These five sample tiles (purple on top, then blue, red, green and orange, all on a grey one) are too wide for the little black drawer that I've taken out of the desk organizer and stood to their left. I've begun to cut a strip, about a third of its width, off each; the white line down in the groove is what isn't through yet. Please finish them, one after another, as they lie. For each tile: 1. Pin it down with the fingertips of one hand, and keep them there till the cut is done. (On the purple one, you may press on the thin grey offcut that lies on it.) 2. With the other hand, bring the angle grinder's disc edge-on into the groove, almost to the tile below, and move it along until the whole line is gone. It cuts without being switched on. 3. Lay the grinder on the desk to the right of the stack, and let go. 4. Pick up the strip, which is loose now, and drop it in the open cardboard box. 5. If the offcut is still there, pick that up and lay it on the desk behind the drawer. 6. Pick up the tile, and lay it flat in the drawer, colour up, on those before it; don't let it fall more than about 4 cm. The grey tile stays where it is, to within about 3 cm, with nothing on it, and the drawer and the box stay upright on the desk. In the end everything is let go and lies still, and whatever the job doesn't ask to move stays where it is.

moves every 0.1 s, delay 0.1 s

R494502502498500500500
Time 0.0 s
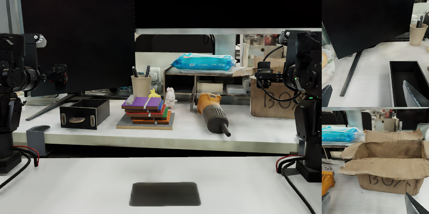C513 R575524458507511599600506492087 L423528465509516598600501491087

R488505503495499501500
R479506506492499501500
R472506509490500502500
R481502507494501502500
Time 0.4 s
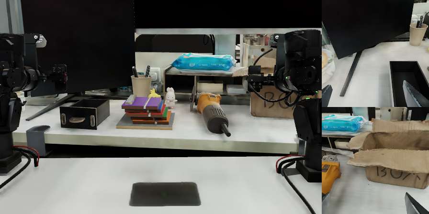C513 R568529459504523597600504495087 L423528465509516598600501491087

R482501507495502503500
R474504509492501503500
R471505509491500503500
R472505509491501503500
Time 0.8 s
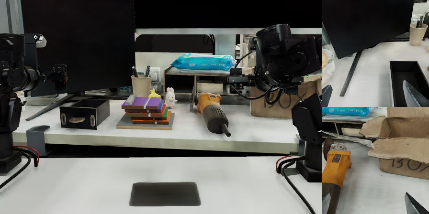C513 R559532461503534594600504496087 L423528465509516598600501491087

R471507510490501503500
R472509509490501503500
R477508506491501503500
R481506505493501502500
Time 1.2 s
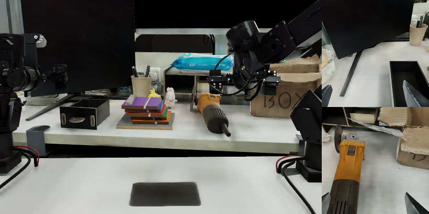C513 R547537464501549587600505496087 L423528465509516598600501491087

R485505504494500502500
R488504503495500501500
R489503502496500501500
R492502502497500501500
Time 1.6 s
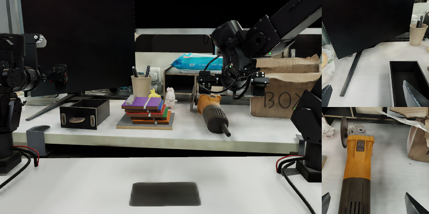C513 R541539466500555583600506495087 L423528465509516598600501491087

R493502501497500501500
R493501501497500501500
R492502501497499501500
R492502502497499501500
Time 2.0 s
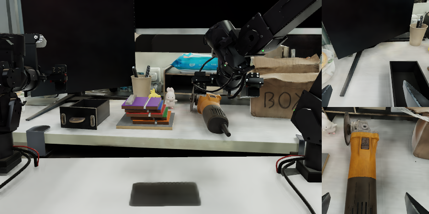C513 R539540466500558581600507495087 L423528465509516598600501491087

R494501501
R496500500
hold
hold
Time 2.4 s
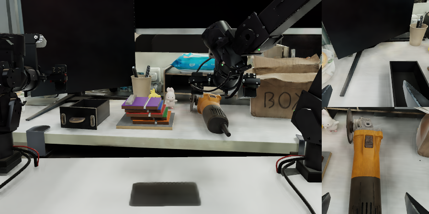C513 R537541467499560580600507496087 L423528465509516598600501491087

hold
hold
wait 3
R499505504
R498511509500500501500
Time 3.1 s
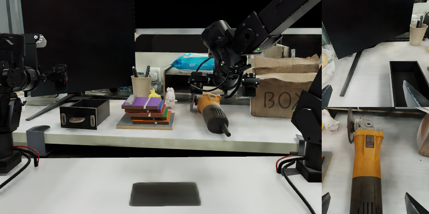C513 R537541467499560580600507496087 L423528465509516598600501491087

R496520516500500503500
R495526520500499503500
R495523521501499503500
R495517520502499503500
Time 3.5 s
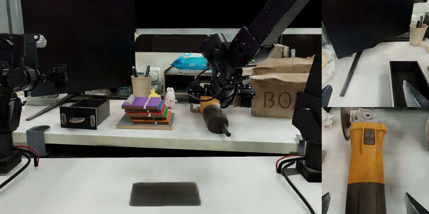C513 R536549472498562579599509495087 L423528465509516598600501491087

R497514518
R498513518
R498508515
R498505511
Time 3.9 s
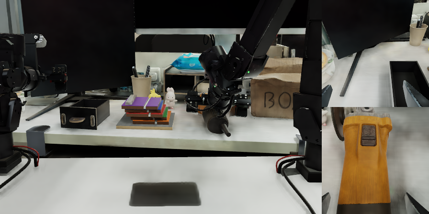C513 R535556479497562579599511495087 L423528465509516598600501491087

R498501506
R499500503
R499500503500499500460
R499500503500499500460
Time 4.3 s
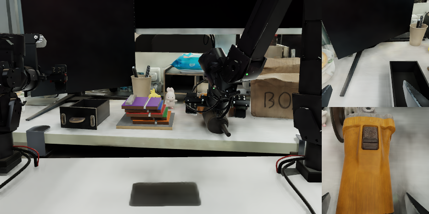C513 R534557480497561579599510496080 L423528465509516598600501491087

R499500502500499501460
R500500501501500501460
R500500500500500501460
R500500500500500501460
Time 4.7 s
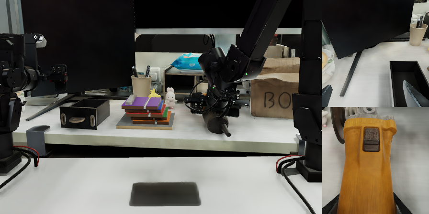C513 R534557481497561579599510496056 L423528465509516598600501491087

R499495495
R497489490
R492477481
R487465478
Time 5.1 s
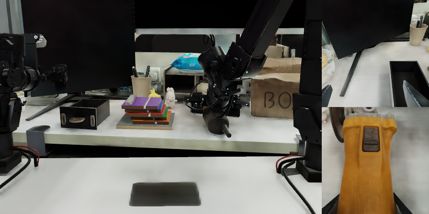C513 R534556477497564577599510496056 L423528465509516598600501491087

R480453487506500501490
R475442502510502503490
R477439515514505505490
R482439522518508507490
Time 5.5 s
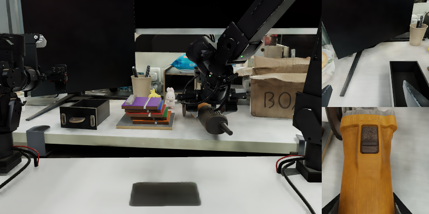C513 R528552464496574568600504502055 L423528465509516598600501491087

R492448525519509507490
R499456525518510506490
R500461524517509505490
R500462524517508505490
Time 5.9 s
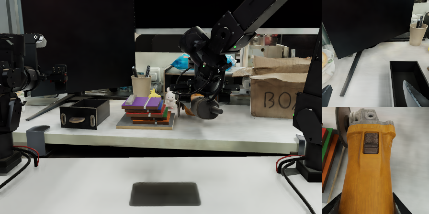C513 R524548464494573569600506502055 L423528465509516598600501491087

R500462524517508505490
R500462524517508505490
R500463523517508505490
R501468521515508504490
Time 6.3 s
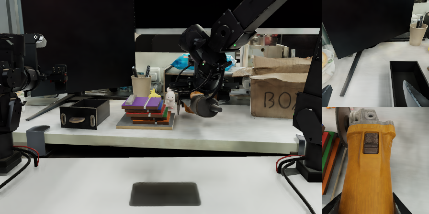C513 R524546465494572569600506502055 L423528465509516598600501491087

R502477516512507503490
R502487510507504502490
R501494505504502501490
R500497502
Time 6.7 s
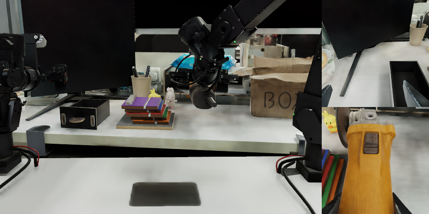C513 R524539470496563578599510497055 L423528465509516598600501491087

R500498501
hold
hold
hold
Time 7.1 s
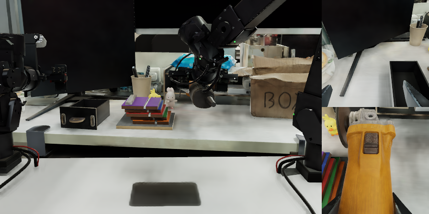C513 R524538471496562579599510497055 L423528465509516598600501491087

hold
hold
hold
hold
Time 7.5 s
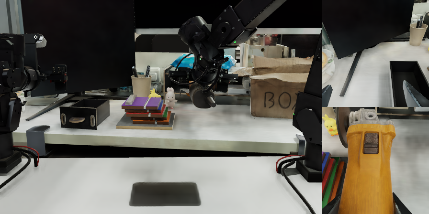C513 R524538471496561579599510496055 L423528465509516598600501491087

hold
R500497500499500500490 L504500501499502501460
R499494500498500499490 L507501502498505502460
R498492499497500499490 L515499505497510504460
R497489499497500500490 L522497507496514505460
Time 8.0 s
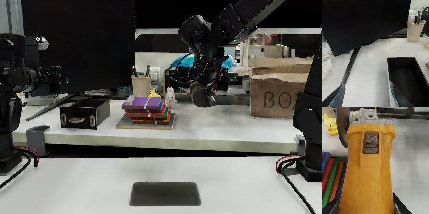C513 R524538471497562578600509496055 L425530466513520597599501487048

R496486497496500500490 L527496509495516507460
R495485496494501499490 L528496509495518507475
R493483494493500499490 L528496510495519507495
R492483492492500499490 L529496509495519507500
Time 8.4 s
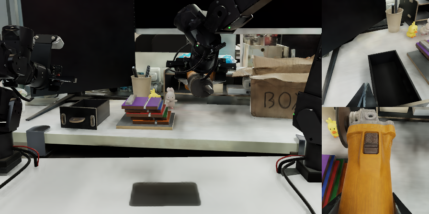C513 R523531470498565576600509495055 L435531469530532590594506466000

R491485490490500498490 L530497509495519508500
R490486488488500497490 L529498509495519508500
R488488485487500497490 L529500508494519507500
R486489483486500497490 L529501507494519507500
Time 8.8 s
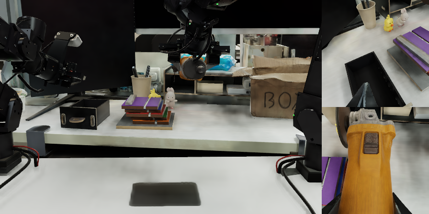C513 R518522469499570572599508494055 L446531474547543577583509444000

R485491481486500497490 L529502507493519507500
R486492480486500496490 L528502507493519507500
R487495478486501495490 L528502506492519507500
R489498478486501494490 L528503505492519507500
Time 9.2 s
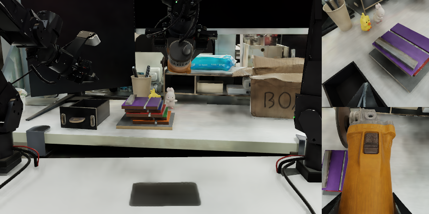C513 R509515465498577564599508493055 L456532478559555559566509426000

R491501478487501494490 L528504504492519507500
R493502478487501494490 L528504503492520507500
R496503479488501493490 L526503503492519507500
R500504482489501493490 L523503502493517506500
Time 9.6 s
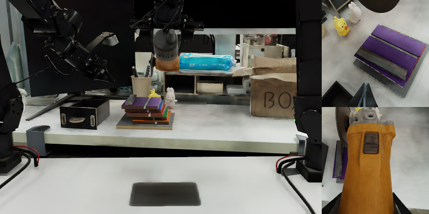C513 R501512460499583556599507492055 L467533482565566539547506412000

R505506484491501493490 L517503500494513504500
R509507486492501492490 L514502498495511503500
R510507487492501492490 L513500498495509502500
R510507487492500492490 L511500499496508502500
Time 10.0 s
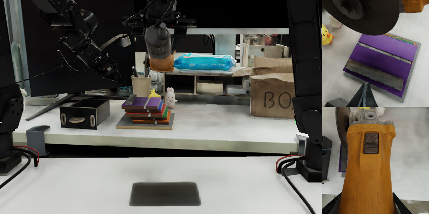C513 R498511458499585553599507490055 L474535484565571525534502406000

R510507487493500493490 L509500498496507502500
R510507487493500492490 L508500498497507501500
R510507487492500492490 L508499498497507501500
R509507487492500492490 L508499498497506501500
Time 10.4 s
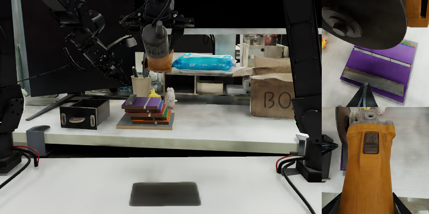C513 R497511457499585552599507490055 L477535485565574517526500403000

R510507486492500492490 L507498497497505501500
R512508487493500492490 L504499496497504500500
R514508488493500492490 L502499496498502499500
R515508489493500492490 L502498496
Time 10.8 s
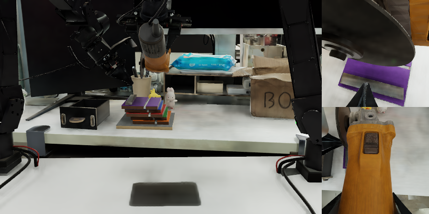C513 R495511456499586551599507490055 L479535486564576512521498402000

R516508490493500492490 L502498496
R515508490494500492490 L501498497
R514507491494500493490 L501498497
R511505493496500494490 L501498497
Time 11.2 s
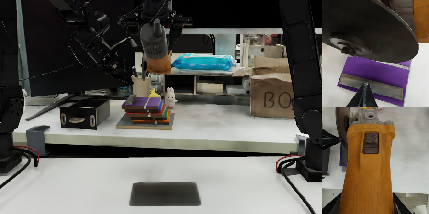C513 R496512455502587548599504489055 L479535485564576511520497402000

R508503495497500496490 L501498498
R505502498
R503501499
R502500499
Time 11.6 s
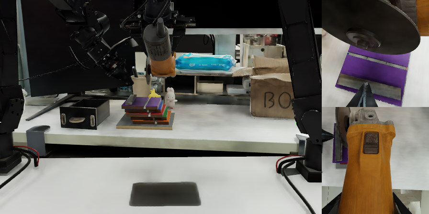C513 R498513454505589546599500489055 L480535485565576510520496402000

hold
hold
hold
hold
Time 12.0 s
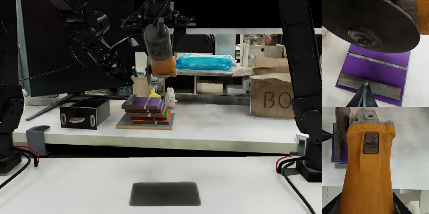C513 R499513453505589546599500489055 L480535485565576510520496402000

hold
R500502497 L500503500
R499503494 L500505500
R498507488 L500509500
R497509483 L500511499
R498508481 L501514500
R499505483 L501515500
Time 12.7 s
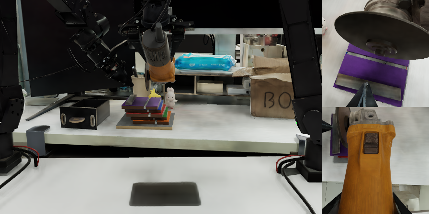C513 R497516448506589545599498490055 L480537484565575511520497402000

R501502490 L501511500
R501503493 L501508501
R502503493 L500508501
R502503492 L500509500
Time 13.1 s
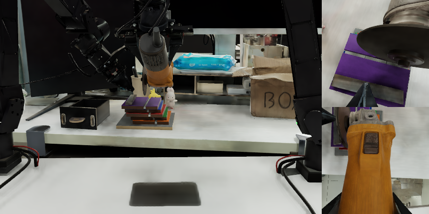C513 R496518444505589544599500490055 L480540484565575511520497402000

R503502494 L500508500
R504502497 L500507500
R504504498 L499508500
R504504499 L500508500
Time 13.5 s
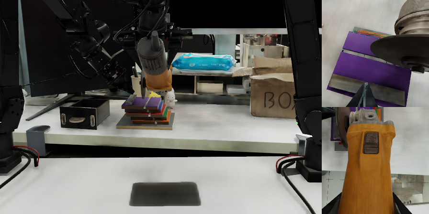C513 R496520441504590544599500490055 L480542484565575511520497402000

R504503500503500499490 L500507500
R504501502503500499490 L500507500
R505500502503500499490 L499506500
R505498502503500498490 L499505500
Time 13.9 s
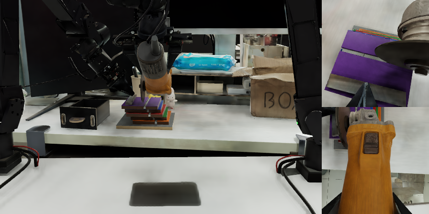C513 R495522440504590544599501490055 L480543484565575511520497402000

R505498502503500498490 L500504500
R506498503503500498490 L500504500
R506498503503500498490 L500504500
R505498503503500498490 L500503500
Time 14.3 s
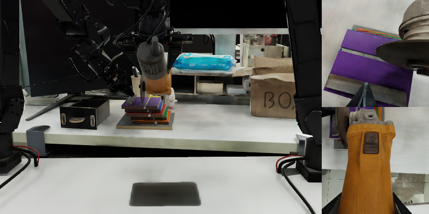C513 R496522440504590544599501490055 L480543484565575511520497402000

R503498503
R503499502
hold
hold
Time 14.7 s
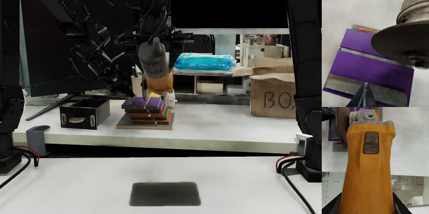C513 R497521441505588546599500490055 L480544484565575511520497402000

hold
hold
L499501499
L499502500
R500501500 L499503499
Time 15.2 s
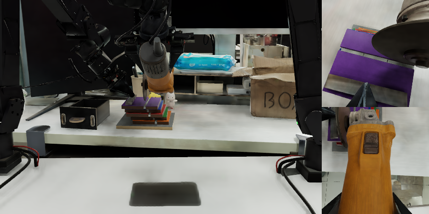C513 R497521441505588546599500490055 L480544484565575511520497402000

R499503500 L500503499
R499507500 L499503499
R498510500 L498503499
R498510500 L498503499
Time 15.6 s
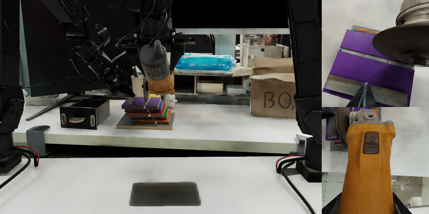C513 R497523441506588547599499490055 L480544485566575511519497402000

R498508500 L499503499
R498507500 L498503499
R498507499 L498503500
R498505499 L498503499
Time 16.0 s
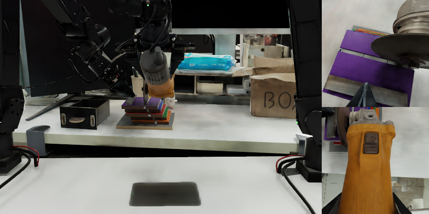C513 R497525441505588548600500490055 L480544485566575511519497402000

R499503500 L498503499
R499502503 L498503500
R499501506 L498502500
R499500509 L499502499
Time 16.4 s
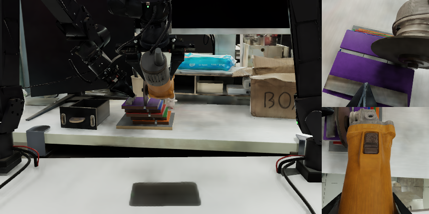C513 R497525441505588548600499491055 L480544485566575511519497402000

R499500512 L499502499
R498501513 L498502500
R498501513 L498502499
R497502513 L499502499
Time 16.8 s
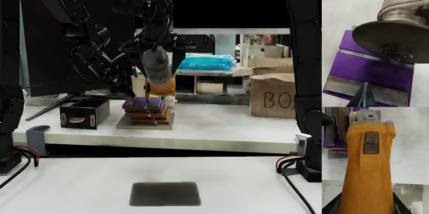C513 R498525446506587548600499490055 L480544485566574511519497402000

R496502513497500501490 L499502499
R494502513497499502490 L498502499
R494503513497499503490 L498502499
R493504511497499503490 L499502499
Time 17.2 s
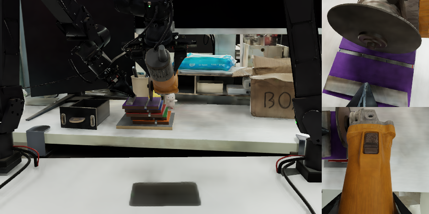C513 R500524452508587548599497489055 L480544485566575511519497402000

R491504509497499504490 L499502499
R491504505497499504490 L498502499
R491505504497499504490 L498502500
R491506505497499504490 L498502499
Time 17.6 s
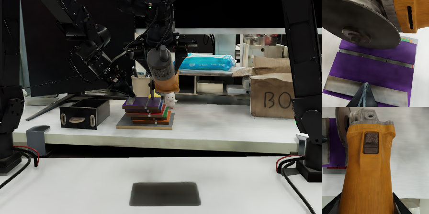C513 R500525456508587549599497489055 L480544485566575511519497402000

R491505505496499504490 L499502499
R491504504496499504490 L499502499
R492503503496499504490 L499502499
R492503502496499504490 L498502499
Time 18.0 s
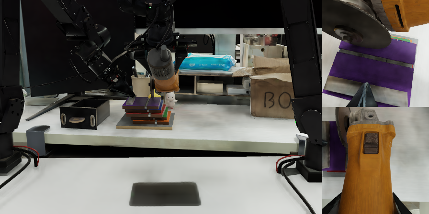C513 R501525458508587549599497490055 L480544485566575511519497402000

R491503500497500504490 L498502500
R491503499497500504490 L499502499
R491503498497500504490 L499502499
R491503498497499504490 L499502499
R491503498497499504490 L498502499
R491503498497499504490 L498502500
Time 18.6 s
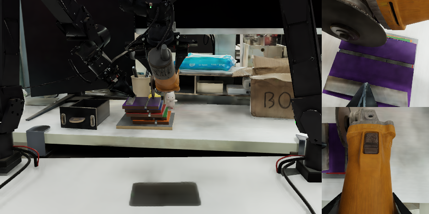C513 R501525459508587548599497489055 L480544485566575511519497402000

R492503498497499504490 L499502499
R493503497497499503490 L499502499
R494503497497499502490 L498502500
R495503496498499501490 L498502500
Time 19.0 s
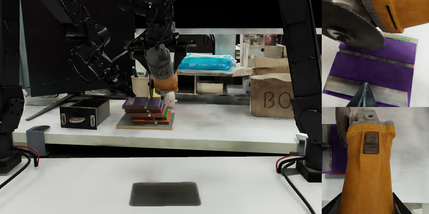C513 R500524459507588548599499489055 L480544485566575511519497402000

R497503496 L499502499
R497503496 L499502499
R498503496 L499502499
R498503496 L499502499
R499502497 L499502499
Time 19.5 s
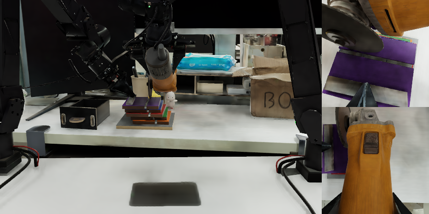C513 R499524459506588548599500489055 L480544485566575511519497402000

R500502497 L498502500
R500502497 L498502500
R500502497 L499502499
R501502497 L499502499
R502502496 L499502499
R505502494 L499502499
R506502493 L499502499
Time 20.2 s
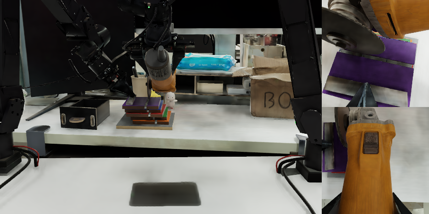C513 R499525459506588547599499489055 L480544485566575511519497402000

R507499494 L498502500
R509497495 L498502500
R511492501 L499502499
R510488506504502499490 L499502499
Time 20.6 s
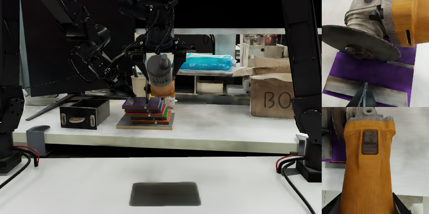C513 R499528455503590543600500492055 L480544485566575511519497402000

R510483509505502499490 L498502500
R510478510505503499490 L498502500
R509469511506503499490 L499502499
R509462514508504499490 L499502499
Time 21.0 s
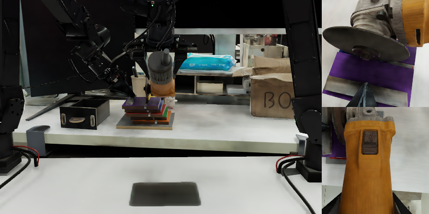C513 R499526453502592539600500493055 L480544484566575511519497402000

R509465516509504498490 L499502500
R509471516509505497490 L499502500
R511481515509505496490 L498502499
R512487515509504496490 L498502500
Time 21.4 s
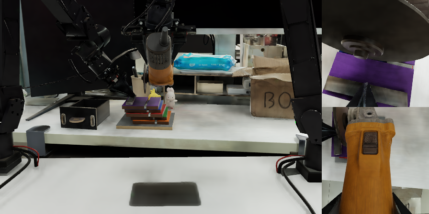C513 R498517453501592539600502494055 L480544485566575511519497402000

R511488515509505497490 L499502500
R510488516510505498490 L499502499
R510488516510505498490 L499502499
R510487516510505498490 L499502499
R510488516510504498490 L499502500
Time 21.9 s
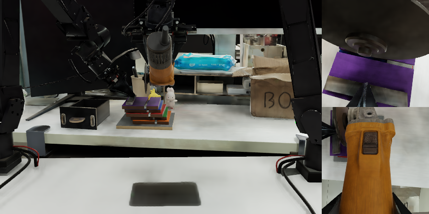C513 R499517453502592538600501493055 L480544485566575511519497402000

R509489515509504498490 L498502500
R507490511507502498490 L498502500
R504493506505501499490 L499502499
R502496503 L499502499
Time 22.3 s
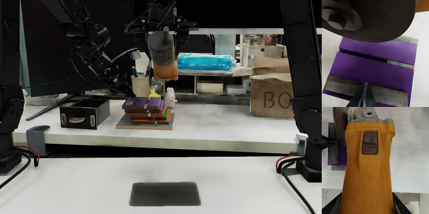C513 R500515456504590544600500490055 L480544485566575511519497402000

R501499502 L499502499
L499502499
L499502499
L498502500
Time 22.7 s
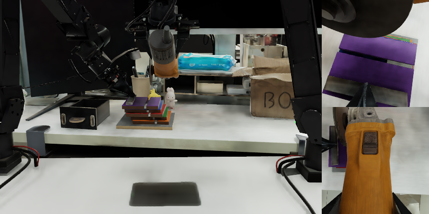C513 R501514457504589545600500490055 L480544485566575511519497402000

L498502500
L499502499
L499502499
L499502499
L499502499
L499502499
R499502494 L498502500
R497503489499500499490 L498502500
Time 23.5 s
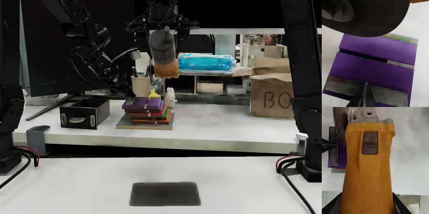C513 R501515457505589546600500490055 L480544485566575511519497402000

R494507479 L499502499
R494509474 L499502499
R497508479497501499490 L499502500
R499506483497501500490 L499502500
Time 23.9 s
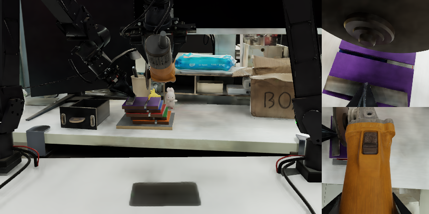C513 R498517450505589546600499492055 L480544485566575511519497402000

R499506485 L499502499
R500507484497501499490 L498502499
R499506485497501499490 L498502500
R501505489498501498490 L499502500
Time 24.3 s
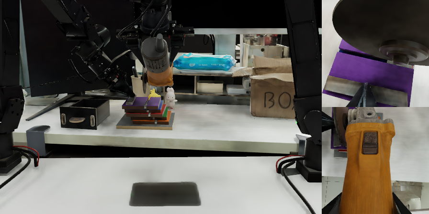C513 R497518445504589545600500491055 L480544485566575511519497402000

R503507492497501498490 L499502499
R504509492497501497490 L499502499
R504510492498501498490 L499502500
R503508493 L498502500
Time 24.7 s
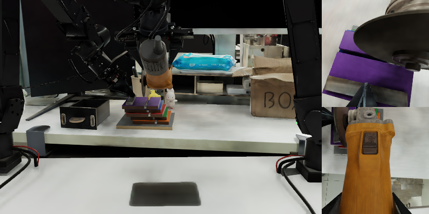C513 R496520443505589545600499491055 L480544485566575511519497402000

R502506495 L498502500
R503505498 L499502499
R504504498 L499502499
R505503497498500498490 L499502499
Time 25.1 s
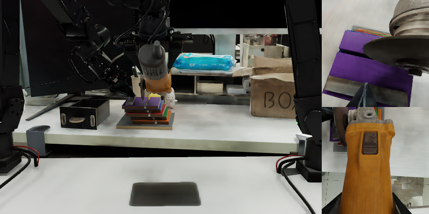C513 R496522442504589545600500491055 L480544485566575511519497402000

R505501497498500498490 L499502499
R504501498498500498490 L499502500
R504502498498500498490 L499502500
R504502497498501498490 L499502499
R504502498498501498490 L498502500
R503501498 L498502500
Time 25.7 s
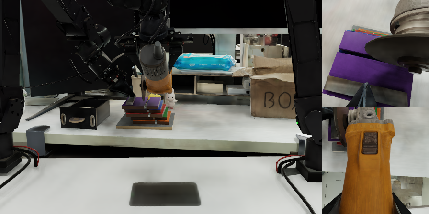C513 R497522442505589545600499491055 L480544485566575511519497402000

L499502499
L499502499
R499501499 L499502499
R499502499 L499502499
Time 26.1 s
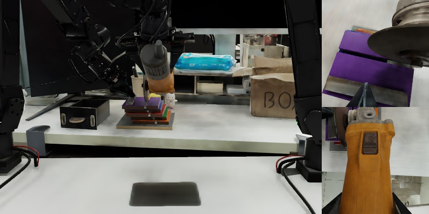C513 R497522442506590544600498490055 L480544485566575511519497402000

R499502499 L499502500
L498502500
L498502500
L499502499
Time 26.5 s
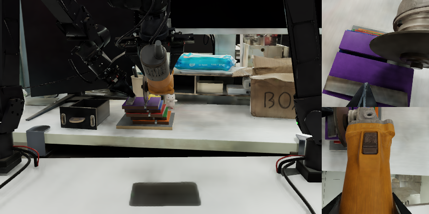C513 R497522441506590543599498490055 L480544485566575511519497402000

L499502499
L499502499
R500501500 L499502499
R499503500 L499502500
R499506500 L498502500
R499508500 L498502500
R500510500 L499502499
R501508500 L499502499
R500506500 L499502499
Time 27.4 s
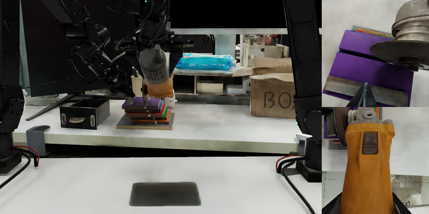C513 R497525441506590543599498490055 L480544485566575511519497402000

R501505500 L499502499
R501504500 L499502499
R501502500 L499502500
L498502500
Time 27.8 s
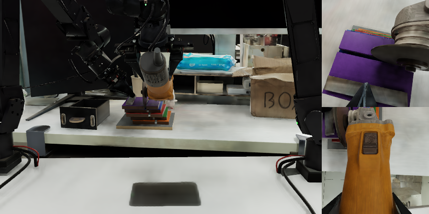C513 R497526441506590543599498490055 L480544485566575511519497402000

L498502500
L499502499
L499502499
L499502499
L499502499
R500500501 L499502500
R500500502 L499502500
R501499505 L498502500
R501499506 L498502500
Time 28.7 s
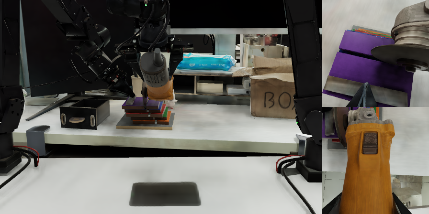C513 R497526441506590543599498490055 L480544485566575511519497402000

R501499510 L499502499
R501498512 L499502499
R500498513 L499502499
R499498513 L499502499
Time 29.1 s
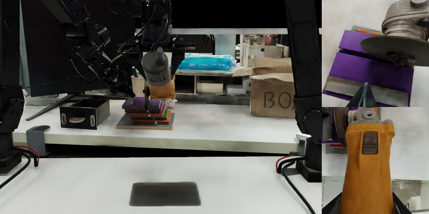C513 R498526445507590543599497490055 L480544485566575511519497402000

R498499512 L499502499
R498498511 L498502499
R499498509 L498502500
R500498508 L499502499
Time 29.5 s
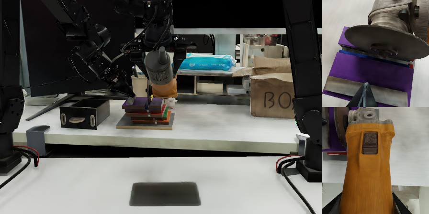C513 R499526449507590543599497490055 L480544485566575511519497402000

R501498506 L499502499
R502497504 L499501499
R502494502 L498497499
R503491501 L498493499
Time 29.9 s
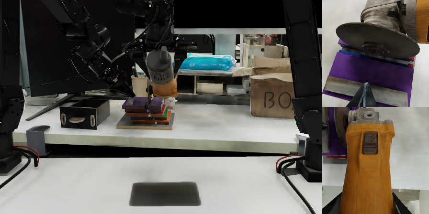C513 R500526451507590543600497491055 L480544485566575511519497402000

R503486502 L491486495500498501534
R503482502 L485480492500497500534
R504479505503500502490 L478479490501492498524
R505478506504499503490 L475480489502488497506
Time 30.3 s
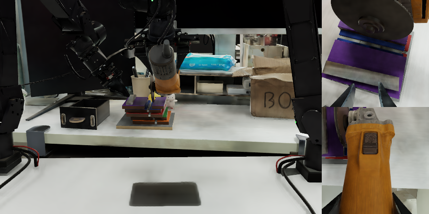C513 R501523452508590542599496490055 L475542481561578511524495403031

R512481512507500503490 L477484490502483497500
R518483517509500503490 L482486494502481497500
R524492523512501503490 L487487498503480497500
R527498527515501503490 L489487500503479498500
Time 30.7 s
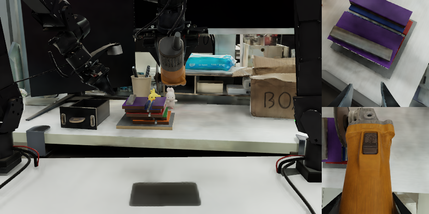C513 R507519454504589546600500491055 L464540475555580523545495411034

R526505529517501504490 L492487502503480497500
R522507530518501505490 L495487503503481497500
R511504526515500506490 L498488504503486497500
R507505526516500507490 L498488504503486497500
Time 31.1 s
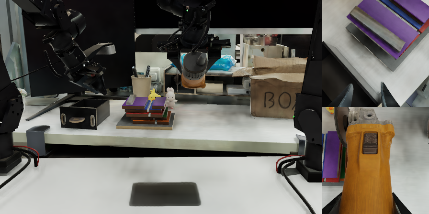C513 R521525461505582556600500490055 L458539472545582536566496425034

R507508527518500508490 L498488503503484496500
R506505526517501508490 L499488504503486496500
R504505525517502507490 L499488504503486497500
R501502525518502509490 L500489503503487497500
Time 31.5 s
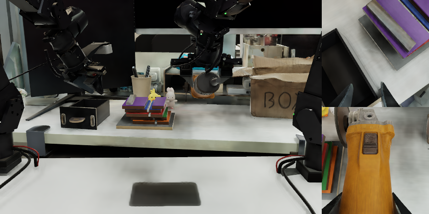C513 R528535465503577564600503491055 L455539471536583543579497439034

R498500525518502510490 L499489503503487497500
R494492522515501509490 L501490503503492496500
R492488521514501509490 L501490503503492496500
R491487521515502509490 L502490503503492497500
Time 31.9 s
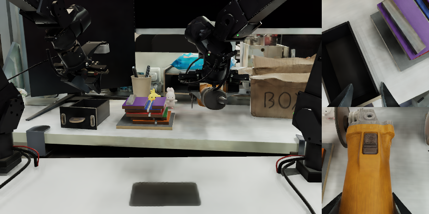C513 R532542467503572569600505491055 L453539470529583548587498451034

R492488521514502509490 L502490504503492497500
R492488519513502509490 L503490504503493496500
R491487519512501509490 L504489504503495496500
R489485518511501508490 L504490504503497496500
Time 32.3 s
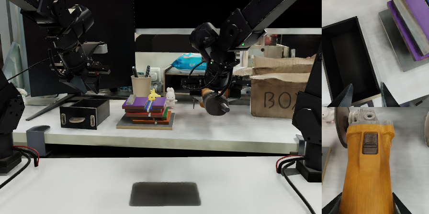C513 R533544469502569573599506491055 L452539469523584550591499459034

R488485518511501508490 L504490504503497496500
R488487517512501509490 L505489505504497496500
R490488517512501509490 L504489505503496497500
R490486517511501508490 L505490505503497496500
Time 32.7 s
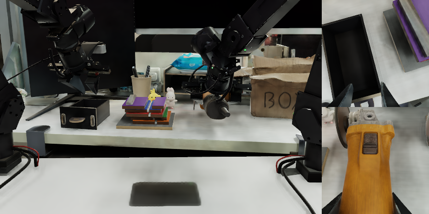C513 R533546469502567574599507491055 L451539468520584551593499464034

R489482517511501508490 L505490505503499496500
R487479517511501509490 L506490506504500496500
R487479517511501509490 L507490505504501496500
R487480516510501508490 L507489506504501496500
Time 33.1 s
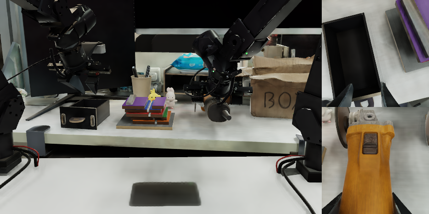C513 R534548470502566575599507491055 L451538468518584551594500467034

R488480516510501508490 L507490506504501496500
R489481515509501508490 L506491505503501496500
R490483513508500507490 L504494503502500497500
R491487510506500505490 L503496501
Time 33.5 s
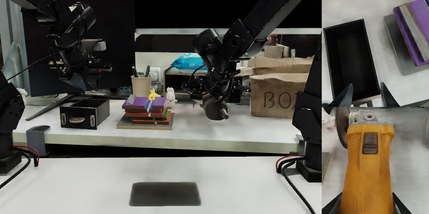C513 R533546472500563578599511491055 L452537469521582553594498466034

R494491506504500504490 L502498501
R496494503502500503490 L500499501
R497498501
R498499500
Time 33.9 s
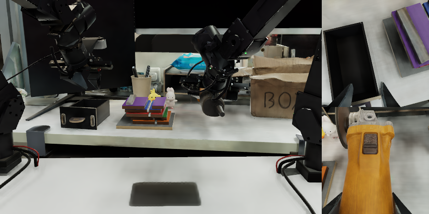C513 R532543474499560580599514491055 L452536469521581554594497466034

R498498500
R498502501
R498505501
R498513500
R499522499
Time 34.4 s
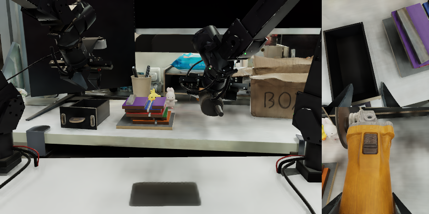C513 R531543475498559581598516491055 L452536469522581554594497466034

R501527497
R501527496
R501521498
R500516499
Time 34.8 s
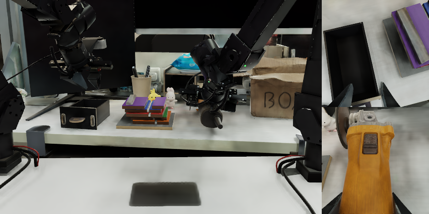C513 R531551474499560580598515491055 L452536469522581554594497466034

R500512499
R500510498
R501508497
R502508496
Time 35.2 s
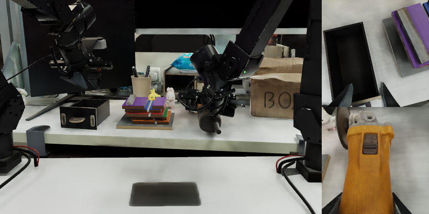C513 R530553475498558581598516491055 L452536469521581554594497466034

R502507495498499499533
R502507496498499499533
R501514492495497498527
R504548474481491491507
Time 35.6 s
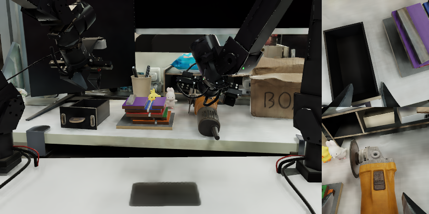C513 R530542481500544590596526487083 L452536469521581554594497466034

R503546475481491491500
R500531482486493494500
R501522487489495495500
R502516490492496496500
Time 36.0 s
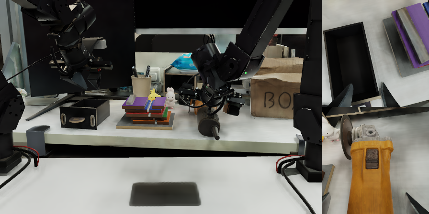C513 R530551477498554584597520490087 L452536469521581554594497466034

R502511493495498497500
R501500496497499498500
R501492497
R501476495
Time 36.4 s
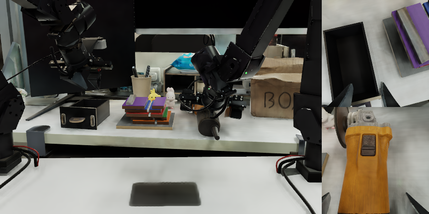C513 R531553474498558581598516491087 L452536469521581554594497466034

R502466492
R503470492
R505479492
R504490494
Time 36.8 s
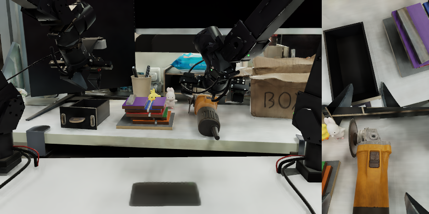C513 R531542472496558581598517492087 L452536469521581554594497466034

R502495498
hold
R501498501
R501498501
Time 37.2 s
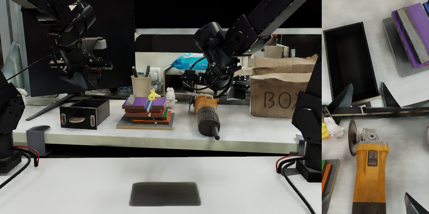C513 R532541471497559581598516492087 L452536469521581554594497466034

R501498501
R501498501
hold
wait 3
R496499501498500500460
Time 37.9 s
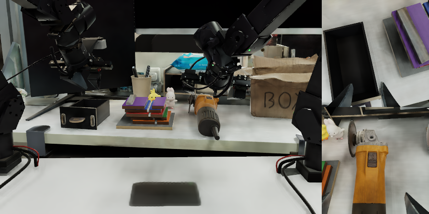C513 R532540471498559581598516492087 L452536469521581554594497466034

R491499502495500500460
R482500504489499499469
R475502503483498498489
R470503503479497498500
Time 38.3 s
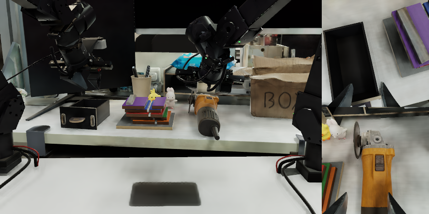C513 R527538474498565576598514490044 L452536469521581554594497466034

R470505502477497498500
R470505501476498497500
R470505500476498497500
R471504499477498497500
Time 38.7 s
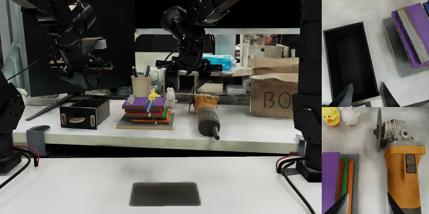C513 R515537477499582557599509489042 L452536469521581554594497466034

R475504498479498497500
R483504496483498497500
R487504495486498498500
R488503496488499498500
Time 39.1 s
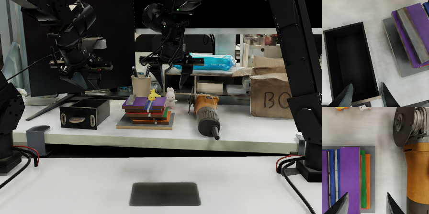C513 R506537479500592540599505489042 L452536469521581554594497466034

R489503497489499499500
R492503496490499499500
R494503496492499499500
R496503496494499499500
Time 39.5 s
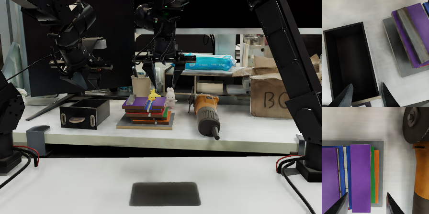C513 R501537479501596528599502489042 L452536469521581554594497466034

R496503496494499499500
R494502497493499499500
R493503497493499499500
R497503496494500499500
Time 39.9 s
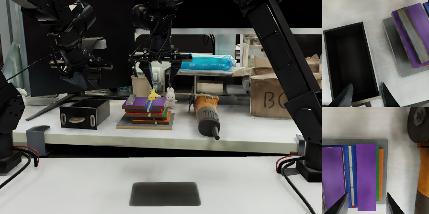C513 R498537480502597523599501490042 L452536469521581554594497466034

R500503495496500499500
R501502496
R500503497
R500503497
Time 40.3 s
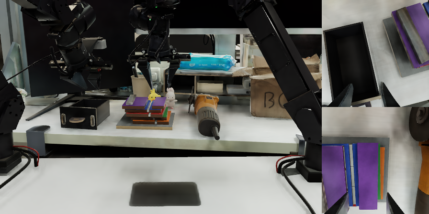C513 R498537479503598521599500490042 L452536469521581554594497466034

R500503497
R500502497
R500501498
hold
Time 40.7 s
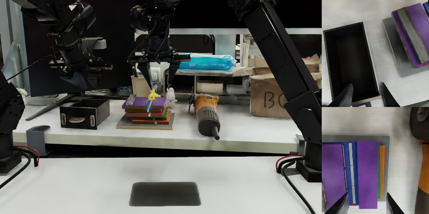C513 R498538479503598520599499490042 L452536469521581554594497466034

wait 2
R500504501
R500508502
R499515504500501500500
R498519505
R498518505
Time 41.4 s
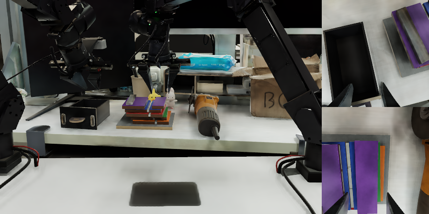C513 R498542479503598518599499490042 L452536469521581554594497466034

R498514505
R499511504
R499510503
R499508503
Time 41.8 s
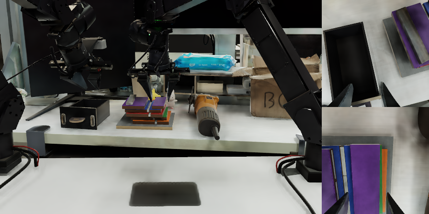C513 R498547480503598518599499489042 L452536469521581554594497466034

R499505503
R500503502
hold
R500501501500500501460
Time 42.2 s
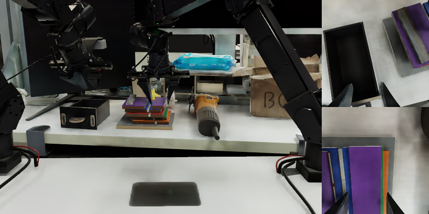C513 R498549480503598519599499489042 L452536469521581554594497466034

R500501501500500501460
R502501500500500499469
R502501500500500499469
R502501500500500499469
R502495500
R502489500
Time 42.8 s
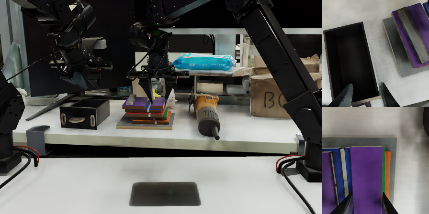C513 R497549480502598519599500489032 L452536469521581554594497466034

R501477500
R498468502
R498472501
R500480499
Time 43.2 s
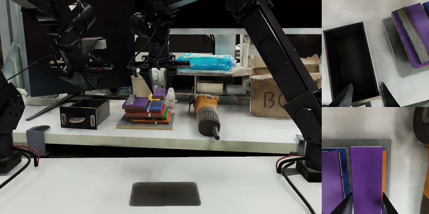C513 R498541481503598519599500488032 L452536469521581554594497466034

R499490499
R498495499
R498497500
R498497500
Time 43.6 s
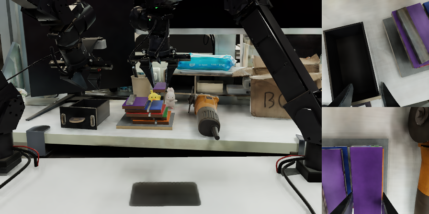C513 R498538481503598518599499488032 L452536469521581554594497466034

R497497500
R497497500
R498498500
R499499501
R499499501
R499498501
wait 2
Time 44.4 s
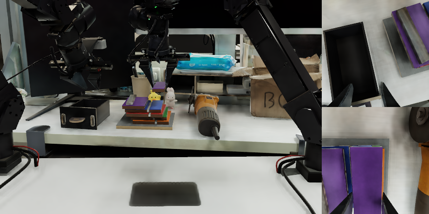C513 R498537480503598518599499489032 L452536469521581554594497466034

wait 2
R504493502500498500490
R509486504499495500490
R519478505498491500490 L503500501
R525473505496488500490 L505500501
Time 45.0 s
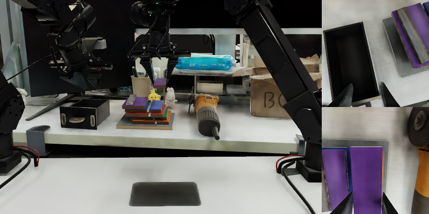C513 R499534482502598519600499493032 L452536469521582554594497466034

R526470505496487500490 L506499502500498500500
R528473504497486500490 L506497504
R530477503497485500490 L505497504
R531478504497485500490 L505498504500498501500
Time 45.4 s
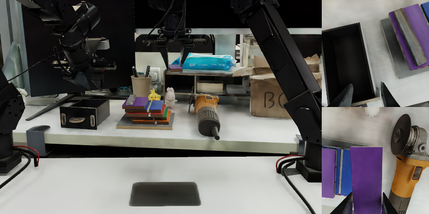C513 R509524485500599516600499508032 L454536470521582553594497467034

R522483502498489501490 L504498503
R523487501499488501490 L506498503500497500500
R528488502499486502490 L508498503500496500500
R535486505500486502490 L510498504500496501500
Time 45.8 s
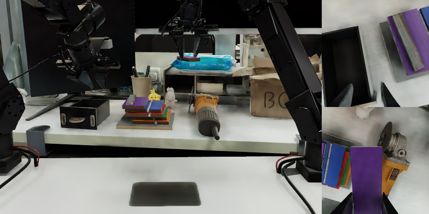C513 R518518487498599516598498521032 L456536471520582554595497469034

R526490504500490501490 L507499504500497501500
R524494502500489501490 L507499504500496501500
R527496501499486502490 L510498504500496501500
R536494505500485502490 L512498505500495501500
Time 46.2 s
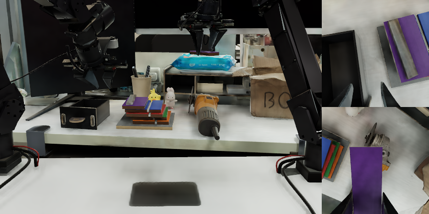C513 R530515489496599515594499534032 L460536472517582554596498473034

R526495504500489502490 L507499504500496500500
R523499502500488502490 L507499503500496501500
R526501501500486502490 L510498504500496501500
R535500505501486502490 L512498505500496501500
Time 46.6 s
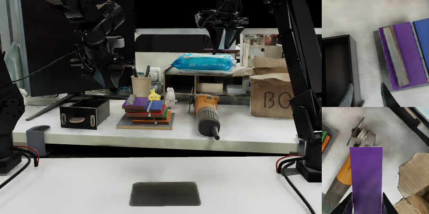C513 R544513490492599514587500549032 L465535473515582555597498477034

R526499504501489502490 L507498504500496501500
R523502503502488503490 L507498504500496501500
R526503503503486503490 L509498504500495501500
R534503505504486503490 L511499504500495501500
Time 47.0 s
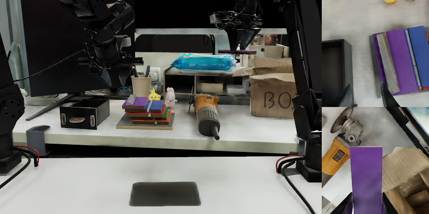C513 R556514492490598515580499561032 L469535475512582555598498481034

R525502504503489502490 L507499503500496501500
R522504503504488502490 L506499503500496501500
R525506503504486503490 L507498504500496502500
R533506505505486502490 L509499504500496502500
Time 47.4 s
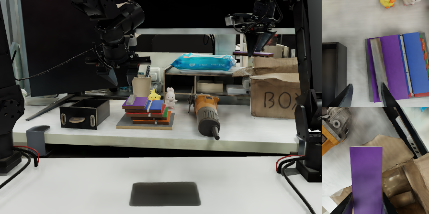C513 R567516493488598516572497570032 L472534476510583555599498485034

R524504504504489502490 L505499502500497501500
R518505503504489502490 L502499501
R516506503504489503490 L502499502500498501500
R519506503504491502490 L502499502
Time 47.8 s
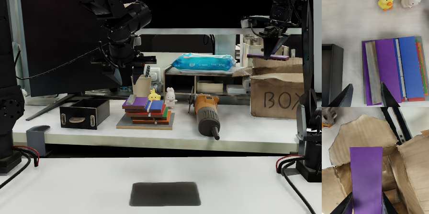C513 R580519495486597520560493579032 L476534477508583555599498488034

R515505503504492502490 L501499501
R510504502503493502490 L500499501501498502500
R506503502502495503490 L500499501
R505503502502496503490 L501500501
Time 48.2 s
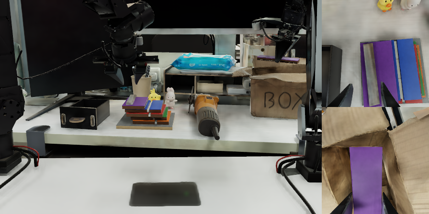C513 R587520495485596522554489583032 L477534478508583555599498489034

R503504501501496503490 L501499501
R503504501501496503490 L501499501500498501500
R503504501501496503490 L501499501
R504504502501497503490 L501499501
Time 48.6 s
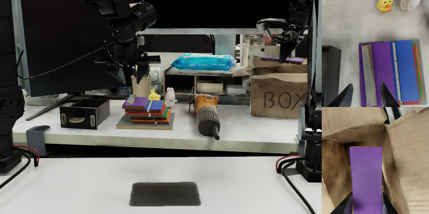C513 R590521496484596523550488586032 L478534478507583556600498490034

R503504501501497503490 L501499501
R500503501501498503490
R497501501501499503490
R496501501500499503490 L498500500
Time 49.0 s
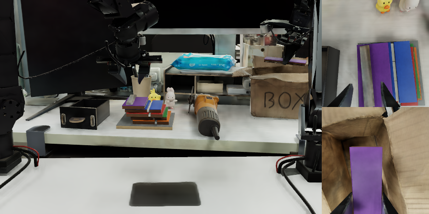C513 R593522496484596524548487586032 L479534478507583555600498491034

R495501500500499503490 L498500500
R495500500500499503490
R497501500
R498501499
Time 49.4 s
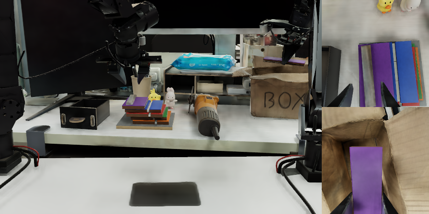C513 R592522496482595524548487587032 L478534478506583556600499491034

hold
hold
hold
hold
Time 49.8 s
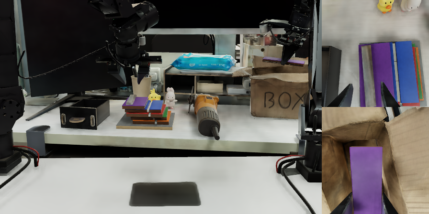C513 R592522496481595524548487587032 L478534478505583556600499491034

R500500500500500500540 L500505502500499501500
R500500500500500500540 L499510505500498501500
R500500500500500500540 L499518508500497502500
R500500500500500500529 L499523511501497502500
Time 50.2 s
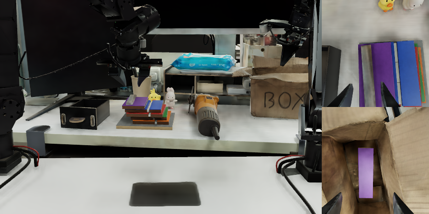C513 R591522496481595524548488587066 L478536479503583556600501492034

R500500500500500500514 L498522510500497501500
R501500500500500500505 L499517509
L500511506
L501508503
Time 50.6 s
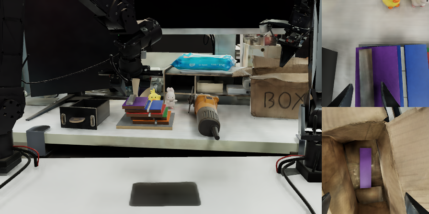C513 R591522496481595524548488587086 L478544482500583556600503496034

L501504502
L500502501
L500502500500500500466
L500502500500500500466
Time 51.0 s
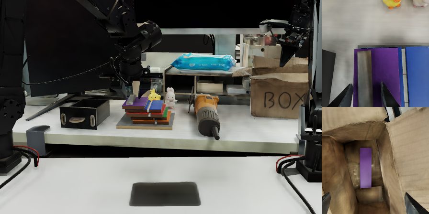C513 R591522496481595524548488587086 L478545483500583556600502496027

L500501500500500500481
L500501500500500500484
L500501500500500500484
L500501500500500500484
L500493500
L500487500
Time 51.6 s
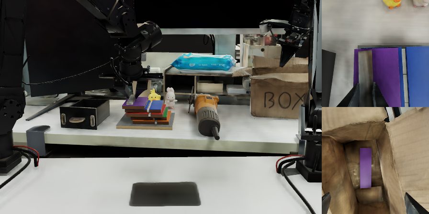C513 R591522496481595524548488587086 L478545483500583556600502496017

L500483500
L500486500
L499488499
L499489499
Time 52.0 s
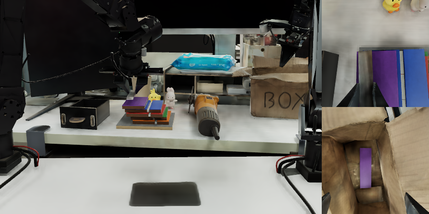C513 R591522496481595524548488587086 L478541483500583556600503496017

L500487500
L500487500
L499487500
L499487500
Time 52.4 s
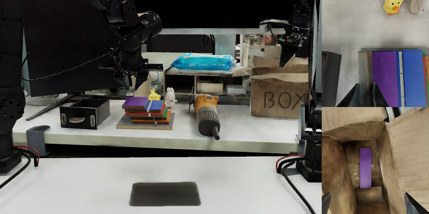C513 R591522496481595524548488587086 L478539483500583556600503496017

L500490499
L500493499
L499495500
L500495500
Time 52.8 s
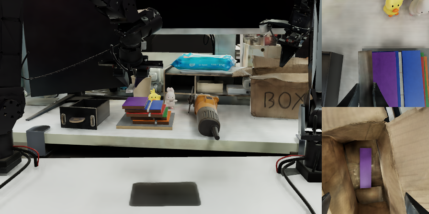C513 R591522496481595524548488587086 L478537483500583555600503496017

L500495500
L500495500
L500496500
L500498500
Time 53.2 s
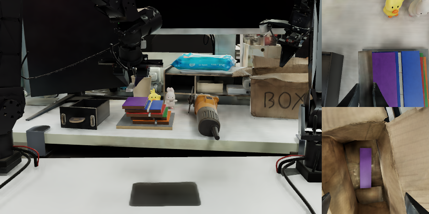C513 R591522496481595524548488587086 L478536483500583556600503496017

hold
hold
L496499507
L492500514500501500490
L486502524500503500490
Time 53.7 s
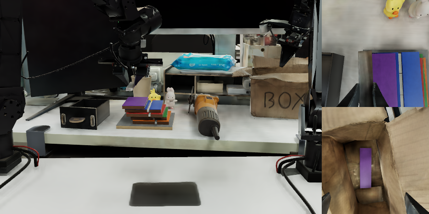C513 R591522496481595524548488587086 L477535484500583556600503497017

L485504530500504499490
L487505528500504499490
L488506528499505499490
L487507530499506499490
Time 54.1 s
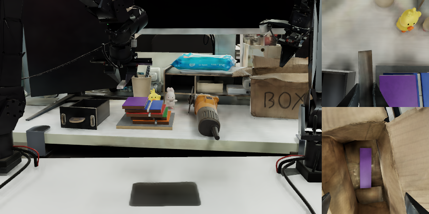C513 R591522496481595524548488587086 L470536494501583556600503495017

L485508533500505499490
L493506521500504499490
L494508521500505499490
L491512526499505499490
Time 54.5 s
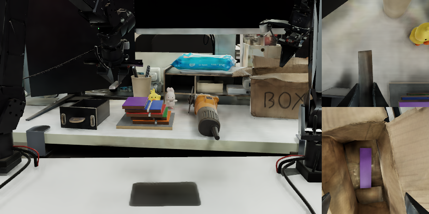C513 R591522496481595524548488587086 L464538504503583556600502492017

L484515532500504499490
L486520530500505499490
L490524527500506499490
L492523524500506499490
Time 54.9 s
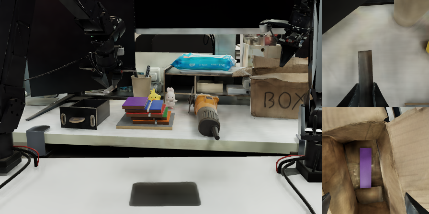C513 R591522496481595524548488587086 L458544515504584555599502488017

L494526519501505498490
L497530515501504498490
L500529508501503498490
L502524503
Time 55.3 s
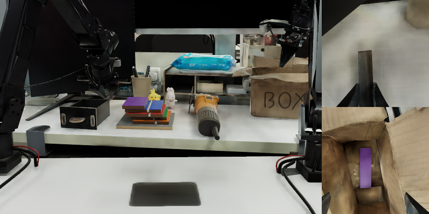C513 R591522496481595524548488587086 L454553521507583555599502485017

L504513503
L503508502
L502505501
L502505500
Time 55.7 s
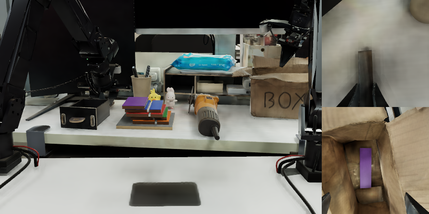C513 R591522496481595524548488587086 L454559522507583555599502484017

L502504500499502499524
L502504500499502499524
L502504499499501499519
L502504499
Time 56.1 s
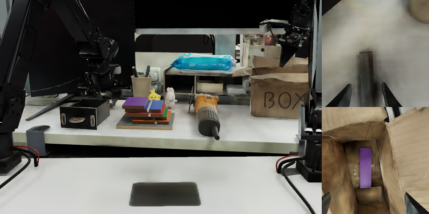C513 R591522496481595524548488587086 L454559522508583555599502484038

L501503500
L501502500
hold
L501493500
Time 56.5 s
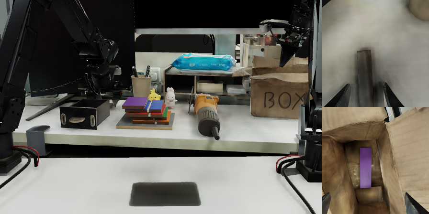C513 R591522496481595524548488587086 L455560522508583555599501483040

L500486500
L500472500
L500459500
L500463500
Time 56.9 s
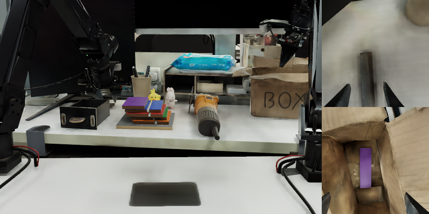C513 R591522496481595524548488587086 L455554522508583555599501483040

L500474498
L500489496
L500495497
L500496498
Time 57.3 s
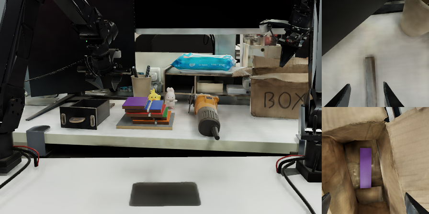C513 R591522496481595524548488587086 L455546522508583554599501483040

L500496499
L501496499
L501496499
L500497500
hold
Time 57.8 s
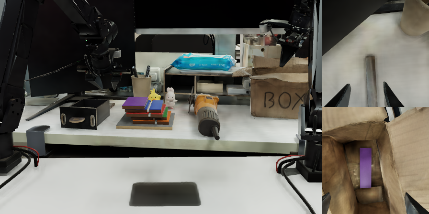C513 R591522496481595524548488587086 L455546522508584554599501483040

hold
hold
L504498493500500500540
L507497486499500500540
L511497475497499500526
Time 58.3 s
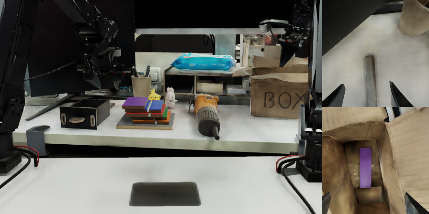C513 R591522496481595524548488587086 L455545521509583555599501483054

L513498468496498501507
L511499471496497501500
L511499471497497501500
L510499468496496501500
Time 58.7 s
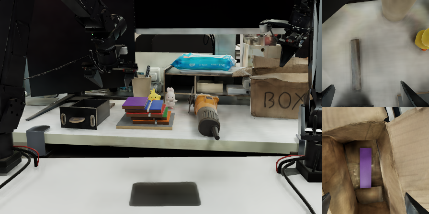C513 R591522496481595524548488587086 L461542511509585552598500483079

L512498465496496501500
L513498465496497500500
L512499465496497501500
L512499465495496501500
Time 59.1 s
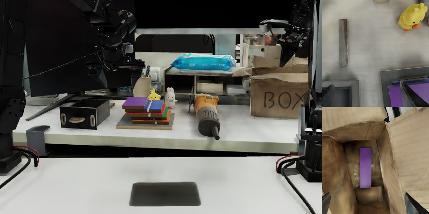C513 R591522496481595524548488587086 L468540497508587549599499485079

L511499465495496501500
L512499464495496501500
L511499465496496502500
L505501478497497502500
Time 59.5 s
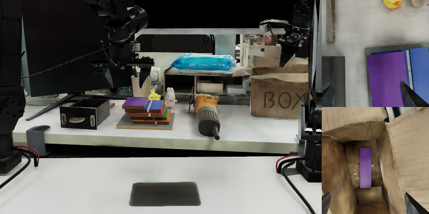C513 R591522496481595524548488587086 L474538484507589544599498488079

L502501482498497502500
L503501482498497502500
L505500480498498502500
L503501484498497502500
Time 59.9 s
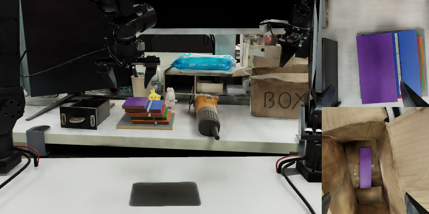C513 R591522496481595524548488587086 L477537477506590543599498489079

L501500488499497501500
L500500492
L500501494
L500502493499499502500
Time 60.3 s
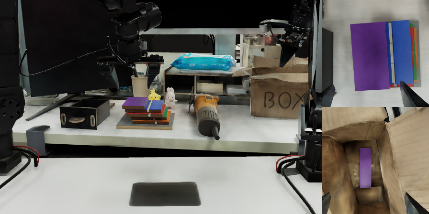C513 R591522496481595524548488587086 L480536472506591541600497491079

L499502493499499503500
L499501493499499502500
L500501494
L499501496
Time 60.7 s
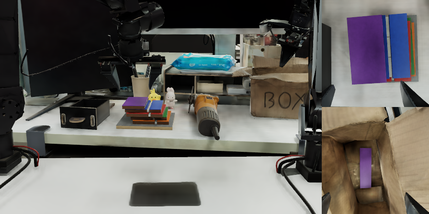C513 R591522496481595524548488587086 L481536469505591540600498491079

L498502499
L497502500
L497502501
L497502501
L497502501
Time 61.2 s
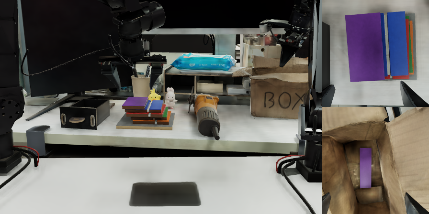C513 R591522496481595524548488587086 L481535468506592540600498492079

L497502500
L498502500
L499502500
hold
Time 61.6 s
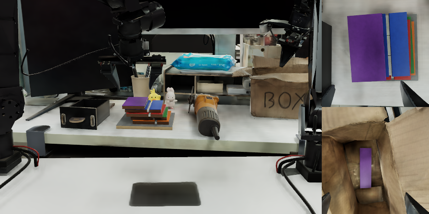C513 R591522496481595524548488587086 L481535468505591540600499492079

hold
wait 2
L500506501
L500510502499499501500
L501518505
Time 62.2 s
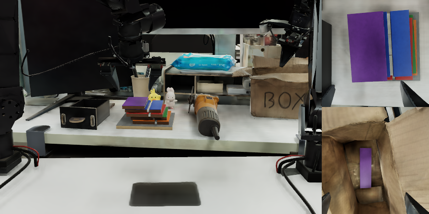C513 R591522496481595524548488587086 L480536468504592540600499492079

L501523507
L501521507
L503516507
L504510505
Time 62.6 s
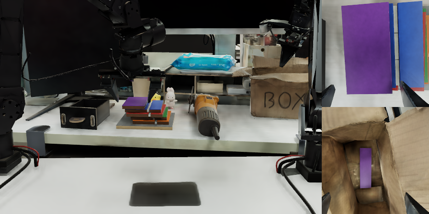C513 R591522496481595524548488587086 L479545469502592539600501494079

L503507503
L502502502
L502501501
L502500501500500499460
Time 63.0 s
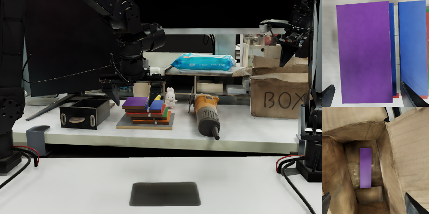C513 R591522496481595524548488587086 L480548470502592540600500494079

L502500500500501499460
L502500500500501499460
L502500500500501499460
L502499500500500499460
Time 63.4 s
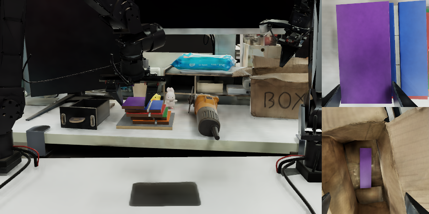C513 R591522496481595524548488587086 L480548470502592540600500494060

L502500500500500499460
L502489500
L502479500
L500471501
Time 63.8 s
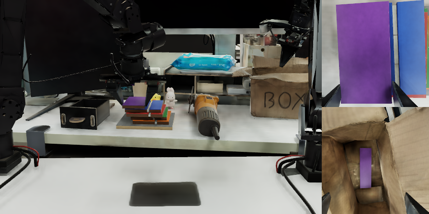C513 R591522496481595524548488587086 L480547470503592539600500493060

L499468501
L498480500
L497491500
L497497500
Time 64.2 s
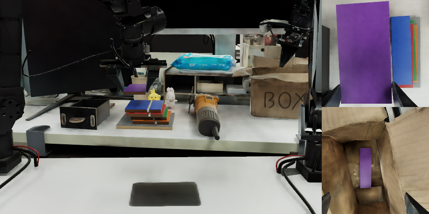C513 R591522496481595524548488587086 L481538471503592539600499493060

L499497500
L499497500
L499497501
L499497501
L500497501
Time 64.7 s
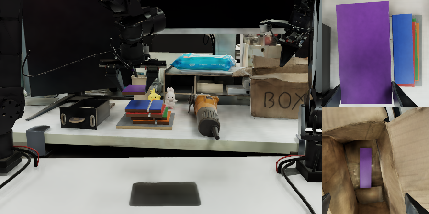C513 R591522496481595524548488587086 L480538470503592539600500493060

L500497501
L499498501
hold
hold
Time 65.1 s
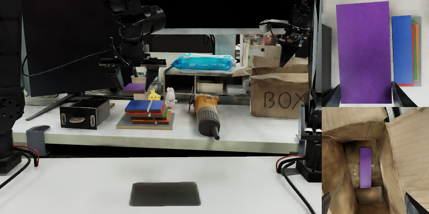C513 R591522496481595524548488587086 L480537471503592539600500493060

hold
hold
L490502501499501500490
L480503503498502500490
L471504504496503500490
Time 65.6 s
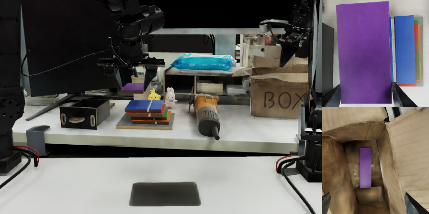C513 R591522496481595524548488587086 L479537471503592540600500493060

L468505504495504500490
L466505503494504499490
L477504502496504499490
L479504502496505499490
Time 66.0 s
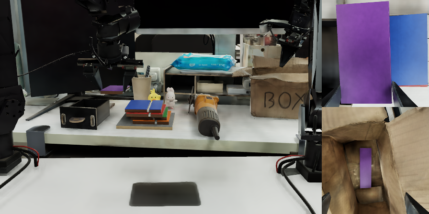C513 R591522496481595524548488587086 L465538473502594535600501492060

L478505501495505499490
L476505502496504499490
L482505500496504499490
L487504500497504499490
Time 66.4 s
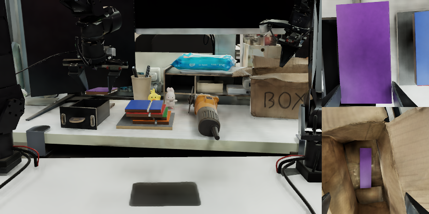C513 R591522496481595524548488587086 L455539474503595531599501489060

L492503500497503499490
L494503499497502498490
L495503499497502498490
L495503499498502498490
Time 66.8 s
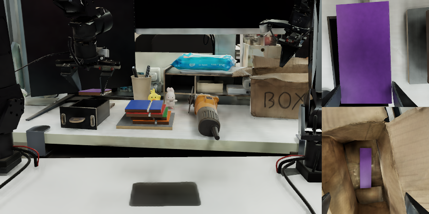C513 R591522496481595524548488587086 L450539475503596528599500488060

L496503498498502499490
L496503499498502498490
L495503499498502498490
L497502499498502498490
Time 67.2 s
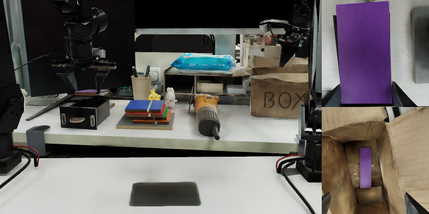C513 R591522496481595524548488587086 L447540475503596527599500487060

L501502499498502498490
L503502498
L504502498
L504501499
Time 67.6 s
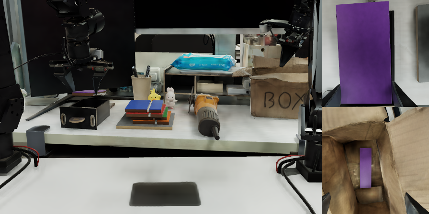C513 R591522496481595524548488587086 L446540475503596527599500486060

L503501499
L502501499
hold
hold
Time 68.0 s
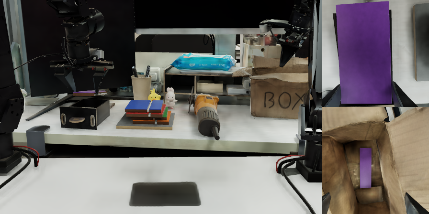C513 R591522496481595524548488587086 L447540475505596526599499485060

hold
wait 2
L500502500497500501490
L500504500494500501490
L500507499487500502490
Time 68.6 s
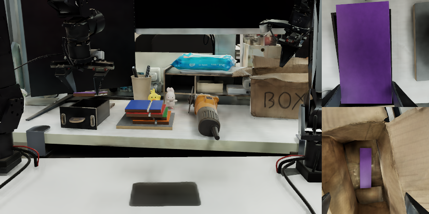C513 R591522496481595524548488587086 L447541475505597523599498485060

L500508498482500503490
L500511496482500503490
L499513492482500502490
L498516490487500502490
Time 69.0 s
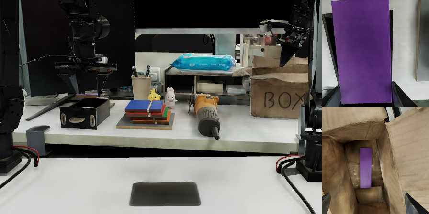C513 R591522496481595524548488587086 L447543477503600507599498486060

L497516490492500502490
L497513491495500501490
L497512492495500501490
L497509492496501501490
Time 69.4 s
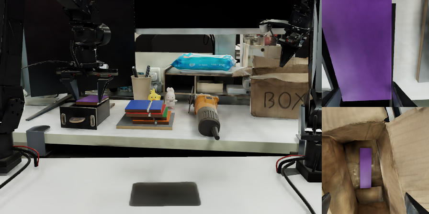C513 R591522496481595524548488587086 L448546477503600500599497486060

L497507492496501502490
L497505492496500502514
L497505492496500502513
L497504493497500502511
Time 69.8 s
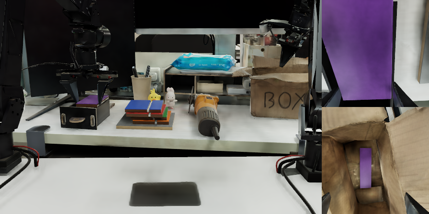C513 R591522496481595524548488587086 L447548476502600499599497486065

L498502495
L499501497
hold
hold
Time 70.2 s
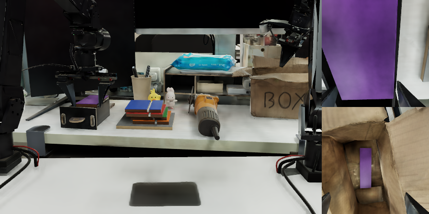C513 R591522496481595524548488587086 L447549475501600497599498486072

L499493499503500499515
L499487499506500499515
L501474500512500498509
L501467500516500497500
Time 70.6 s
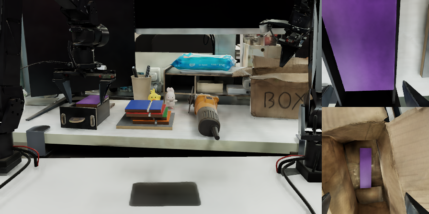C513 R591522496481595524548488587086 L446546474502600499599498486085

L501471501515500497500
L501479502511500498500
L500491502506499499500
L501496502503499499500
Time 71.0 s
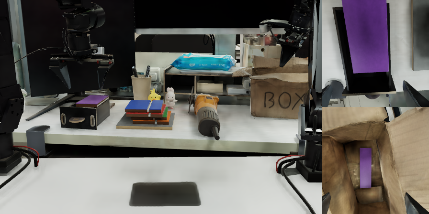C513 R591522496481595524548488587086 L446536473504599516599498484086

L501499502
L501499503
L501499503
L502499502
L502500502
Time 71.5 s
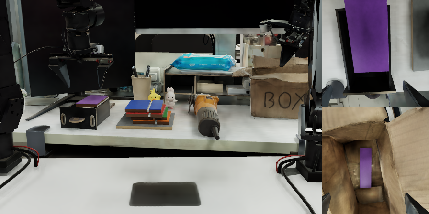C513 R591522496481595524548488587086 L446535473504598518599498485086

hold
hold
hold
hold
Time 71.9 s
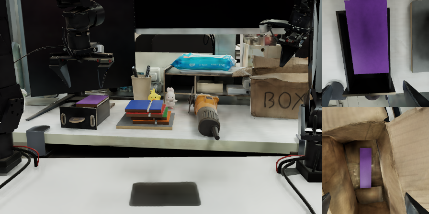C513 R591522496481595524548488587086 L446535474505598519599498485086

L501505501503500499488
L502510503507500499488
L503517506513500498493
L504522510517499498500
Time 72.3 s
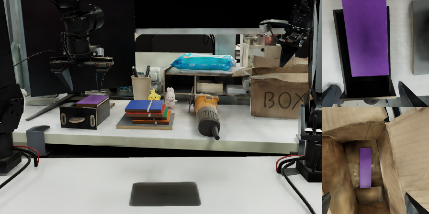C513 R591522496481595524548488587086 L447539474506597524599498485075

L504519511514499498500
L504514512510499499500
L502508510506499499500
L500506506
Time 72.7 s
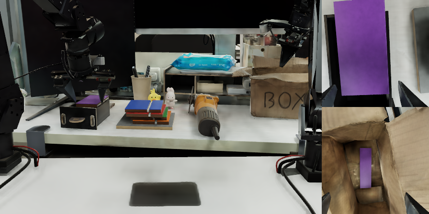C513 R591522496481595524548488587086 L448546475507593536599498485075

L500503504
L500501502
L500500502500500500460
L500500502500500500460
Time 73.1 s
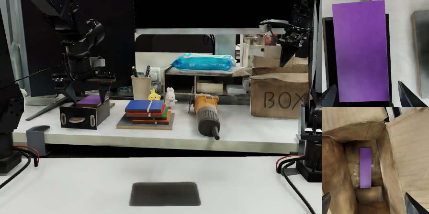C513 R591522496481595524548488587086 L448548477508592539599498485075

L500500501500500500460
L500500501500500500460
L500500501500500500460
L500500501500500500460
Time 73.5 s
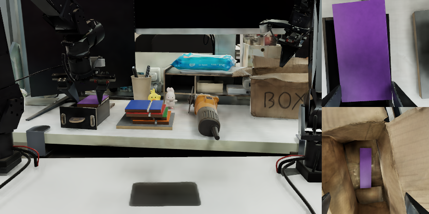C513 R591522496481595524548488587086 L448548477508592539599498485060

L499492499
L497484496
L497478495
L498476496
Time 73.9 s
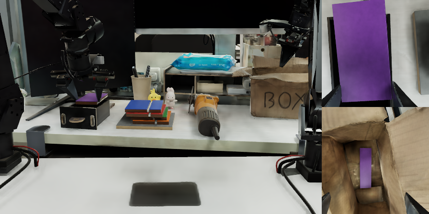C513 R591522496481595524548488587086 L447545476507592538599498486060

L499486497
L499494498
L500498499
L501497500
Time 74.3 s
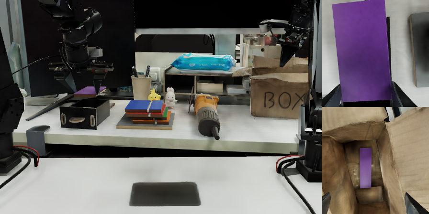C513 R591522496481595524548488587086 L447540475507592538599498486060

L501497500
L501497500
L501498500
hold
hold
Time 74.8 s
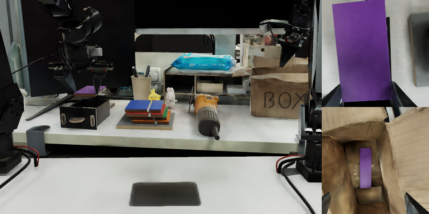C513 R591522496481595524548488587086 L447540475507592538599498486060

hold
L499500498497501500490
L498501496494502501490
L496504493488503502490
L494507491483504503490
L495508492479503503490
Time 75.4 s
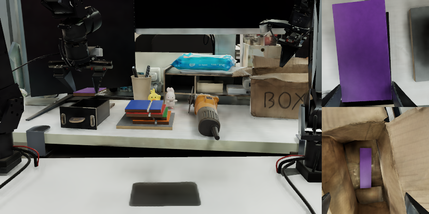C513 R591522496481595524548488587086 L447540474508594532599497484060

L497509493478502503490
L498510493480501502490
L498511493482501502490
L498512494488501502490
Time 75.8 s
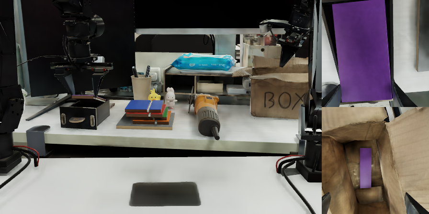C513 R591522496481595524548488587086 L446542473505600506598496483060

L498514494494500501490
L498511495497500500490
L499509497
L499506498
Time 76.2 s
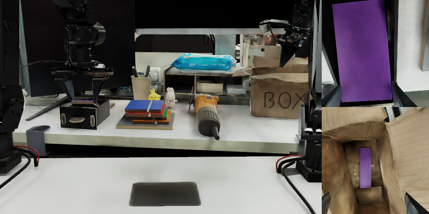C513 R591522496481595524548488587086 L445545472504600499598496483060

L499504497
L499503497498500501514
L499503497498500501513
L499503497498500501511
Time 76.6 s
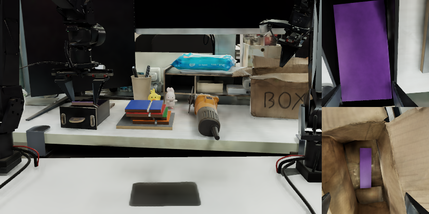C513 R591522496481595524548488587086 L446546473504600499598496483061

L499502497
L499501497
L499501498
L499501498
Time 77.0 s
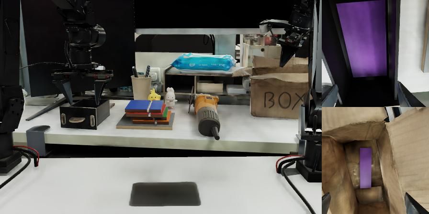C513 R591522496481595524548488587086 L445547472504600498599496483072

L499494499503500500515
L499488499506500499515
L500474501512500499508
L500466502517500499500
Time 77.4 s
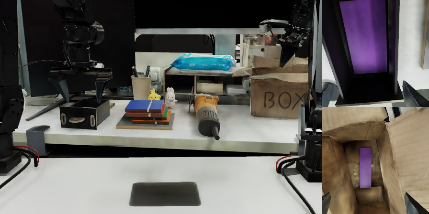C513 R591522496481595524548488587086 L445544471505600502598496483086

L500470502515500499500
L499479502511499499500
L499490502506499500500
L500495502503499500500
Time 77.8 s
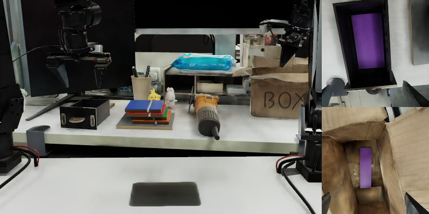C513 R591522496481595524548488587086 L445534471506598518598497482086

L500499503
L500499503
L500499503
L500499502
L500499502
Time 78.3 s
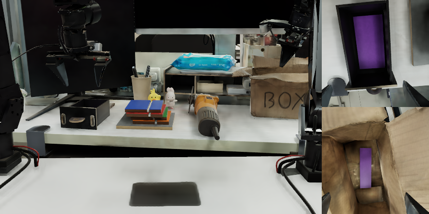C513 R591522496481595524548488587087 L445534472506598519598498482086

hold
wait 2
R497498495501503501500
R494496491502505502500
R487491483505510505500
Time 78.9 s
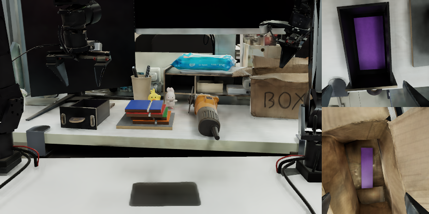C513 R591523495481595524548488587087 L445534472506598520598498482086

R481488477507514507500
R475489476508516508500
R472492478509517509500
R480495488507512507500
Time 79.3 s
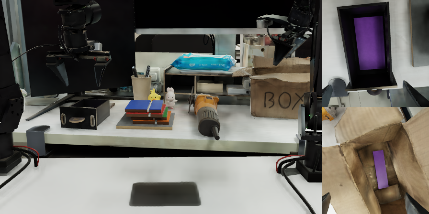C513 R584520485479592534564487576087 L445534472506598520598498482086

R479497490507513507500
R473502486507515507500
R478500488506512506500
R480501492507513506500
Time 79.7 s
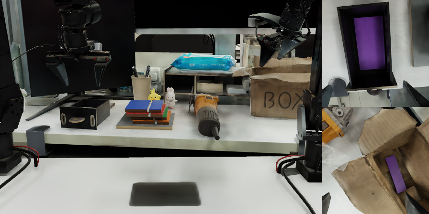C513 R574520478478587543576487564087 L445534472506598520598498482086

R476506489507516506500
R478503491506513505500
R480503494507514506500
R476508492507516507500
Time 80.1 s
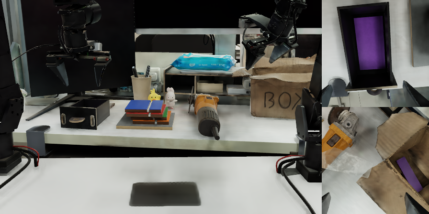C513 R564522473479583552585489551087 L445534472506598520598498482086

R480506493506513506500
R480506496507514506500
R476509494508517507500
R480507495507514506500
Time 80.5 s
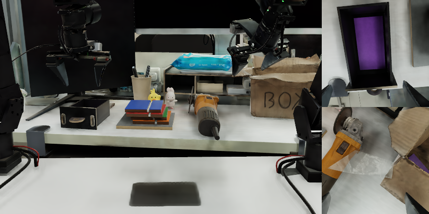C513 R555526469483578560593492537087 L445534472506598520598498482086

R481507497507515507500
R477510495508517507500
R481509496507514506500
R482508498508516507500
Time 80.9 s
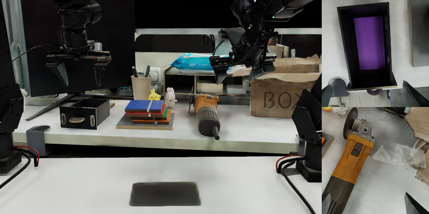C513 R546531466486574566597497524087 L445534472506598520598498482086

R480509497509516507500
R482509496507514507500
R486506499507513506500
R488505500507512506500
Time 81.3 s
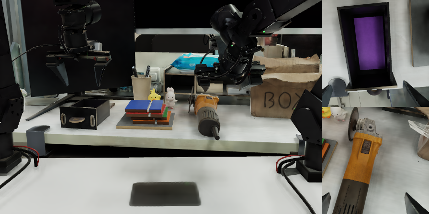C513 R538536463493568573600502508087 L445534472506598520598498482086

R490505499506510505500
R492503500505509504500
R493502501504508503500
R496501501504506502500
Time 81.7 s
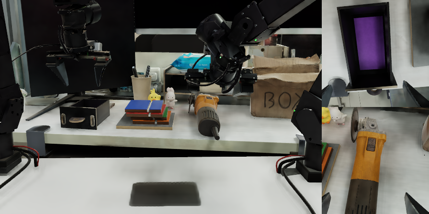C513 R533539462497564576600507498087 L445534472506598520598498482086

R497499502504505502500
R496500502504505503500
R495502500504505502500
R496501500504505502500
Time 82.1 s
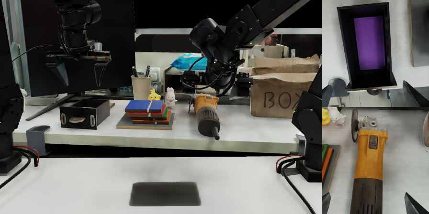C513 R531540462499563578599509494087 L445534472506598520598498482086

R498499501503504501500
R501498502503503501500
R501497502502503501500
R501497502502502500500
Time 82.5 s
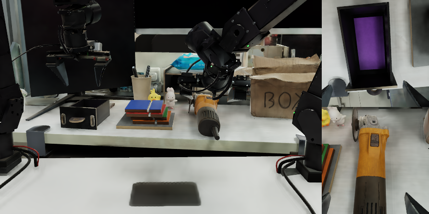C513 R530541461500562578599510492087 L445534472506598520598498482086

R501497502
R501497502
R501498502
R500498502
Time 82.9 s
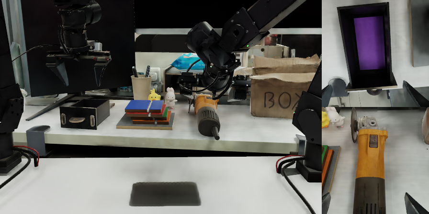C513 R530541462501561579599510491087 L445534472506598520598498482086

hold
hold
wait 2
R500506503
R500512507
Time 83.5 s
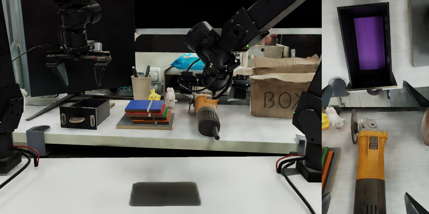C513 R530540462501561580599510490087 L445534472506598520598498482086

R500522513500501500500
R499529516
R498527517
R497521517
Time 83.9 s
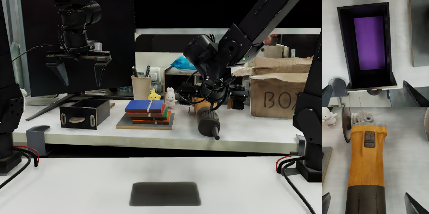C513 R531548467504561579599509488087 L445534472506598520598498482086

R497516516
R497515515
R498512511
R497508508
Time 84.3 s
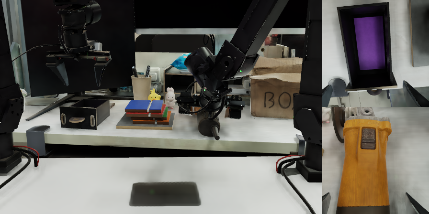C513 R531555473504561580599509488087 L445534472506598520598498482086

R497504504
R498502502
R497502501500500502460
R497502501500500502460
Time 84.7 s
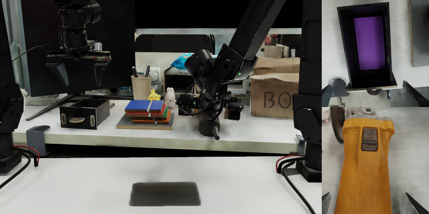C513 R531556475504560580599509489079 L445534472506598520598498482086

R497502501499499502460
R500502500499500502460
R500503500499500502460
R500503500499500502460
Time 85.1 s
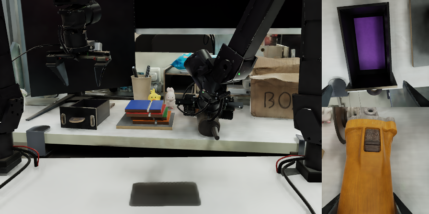C513 R530556475503560580599509489056 L445534472506598520598498482086

R500497500
R500491500
R500478500
R501465501
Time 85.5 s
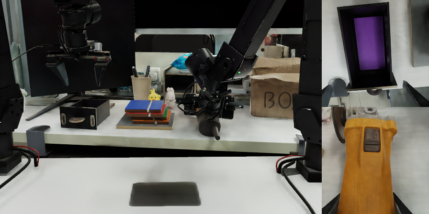C513 R530556475502562579599510490056 L445534472506598520598498482086

R500454505504502501490
R498444511508503502490
R496444516512504504490
R495445520515505506490
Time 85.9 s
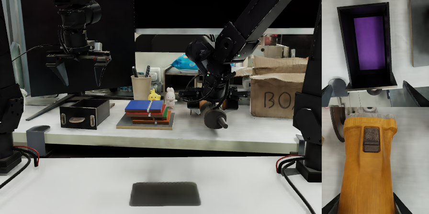C513 R532553469503571570600504492056 L445534472506598520598498482086

R496452522517506506490
R496459522516506506490
R496461523517506506490
R496460524517506506490
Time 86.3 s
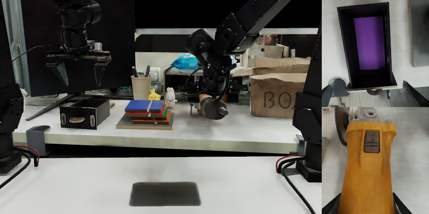C513 R532549468503573569600503493055 L445534472506598520598498482086

R495459524518507507490
R495459524518507507490
R497463523517507506490
R500470519514507504490
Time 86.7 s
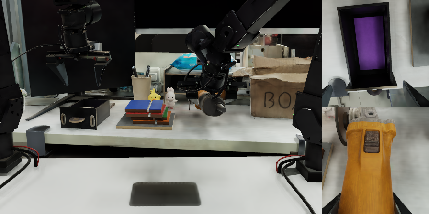C513 R530545470501570572600506493055 L445534472506598520598498482086

R503480513510506502490
R503489507506503501490
R501495504503501501490
R499498502
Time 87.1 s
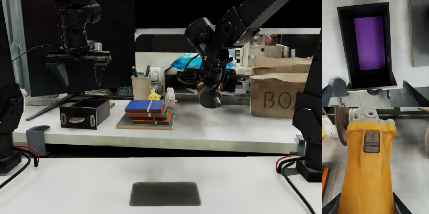C513 R530539474503562578599509489055 L445534472506598520598498482086

hold
hold
hold
hold
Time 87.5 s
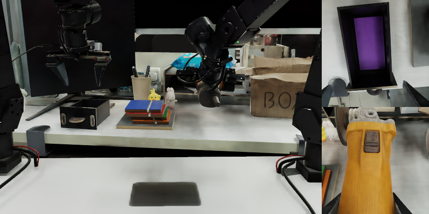C513 R530539475502562579599510489055 L445534472506598520598498482086

R498499499 L502500500501503499460
R496497497 L505501501502505498460
R493495495 L511502502503511496460
R491493494 L515503503504515495460
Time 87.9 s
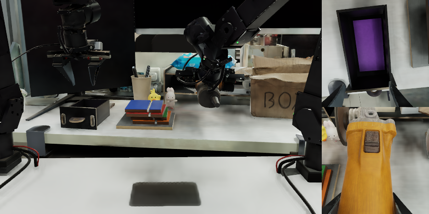C513 R529538474502561579599510490055 L446534473508597522598497479047

R489490493498500500490 L519503504506519493460
R488488492497501499490 L521503505506520493476
R487487489495501498490 L521503506506521492495
R485488487494501497490 L521503505506521492500
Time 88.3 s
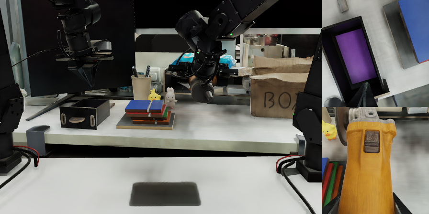C513 R524534471501563578599511491055 L452535475520595525591492458000

R485490484492500496490 L522503505507521492500
R485490482490500495490 L521503505507521493500
R486489481488500494490 L521503505507521493500
R485490480487500494490 L521504505506521492500
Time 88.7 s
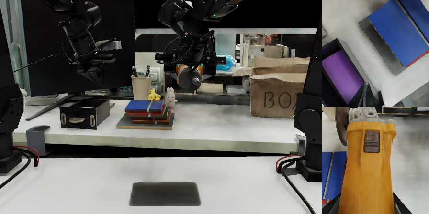C513 R516528466500569573599509492055 L460536478535590526576489436000

R485492479485500494490 L521503505506521492500
R487494477484499493490 L521503504506521492500
R490495476483499492490 L521503504506522492500
R494496477484499491490 L520503503506520492500
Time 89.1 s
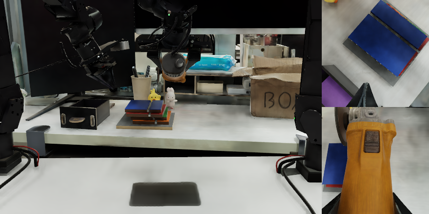C513 R506522461499578563599507492055 L467538481548585522557488419000

R502500482488499491490 L515500502505514494500
R505501484489500491490 L515499503505514494500
R506501484489500490490 L516500503505515494500
R506502485490500491490 L514500502504514494500
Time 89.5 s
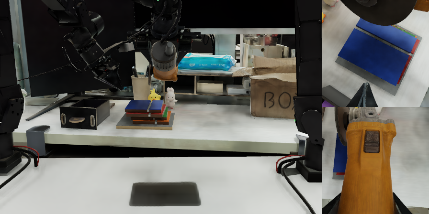C513 R501518458500583555600505492055 L472539482557581517541491409000

R507503484491499492490 L513499501504512494500
R510505485491499492490 L512499501503511494500
R511505486492499491490 L511500501503511495500
R511504486492500491490 L510499501502510495500
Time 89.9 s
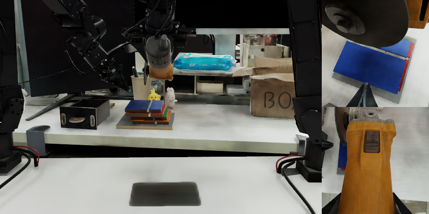C513 R498517456500586552600504493055 L477539484563577512528493404000

R510503485492500491490 L509499501502509495500
R509503484491500492490 L509499500502508495500
R512505486491499492490 L507499499501506496500
R514507487492499491490 L505498499501504497500
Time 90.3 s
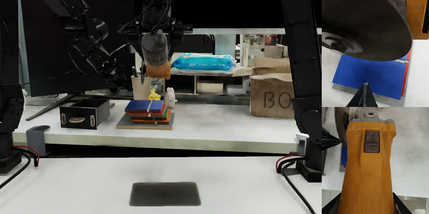C513 R496516455501587550600503493055 L479540484566575509519495402000

R516507488493500491490 L503498498500502498500
R516507489494500491490 L503499498
R516507489494500491490 L503499498
R516506489494500492490 L503499498
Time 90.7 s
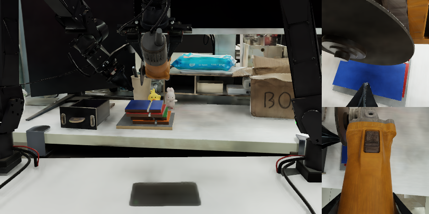C513 R496516455501587548600503493055 L480540485566574509518495402000

R515506490495500492490 L502499499
R511505492496500494490
R508503494497500496490
R505502496498500497490
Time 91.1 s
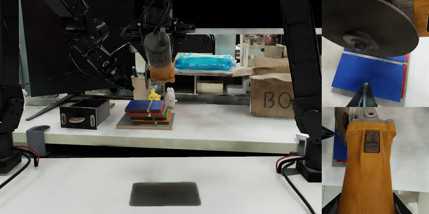C513 R499517453506589545600497493055 L480539484568573508517495402000

R503501498
R502501499
hold
hold
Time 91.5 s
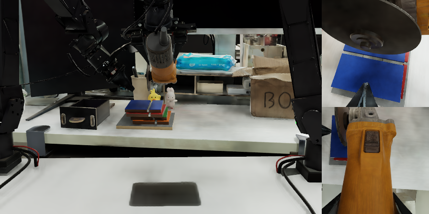C513 R499517452507589544600496493055 L480539484568573507517495402000

R501502496 L502503500
R500504493 L503506501
R500508486 L504512502
R500509483 L505516502
R501505488 L503511501
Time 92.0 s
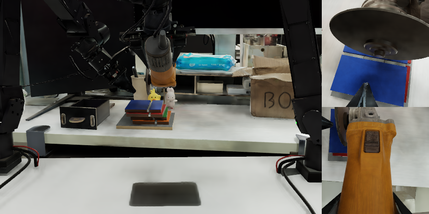C513 R499520449508590543600494493055 L482542485568573507516495401000

R501502491 L502509502
R501502492 L501509502500500500500
R502503491 L501511501
R503503493 L501508500
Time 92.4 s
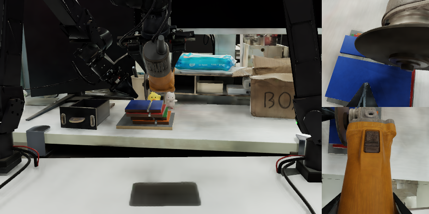C513 R498522444507590543600495493055 L483545486568573507515495401000

R504503496 L500506500
R504503498 L500507499
R504504498502501500490 L500508499
R504502499 L500506499
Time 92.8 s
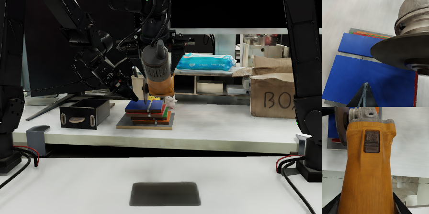C513 R498524442507590543600496493055 L483548486568573507515495401000

R504501500 L499505499
R504502501 L499505499
R505501502 L499505499
R505499502 L498504499
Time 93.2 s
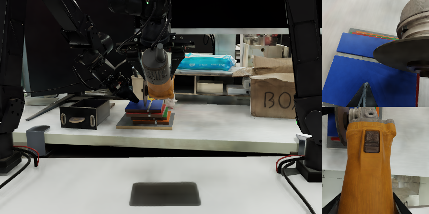C513 R498525441506590543600497493055 L483548486569572507515496401000

R505498502 L498504498
R505498502 L498505498
R505498502 L498505498
R505498502 L497504498
R504498502 L497504499
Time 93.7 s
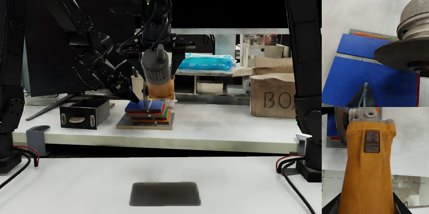C513 R498525441506590543600497493055 L484548486569572507515496401000

R503499502 L497504499
R503499502 L498504498
R502499501 L498504498
L497504499
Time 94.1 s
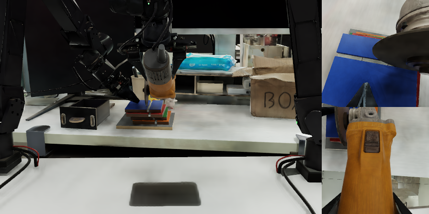C513 R498525441507590544600496492055 L484548486569572508515496401000

L497504499
L498503499
L498503498
R501500501 L498504499
L497504499
R502502502 L497503499
R502503502500499499490 L498503498
R501506502 L498504498
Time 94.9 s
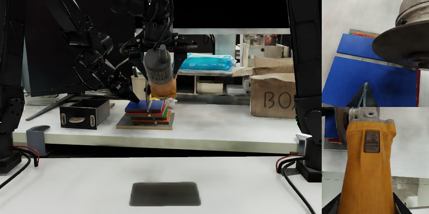C513 R499525441507589544600496492055 L484548486569572508515496401000

R500507502 L497504499
R499508502 L498503499
R499508501 L498503499
R500506500 L497504499
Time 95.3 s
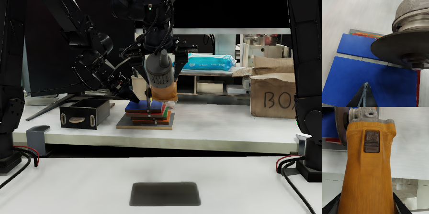C513 R500528442508589545600495493055 L484548486569572508515496401000

R500504500 L497504499
R500501502 L498503499
R500500503 L498503498
R500499506 L498503499
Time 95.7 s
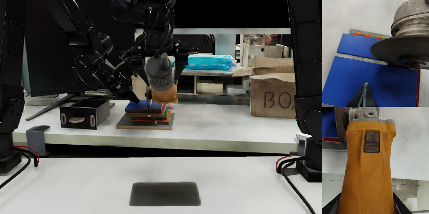C513 R500529442508589545600495493055 L484548486569572508515496401000

R500498509 L498503499
R499498512 L497503499
R499498514 L497503499
R499500515 L498503499
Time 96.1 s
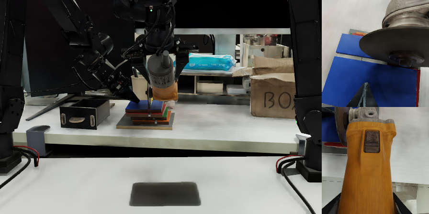C513 R500528444507589545600495494055 L484548486569572507515496401000

R498502514 L498503499
R498502515 L498503499
R497503515 L498503499
R496503515 L498503499
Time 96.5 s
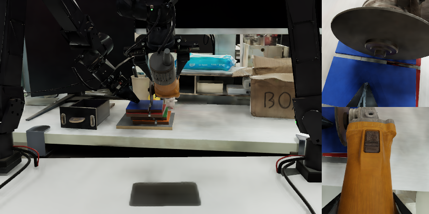C513 R501527451509589545600494493055 L484548486569572507515496401000

R495503514 L497503499
R495504513498499502490 L497503499
R494505511498499503490 L498503499
R493505507498499503490 L498503499
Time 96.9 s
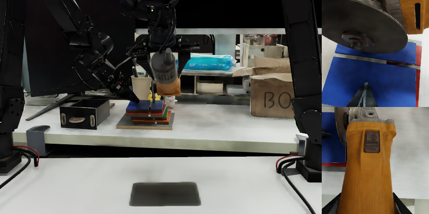C513 R502527456509588546599493492055 L484548486569572507515496401000

R492505505498499503490 L498503499
R492505505498499503490 L498503499
R494505506498499503490 L498503499
R495504506498499503490 L498503499
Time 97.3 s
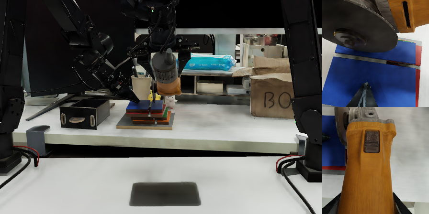C513 R503527458509588546600493493055 L484548486569572507515496401000

R496503505497500503490 L498503499
R496503503497500503490 L498503499
R495503501497499503490 L498503499
R493503500497499503490 L498503499
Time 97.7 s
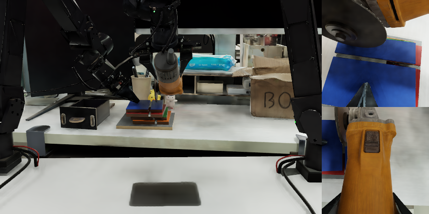C513 R504527460510588546599493492055 L484548486569572507515496401000

R493503499497499504490 L498503499
R493503499497499504490 L498503499
R493503499497499504490 L498503499
R493503499497499504490 L498503499
R492503499497499504490 L498503499
R492503498497499504490 L498503499
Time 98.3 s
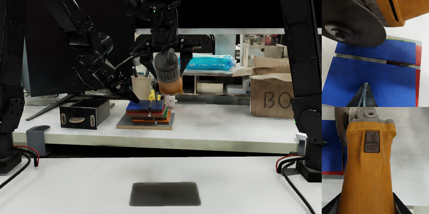C513 R504527460510588546599493492055 L484548486569572507515496401000

R493503498498499503490 L498503499
R494503497498499502490 L498503499
R495503497 L498503499
R497503497 L498503499
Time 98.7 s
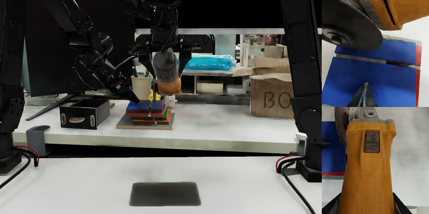C513 R503527461508589545600495492055 L484548486569572507515496401000

R497502497 L498503499
R498500497498498500490 L498503499
R499498498498497501490 L498503499
R500494496498496501490 L498503499
R501491493498495501490 L498503499
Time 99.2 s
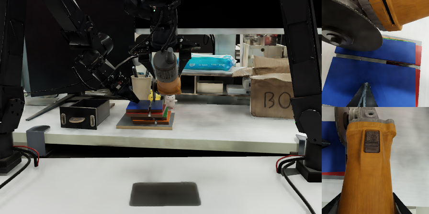C513 R503527461508589545600495493055 L484548486569572507515496401000

R499491486499496501490 L498503499
R499492483 L498503499
R502492485 L498503499
R505493492 L498503499
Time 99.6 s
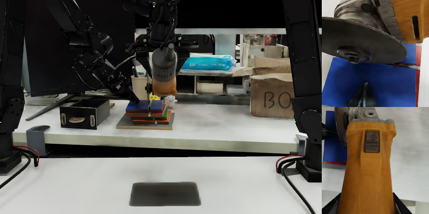C513 R501526456504590543600496498055 L484548486569572507515496401000

R508494496503502498490 L498503499
R510495497503503498490 L498503499
R509495496503503498490 L498503499
R509495495503502498490 L498503499
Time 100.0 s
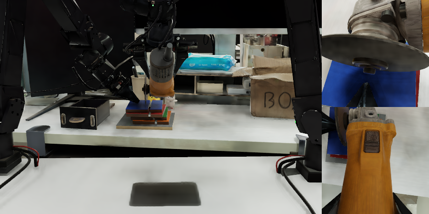C513 R499526453502591542600498499055 L484548486569572507515496401000

R510495497503502497490 L498503499
R510496499503502497490 L498503499
R510497500503502497490 L498503499
R510497501503502497490 L498503499
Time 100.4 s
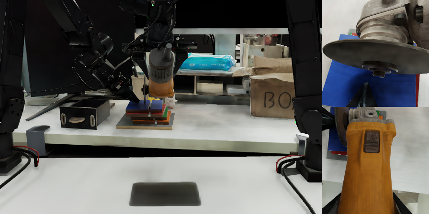C513 R499526451502591542600498499055 L484548486569572507515496401000

R510497501503502497490 L498503500
R511497501503502497490 L498503499
R511496501503501497490 L498503499
R511496502502501497490 L498503500
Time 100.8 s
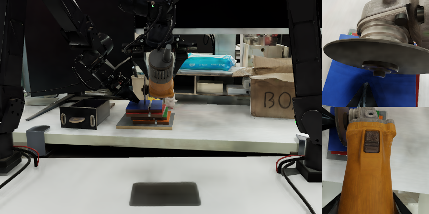C513 R499526451502590543600499499055 L484548486569572507515496401000

R510496502502502496490 L498503499
R509496502502502497490 L498503499
R509497503503502497490 L498503499
R507497504503501498490 L498503499
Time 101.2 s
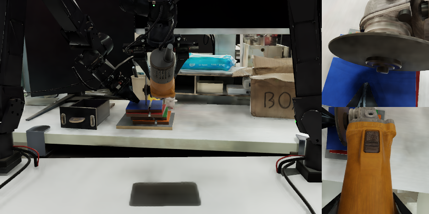C513 R500526450503591542600498499055 L484548486569572507515496401000

R505497505503501498490 L498503499
R502498505 L498503499
R499498505 L498503500
R498498504 L498503500
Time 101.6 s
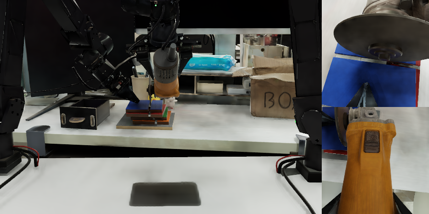C513 R502526450506590543600495498055 L484548486569572507515496401000

R498498503 L498503499
R497499502 L498503499
R498499501 L498503499
L498503499
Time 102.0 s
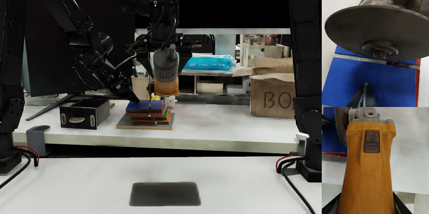C513 R502526451506590544600495498055 L484548486569572507515496401000

L498503500
R498500500 L498503499
R498500500 L498503499
R497503500 L498503500
R497505500 L498503500
R498507500 L498503499
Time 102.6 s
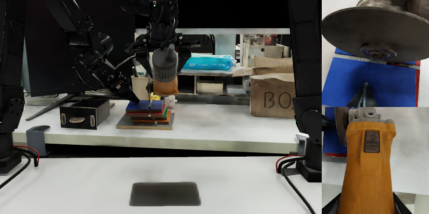C513 R501526451505589545600495498055 L484548486569572507515496401000

R499508499 L498503499
R500508499 L498503500
R501507498 L498503500
R501506499 L498503499
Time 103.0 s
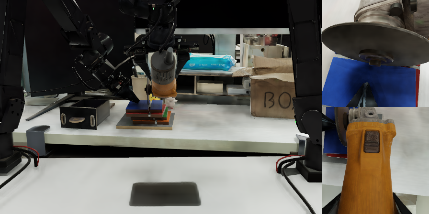C513 R500527451505589545600496498055 L484548486569572507515496401000

R501505498 L498503499
R501505498 L498503500
R501505498 L498503500
R501505498 L498503499
R501505498 L498503499
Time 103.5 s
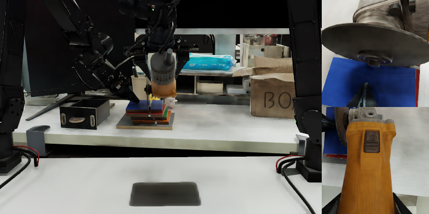C513 R500527452505589546600496498055 L484548486569572507515496401000

R501504498 L498503500
R501504498 L498503500
R501503498 L498503499
R500503498 L498503499
R501502498 L498503499
R501501498 L498503500
R502500498 L498503499
R503499498 L498503499
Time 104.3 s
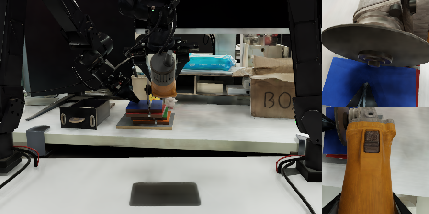C513 R500527451505589546600496498055 L484548486569572507515496401000

R503499498 L498503500
R504499497 L498503499
R503501497 L497503499
R503502498 L498503500
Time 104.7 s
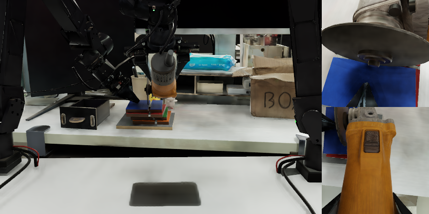C513 R500527452504589546600496498055 L484548486569572507515496401000

R503502498 L498503499
R503502498 L498503499
R503502498 L498503499
R502502498 L498503500
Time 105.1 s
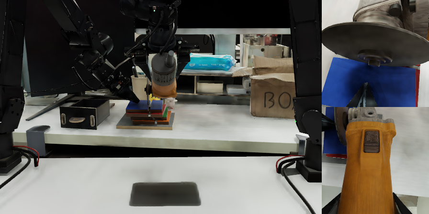C513 R501528451504589546600497498055 L484548486569572507515496401000

R502502498 L498503500
R502502498 L498503499
R502502498 L498503499
R502502498 L498503500
R502502498 L498503499
R502501498 L497503499
R502501498 L498503499
R502501498 L498503499
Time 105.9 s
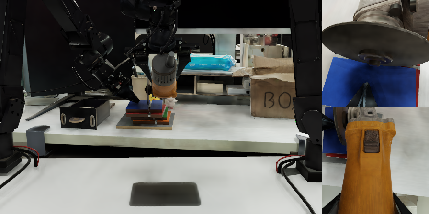C513 R501528451504589545600497498055 L484548486569572507515496401000

R501500499 L498503499
L498503499
L498503499
L498503500
R501498499 L498503500
R501496499499501500490 L498503499
R500493499498501499490 L498503499
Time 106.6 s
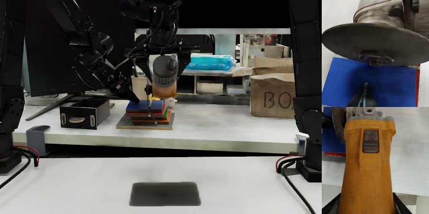C513 R501528451505590544600496498055 L484548486569572507515496401000

R498491500497502500490 L498503500
R496488502 L497503500
R497489502500502502490 L497503500
R498490503 L498503500
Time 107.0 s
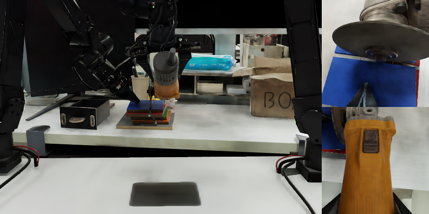C513 R502527450508592539600493497055 L484548486569572507515496401000

R499492504502501502490 L498503500
R499493504503501502490 L498503500
R498493503503501502490 L498503500
R498493503503501502490 L498503500
R499493504503501502490 L497503500
R499493504503501502490 L497503500
R499493503503501502490 L498503500
R499494503503501502490 L498503500
R499494503503501502490 L498503500
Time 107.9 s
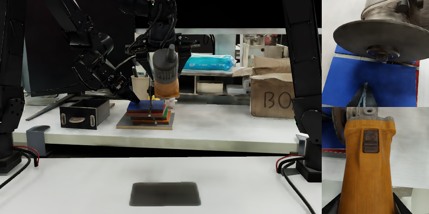C513 R502527450508592538600493496055 L484548486569572507514496401000

R499495503503500501490 L498503500
R499496503 L498503500
R499498503 L497503500
R499499503 L497503500
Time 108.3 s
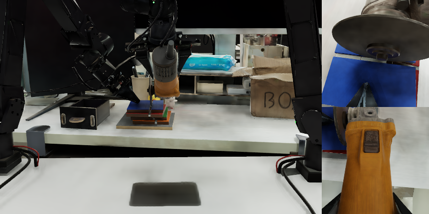C513 R502525450507592539600494496055 L484548486569572507514496401000

R499499502 L498503500
L498503500
R498500500 L497503500
R498501500 L497503500
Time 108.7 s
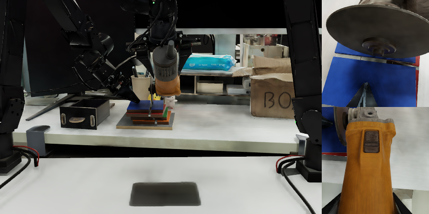C513 R502525451508591540600493495055 L484548486569572507514496401000

R498500500 L498503500
R498500500 L498503500
R499501499500500501490 L497503500
R499501499501499501490 L497503500
R500502499502499501490 L498503500
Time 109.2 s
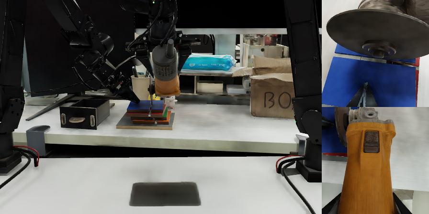C513 R502525451508591541600494496055 L484548486569572507514496401000

R500502499502499500490 L498503500
R501502501503499500490 L497503500
R501500502503499500490 L497503500
R501499503 L498503500
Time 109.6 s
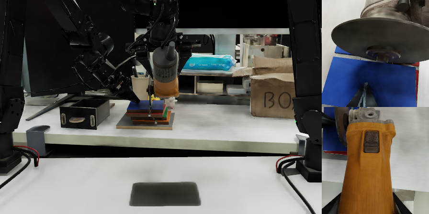C513 R502526450505591542600495498055 L484548486569572507514496401000

R501499503 L498503500
R501500502 L497503500
L497503500
L498503500
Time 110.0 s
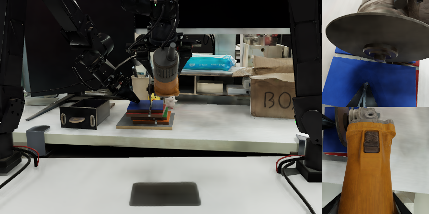C513 R502526451506590543600495498055 L484548486569572507514496401000

L498503500
L497503500
L497503500
L498503500
L498503500
L497503500
R500501500 L497503500
R500502500 L498503500
R500504500 L498503500
R500505500 L497503500
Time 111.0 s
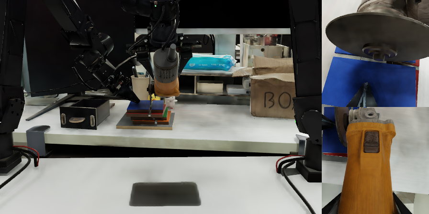C513 R502526451506590544600495498055 L484548486569572507514496401000

R500506500 L497503500
R499505500 L498503500
R499504501 L498503500
R499503501 L498503500
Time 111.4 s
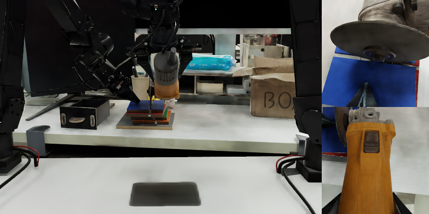C513 R502527451506589544600495498055 L484548486569572507514496401000

R500503500 L497503500
R500503500 L497503500
R500503500 L498503500
L498503500
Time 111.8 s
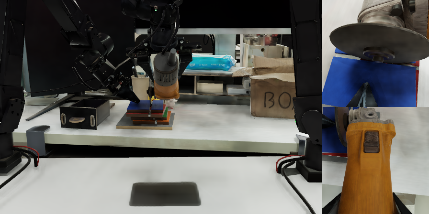C513 R502528451505589545600495498055 L484548486569572507514496401000

L497503500
L497503500
L498503500
L498503500
L498503500
L497503500
L497503500
L498503500
L498503500
R500500500 L497503500
R500499502 L497503500
R499498505 L498503500
R499497508 L498503500
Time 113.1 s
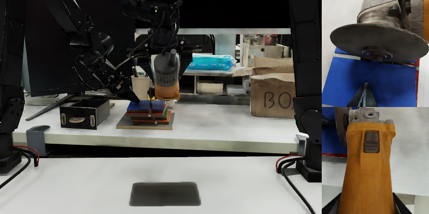C513 R502528451506590544600495498055 L484548486569572507514496401000

R499496510 L497503500
R499496512 L497503500
R499496514 L498503500
R499496514 L498503500
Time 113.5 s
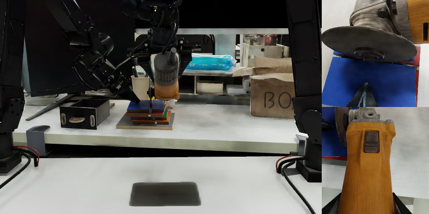C513 R502528454506590543600494498055 L484548486569572507514496401000

R499496509 L498503500
R498497507 L498503500
R497497508 L497503500
R497496508 L497503500
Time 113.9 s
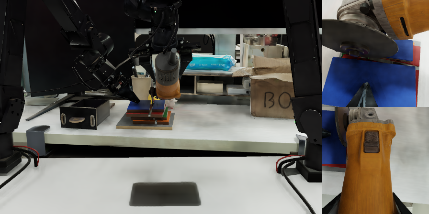C513 R503529457507590543600493498055 L484548486569572507514496401000

R496497506 L498503500
R496498504 L498503500
R496498503 L498503500
R496497503 L498503500
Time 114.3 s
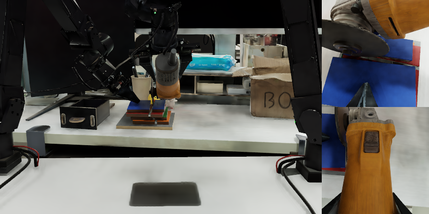C513 R503529459507590543600493498055 L484548486569572507514496401000

R496497502 L497503500
R496497502 L497503500
R496497502 L498503500
R496497501 L498503500
R496497501 L498503500
R496497501 L498503500
R496497501 L498503500
R497498501 L498503500
R497499500 L498503500
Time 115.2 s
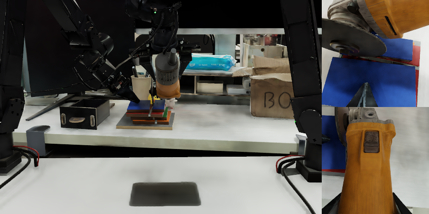C513 R503529460507590544600494497055 L484548486569572507514496401000

R497499500 L497503500
R498499500 L497503500
R498499500 L498503500
R498499500 L498503500
R498499500 L498503500
R498499500 L498503500
R498498500 L498499500
R498497500 L497495500
R499493500 L491489497499498502540
R503491498 L485483496500497501540
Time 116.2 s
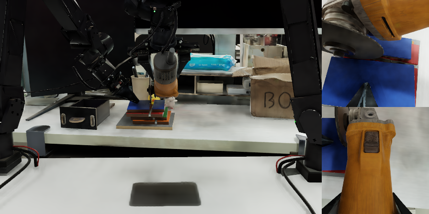C513 R501528461504590544600497498055 L483548485568573506515494401005

R509488498500500497490 L477481495500493500540
R514485497500500496490 L472480494501490498540
R515490496500501495490 L484484497502493497536
R520489500502501496490 L488487500502489498521
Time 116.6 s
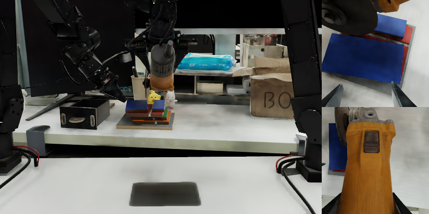C513 R499524461501589545600499499055 L473546481563577510525492403059

R524488503504502496490 L485488499501484499507
R533492508507503497490 L484487500501481500500
R539498513510504497490 L486487503500479500500
R543508517513504497490 L490488504500480500500
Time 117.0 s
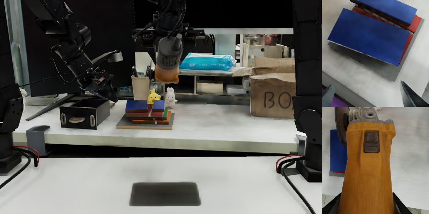C513 R503519461498588548600503499055 L465545477557580518543490410080

R543513521516504498490 L493488505501481499500
R532510518513504498490 L497489505502487498500
R525512517514504499490 L498488506502487498500
R523517518515504502490 L498488506502485499500
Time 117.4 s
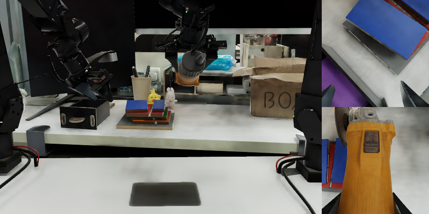C513 R518525466499580559600504497055 L459545475546584528565490425080

R523517517514504501490 L498489505502487499500
R523518517514505500490 L498490504501487498500
R519515516515505501490 L499490504501487498500
R515512516514505503490 L499490505501488499500
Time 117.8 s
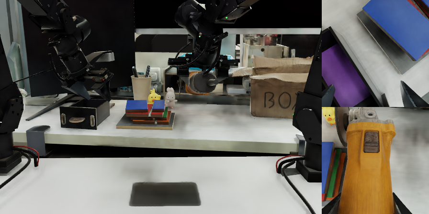C513 R525534468498573568600506496055 L455544474536587534578491438080

R510504514512505502490 L502490505502492498500
R509501513511505502490 L502490505502492497500
R508501513511505502490 L502488506503492497500
R508502512510505502490 L502489506503492498500
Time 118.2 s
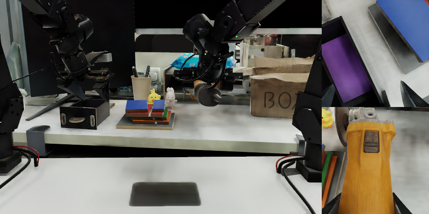C513 R527539470497568573600508496055 L454545473530588536585492448080

R509501511509505501490 L503489506503494498500
R508501510508504501490 L504489507503495497500
R506498510507504501490 L505488507503497496500
R506499509507504501490 L505488507504497496500
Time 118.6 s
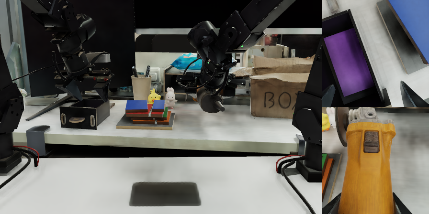C513 R529542471497564577599510495055 L452545472524590537590494456080

R506500509507504501490 L505489507504496497500
R507502509507505501490 L504489507503496497500
R506500509506505501490 L505490507503497497500
R505496508506504501490 L506490507504499496500
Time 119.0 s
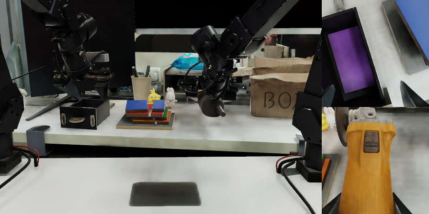C513 R530544472497562578599511495055 L451544472521590538592495461080

R504494508506504502490 L507490508504500496500
R503494508506504502490 L507490508504501496500
R504494508505504501490 L507490508504501496500
R504494507505504501490 L507492506503501496500
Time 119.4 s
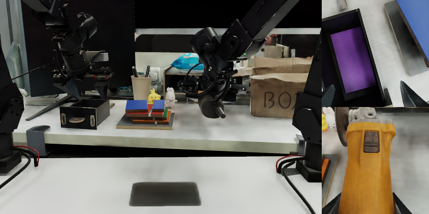C513 R530545472497561579599511495055 L451544473521590539593495463080

R504495506504503500490 L505494504502501497500
R502497504503502500490 L503496502
L501498501
hold
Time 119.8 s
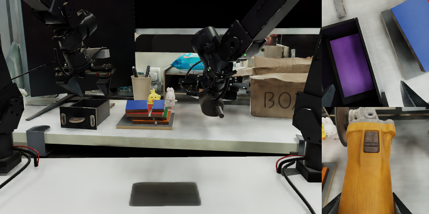C513 R531543474500558582599512492055 L453542474524588541592493462080

hold
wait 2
R499504500
R499507499
R499514499
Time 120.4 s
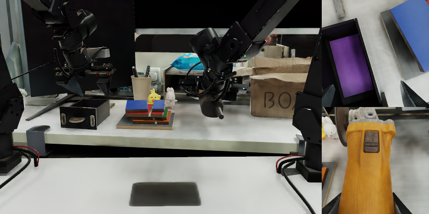C513 R531544474500558582599512492055 L453542474524588541592492462080

R500519499
R500520500
R499518500
R499514502
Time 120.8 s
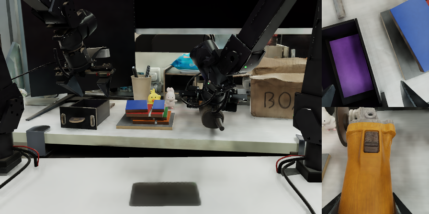C513 R531551473500558581599511492055 L453542474524588541592492461080

R499511502
R499507501
R499505500
R500503500
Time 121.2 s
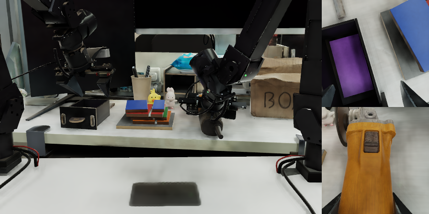C513 R531555474500557582599512492055 L453542474524588541592492461080

R500502499
R501502499499499500533
R501502499499499500533
R499509495495497500526
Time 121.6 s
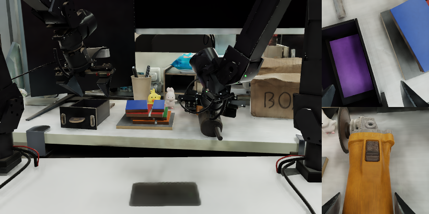C513 R531553476501554584599513491061 L453542474524588541592492462080

R502540479483492493507
R502538480483493492500
R501527485488494494500
R501518489491496496500
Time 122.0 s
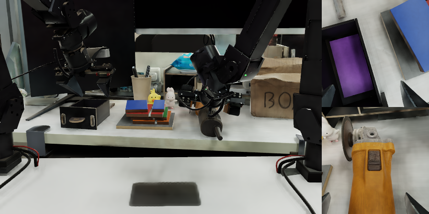C513 R531550477500551586598517490087 L453542474524588541592492462080

R501512492494498497500
R501508495496499498500
R500498497
R500490498
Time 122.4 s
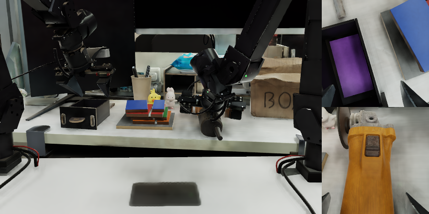C513 R531554474499557582599513492087 L453542474524588541592492462080

R501475496
R503465492
R504469491
R505479491
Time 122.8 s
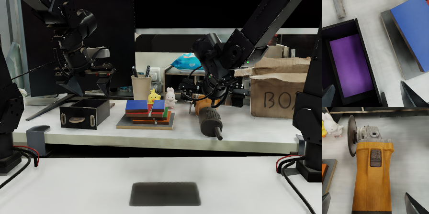C513 R531544473498556583599514493087 L453542474524588541592492462080

R504491494
R503496498
R502498500
R501498500
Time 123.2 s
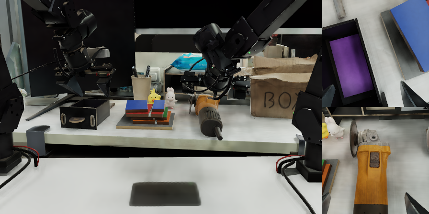C513 R532541471498558582599513493087 L453542474524588541592492462080

R501497501
R501497501
R501498500
hold
hold
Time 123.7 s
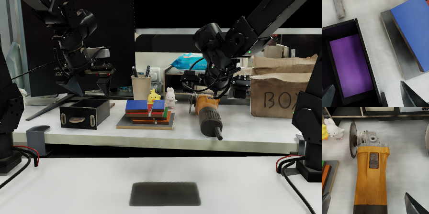C513 R532540471499557582599513492087 L453542474524588541592492462080

hold
hold
R496500502497500500460
R492500504494500499460
R482501507488499499469
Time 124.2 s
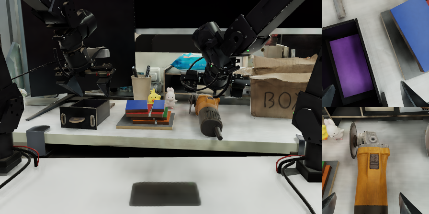C513 R531540472500558581599512492063 L453542474524588541592492462080

R475503508483498499488
R471504508479497499500
R471505508477497498500
R471506507476498498500
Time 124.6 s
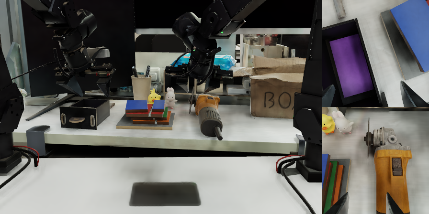C513 R521539477499573568599509491042 L453542474524588541592492462080

R472506507476498498500
R474506505476498498500
R478505504479498498500
R484505501483499498500
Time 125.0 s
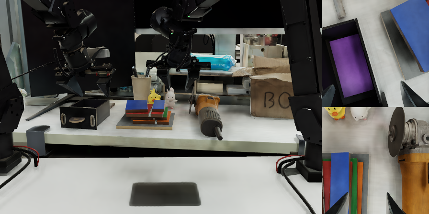C513 R509539481499589546600505492042 L453542474524588541592492462080

R488504500486499498500
R490503500488499499500
R491503500489499499500
R493503499490499499500
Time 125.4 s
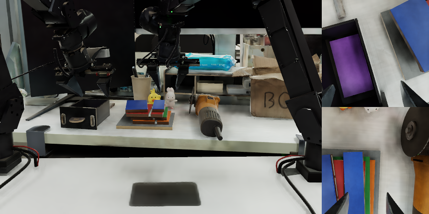C513 R503539483500595533600502492042 L453542474524588541592492462080

R494503498492500499500
R497503498494500499500
R497502498494500500500
R495502499493499500500
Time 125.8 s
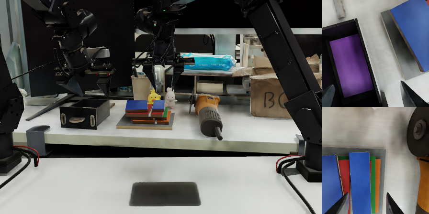C513 R501540484501597526600501492042 L453542474524588541592492462080

R494502500493499500500
R497503498494499499500
R500503496496500499500
R502502496
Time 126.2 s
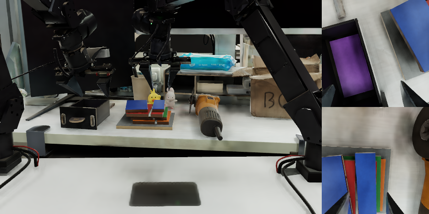C513 R498540484502598521600500493042 L453542474524588541592492462080

R501502497
R501502498
R501502498
R501502498
hold
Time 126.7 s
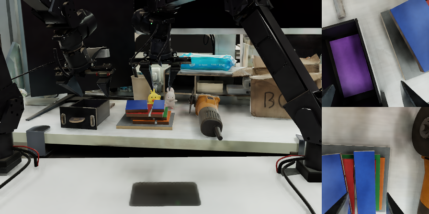C513 R499540484502598520600500493042 L453542474524588541592492462080

hold
hold
R499505500
R498508501
R495515502500499500500
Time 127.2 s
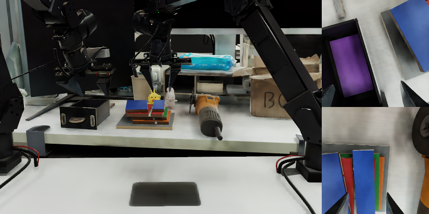C513 R499540484502598519600499492042 L453542474524588541592492462080

R494519503
R494518503
R495514503
R495510503
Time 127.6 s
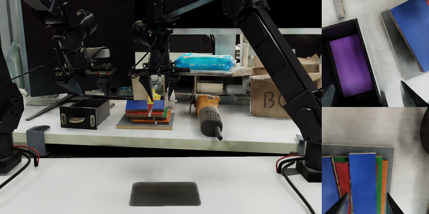C513 R498548484503598518600498493042 L453542474524588541592492462080

R496509503
R497507502
R498505502
R498502501
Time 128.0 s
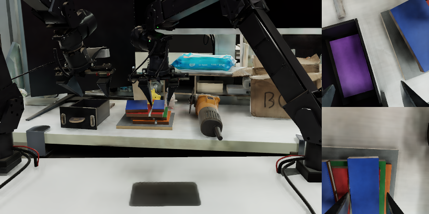C513 R498551484503598518600499493042 L453542474524588541592492462080

R498501501
R498500501500499501460
R498500501500499501460
R499499501501499500469
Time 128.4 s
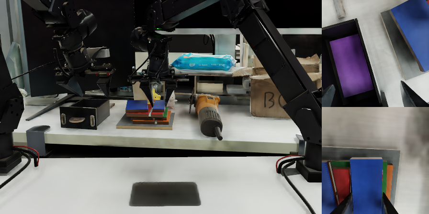C513 R497552484502598518600499493032 L453542474524588541592492462080

R499499501501500500469
R499499501501500500469
R499494501
R499488501
R500476501
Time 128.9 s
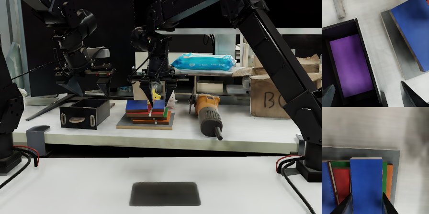C513 R497552484502598518600499493032 L453542474524588541592492462080

R500467501
R499470501
R500478499
R501489498
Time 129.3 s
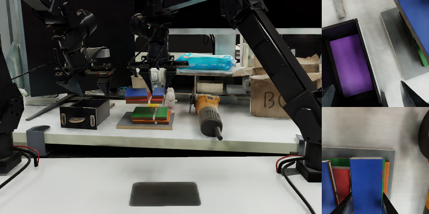C513 R497542485502598519600499493032 L453542474524588541592492462080

R500493499
R498495500
R498494501
R498494501
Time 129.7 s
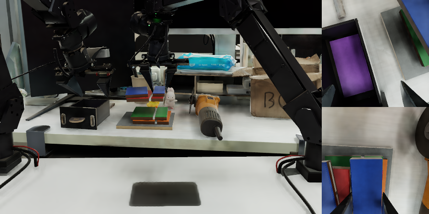C513 R498541485503598518600498493032 L453542474524588541592492462080

R499495501
R499496500
R499497500
R499497500
R500497500
R500497501
R500498501
hold
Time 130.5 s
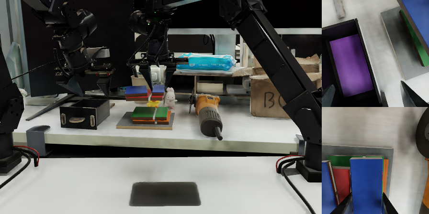C513 R497540485503598518600499494032 L453542474524588541592492462080

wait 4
R500503500
R500507500
R500514500
R500519501
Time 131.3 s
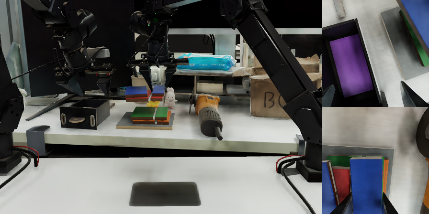C513 R497542485502598519600499494032 L453542474524588541592492462080

R500519501
R500517502
R499513502
R499511502
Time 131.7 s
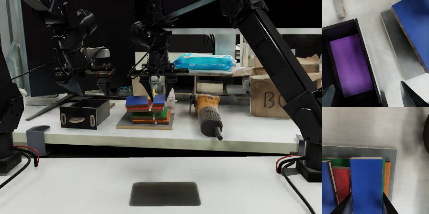C513 R497548484503598518600498494032 L453542474524588541592492462080

R499509501
R500507500
R500504500
R501503500
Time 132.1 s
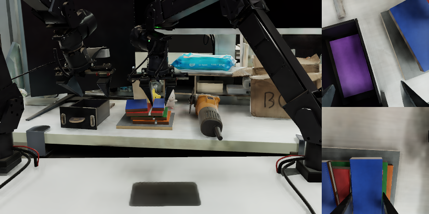C513 R497551485502598519600499494032 L453542474524588541592492462080

R500502500500500501514
R500501500500500501510
R500501500499500500508
R502505498
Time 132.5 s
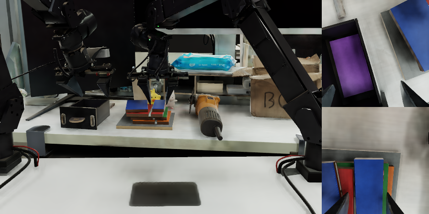C513 R497550485501598520600501493042 L453542474524588541592492462080

R502507497
R502507498
R501505498
R501503499
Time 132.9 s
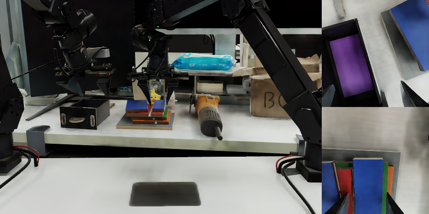C513 R497550485501598519600500493042 L453542474524588541592492462080

R501496499
R501490498
R501480498
R500472497
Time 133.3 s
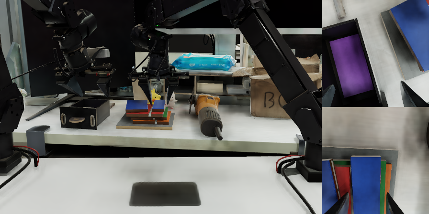C513 R498550485502598518600499493042 L453542474524588541592492462080

R500474497
R500478496
R500487497
R499492498
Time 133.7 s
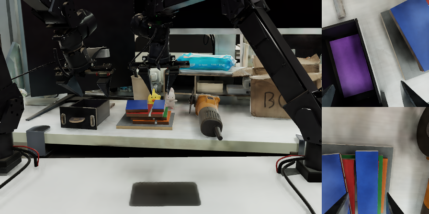C513 R498543484502598518600499494042 L453542474524588541592492462080

R499494500
R498494500
R498495500
R498495500
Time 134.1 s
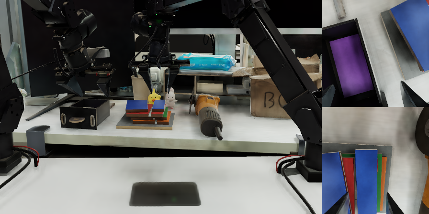C513 R498542484503598517600499494042 L453542474524588541592492462080

R499496500
R500497500
hold
hold
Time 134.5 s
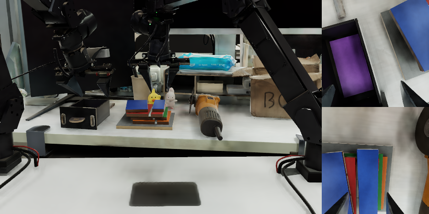C513 R498540484502598518600500493042 L453542474524588541592492462080

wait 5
R499503501
R499507502
R499514503
R499518503501501500500
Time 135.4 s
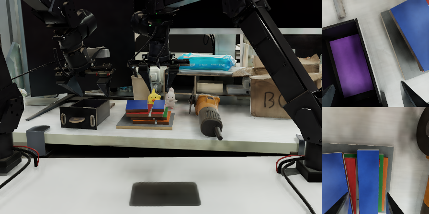C513 R497542484501598519600500493042 L453542474524588541592492462080

R500518504
R500515504
R500511505
R501511504
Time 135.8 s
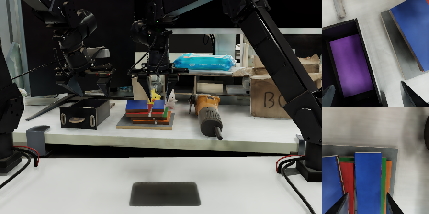C513 R497548484501598519600500493042 L453542474524588541592492462080

R502510503
R502509502
R502506502
R502506502
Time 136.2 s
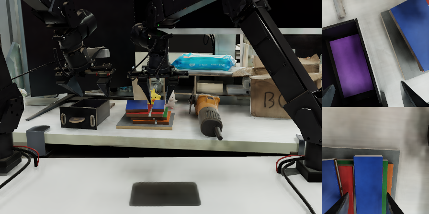C513 R497549485501598520600501493042 L453542474524588541592492462080

R502505502499500499460
R502505502499500499460
R502505501499500499469
R502505501499500499469
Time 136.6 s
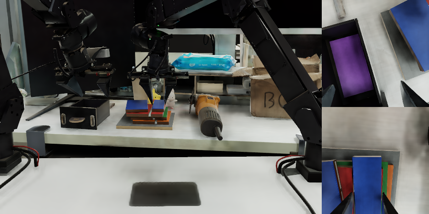C513 R497550485501598520600501493032 L453542474524588541592492462080

R502504501499500499469
R501498500
R501492499
R501480499
R501469500
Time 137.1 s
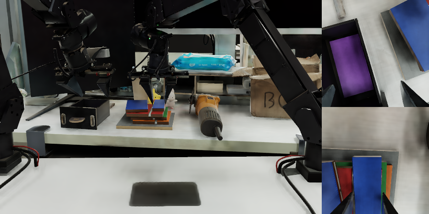C513 R497549485502598519600500492032 L453542474524588541592492462080

R500471499
R501480497
R501490497
R501495498
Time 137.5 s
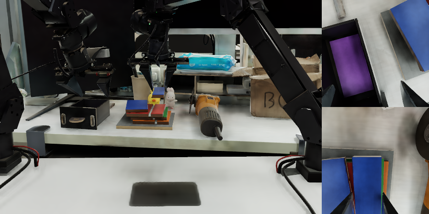C513 R497540486501598519600500492032 L453542474524588541592492462080

R500497498
R499497499
R499497499
R500497499
R499497499
R499497499
R499498499
R500498500
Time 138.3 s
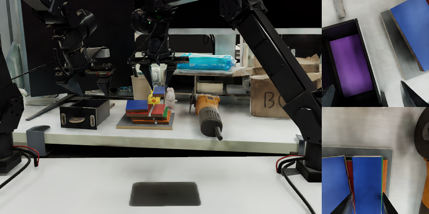C513 R497540485502598518600499492032 L453542474524588541592492462080

R500498500
R500498500
hold
hold
hold
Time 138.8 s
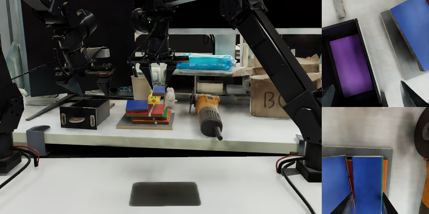C513 R497539485502598519600500493032 L453542474524588541592492462080

hold
R506495501500498500490
R512490501499496500490
R521482502499492500490 L502500499
R528478502498489500490 L505499499500498501500
R526480502497489500490 L505499499
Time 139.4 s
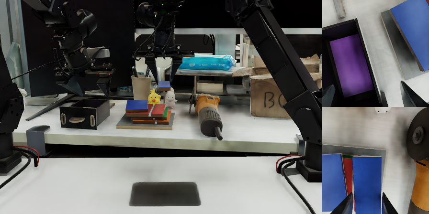C513 R502534486500598519600500499032 L453542474524588541592493462080

R526481501497489500490 L504500500500497501500
R527481500498487500490 L503501499499497501500
R530477501498487501490 L504500499499497501500
R519486501499491500490
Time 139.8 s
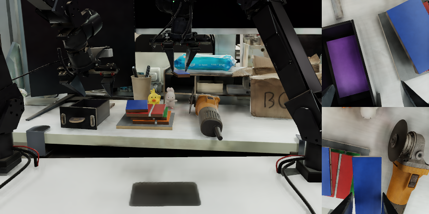C513 R513525487497599517599501513032 L455541473523588541593493464080

R519488500499491500490 L504500499499497501500
R523485500499488501490 L508500498499495501500
R532479502499487501490 L511499498499494502500
R522486502499492500490 L506500499499495501500
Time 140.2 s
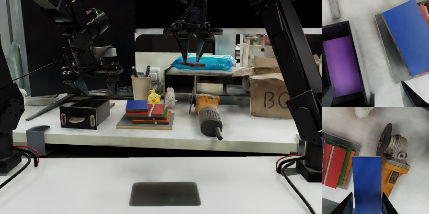C513 R522519487495599516597501525032 L458541473521589541594493467080

R520489500499491501490 L505500499499495501500
R523488500500488502490 L508500498499495502500
R533483503501487502490 L511499497499494502500
R521489502500491501490 L505500498499495502500
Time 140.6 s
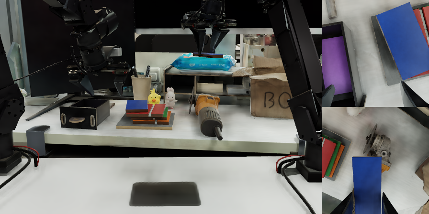C513 R533513488492598516593501536032 L462541472518589542596494472080

R519492501501490501490 L506500498499495502500
R524492501502488502490 L509500498499494502500
R535488504504487502490 L513499497499493502500
R522492504503491502490 L506500498499494502500
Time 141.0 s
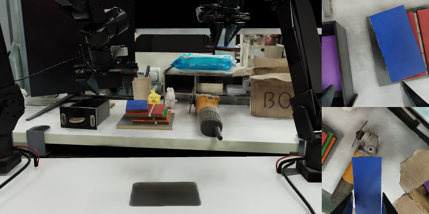C513 R541510489490598517589501545032 L466540471515590541597494477080

R519496503502490501490 L506499498500494502500
R524497504503488502490 L508499498499493502500
R536495506504487501490 L513499497499493502500
R522497504503491501490 L506500498499494502500
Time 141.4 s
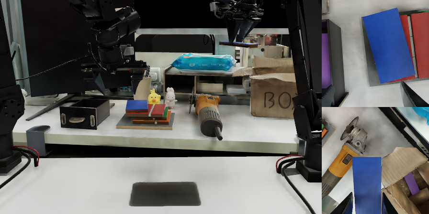C513 R555506490487597520582499557032 L471539470511590541599495484080

R519501504502490501490 L504500498500495502500
R523504505502487502490 L506499498500494503500
R535505508502487501490 L510499497499494503500
R534512509503486501490 L509500497499493503500
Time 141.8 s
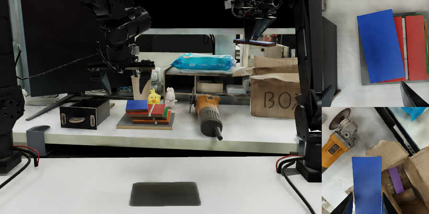C513 R566506492485596522575497566032 L475539469508591541599496490080

R530518508504486501490 L508500497499493503500
R528519509505486501490 L508499498500493503500
R516508508505490501490 L503499499500496502500
R511509507505491501490 L500500499500497502500
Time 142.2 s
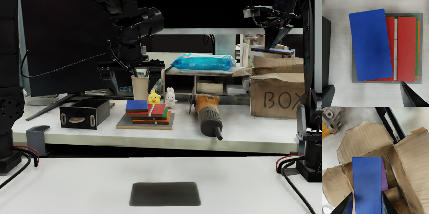C513 R580512494482596523564494576032 L480539468504591540600497497080

R509513506504491502490 L499500499500497502500
R513514507504493501490 L500500500500498502500
R511511507504494501490 L499500500
R507509506504494502490 L499500500501498502500
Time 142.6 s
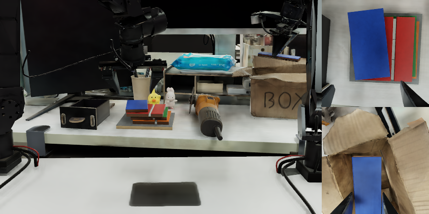C513 R584516495481595525558490581032 L481538467503592540600497499080

R504506504503495502490 L499500499501498502500
R503505503503496502490 L499500500
R502505503503497502490 L499500500500498503500
R502505504502497502490 L499500500500498503500
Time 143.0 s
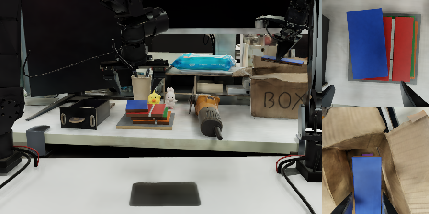C513 R588520496480594527553487584032 L482538467502592540600497501080

R502505504502497502490 L499500499500498502500
R502506504502497502490 L499500500
R501506503501498502490
R499503503
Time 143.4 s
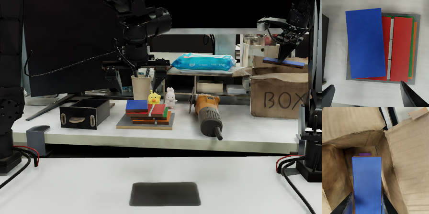C513 R589521497480594528551486585032 L483538467502592539600497502080

R498502502 L498500500
R498502502 L498500500
R498502502 L498500500
R498502502
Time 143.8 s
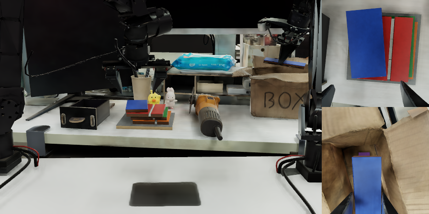C513 R590521497480594528550485585032 L483538467501592540600498502080

R498502501
hold
hold
hold
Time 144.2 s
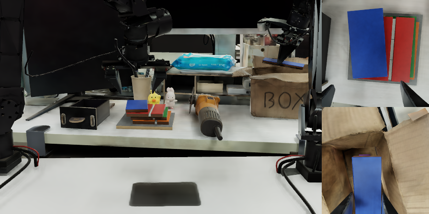C513 R589522497478593528550486585032 L482538467500592540600499502080

hold
R500501500500500500540 L500505502
R500501500500500500540 L500511504500499501500
R500501500500500500540 L500520508
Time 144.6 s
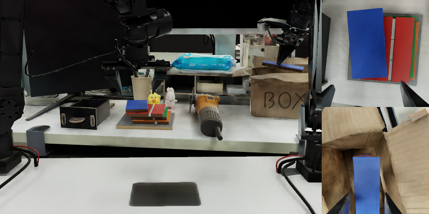C513 R589522497478593529550486585048 L482539467500592540600499503080

R500500500500500500529 L500525511
R500500500500500500514 L500523510501499499500
R500500500500500500505 L501518508
L501512505
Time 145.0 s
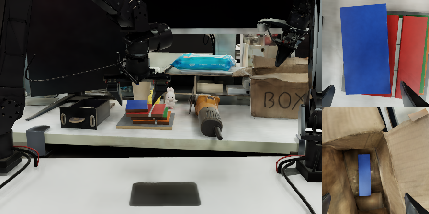C513 R589522497478593529550486585086 L482547470498592540600500504080

L501508504
L501504501
L500502500
L500502500499500500460
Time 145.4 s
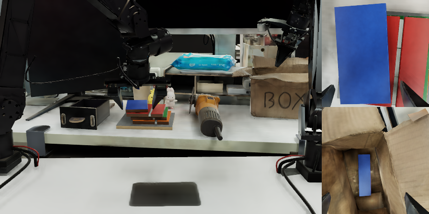C513 R589522497478593529550486585086 L482550471499591541600499505080

L500501500499500500460
L500501500500500500460
L500501500500500500460
L500500500500500500460
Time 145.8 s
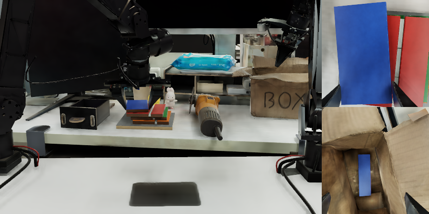C513 R589522497478593529550486585086 L482550471498591540600500505060

L500500500500500500460
L500492500
L500485500
L500482500
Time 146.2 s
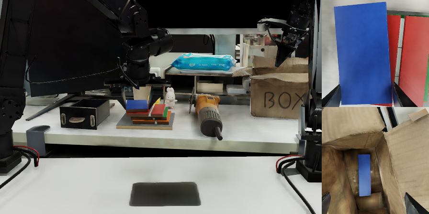C513 R589522497478593529550486585086 L482550471498592540600500505060

L501486501
L501488501
L501488500
L501487500
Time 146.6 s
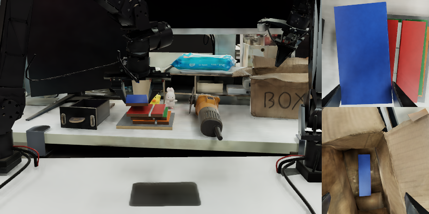C513 R589522497478593529550486585086 L482545471498592539600501505060

L500487501
L501488501
L501488501
L501489500
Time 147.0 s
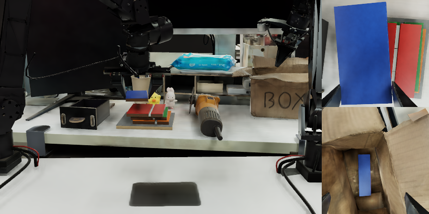C513 R589522497478593529550486585086 L482542471498592539600501505060

L501492500
L501494501
L501495501
L501495501
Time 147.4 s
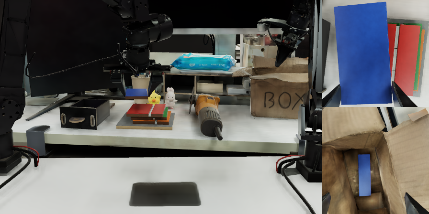C513 R589522497478593529550486585086 L482541471498592539600501505060

L501495501
L501495501
L501496501
L500498501
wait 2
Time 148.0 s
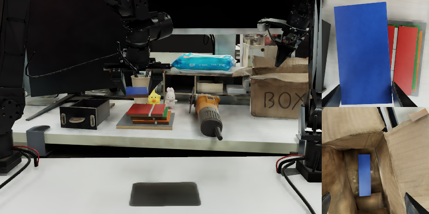C513 R589522497478593529550486585086 L482540471498592540600500505060

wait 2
R498498494501503501500 L496500500500501500490
R495496489502505503500 L492500500
R488490480505510505500 L491500500499502500490
R483487474507515507500 L492501501
R487489482506512505500 L496502500
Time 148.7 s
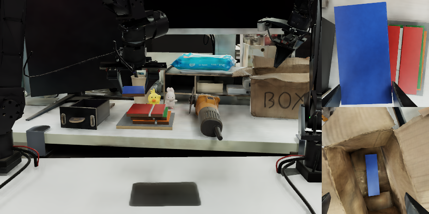C513 R587522492477592531555486582086 L480539471498592540600500504060

R483492485506512506500 L491502499497503499490
R477498481506514507500 L485501499497504499490
R478496483506513506500 L486501500497503500490
R478497486507514506500 L487502500497504500490
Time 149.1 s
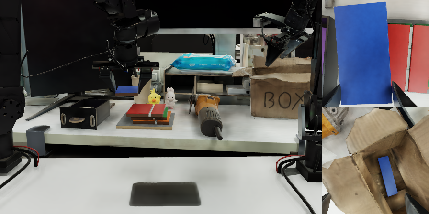C513 R579520483476588540569486571086 L475539472499592538600500502060

R476502484506516507500 L485503498497505499490
R480501486505514506500 L486501499498504499490
R480503489506515505500 L486501500498504499490
R476507488507517506500 L483502500497505499490
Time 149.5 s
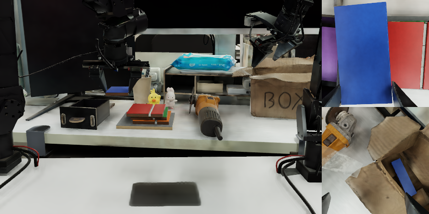C513 R569520476476583550580488559086 L469539472500593536600500499060

R479505490506515506500 L485502499497504500490
R480505493507516506500 L485501499497505499490
R477509491507518506500 L482502498496505499490
R480508492506516506500 L484502499496504499490
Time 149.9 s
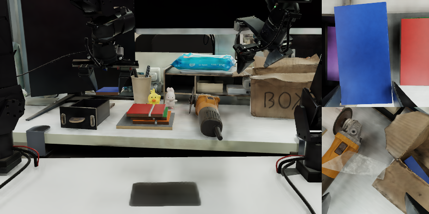C513 R558525470480578560590491542086 L461539472502594534600500495060

R481508494507517506500 L486502498497505500490
R477510494508518507500 L485502498497505499490
R481509495507516506500 L487502498497505499490
R482508496508517507500 L487503498496505499490
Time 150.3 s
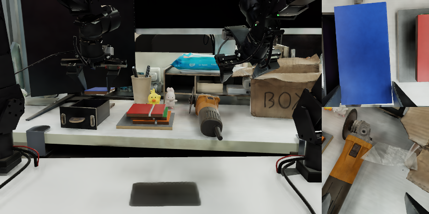C513 R548530466485573567596496526086 L454538472503595531600500491060

R479510495508518507500 L487503498496505499490
R481509495507516507500 L487502498497504499490
R486507498507515507500 L493502498498504499490
R488506499507514506500 L497502498498503499490
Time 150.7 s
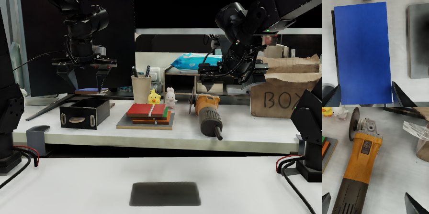C513 R540535463490569572599501512086 L449538473504596529599499488060

R490506499506512505500 L499502498498502499490
R492503500506511504500 L499502498498502499490
R494501501505509503500 L500502498498502498490
R497500501504507502500 L501502498
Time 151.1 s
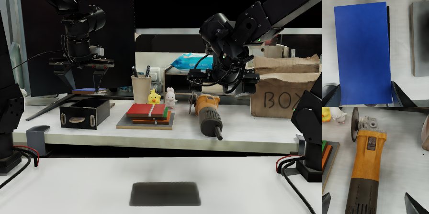C513 R534539461496565576600507500086 L447538472504596528599500486060

R498500501504506502500 L501502498
R498500501504506502500 L499502498
R497501501504506501500 L498503498
R497501501504506501500 L498503498498502499490
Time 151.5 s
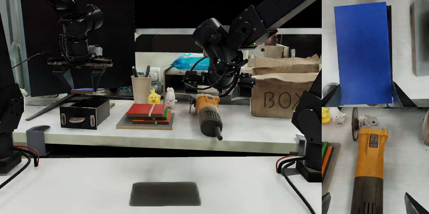C513 R532540461498563577599509495086 L446538472505596528599499486060

R498499501504505501500 L500502499498502499490
R500496502504504501500 L502502499
R502496503503503501500 L503502499
R502496503503503500500 L503502500
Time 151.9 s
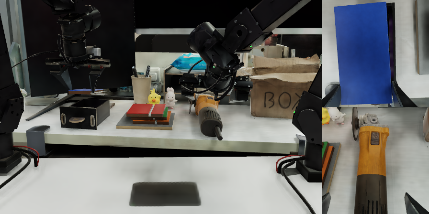C513 R531541460499562578599510493086 L444538472504596527599500485060

R502496503503503500500 L503502499
R503496502503502500500 L503501499
R502497502 L503501500
R501498501
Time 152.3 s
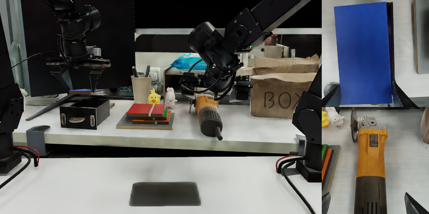C513 R531541461500561579599511491086 L445538472505596526599499484060

hold
hold
hold
hold
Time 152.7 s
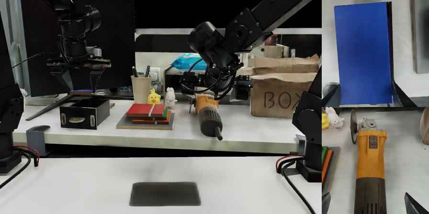C513 R531540461501560580599511491086 L445539472506596526599498484060

L500503500496500500490
L500506500493500500490
L499512498489500501490
L499516497486500502490
L499517496489500502490
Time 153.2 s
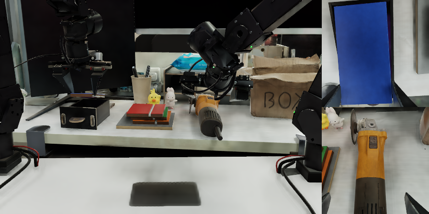C513 R531540461501560580599511491086 L445541473505599516599497485060

L499515496494500501490
L499511497
L499509498
L499505498
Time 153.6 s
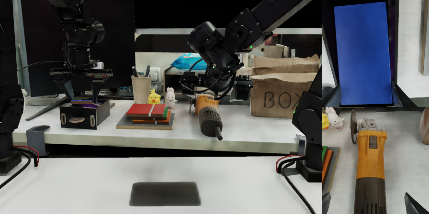C513 R531540461501560580599511491086 L445546472504599509599497485060

L500503498
L500502498499500500514
L499502498499500500513
L499502498499500500511
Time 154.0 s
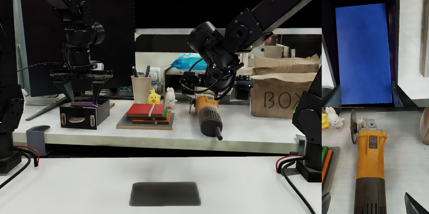C513 R531540461501560580599511491086 L445547472504599510599497485065

L499502497
L500502497
L500501498
hold
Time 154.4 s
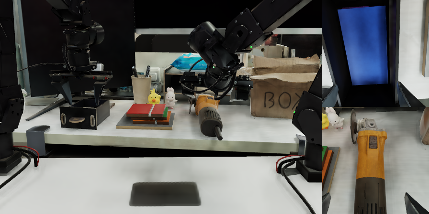C513 R531540461501560580599511491086 L445547472504599509599497485072

L500494499502500500515
L499488499504500500515
L499475499509500499509
L498467500512500499500
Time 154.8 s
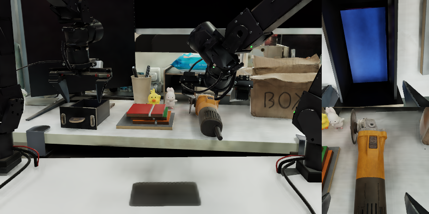C513 R531540461501560580599511491086 L445544472505599513599497484086

L498470500510500500500
L498479501507499500500
L498489501504499500500
L499494501
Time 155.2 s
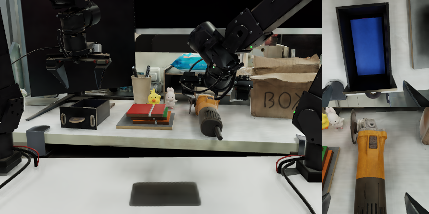C513 R531540461501560580599511491086 L445535472507597523598497483086

L499497501
L499497502
L499498502
L499498501
L499498501
L500498501
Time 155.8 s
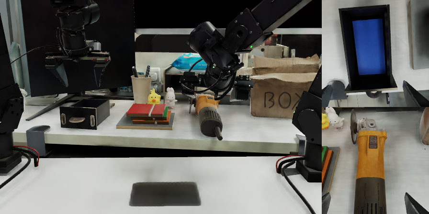C513 R531540461501560580599511491086 L445534472507597525599497484086

hold
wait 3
R500506504
R500512508
R499522514
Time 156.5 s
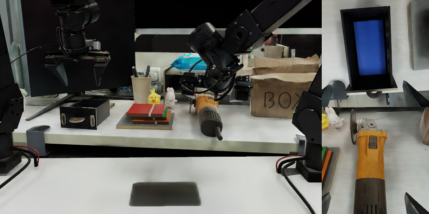C513 R532541462501560580599511490087 L445534472507597525599497484086

R496528518
R495525519
R495519518
R495515517
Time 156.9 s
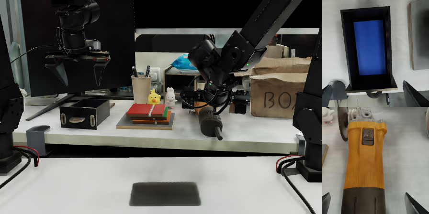C513 R532551468503560580599510489087 L445534472507597525599497484086

R496515516
R496511513
R495507510
R495503506
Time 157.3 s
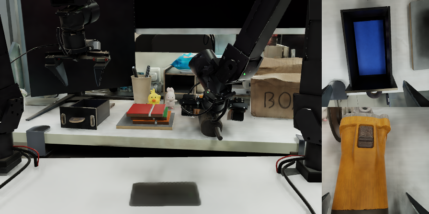C513 R532556473503560580599510490087 L445534472507597525599497484086

R495501503
R496502503499499502460
R496502502499499502460
R496502502499499502460
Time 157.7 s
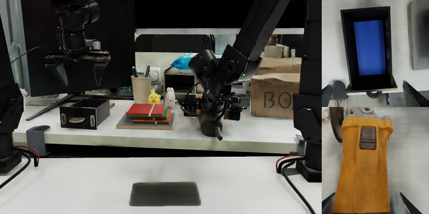C513 R532556474502560580599509491064 L445534472507597525599497484086

R500502501500501501460
R500502501500501501460
R500502501500501501460
R500496502
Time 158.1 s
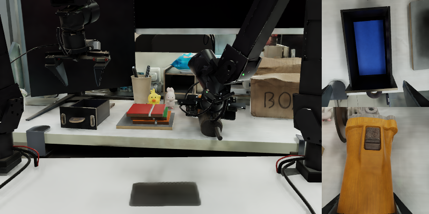C513 R531556474501560580599510492056 L445534472507597525599497484086

R500490502
R500478501
R501465502
R500453506504502501490
R497444512508503502490
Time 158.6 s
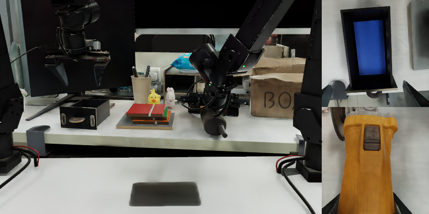C513 R533555470501568573600507493056 L445534472507597525599497484086

R495444517512504504490
R494445521515505506490
R494451523516506506490
R494457524516506506490
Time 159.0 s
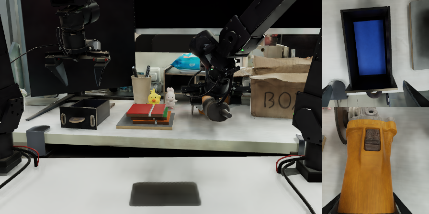C513 R533549467502572569600503495056 L445534472507597525599497484086

R494458525517506507490
R493458526518506508490
R493458526518506508490
R493458526518506508490
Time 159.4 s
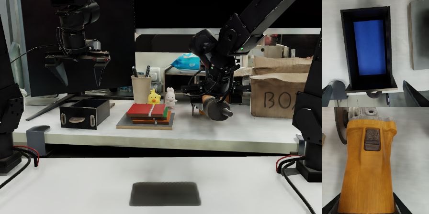C513 R533549467502573568600502495056 L445534472507597525599497484086

R495462524517506507490
R498470520514506504490
R502481513510506502490
R502490507506504501490
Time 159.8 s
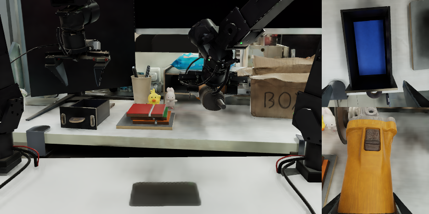C513 R531541472500565576599508492056 L445534472507597525599497484086

R500495503503501501490
R498497502
R498498501
hold
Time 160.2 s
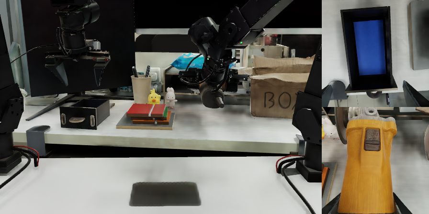C513 R532539474502562578599509491056 L445534472507597525599497484086

hold
hold
hold
R499498499 L502501501501503500460
R498496497499500500490 L504501501502505499460
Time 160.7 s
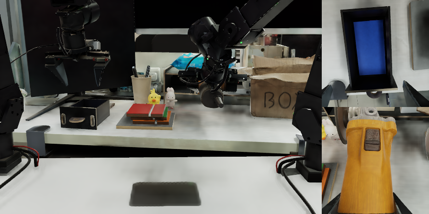C513 R531539474501562579599510491056 L445534472507597525599497484079

R496493495497500499490 L510502503503510497460
R495491493496501499490 L515503503504515495460
R494488492495501499490 L518504504505519494460
R494488490495501498490 L519503505506521494476
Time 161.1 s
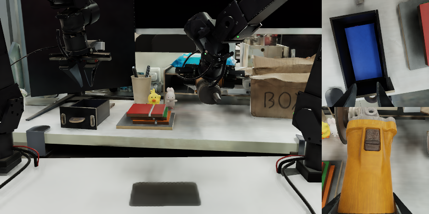C513 R529537472501564577599509492056 L447535473511596527597496474025

R492487486493501497490 L521503505506521493495
R490486483492501496490 L521502505506521493500
R489486480491501495490 L521503505506522493500
R491489479490501494490 L520503505506522493500
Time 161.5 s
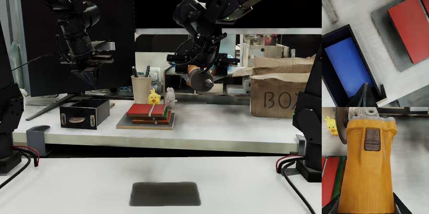C513 R522529468499569573599510493056 L455536476527592529585491448000

R493491477489502493490 L520504504506522493500
R493492476488502492490 L521503504506521493500
R491495473488501492490 L521503504506521493500
R490498471488501492490 L521503504506522493500
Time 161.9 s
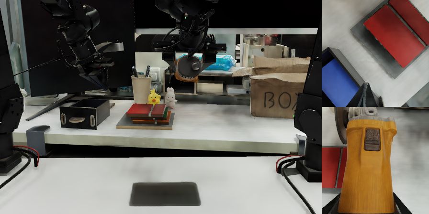C513 R514522461499575566599508492056 L462538478541588526568489428000

R491502470487501491490 L520503503506522493500
R493504470486501490490 L521502503506522493500
R497504471487501490490 L521501504507521492500
R501504473489501489490 L520500504506520492500
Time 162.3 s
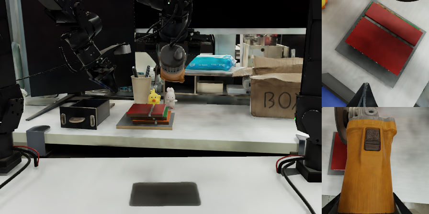C513 R504520452499582557599507492056 L469540480552583519547490412000

R508505479491501489490 L514499503505514494500
R510507482492501489490 L514499502505515494500
R512507483492501488490 L515500502505516494500
R513507484493501488490 L514500501504514494500
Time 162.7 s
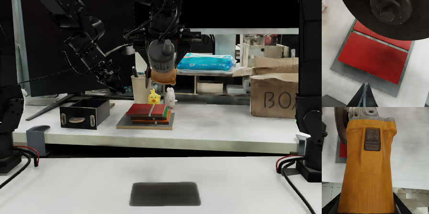C513 R499519447499586552599506492056 L474541482560579513529493405000

R514507485493501488490 L513499501503512494500
R516507486494501488490 L512498501503511494500
R517507487494500488490 L511499500503511495500
R518507487494500488490 L510498500502510495500
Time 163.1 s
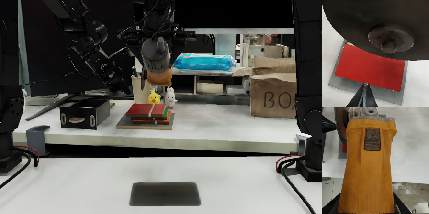C513 R496519445499587549599506491056 L478542483564576507516496401000

R517507487494500488490 L509499499502509495500
R517507486493500487490 L509499498501509495500
R519507487494500488490 L507498498501506496500
R521508489495500488490 L504498497500503497500
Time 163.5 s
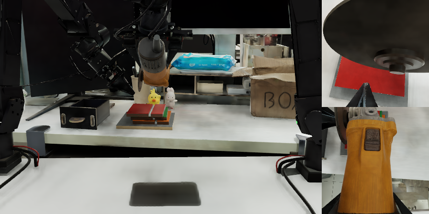C513 R495518443500588548599505491056 L481542484567574504507498400000

R523507491495501488490 L503498497499502498500
R523507492495501487490 L503498497499502498500
R524507492495500487490 L503498497499502497500
R523508492496500488490 L503499498499502497500
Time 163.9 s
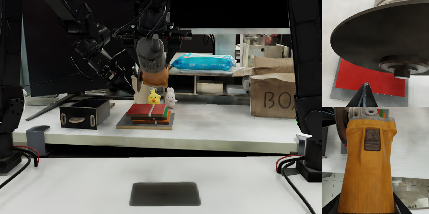C513 R494518442499588547599505491056 L481542484567574503506499400000

R522507493496500489490 L503499498
R518505494497500491490
R514503495498500493490
R510502497498500495490
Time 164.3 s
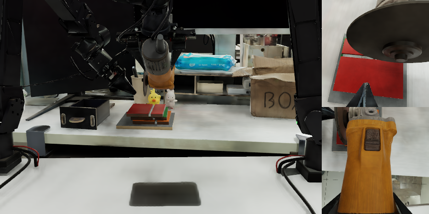C513 R498520441505589545600499491056 L482542483569573501504498400000

R507502498499500496490
R505501499
R503501499
hold
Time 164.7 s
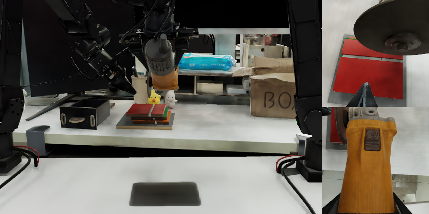C513 R500520441508590544600495491056 L482541483569572501504497400000

hold
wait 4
R500503500 L501503500
R500505499 L502507501
R499509499 L504512502
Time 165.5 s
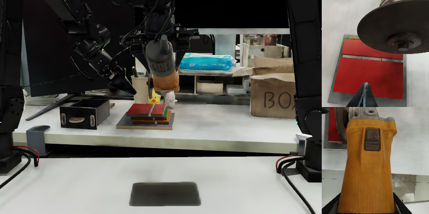C513 R500521440509590543599494491056 L482542483569572501504497400000

R498510499 L506516501
R498506500 L505512501
R498504501 L504510501
R499504501 L503509502
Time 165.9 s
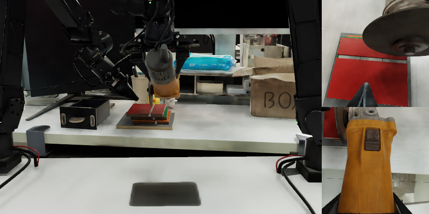C513 R500525439510590543599493491056 L484546484569572500503498400000

R499504500 L503510501
R500502500 L502508501
R499501501 L501508501
R499501501 L500509501
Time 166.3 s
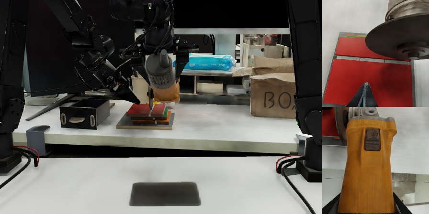C513 R500528439510590543599493491056 L485549484570572501503498400000

R499501501 L500508500
R500501501 L500507500
R500500501 L500506501
R500498501 L499506500
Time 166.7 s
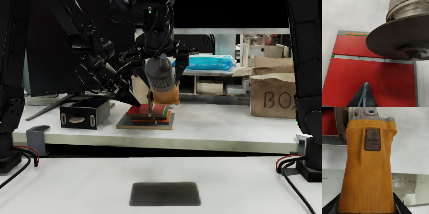C513 R500529439510590543599493491056 L485551484570572501503498400000

R500498501 L498505500
R500498501 L498505499
R500498501 L498506499
R500498501 L498506499
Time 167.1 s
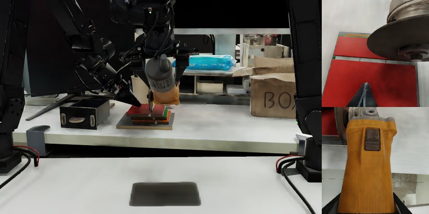C513 R500529439510590543599494491056 L485551485570571501503499400000

R500498502 L497505499
R500498501 L497505499
L497505499
L497505499500499503500
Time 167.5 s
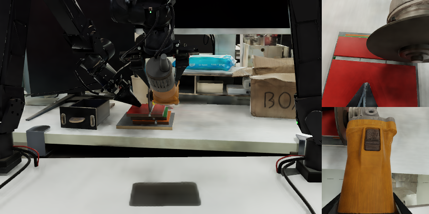C513 R500529439509590543599494491056 L486551485571571501503499400000

L497505499500499503500
L497505499500499503500
R500501501 L497505499500499503500
R499503500 L497505499499499503500
R499505500 L497505499499499503500
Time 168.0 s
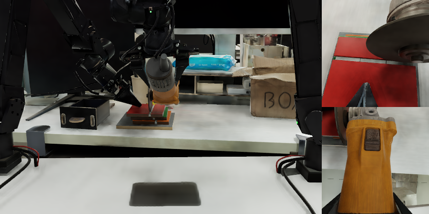C513 R500529439509590543599494491056 L486551485571571501503499400000

R499506500 L497505499499499503500
R499505501 L497505499499499503500
R499505501 L497505499499499503500
R499504501 L497505499499499503500
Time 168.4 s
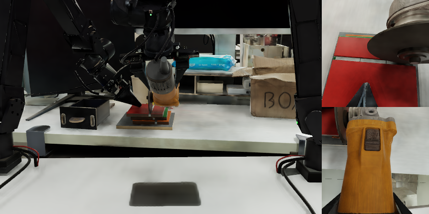C513 R500531439509590543599494491056 L486551485571571502503499400000

R499503500 L497505499499499503500
R499501503 L497505499
R499500506 L497505499
R499499508 L497505499
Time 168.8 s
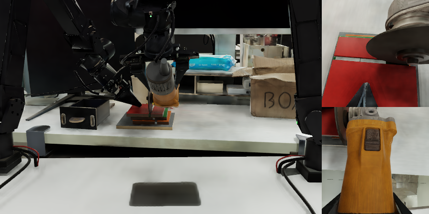C513 R500531440509590544599494491056 L486551485571571502503499400000

R498498508 L497505499
R497499508 L497505499
R497501508 L497505499
R497502508 L497505499
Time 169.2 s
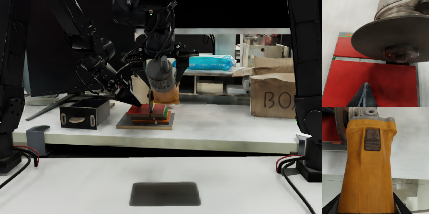C513 R500530442509589544599495491056 L486551485571571502503499400000

R497501508 L497505499
R496501509 L497505499
R496501509 L497505499
R496502508 L497505499
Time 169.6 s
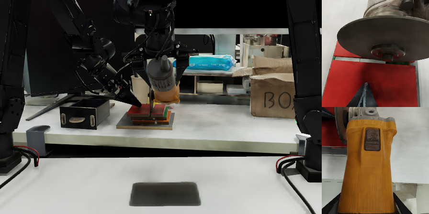C513 R501530446510589544599494491056 L486551485571571502503499400000

R496502508 L497505499
R496502508 L497505499
R496502508 L497505499
R495501508 L497505499
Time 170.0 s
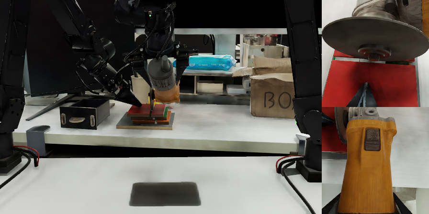C513 R501530448510589544599493491056 L486551485571571502503499400000

R495501508 L497505499
R495500508 L496505499
R495499508 L496505499
R495500508 L496505499
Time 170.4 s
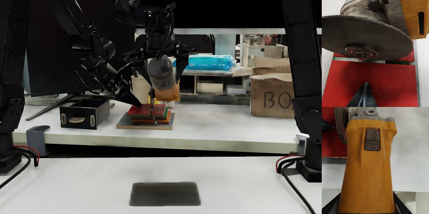C513 R501530451510589544599493491056 L486551485571571502503499400000

R495500508 L497504499
R495501507 L497505499
R494501507 L497504499
R493502507 L497504499
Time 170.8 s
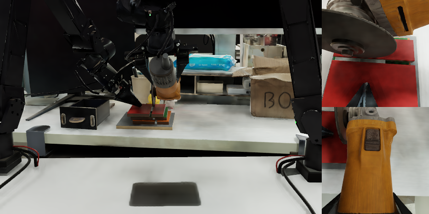C513 R502530454511589544599492491056 L486551485570571502503499400000

R492503508499499503490 L497505499
R493503505499499503490 L497504499
R493503502499499503490 L496504499
R493503500498499503490 L497505499
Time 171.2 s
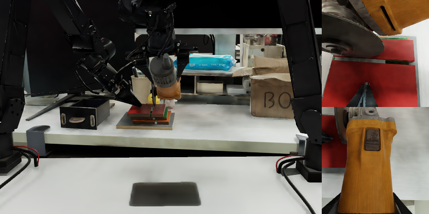C513 R502530457511589545599492491056 L486551485570571502503499400000

R493503499498500503490 L497504499
R494503499498500503490 L496504499
R494503499498500503490 L496505499
R494503499498500503490 L497504499
R495503499498500503490 L497504499
R496503498 L497504499
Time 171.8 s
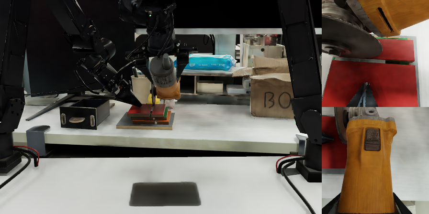C513 R502530457510589544599493491056 L486551485570571502503499400000

R497502498 L497504499
L497504499
L496504499
L496505499
L497504499
R501501500500498500490 L497504499
R503503500500497500490 L497504499
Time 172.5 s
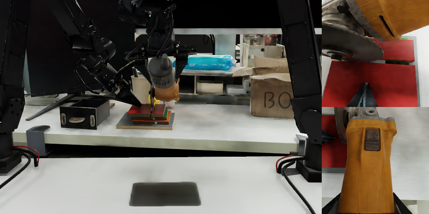C513 R501530457509590543599494491056 L486551485570571502503499400000

R503503500 L497504499
R502503500 L497505499
R502502500 L497504499
R502502500 L496504499
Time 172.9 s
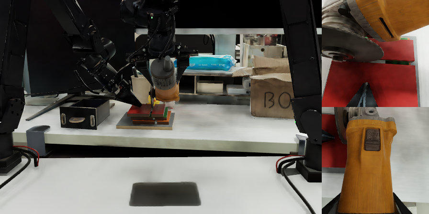C513 R502531457508589544600494493056 L486551485570571502503499400000

R502502499 L496504499
R501502499 L497504499
R501500497 L497504499
R502499494 L497504499
R502499492 L497505499
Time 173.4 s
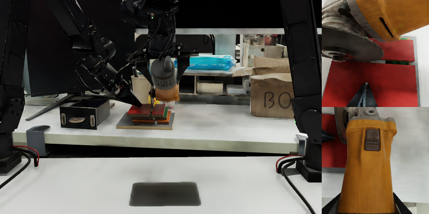C513 R502531457508589544600495493056 L486551485570571502503499400000

R502498489 L497504499
R502498487 L497504499
R503497488 L496504499
R503497490 L496504499
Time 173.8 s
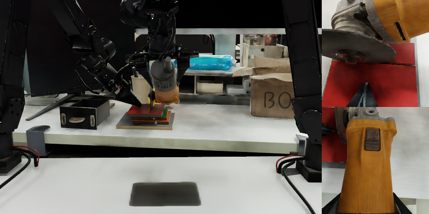C513 R501532454508590543600494494056 L486551485570571502503499400000

R503498491 L497504499
R503497494 L497504498
R503498494 L497504499
R503500494 L497504499
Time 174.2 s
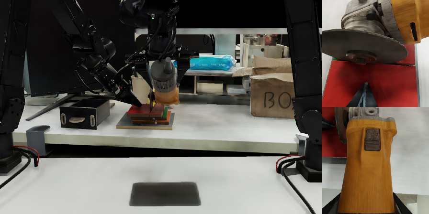C513 R501532452507590543600495494056 L486551485570571502503499400000

R503499495 L497504499
R503499496 L497504499
R503499496 L497504498
R503498497 L497504498
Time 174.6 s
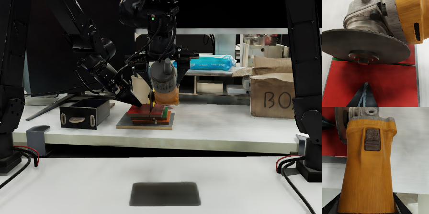C513 R501532451507590544600496493056 L486551485570571502503499400000

R503498497 L497504499
R503498497 L497504499
R503498497 L497504499
R503499499 L497504499
R502499500 L497504499
R502499501 L497504498
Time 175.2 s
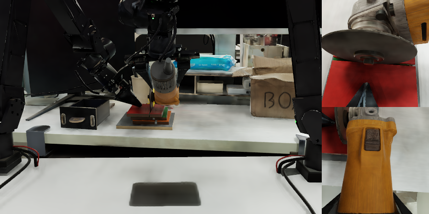C513 R501532450507590543600495494056 L486551485570571502503499400000

R502499501 L497504499
R502499501 L497504499
L497504498
L497504498
L497504499
L497504499
L497504499
L497504499
L497504499
R502500501 L497504499
R503500501 L497504499
R503500501 L497504499
R503499501 L497504499
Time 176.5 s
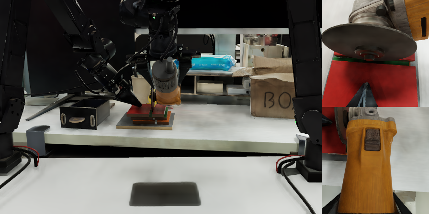C513 R502532450508590543600494494056 L486551485570571502503499400000

R502498501 L497503498
R501496501 L497499498
R500495501 L496494498
R499491501 L488487496499498502540
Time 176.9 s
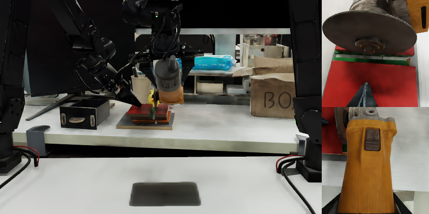C513 R504531450509590542600493493056 L486551485569572501503499400000

R498487502 L482481495500497500540
R499482504503499502490 L474478495500492499540
R500481506504499503490 L472478494500489498540
R500486506503499502490 L483483496501493497536
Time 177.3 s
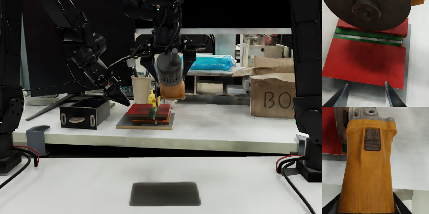C513 R505527450509590543600493494056 L476548481564577505513496401051

R505488510505500502490 L487486498500490497521
R509488514508500503490 L485486498500485498507
R517491521512500503490 L484484500500480499500
R521496527515501503490 L487485502500479499500
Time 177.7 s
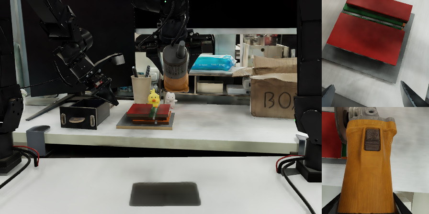C513 R509523452507589545600495495056 L466547478559579513530493405080

R522504531517501504490 L491487503500480499500
R521507533518501505490 L492487503500481499500
R510503527516500505490 L497488504501487497500
R505505527517500506490 L498488504501488497500
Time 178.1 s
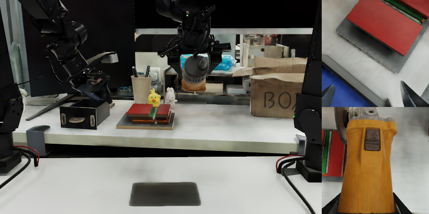C513 R521528459507583555600496493056 L459546476550583524554492416080

R506509530519500508490 L498488503500486498500
R505507528517501507490 L499488504501488498500
R505505527517502507490 L499489503501488498500
R501503526518502508490 L499490502500488498500
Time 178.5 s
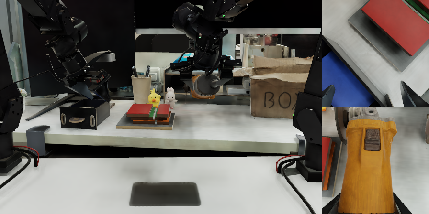C513 R528536464506577564600498493056 L456545475542585530568493427080

R497502526518501509490 L499489502501488498500
R494494523515501508490 L502490503501492497500
R493491522515501509490 L503490503501493497500
R492490522515502510490 L503490503501493497500
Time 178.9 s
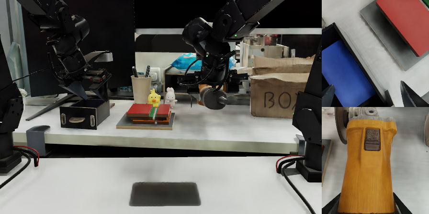C513 R532543467505572569600500494056 L454545474534588534578494437080

R492491521515502509490 L502489504502493497500
R492490519514501508490 L503489505503494496500
R491489519513501508490 L504489505503495496500
R491489519513501509490 L505490504502496496500
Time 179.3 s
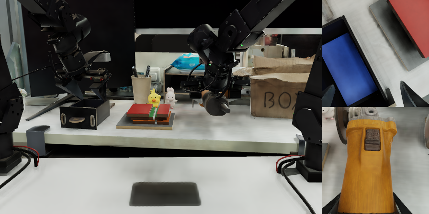C513 R533545468504568573600502493056 L452544474529589536584494446080

R490490518513501509490 L505491504502496497500
R490490518513501509490 L505490504502496497500
R489487517512501508490 L505489505503498496500
R488484517511501508490 L506489505503500495500
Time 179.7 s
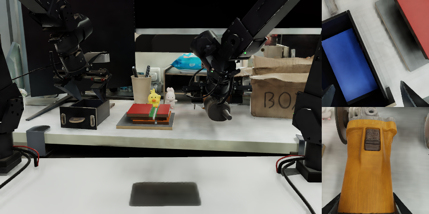C513 R534548469504566575600502493056 L451544473526590536587495451080

R487482516511501509490 L507489506503501495500
R487482516511501509490 L507490506503501495500
R488482515511501508490 L508490506503501496500
R488483515510501508490 L508490506504501496500
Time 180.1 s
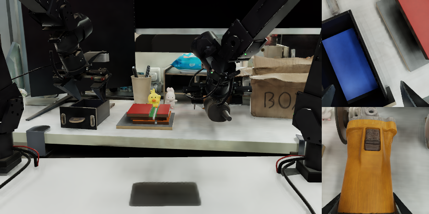C513 R534548470503566575600503493056 L451544473525589537587495452080

R489484514509501508490 L507492505503502496500
R490486511508500507490 L505494503502501497500
R491487509507500506490 L503497501
R493490507505500505490 L501498501
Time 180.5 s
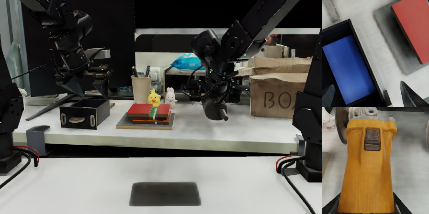C513 R533546472502562579599507492056 L453542474529588539587493451080

R495493504503500503490
R497496503
R498497502
R498497502
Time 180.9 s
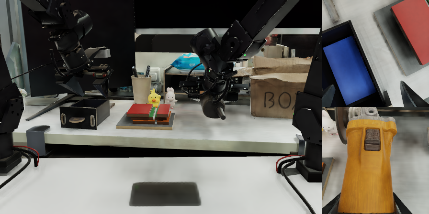C513 R532544473501560580599509492056 L453542474529587539587493451080

R498501502
R498505501
R499513500
R500520499
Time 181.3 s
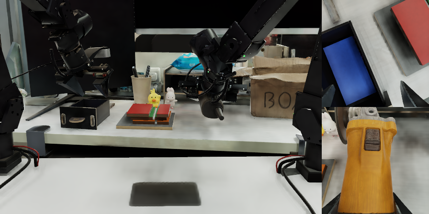C513 R531545474500559581599510493056 L453542474529587539587493451080

R501524498
R501524498
R500518500
R500513500
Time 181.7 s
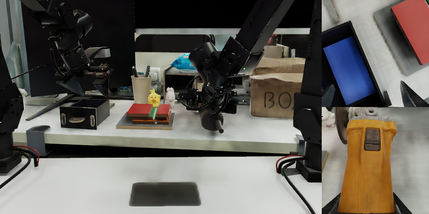C513 R531553473501559580599509492056 L453542474529587539587493451080

R500509500
R500507499
R501506498
R501505497
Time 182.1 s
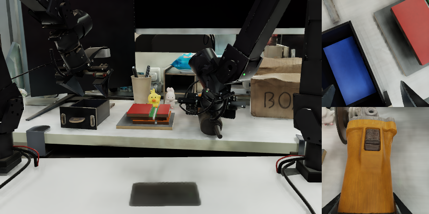C513 R531555474500558581599511492056 L453542474529587539587493451080

R501504497499499500532
R501504498499499500532
R500511493495497499526
R502544476481490492507
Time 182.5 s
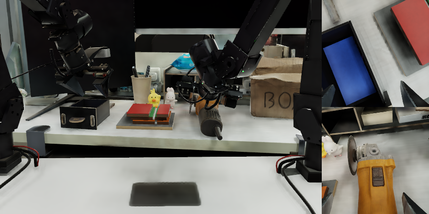C513 R530544480503544590597520487083 L453542474529587539587493451080

R501544476481490492500
R498532482485492495500
R498523487489494496500
R499516490492496497500
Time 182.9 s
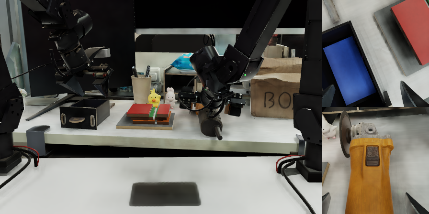C513 R531551477501552585598515490087 L453542474529587539587493451080

R500510493495497498500
R500500495497498499500
R500491497
R501475496
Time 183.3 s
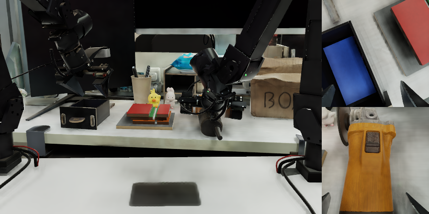C513 R531554474499558582599512492087 L453542474529587539587493451080

R502464493
R504468492
R505477492
R504490495
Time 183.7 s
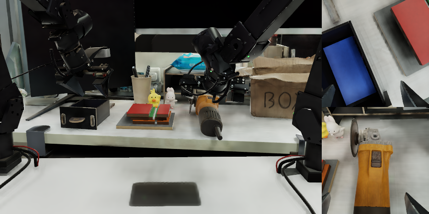C513 R531542472498557582599513494087 L453542474529587539587493451080

R503495499
R502499500
R501498501
R501498501
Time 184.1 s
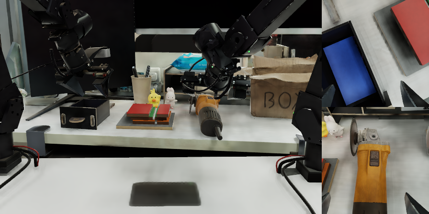C513 R532541471498558581599511494087 L453542474529587539587493451080

R501498501
R501498501
R501498501
hold
hold
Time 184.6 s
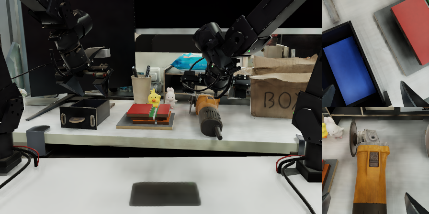C513 R532541471499558581599512493087 L453542474529587539587493451080

hold
hold
R496500501497500500460
R492500502494500499460
R484503503488500499469
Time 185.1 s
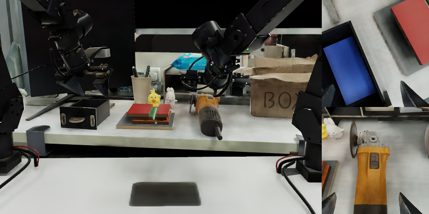C513 R532540472500559581599511492063 L453542474529587539587493451080

R477506503483499499488
R473508503479498500500
R472509502477498499500
R472509501476499499500
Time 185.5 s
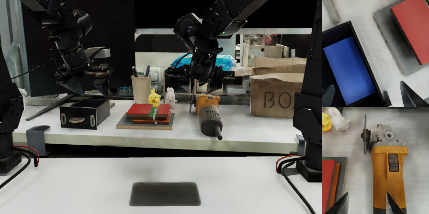C513 R522540475500573568599509490042 L453542474529587539587493451080

R473509501476499498500
R475508500477499498500
R479508499479499499500
R485507497483500499500
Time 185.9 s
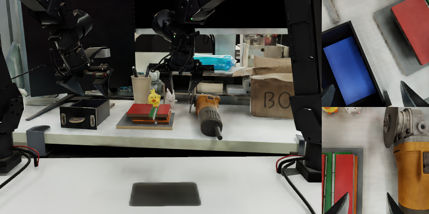C513 R511541478501589546599505489042 L453542474529587539587493451080

R488506496486500499500
R489505496488499499500
R491504497489499499500
R493504497491499499500
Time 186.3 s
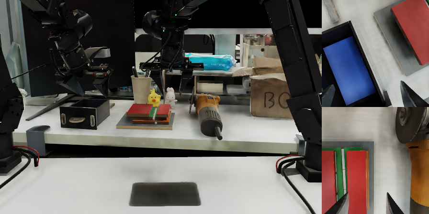C513 R506542479501595532599502489042 L453542474529587539587493451080

R494504497492500499500
R496504496494500500500
R496504496494500500500
R494503497493500500500
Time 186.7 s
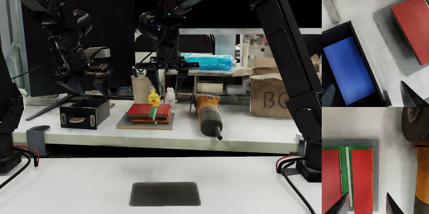C513 R503542479502597526599501489042 L453542474529587539587493451080

R494503498493499499500
R497503496494499499500
R500503495496499500500
R501503495
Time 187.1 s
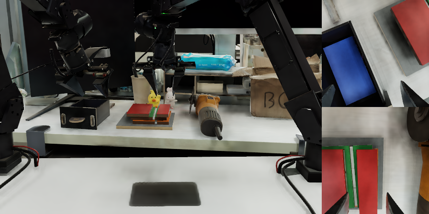C513 R501542479502598521599500489042 L453542474529587539587493451080

R501502496
R499501497
R499501497
R500501498
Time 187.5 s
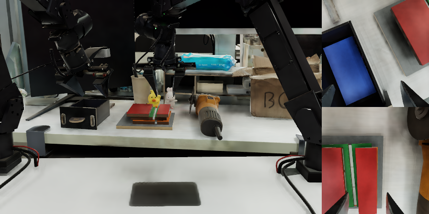C513 R502543479502598520599500489042 L453542474529587539587493451080

hold
hold
hold
R500504499
R499508498
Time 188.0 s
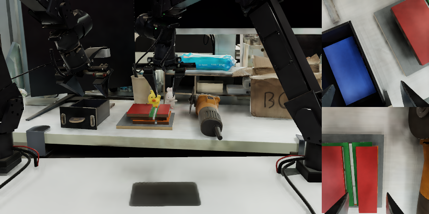C513 R502543478502598519599500489042 L453542474529587539587493451080

R497513499
R495516500
R495515501
R496514501
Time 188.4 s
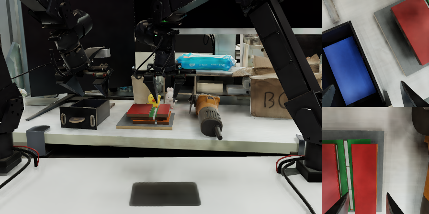C513 R502548477502598518599499490042 L453542474529587539587493451080

R497514502
R497513502
R498510502
R498507502
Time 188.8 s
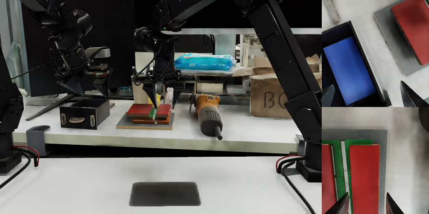C513 R501552478502598519599500490042 L453542474529587539587493451080

R498505501
R499504501
R499503501500501499460
R499502501500501499460
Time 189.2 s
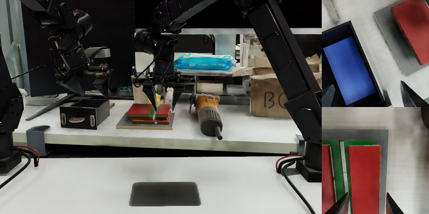C513 R501553478502598519599500490042 L453542474529587539587493451080

R499502501500501499469
R500502501500500500469
R500502500500500500469
R499496500
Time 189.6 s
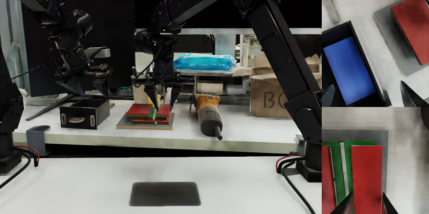C513 R501553478502598519599500489032 L453542474529587539587493451080

R499490500
R500479500
R500469500
R500471499
R501477498
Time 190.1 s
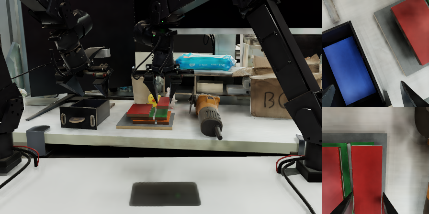C513 R501546479503598519599499489032 L453542474529587539587493451080

R501487498
R501492499
R500494499
R500494499
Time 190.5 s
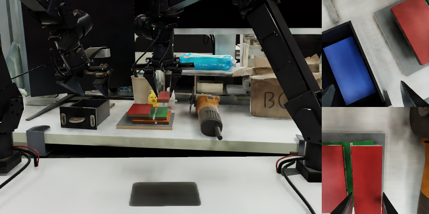C513 R501543478503598518599499489032 L453542474529587539587493451080

R500494500
R500494500
R499495500
R499497500
hold
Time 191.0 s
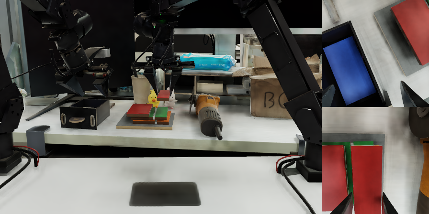C513 R501542478503598519599499489032 L453542474529587539587493451080

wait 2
R504492502499497500490
R508484503499494499490
R516476506498490499490 L502500499
R521472507497488498490 L505500499499499500500
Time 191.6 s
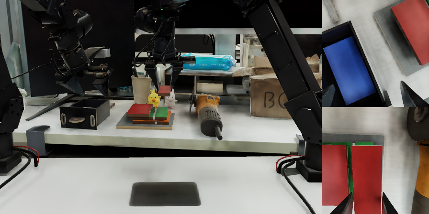C513 R501539479502598518600500492032 L453542474529587539587493451080

R523471507497487498490 L505500499499497501500
R526473506497486498490 L505501499499496501500
R527476505497485499490 L504503498499496501500
R528476506497485499490 L505502498499496501500
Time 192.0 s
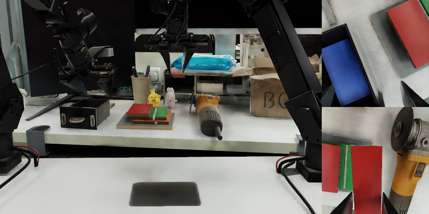C513 R511526482500599516600498508032 L455541474528587539588493453080

R520484505498488499490 L503501499499497501500
R522488504498488500490 L505501499499496502500
R527489505498487500490 L508502498499495502500
R533485508499486500490 L511502497498494502500
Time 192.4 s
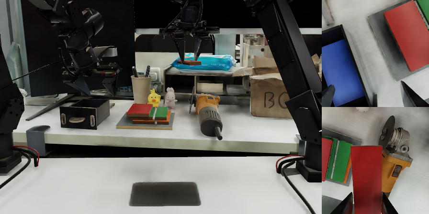C513 R520519484498599514597498523032 L458541473527588540589493456080

R525488506500489500490 L506502498499494502500
R524493505500488500490 L506502498499494502500
R528495505500486501490 L509502497498493502500
R536494508500485501490 L511502497498493502500
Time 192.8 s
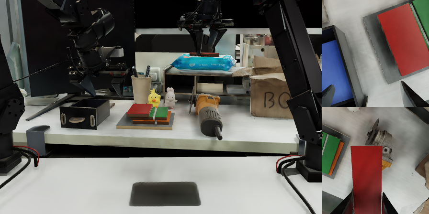C513 R531514487496599514593498536032 L463541472523588540592494461080

R526497507500489501490 L506502497499494502500
R524500505500488501490 L506502497499494502500
R527501505500486501490 L510501497499493503500
R536501508501485501490 L513502497498492503500
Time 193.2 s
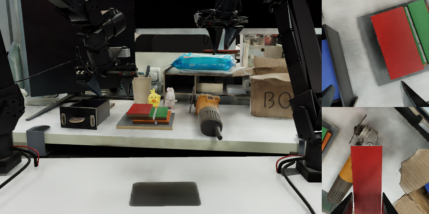C513 R543513489494599514587499549032 L468541471520589541594494467080

R527502506501489501490 L507502498499493503500
R524503505501488501490 L505502498499493503500
R527505506502486502490 L507501498499493503500
R535506508503485501490 L510502497499493502500
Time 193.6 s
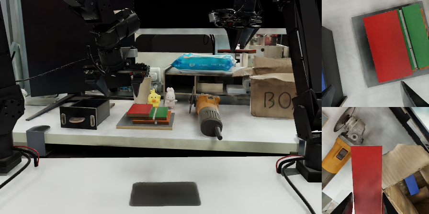C513 R556513490492599514580498560032 L473541470515590541596495473080

R526505507502488501490 L506502497499494502500
R523506506503488501490 L505502498499494503500
R527508506503486502490 L506502498499494503500
R535510508504486501490 L508502497499493503500
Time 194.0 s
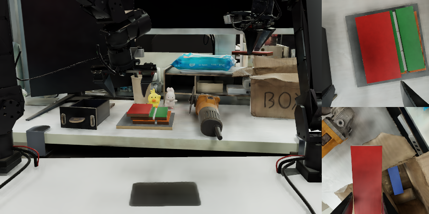C513 R568515492490598515570497571032 L477541469513591540598496479080

R526507507503489501490 L504501498499494503500
R520508506503489501490 L502501499500495503500
R519509506503489502490 L500502499500496503500
R521511506503490501490 L499502499500497503500
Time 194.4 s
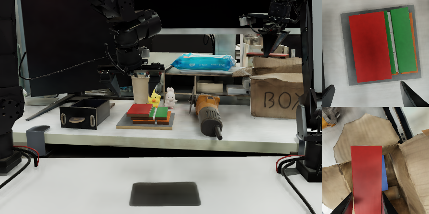C513 R580517494488598518561493579032 L481541467510591540599496485080

R518510505502491501490 L499502499500498503500
R512509505502492502490 L499501500500498503500
R508508504501494502490 L498501500500498502500
R506507504501495502490 L497501500500498502500
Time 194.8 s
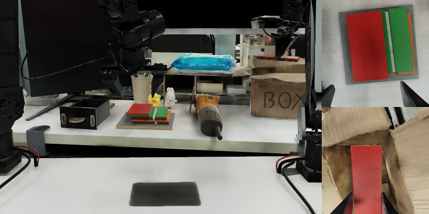C513 R587518495487597520554490584032 L482541467508592539599497486080

R505507504501496502490 L498502500501498503500
R506507504501496502490 L499502500501498503500
R506507503501496502490 L499502500500498503500
R506508503500496502490 L498501500500497502500
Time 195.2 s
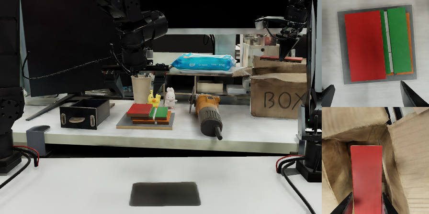C513 R590519495486597521550489586032 L483541467508592539599497487080

R505507503500497502490 L498501500500498503500
R502506503 L497501500500498503500
R499504502 L496502500501499503500
R498504502 L495502500
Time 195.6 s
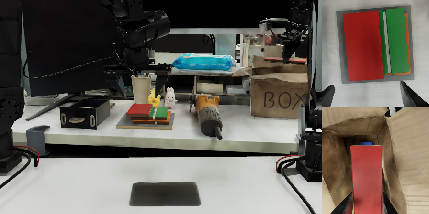C513 R592520495486597521548489587032 L484541467507592539599497489080

R498504502 L495502501
R498504503 L495501501
R498504502 L495501501
R499503501 L496501500
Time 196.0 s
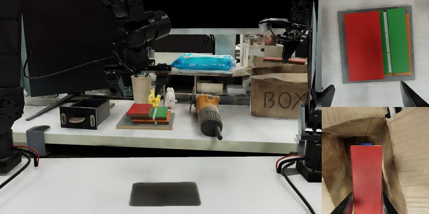C513 R592520495485597521548489587032 L484541467506592540599498489080

R499502501 L497501500
L498501500
hold
hold
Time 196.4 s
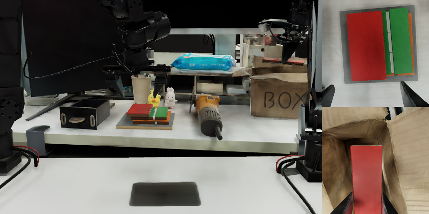C513 R592521496484597521547489587032 L483541467505592540599499490080

hold
hold
R500500500500500500540 L500505502
R500500500500500500540 L500510503500499500500
R500500500500500500540 L501518506
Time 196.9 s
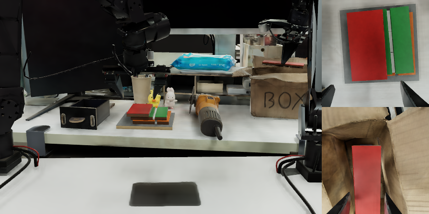C513 R592521496484597521547489587048 L483542467504592540599500490080

R500500500500500500529 L501523509500498499500
R500500500500500500514 L502521509
R500500500500500500505 L503516507
L504510504
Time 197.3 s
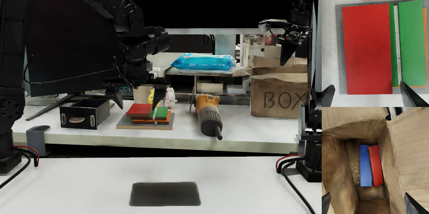C513 R592521496484596521547489587086 L482549469503592539600501492080

L503507503
L503504502
L502502501
L502501500500501499460
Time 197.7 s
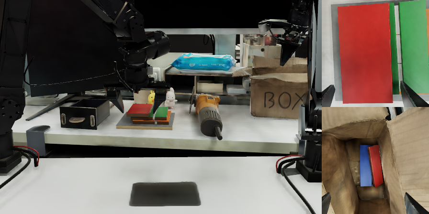C513 R592521496484596521547489587086 L483552470503592540600500492080

L502501500499501499460
L502500500499501499460
L502500500499501499460
L502500500500500499460
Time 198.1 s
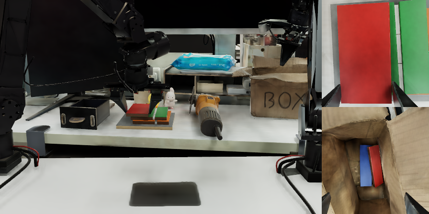C513 R592521496484596521547489587086 L483552470503592540600500492060

L502500500500500499460
L502492500
L501485500
L500481501
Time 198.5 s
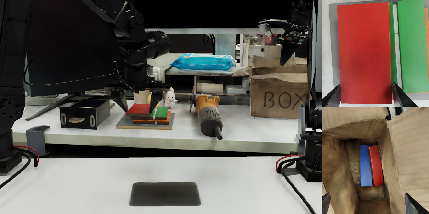C513 R592521496484596521547489587086 L483552469504592539600499491060

L499485501
L499488501
L499489501
L499487502
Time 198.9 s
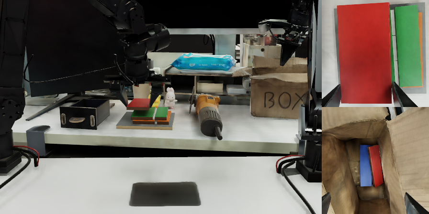C513 R592521496484596521547489587086 L483548469504592538600499491060

L499487501
L499488501
L499488502
L499489502
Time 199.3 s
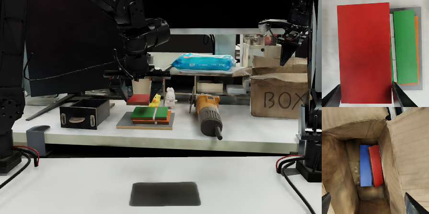C513 R592521496484596521547489587086 L483544470504592538600499491060

L500492501
L499495501
L499496501
L499496502
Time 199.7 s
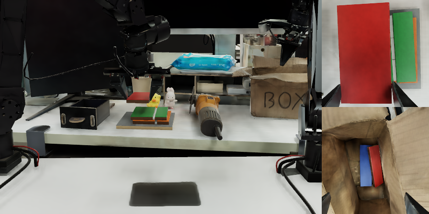C513 R592521496484596521547489587086 L483543470504592538600499491060

L499496502
L499497502
L499497502
L499498501
hold
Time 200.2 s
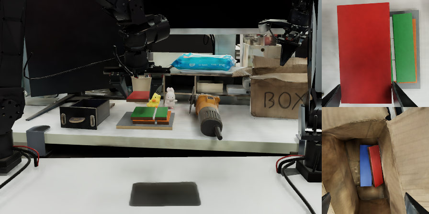C513 R592521496484596521547489587086 L483542470504592539600499492060

hold
hold
hold
R498498495501502501500 L497500500
R495496490502505502500 L493499501499500500490
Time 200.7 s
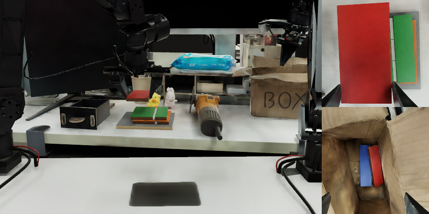C513 R592522496483597520547490587086 L483542470504592540600500492060

R488489483506510504500 L491500500
R483486477509514506500 L490501500498501500490
R477488477510516508500 L487501499497502500490
R473491479510517508500 L484501499497502500490
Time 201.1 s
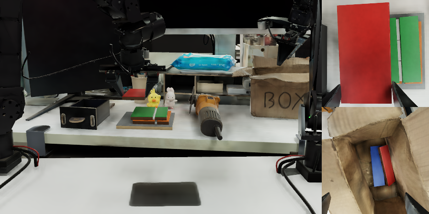C513 R587520487481594527559489580086 L480541470504592540600499492060

R480494488507513506500 L488502498497502500490
R480496490507513506500 L488502498497502500490
R475500486508515507500 L484501498496502500490
R479498489507512506500 L487501499497502500490
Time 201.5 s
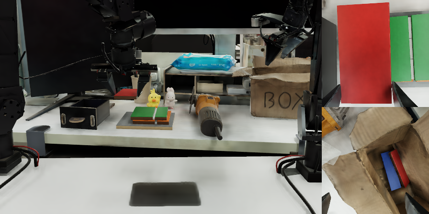C513 R579519481480591537571488569086 L475541471504592538600500492060

R480499492508513505500 L486501498497502500490
R476505489508516506500 L483502498496502500490
R480502492507513505500 L486501498497502499490
R482502495508514505500 L485502498496502499490
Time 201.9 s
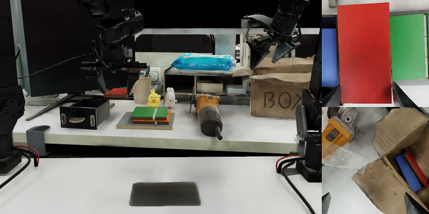C513 R567521473479585547583490555086 L467540471503593536600500492060

R477507493509517506500 L482501498496503499490
R481505494507514505500 L485501499497502500490
R482504497508515506500 L486501498497503500490
R477508495509517507500 L483502498496503500490
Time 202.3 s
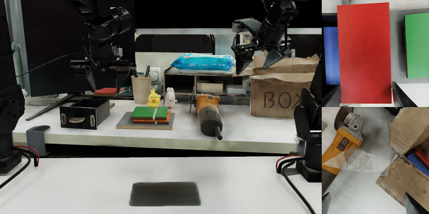C513 R558525470482580556591492541086 L461539471503594534600500491060

R481506496507514506500 L486502498496502499490
R482505498508515506500 L487502498496502499490
R478508496510517507500 L486501498496503499490
R482506497508514506500 L488501498497502499490
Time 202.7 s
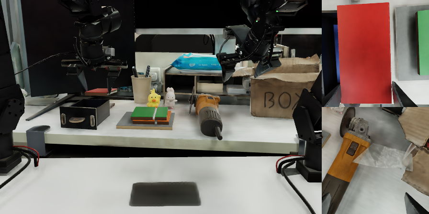C513 R550529467485576563596495528086 L455539472504595531599499490060

R483506499509516507500 L489502497497502499490
R481507498510517507500 L490502497497502499490
R483508498508515506500 L490502498497502499490
R487504501508514506500 L495502498497502499490
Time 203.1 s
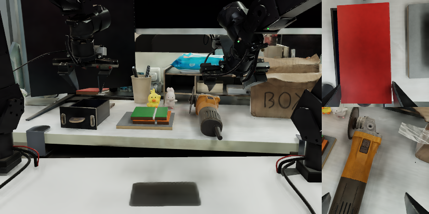C513 R540536463491570571599501512086 L449538472503596529599500490060

R489503501508512506500 L497502498497502499490
R490503500507511505500 L499502498498502498490
R492501501506509504500 L500501499499502498490
R494499502505508503500 L501501499
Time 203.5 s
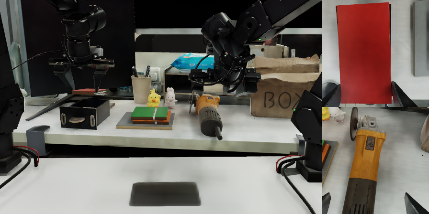C513 R535539462496565575600506501086 L447538472503596528599500489060

R497498502505506503500 L501502499
R497498502505506502500 L500502499
R496499502504506502500 L499502499
R496500502504506502500 L498502499498501498490
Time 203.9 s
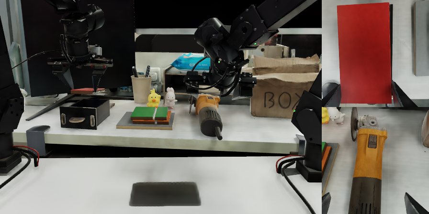C513 R533540461498564577600508496086 L446538472503596528599500488060

R496498502505506503500 L498502499498501498490
R497495503505504502500 L500502498498502498490
R500495503504503501500 L503502498498502498490
R502495503503503500500 L503502498
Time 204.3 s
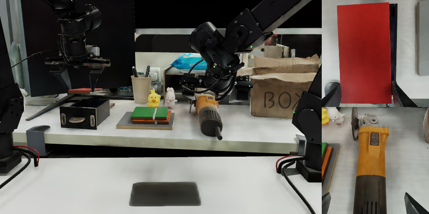C513 R531541461499562578599510493086 L444538472503596527599500488060

R502496503503503500500 L503502498
R502496503503502500500 L503502499
R501496503502502500500 L502502499
R501496502 L501502500
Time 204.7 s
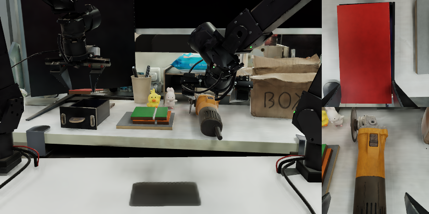C513 R532541461500562579599510492086 L445538471505596526599498487060

R500497501 L501501500
R500498501
hold
hold
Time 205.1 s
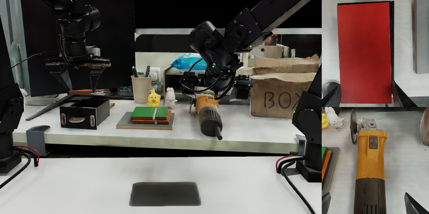C513 R532540462501561579599511491086 L445538471505596526599498487060

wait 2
L500504500498500501490
L500508500497500501490
L500513500495500501490
L500515500495500500490
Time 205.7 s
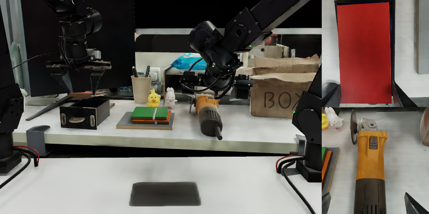C513 R532540462501561579599510491086 L445540471505597524599499487060

L500515500497500500490
L500513500
L500510500
L500507501
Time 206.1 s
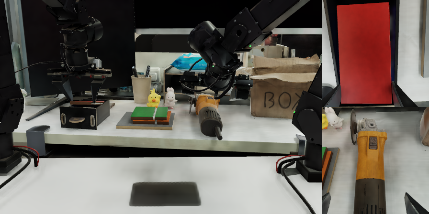C513 R532540462501561579599510491086 L445546471504598519599498487060

L500503500
hold
L500501499500500500514
L500501500500500500513
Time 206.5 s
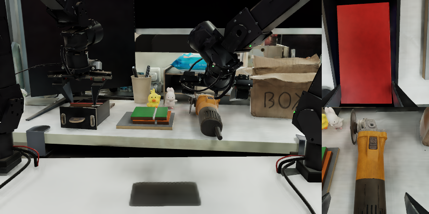C513 R532540462501561579599510491086 L445547471504598520599498487060

L500501500500500500511
L499501498
L499501498
hold
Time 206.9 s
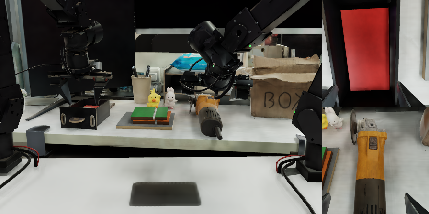C513 R532540462501561579599510491086 L445547471504598520599498487072

hold
L500493500500500500515
L500487500501500500515
L500475501503500499508
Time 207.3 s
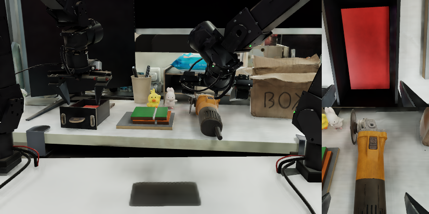C513 R532540462501561579599510491086 L445546471504598520599498487082

L500468501504500499500
L500471501504500500500
L499479500
L498490499
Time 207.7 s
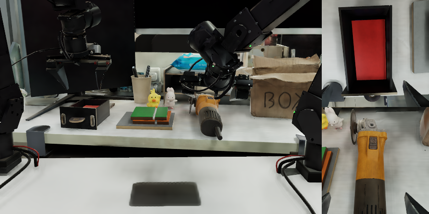C513 R532540462501561579599510491086 L445536472506597525599497487086

L498496500
hold
hold
hold
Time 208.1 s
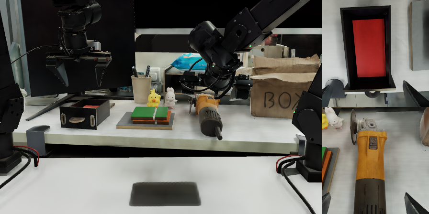C513 R532540462501561579599510491086 L445534472506597524599498487086

hold
hold
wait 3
R500506503
R500512507
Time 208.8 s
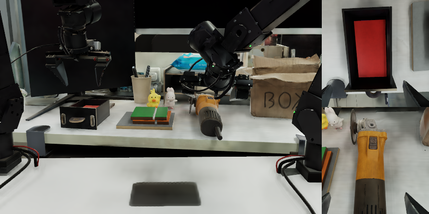C513 R532540462501561579599510490086 L445534472505597525599498487086

R499522513
R497528517
R496525518
R495518518
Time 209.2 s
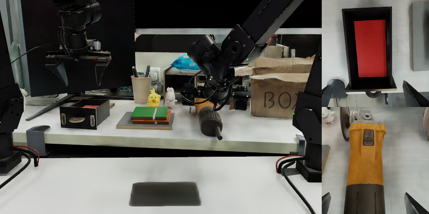C513 R533548466503562579599509489086 L445534472505597525599498487086

R496514517
R497514516
R497510512
R496506510
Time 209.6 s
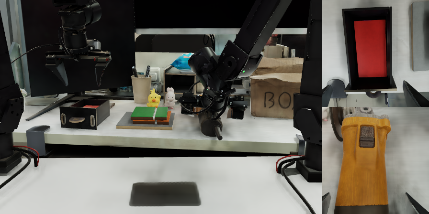C513 R532556473503562579599509489086 L445534472505597525599498487086

R496501506
R496500503
R496500502501500502460
R496500502501500502460
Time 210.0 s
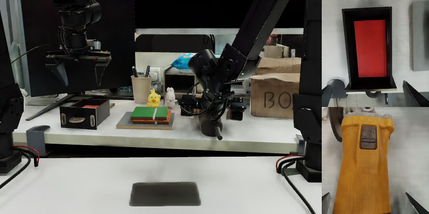C513 R532557474503561579599508490079 L445534472505597525599498487086

R496500502501499503460
R500500501501501502460
R500500501501501502460
R500500501501500502460
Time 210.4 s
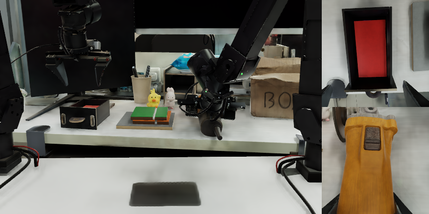C513 R531557474502561579599509491056 L445534472505597525599498487086

R499494496
R497488490
R493477482
R486465478
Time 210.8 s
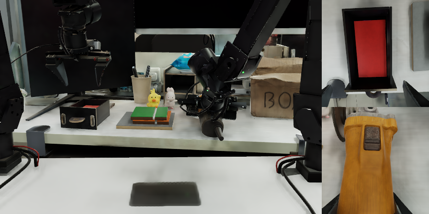C513 R531556471501564577599509491056 L445534472505597525599498487086

R479453486505502501490
R475443499509504503490
R477441512514506505490
R483443519517507507490
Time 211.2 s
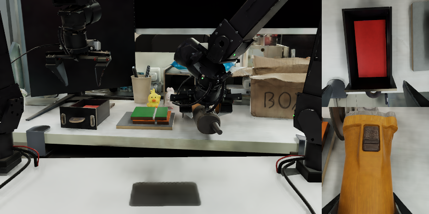C513 R525551459501572569600503496055 L445534472505597525599498487086

R492452521517508506490
R497460520516508505490
R498462521517508505490
R497461523518508506490
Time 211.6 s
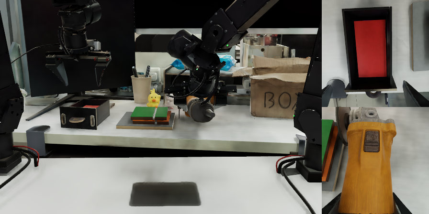C513 R522548459501573568600503496055 L445534472505597525599498487086

R496461523518508506490
R496460523518508506490
R498464522518508505490
R502471519516508503490
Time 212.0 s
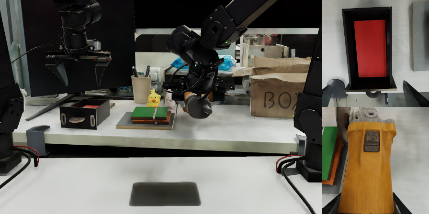C513 R520544460498570571600507496055 L445534472505597525599498487086

R506480514512507500490
R507487509508505499490
R506492506505504499490
R504494504504503499490
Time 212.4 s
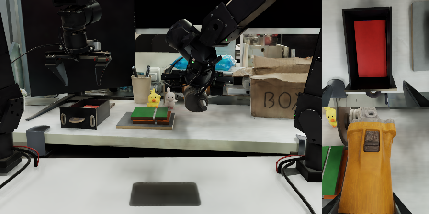C513 R520539464500563577599510492055 L445534472505597525599498487086

R503496503503502499490
R502497502
hold
hold
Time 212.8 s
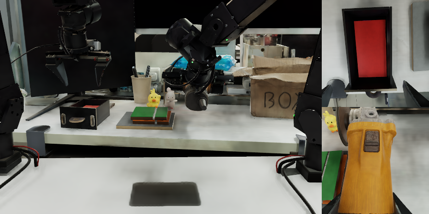C513 R521538465502561579599510490055 L445534472505597525599498487086

hold
hold
R500498499499500500490 L503501501501502499460
R499497498498500500490 L505501501502505498460
R498495497496499499490 L511503503504511496460
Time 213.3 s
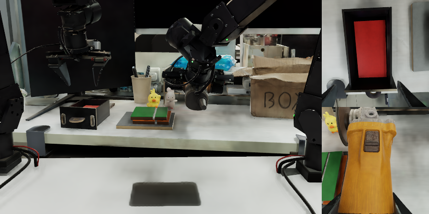C513 R521538465502561579599509490055 L445534472505597525599498486063

R497495496496499499490 L516503503505516495460
R495494493494498500490 L520503505506520494460
R494494490492498500490 L522503505506522494476
R493494488490498500490 L523503505506523493495
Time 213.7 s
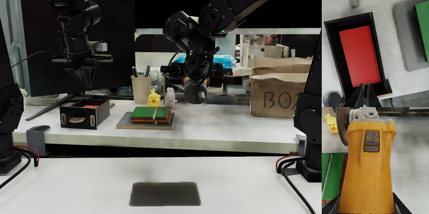C513 R521535465503562578599508490055 L449536474513595528596495471005

R492495487489497500490 L522503505506523493500
R490495484487496499490 L523503505507522493500
R489495481485496498490 L522504505507522494500
R488496479484497497490 L522504505506522493500
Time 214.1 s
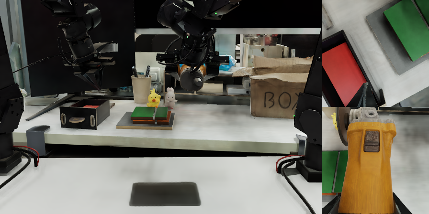C513 R517528462502569573599507490055 L457538477530591529582491444000

R489497478484497497490 L522503505506523493500
R490500476483497497490 L523503504506523493500
R491502474483497496490 L523503504507523493500
R491503473483498495490 L523503504507523493500
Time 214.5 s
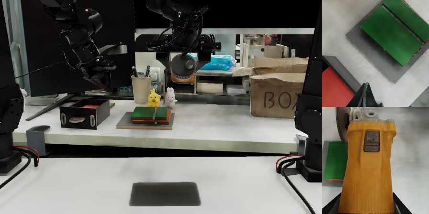C513 R512522457501577564599506492055 L465540479543587524564490424000

R492503472482498495490 L522503504507522493500
R495505474483498495490 L522502503506522492500
R498507475485498495490 L523500504507523492500
R500509476486498494490 L522499504507522492500
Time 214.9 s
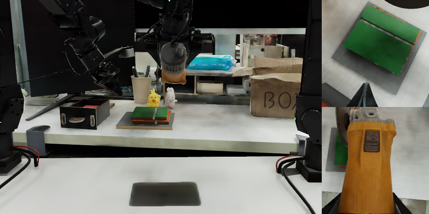C513 R506519451500583555600505493055 L472543482554582517541491409000

R500509477486498494490 L520499503506520493500
R502509479486499495490 L516498501505516494500
R505510481488499495490 L513498500504513494500
R507510482489499495490 L512498500503512494500
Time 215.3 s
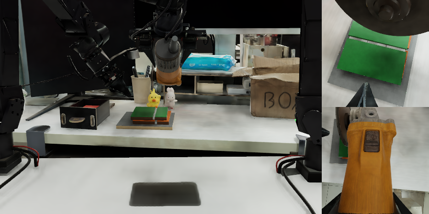C513 R503519448500587550600504494055 L478544484562578509521495402000

R507511483489499494490 L512499500503511495500
R507511483489499495490 L512499499503511495500
R507511483490499495490 L509498498501507496500
R507511482489498495490 L508497498501507496500
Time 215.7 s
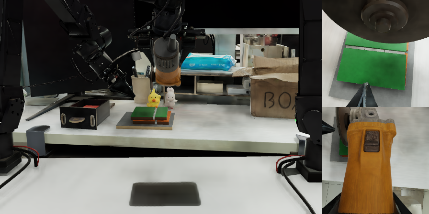C513 R502519448501587549600503493055 L481544485565576506511498401000

R505510481488498494490 L509497498501508496500
R506511481489499494490 L508498497501507496500
R508511482490499495490 L506498496500504497500
R510511484490499495490 L505497496499502497500
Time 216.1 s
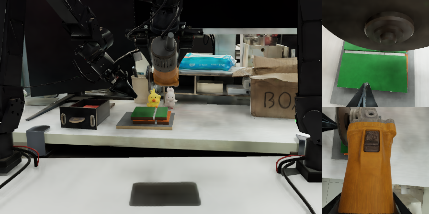C513 R501518446500588547600503494055 L483545485566575503504500400000

R511511485490499494490 L504497497499502497500
R511511485490499494490 L504497497499502497500
R511511485490499494490 L504497496499502497500
R509510487492499495490 L503497497
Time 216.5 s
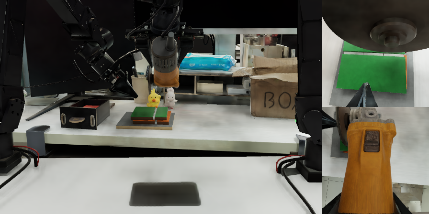C513 R502519445501589545600502494055 L483544485567574502503499400000

R506506491495500497490 L502498499
R504504496497500498490
R503503497
R502503497
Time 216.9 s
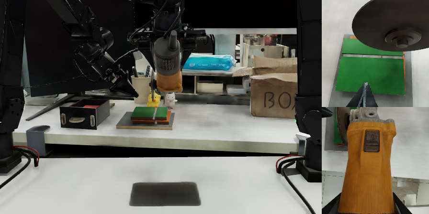C513 R503520443503591541600499494055 L484544485568573501503499400000

R502502498
R501501499
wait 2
R500503500 L501503500
R500505500 L503506500
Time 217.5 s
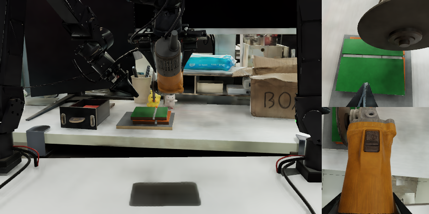C513 R504521442504592540600498494055 L484544485568573501502499400000

R500509500 L506513501
R499509501 L507517501
R499506501 L505513502
R499504501 L503510503
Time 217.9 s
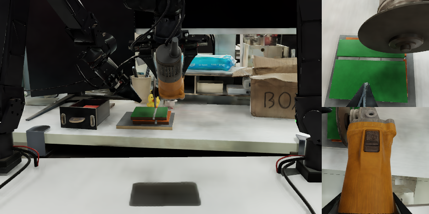C513 R504525442505592539600496495055 L486548484569573500501499400000

R499504501 L502510503
R499503501 L502511501
R499500501 L501509501500500501500
R499500502 L500508502
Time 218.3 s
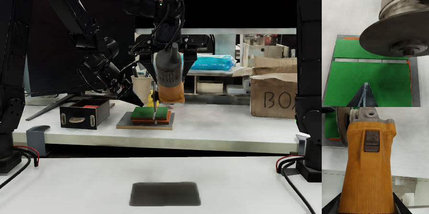C513 R504527442505592539600496495055 L487551485569573500501499400000

R499501501 L499509502
R500502501 L500508502
R500501501 L500507502
R500500501 L499507501
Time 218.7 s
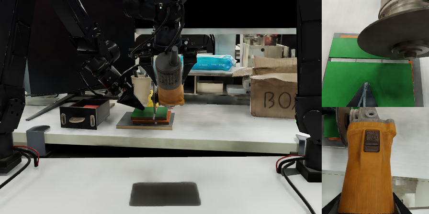C513 R504529442505592539600496495055 L488553485569573499500498400000

R499498501 L498506501
R499497501 L497506500
R500496501 L497506500
R500496501 L497506500
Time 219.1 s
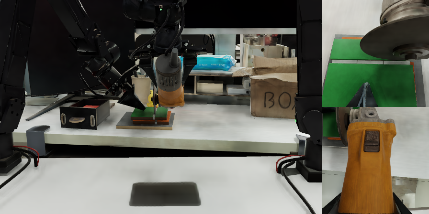C513 R504529442505592539600496495055 L488553485570572500500499400000

R500497501 L497506500
R500498501 L497506500
R500499501 L497506500
L497505500
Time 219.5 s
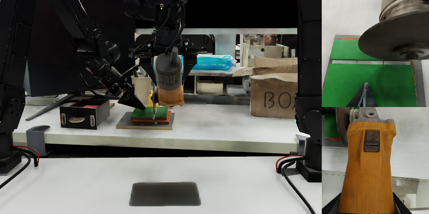C513 R504529442504592539600497494055 L489553485570572500500499400000

L497505500
R499501500 L496505500
R498504500 L496505500
R498505500 L497505499
R498506500 L497505499
R499507500 L497505500
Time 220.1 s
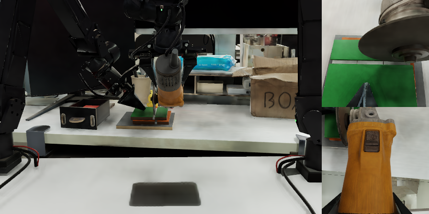C513 R504530442504592539600498494055 L489553485570571500500499400000

R499507500 L496505500500499503500
R499505500 L496505500500499503500
R499502500 L496505500500499503500
R499500503 L496505500500499503500
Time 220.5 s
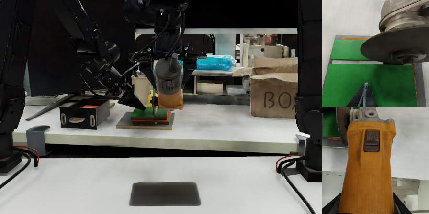C513 R504531442504592539600498494055 L489553485570571500500499400000

R499499506 L496505500500499503500
R498499509 L497505500500499503500
R498499511 L496505500500499503500
R497499511 L496505500500498503500
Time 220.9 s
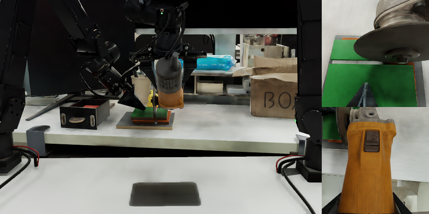C513 R504531444504592539600498494055 L489553485570571500500500400000

R497500510 L496505500500499503500
R497500510 L496505500500499503500
R497500510 L496505500499499503500
R497501510 L496505500499498503500
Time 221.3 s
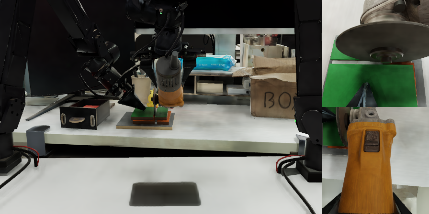C513 R504531447505592539600497494055 L489553485570571500500500400000

R497501510 L496505500499499503500
R497502508 L496505500500499503500
R497503507 L496505499500499503500
R497503505 L496505499499499503500
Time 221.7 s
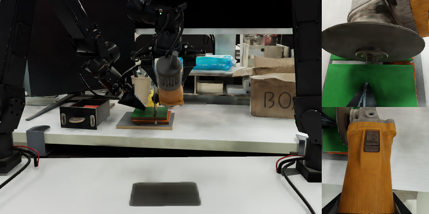C513 R504531451505592540600497494055 L489553485570571500500500400000

R496502505 L496505500499498503500
R497501504 L496505499499498503500
R497500504 L496505500500499503500
R497499506 L496505500500499503500
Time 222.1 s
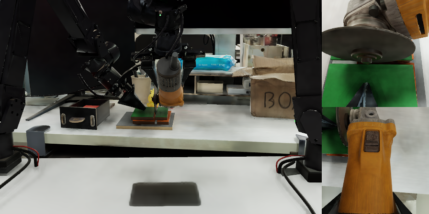C513 R504532452505592539600497495055 L489553485571571500500500400000

R497498508 L496505500499499503500
R496498509 L496505500499499503500
R496498510 L496505499499499503500
R497499510 L496505499499499503500
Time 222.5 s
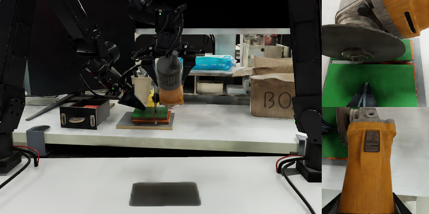C513 R504531454505592539600497494055 L489553485571571500500500400000

R497500510 L497505499499499503500
R496500507 L497505499499499503500
R496501507 L496505500499499503500
R496501509 L496505500499498503500
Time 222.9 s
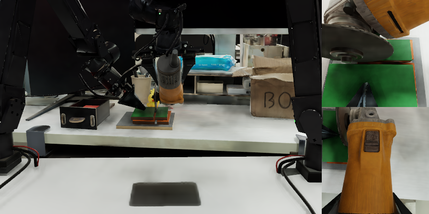C513 R504531456505592539600497495055 L489553485571571500500500400000

R496501507 L496505499499499503500
R496501506 L496505500500499503500
R495501505 L496505500500499503500
R494501504 L496505500499499503500
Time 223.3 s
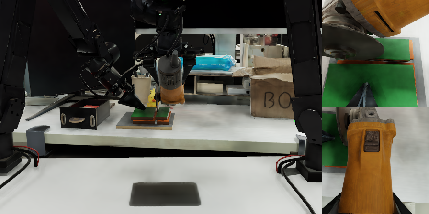C513 R505531458506592539600496494055 L489553485571571500500500400000

R494500503 L496505499499499503500
R494500502 L496505499499499503500
R495500502 L497505499500499503500
R496500501 L497505499500499503500
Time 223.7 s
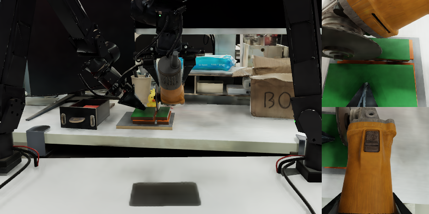C513 R505532459506592539600496494055 L489553485571571500500500400000

R498500501 L496505500499498503500
L496505500499498503500
L496505500500499503500
L496505500500499503500
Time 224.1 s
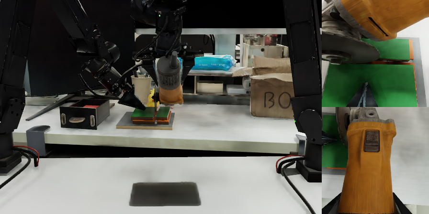C513 R504532459505592539600497494055 L489553485571571500500500400000

L496505500500499503500
L496505500499499503500
L496505500499498503500
L496505500499498503500
L496505500500499503500
R500500499 L496505500500499503500
R501500499 L496505500500499503500
R502500499 L496505500500499503500
R502499499 L496505500499499503500
R503498499 L496505500499499503500
R504498499 L496505499499499503500
R504497499 L496505499500499503500
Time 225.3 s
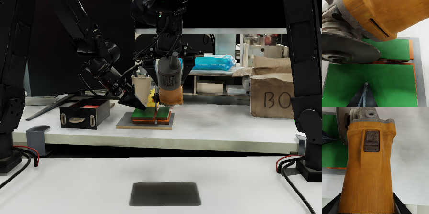C513 R504532459504592539600498495055 L489553485570571500500500400000

R503497499 L496505499500499503500
R503495499 L496502499499499503500
R503493499 L496499500499499503500
R503490499 L491492497499498503500
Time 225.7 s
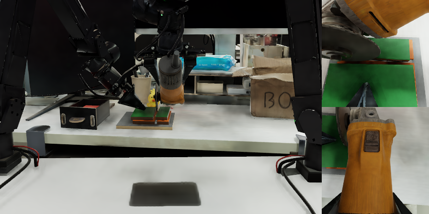C513 R505531459504592539600498494055 L489553485570571500500500400000

R503486499 L487484494499497502500
R502482501502500500490 L478479489499494501540
R503480502 L475476487499491499540
R504485502 L482481491499493498540
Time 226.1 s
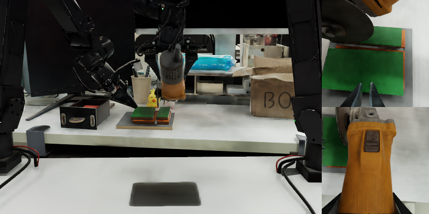C513 R506528459504592539600498495055 L481550482566575503506498400021

R510487505505501501490 L484485492499489499540
R516487508507501501490 L481486489498484500536
R523491513512501501490 L481485492498479500521
R526496518515502501490 L484486496498478500507
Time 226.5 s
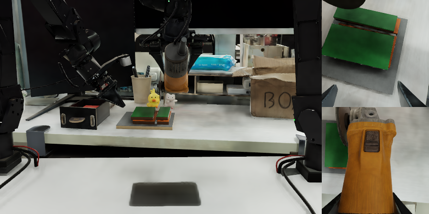C513 R509524460502591542600501495055 L472547476561578511523495403076

R527505522518502501490 L487488497497478500500
R527509525521502503490 L489488497497478500500
R524513525522502504490 L491489498498478500500
R520513526523502505490 L493490498498479500500
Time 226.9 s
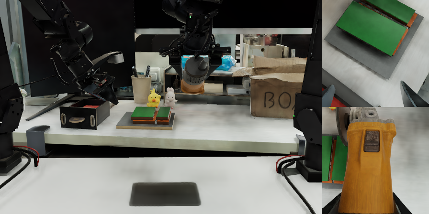C513 R520528463501584554600503494055 L465545474553582523547493412080

R509503523519502505490 L497491500499485499500
R504500522518503505490 L497492500499486499500
R502498522519503507490 L497492499498487499500
R504499521518503506490 L497492499498487499500
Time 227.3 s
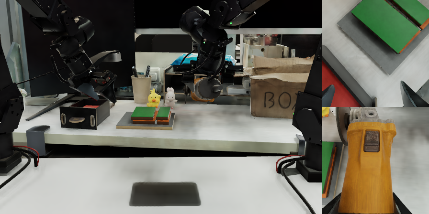C513 R528538467499575566600506495055 L461544471543585532567494426080

R502494518514503504490 L500492500500492499500
R500491518514504505490 L500492500500492499500
R498490518515503506490 L500492500500491498500
R498490518514503506490 L500493500500491498500
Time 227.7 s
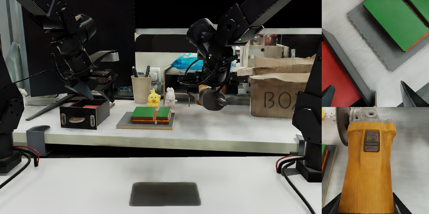C513 R530543468499570571600506495055 L459544470537586535576494435080

R499490516513503505490 L500493501500492498500
R498488516513504506490 L501493501500494498500
R497488516513504506490 L502493501500495498500
R497489516512503506490 L502492501501495498500
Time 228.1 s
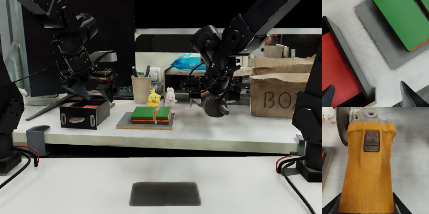C513 R532545469498566575600508495055 L457544469531588537583494444080

R497490516512503506490 L502491502501495498500
R496488515511503505490 L503491503501497497500
R495485514510502505490 L504492503502499497500
R494483514509502505490 L505492503502500497500
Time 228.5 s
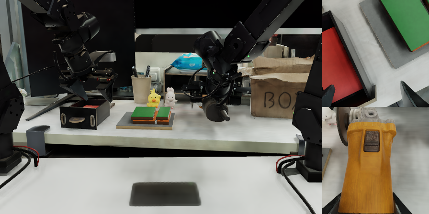C513 R533547470499564577599509495055 L456544468528588537585495448080

R494483513509503506490 L505492503502500497500
R494483513509503506490 L505492503502501497500
R494483513509503505490 L505494503502501497500
R494484512508502505490 L504496502
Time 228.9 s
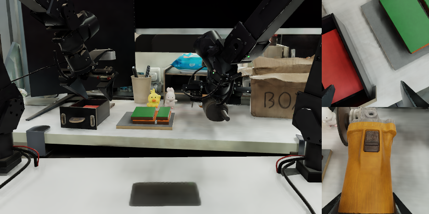C513 R533547471499562578599509495055 L457543469529588538586494449080

R494487509506501505490 L502497501
R495490507504500504490 L501498500
R496493504503500503490
R498496502
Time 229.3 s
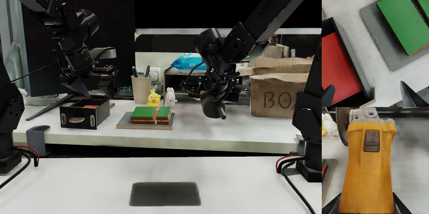C513 R532544473498558581599512494055 L457542469530587539585493448080

R499499501
hold
hold
hold
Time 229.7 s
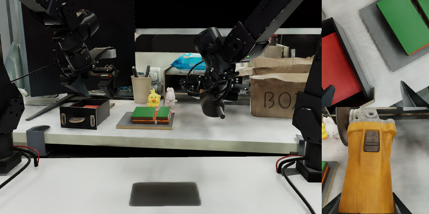C513 R531543474497557582599514494055 L457542469531587539585493448080

hold
hold
R500504500
R500507500
R500515499
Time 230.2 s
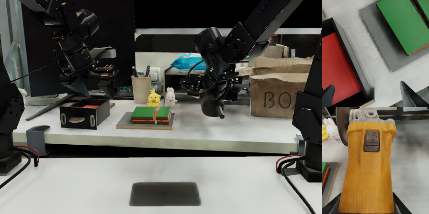C513 R531543474497556583599514494055 L457542469531587539585493448080

R500522498
R501526497
R501524498
R500518499
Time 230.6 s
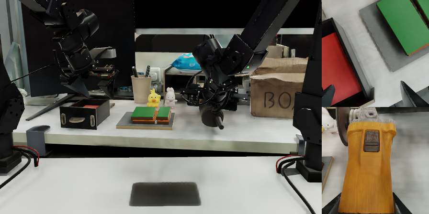C513 R531550474498557582599514493055 L457542469531587539585493448080

R499514499
R499510499
R500508498
R500506498
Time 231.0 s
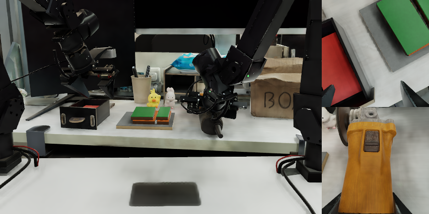C513 R531554474497556583599514493055 L457542469531587539585493448080

R501505497
R501504497499499499533
R501504497499499499533
R499513492494497498527
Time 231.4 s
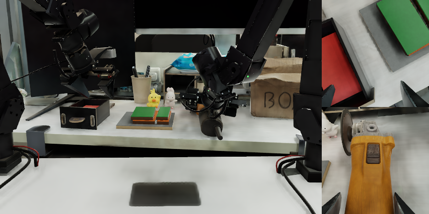C513 R531552476499552585598516491060 L457542469531587539585493448080

R501545476481491491507
R502546476481491490500
R501533482485493493500
R500522487489495495500
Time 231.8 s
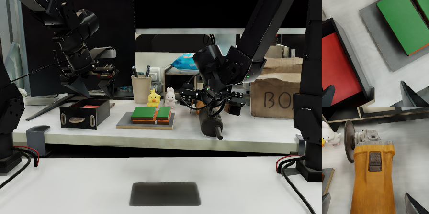C513 R531550477498549587598519491087 L457542469531587539585493448080

R501516490492497496500
R502511493495498497500
R502501495497499498500
R502492497
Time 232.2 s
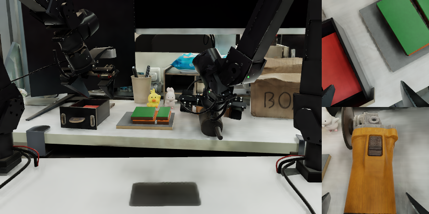C513 R531554475497555584599516493087 L457542469531587539585493448080

R502476495
R503465493
R504469492
R506478492
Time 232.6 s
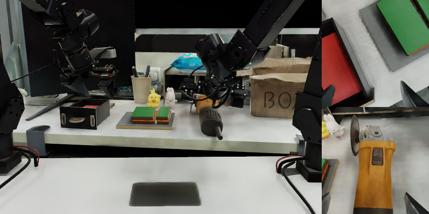C513 R531546473496555583599516495087 L457542469531587539585493448080

R505490495
R503496498
hold
R501498500
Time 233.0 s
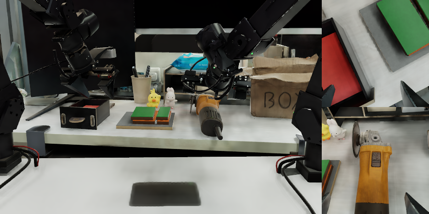C513 R532541471496556582599515495087 L457542469531587539585493448080

R501498501
R502498501
R501498501
hold
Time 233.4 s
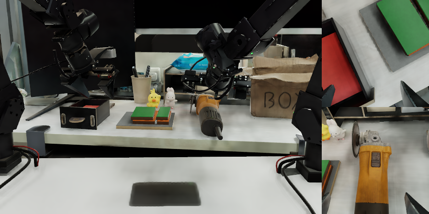C513 R532540471497556583599514494087 L457542469531587539585493448080

hold
hold
hold
R496500501497500500460
R492500503494500500460
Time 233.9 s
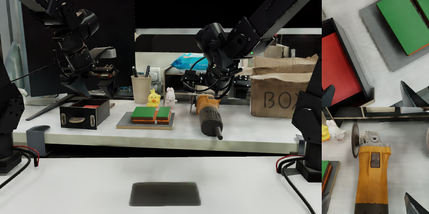C513 R532540471497556582599514493080 L457542469531587539585493448080

R484503504488500499469
R477506504482499499488
R473508504479499499500
R473509504477499498500
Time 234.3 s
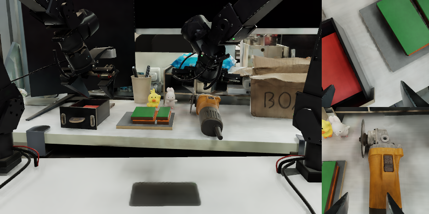C513 R525539475498568574599513491042 L457542469531587539585493448080

R473510503476500498500
R474510502475500498500
R476511501476500498500
R480511500478500498500
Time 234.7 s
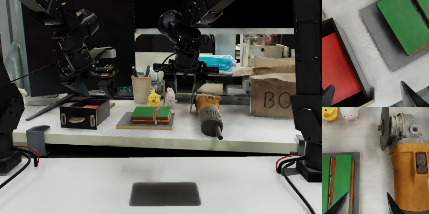C513 R514541478500585552599508488041 L457542469531587539585493448080

R485510498483500498500
R489508497486500498500
R490507497488500498500
R491507498489500499500
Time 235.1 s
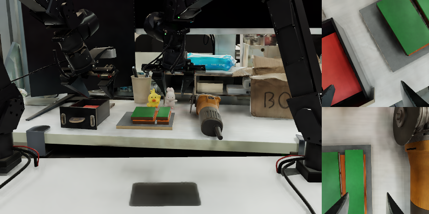C513 R507543480502593536599503486041 L457542469531587539585493448080

R494506498490500499500
R495505498491500499500
R497504497494499499500
R497505496494499500500
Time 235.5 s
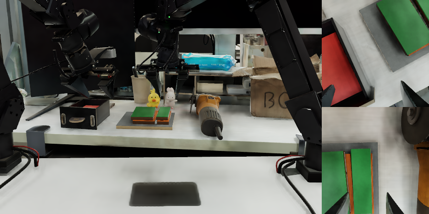C513 R504544480503596527599501486041 L457542469531587539585493448080

R495505497493500500500
R494505498493500500500
R498504497494500499500
R500503496496500499500
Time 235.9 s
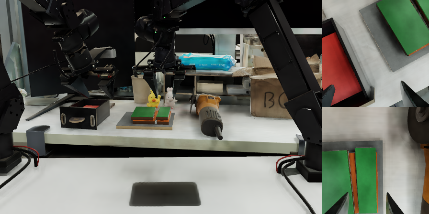C513 R502545481503598522599500486041 L457542469531587539585493448080

R501502496
R501503496
R501503496
R500503497
R501503497
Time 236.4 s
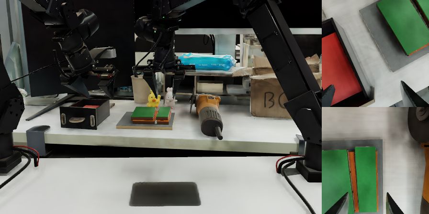C513 R502545480503598520599500486041 L457542469531587539585493448080

R501502498
hold
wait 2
R500504500
R499508501
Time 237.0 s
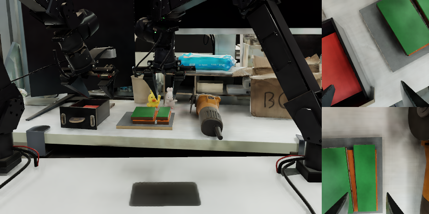C513 R502545480503598519599499486041 L457542469531587539585493448080

R498513504500499501500
R498517506
R498517505
R497514504
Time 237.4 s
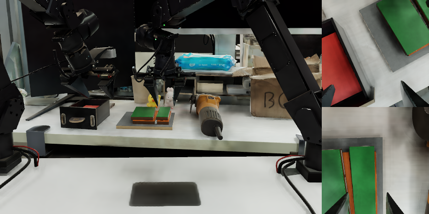C513 R502551480504598518599499486041 L457542469531587539585493448080

R497511504
R498510504
R499508503
R500506502
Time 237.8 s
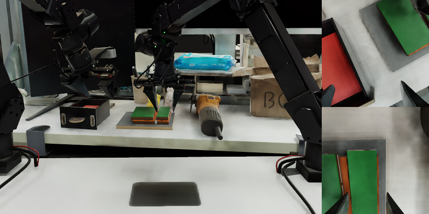C513 R502555481503598518599500486041 L457542469531587539585493448080

R499503502
R499501502
R499500501501499500460
R499500501501499500460
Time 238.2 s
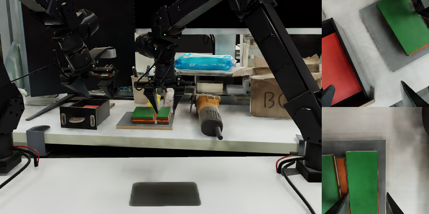C513 R502556481503598518599499486037 L457542469531587539585493448080

R499500501501499500469
R499500501501499500469
R499500501501499500469
R499494501
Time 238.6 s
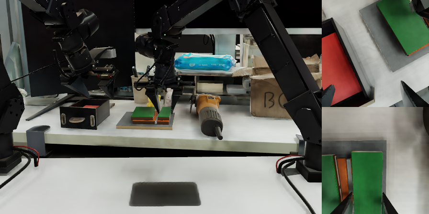C513 R502556481503598518599500487032 L457542469531587539585493448080

R499489501
R500477501
R500468500
R501469499
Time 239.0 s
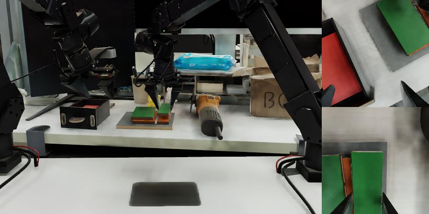C513 R501552482503598519599500487032 L457542469531587539585493448080

R502475498
R502486498
R502492498
R501494499
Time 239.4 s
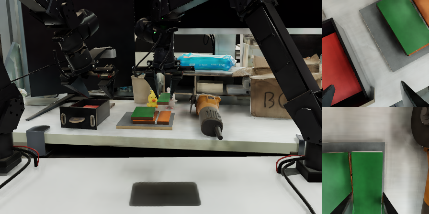C513 R501546482503598519599500487032 L457542469531587539585493448080

R501495499
R501495499
R501495499
R500496500
R500497500
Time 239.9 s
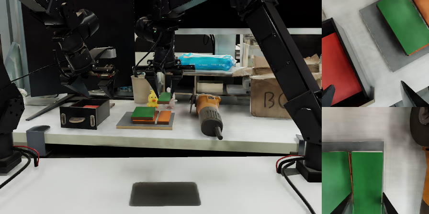C513 R502545482503598519599499487032 L457542469531587539585493448080

hold
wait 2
R504492502499497500490
R507484503499494500490
R514475505498491500490 L502501500499499501500
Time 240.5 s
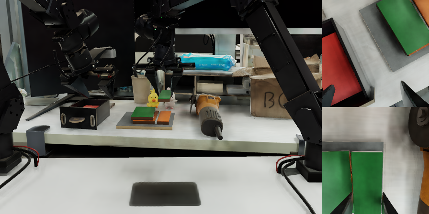C513 R502542482503598519599499490032 L457542469531587539585493448080

R518470505497488499490 L505501500499498501500
R520469504497487499490 L505501500499497501500
R523472504497486500490 L504501500499496501500
R525474504496485500490 L505501501499496501500
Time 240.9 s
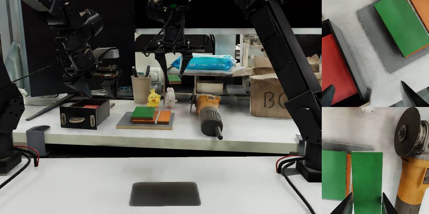C513 R508532484501598518600498501032 L459542469530587539586493449080

R526474505497485500490 L505501501499496501500
R518483502497489500490 L503501500500497501500
R520488502497488500490 L505501500499495501500
R525487503498486501490 L509502500499494502500
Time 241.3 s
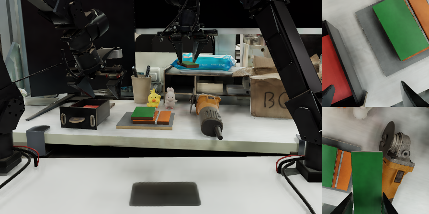C513 R517522487500599517599498516032 L461542469528587539588493452080

R532484506499486501490 L511502500499493502500
R523487505500490501490 L506502501499494501500
R522491504499488502490 L506501501499494501500
R526494504499486502490 L509501501499493502500
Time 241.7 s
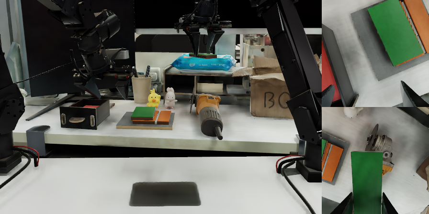C513 R528516489498599516595497530032 L466542468525588540590494457080

R535492506500486502490 L511502500499493502500
R526494504500489501490 L506502500499494502500
R523500503500488502490 L506502500499494502500
R527502504500486502490 L510501500499493502500
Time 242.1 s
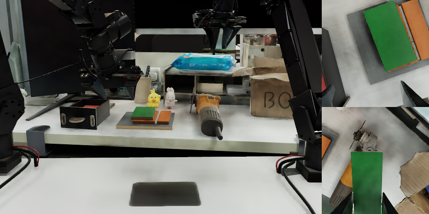C513 R541513490494599515589498545032 L470542468521589541593494464080

R535500507502485502490 L512502500498492502500
R525500506502489502490 L507502500499493502500
R522503505502488503490 L506502500499493503500
R525505506503486503490 L508502500499493503500
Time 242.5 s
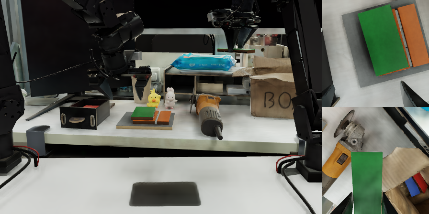C513 R553513492492598516582498558032 L475543468517590540595495471080

R535506508504485502490 L510502500499492502500
R524504507503489502490 L505502500499494502500
R522506506503488502490 L505501501499494503500
R525508505504486502490 L507502501499493503500
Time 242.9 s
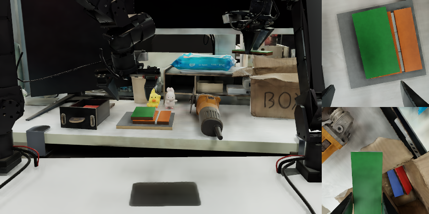C513 R565514493489598517573496569032 L480543468513591540597496477080

R534509507505486502490 L508502500500493503500
R524506506505489502490 L504502499500495502500
R519506505504489502490 L502501500500496502500
R516506505504489502490 L501501501500496502500
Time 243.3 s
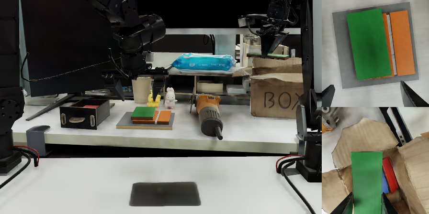C513 R578517494487597520562492578032 L484543467510591540599497483080

R519507505504490502490 L500501501500496503500
R516508505503492502490 L500501501500497503500
R510507505503493502490 L499501501500497503500
R506507504502495502490 L498501500
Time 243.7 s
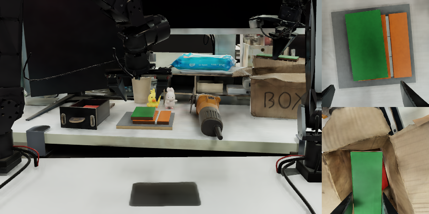C513 R585518495486596523555489583032 L485543467508591540599497486080

R505507503501496502490 L498501500
R504506503501496503490 L499501501
R504506503501496503490 L499501501500498502500
R504507504501496503490 L499501501500497502500
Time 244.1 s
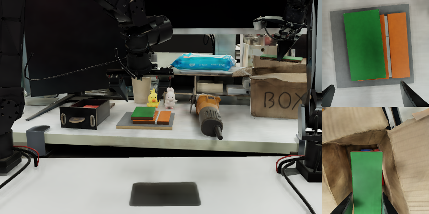C513 R588519496486596524550486585032 L486544467507592539599498487080

R505507504501497503490 L499501500500497502500
R503507503501497503490 L498501500501498502500
R500506503500498503490 L497501501
R498505502500499503490 L497501501
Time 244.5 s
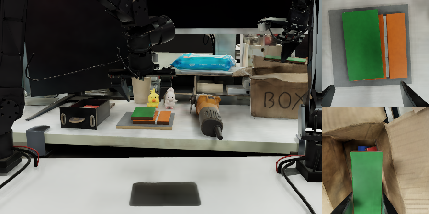C513 R591520496485596525547485587032 L487544467507592539599497490080

R497504502500499503490 L497501501
R497503502500499503490 L497501501
R497503502500500503490 L497500501
R497503502500500503490 L498500500
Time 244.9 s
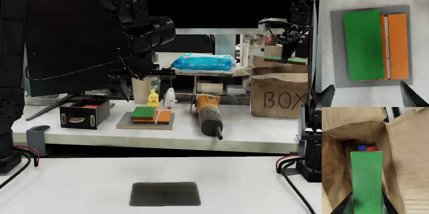C513 R591521496485596524547485587032 L487544467506592540599498490080

R498503502
R499502501
hold
hold
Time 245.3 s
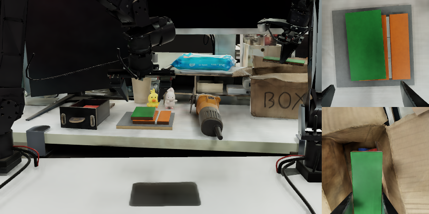C513 R591521497483595525547486587032 L486544467505592540600499490080

hold
R500501500500500500540 L500505502
R500501500500500500540 L500510504500499500500
R500500500500500500540 L499518507500498500500
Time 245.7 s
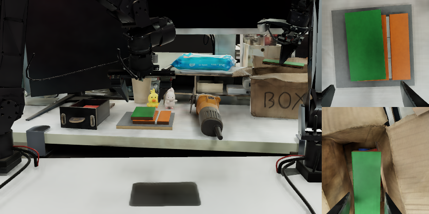C513 R590521497482595524547486587038 L486544467505592540600499490080

R500500500500500500529 L499524509
R500500500500500500514 L499522508500498500500
R500500500500500500505 L501518506
L501511505
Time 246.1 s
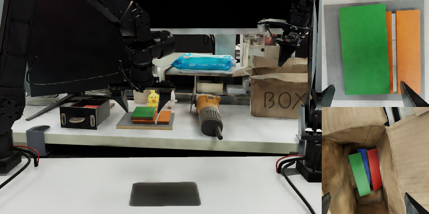C513 R590521497482595525547486587086 L486552469503592539600500493080

L500508503
L500504502
L500502501
L500501500500500499460
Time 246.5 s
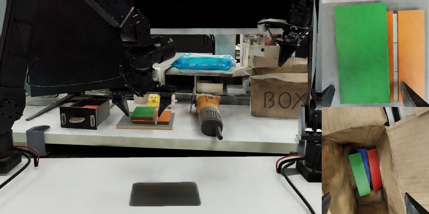C513 R590521497482595525547486587086 L486555471503592540600500493080

L500501500500500500460
L500501500500500500460
L500500500500500500460
L500500500500500500460
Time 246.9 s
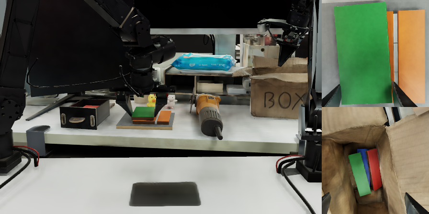C513 R590521497482595525547486587086 L486555471503592540600500494060

L500500500500500500460
L500492500
L500485500
L500482500
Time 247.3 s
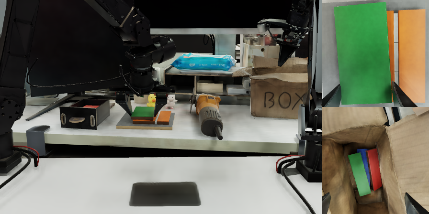C513 R590521497482595525547486587086 L486554470502592539600500494060

L501486501
L500488501
L500488500
L501487501
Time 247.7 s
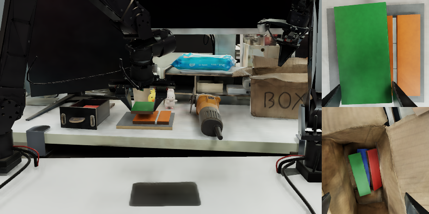C513 R590521497482595525547486587086 L486550470502592539600501494060

L501487501
L501488500
L501487500
L501489501
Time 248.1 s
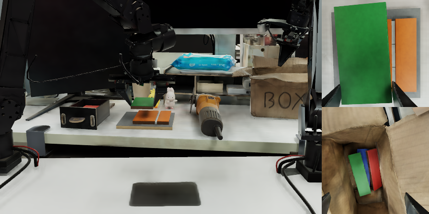C513 R590521497482595525547486587086 L486547471502592539600501494060

L501492501
L500495501
L500495501
L501495501
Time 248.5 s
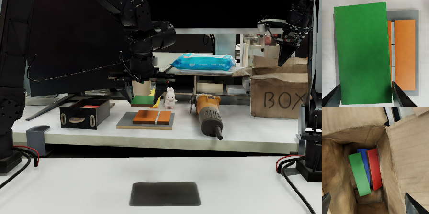C513 R590521497482595525547486587086 L486546471502592539600501494060

L501497500
L501498500
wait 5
R498498495501502501500 L496499501
R495496490502505502500 L492499501499501500490
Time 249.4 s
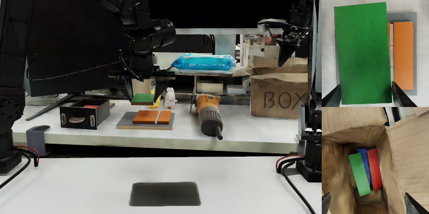C513 R590521497482595525547486587086 L486545471503592540600500494060

R488490482505510505500 L490499500
R484486477508514507500 L489501499
R479488475509516508500 L486501498498502500490
R474492477509517508500 L482500499497502500490
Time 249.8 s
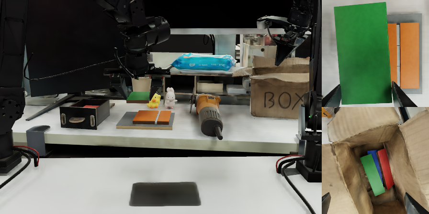C513 R586520488480593531559486580086 L482544471503592539600500493060

R481495487506512506500 L487500500
R481497489506513506500 L486500499498502500490
R476501485507515507500 L482501498497503500490
R480499488506512505500 L486501499498502500490
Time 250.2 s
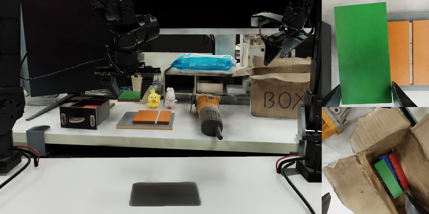C513 R576520480478589541573487567086 L476543471504593538600499492060

R481500491507514505500 L484501499498502500490
R478506488507516506500 L481501498497503500490
R481503491506513505500 L484500499497502500490
R482503494507514505500 L484500499497503500490
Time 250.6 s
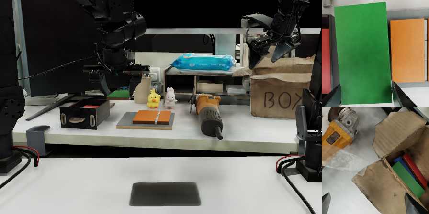C513 R566521474479584550583489555086 L469542472504593536600499491060

R477508492508516506500 L480500498497503500490
R482505494506513505500 L483500498497502500490
R483505496507515505500 L484501498497503501490
R478509493508517506500 L482501497496503500490
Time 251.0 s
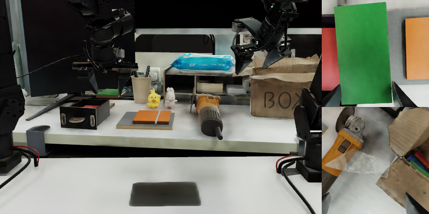C513 R558524470480580557590491543086 L463540472504594535599499490060

R482507495507514506500 L484501498497503500490
R483506498508516506500 L485501498497503500490
R478509496509518507500 L483501498497503500490
R483507496507515506500 L486501498497502500490
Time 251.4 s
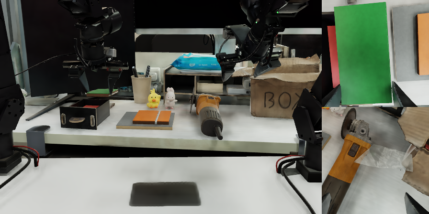C513 R548530466486574566596496526086 L455539472505595532599499488060

R484507498508516507500 L487501498497503499490
R482508498509516507500 L488502497497503499490
R483509497508514506500 L488501498498502500490
R488505499508514505500 L493502498498502499490
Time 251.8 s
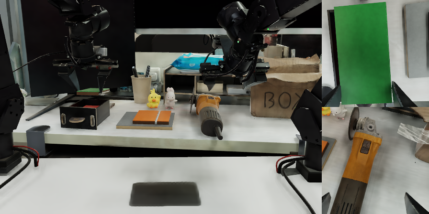C513 R540536463491569572599501511086 L449539472505595530599499486060

R490504500507513505500 L496502498498502499490
R491503500506511504500 L498503498
R493502501505509504500 L499503498
R495501501505508503500 L499502498
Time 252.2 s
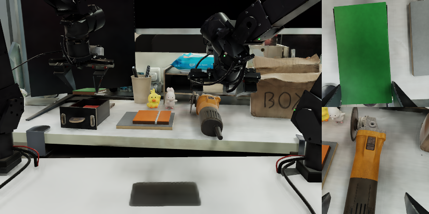C513 R535539462496565576600506500086 L447538472505595529599499485060

R497500502504506502500 L499503498
R498499502504506501500 L499503498
R497499501504505501500 L498503498
R496500501505505502500 L497502498498502499490
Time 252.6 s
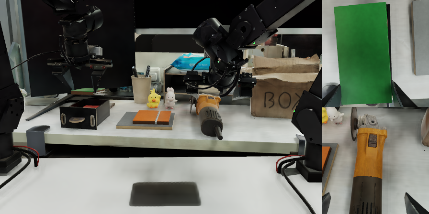C513 R533540461498564577600508495086 L446538472505596529599499485060

R496499501505506502500 L497502498498502499490
R499498502504505501500 L499502499
R502496503503504500500 L501502499
R502495504503503500500 L502502499
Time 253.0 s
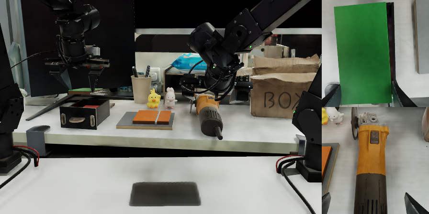C513 R531542461500563578599510492086 L444538472505596529599500484060

R502495503503502500500 L502502499
R502495503503502500500 L502502499
R502495503503502500500 L502502499
R501496503 L502502499
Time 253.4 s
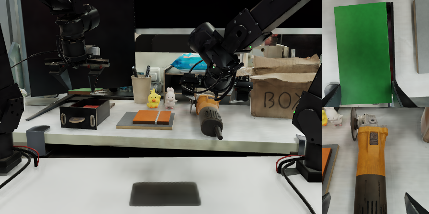C513 R532541461501562579599510491086 L445538472506596528599499484060

R500497502 L501502499
R500498501
hold
hold
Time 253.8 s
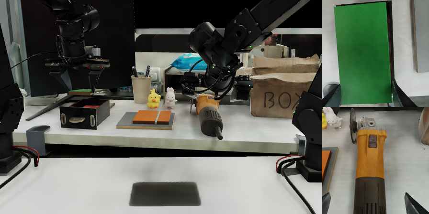C513 R532541462502561579599511490086 L445538471506596528599498484060

hold
L500506501
L500511501
L500517500
L501520501
L501515502
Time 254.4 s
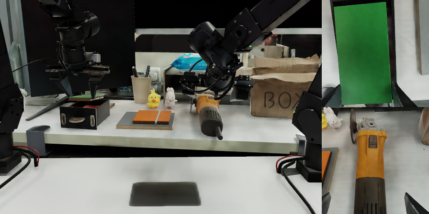C513 R532540462502561580599511490086 L445544471506596527599498484060

L501509502
L501503502
hold
L500500500500500500514
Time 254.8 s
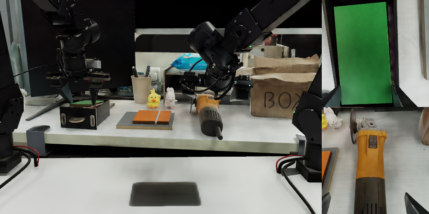C513 R532540462502561580599511490086 L445547471506596527599498484060

L500500500500500500513
L500500500500500500511
hold
hold
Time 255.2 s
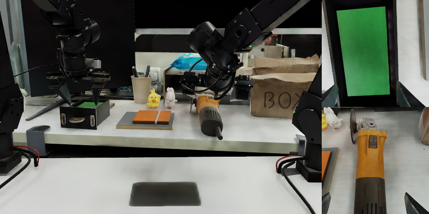C513 R532540462502561580599511490086 L445547471506596528599498484071

hold
hold
L500494500499500500516
L500488500499500500516
L500476501498500500508
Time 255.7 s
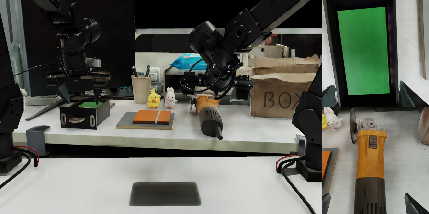C513 R532540462502561580599511490086 L445546472506596527599498484082

L499468501
L499472500
L499481497498500500500
L499491497
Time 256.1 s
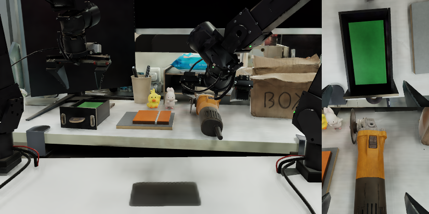C513 R532540462502561580599511490086 L445536473507596527599498484086

L499496498
hold
hold
hold
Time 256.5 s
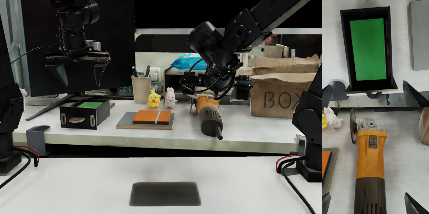C513 R532540462502561580599511490086 L445534472506597525599498484086

hold
R500506504
R500512508
R500523514
R499529517
R497527518
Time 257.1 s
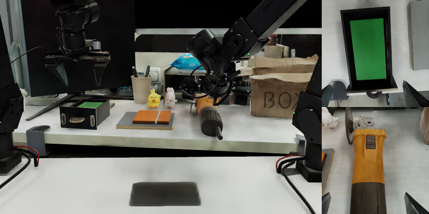C513 R532544465503560580599511488086 L445534472507597525599497484086

R496521518
R497517516
R498516515
R498513511
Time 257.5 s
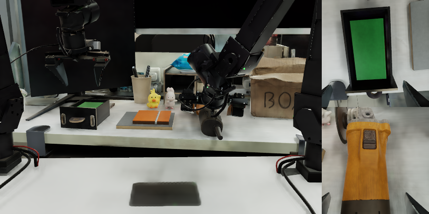C513 R532553472503560580599511488086 L445534472507597525599497484086

R498509509
R498504505
R498502502
R498502500499498500460
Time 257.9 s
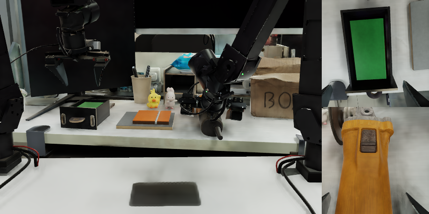C513 R532556475503560580599511488086 L445534472507597525599497484086

R499503499499499500460
R499503499499499500460
R500503499499499499460
R500503499499499499460
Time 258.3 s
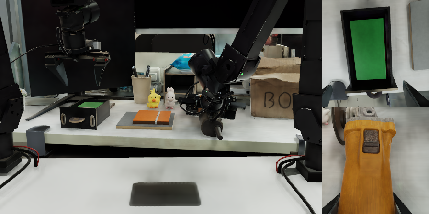C513 R531556475502560580599511489056 L445534472507597525599497484086

R500502499499499500460
R499497494
R497491488
R492479479
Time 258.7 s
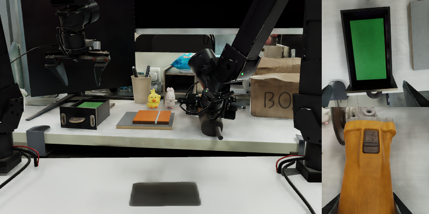C513 R532556474502561579599511489056 L445534472507597525599497484086

R486467476
R479456484504501500490
R475444498509504503490
R477441511513506506490
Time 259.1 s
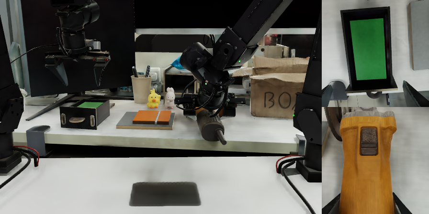C513 R527554461501571571600503495055 L445534472507597525599497484086

R483441519516508507490
R492450522517509506490
R498458521518509505490
R500462521518509505490
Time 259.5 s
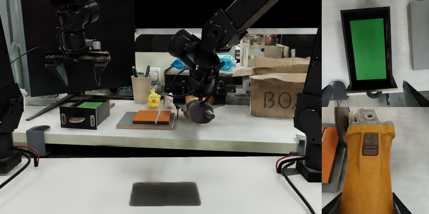C513 R522548459499573569600504496055 L445534472507597525599497484086

R500462521518509505490
R500462521518509504490
R500461522518509504490
R501464521517509504490
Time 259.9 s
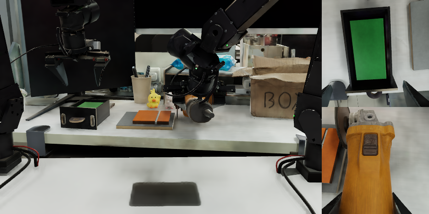C513 R521547459499572569600505496055 L445534472507597525599497484086

R504470519515509502490
R506477515512507501490
R507486510508506499490
R507493506505504498490
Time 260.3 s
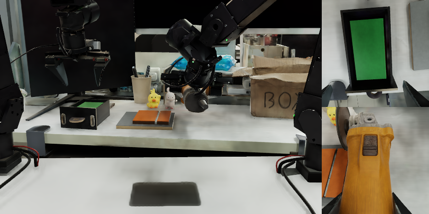C513 R520540464499564577599511492055 L445534472507597525599497484086

R506496504503503497490
R504498503502502498490
R502499502
hold
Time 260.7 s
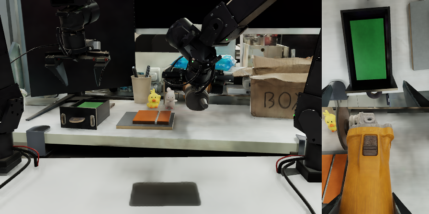C513 R521538465502562579599510490055 L445534472507597525599497484086

hold
hold
hold
R500497499 L503501501500502500460
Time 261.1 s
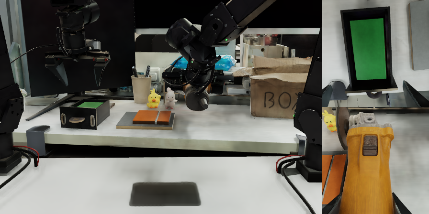C513 R521538465502562579599509490055 L445534472507597525599497484086

R499496498498500500490 L505502502501505499460
R498495496 L512504503503511497460
R498496495496499499490 L517506503504516495460
R497495491494499499490 L520506504505520495460
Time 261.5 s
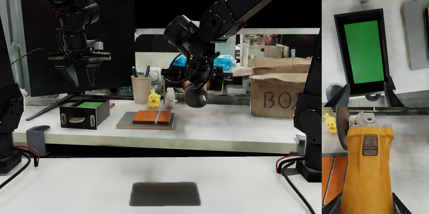C513 R521537465503562579599509489055 L446534473510596526598496478041

R495493489493499499490 L521505505506521494476
R493493487492499499490 L522506505506522494495
R493495486490498499490 L522506505506522494500
R493496483488498498490 L522506505506522494500
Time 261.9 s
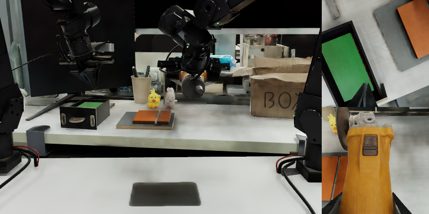C513 R519532464504564576599508489055 L453537475523593528589491455000

R491497479486498498490 L522507504506522494500
R490497476485498498490 L522507504506522494500
R491497476484498497490 L522506505506522494500
R493499475484499496490 L522506504506522494500
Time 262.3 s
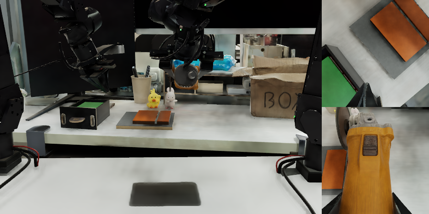C513 R514526459503573569599507489055 L462540478539589525570489430000

R494501473484499495490 L522507503506522494500
R495502471484499495490 L523506503506522493500
R496502470483499495490 L523506503505522493500
R498504472484499494490 L522505504506522493500
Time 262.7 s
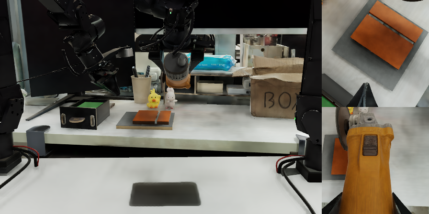C513 R508523453503580560599504488055 L470542480551584518548490413000

R501506474486499494490 L522504504506522493500
R504508475486500494490 L522504503506521493500
R505508476486500494490 L520503502505519493500
R507507478488499494490 L516502501504515494500
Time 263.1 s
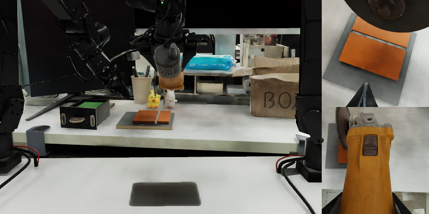C513 R504521449504585553599503488055 L478545482560579509524493403000

R509508480489499493490 L514501500504513495500
R510508482490499493490 L512501500503511496500
R511509483490499494490 L511501500502510496500
R511509482490499494490 L511502499502510496500
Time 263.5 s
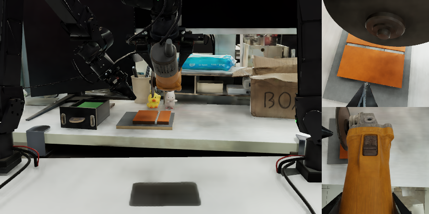C513 R502521447504586551599502488055 L482545483564576504512496401000

R512509482490499494490 L508502497501508497500
R511509481490499494490 L508501497501507497500
R510508480489499493490 L509501497500508497500
R510508480489499493490 L507501497500506497500
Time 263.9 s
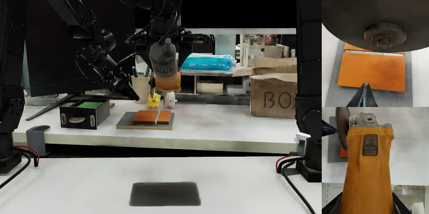C513 R502521447504587550599502488055 L484546484566575501503499400000

R512509482490499494490 L504501496499503498500
R514509483491499494490 L503500496
R514509484491500493490 L503500497
R514509484491500493490 L503500497
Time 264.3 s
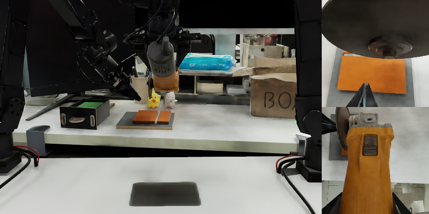C513 R500521446504588548599502488055 L485546484567574499499500400000

R515509484491499493490 L503500497
R513508486492499494490 L502500497
R510505490495499496490 L501500498
R507503494497500497490
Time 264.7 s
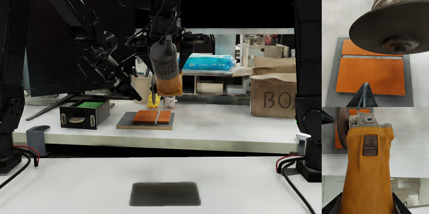C513 R503523443507590543599498488055 L486546484568573498498499400000

R505501497
R503500498
hold
hold
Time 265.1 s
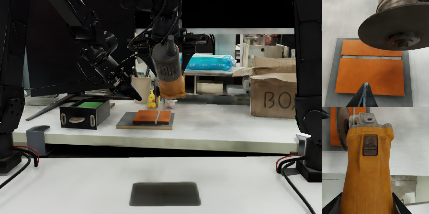C513 R504523442509591542599496488055 L486546483568573497498499400000

hold
R501502499 L502503500
R500505500500500501490 L503506501
R500509500 L506512502
R499510500500500503490 L507514503
R498507500 L505510503
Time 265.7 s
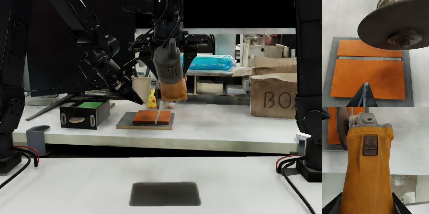C513 R505525441509591541599496488055 L487549483568573496497498400000

R498506501 L503507504
R497506502 L503508504
R498506502501500502490 L503509503
R498504502 L502506503
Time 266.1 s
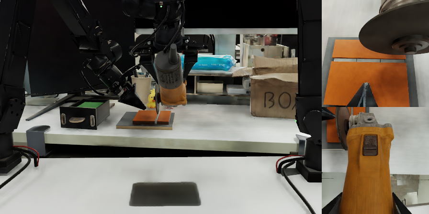C513 R505527441507591541599497488055 L489553483568573496497498400000

R498504502 L501505503
R498504502 L500507503
R498504502 L499508503
R498503502 L499506503
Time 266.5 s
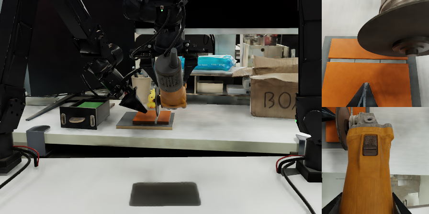C513 R505529441507591541599498488055 L490555483568573496497498400000

R498503502 L499505503
R498502502 L499504503
R498501502 L498504503
R498500502 L497504502
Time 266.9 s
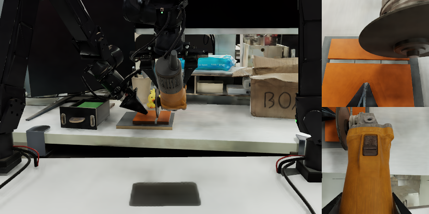C513 R505530441507591541599498488055 L490556483569572496496498400000

R498500502 L498504502
R499500502 L498504502
R499500501 L497504502
L497504502
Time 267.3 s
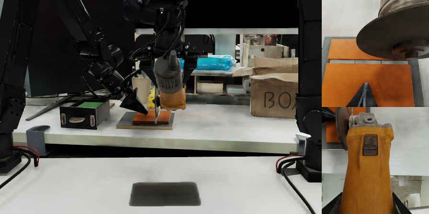C513 R504530441506591542599499488055 L490556483569572496496498400000

L498503502
L498503502
R499502500 L497503502
R499504501 L497503501
R499505501 L498503501
R500506500 L498503501
R500506500 L498503501
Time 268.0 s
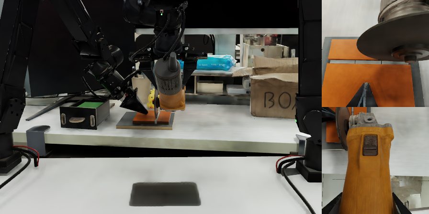C513 R504531441505591542599500488055 L490556483569572496496498400000

R500506500 L497503501
R500505501 L497503502
R500506500 L498503501
R500504501 L498503501
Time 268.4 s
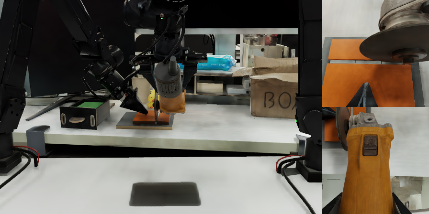C513 R504533441505591542599500488055 L490556483569572496496498400000

R500503500 L497503501
R500500504 L497503501
R500499507 L498503501
R499499510 L498503501
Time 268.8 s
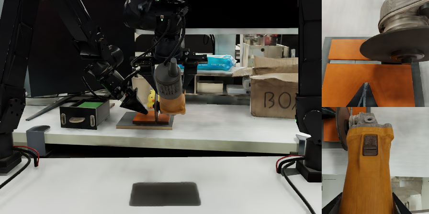C513 R504533442506591542599499488055 L490556483569572496496499400000

R498498511 L498503501
R498498511 L497503501
R498499511 L497503501
R498500511 L498503500
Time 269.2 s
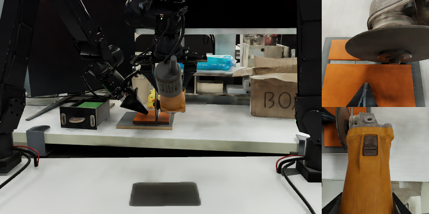C513 R505533445506591541599499488055 L491556484569572497496499400000

R498500511 L498503500
R498501511 L498503500
R498501510 L498503500
R497501509 L498503500
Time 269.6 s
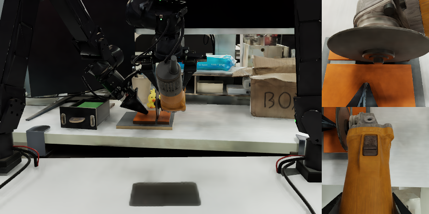C513 R505533449506591542599499488055 L491556484569572497496499400000

R497501507 L497503500
R498501506 L497503500
R498500505 L498503500
R498500505 L498503500
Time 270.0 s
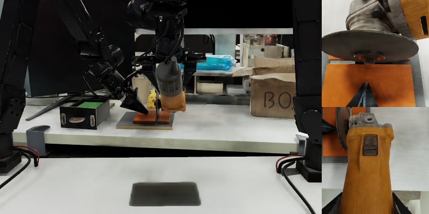C513 R505534450506591541599498488055 L491556484569572497496499400000

R498500506 L497503500
R497499507 L498503500
R497497508 L498503500
R497497510 L497503500
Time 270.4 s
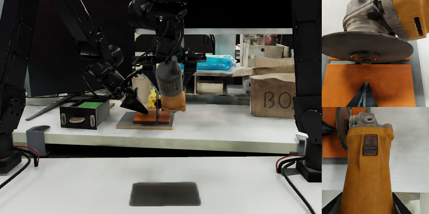C513 R505534451506591541599498489055 L491556484569572497496499400000

R497497512 L497503500
R497498514 L498503499
R497498515 L498503498
R497498511 L498503498
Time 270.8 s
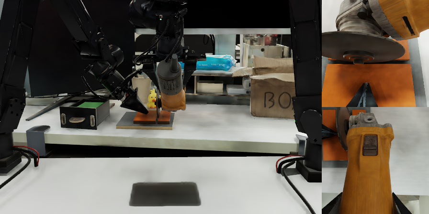C513 R505533454507591540599498489055 L491556484569572497497500400000

R496498509 L497503499
R495498509 L497503499
R496498508 L498503498
R496499508 L498503498
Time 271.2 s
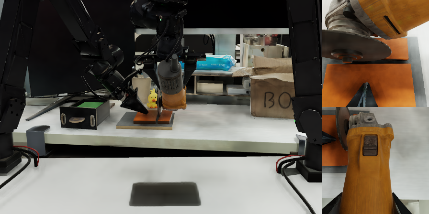C513 R506533457507591540599498488055 L491556484569572497497500400000

R496500507 L498503498
R496500506 L497503499
R496500505 L497503499
R496500504 L498503498
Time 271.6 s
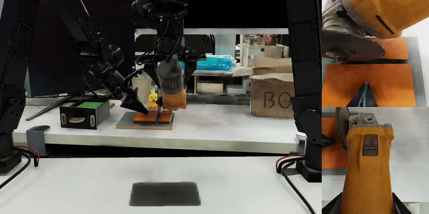C513 R506534458507591541599498488055 L491556484569572497497500400000

R496500503 L498503498
R497500503 L498503498
R498500503 L497503499
R498500502 L497503499
L498503498
L498503498
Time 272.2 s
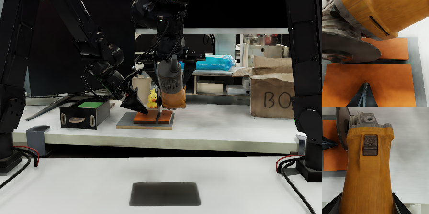C513 R506533459506591541599499488055 L491556484569572497497500400000

L498503498
L497503499
L497503499
L498503498
L498503498
L498503498
L497503499
L497503499
R500500500 L498503498
R501500500 L498503498
R502501500500499501490 L498503498
R503500500 L498503499
R503499500 L497503499
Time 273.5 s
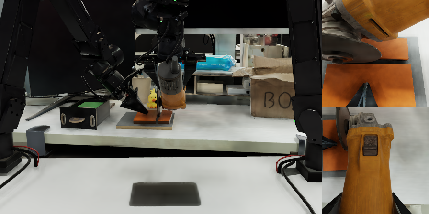C513 R506534459506591542599499489055 L491556484569572497497500400000

R503498500 L497503498
R503497500 L498502498
R503494500 L497497498
R503492499 L497493498
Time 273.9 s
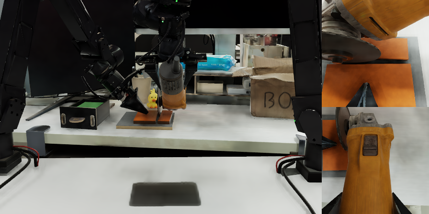C513 R506534459505591542599499489055 L491556484569572497497500400000

R503487500 L488485496499499501540
R502483501500499501490 L482477494499498500540
R502480503502500502490 L476473492498494498540
R504480504503500502490 L473474490498490498540
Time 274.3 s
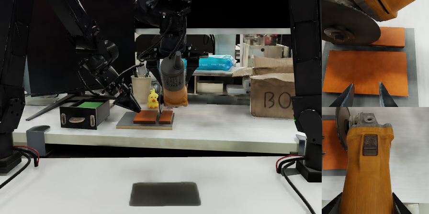C513 R507531459505591541599499490055 L484553483565576499502498400037

R504485503 L482482492498492498536
R509486506505500501490 L486485494498489498521
R514486510508500502490 L484485493497485498507
R521490516512501502490 L484483496498481499500
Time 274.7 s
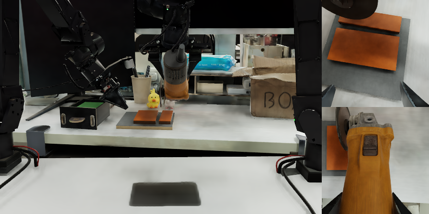C513 R509527459503590543600501491055 L474549479562578507516495401079

R525495521516501502490 L487484498498479499500
R526502525519502502490 L490487498497479499500
R525505527521502504490 L491487498497479499500
R521508528523501505490 L492488499497479499500
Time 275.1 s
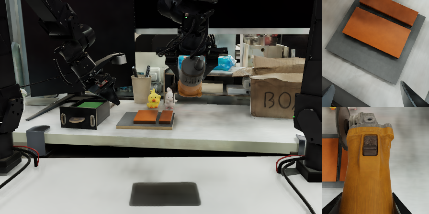C513 R518529463502585553600504491055 L467547478555581519540494409080

R517508528523501506490 L494488499498481499500
R507498524519502506490 L498490499499488498500
R503494522518502507490 L499491499499489498500
R501493522518502508490 L499492498498488498500
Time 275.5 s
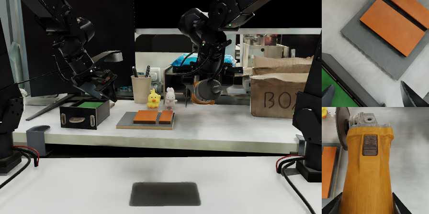C513 R528538467501575567600506493055 L461545476545584529563494422080

R502495522518502508490 L498491498498488498500
R501491519514503506490 L501492498499493497500
R498488518514503506490 L502493498499494497500
R496486519514502508490 L502493498499493497500
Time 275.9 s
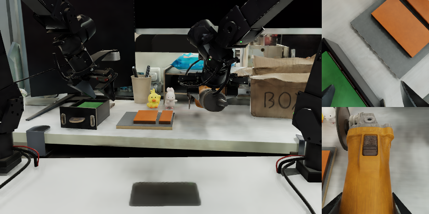C513 R531543469499569573599508493055 L459544476538586533573494432080

R496487518514502508490 L502493498499493498500
R497488517513502507490 L502493499499493498500
R496487516512502507490 L502493499500495497500
R495486516512502507490 L503491500500496497500
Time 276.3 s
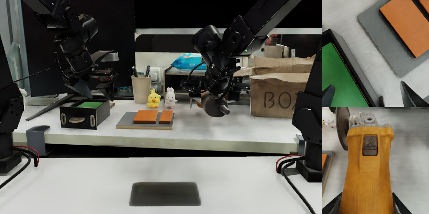C513 R532545471498564577599510494055 L457544475533588535580494440080

R495487516512502507490 L504492500500496497500
R495487516512502507490 L504493500500497497500
R494485515511502507490 L505492500501499496500
R493482515510502507490 L506492500501500496500
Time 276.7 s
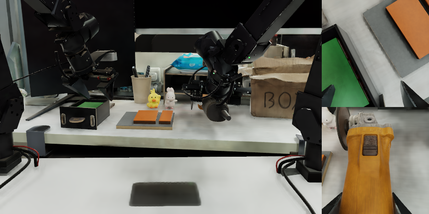C513 R533547471498562578599510494055 L456544474530588536583495445080

R493480515510502507490 L506493500501501496500
R493481514510502507490 L506493500501502496500
R493481514509502507490 L506493500501502496500
R493481514509502507490 L506495500501502497500
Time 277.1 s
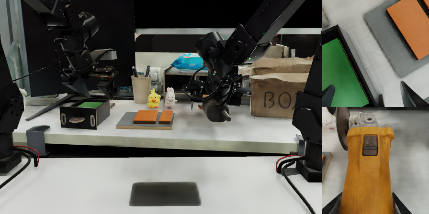C513 R533547471498561579599511494055 L456543474530588537584494446080

R493483512508502506490 L504496501
R494485510507501505490 L502497501
R494488508505500505490 L502498501
R495491505503500504490 L501499501
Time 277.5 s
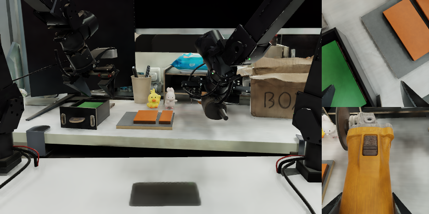C513 R532544474498557582599514493055 L458542474532587537583493445080

R496495503502500502490
R497498501
R498499500
hold
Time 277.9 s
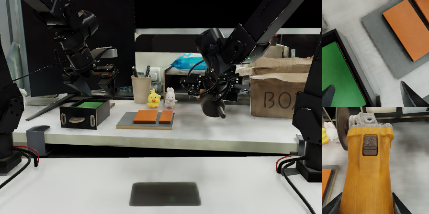C513 R531542475497555583598516493055 L458542474533587537583492445080

hold
R499503500
R499507500
R500514500
R501521499
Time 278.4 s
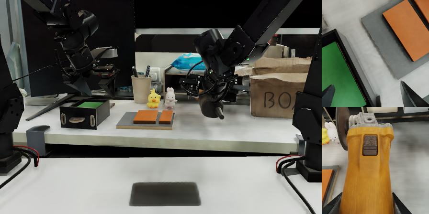C513 R531543476496554584598517493055 L458542474533587538583492445080

R503525497
R503525497
R503520498
R502515499
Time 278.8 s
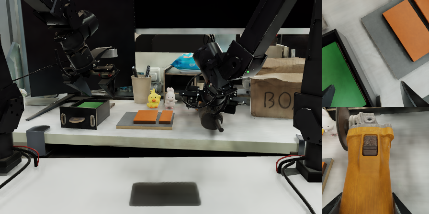C513 R531551475497555584598516493055 L458542474533587538583492445080

R502510499
R502508498
R503506497
R503506497
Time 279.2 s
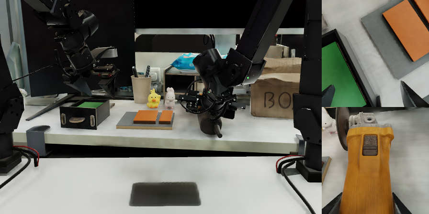C513 R530553476496554584598518493055 L458542474533587538583492445080

R503506497499499499533
R503506496499499499533
R502512492495497498527
R505547476481491490507
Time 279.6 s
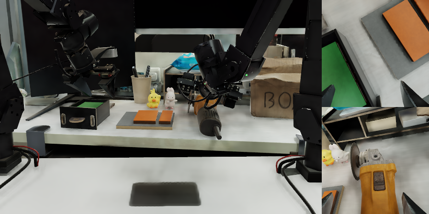C513 R530542482498539592595528490080 L458542474533587538583492445080

R504547477481491490500
R501534482485493492500
R502524487489496494500
R502517490492497495500
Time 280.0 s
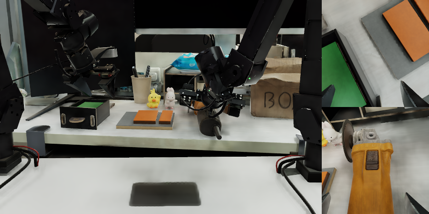C513 R530550478496548588597522493087 L458542474533587538583492445080

R502512493495498497500
R502502495497499498500
R501493497
R501477494
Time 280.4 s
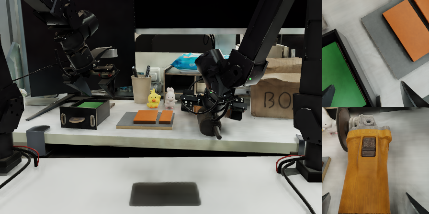C513 R531553476495553585598518494087 L458542474533587538583492445080

R502466490
R504470489
R506479490
R505491494
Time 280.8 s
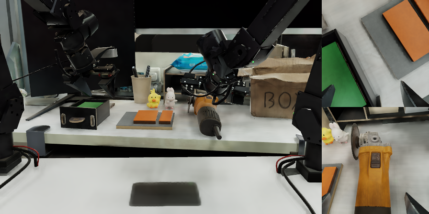C513 R531542472494553585598519495087 L458542474533587538583492445080

R503496498
R502499499
R502498500
R502498501
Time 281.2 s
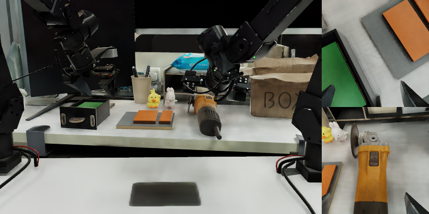C513 R532541471495554584598518495087 L458542474533587538583492445080

R502498501
R501498501
hold
hold
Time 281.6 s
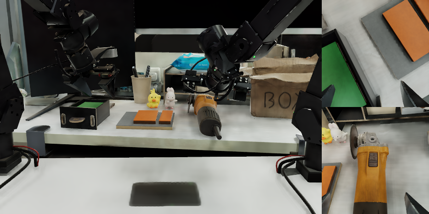C513 R532540471495554584598518494087 L458542474533587538583492445080

hold
hold
R496500501497500500460
R492501503493500499460
R484503505487500498469
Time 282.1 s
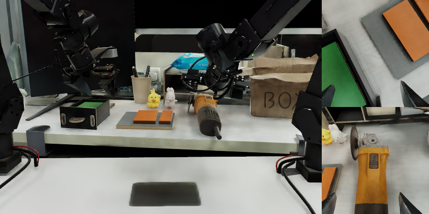C513 R531539472496555584598518493063 L458542474533587538583492445080

R478506505481499498489
R474508504478499498500
R474511503476499498500
R474513502475499497500
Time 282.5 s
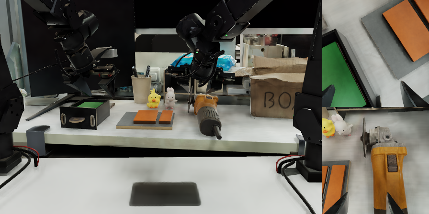C513 R524539476498568573598514490042 L458542474533587538583492445080

R474513502474499497500
R477513502475500497500
R481513500478500497500
R487512497483500498500
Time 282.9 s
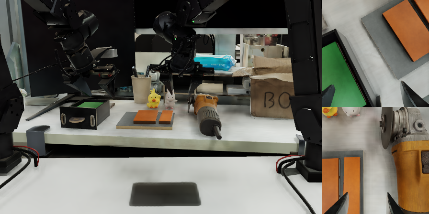C513 R512542479500587550599508487042 L458542474533587538583492445080

R490510497486500498500
R491509498487500499500
R492508498488499499500
R494508497490499499500
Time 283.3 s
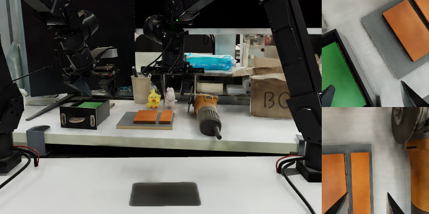C513 R506545480502594533599503486042 L458542474533587538583492445080

R495507497492500499500
R497505497494500499500
R497505497493500499500
R496505498493500499500
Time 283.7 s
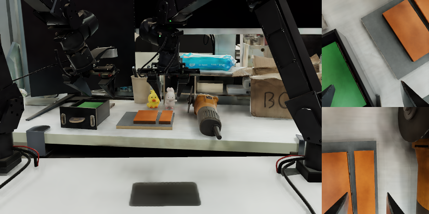C513 R504546480502597526599501486042 L458542474533587538583492445080

R496507497492500499500
R498505496494499499500
R501504496496500500500
R501502496
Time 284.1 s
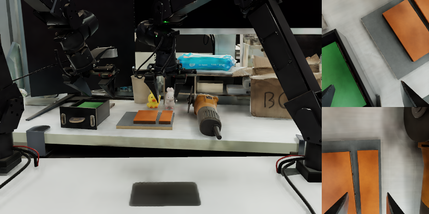C513 R503547481503598521599500485042 L458542474533587538583492445080

R501502497
R500502496
R501502497
R501502497
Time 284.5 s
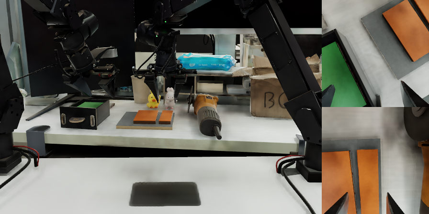C513 R503547480503598520599500485042 L458542474533587538583492445080

R501502498
R500502499
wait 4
R500504500
R500507500500499500500
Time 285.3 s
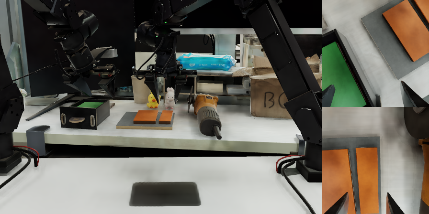C513 R503548480503598518599500485042 L458542474533587538583492445080

R500514501
R500518503501498500500
R500517503
R499513504
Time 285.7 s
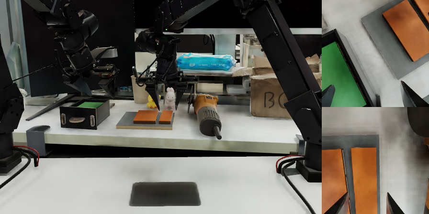C513 R503554479504598518599499486042 L458542474533587538583492445080

R499510504
R499510503
R499508502
R499506502
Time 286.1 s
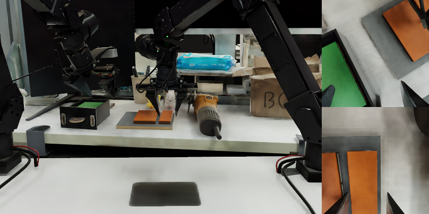C513 R503558480503598518599499487042 L458542474533587538583492445080

R500503502
R500501502
R500500502500499500460
R499500501500499500460
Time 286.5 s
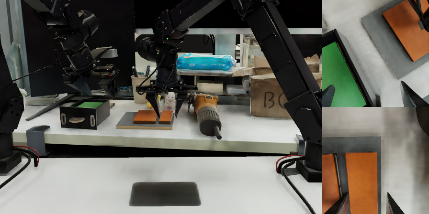C513 R503559480503598518599499487042 L458542474533587538583492445080

R499500501501500500469
R500500501501500500469
R500500501501500500469
R500494501
R499489501
R500477501
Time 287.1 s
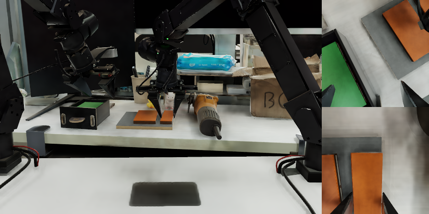C513 R503559480503598518599499487032 L458542474533587538583492445080

R500467500
R501469499
R502476498
R502487497
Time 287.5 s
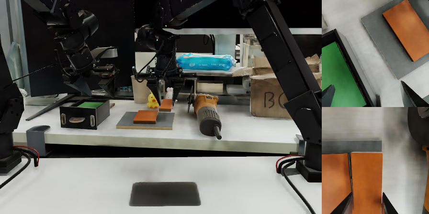C513 R503550481503598519599500487032 L458542474533587538583492445080

R501492498
R500494499
R500494500
R501494500
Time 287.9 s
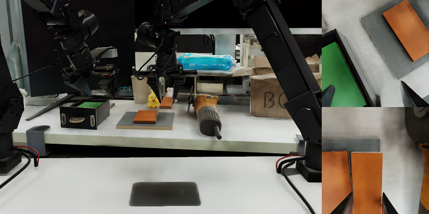C513 R503548481503598518599499487032 L458542474533587538583492445080

R501495500
R500496500
R500497500
hold
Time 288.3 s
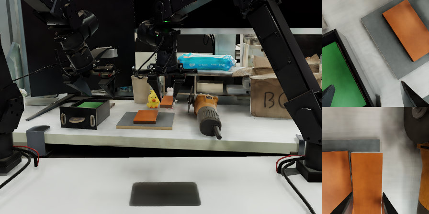C513 R503547481503598519599499488032 L458542474533587538583492445080

hold
hold
hold
R503492502499497500490
R507484503499494499490
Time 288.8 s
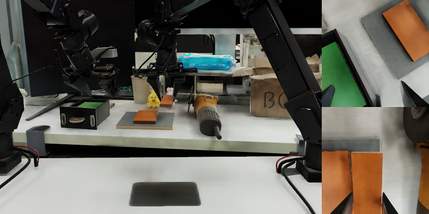C513 R503546481503598519599499488032 L458542474533587538583492445080

R513475504498490499490
R517471505497487498490
R518469504496486498490
R520471503496485498490 L503500500499499500500
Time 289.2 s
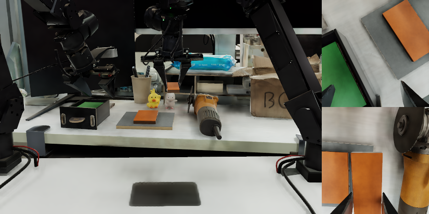C513 R508536483503598519600498499032 L458542474533587538583492445080

R523474503496485498490 L505500499499498500500
R524474504496485498490 L505501498499496501500
R517482502497488499490 L502502499499496501500
R519487502497488499490 L504502499499495501500
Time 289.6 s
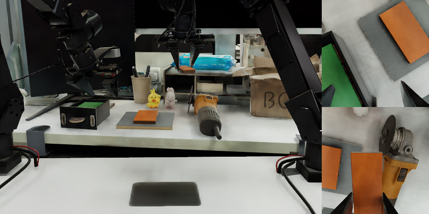C513 R516524486502599517599496515032 L460542474532587537584492446080

R524487504497486499490 L506502499499495501500
R530482507498485500490 L508501499499494501500
R523487504498489500490 L505501500500495501500
R523491503499488500490 L507502499499494501500
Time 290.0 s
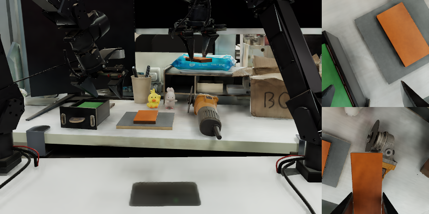C513 R526518488501599516596494529032 L463542473530588538586493449080

R526492503499486501490 L511502498499492501500
R534491507500485501490 L513502498499491502500
R524494505500488500490 L508502499499492502500
R522499504499487500490 L507503498499492502500
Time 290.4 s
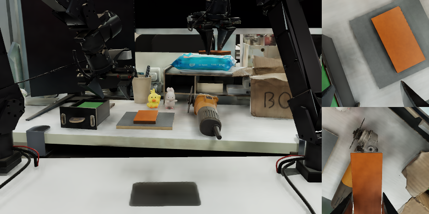C513 R538514490500599516591493542032 L468543472526588539589493456080

R526500504499485500490 L510503497498491502500
R537500506499485500490 L513503497498490502500
R526500505500489500490 L508502498499492502500
R522503503499488501490 L507503498499492502500
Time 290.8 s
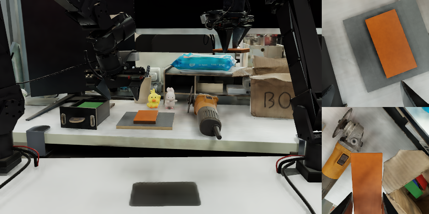C513 R550513492499599516583492555032 L473544471521589539593494463080

R525505504498485501490 L510503497499491502500
R535506507499485501490 L512503497499490503500
R526506505499488501490 L507502498499491502500
R522509504499487501490 L506503498499491502500
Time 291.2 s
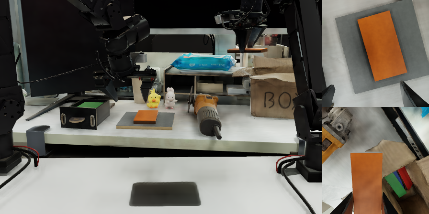C513 R563513493498599515575491566032 L479544469517590540596495471080

R524512505500485502490 L508503497499491503500
R533513507501485501490 L511503497499491503500
R525508507502488501490 L505502498499493503500
R520507506502488501490 L502502499500494502500
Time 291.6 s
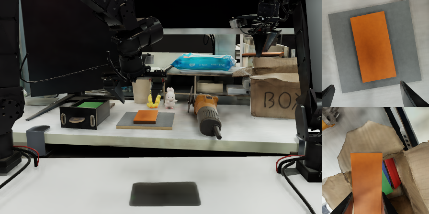C513 R575516494497599515564491576032 L484545468512591539598496480080

R517509505501488502490 L502502499500494502500
R519510504501490502490 L502501499500495502500
R516510504501491502490 L501501499500495503500
R511509504501492502490 L499501500500496503500
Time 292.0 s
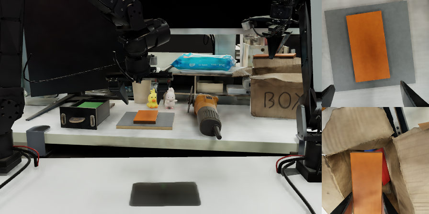C513 R584518495495599516555489583032 L486546467509592539599496485080

R506508504500494502490 L498501500500497502500
R505508504500495502490 L498501500501497502500
R504508503500496503490 L499501500501497502500
R504507503500496503490 L499501499500497503500
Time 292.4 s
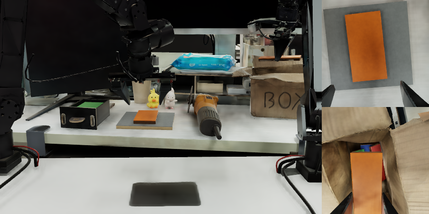C513 R588519496495598517549488586032 L487546467508592539599497487080

R505507503500496502490 L499500500500497503500
R505507503500496502490 L499500500501497502500
R503506503500496502490 L498501500501497502500
R500506503500497503490 L497501500501498502500
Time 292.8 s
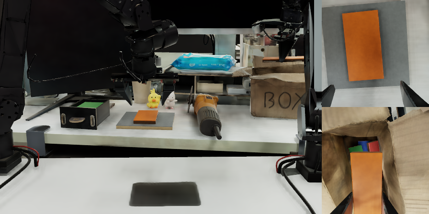C513 R591520496495598517546487588032 L489546467507592539599497489080

R498505503500498503490 L496500501
R497504503500499503490 L495500501
R497505502 L495500501
R497505502 L495500501
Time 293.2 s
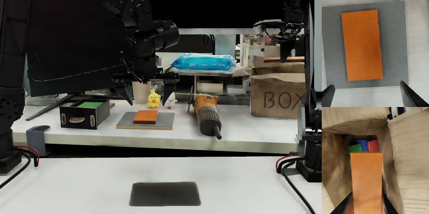C513 R591520496494598517545487588032 L489546467506592539599497490080

R498504502 L496500501
R499502501 L497500500
hold
hold
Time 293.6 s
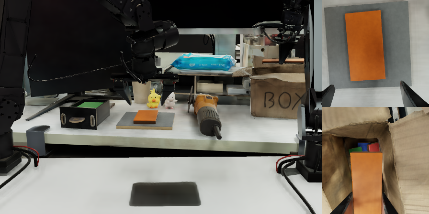C513 R590522497492598517545488589032 L488546467505592540600499491080

hold
R500500500500500500540 L499505501
R500500500500500500540 L499510503500499500500
R500500500500500500540 L500518506
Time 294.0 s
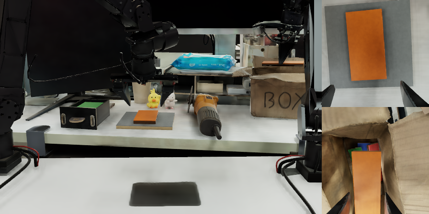C513 R590522497492598517545488589038 L488547467504592539600500491080

R500500499500500500529 L500524509500498500500
R500500499500500500514 L501522509
R500500500500500500505 L502517507
L503510505
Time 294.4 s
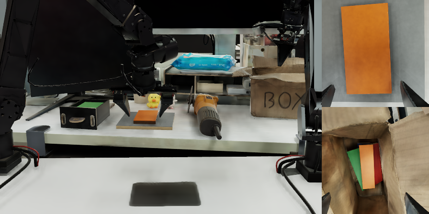C513 R590522497492598517545488589086 L487555469502592539600500493080

L502507503
L502504502
L501502501
L502501501500501499460
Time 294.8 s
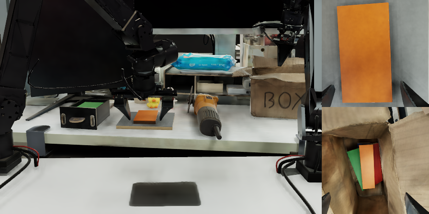C513 R590522497492598517545488589086 L487557470503592540600500494080

L501501500500501499460
L501501500500501499460
L501501500500501500460
L501501500499500500460
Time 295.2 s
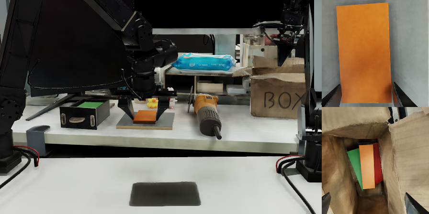C513 R590522497492598517545488589086 L487557470503592540600500493060

L501500500499500500460
L501492500
L501485500
L501482500
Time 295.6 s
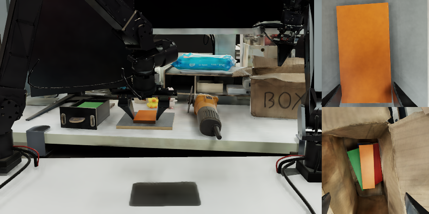C513 R590522497492598517545488589086 L487557470503592539600500493060

L501485501
L500487501
L500487501
L501486501
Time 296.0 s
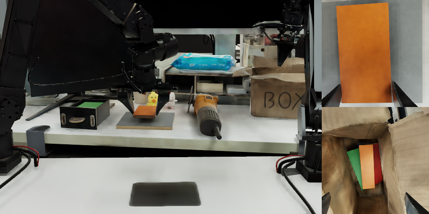C513 R590522497492598517545488589086 L487553469502593538600500493060

L502487501
L501487501
L501487502
L501488502
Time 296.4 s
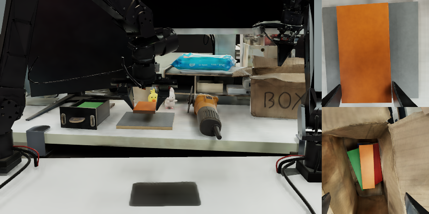C513 R590522497492598517545488589086 L487550470502593538600500493060

L501491501
L500494501
L501495501
L501495501
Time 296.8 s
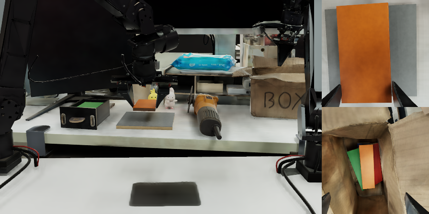C513 R590522497492598517545488589086 L487548470502592538600500493060

L501495501
L500496502
L500497502
L500498501
hold
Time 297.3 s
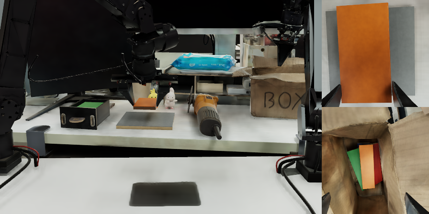C513 R590522497492598517545488589086 L488547470503592538600500493060

hold
hold
R500497493 L491498501
R499494487 L482497501501501500490
R499490481 L471496501
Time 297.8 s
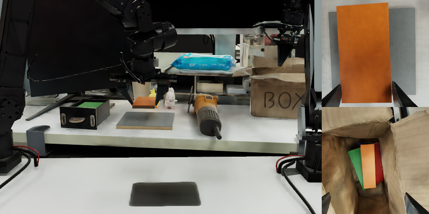C513 R590522496492598517545489589086 L487547470503592539600500493060

R499488479 L466496501500503500490
R499489478 L465496501499503499490
R499489476 L466497501498504499490
R498489474 L467498500498504499490
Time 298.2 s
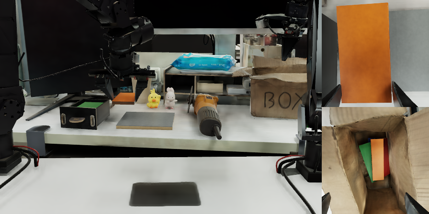C513 R590517489492598518545488589086 L473544471503592540600500493060

R498489474 L466498500499504499490
R498492481 L477499499499504499490
R498494483 L479500500499504499490
R499495483 L480501499499504499490
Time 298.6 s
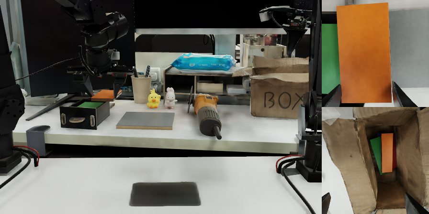C513 R590512480492598518545487588086 L459542471504592539600500491060

R499494483 L479501500499503499490
R499495486 L485501500499503499490
R499497488 L489501500499503499490
R499498491 L493501499499503498490
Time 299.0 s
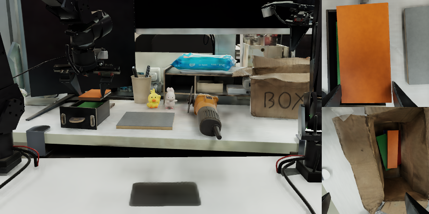C513 R590509474492598518545487588086 L450541471504592539599500489060

R499499492 L495502499499503498490
R499499493 L496503499499502498490
R499499493 L496502499
R499499493 L496502500
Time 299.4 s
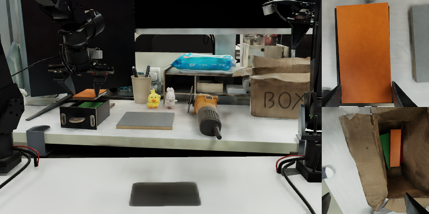C513 R590508472492598518545487588086 L447541471505592539599500488060

R498499492 L496502500499502499490
R499499493 L497502499499503499490
R499500495 L500502499499502498490
R499502497 L502503499498502498490
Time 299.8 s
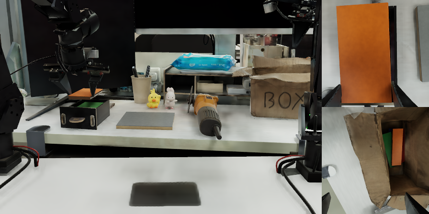C513 R590507470492598518545487588086 L444541471505592539599500488060

R499502498 L503503499498502498490
R500501499 L503503499
R500501499 L504503499
L504503499
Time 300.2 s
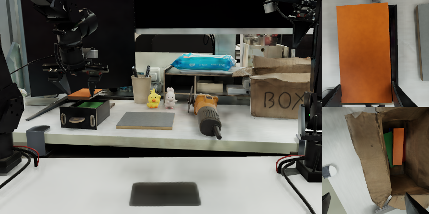C513 R590507470492598518545487588086 L444541471505592539599500487060

L503502500
L502501500
hold
hold
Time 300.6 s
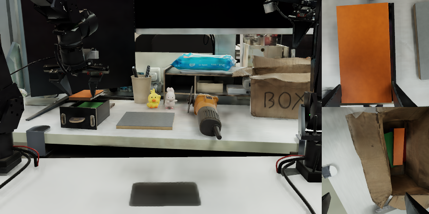C513 R590507470492598518545488589086 L445542471507592537599498486060

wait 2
L500504500
L500507500
L500511500
L500513501
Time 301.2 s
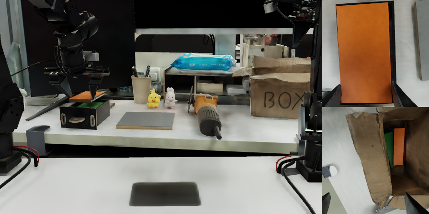C513 R590507470492598518545488589086 L445543471507593537599498486060

L500511501
L500506501
L500502501
hold
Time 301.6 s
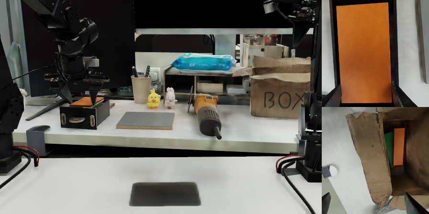C513 R590507470492598517545488589086 L445547471507592537599498486060

L500500501500499500514
L500500500500499500513
L500500500500500500511
hold
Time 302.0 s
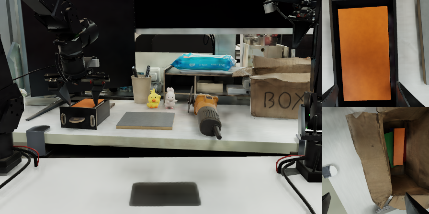C513 R590507470492598517545488589086 L445547471507592538599498486071

hold
hold
hold
L499494500498500501515
L500488501496500501515
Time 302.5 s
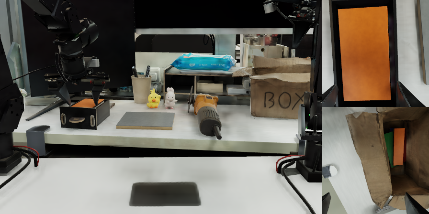C513 R590507470492598517545488589086 L445547471507592538599498486075

L499478501493500501508
L499471499490500501500
L499475497490500501500
L499484495491500501500
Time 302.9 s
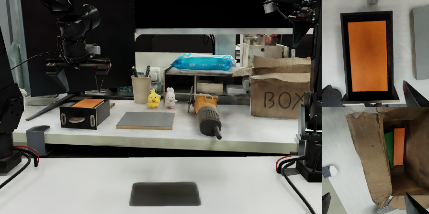C513 R590507470492598517545488589086 L445537473506595532599498487086

L498495495494501501500
L499499496497501500500
L499501497
hold
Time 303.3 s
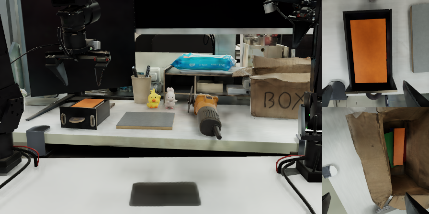C513 R590507470492598517545488589086 L445534473506596526599498487086

hold
hold
hold
hold
hold
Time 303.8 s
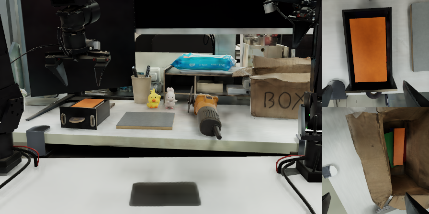C513 R590507470492598517545488589086 L445534472506597526599498486086

hold
hold
hold
hold
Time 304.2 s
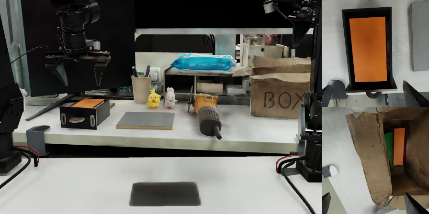C513 R590507470492598517545488589086 L445534472506597525599498486086

hold
hold
hold
hold
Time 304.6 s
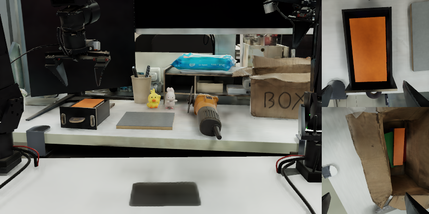C513 R590507470492598517545488589086 L445534472506597525599498486086

hold
hold
hold
hold
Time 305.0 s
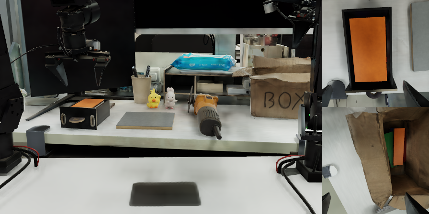C513 R590507470492598517545488589086 L445534472506597525599498486086

done
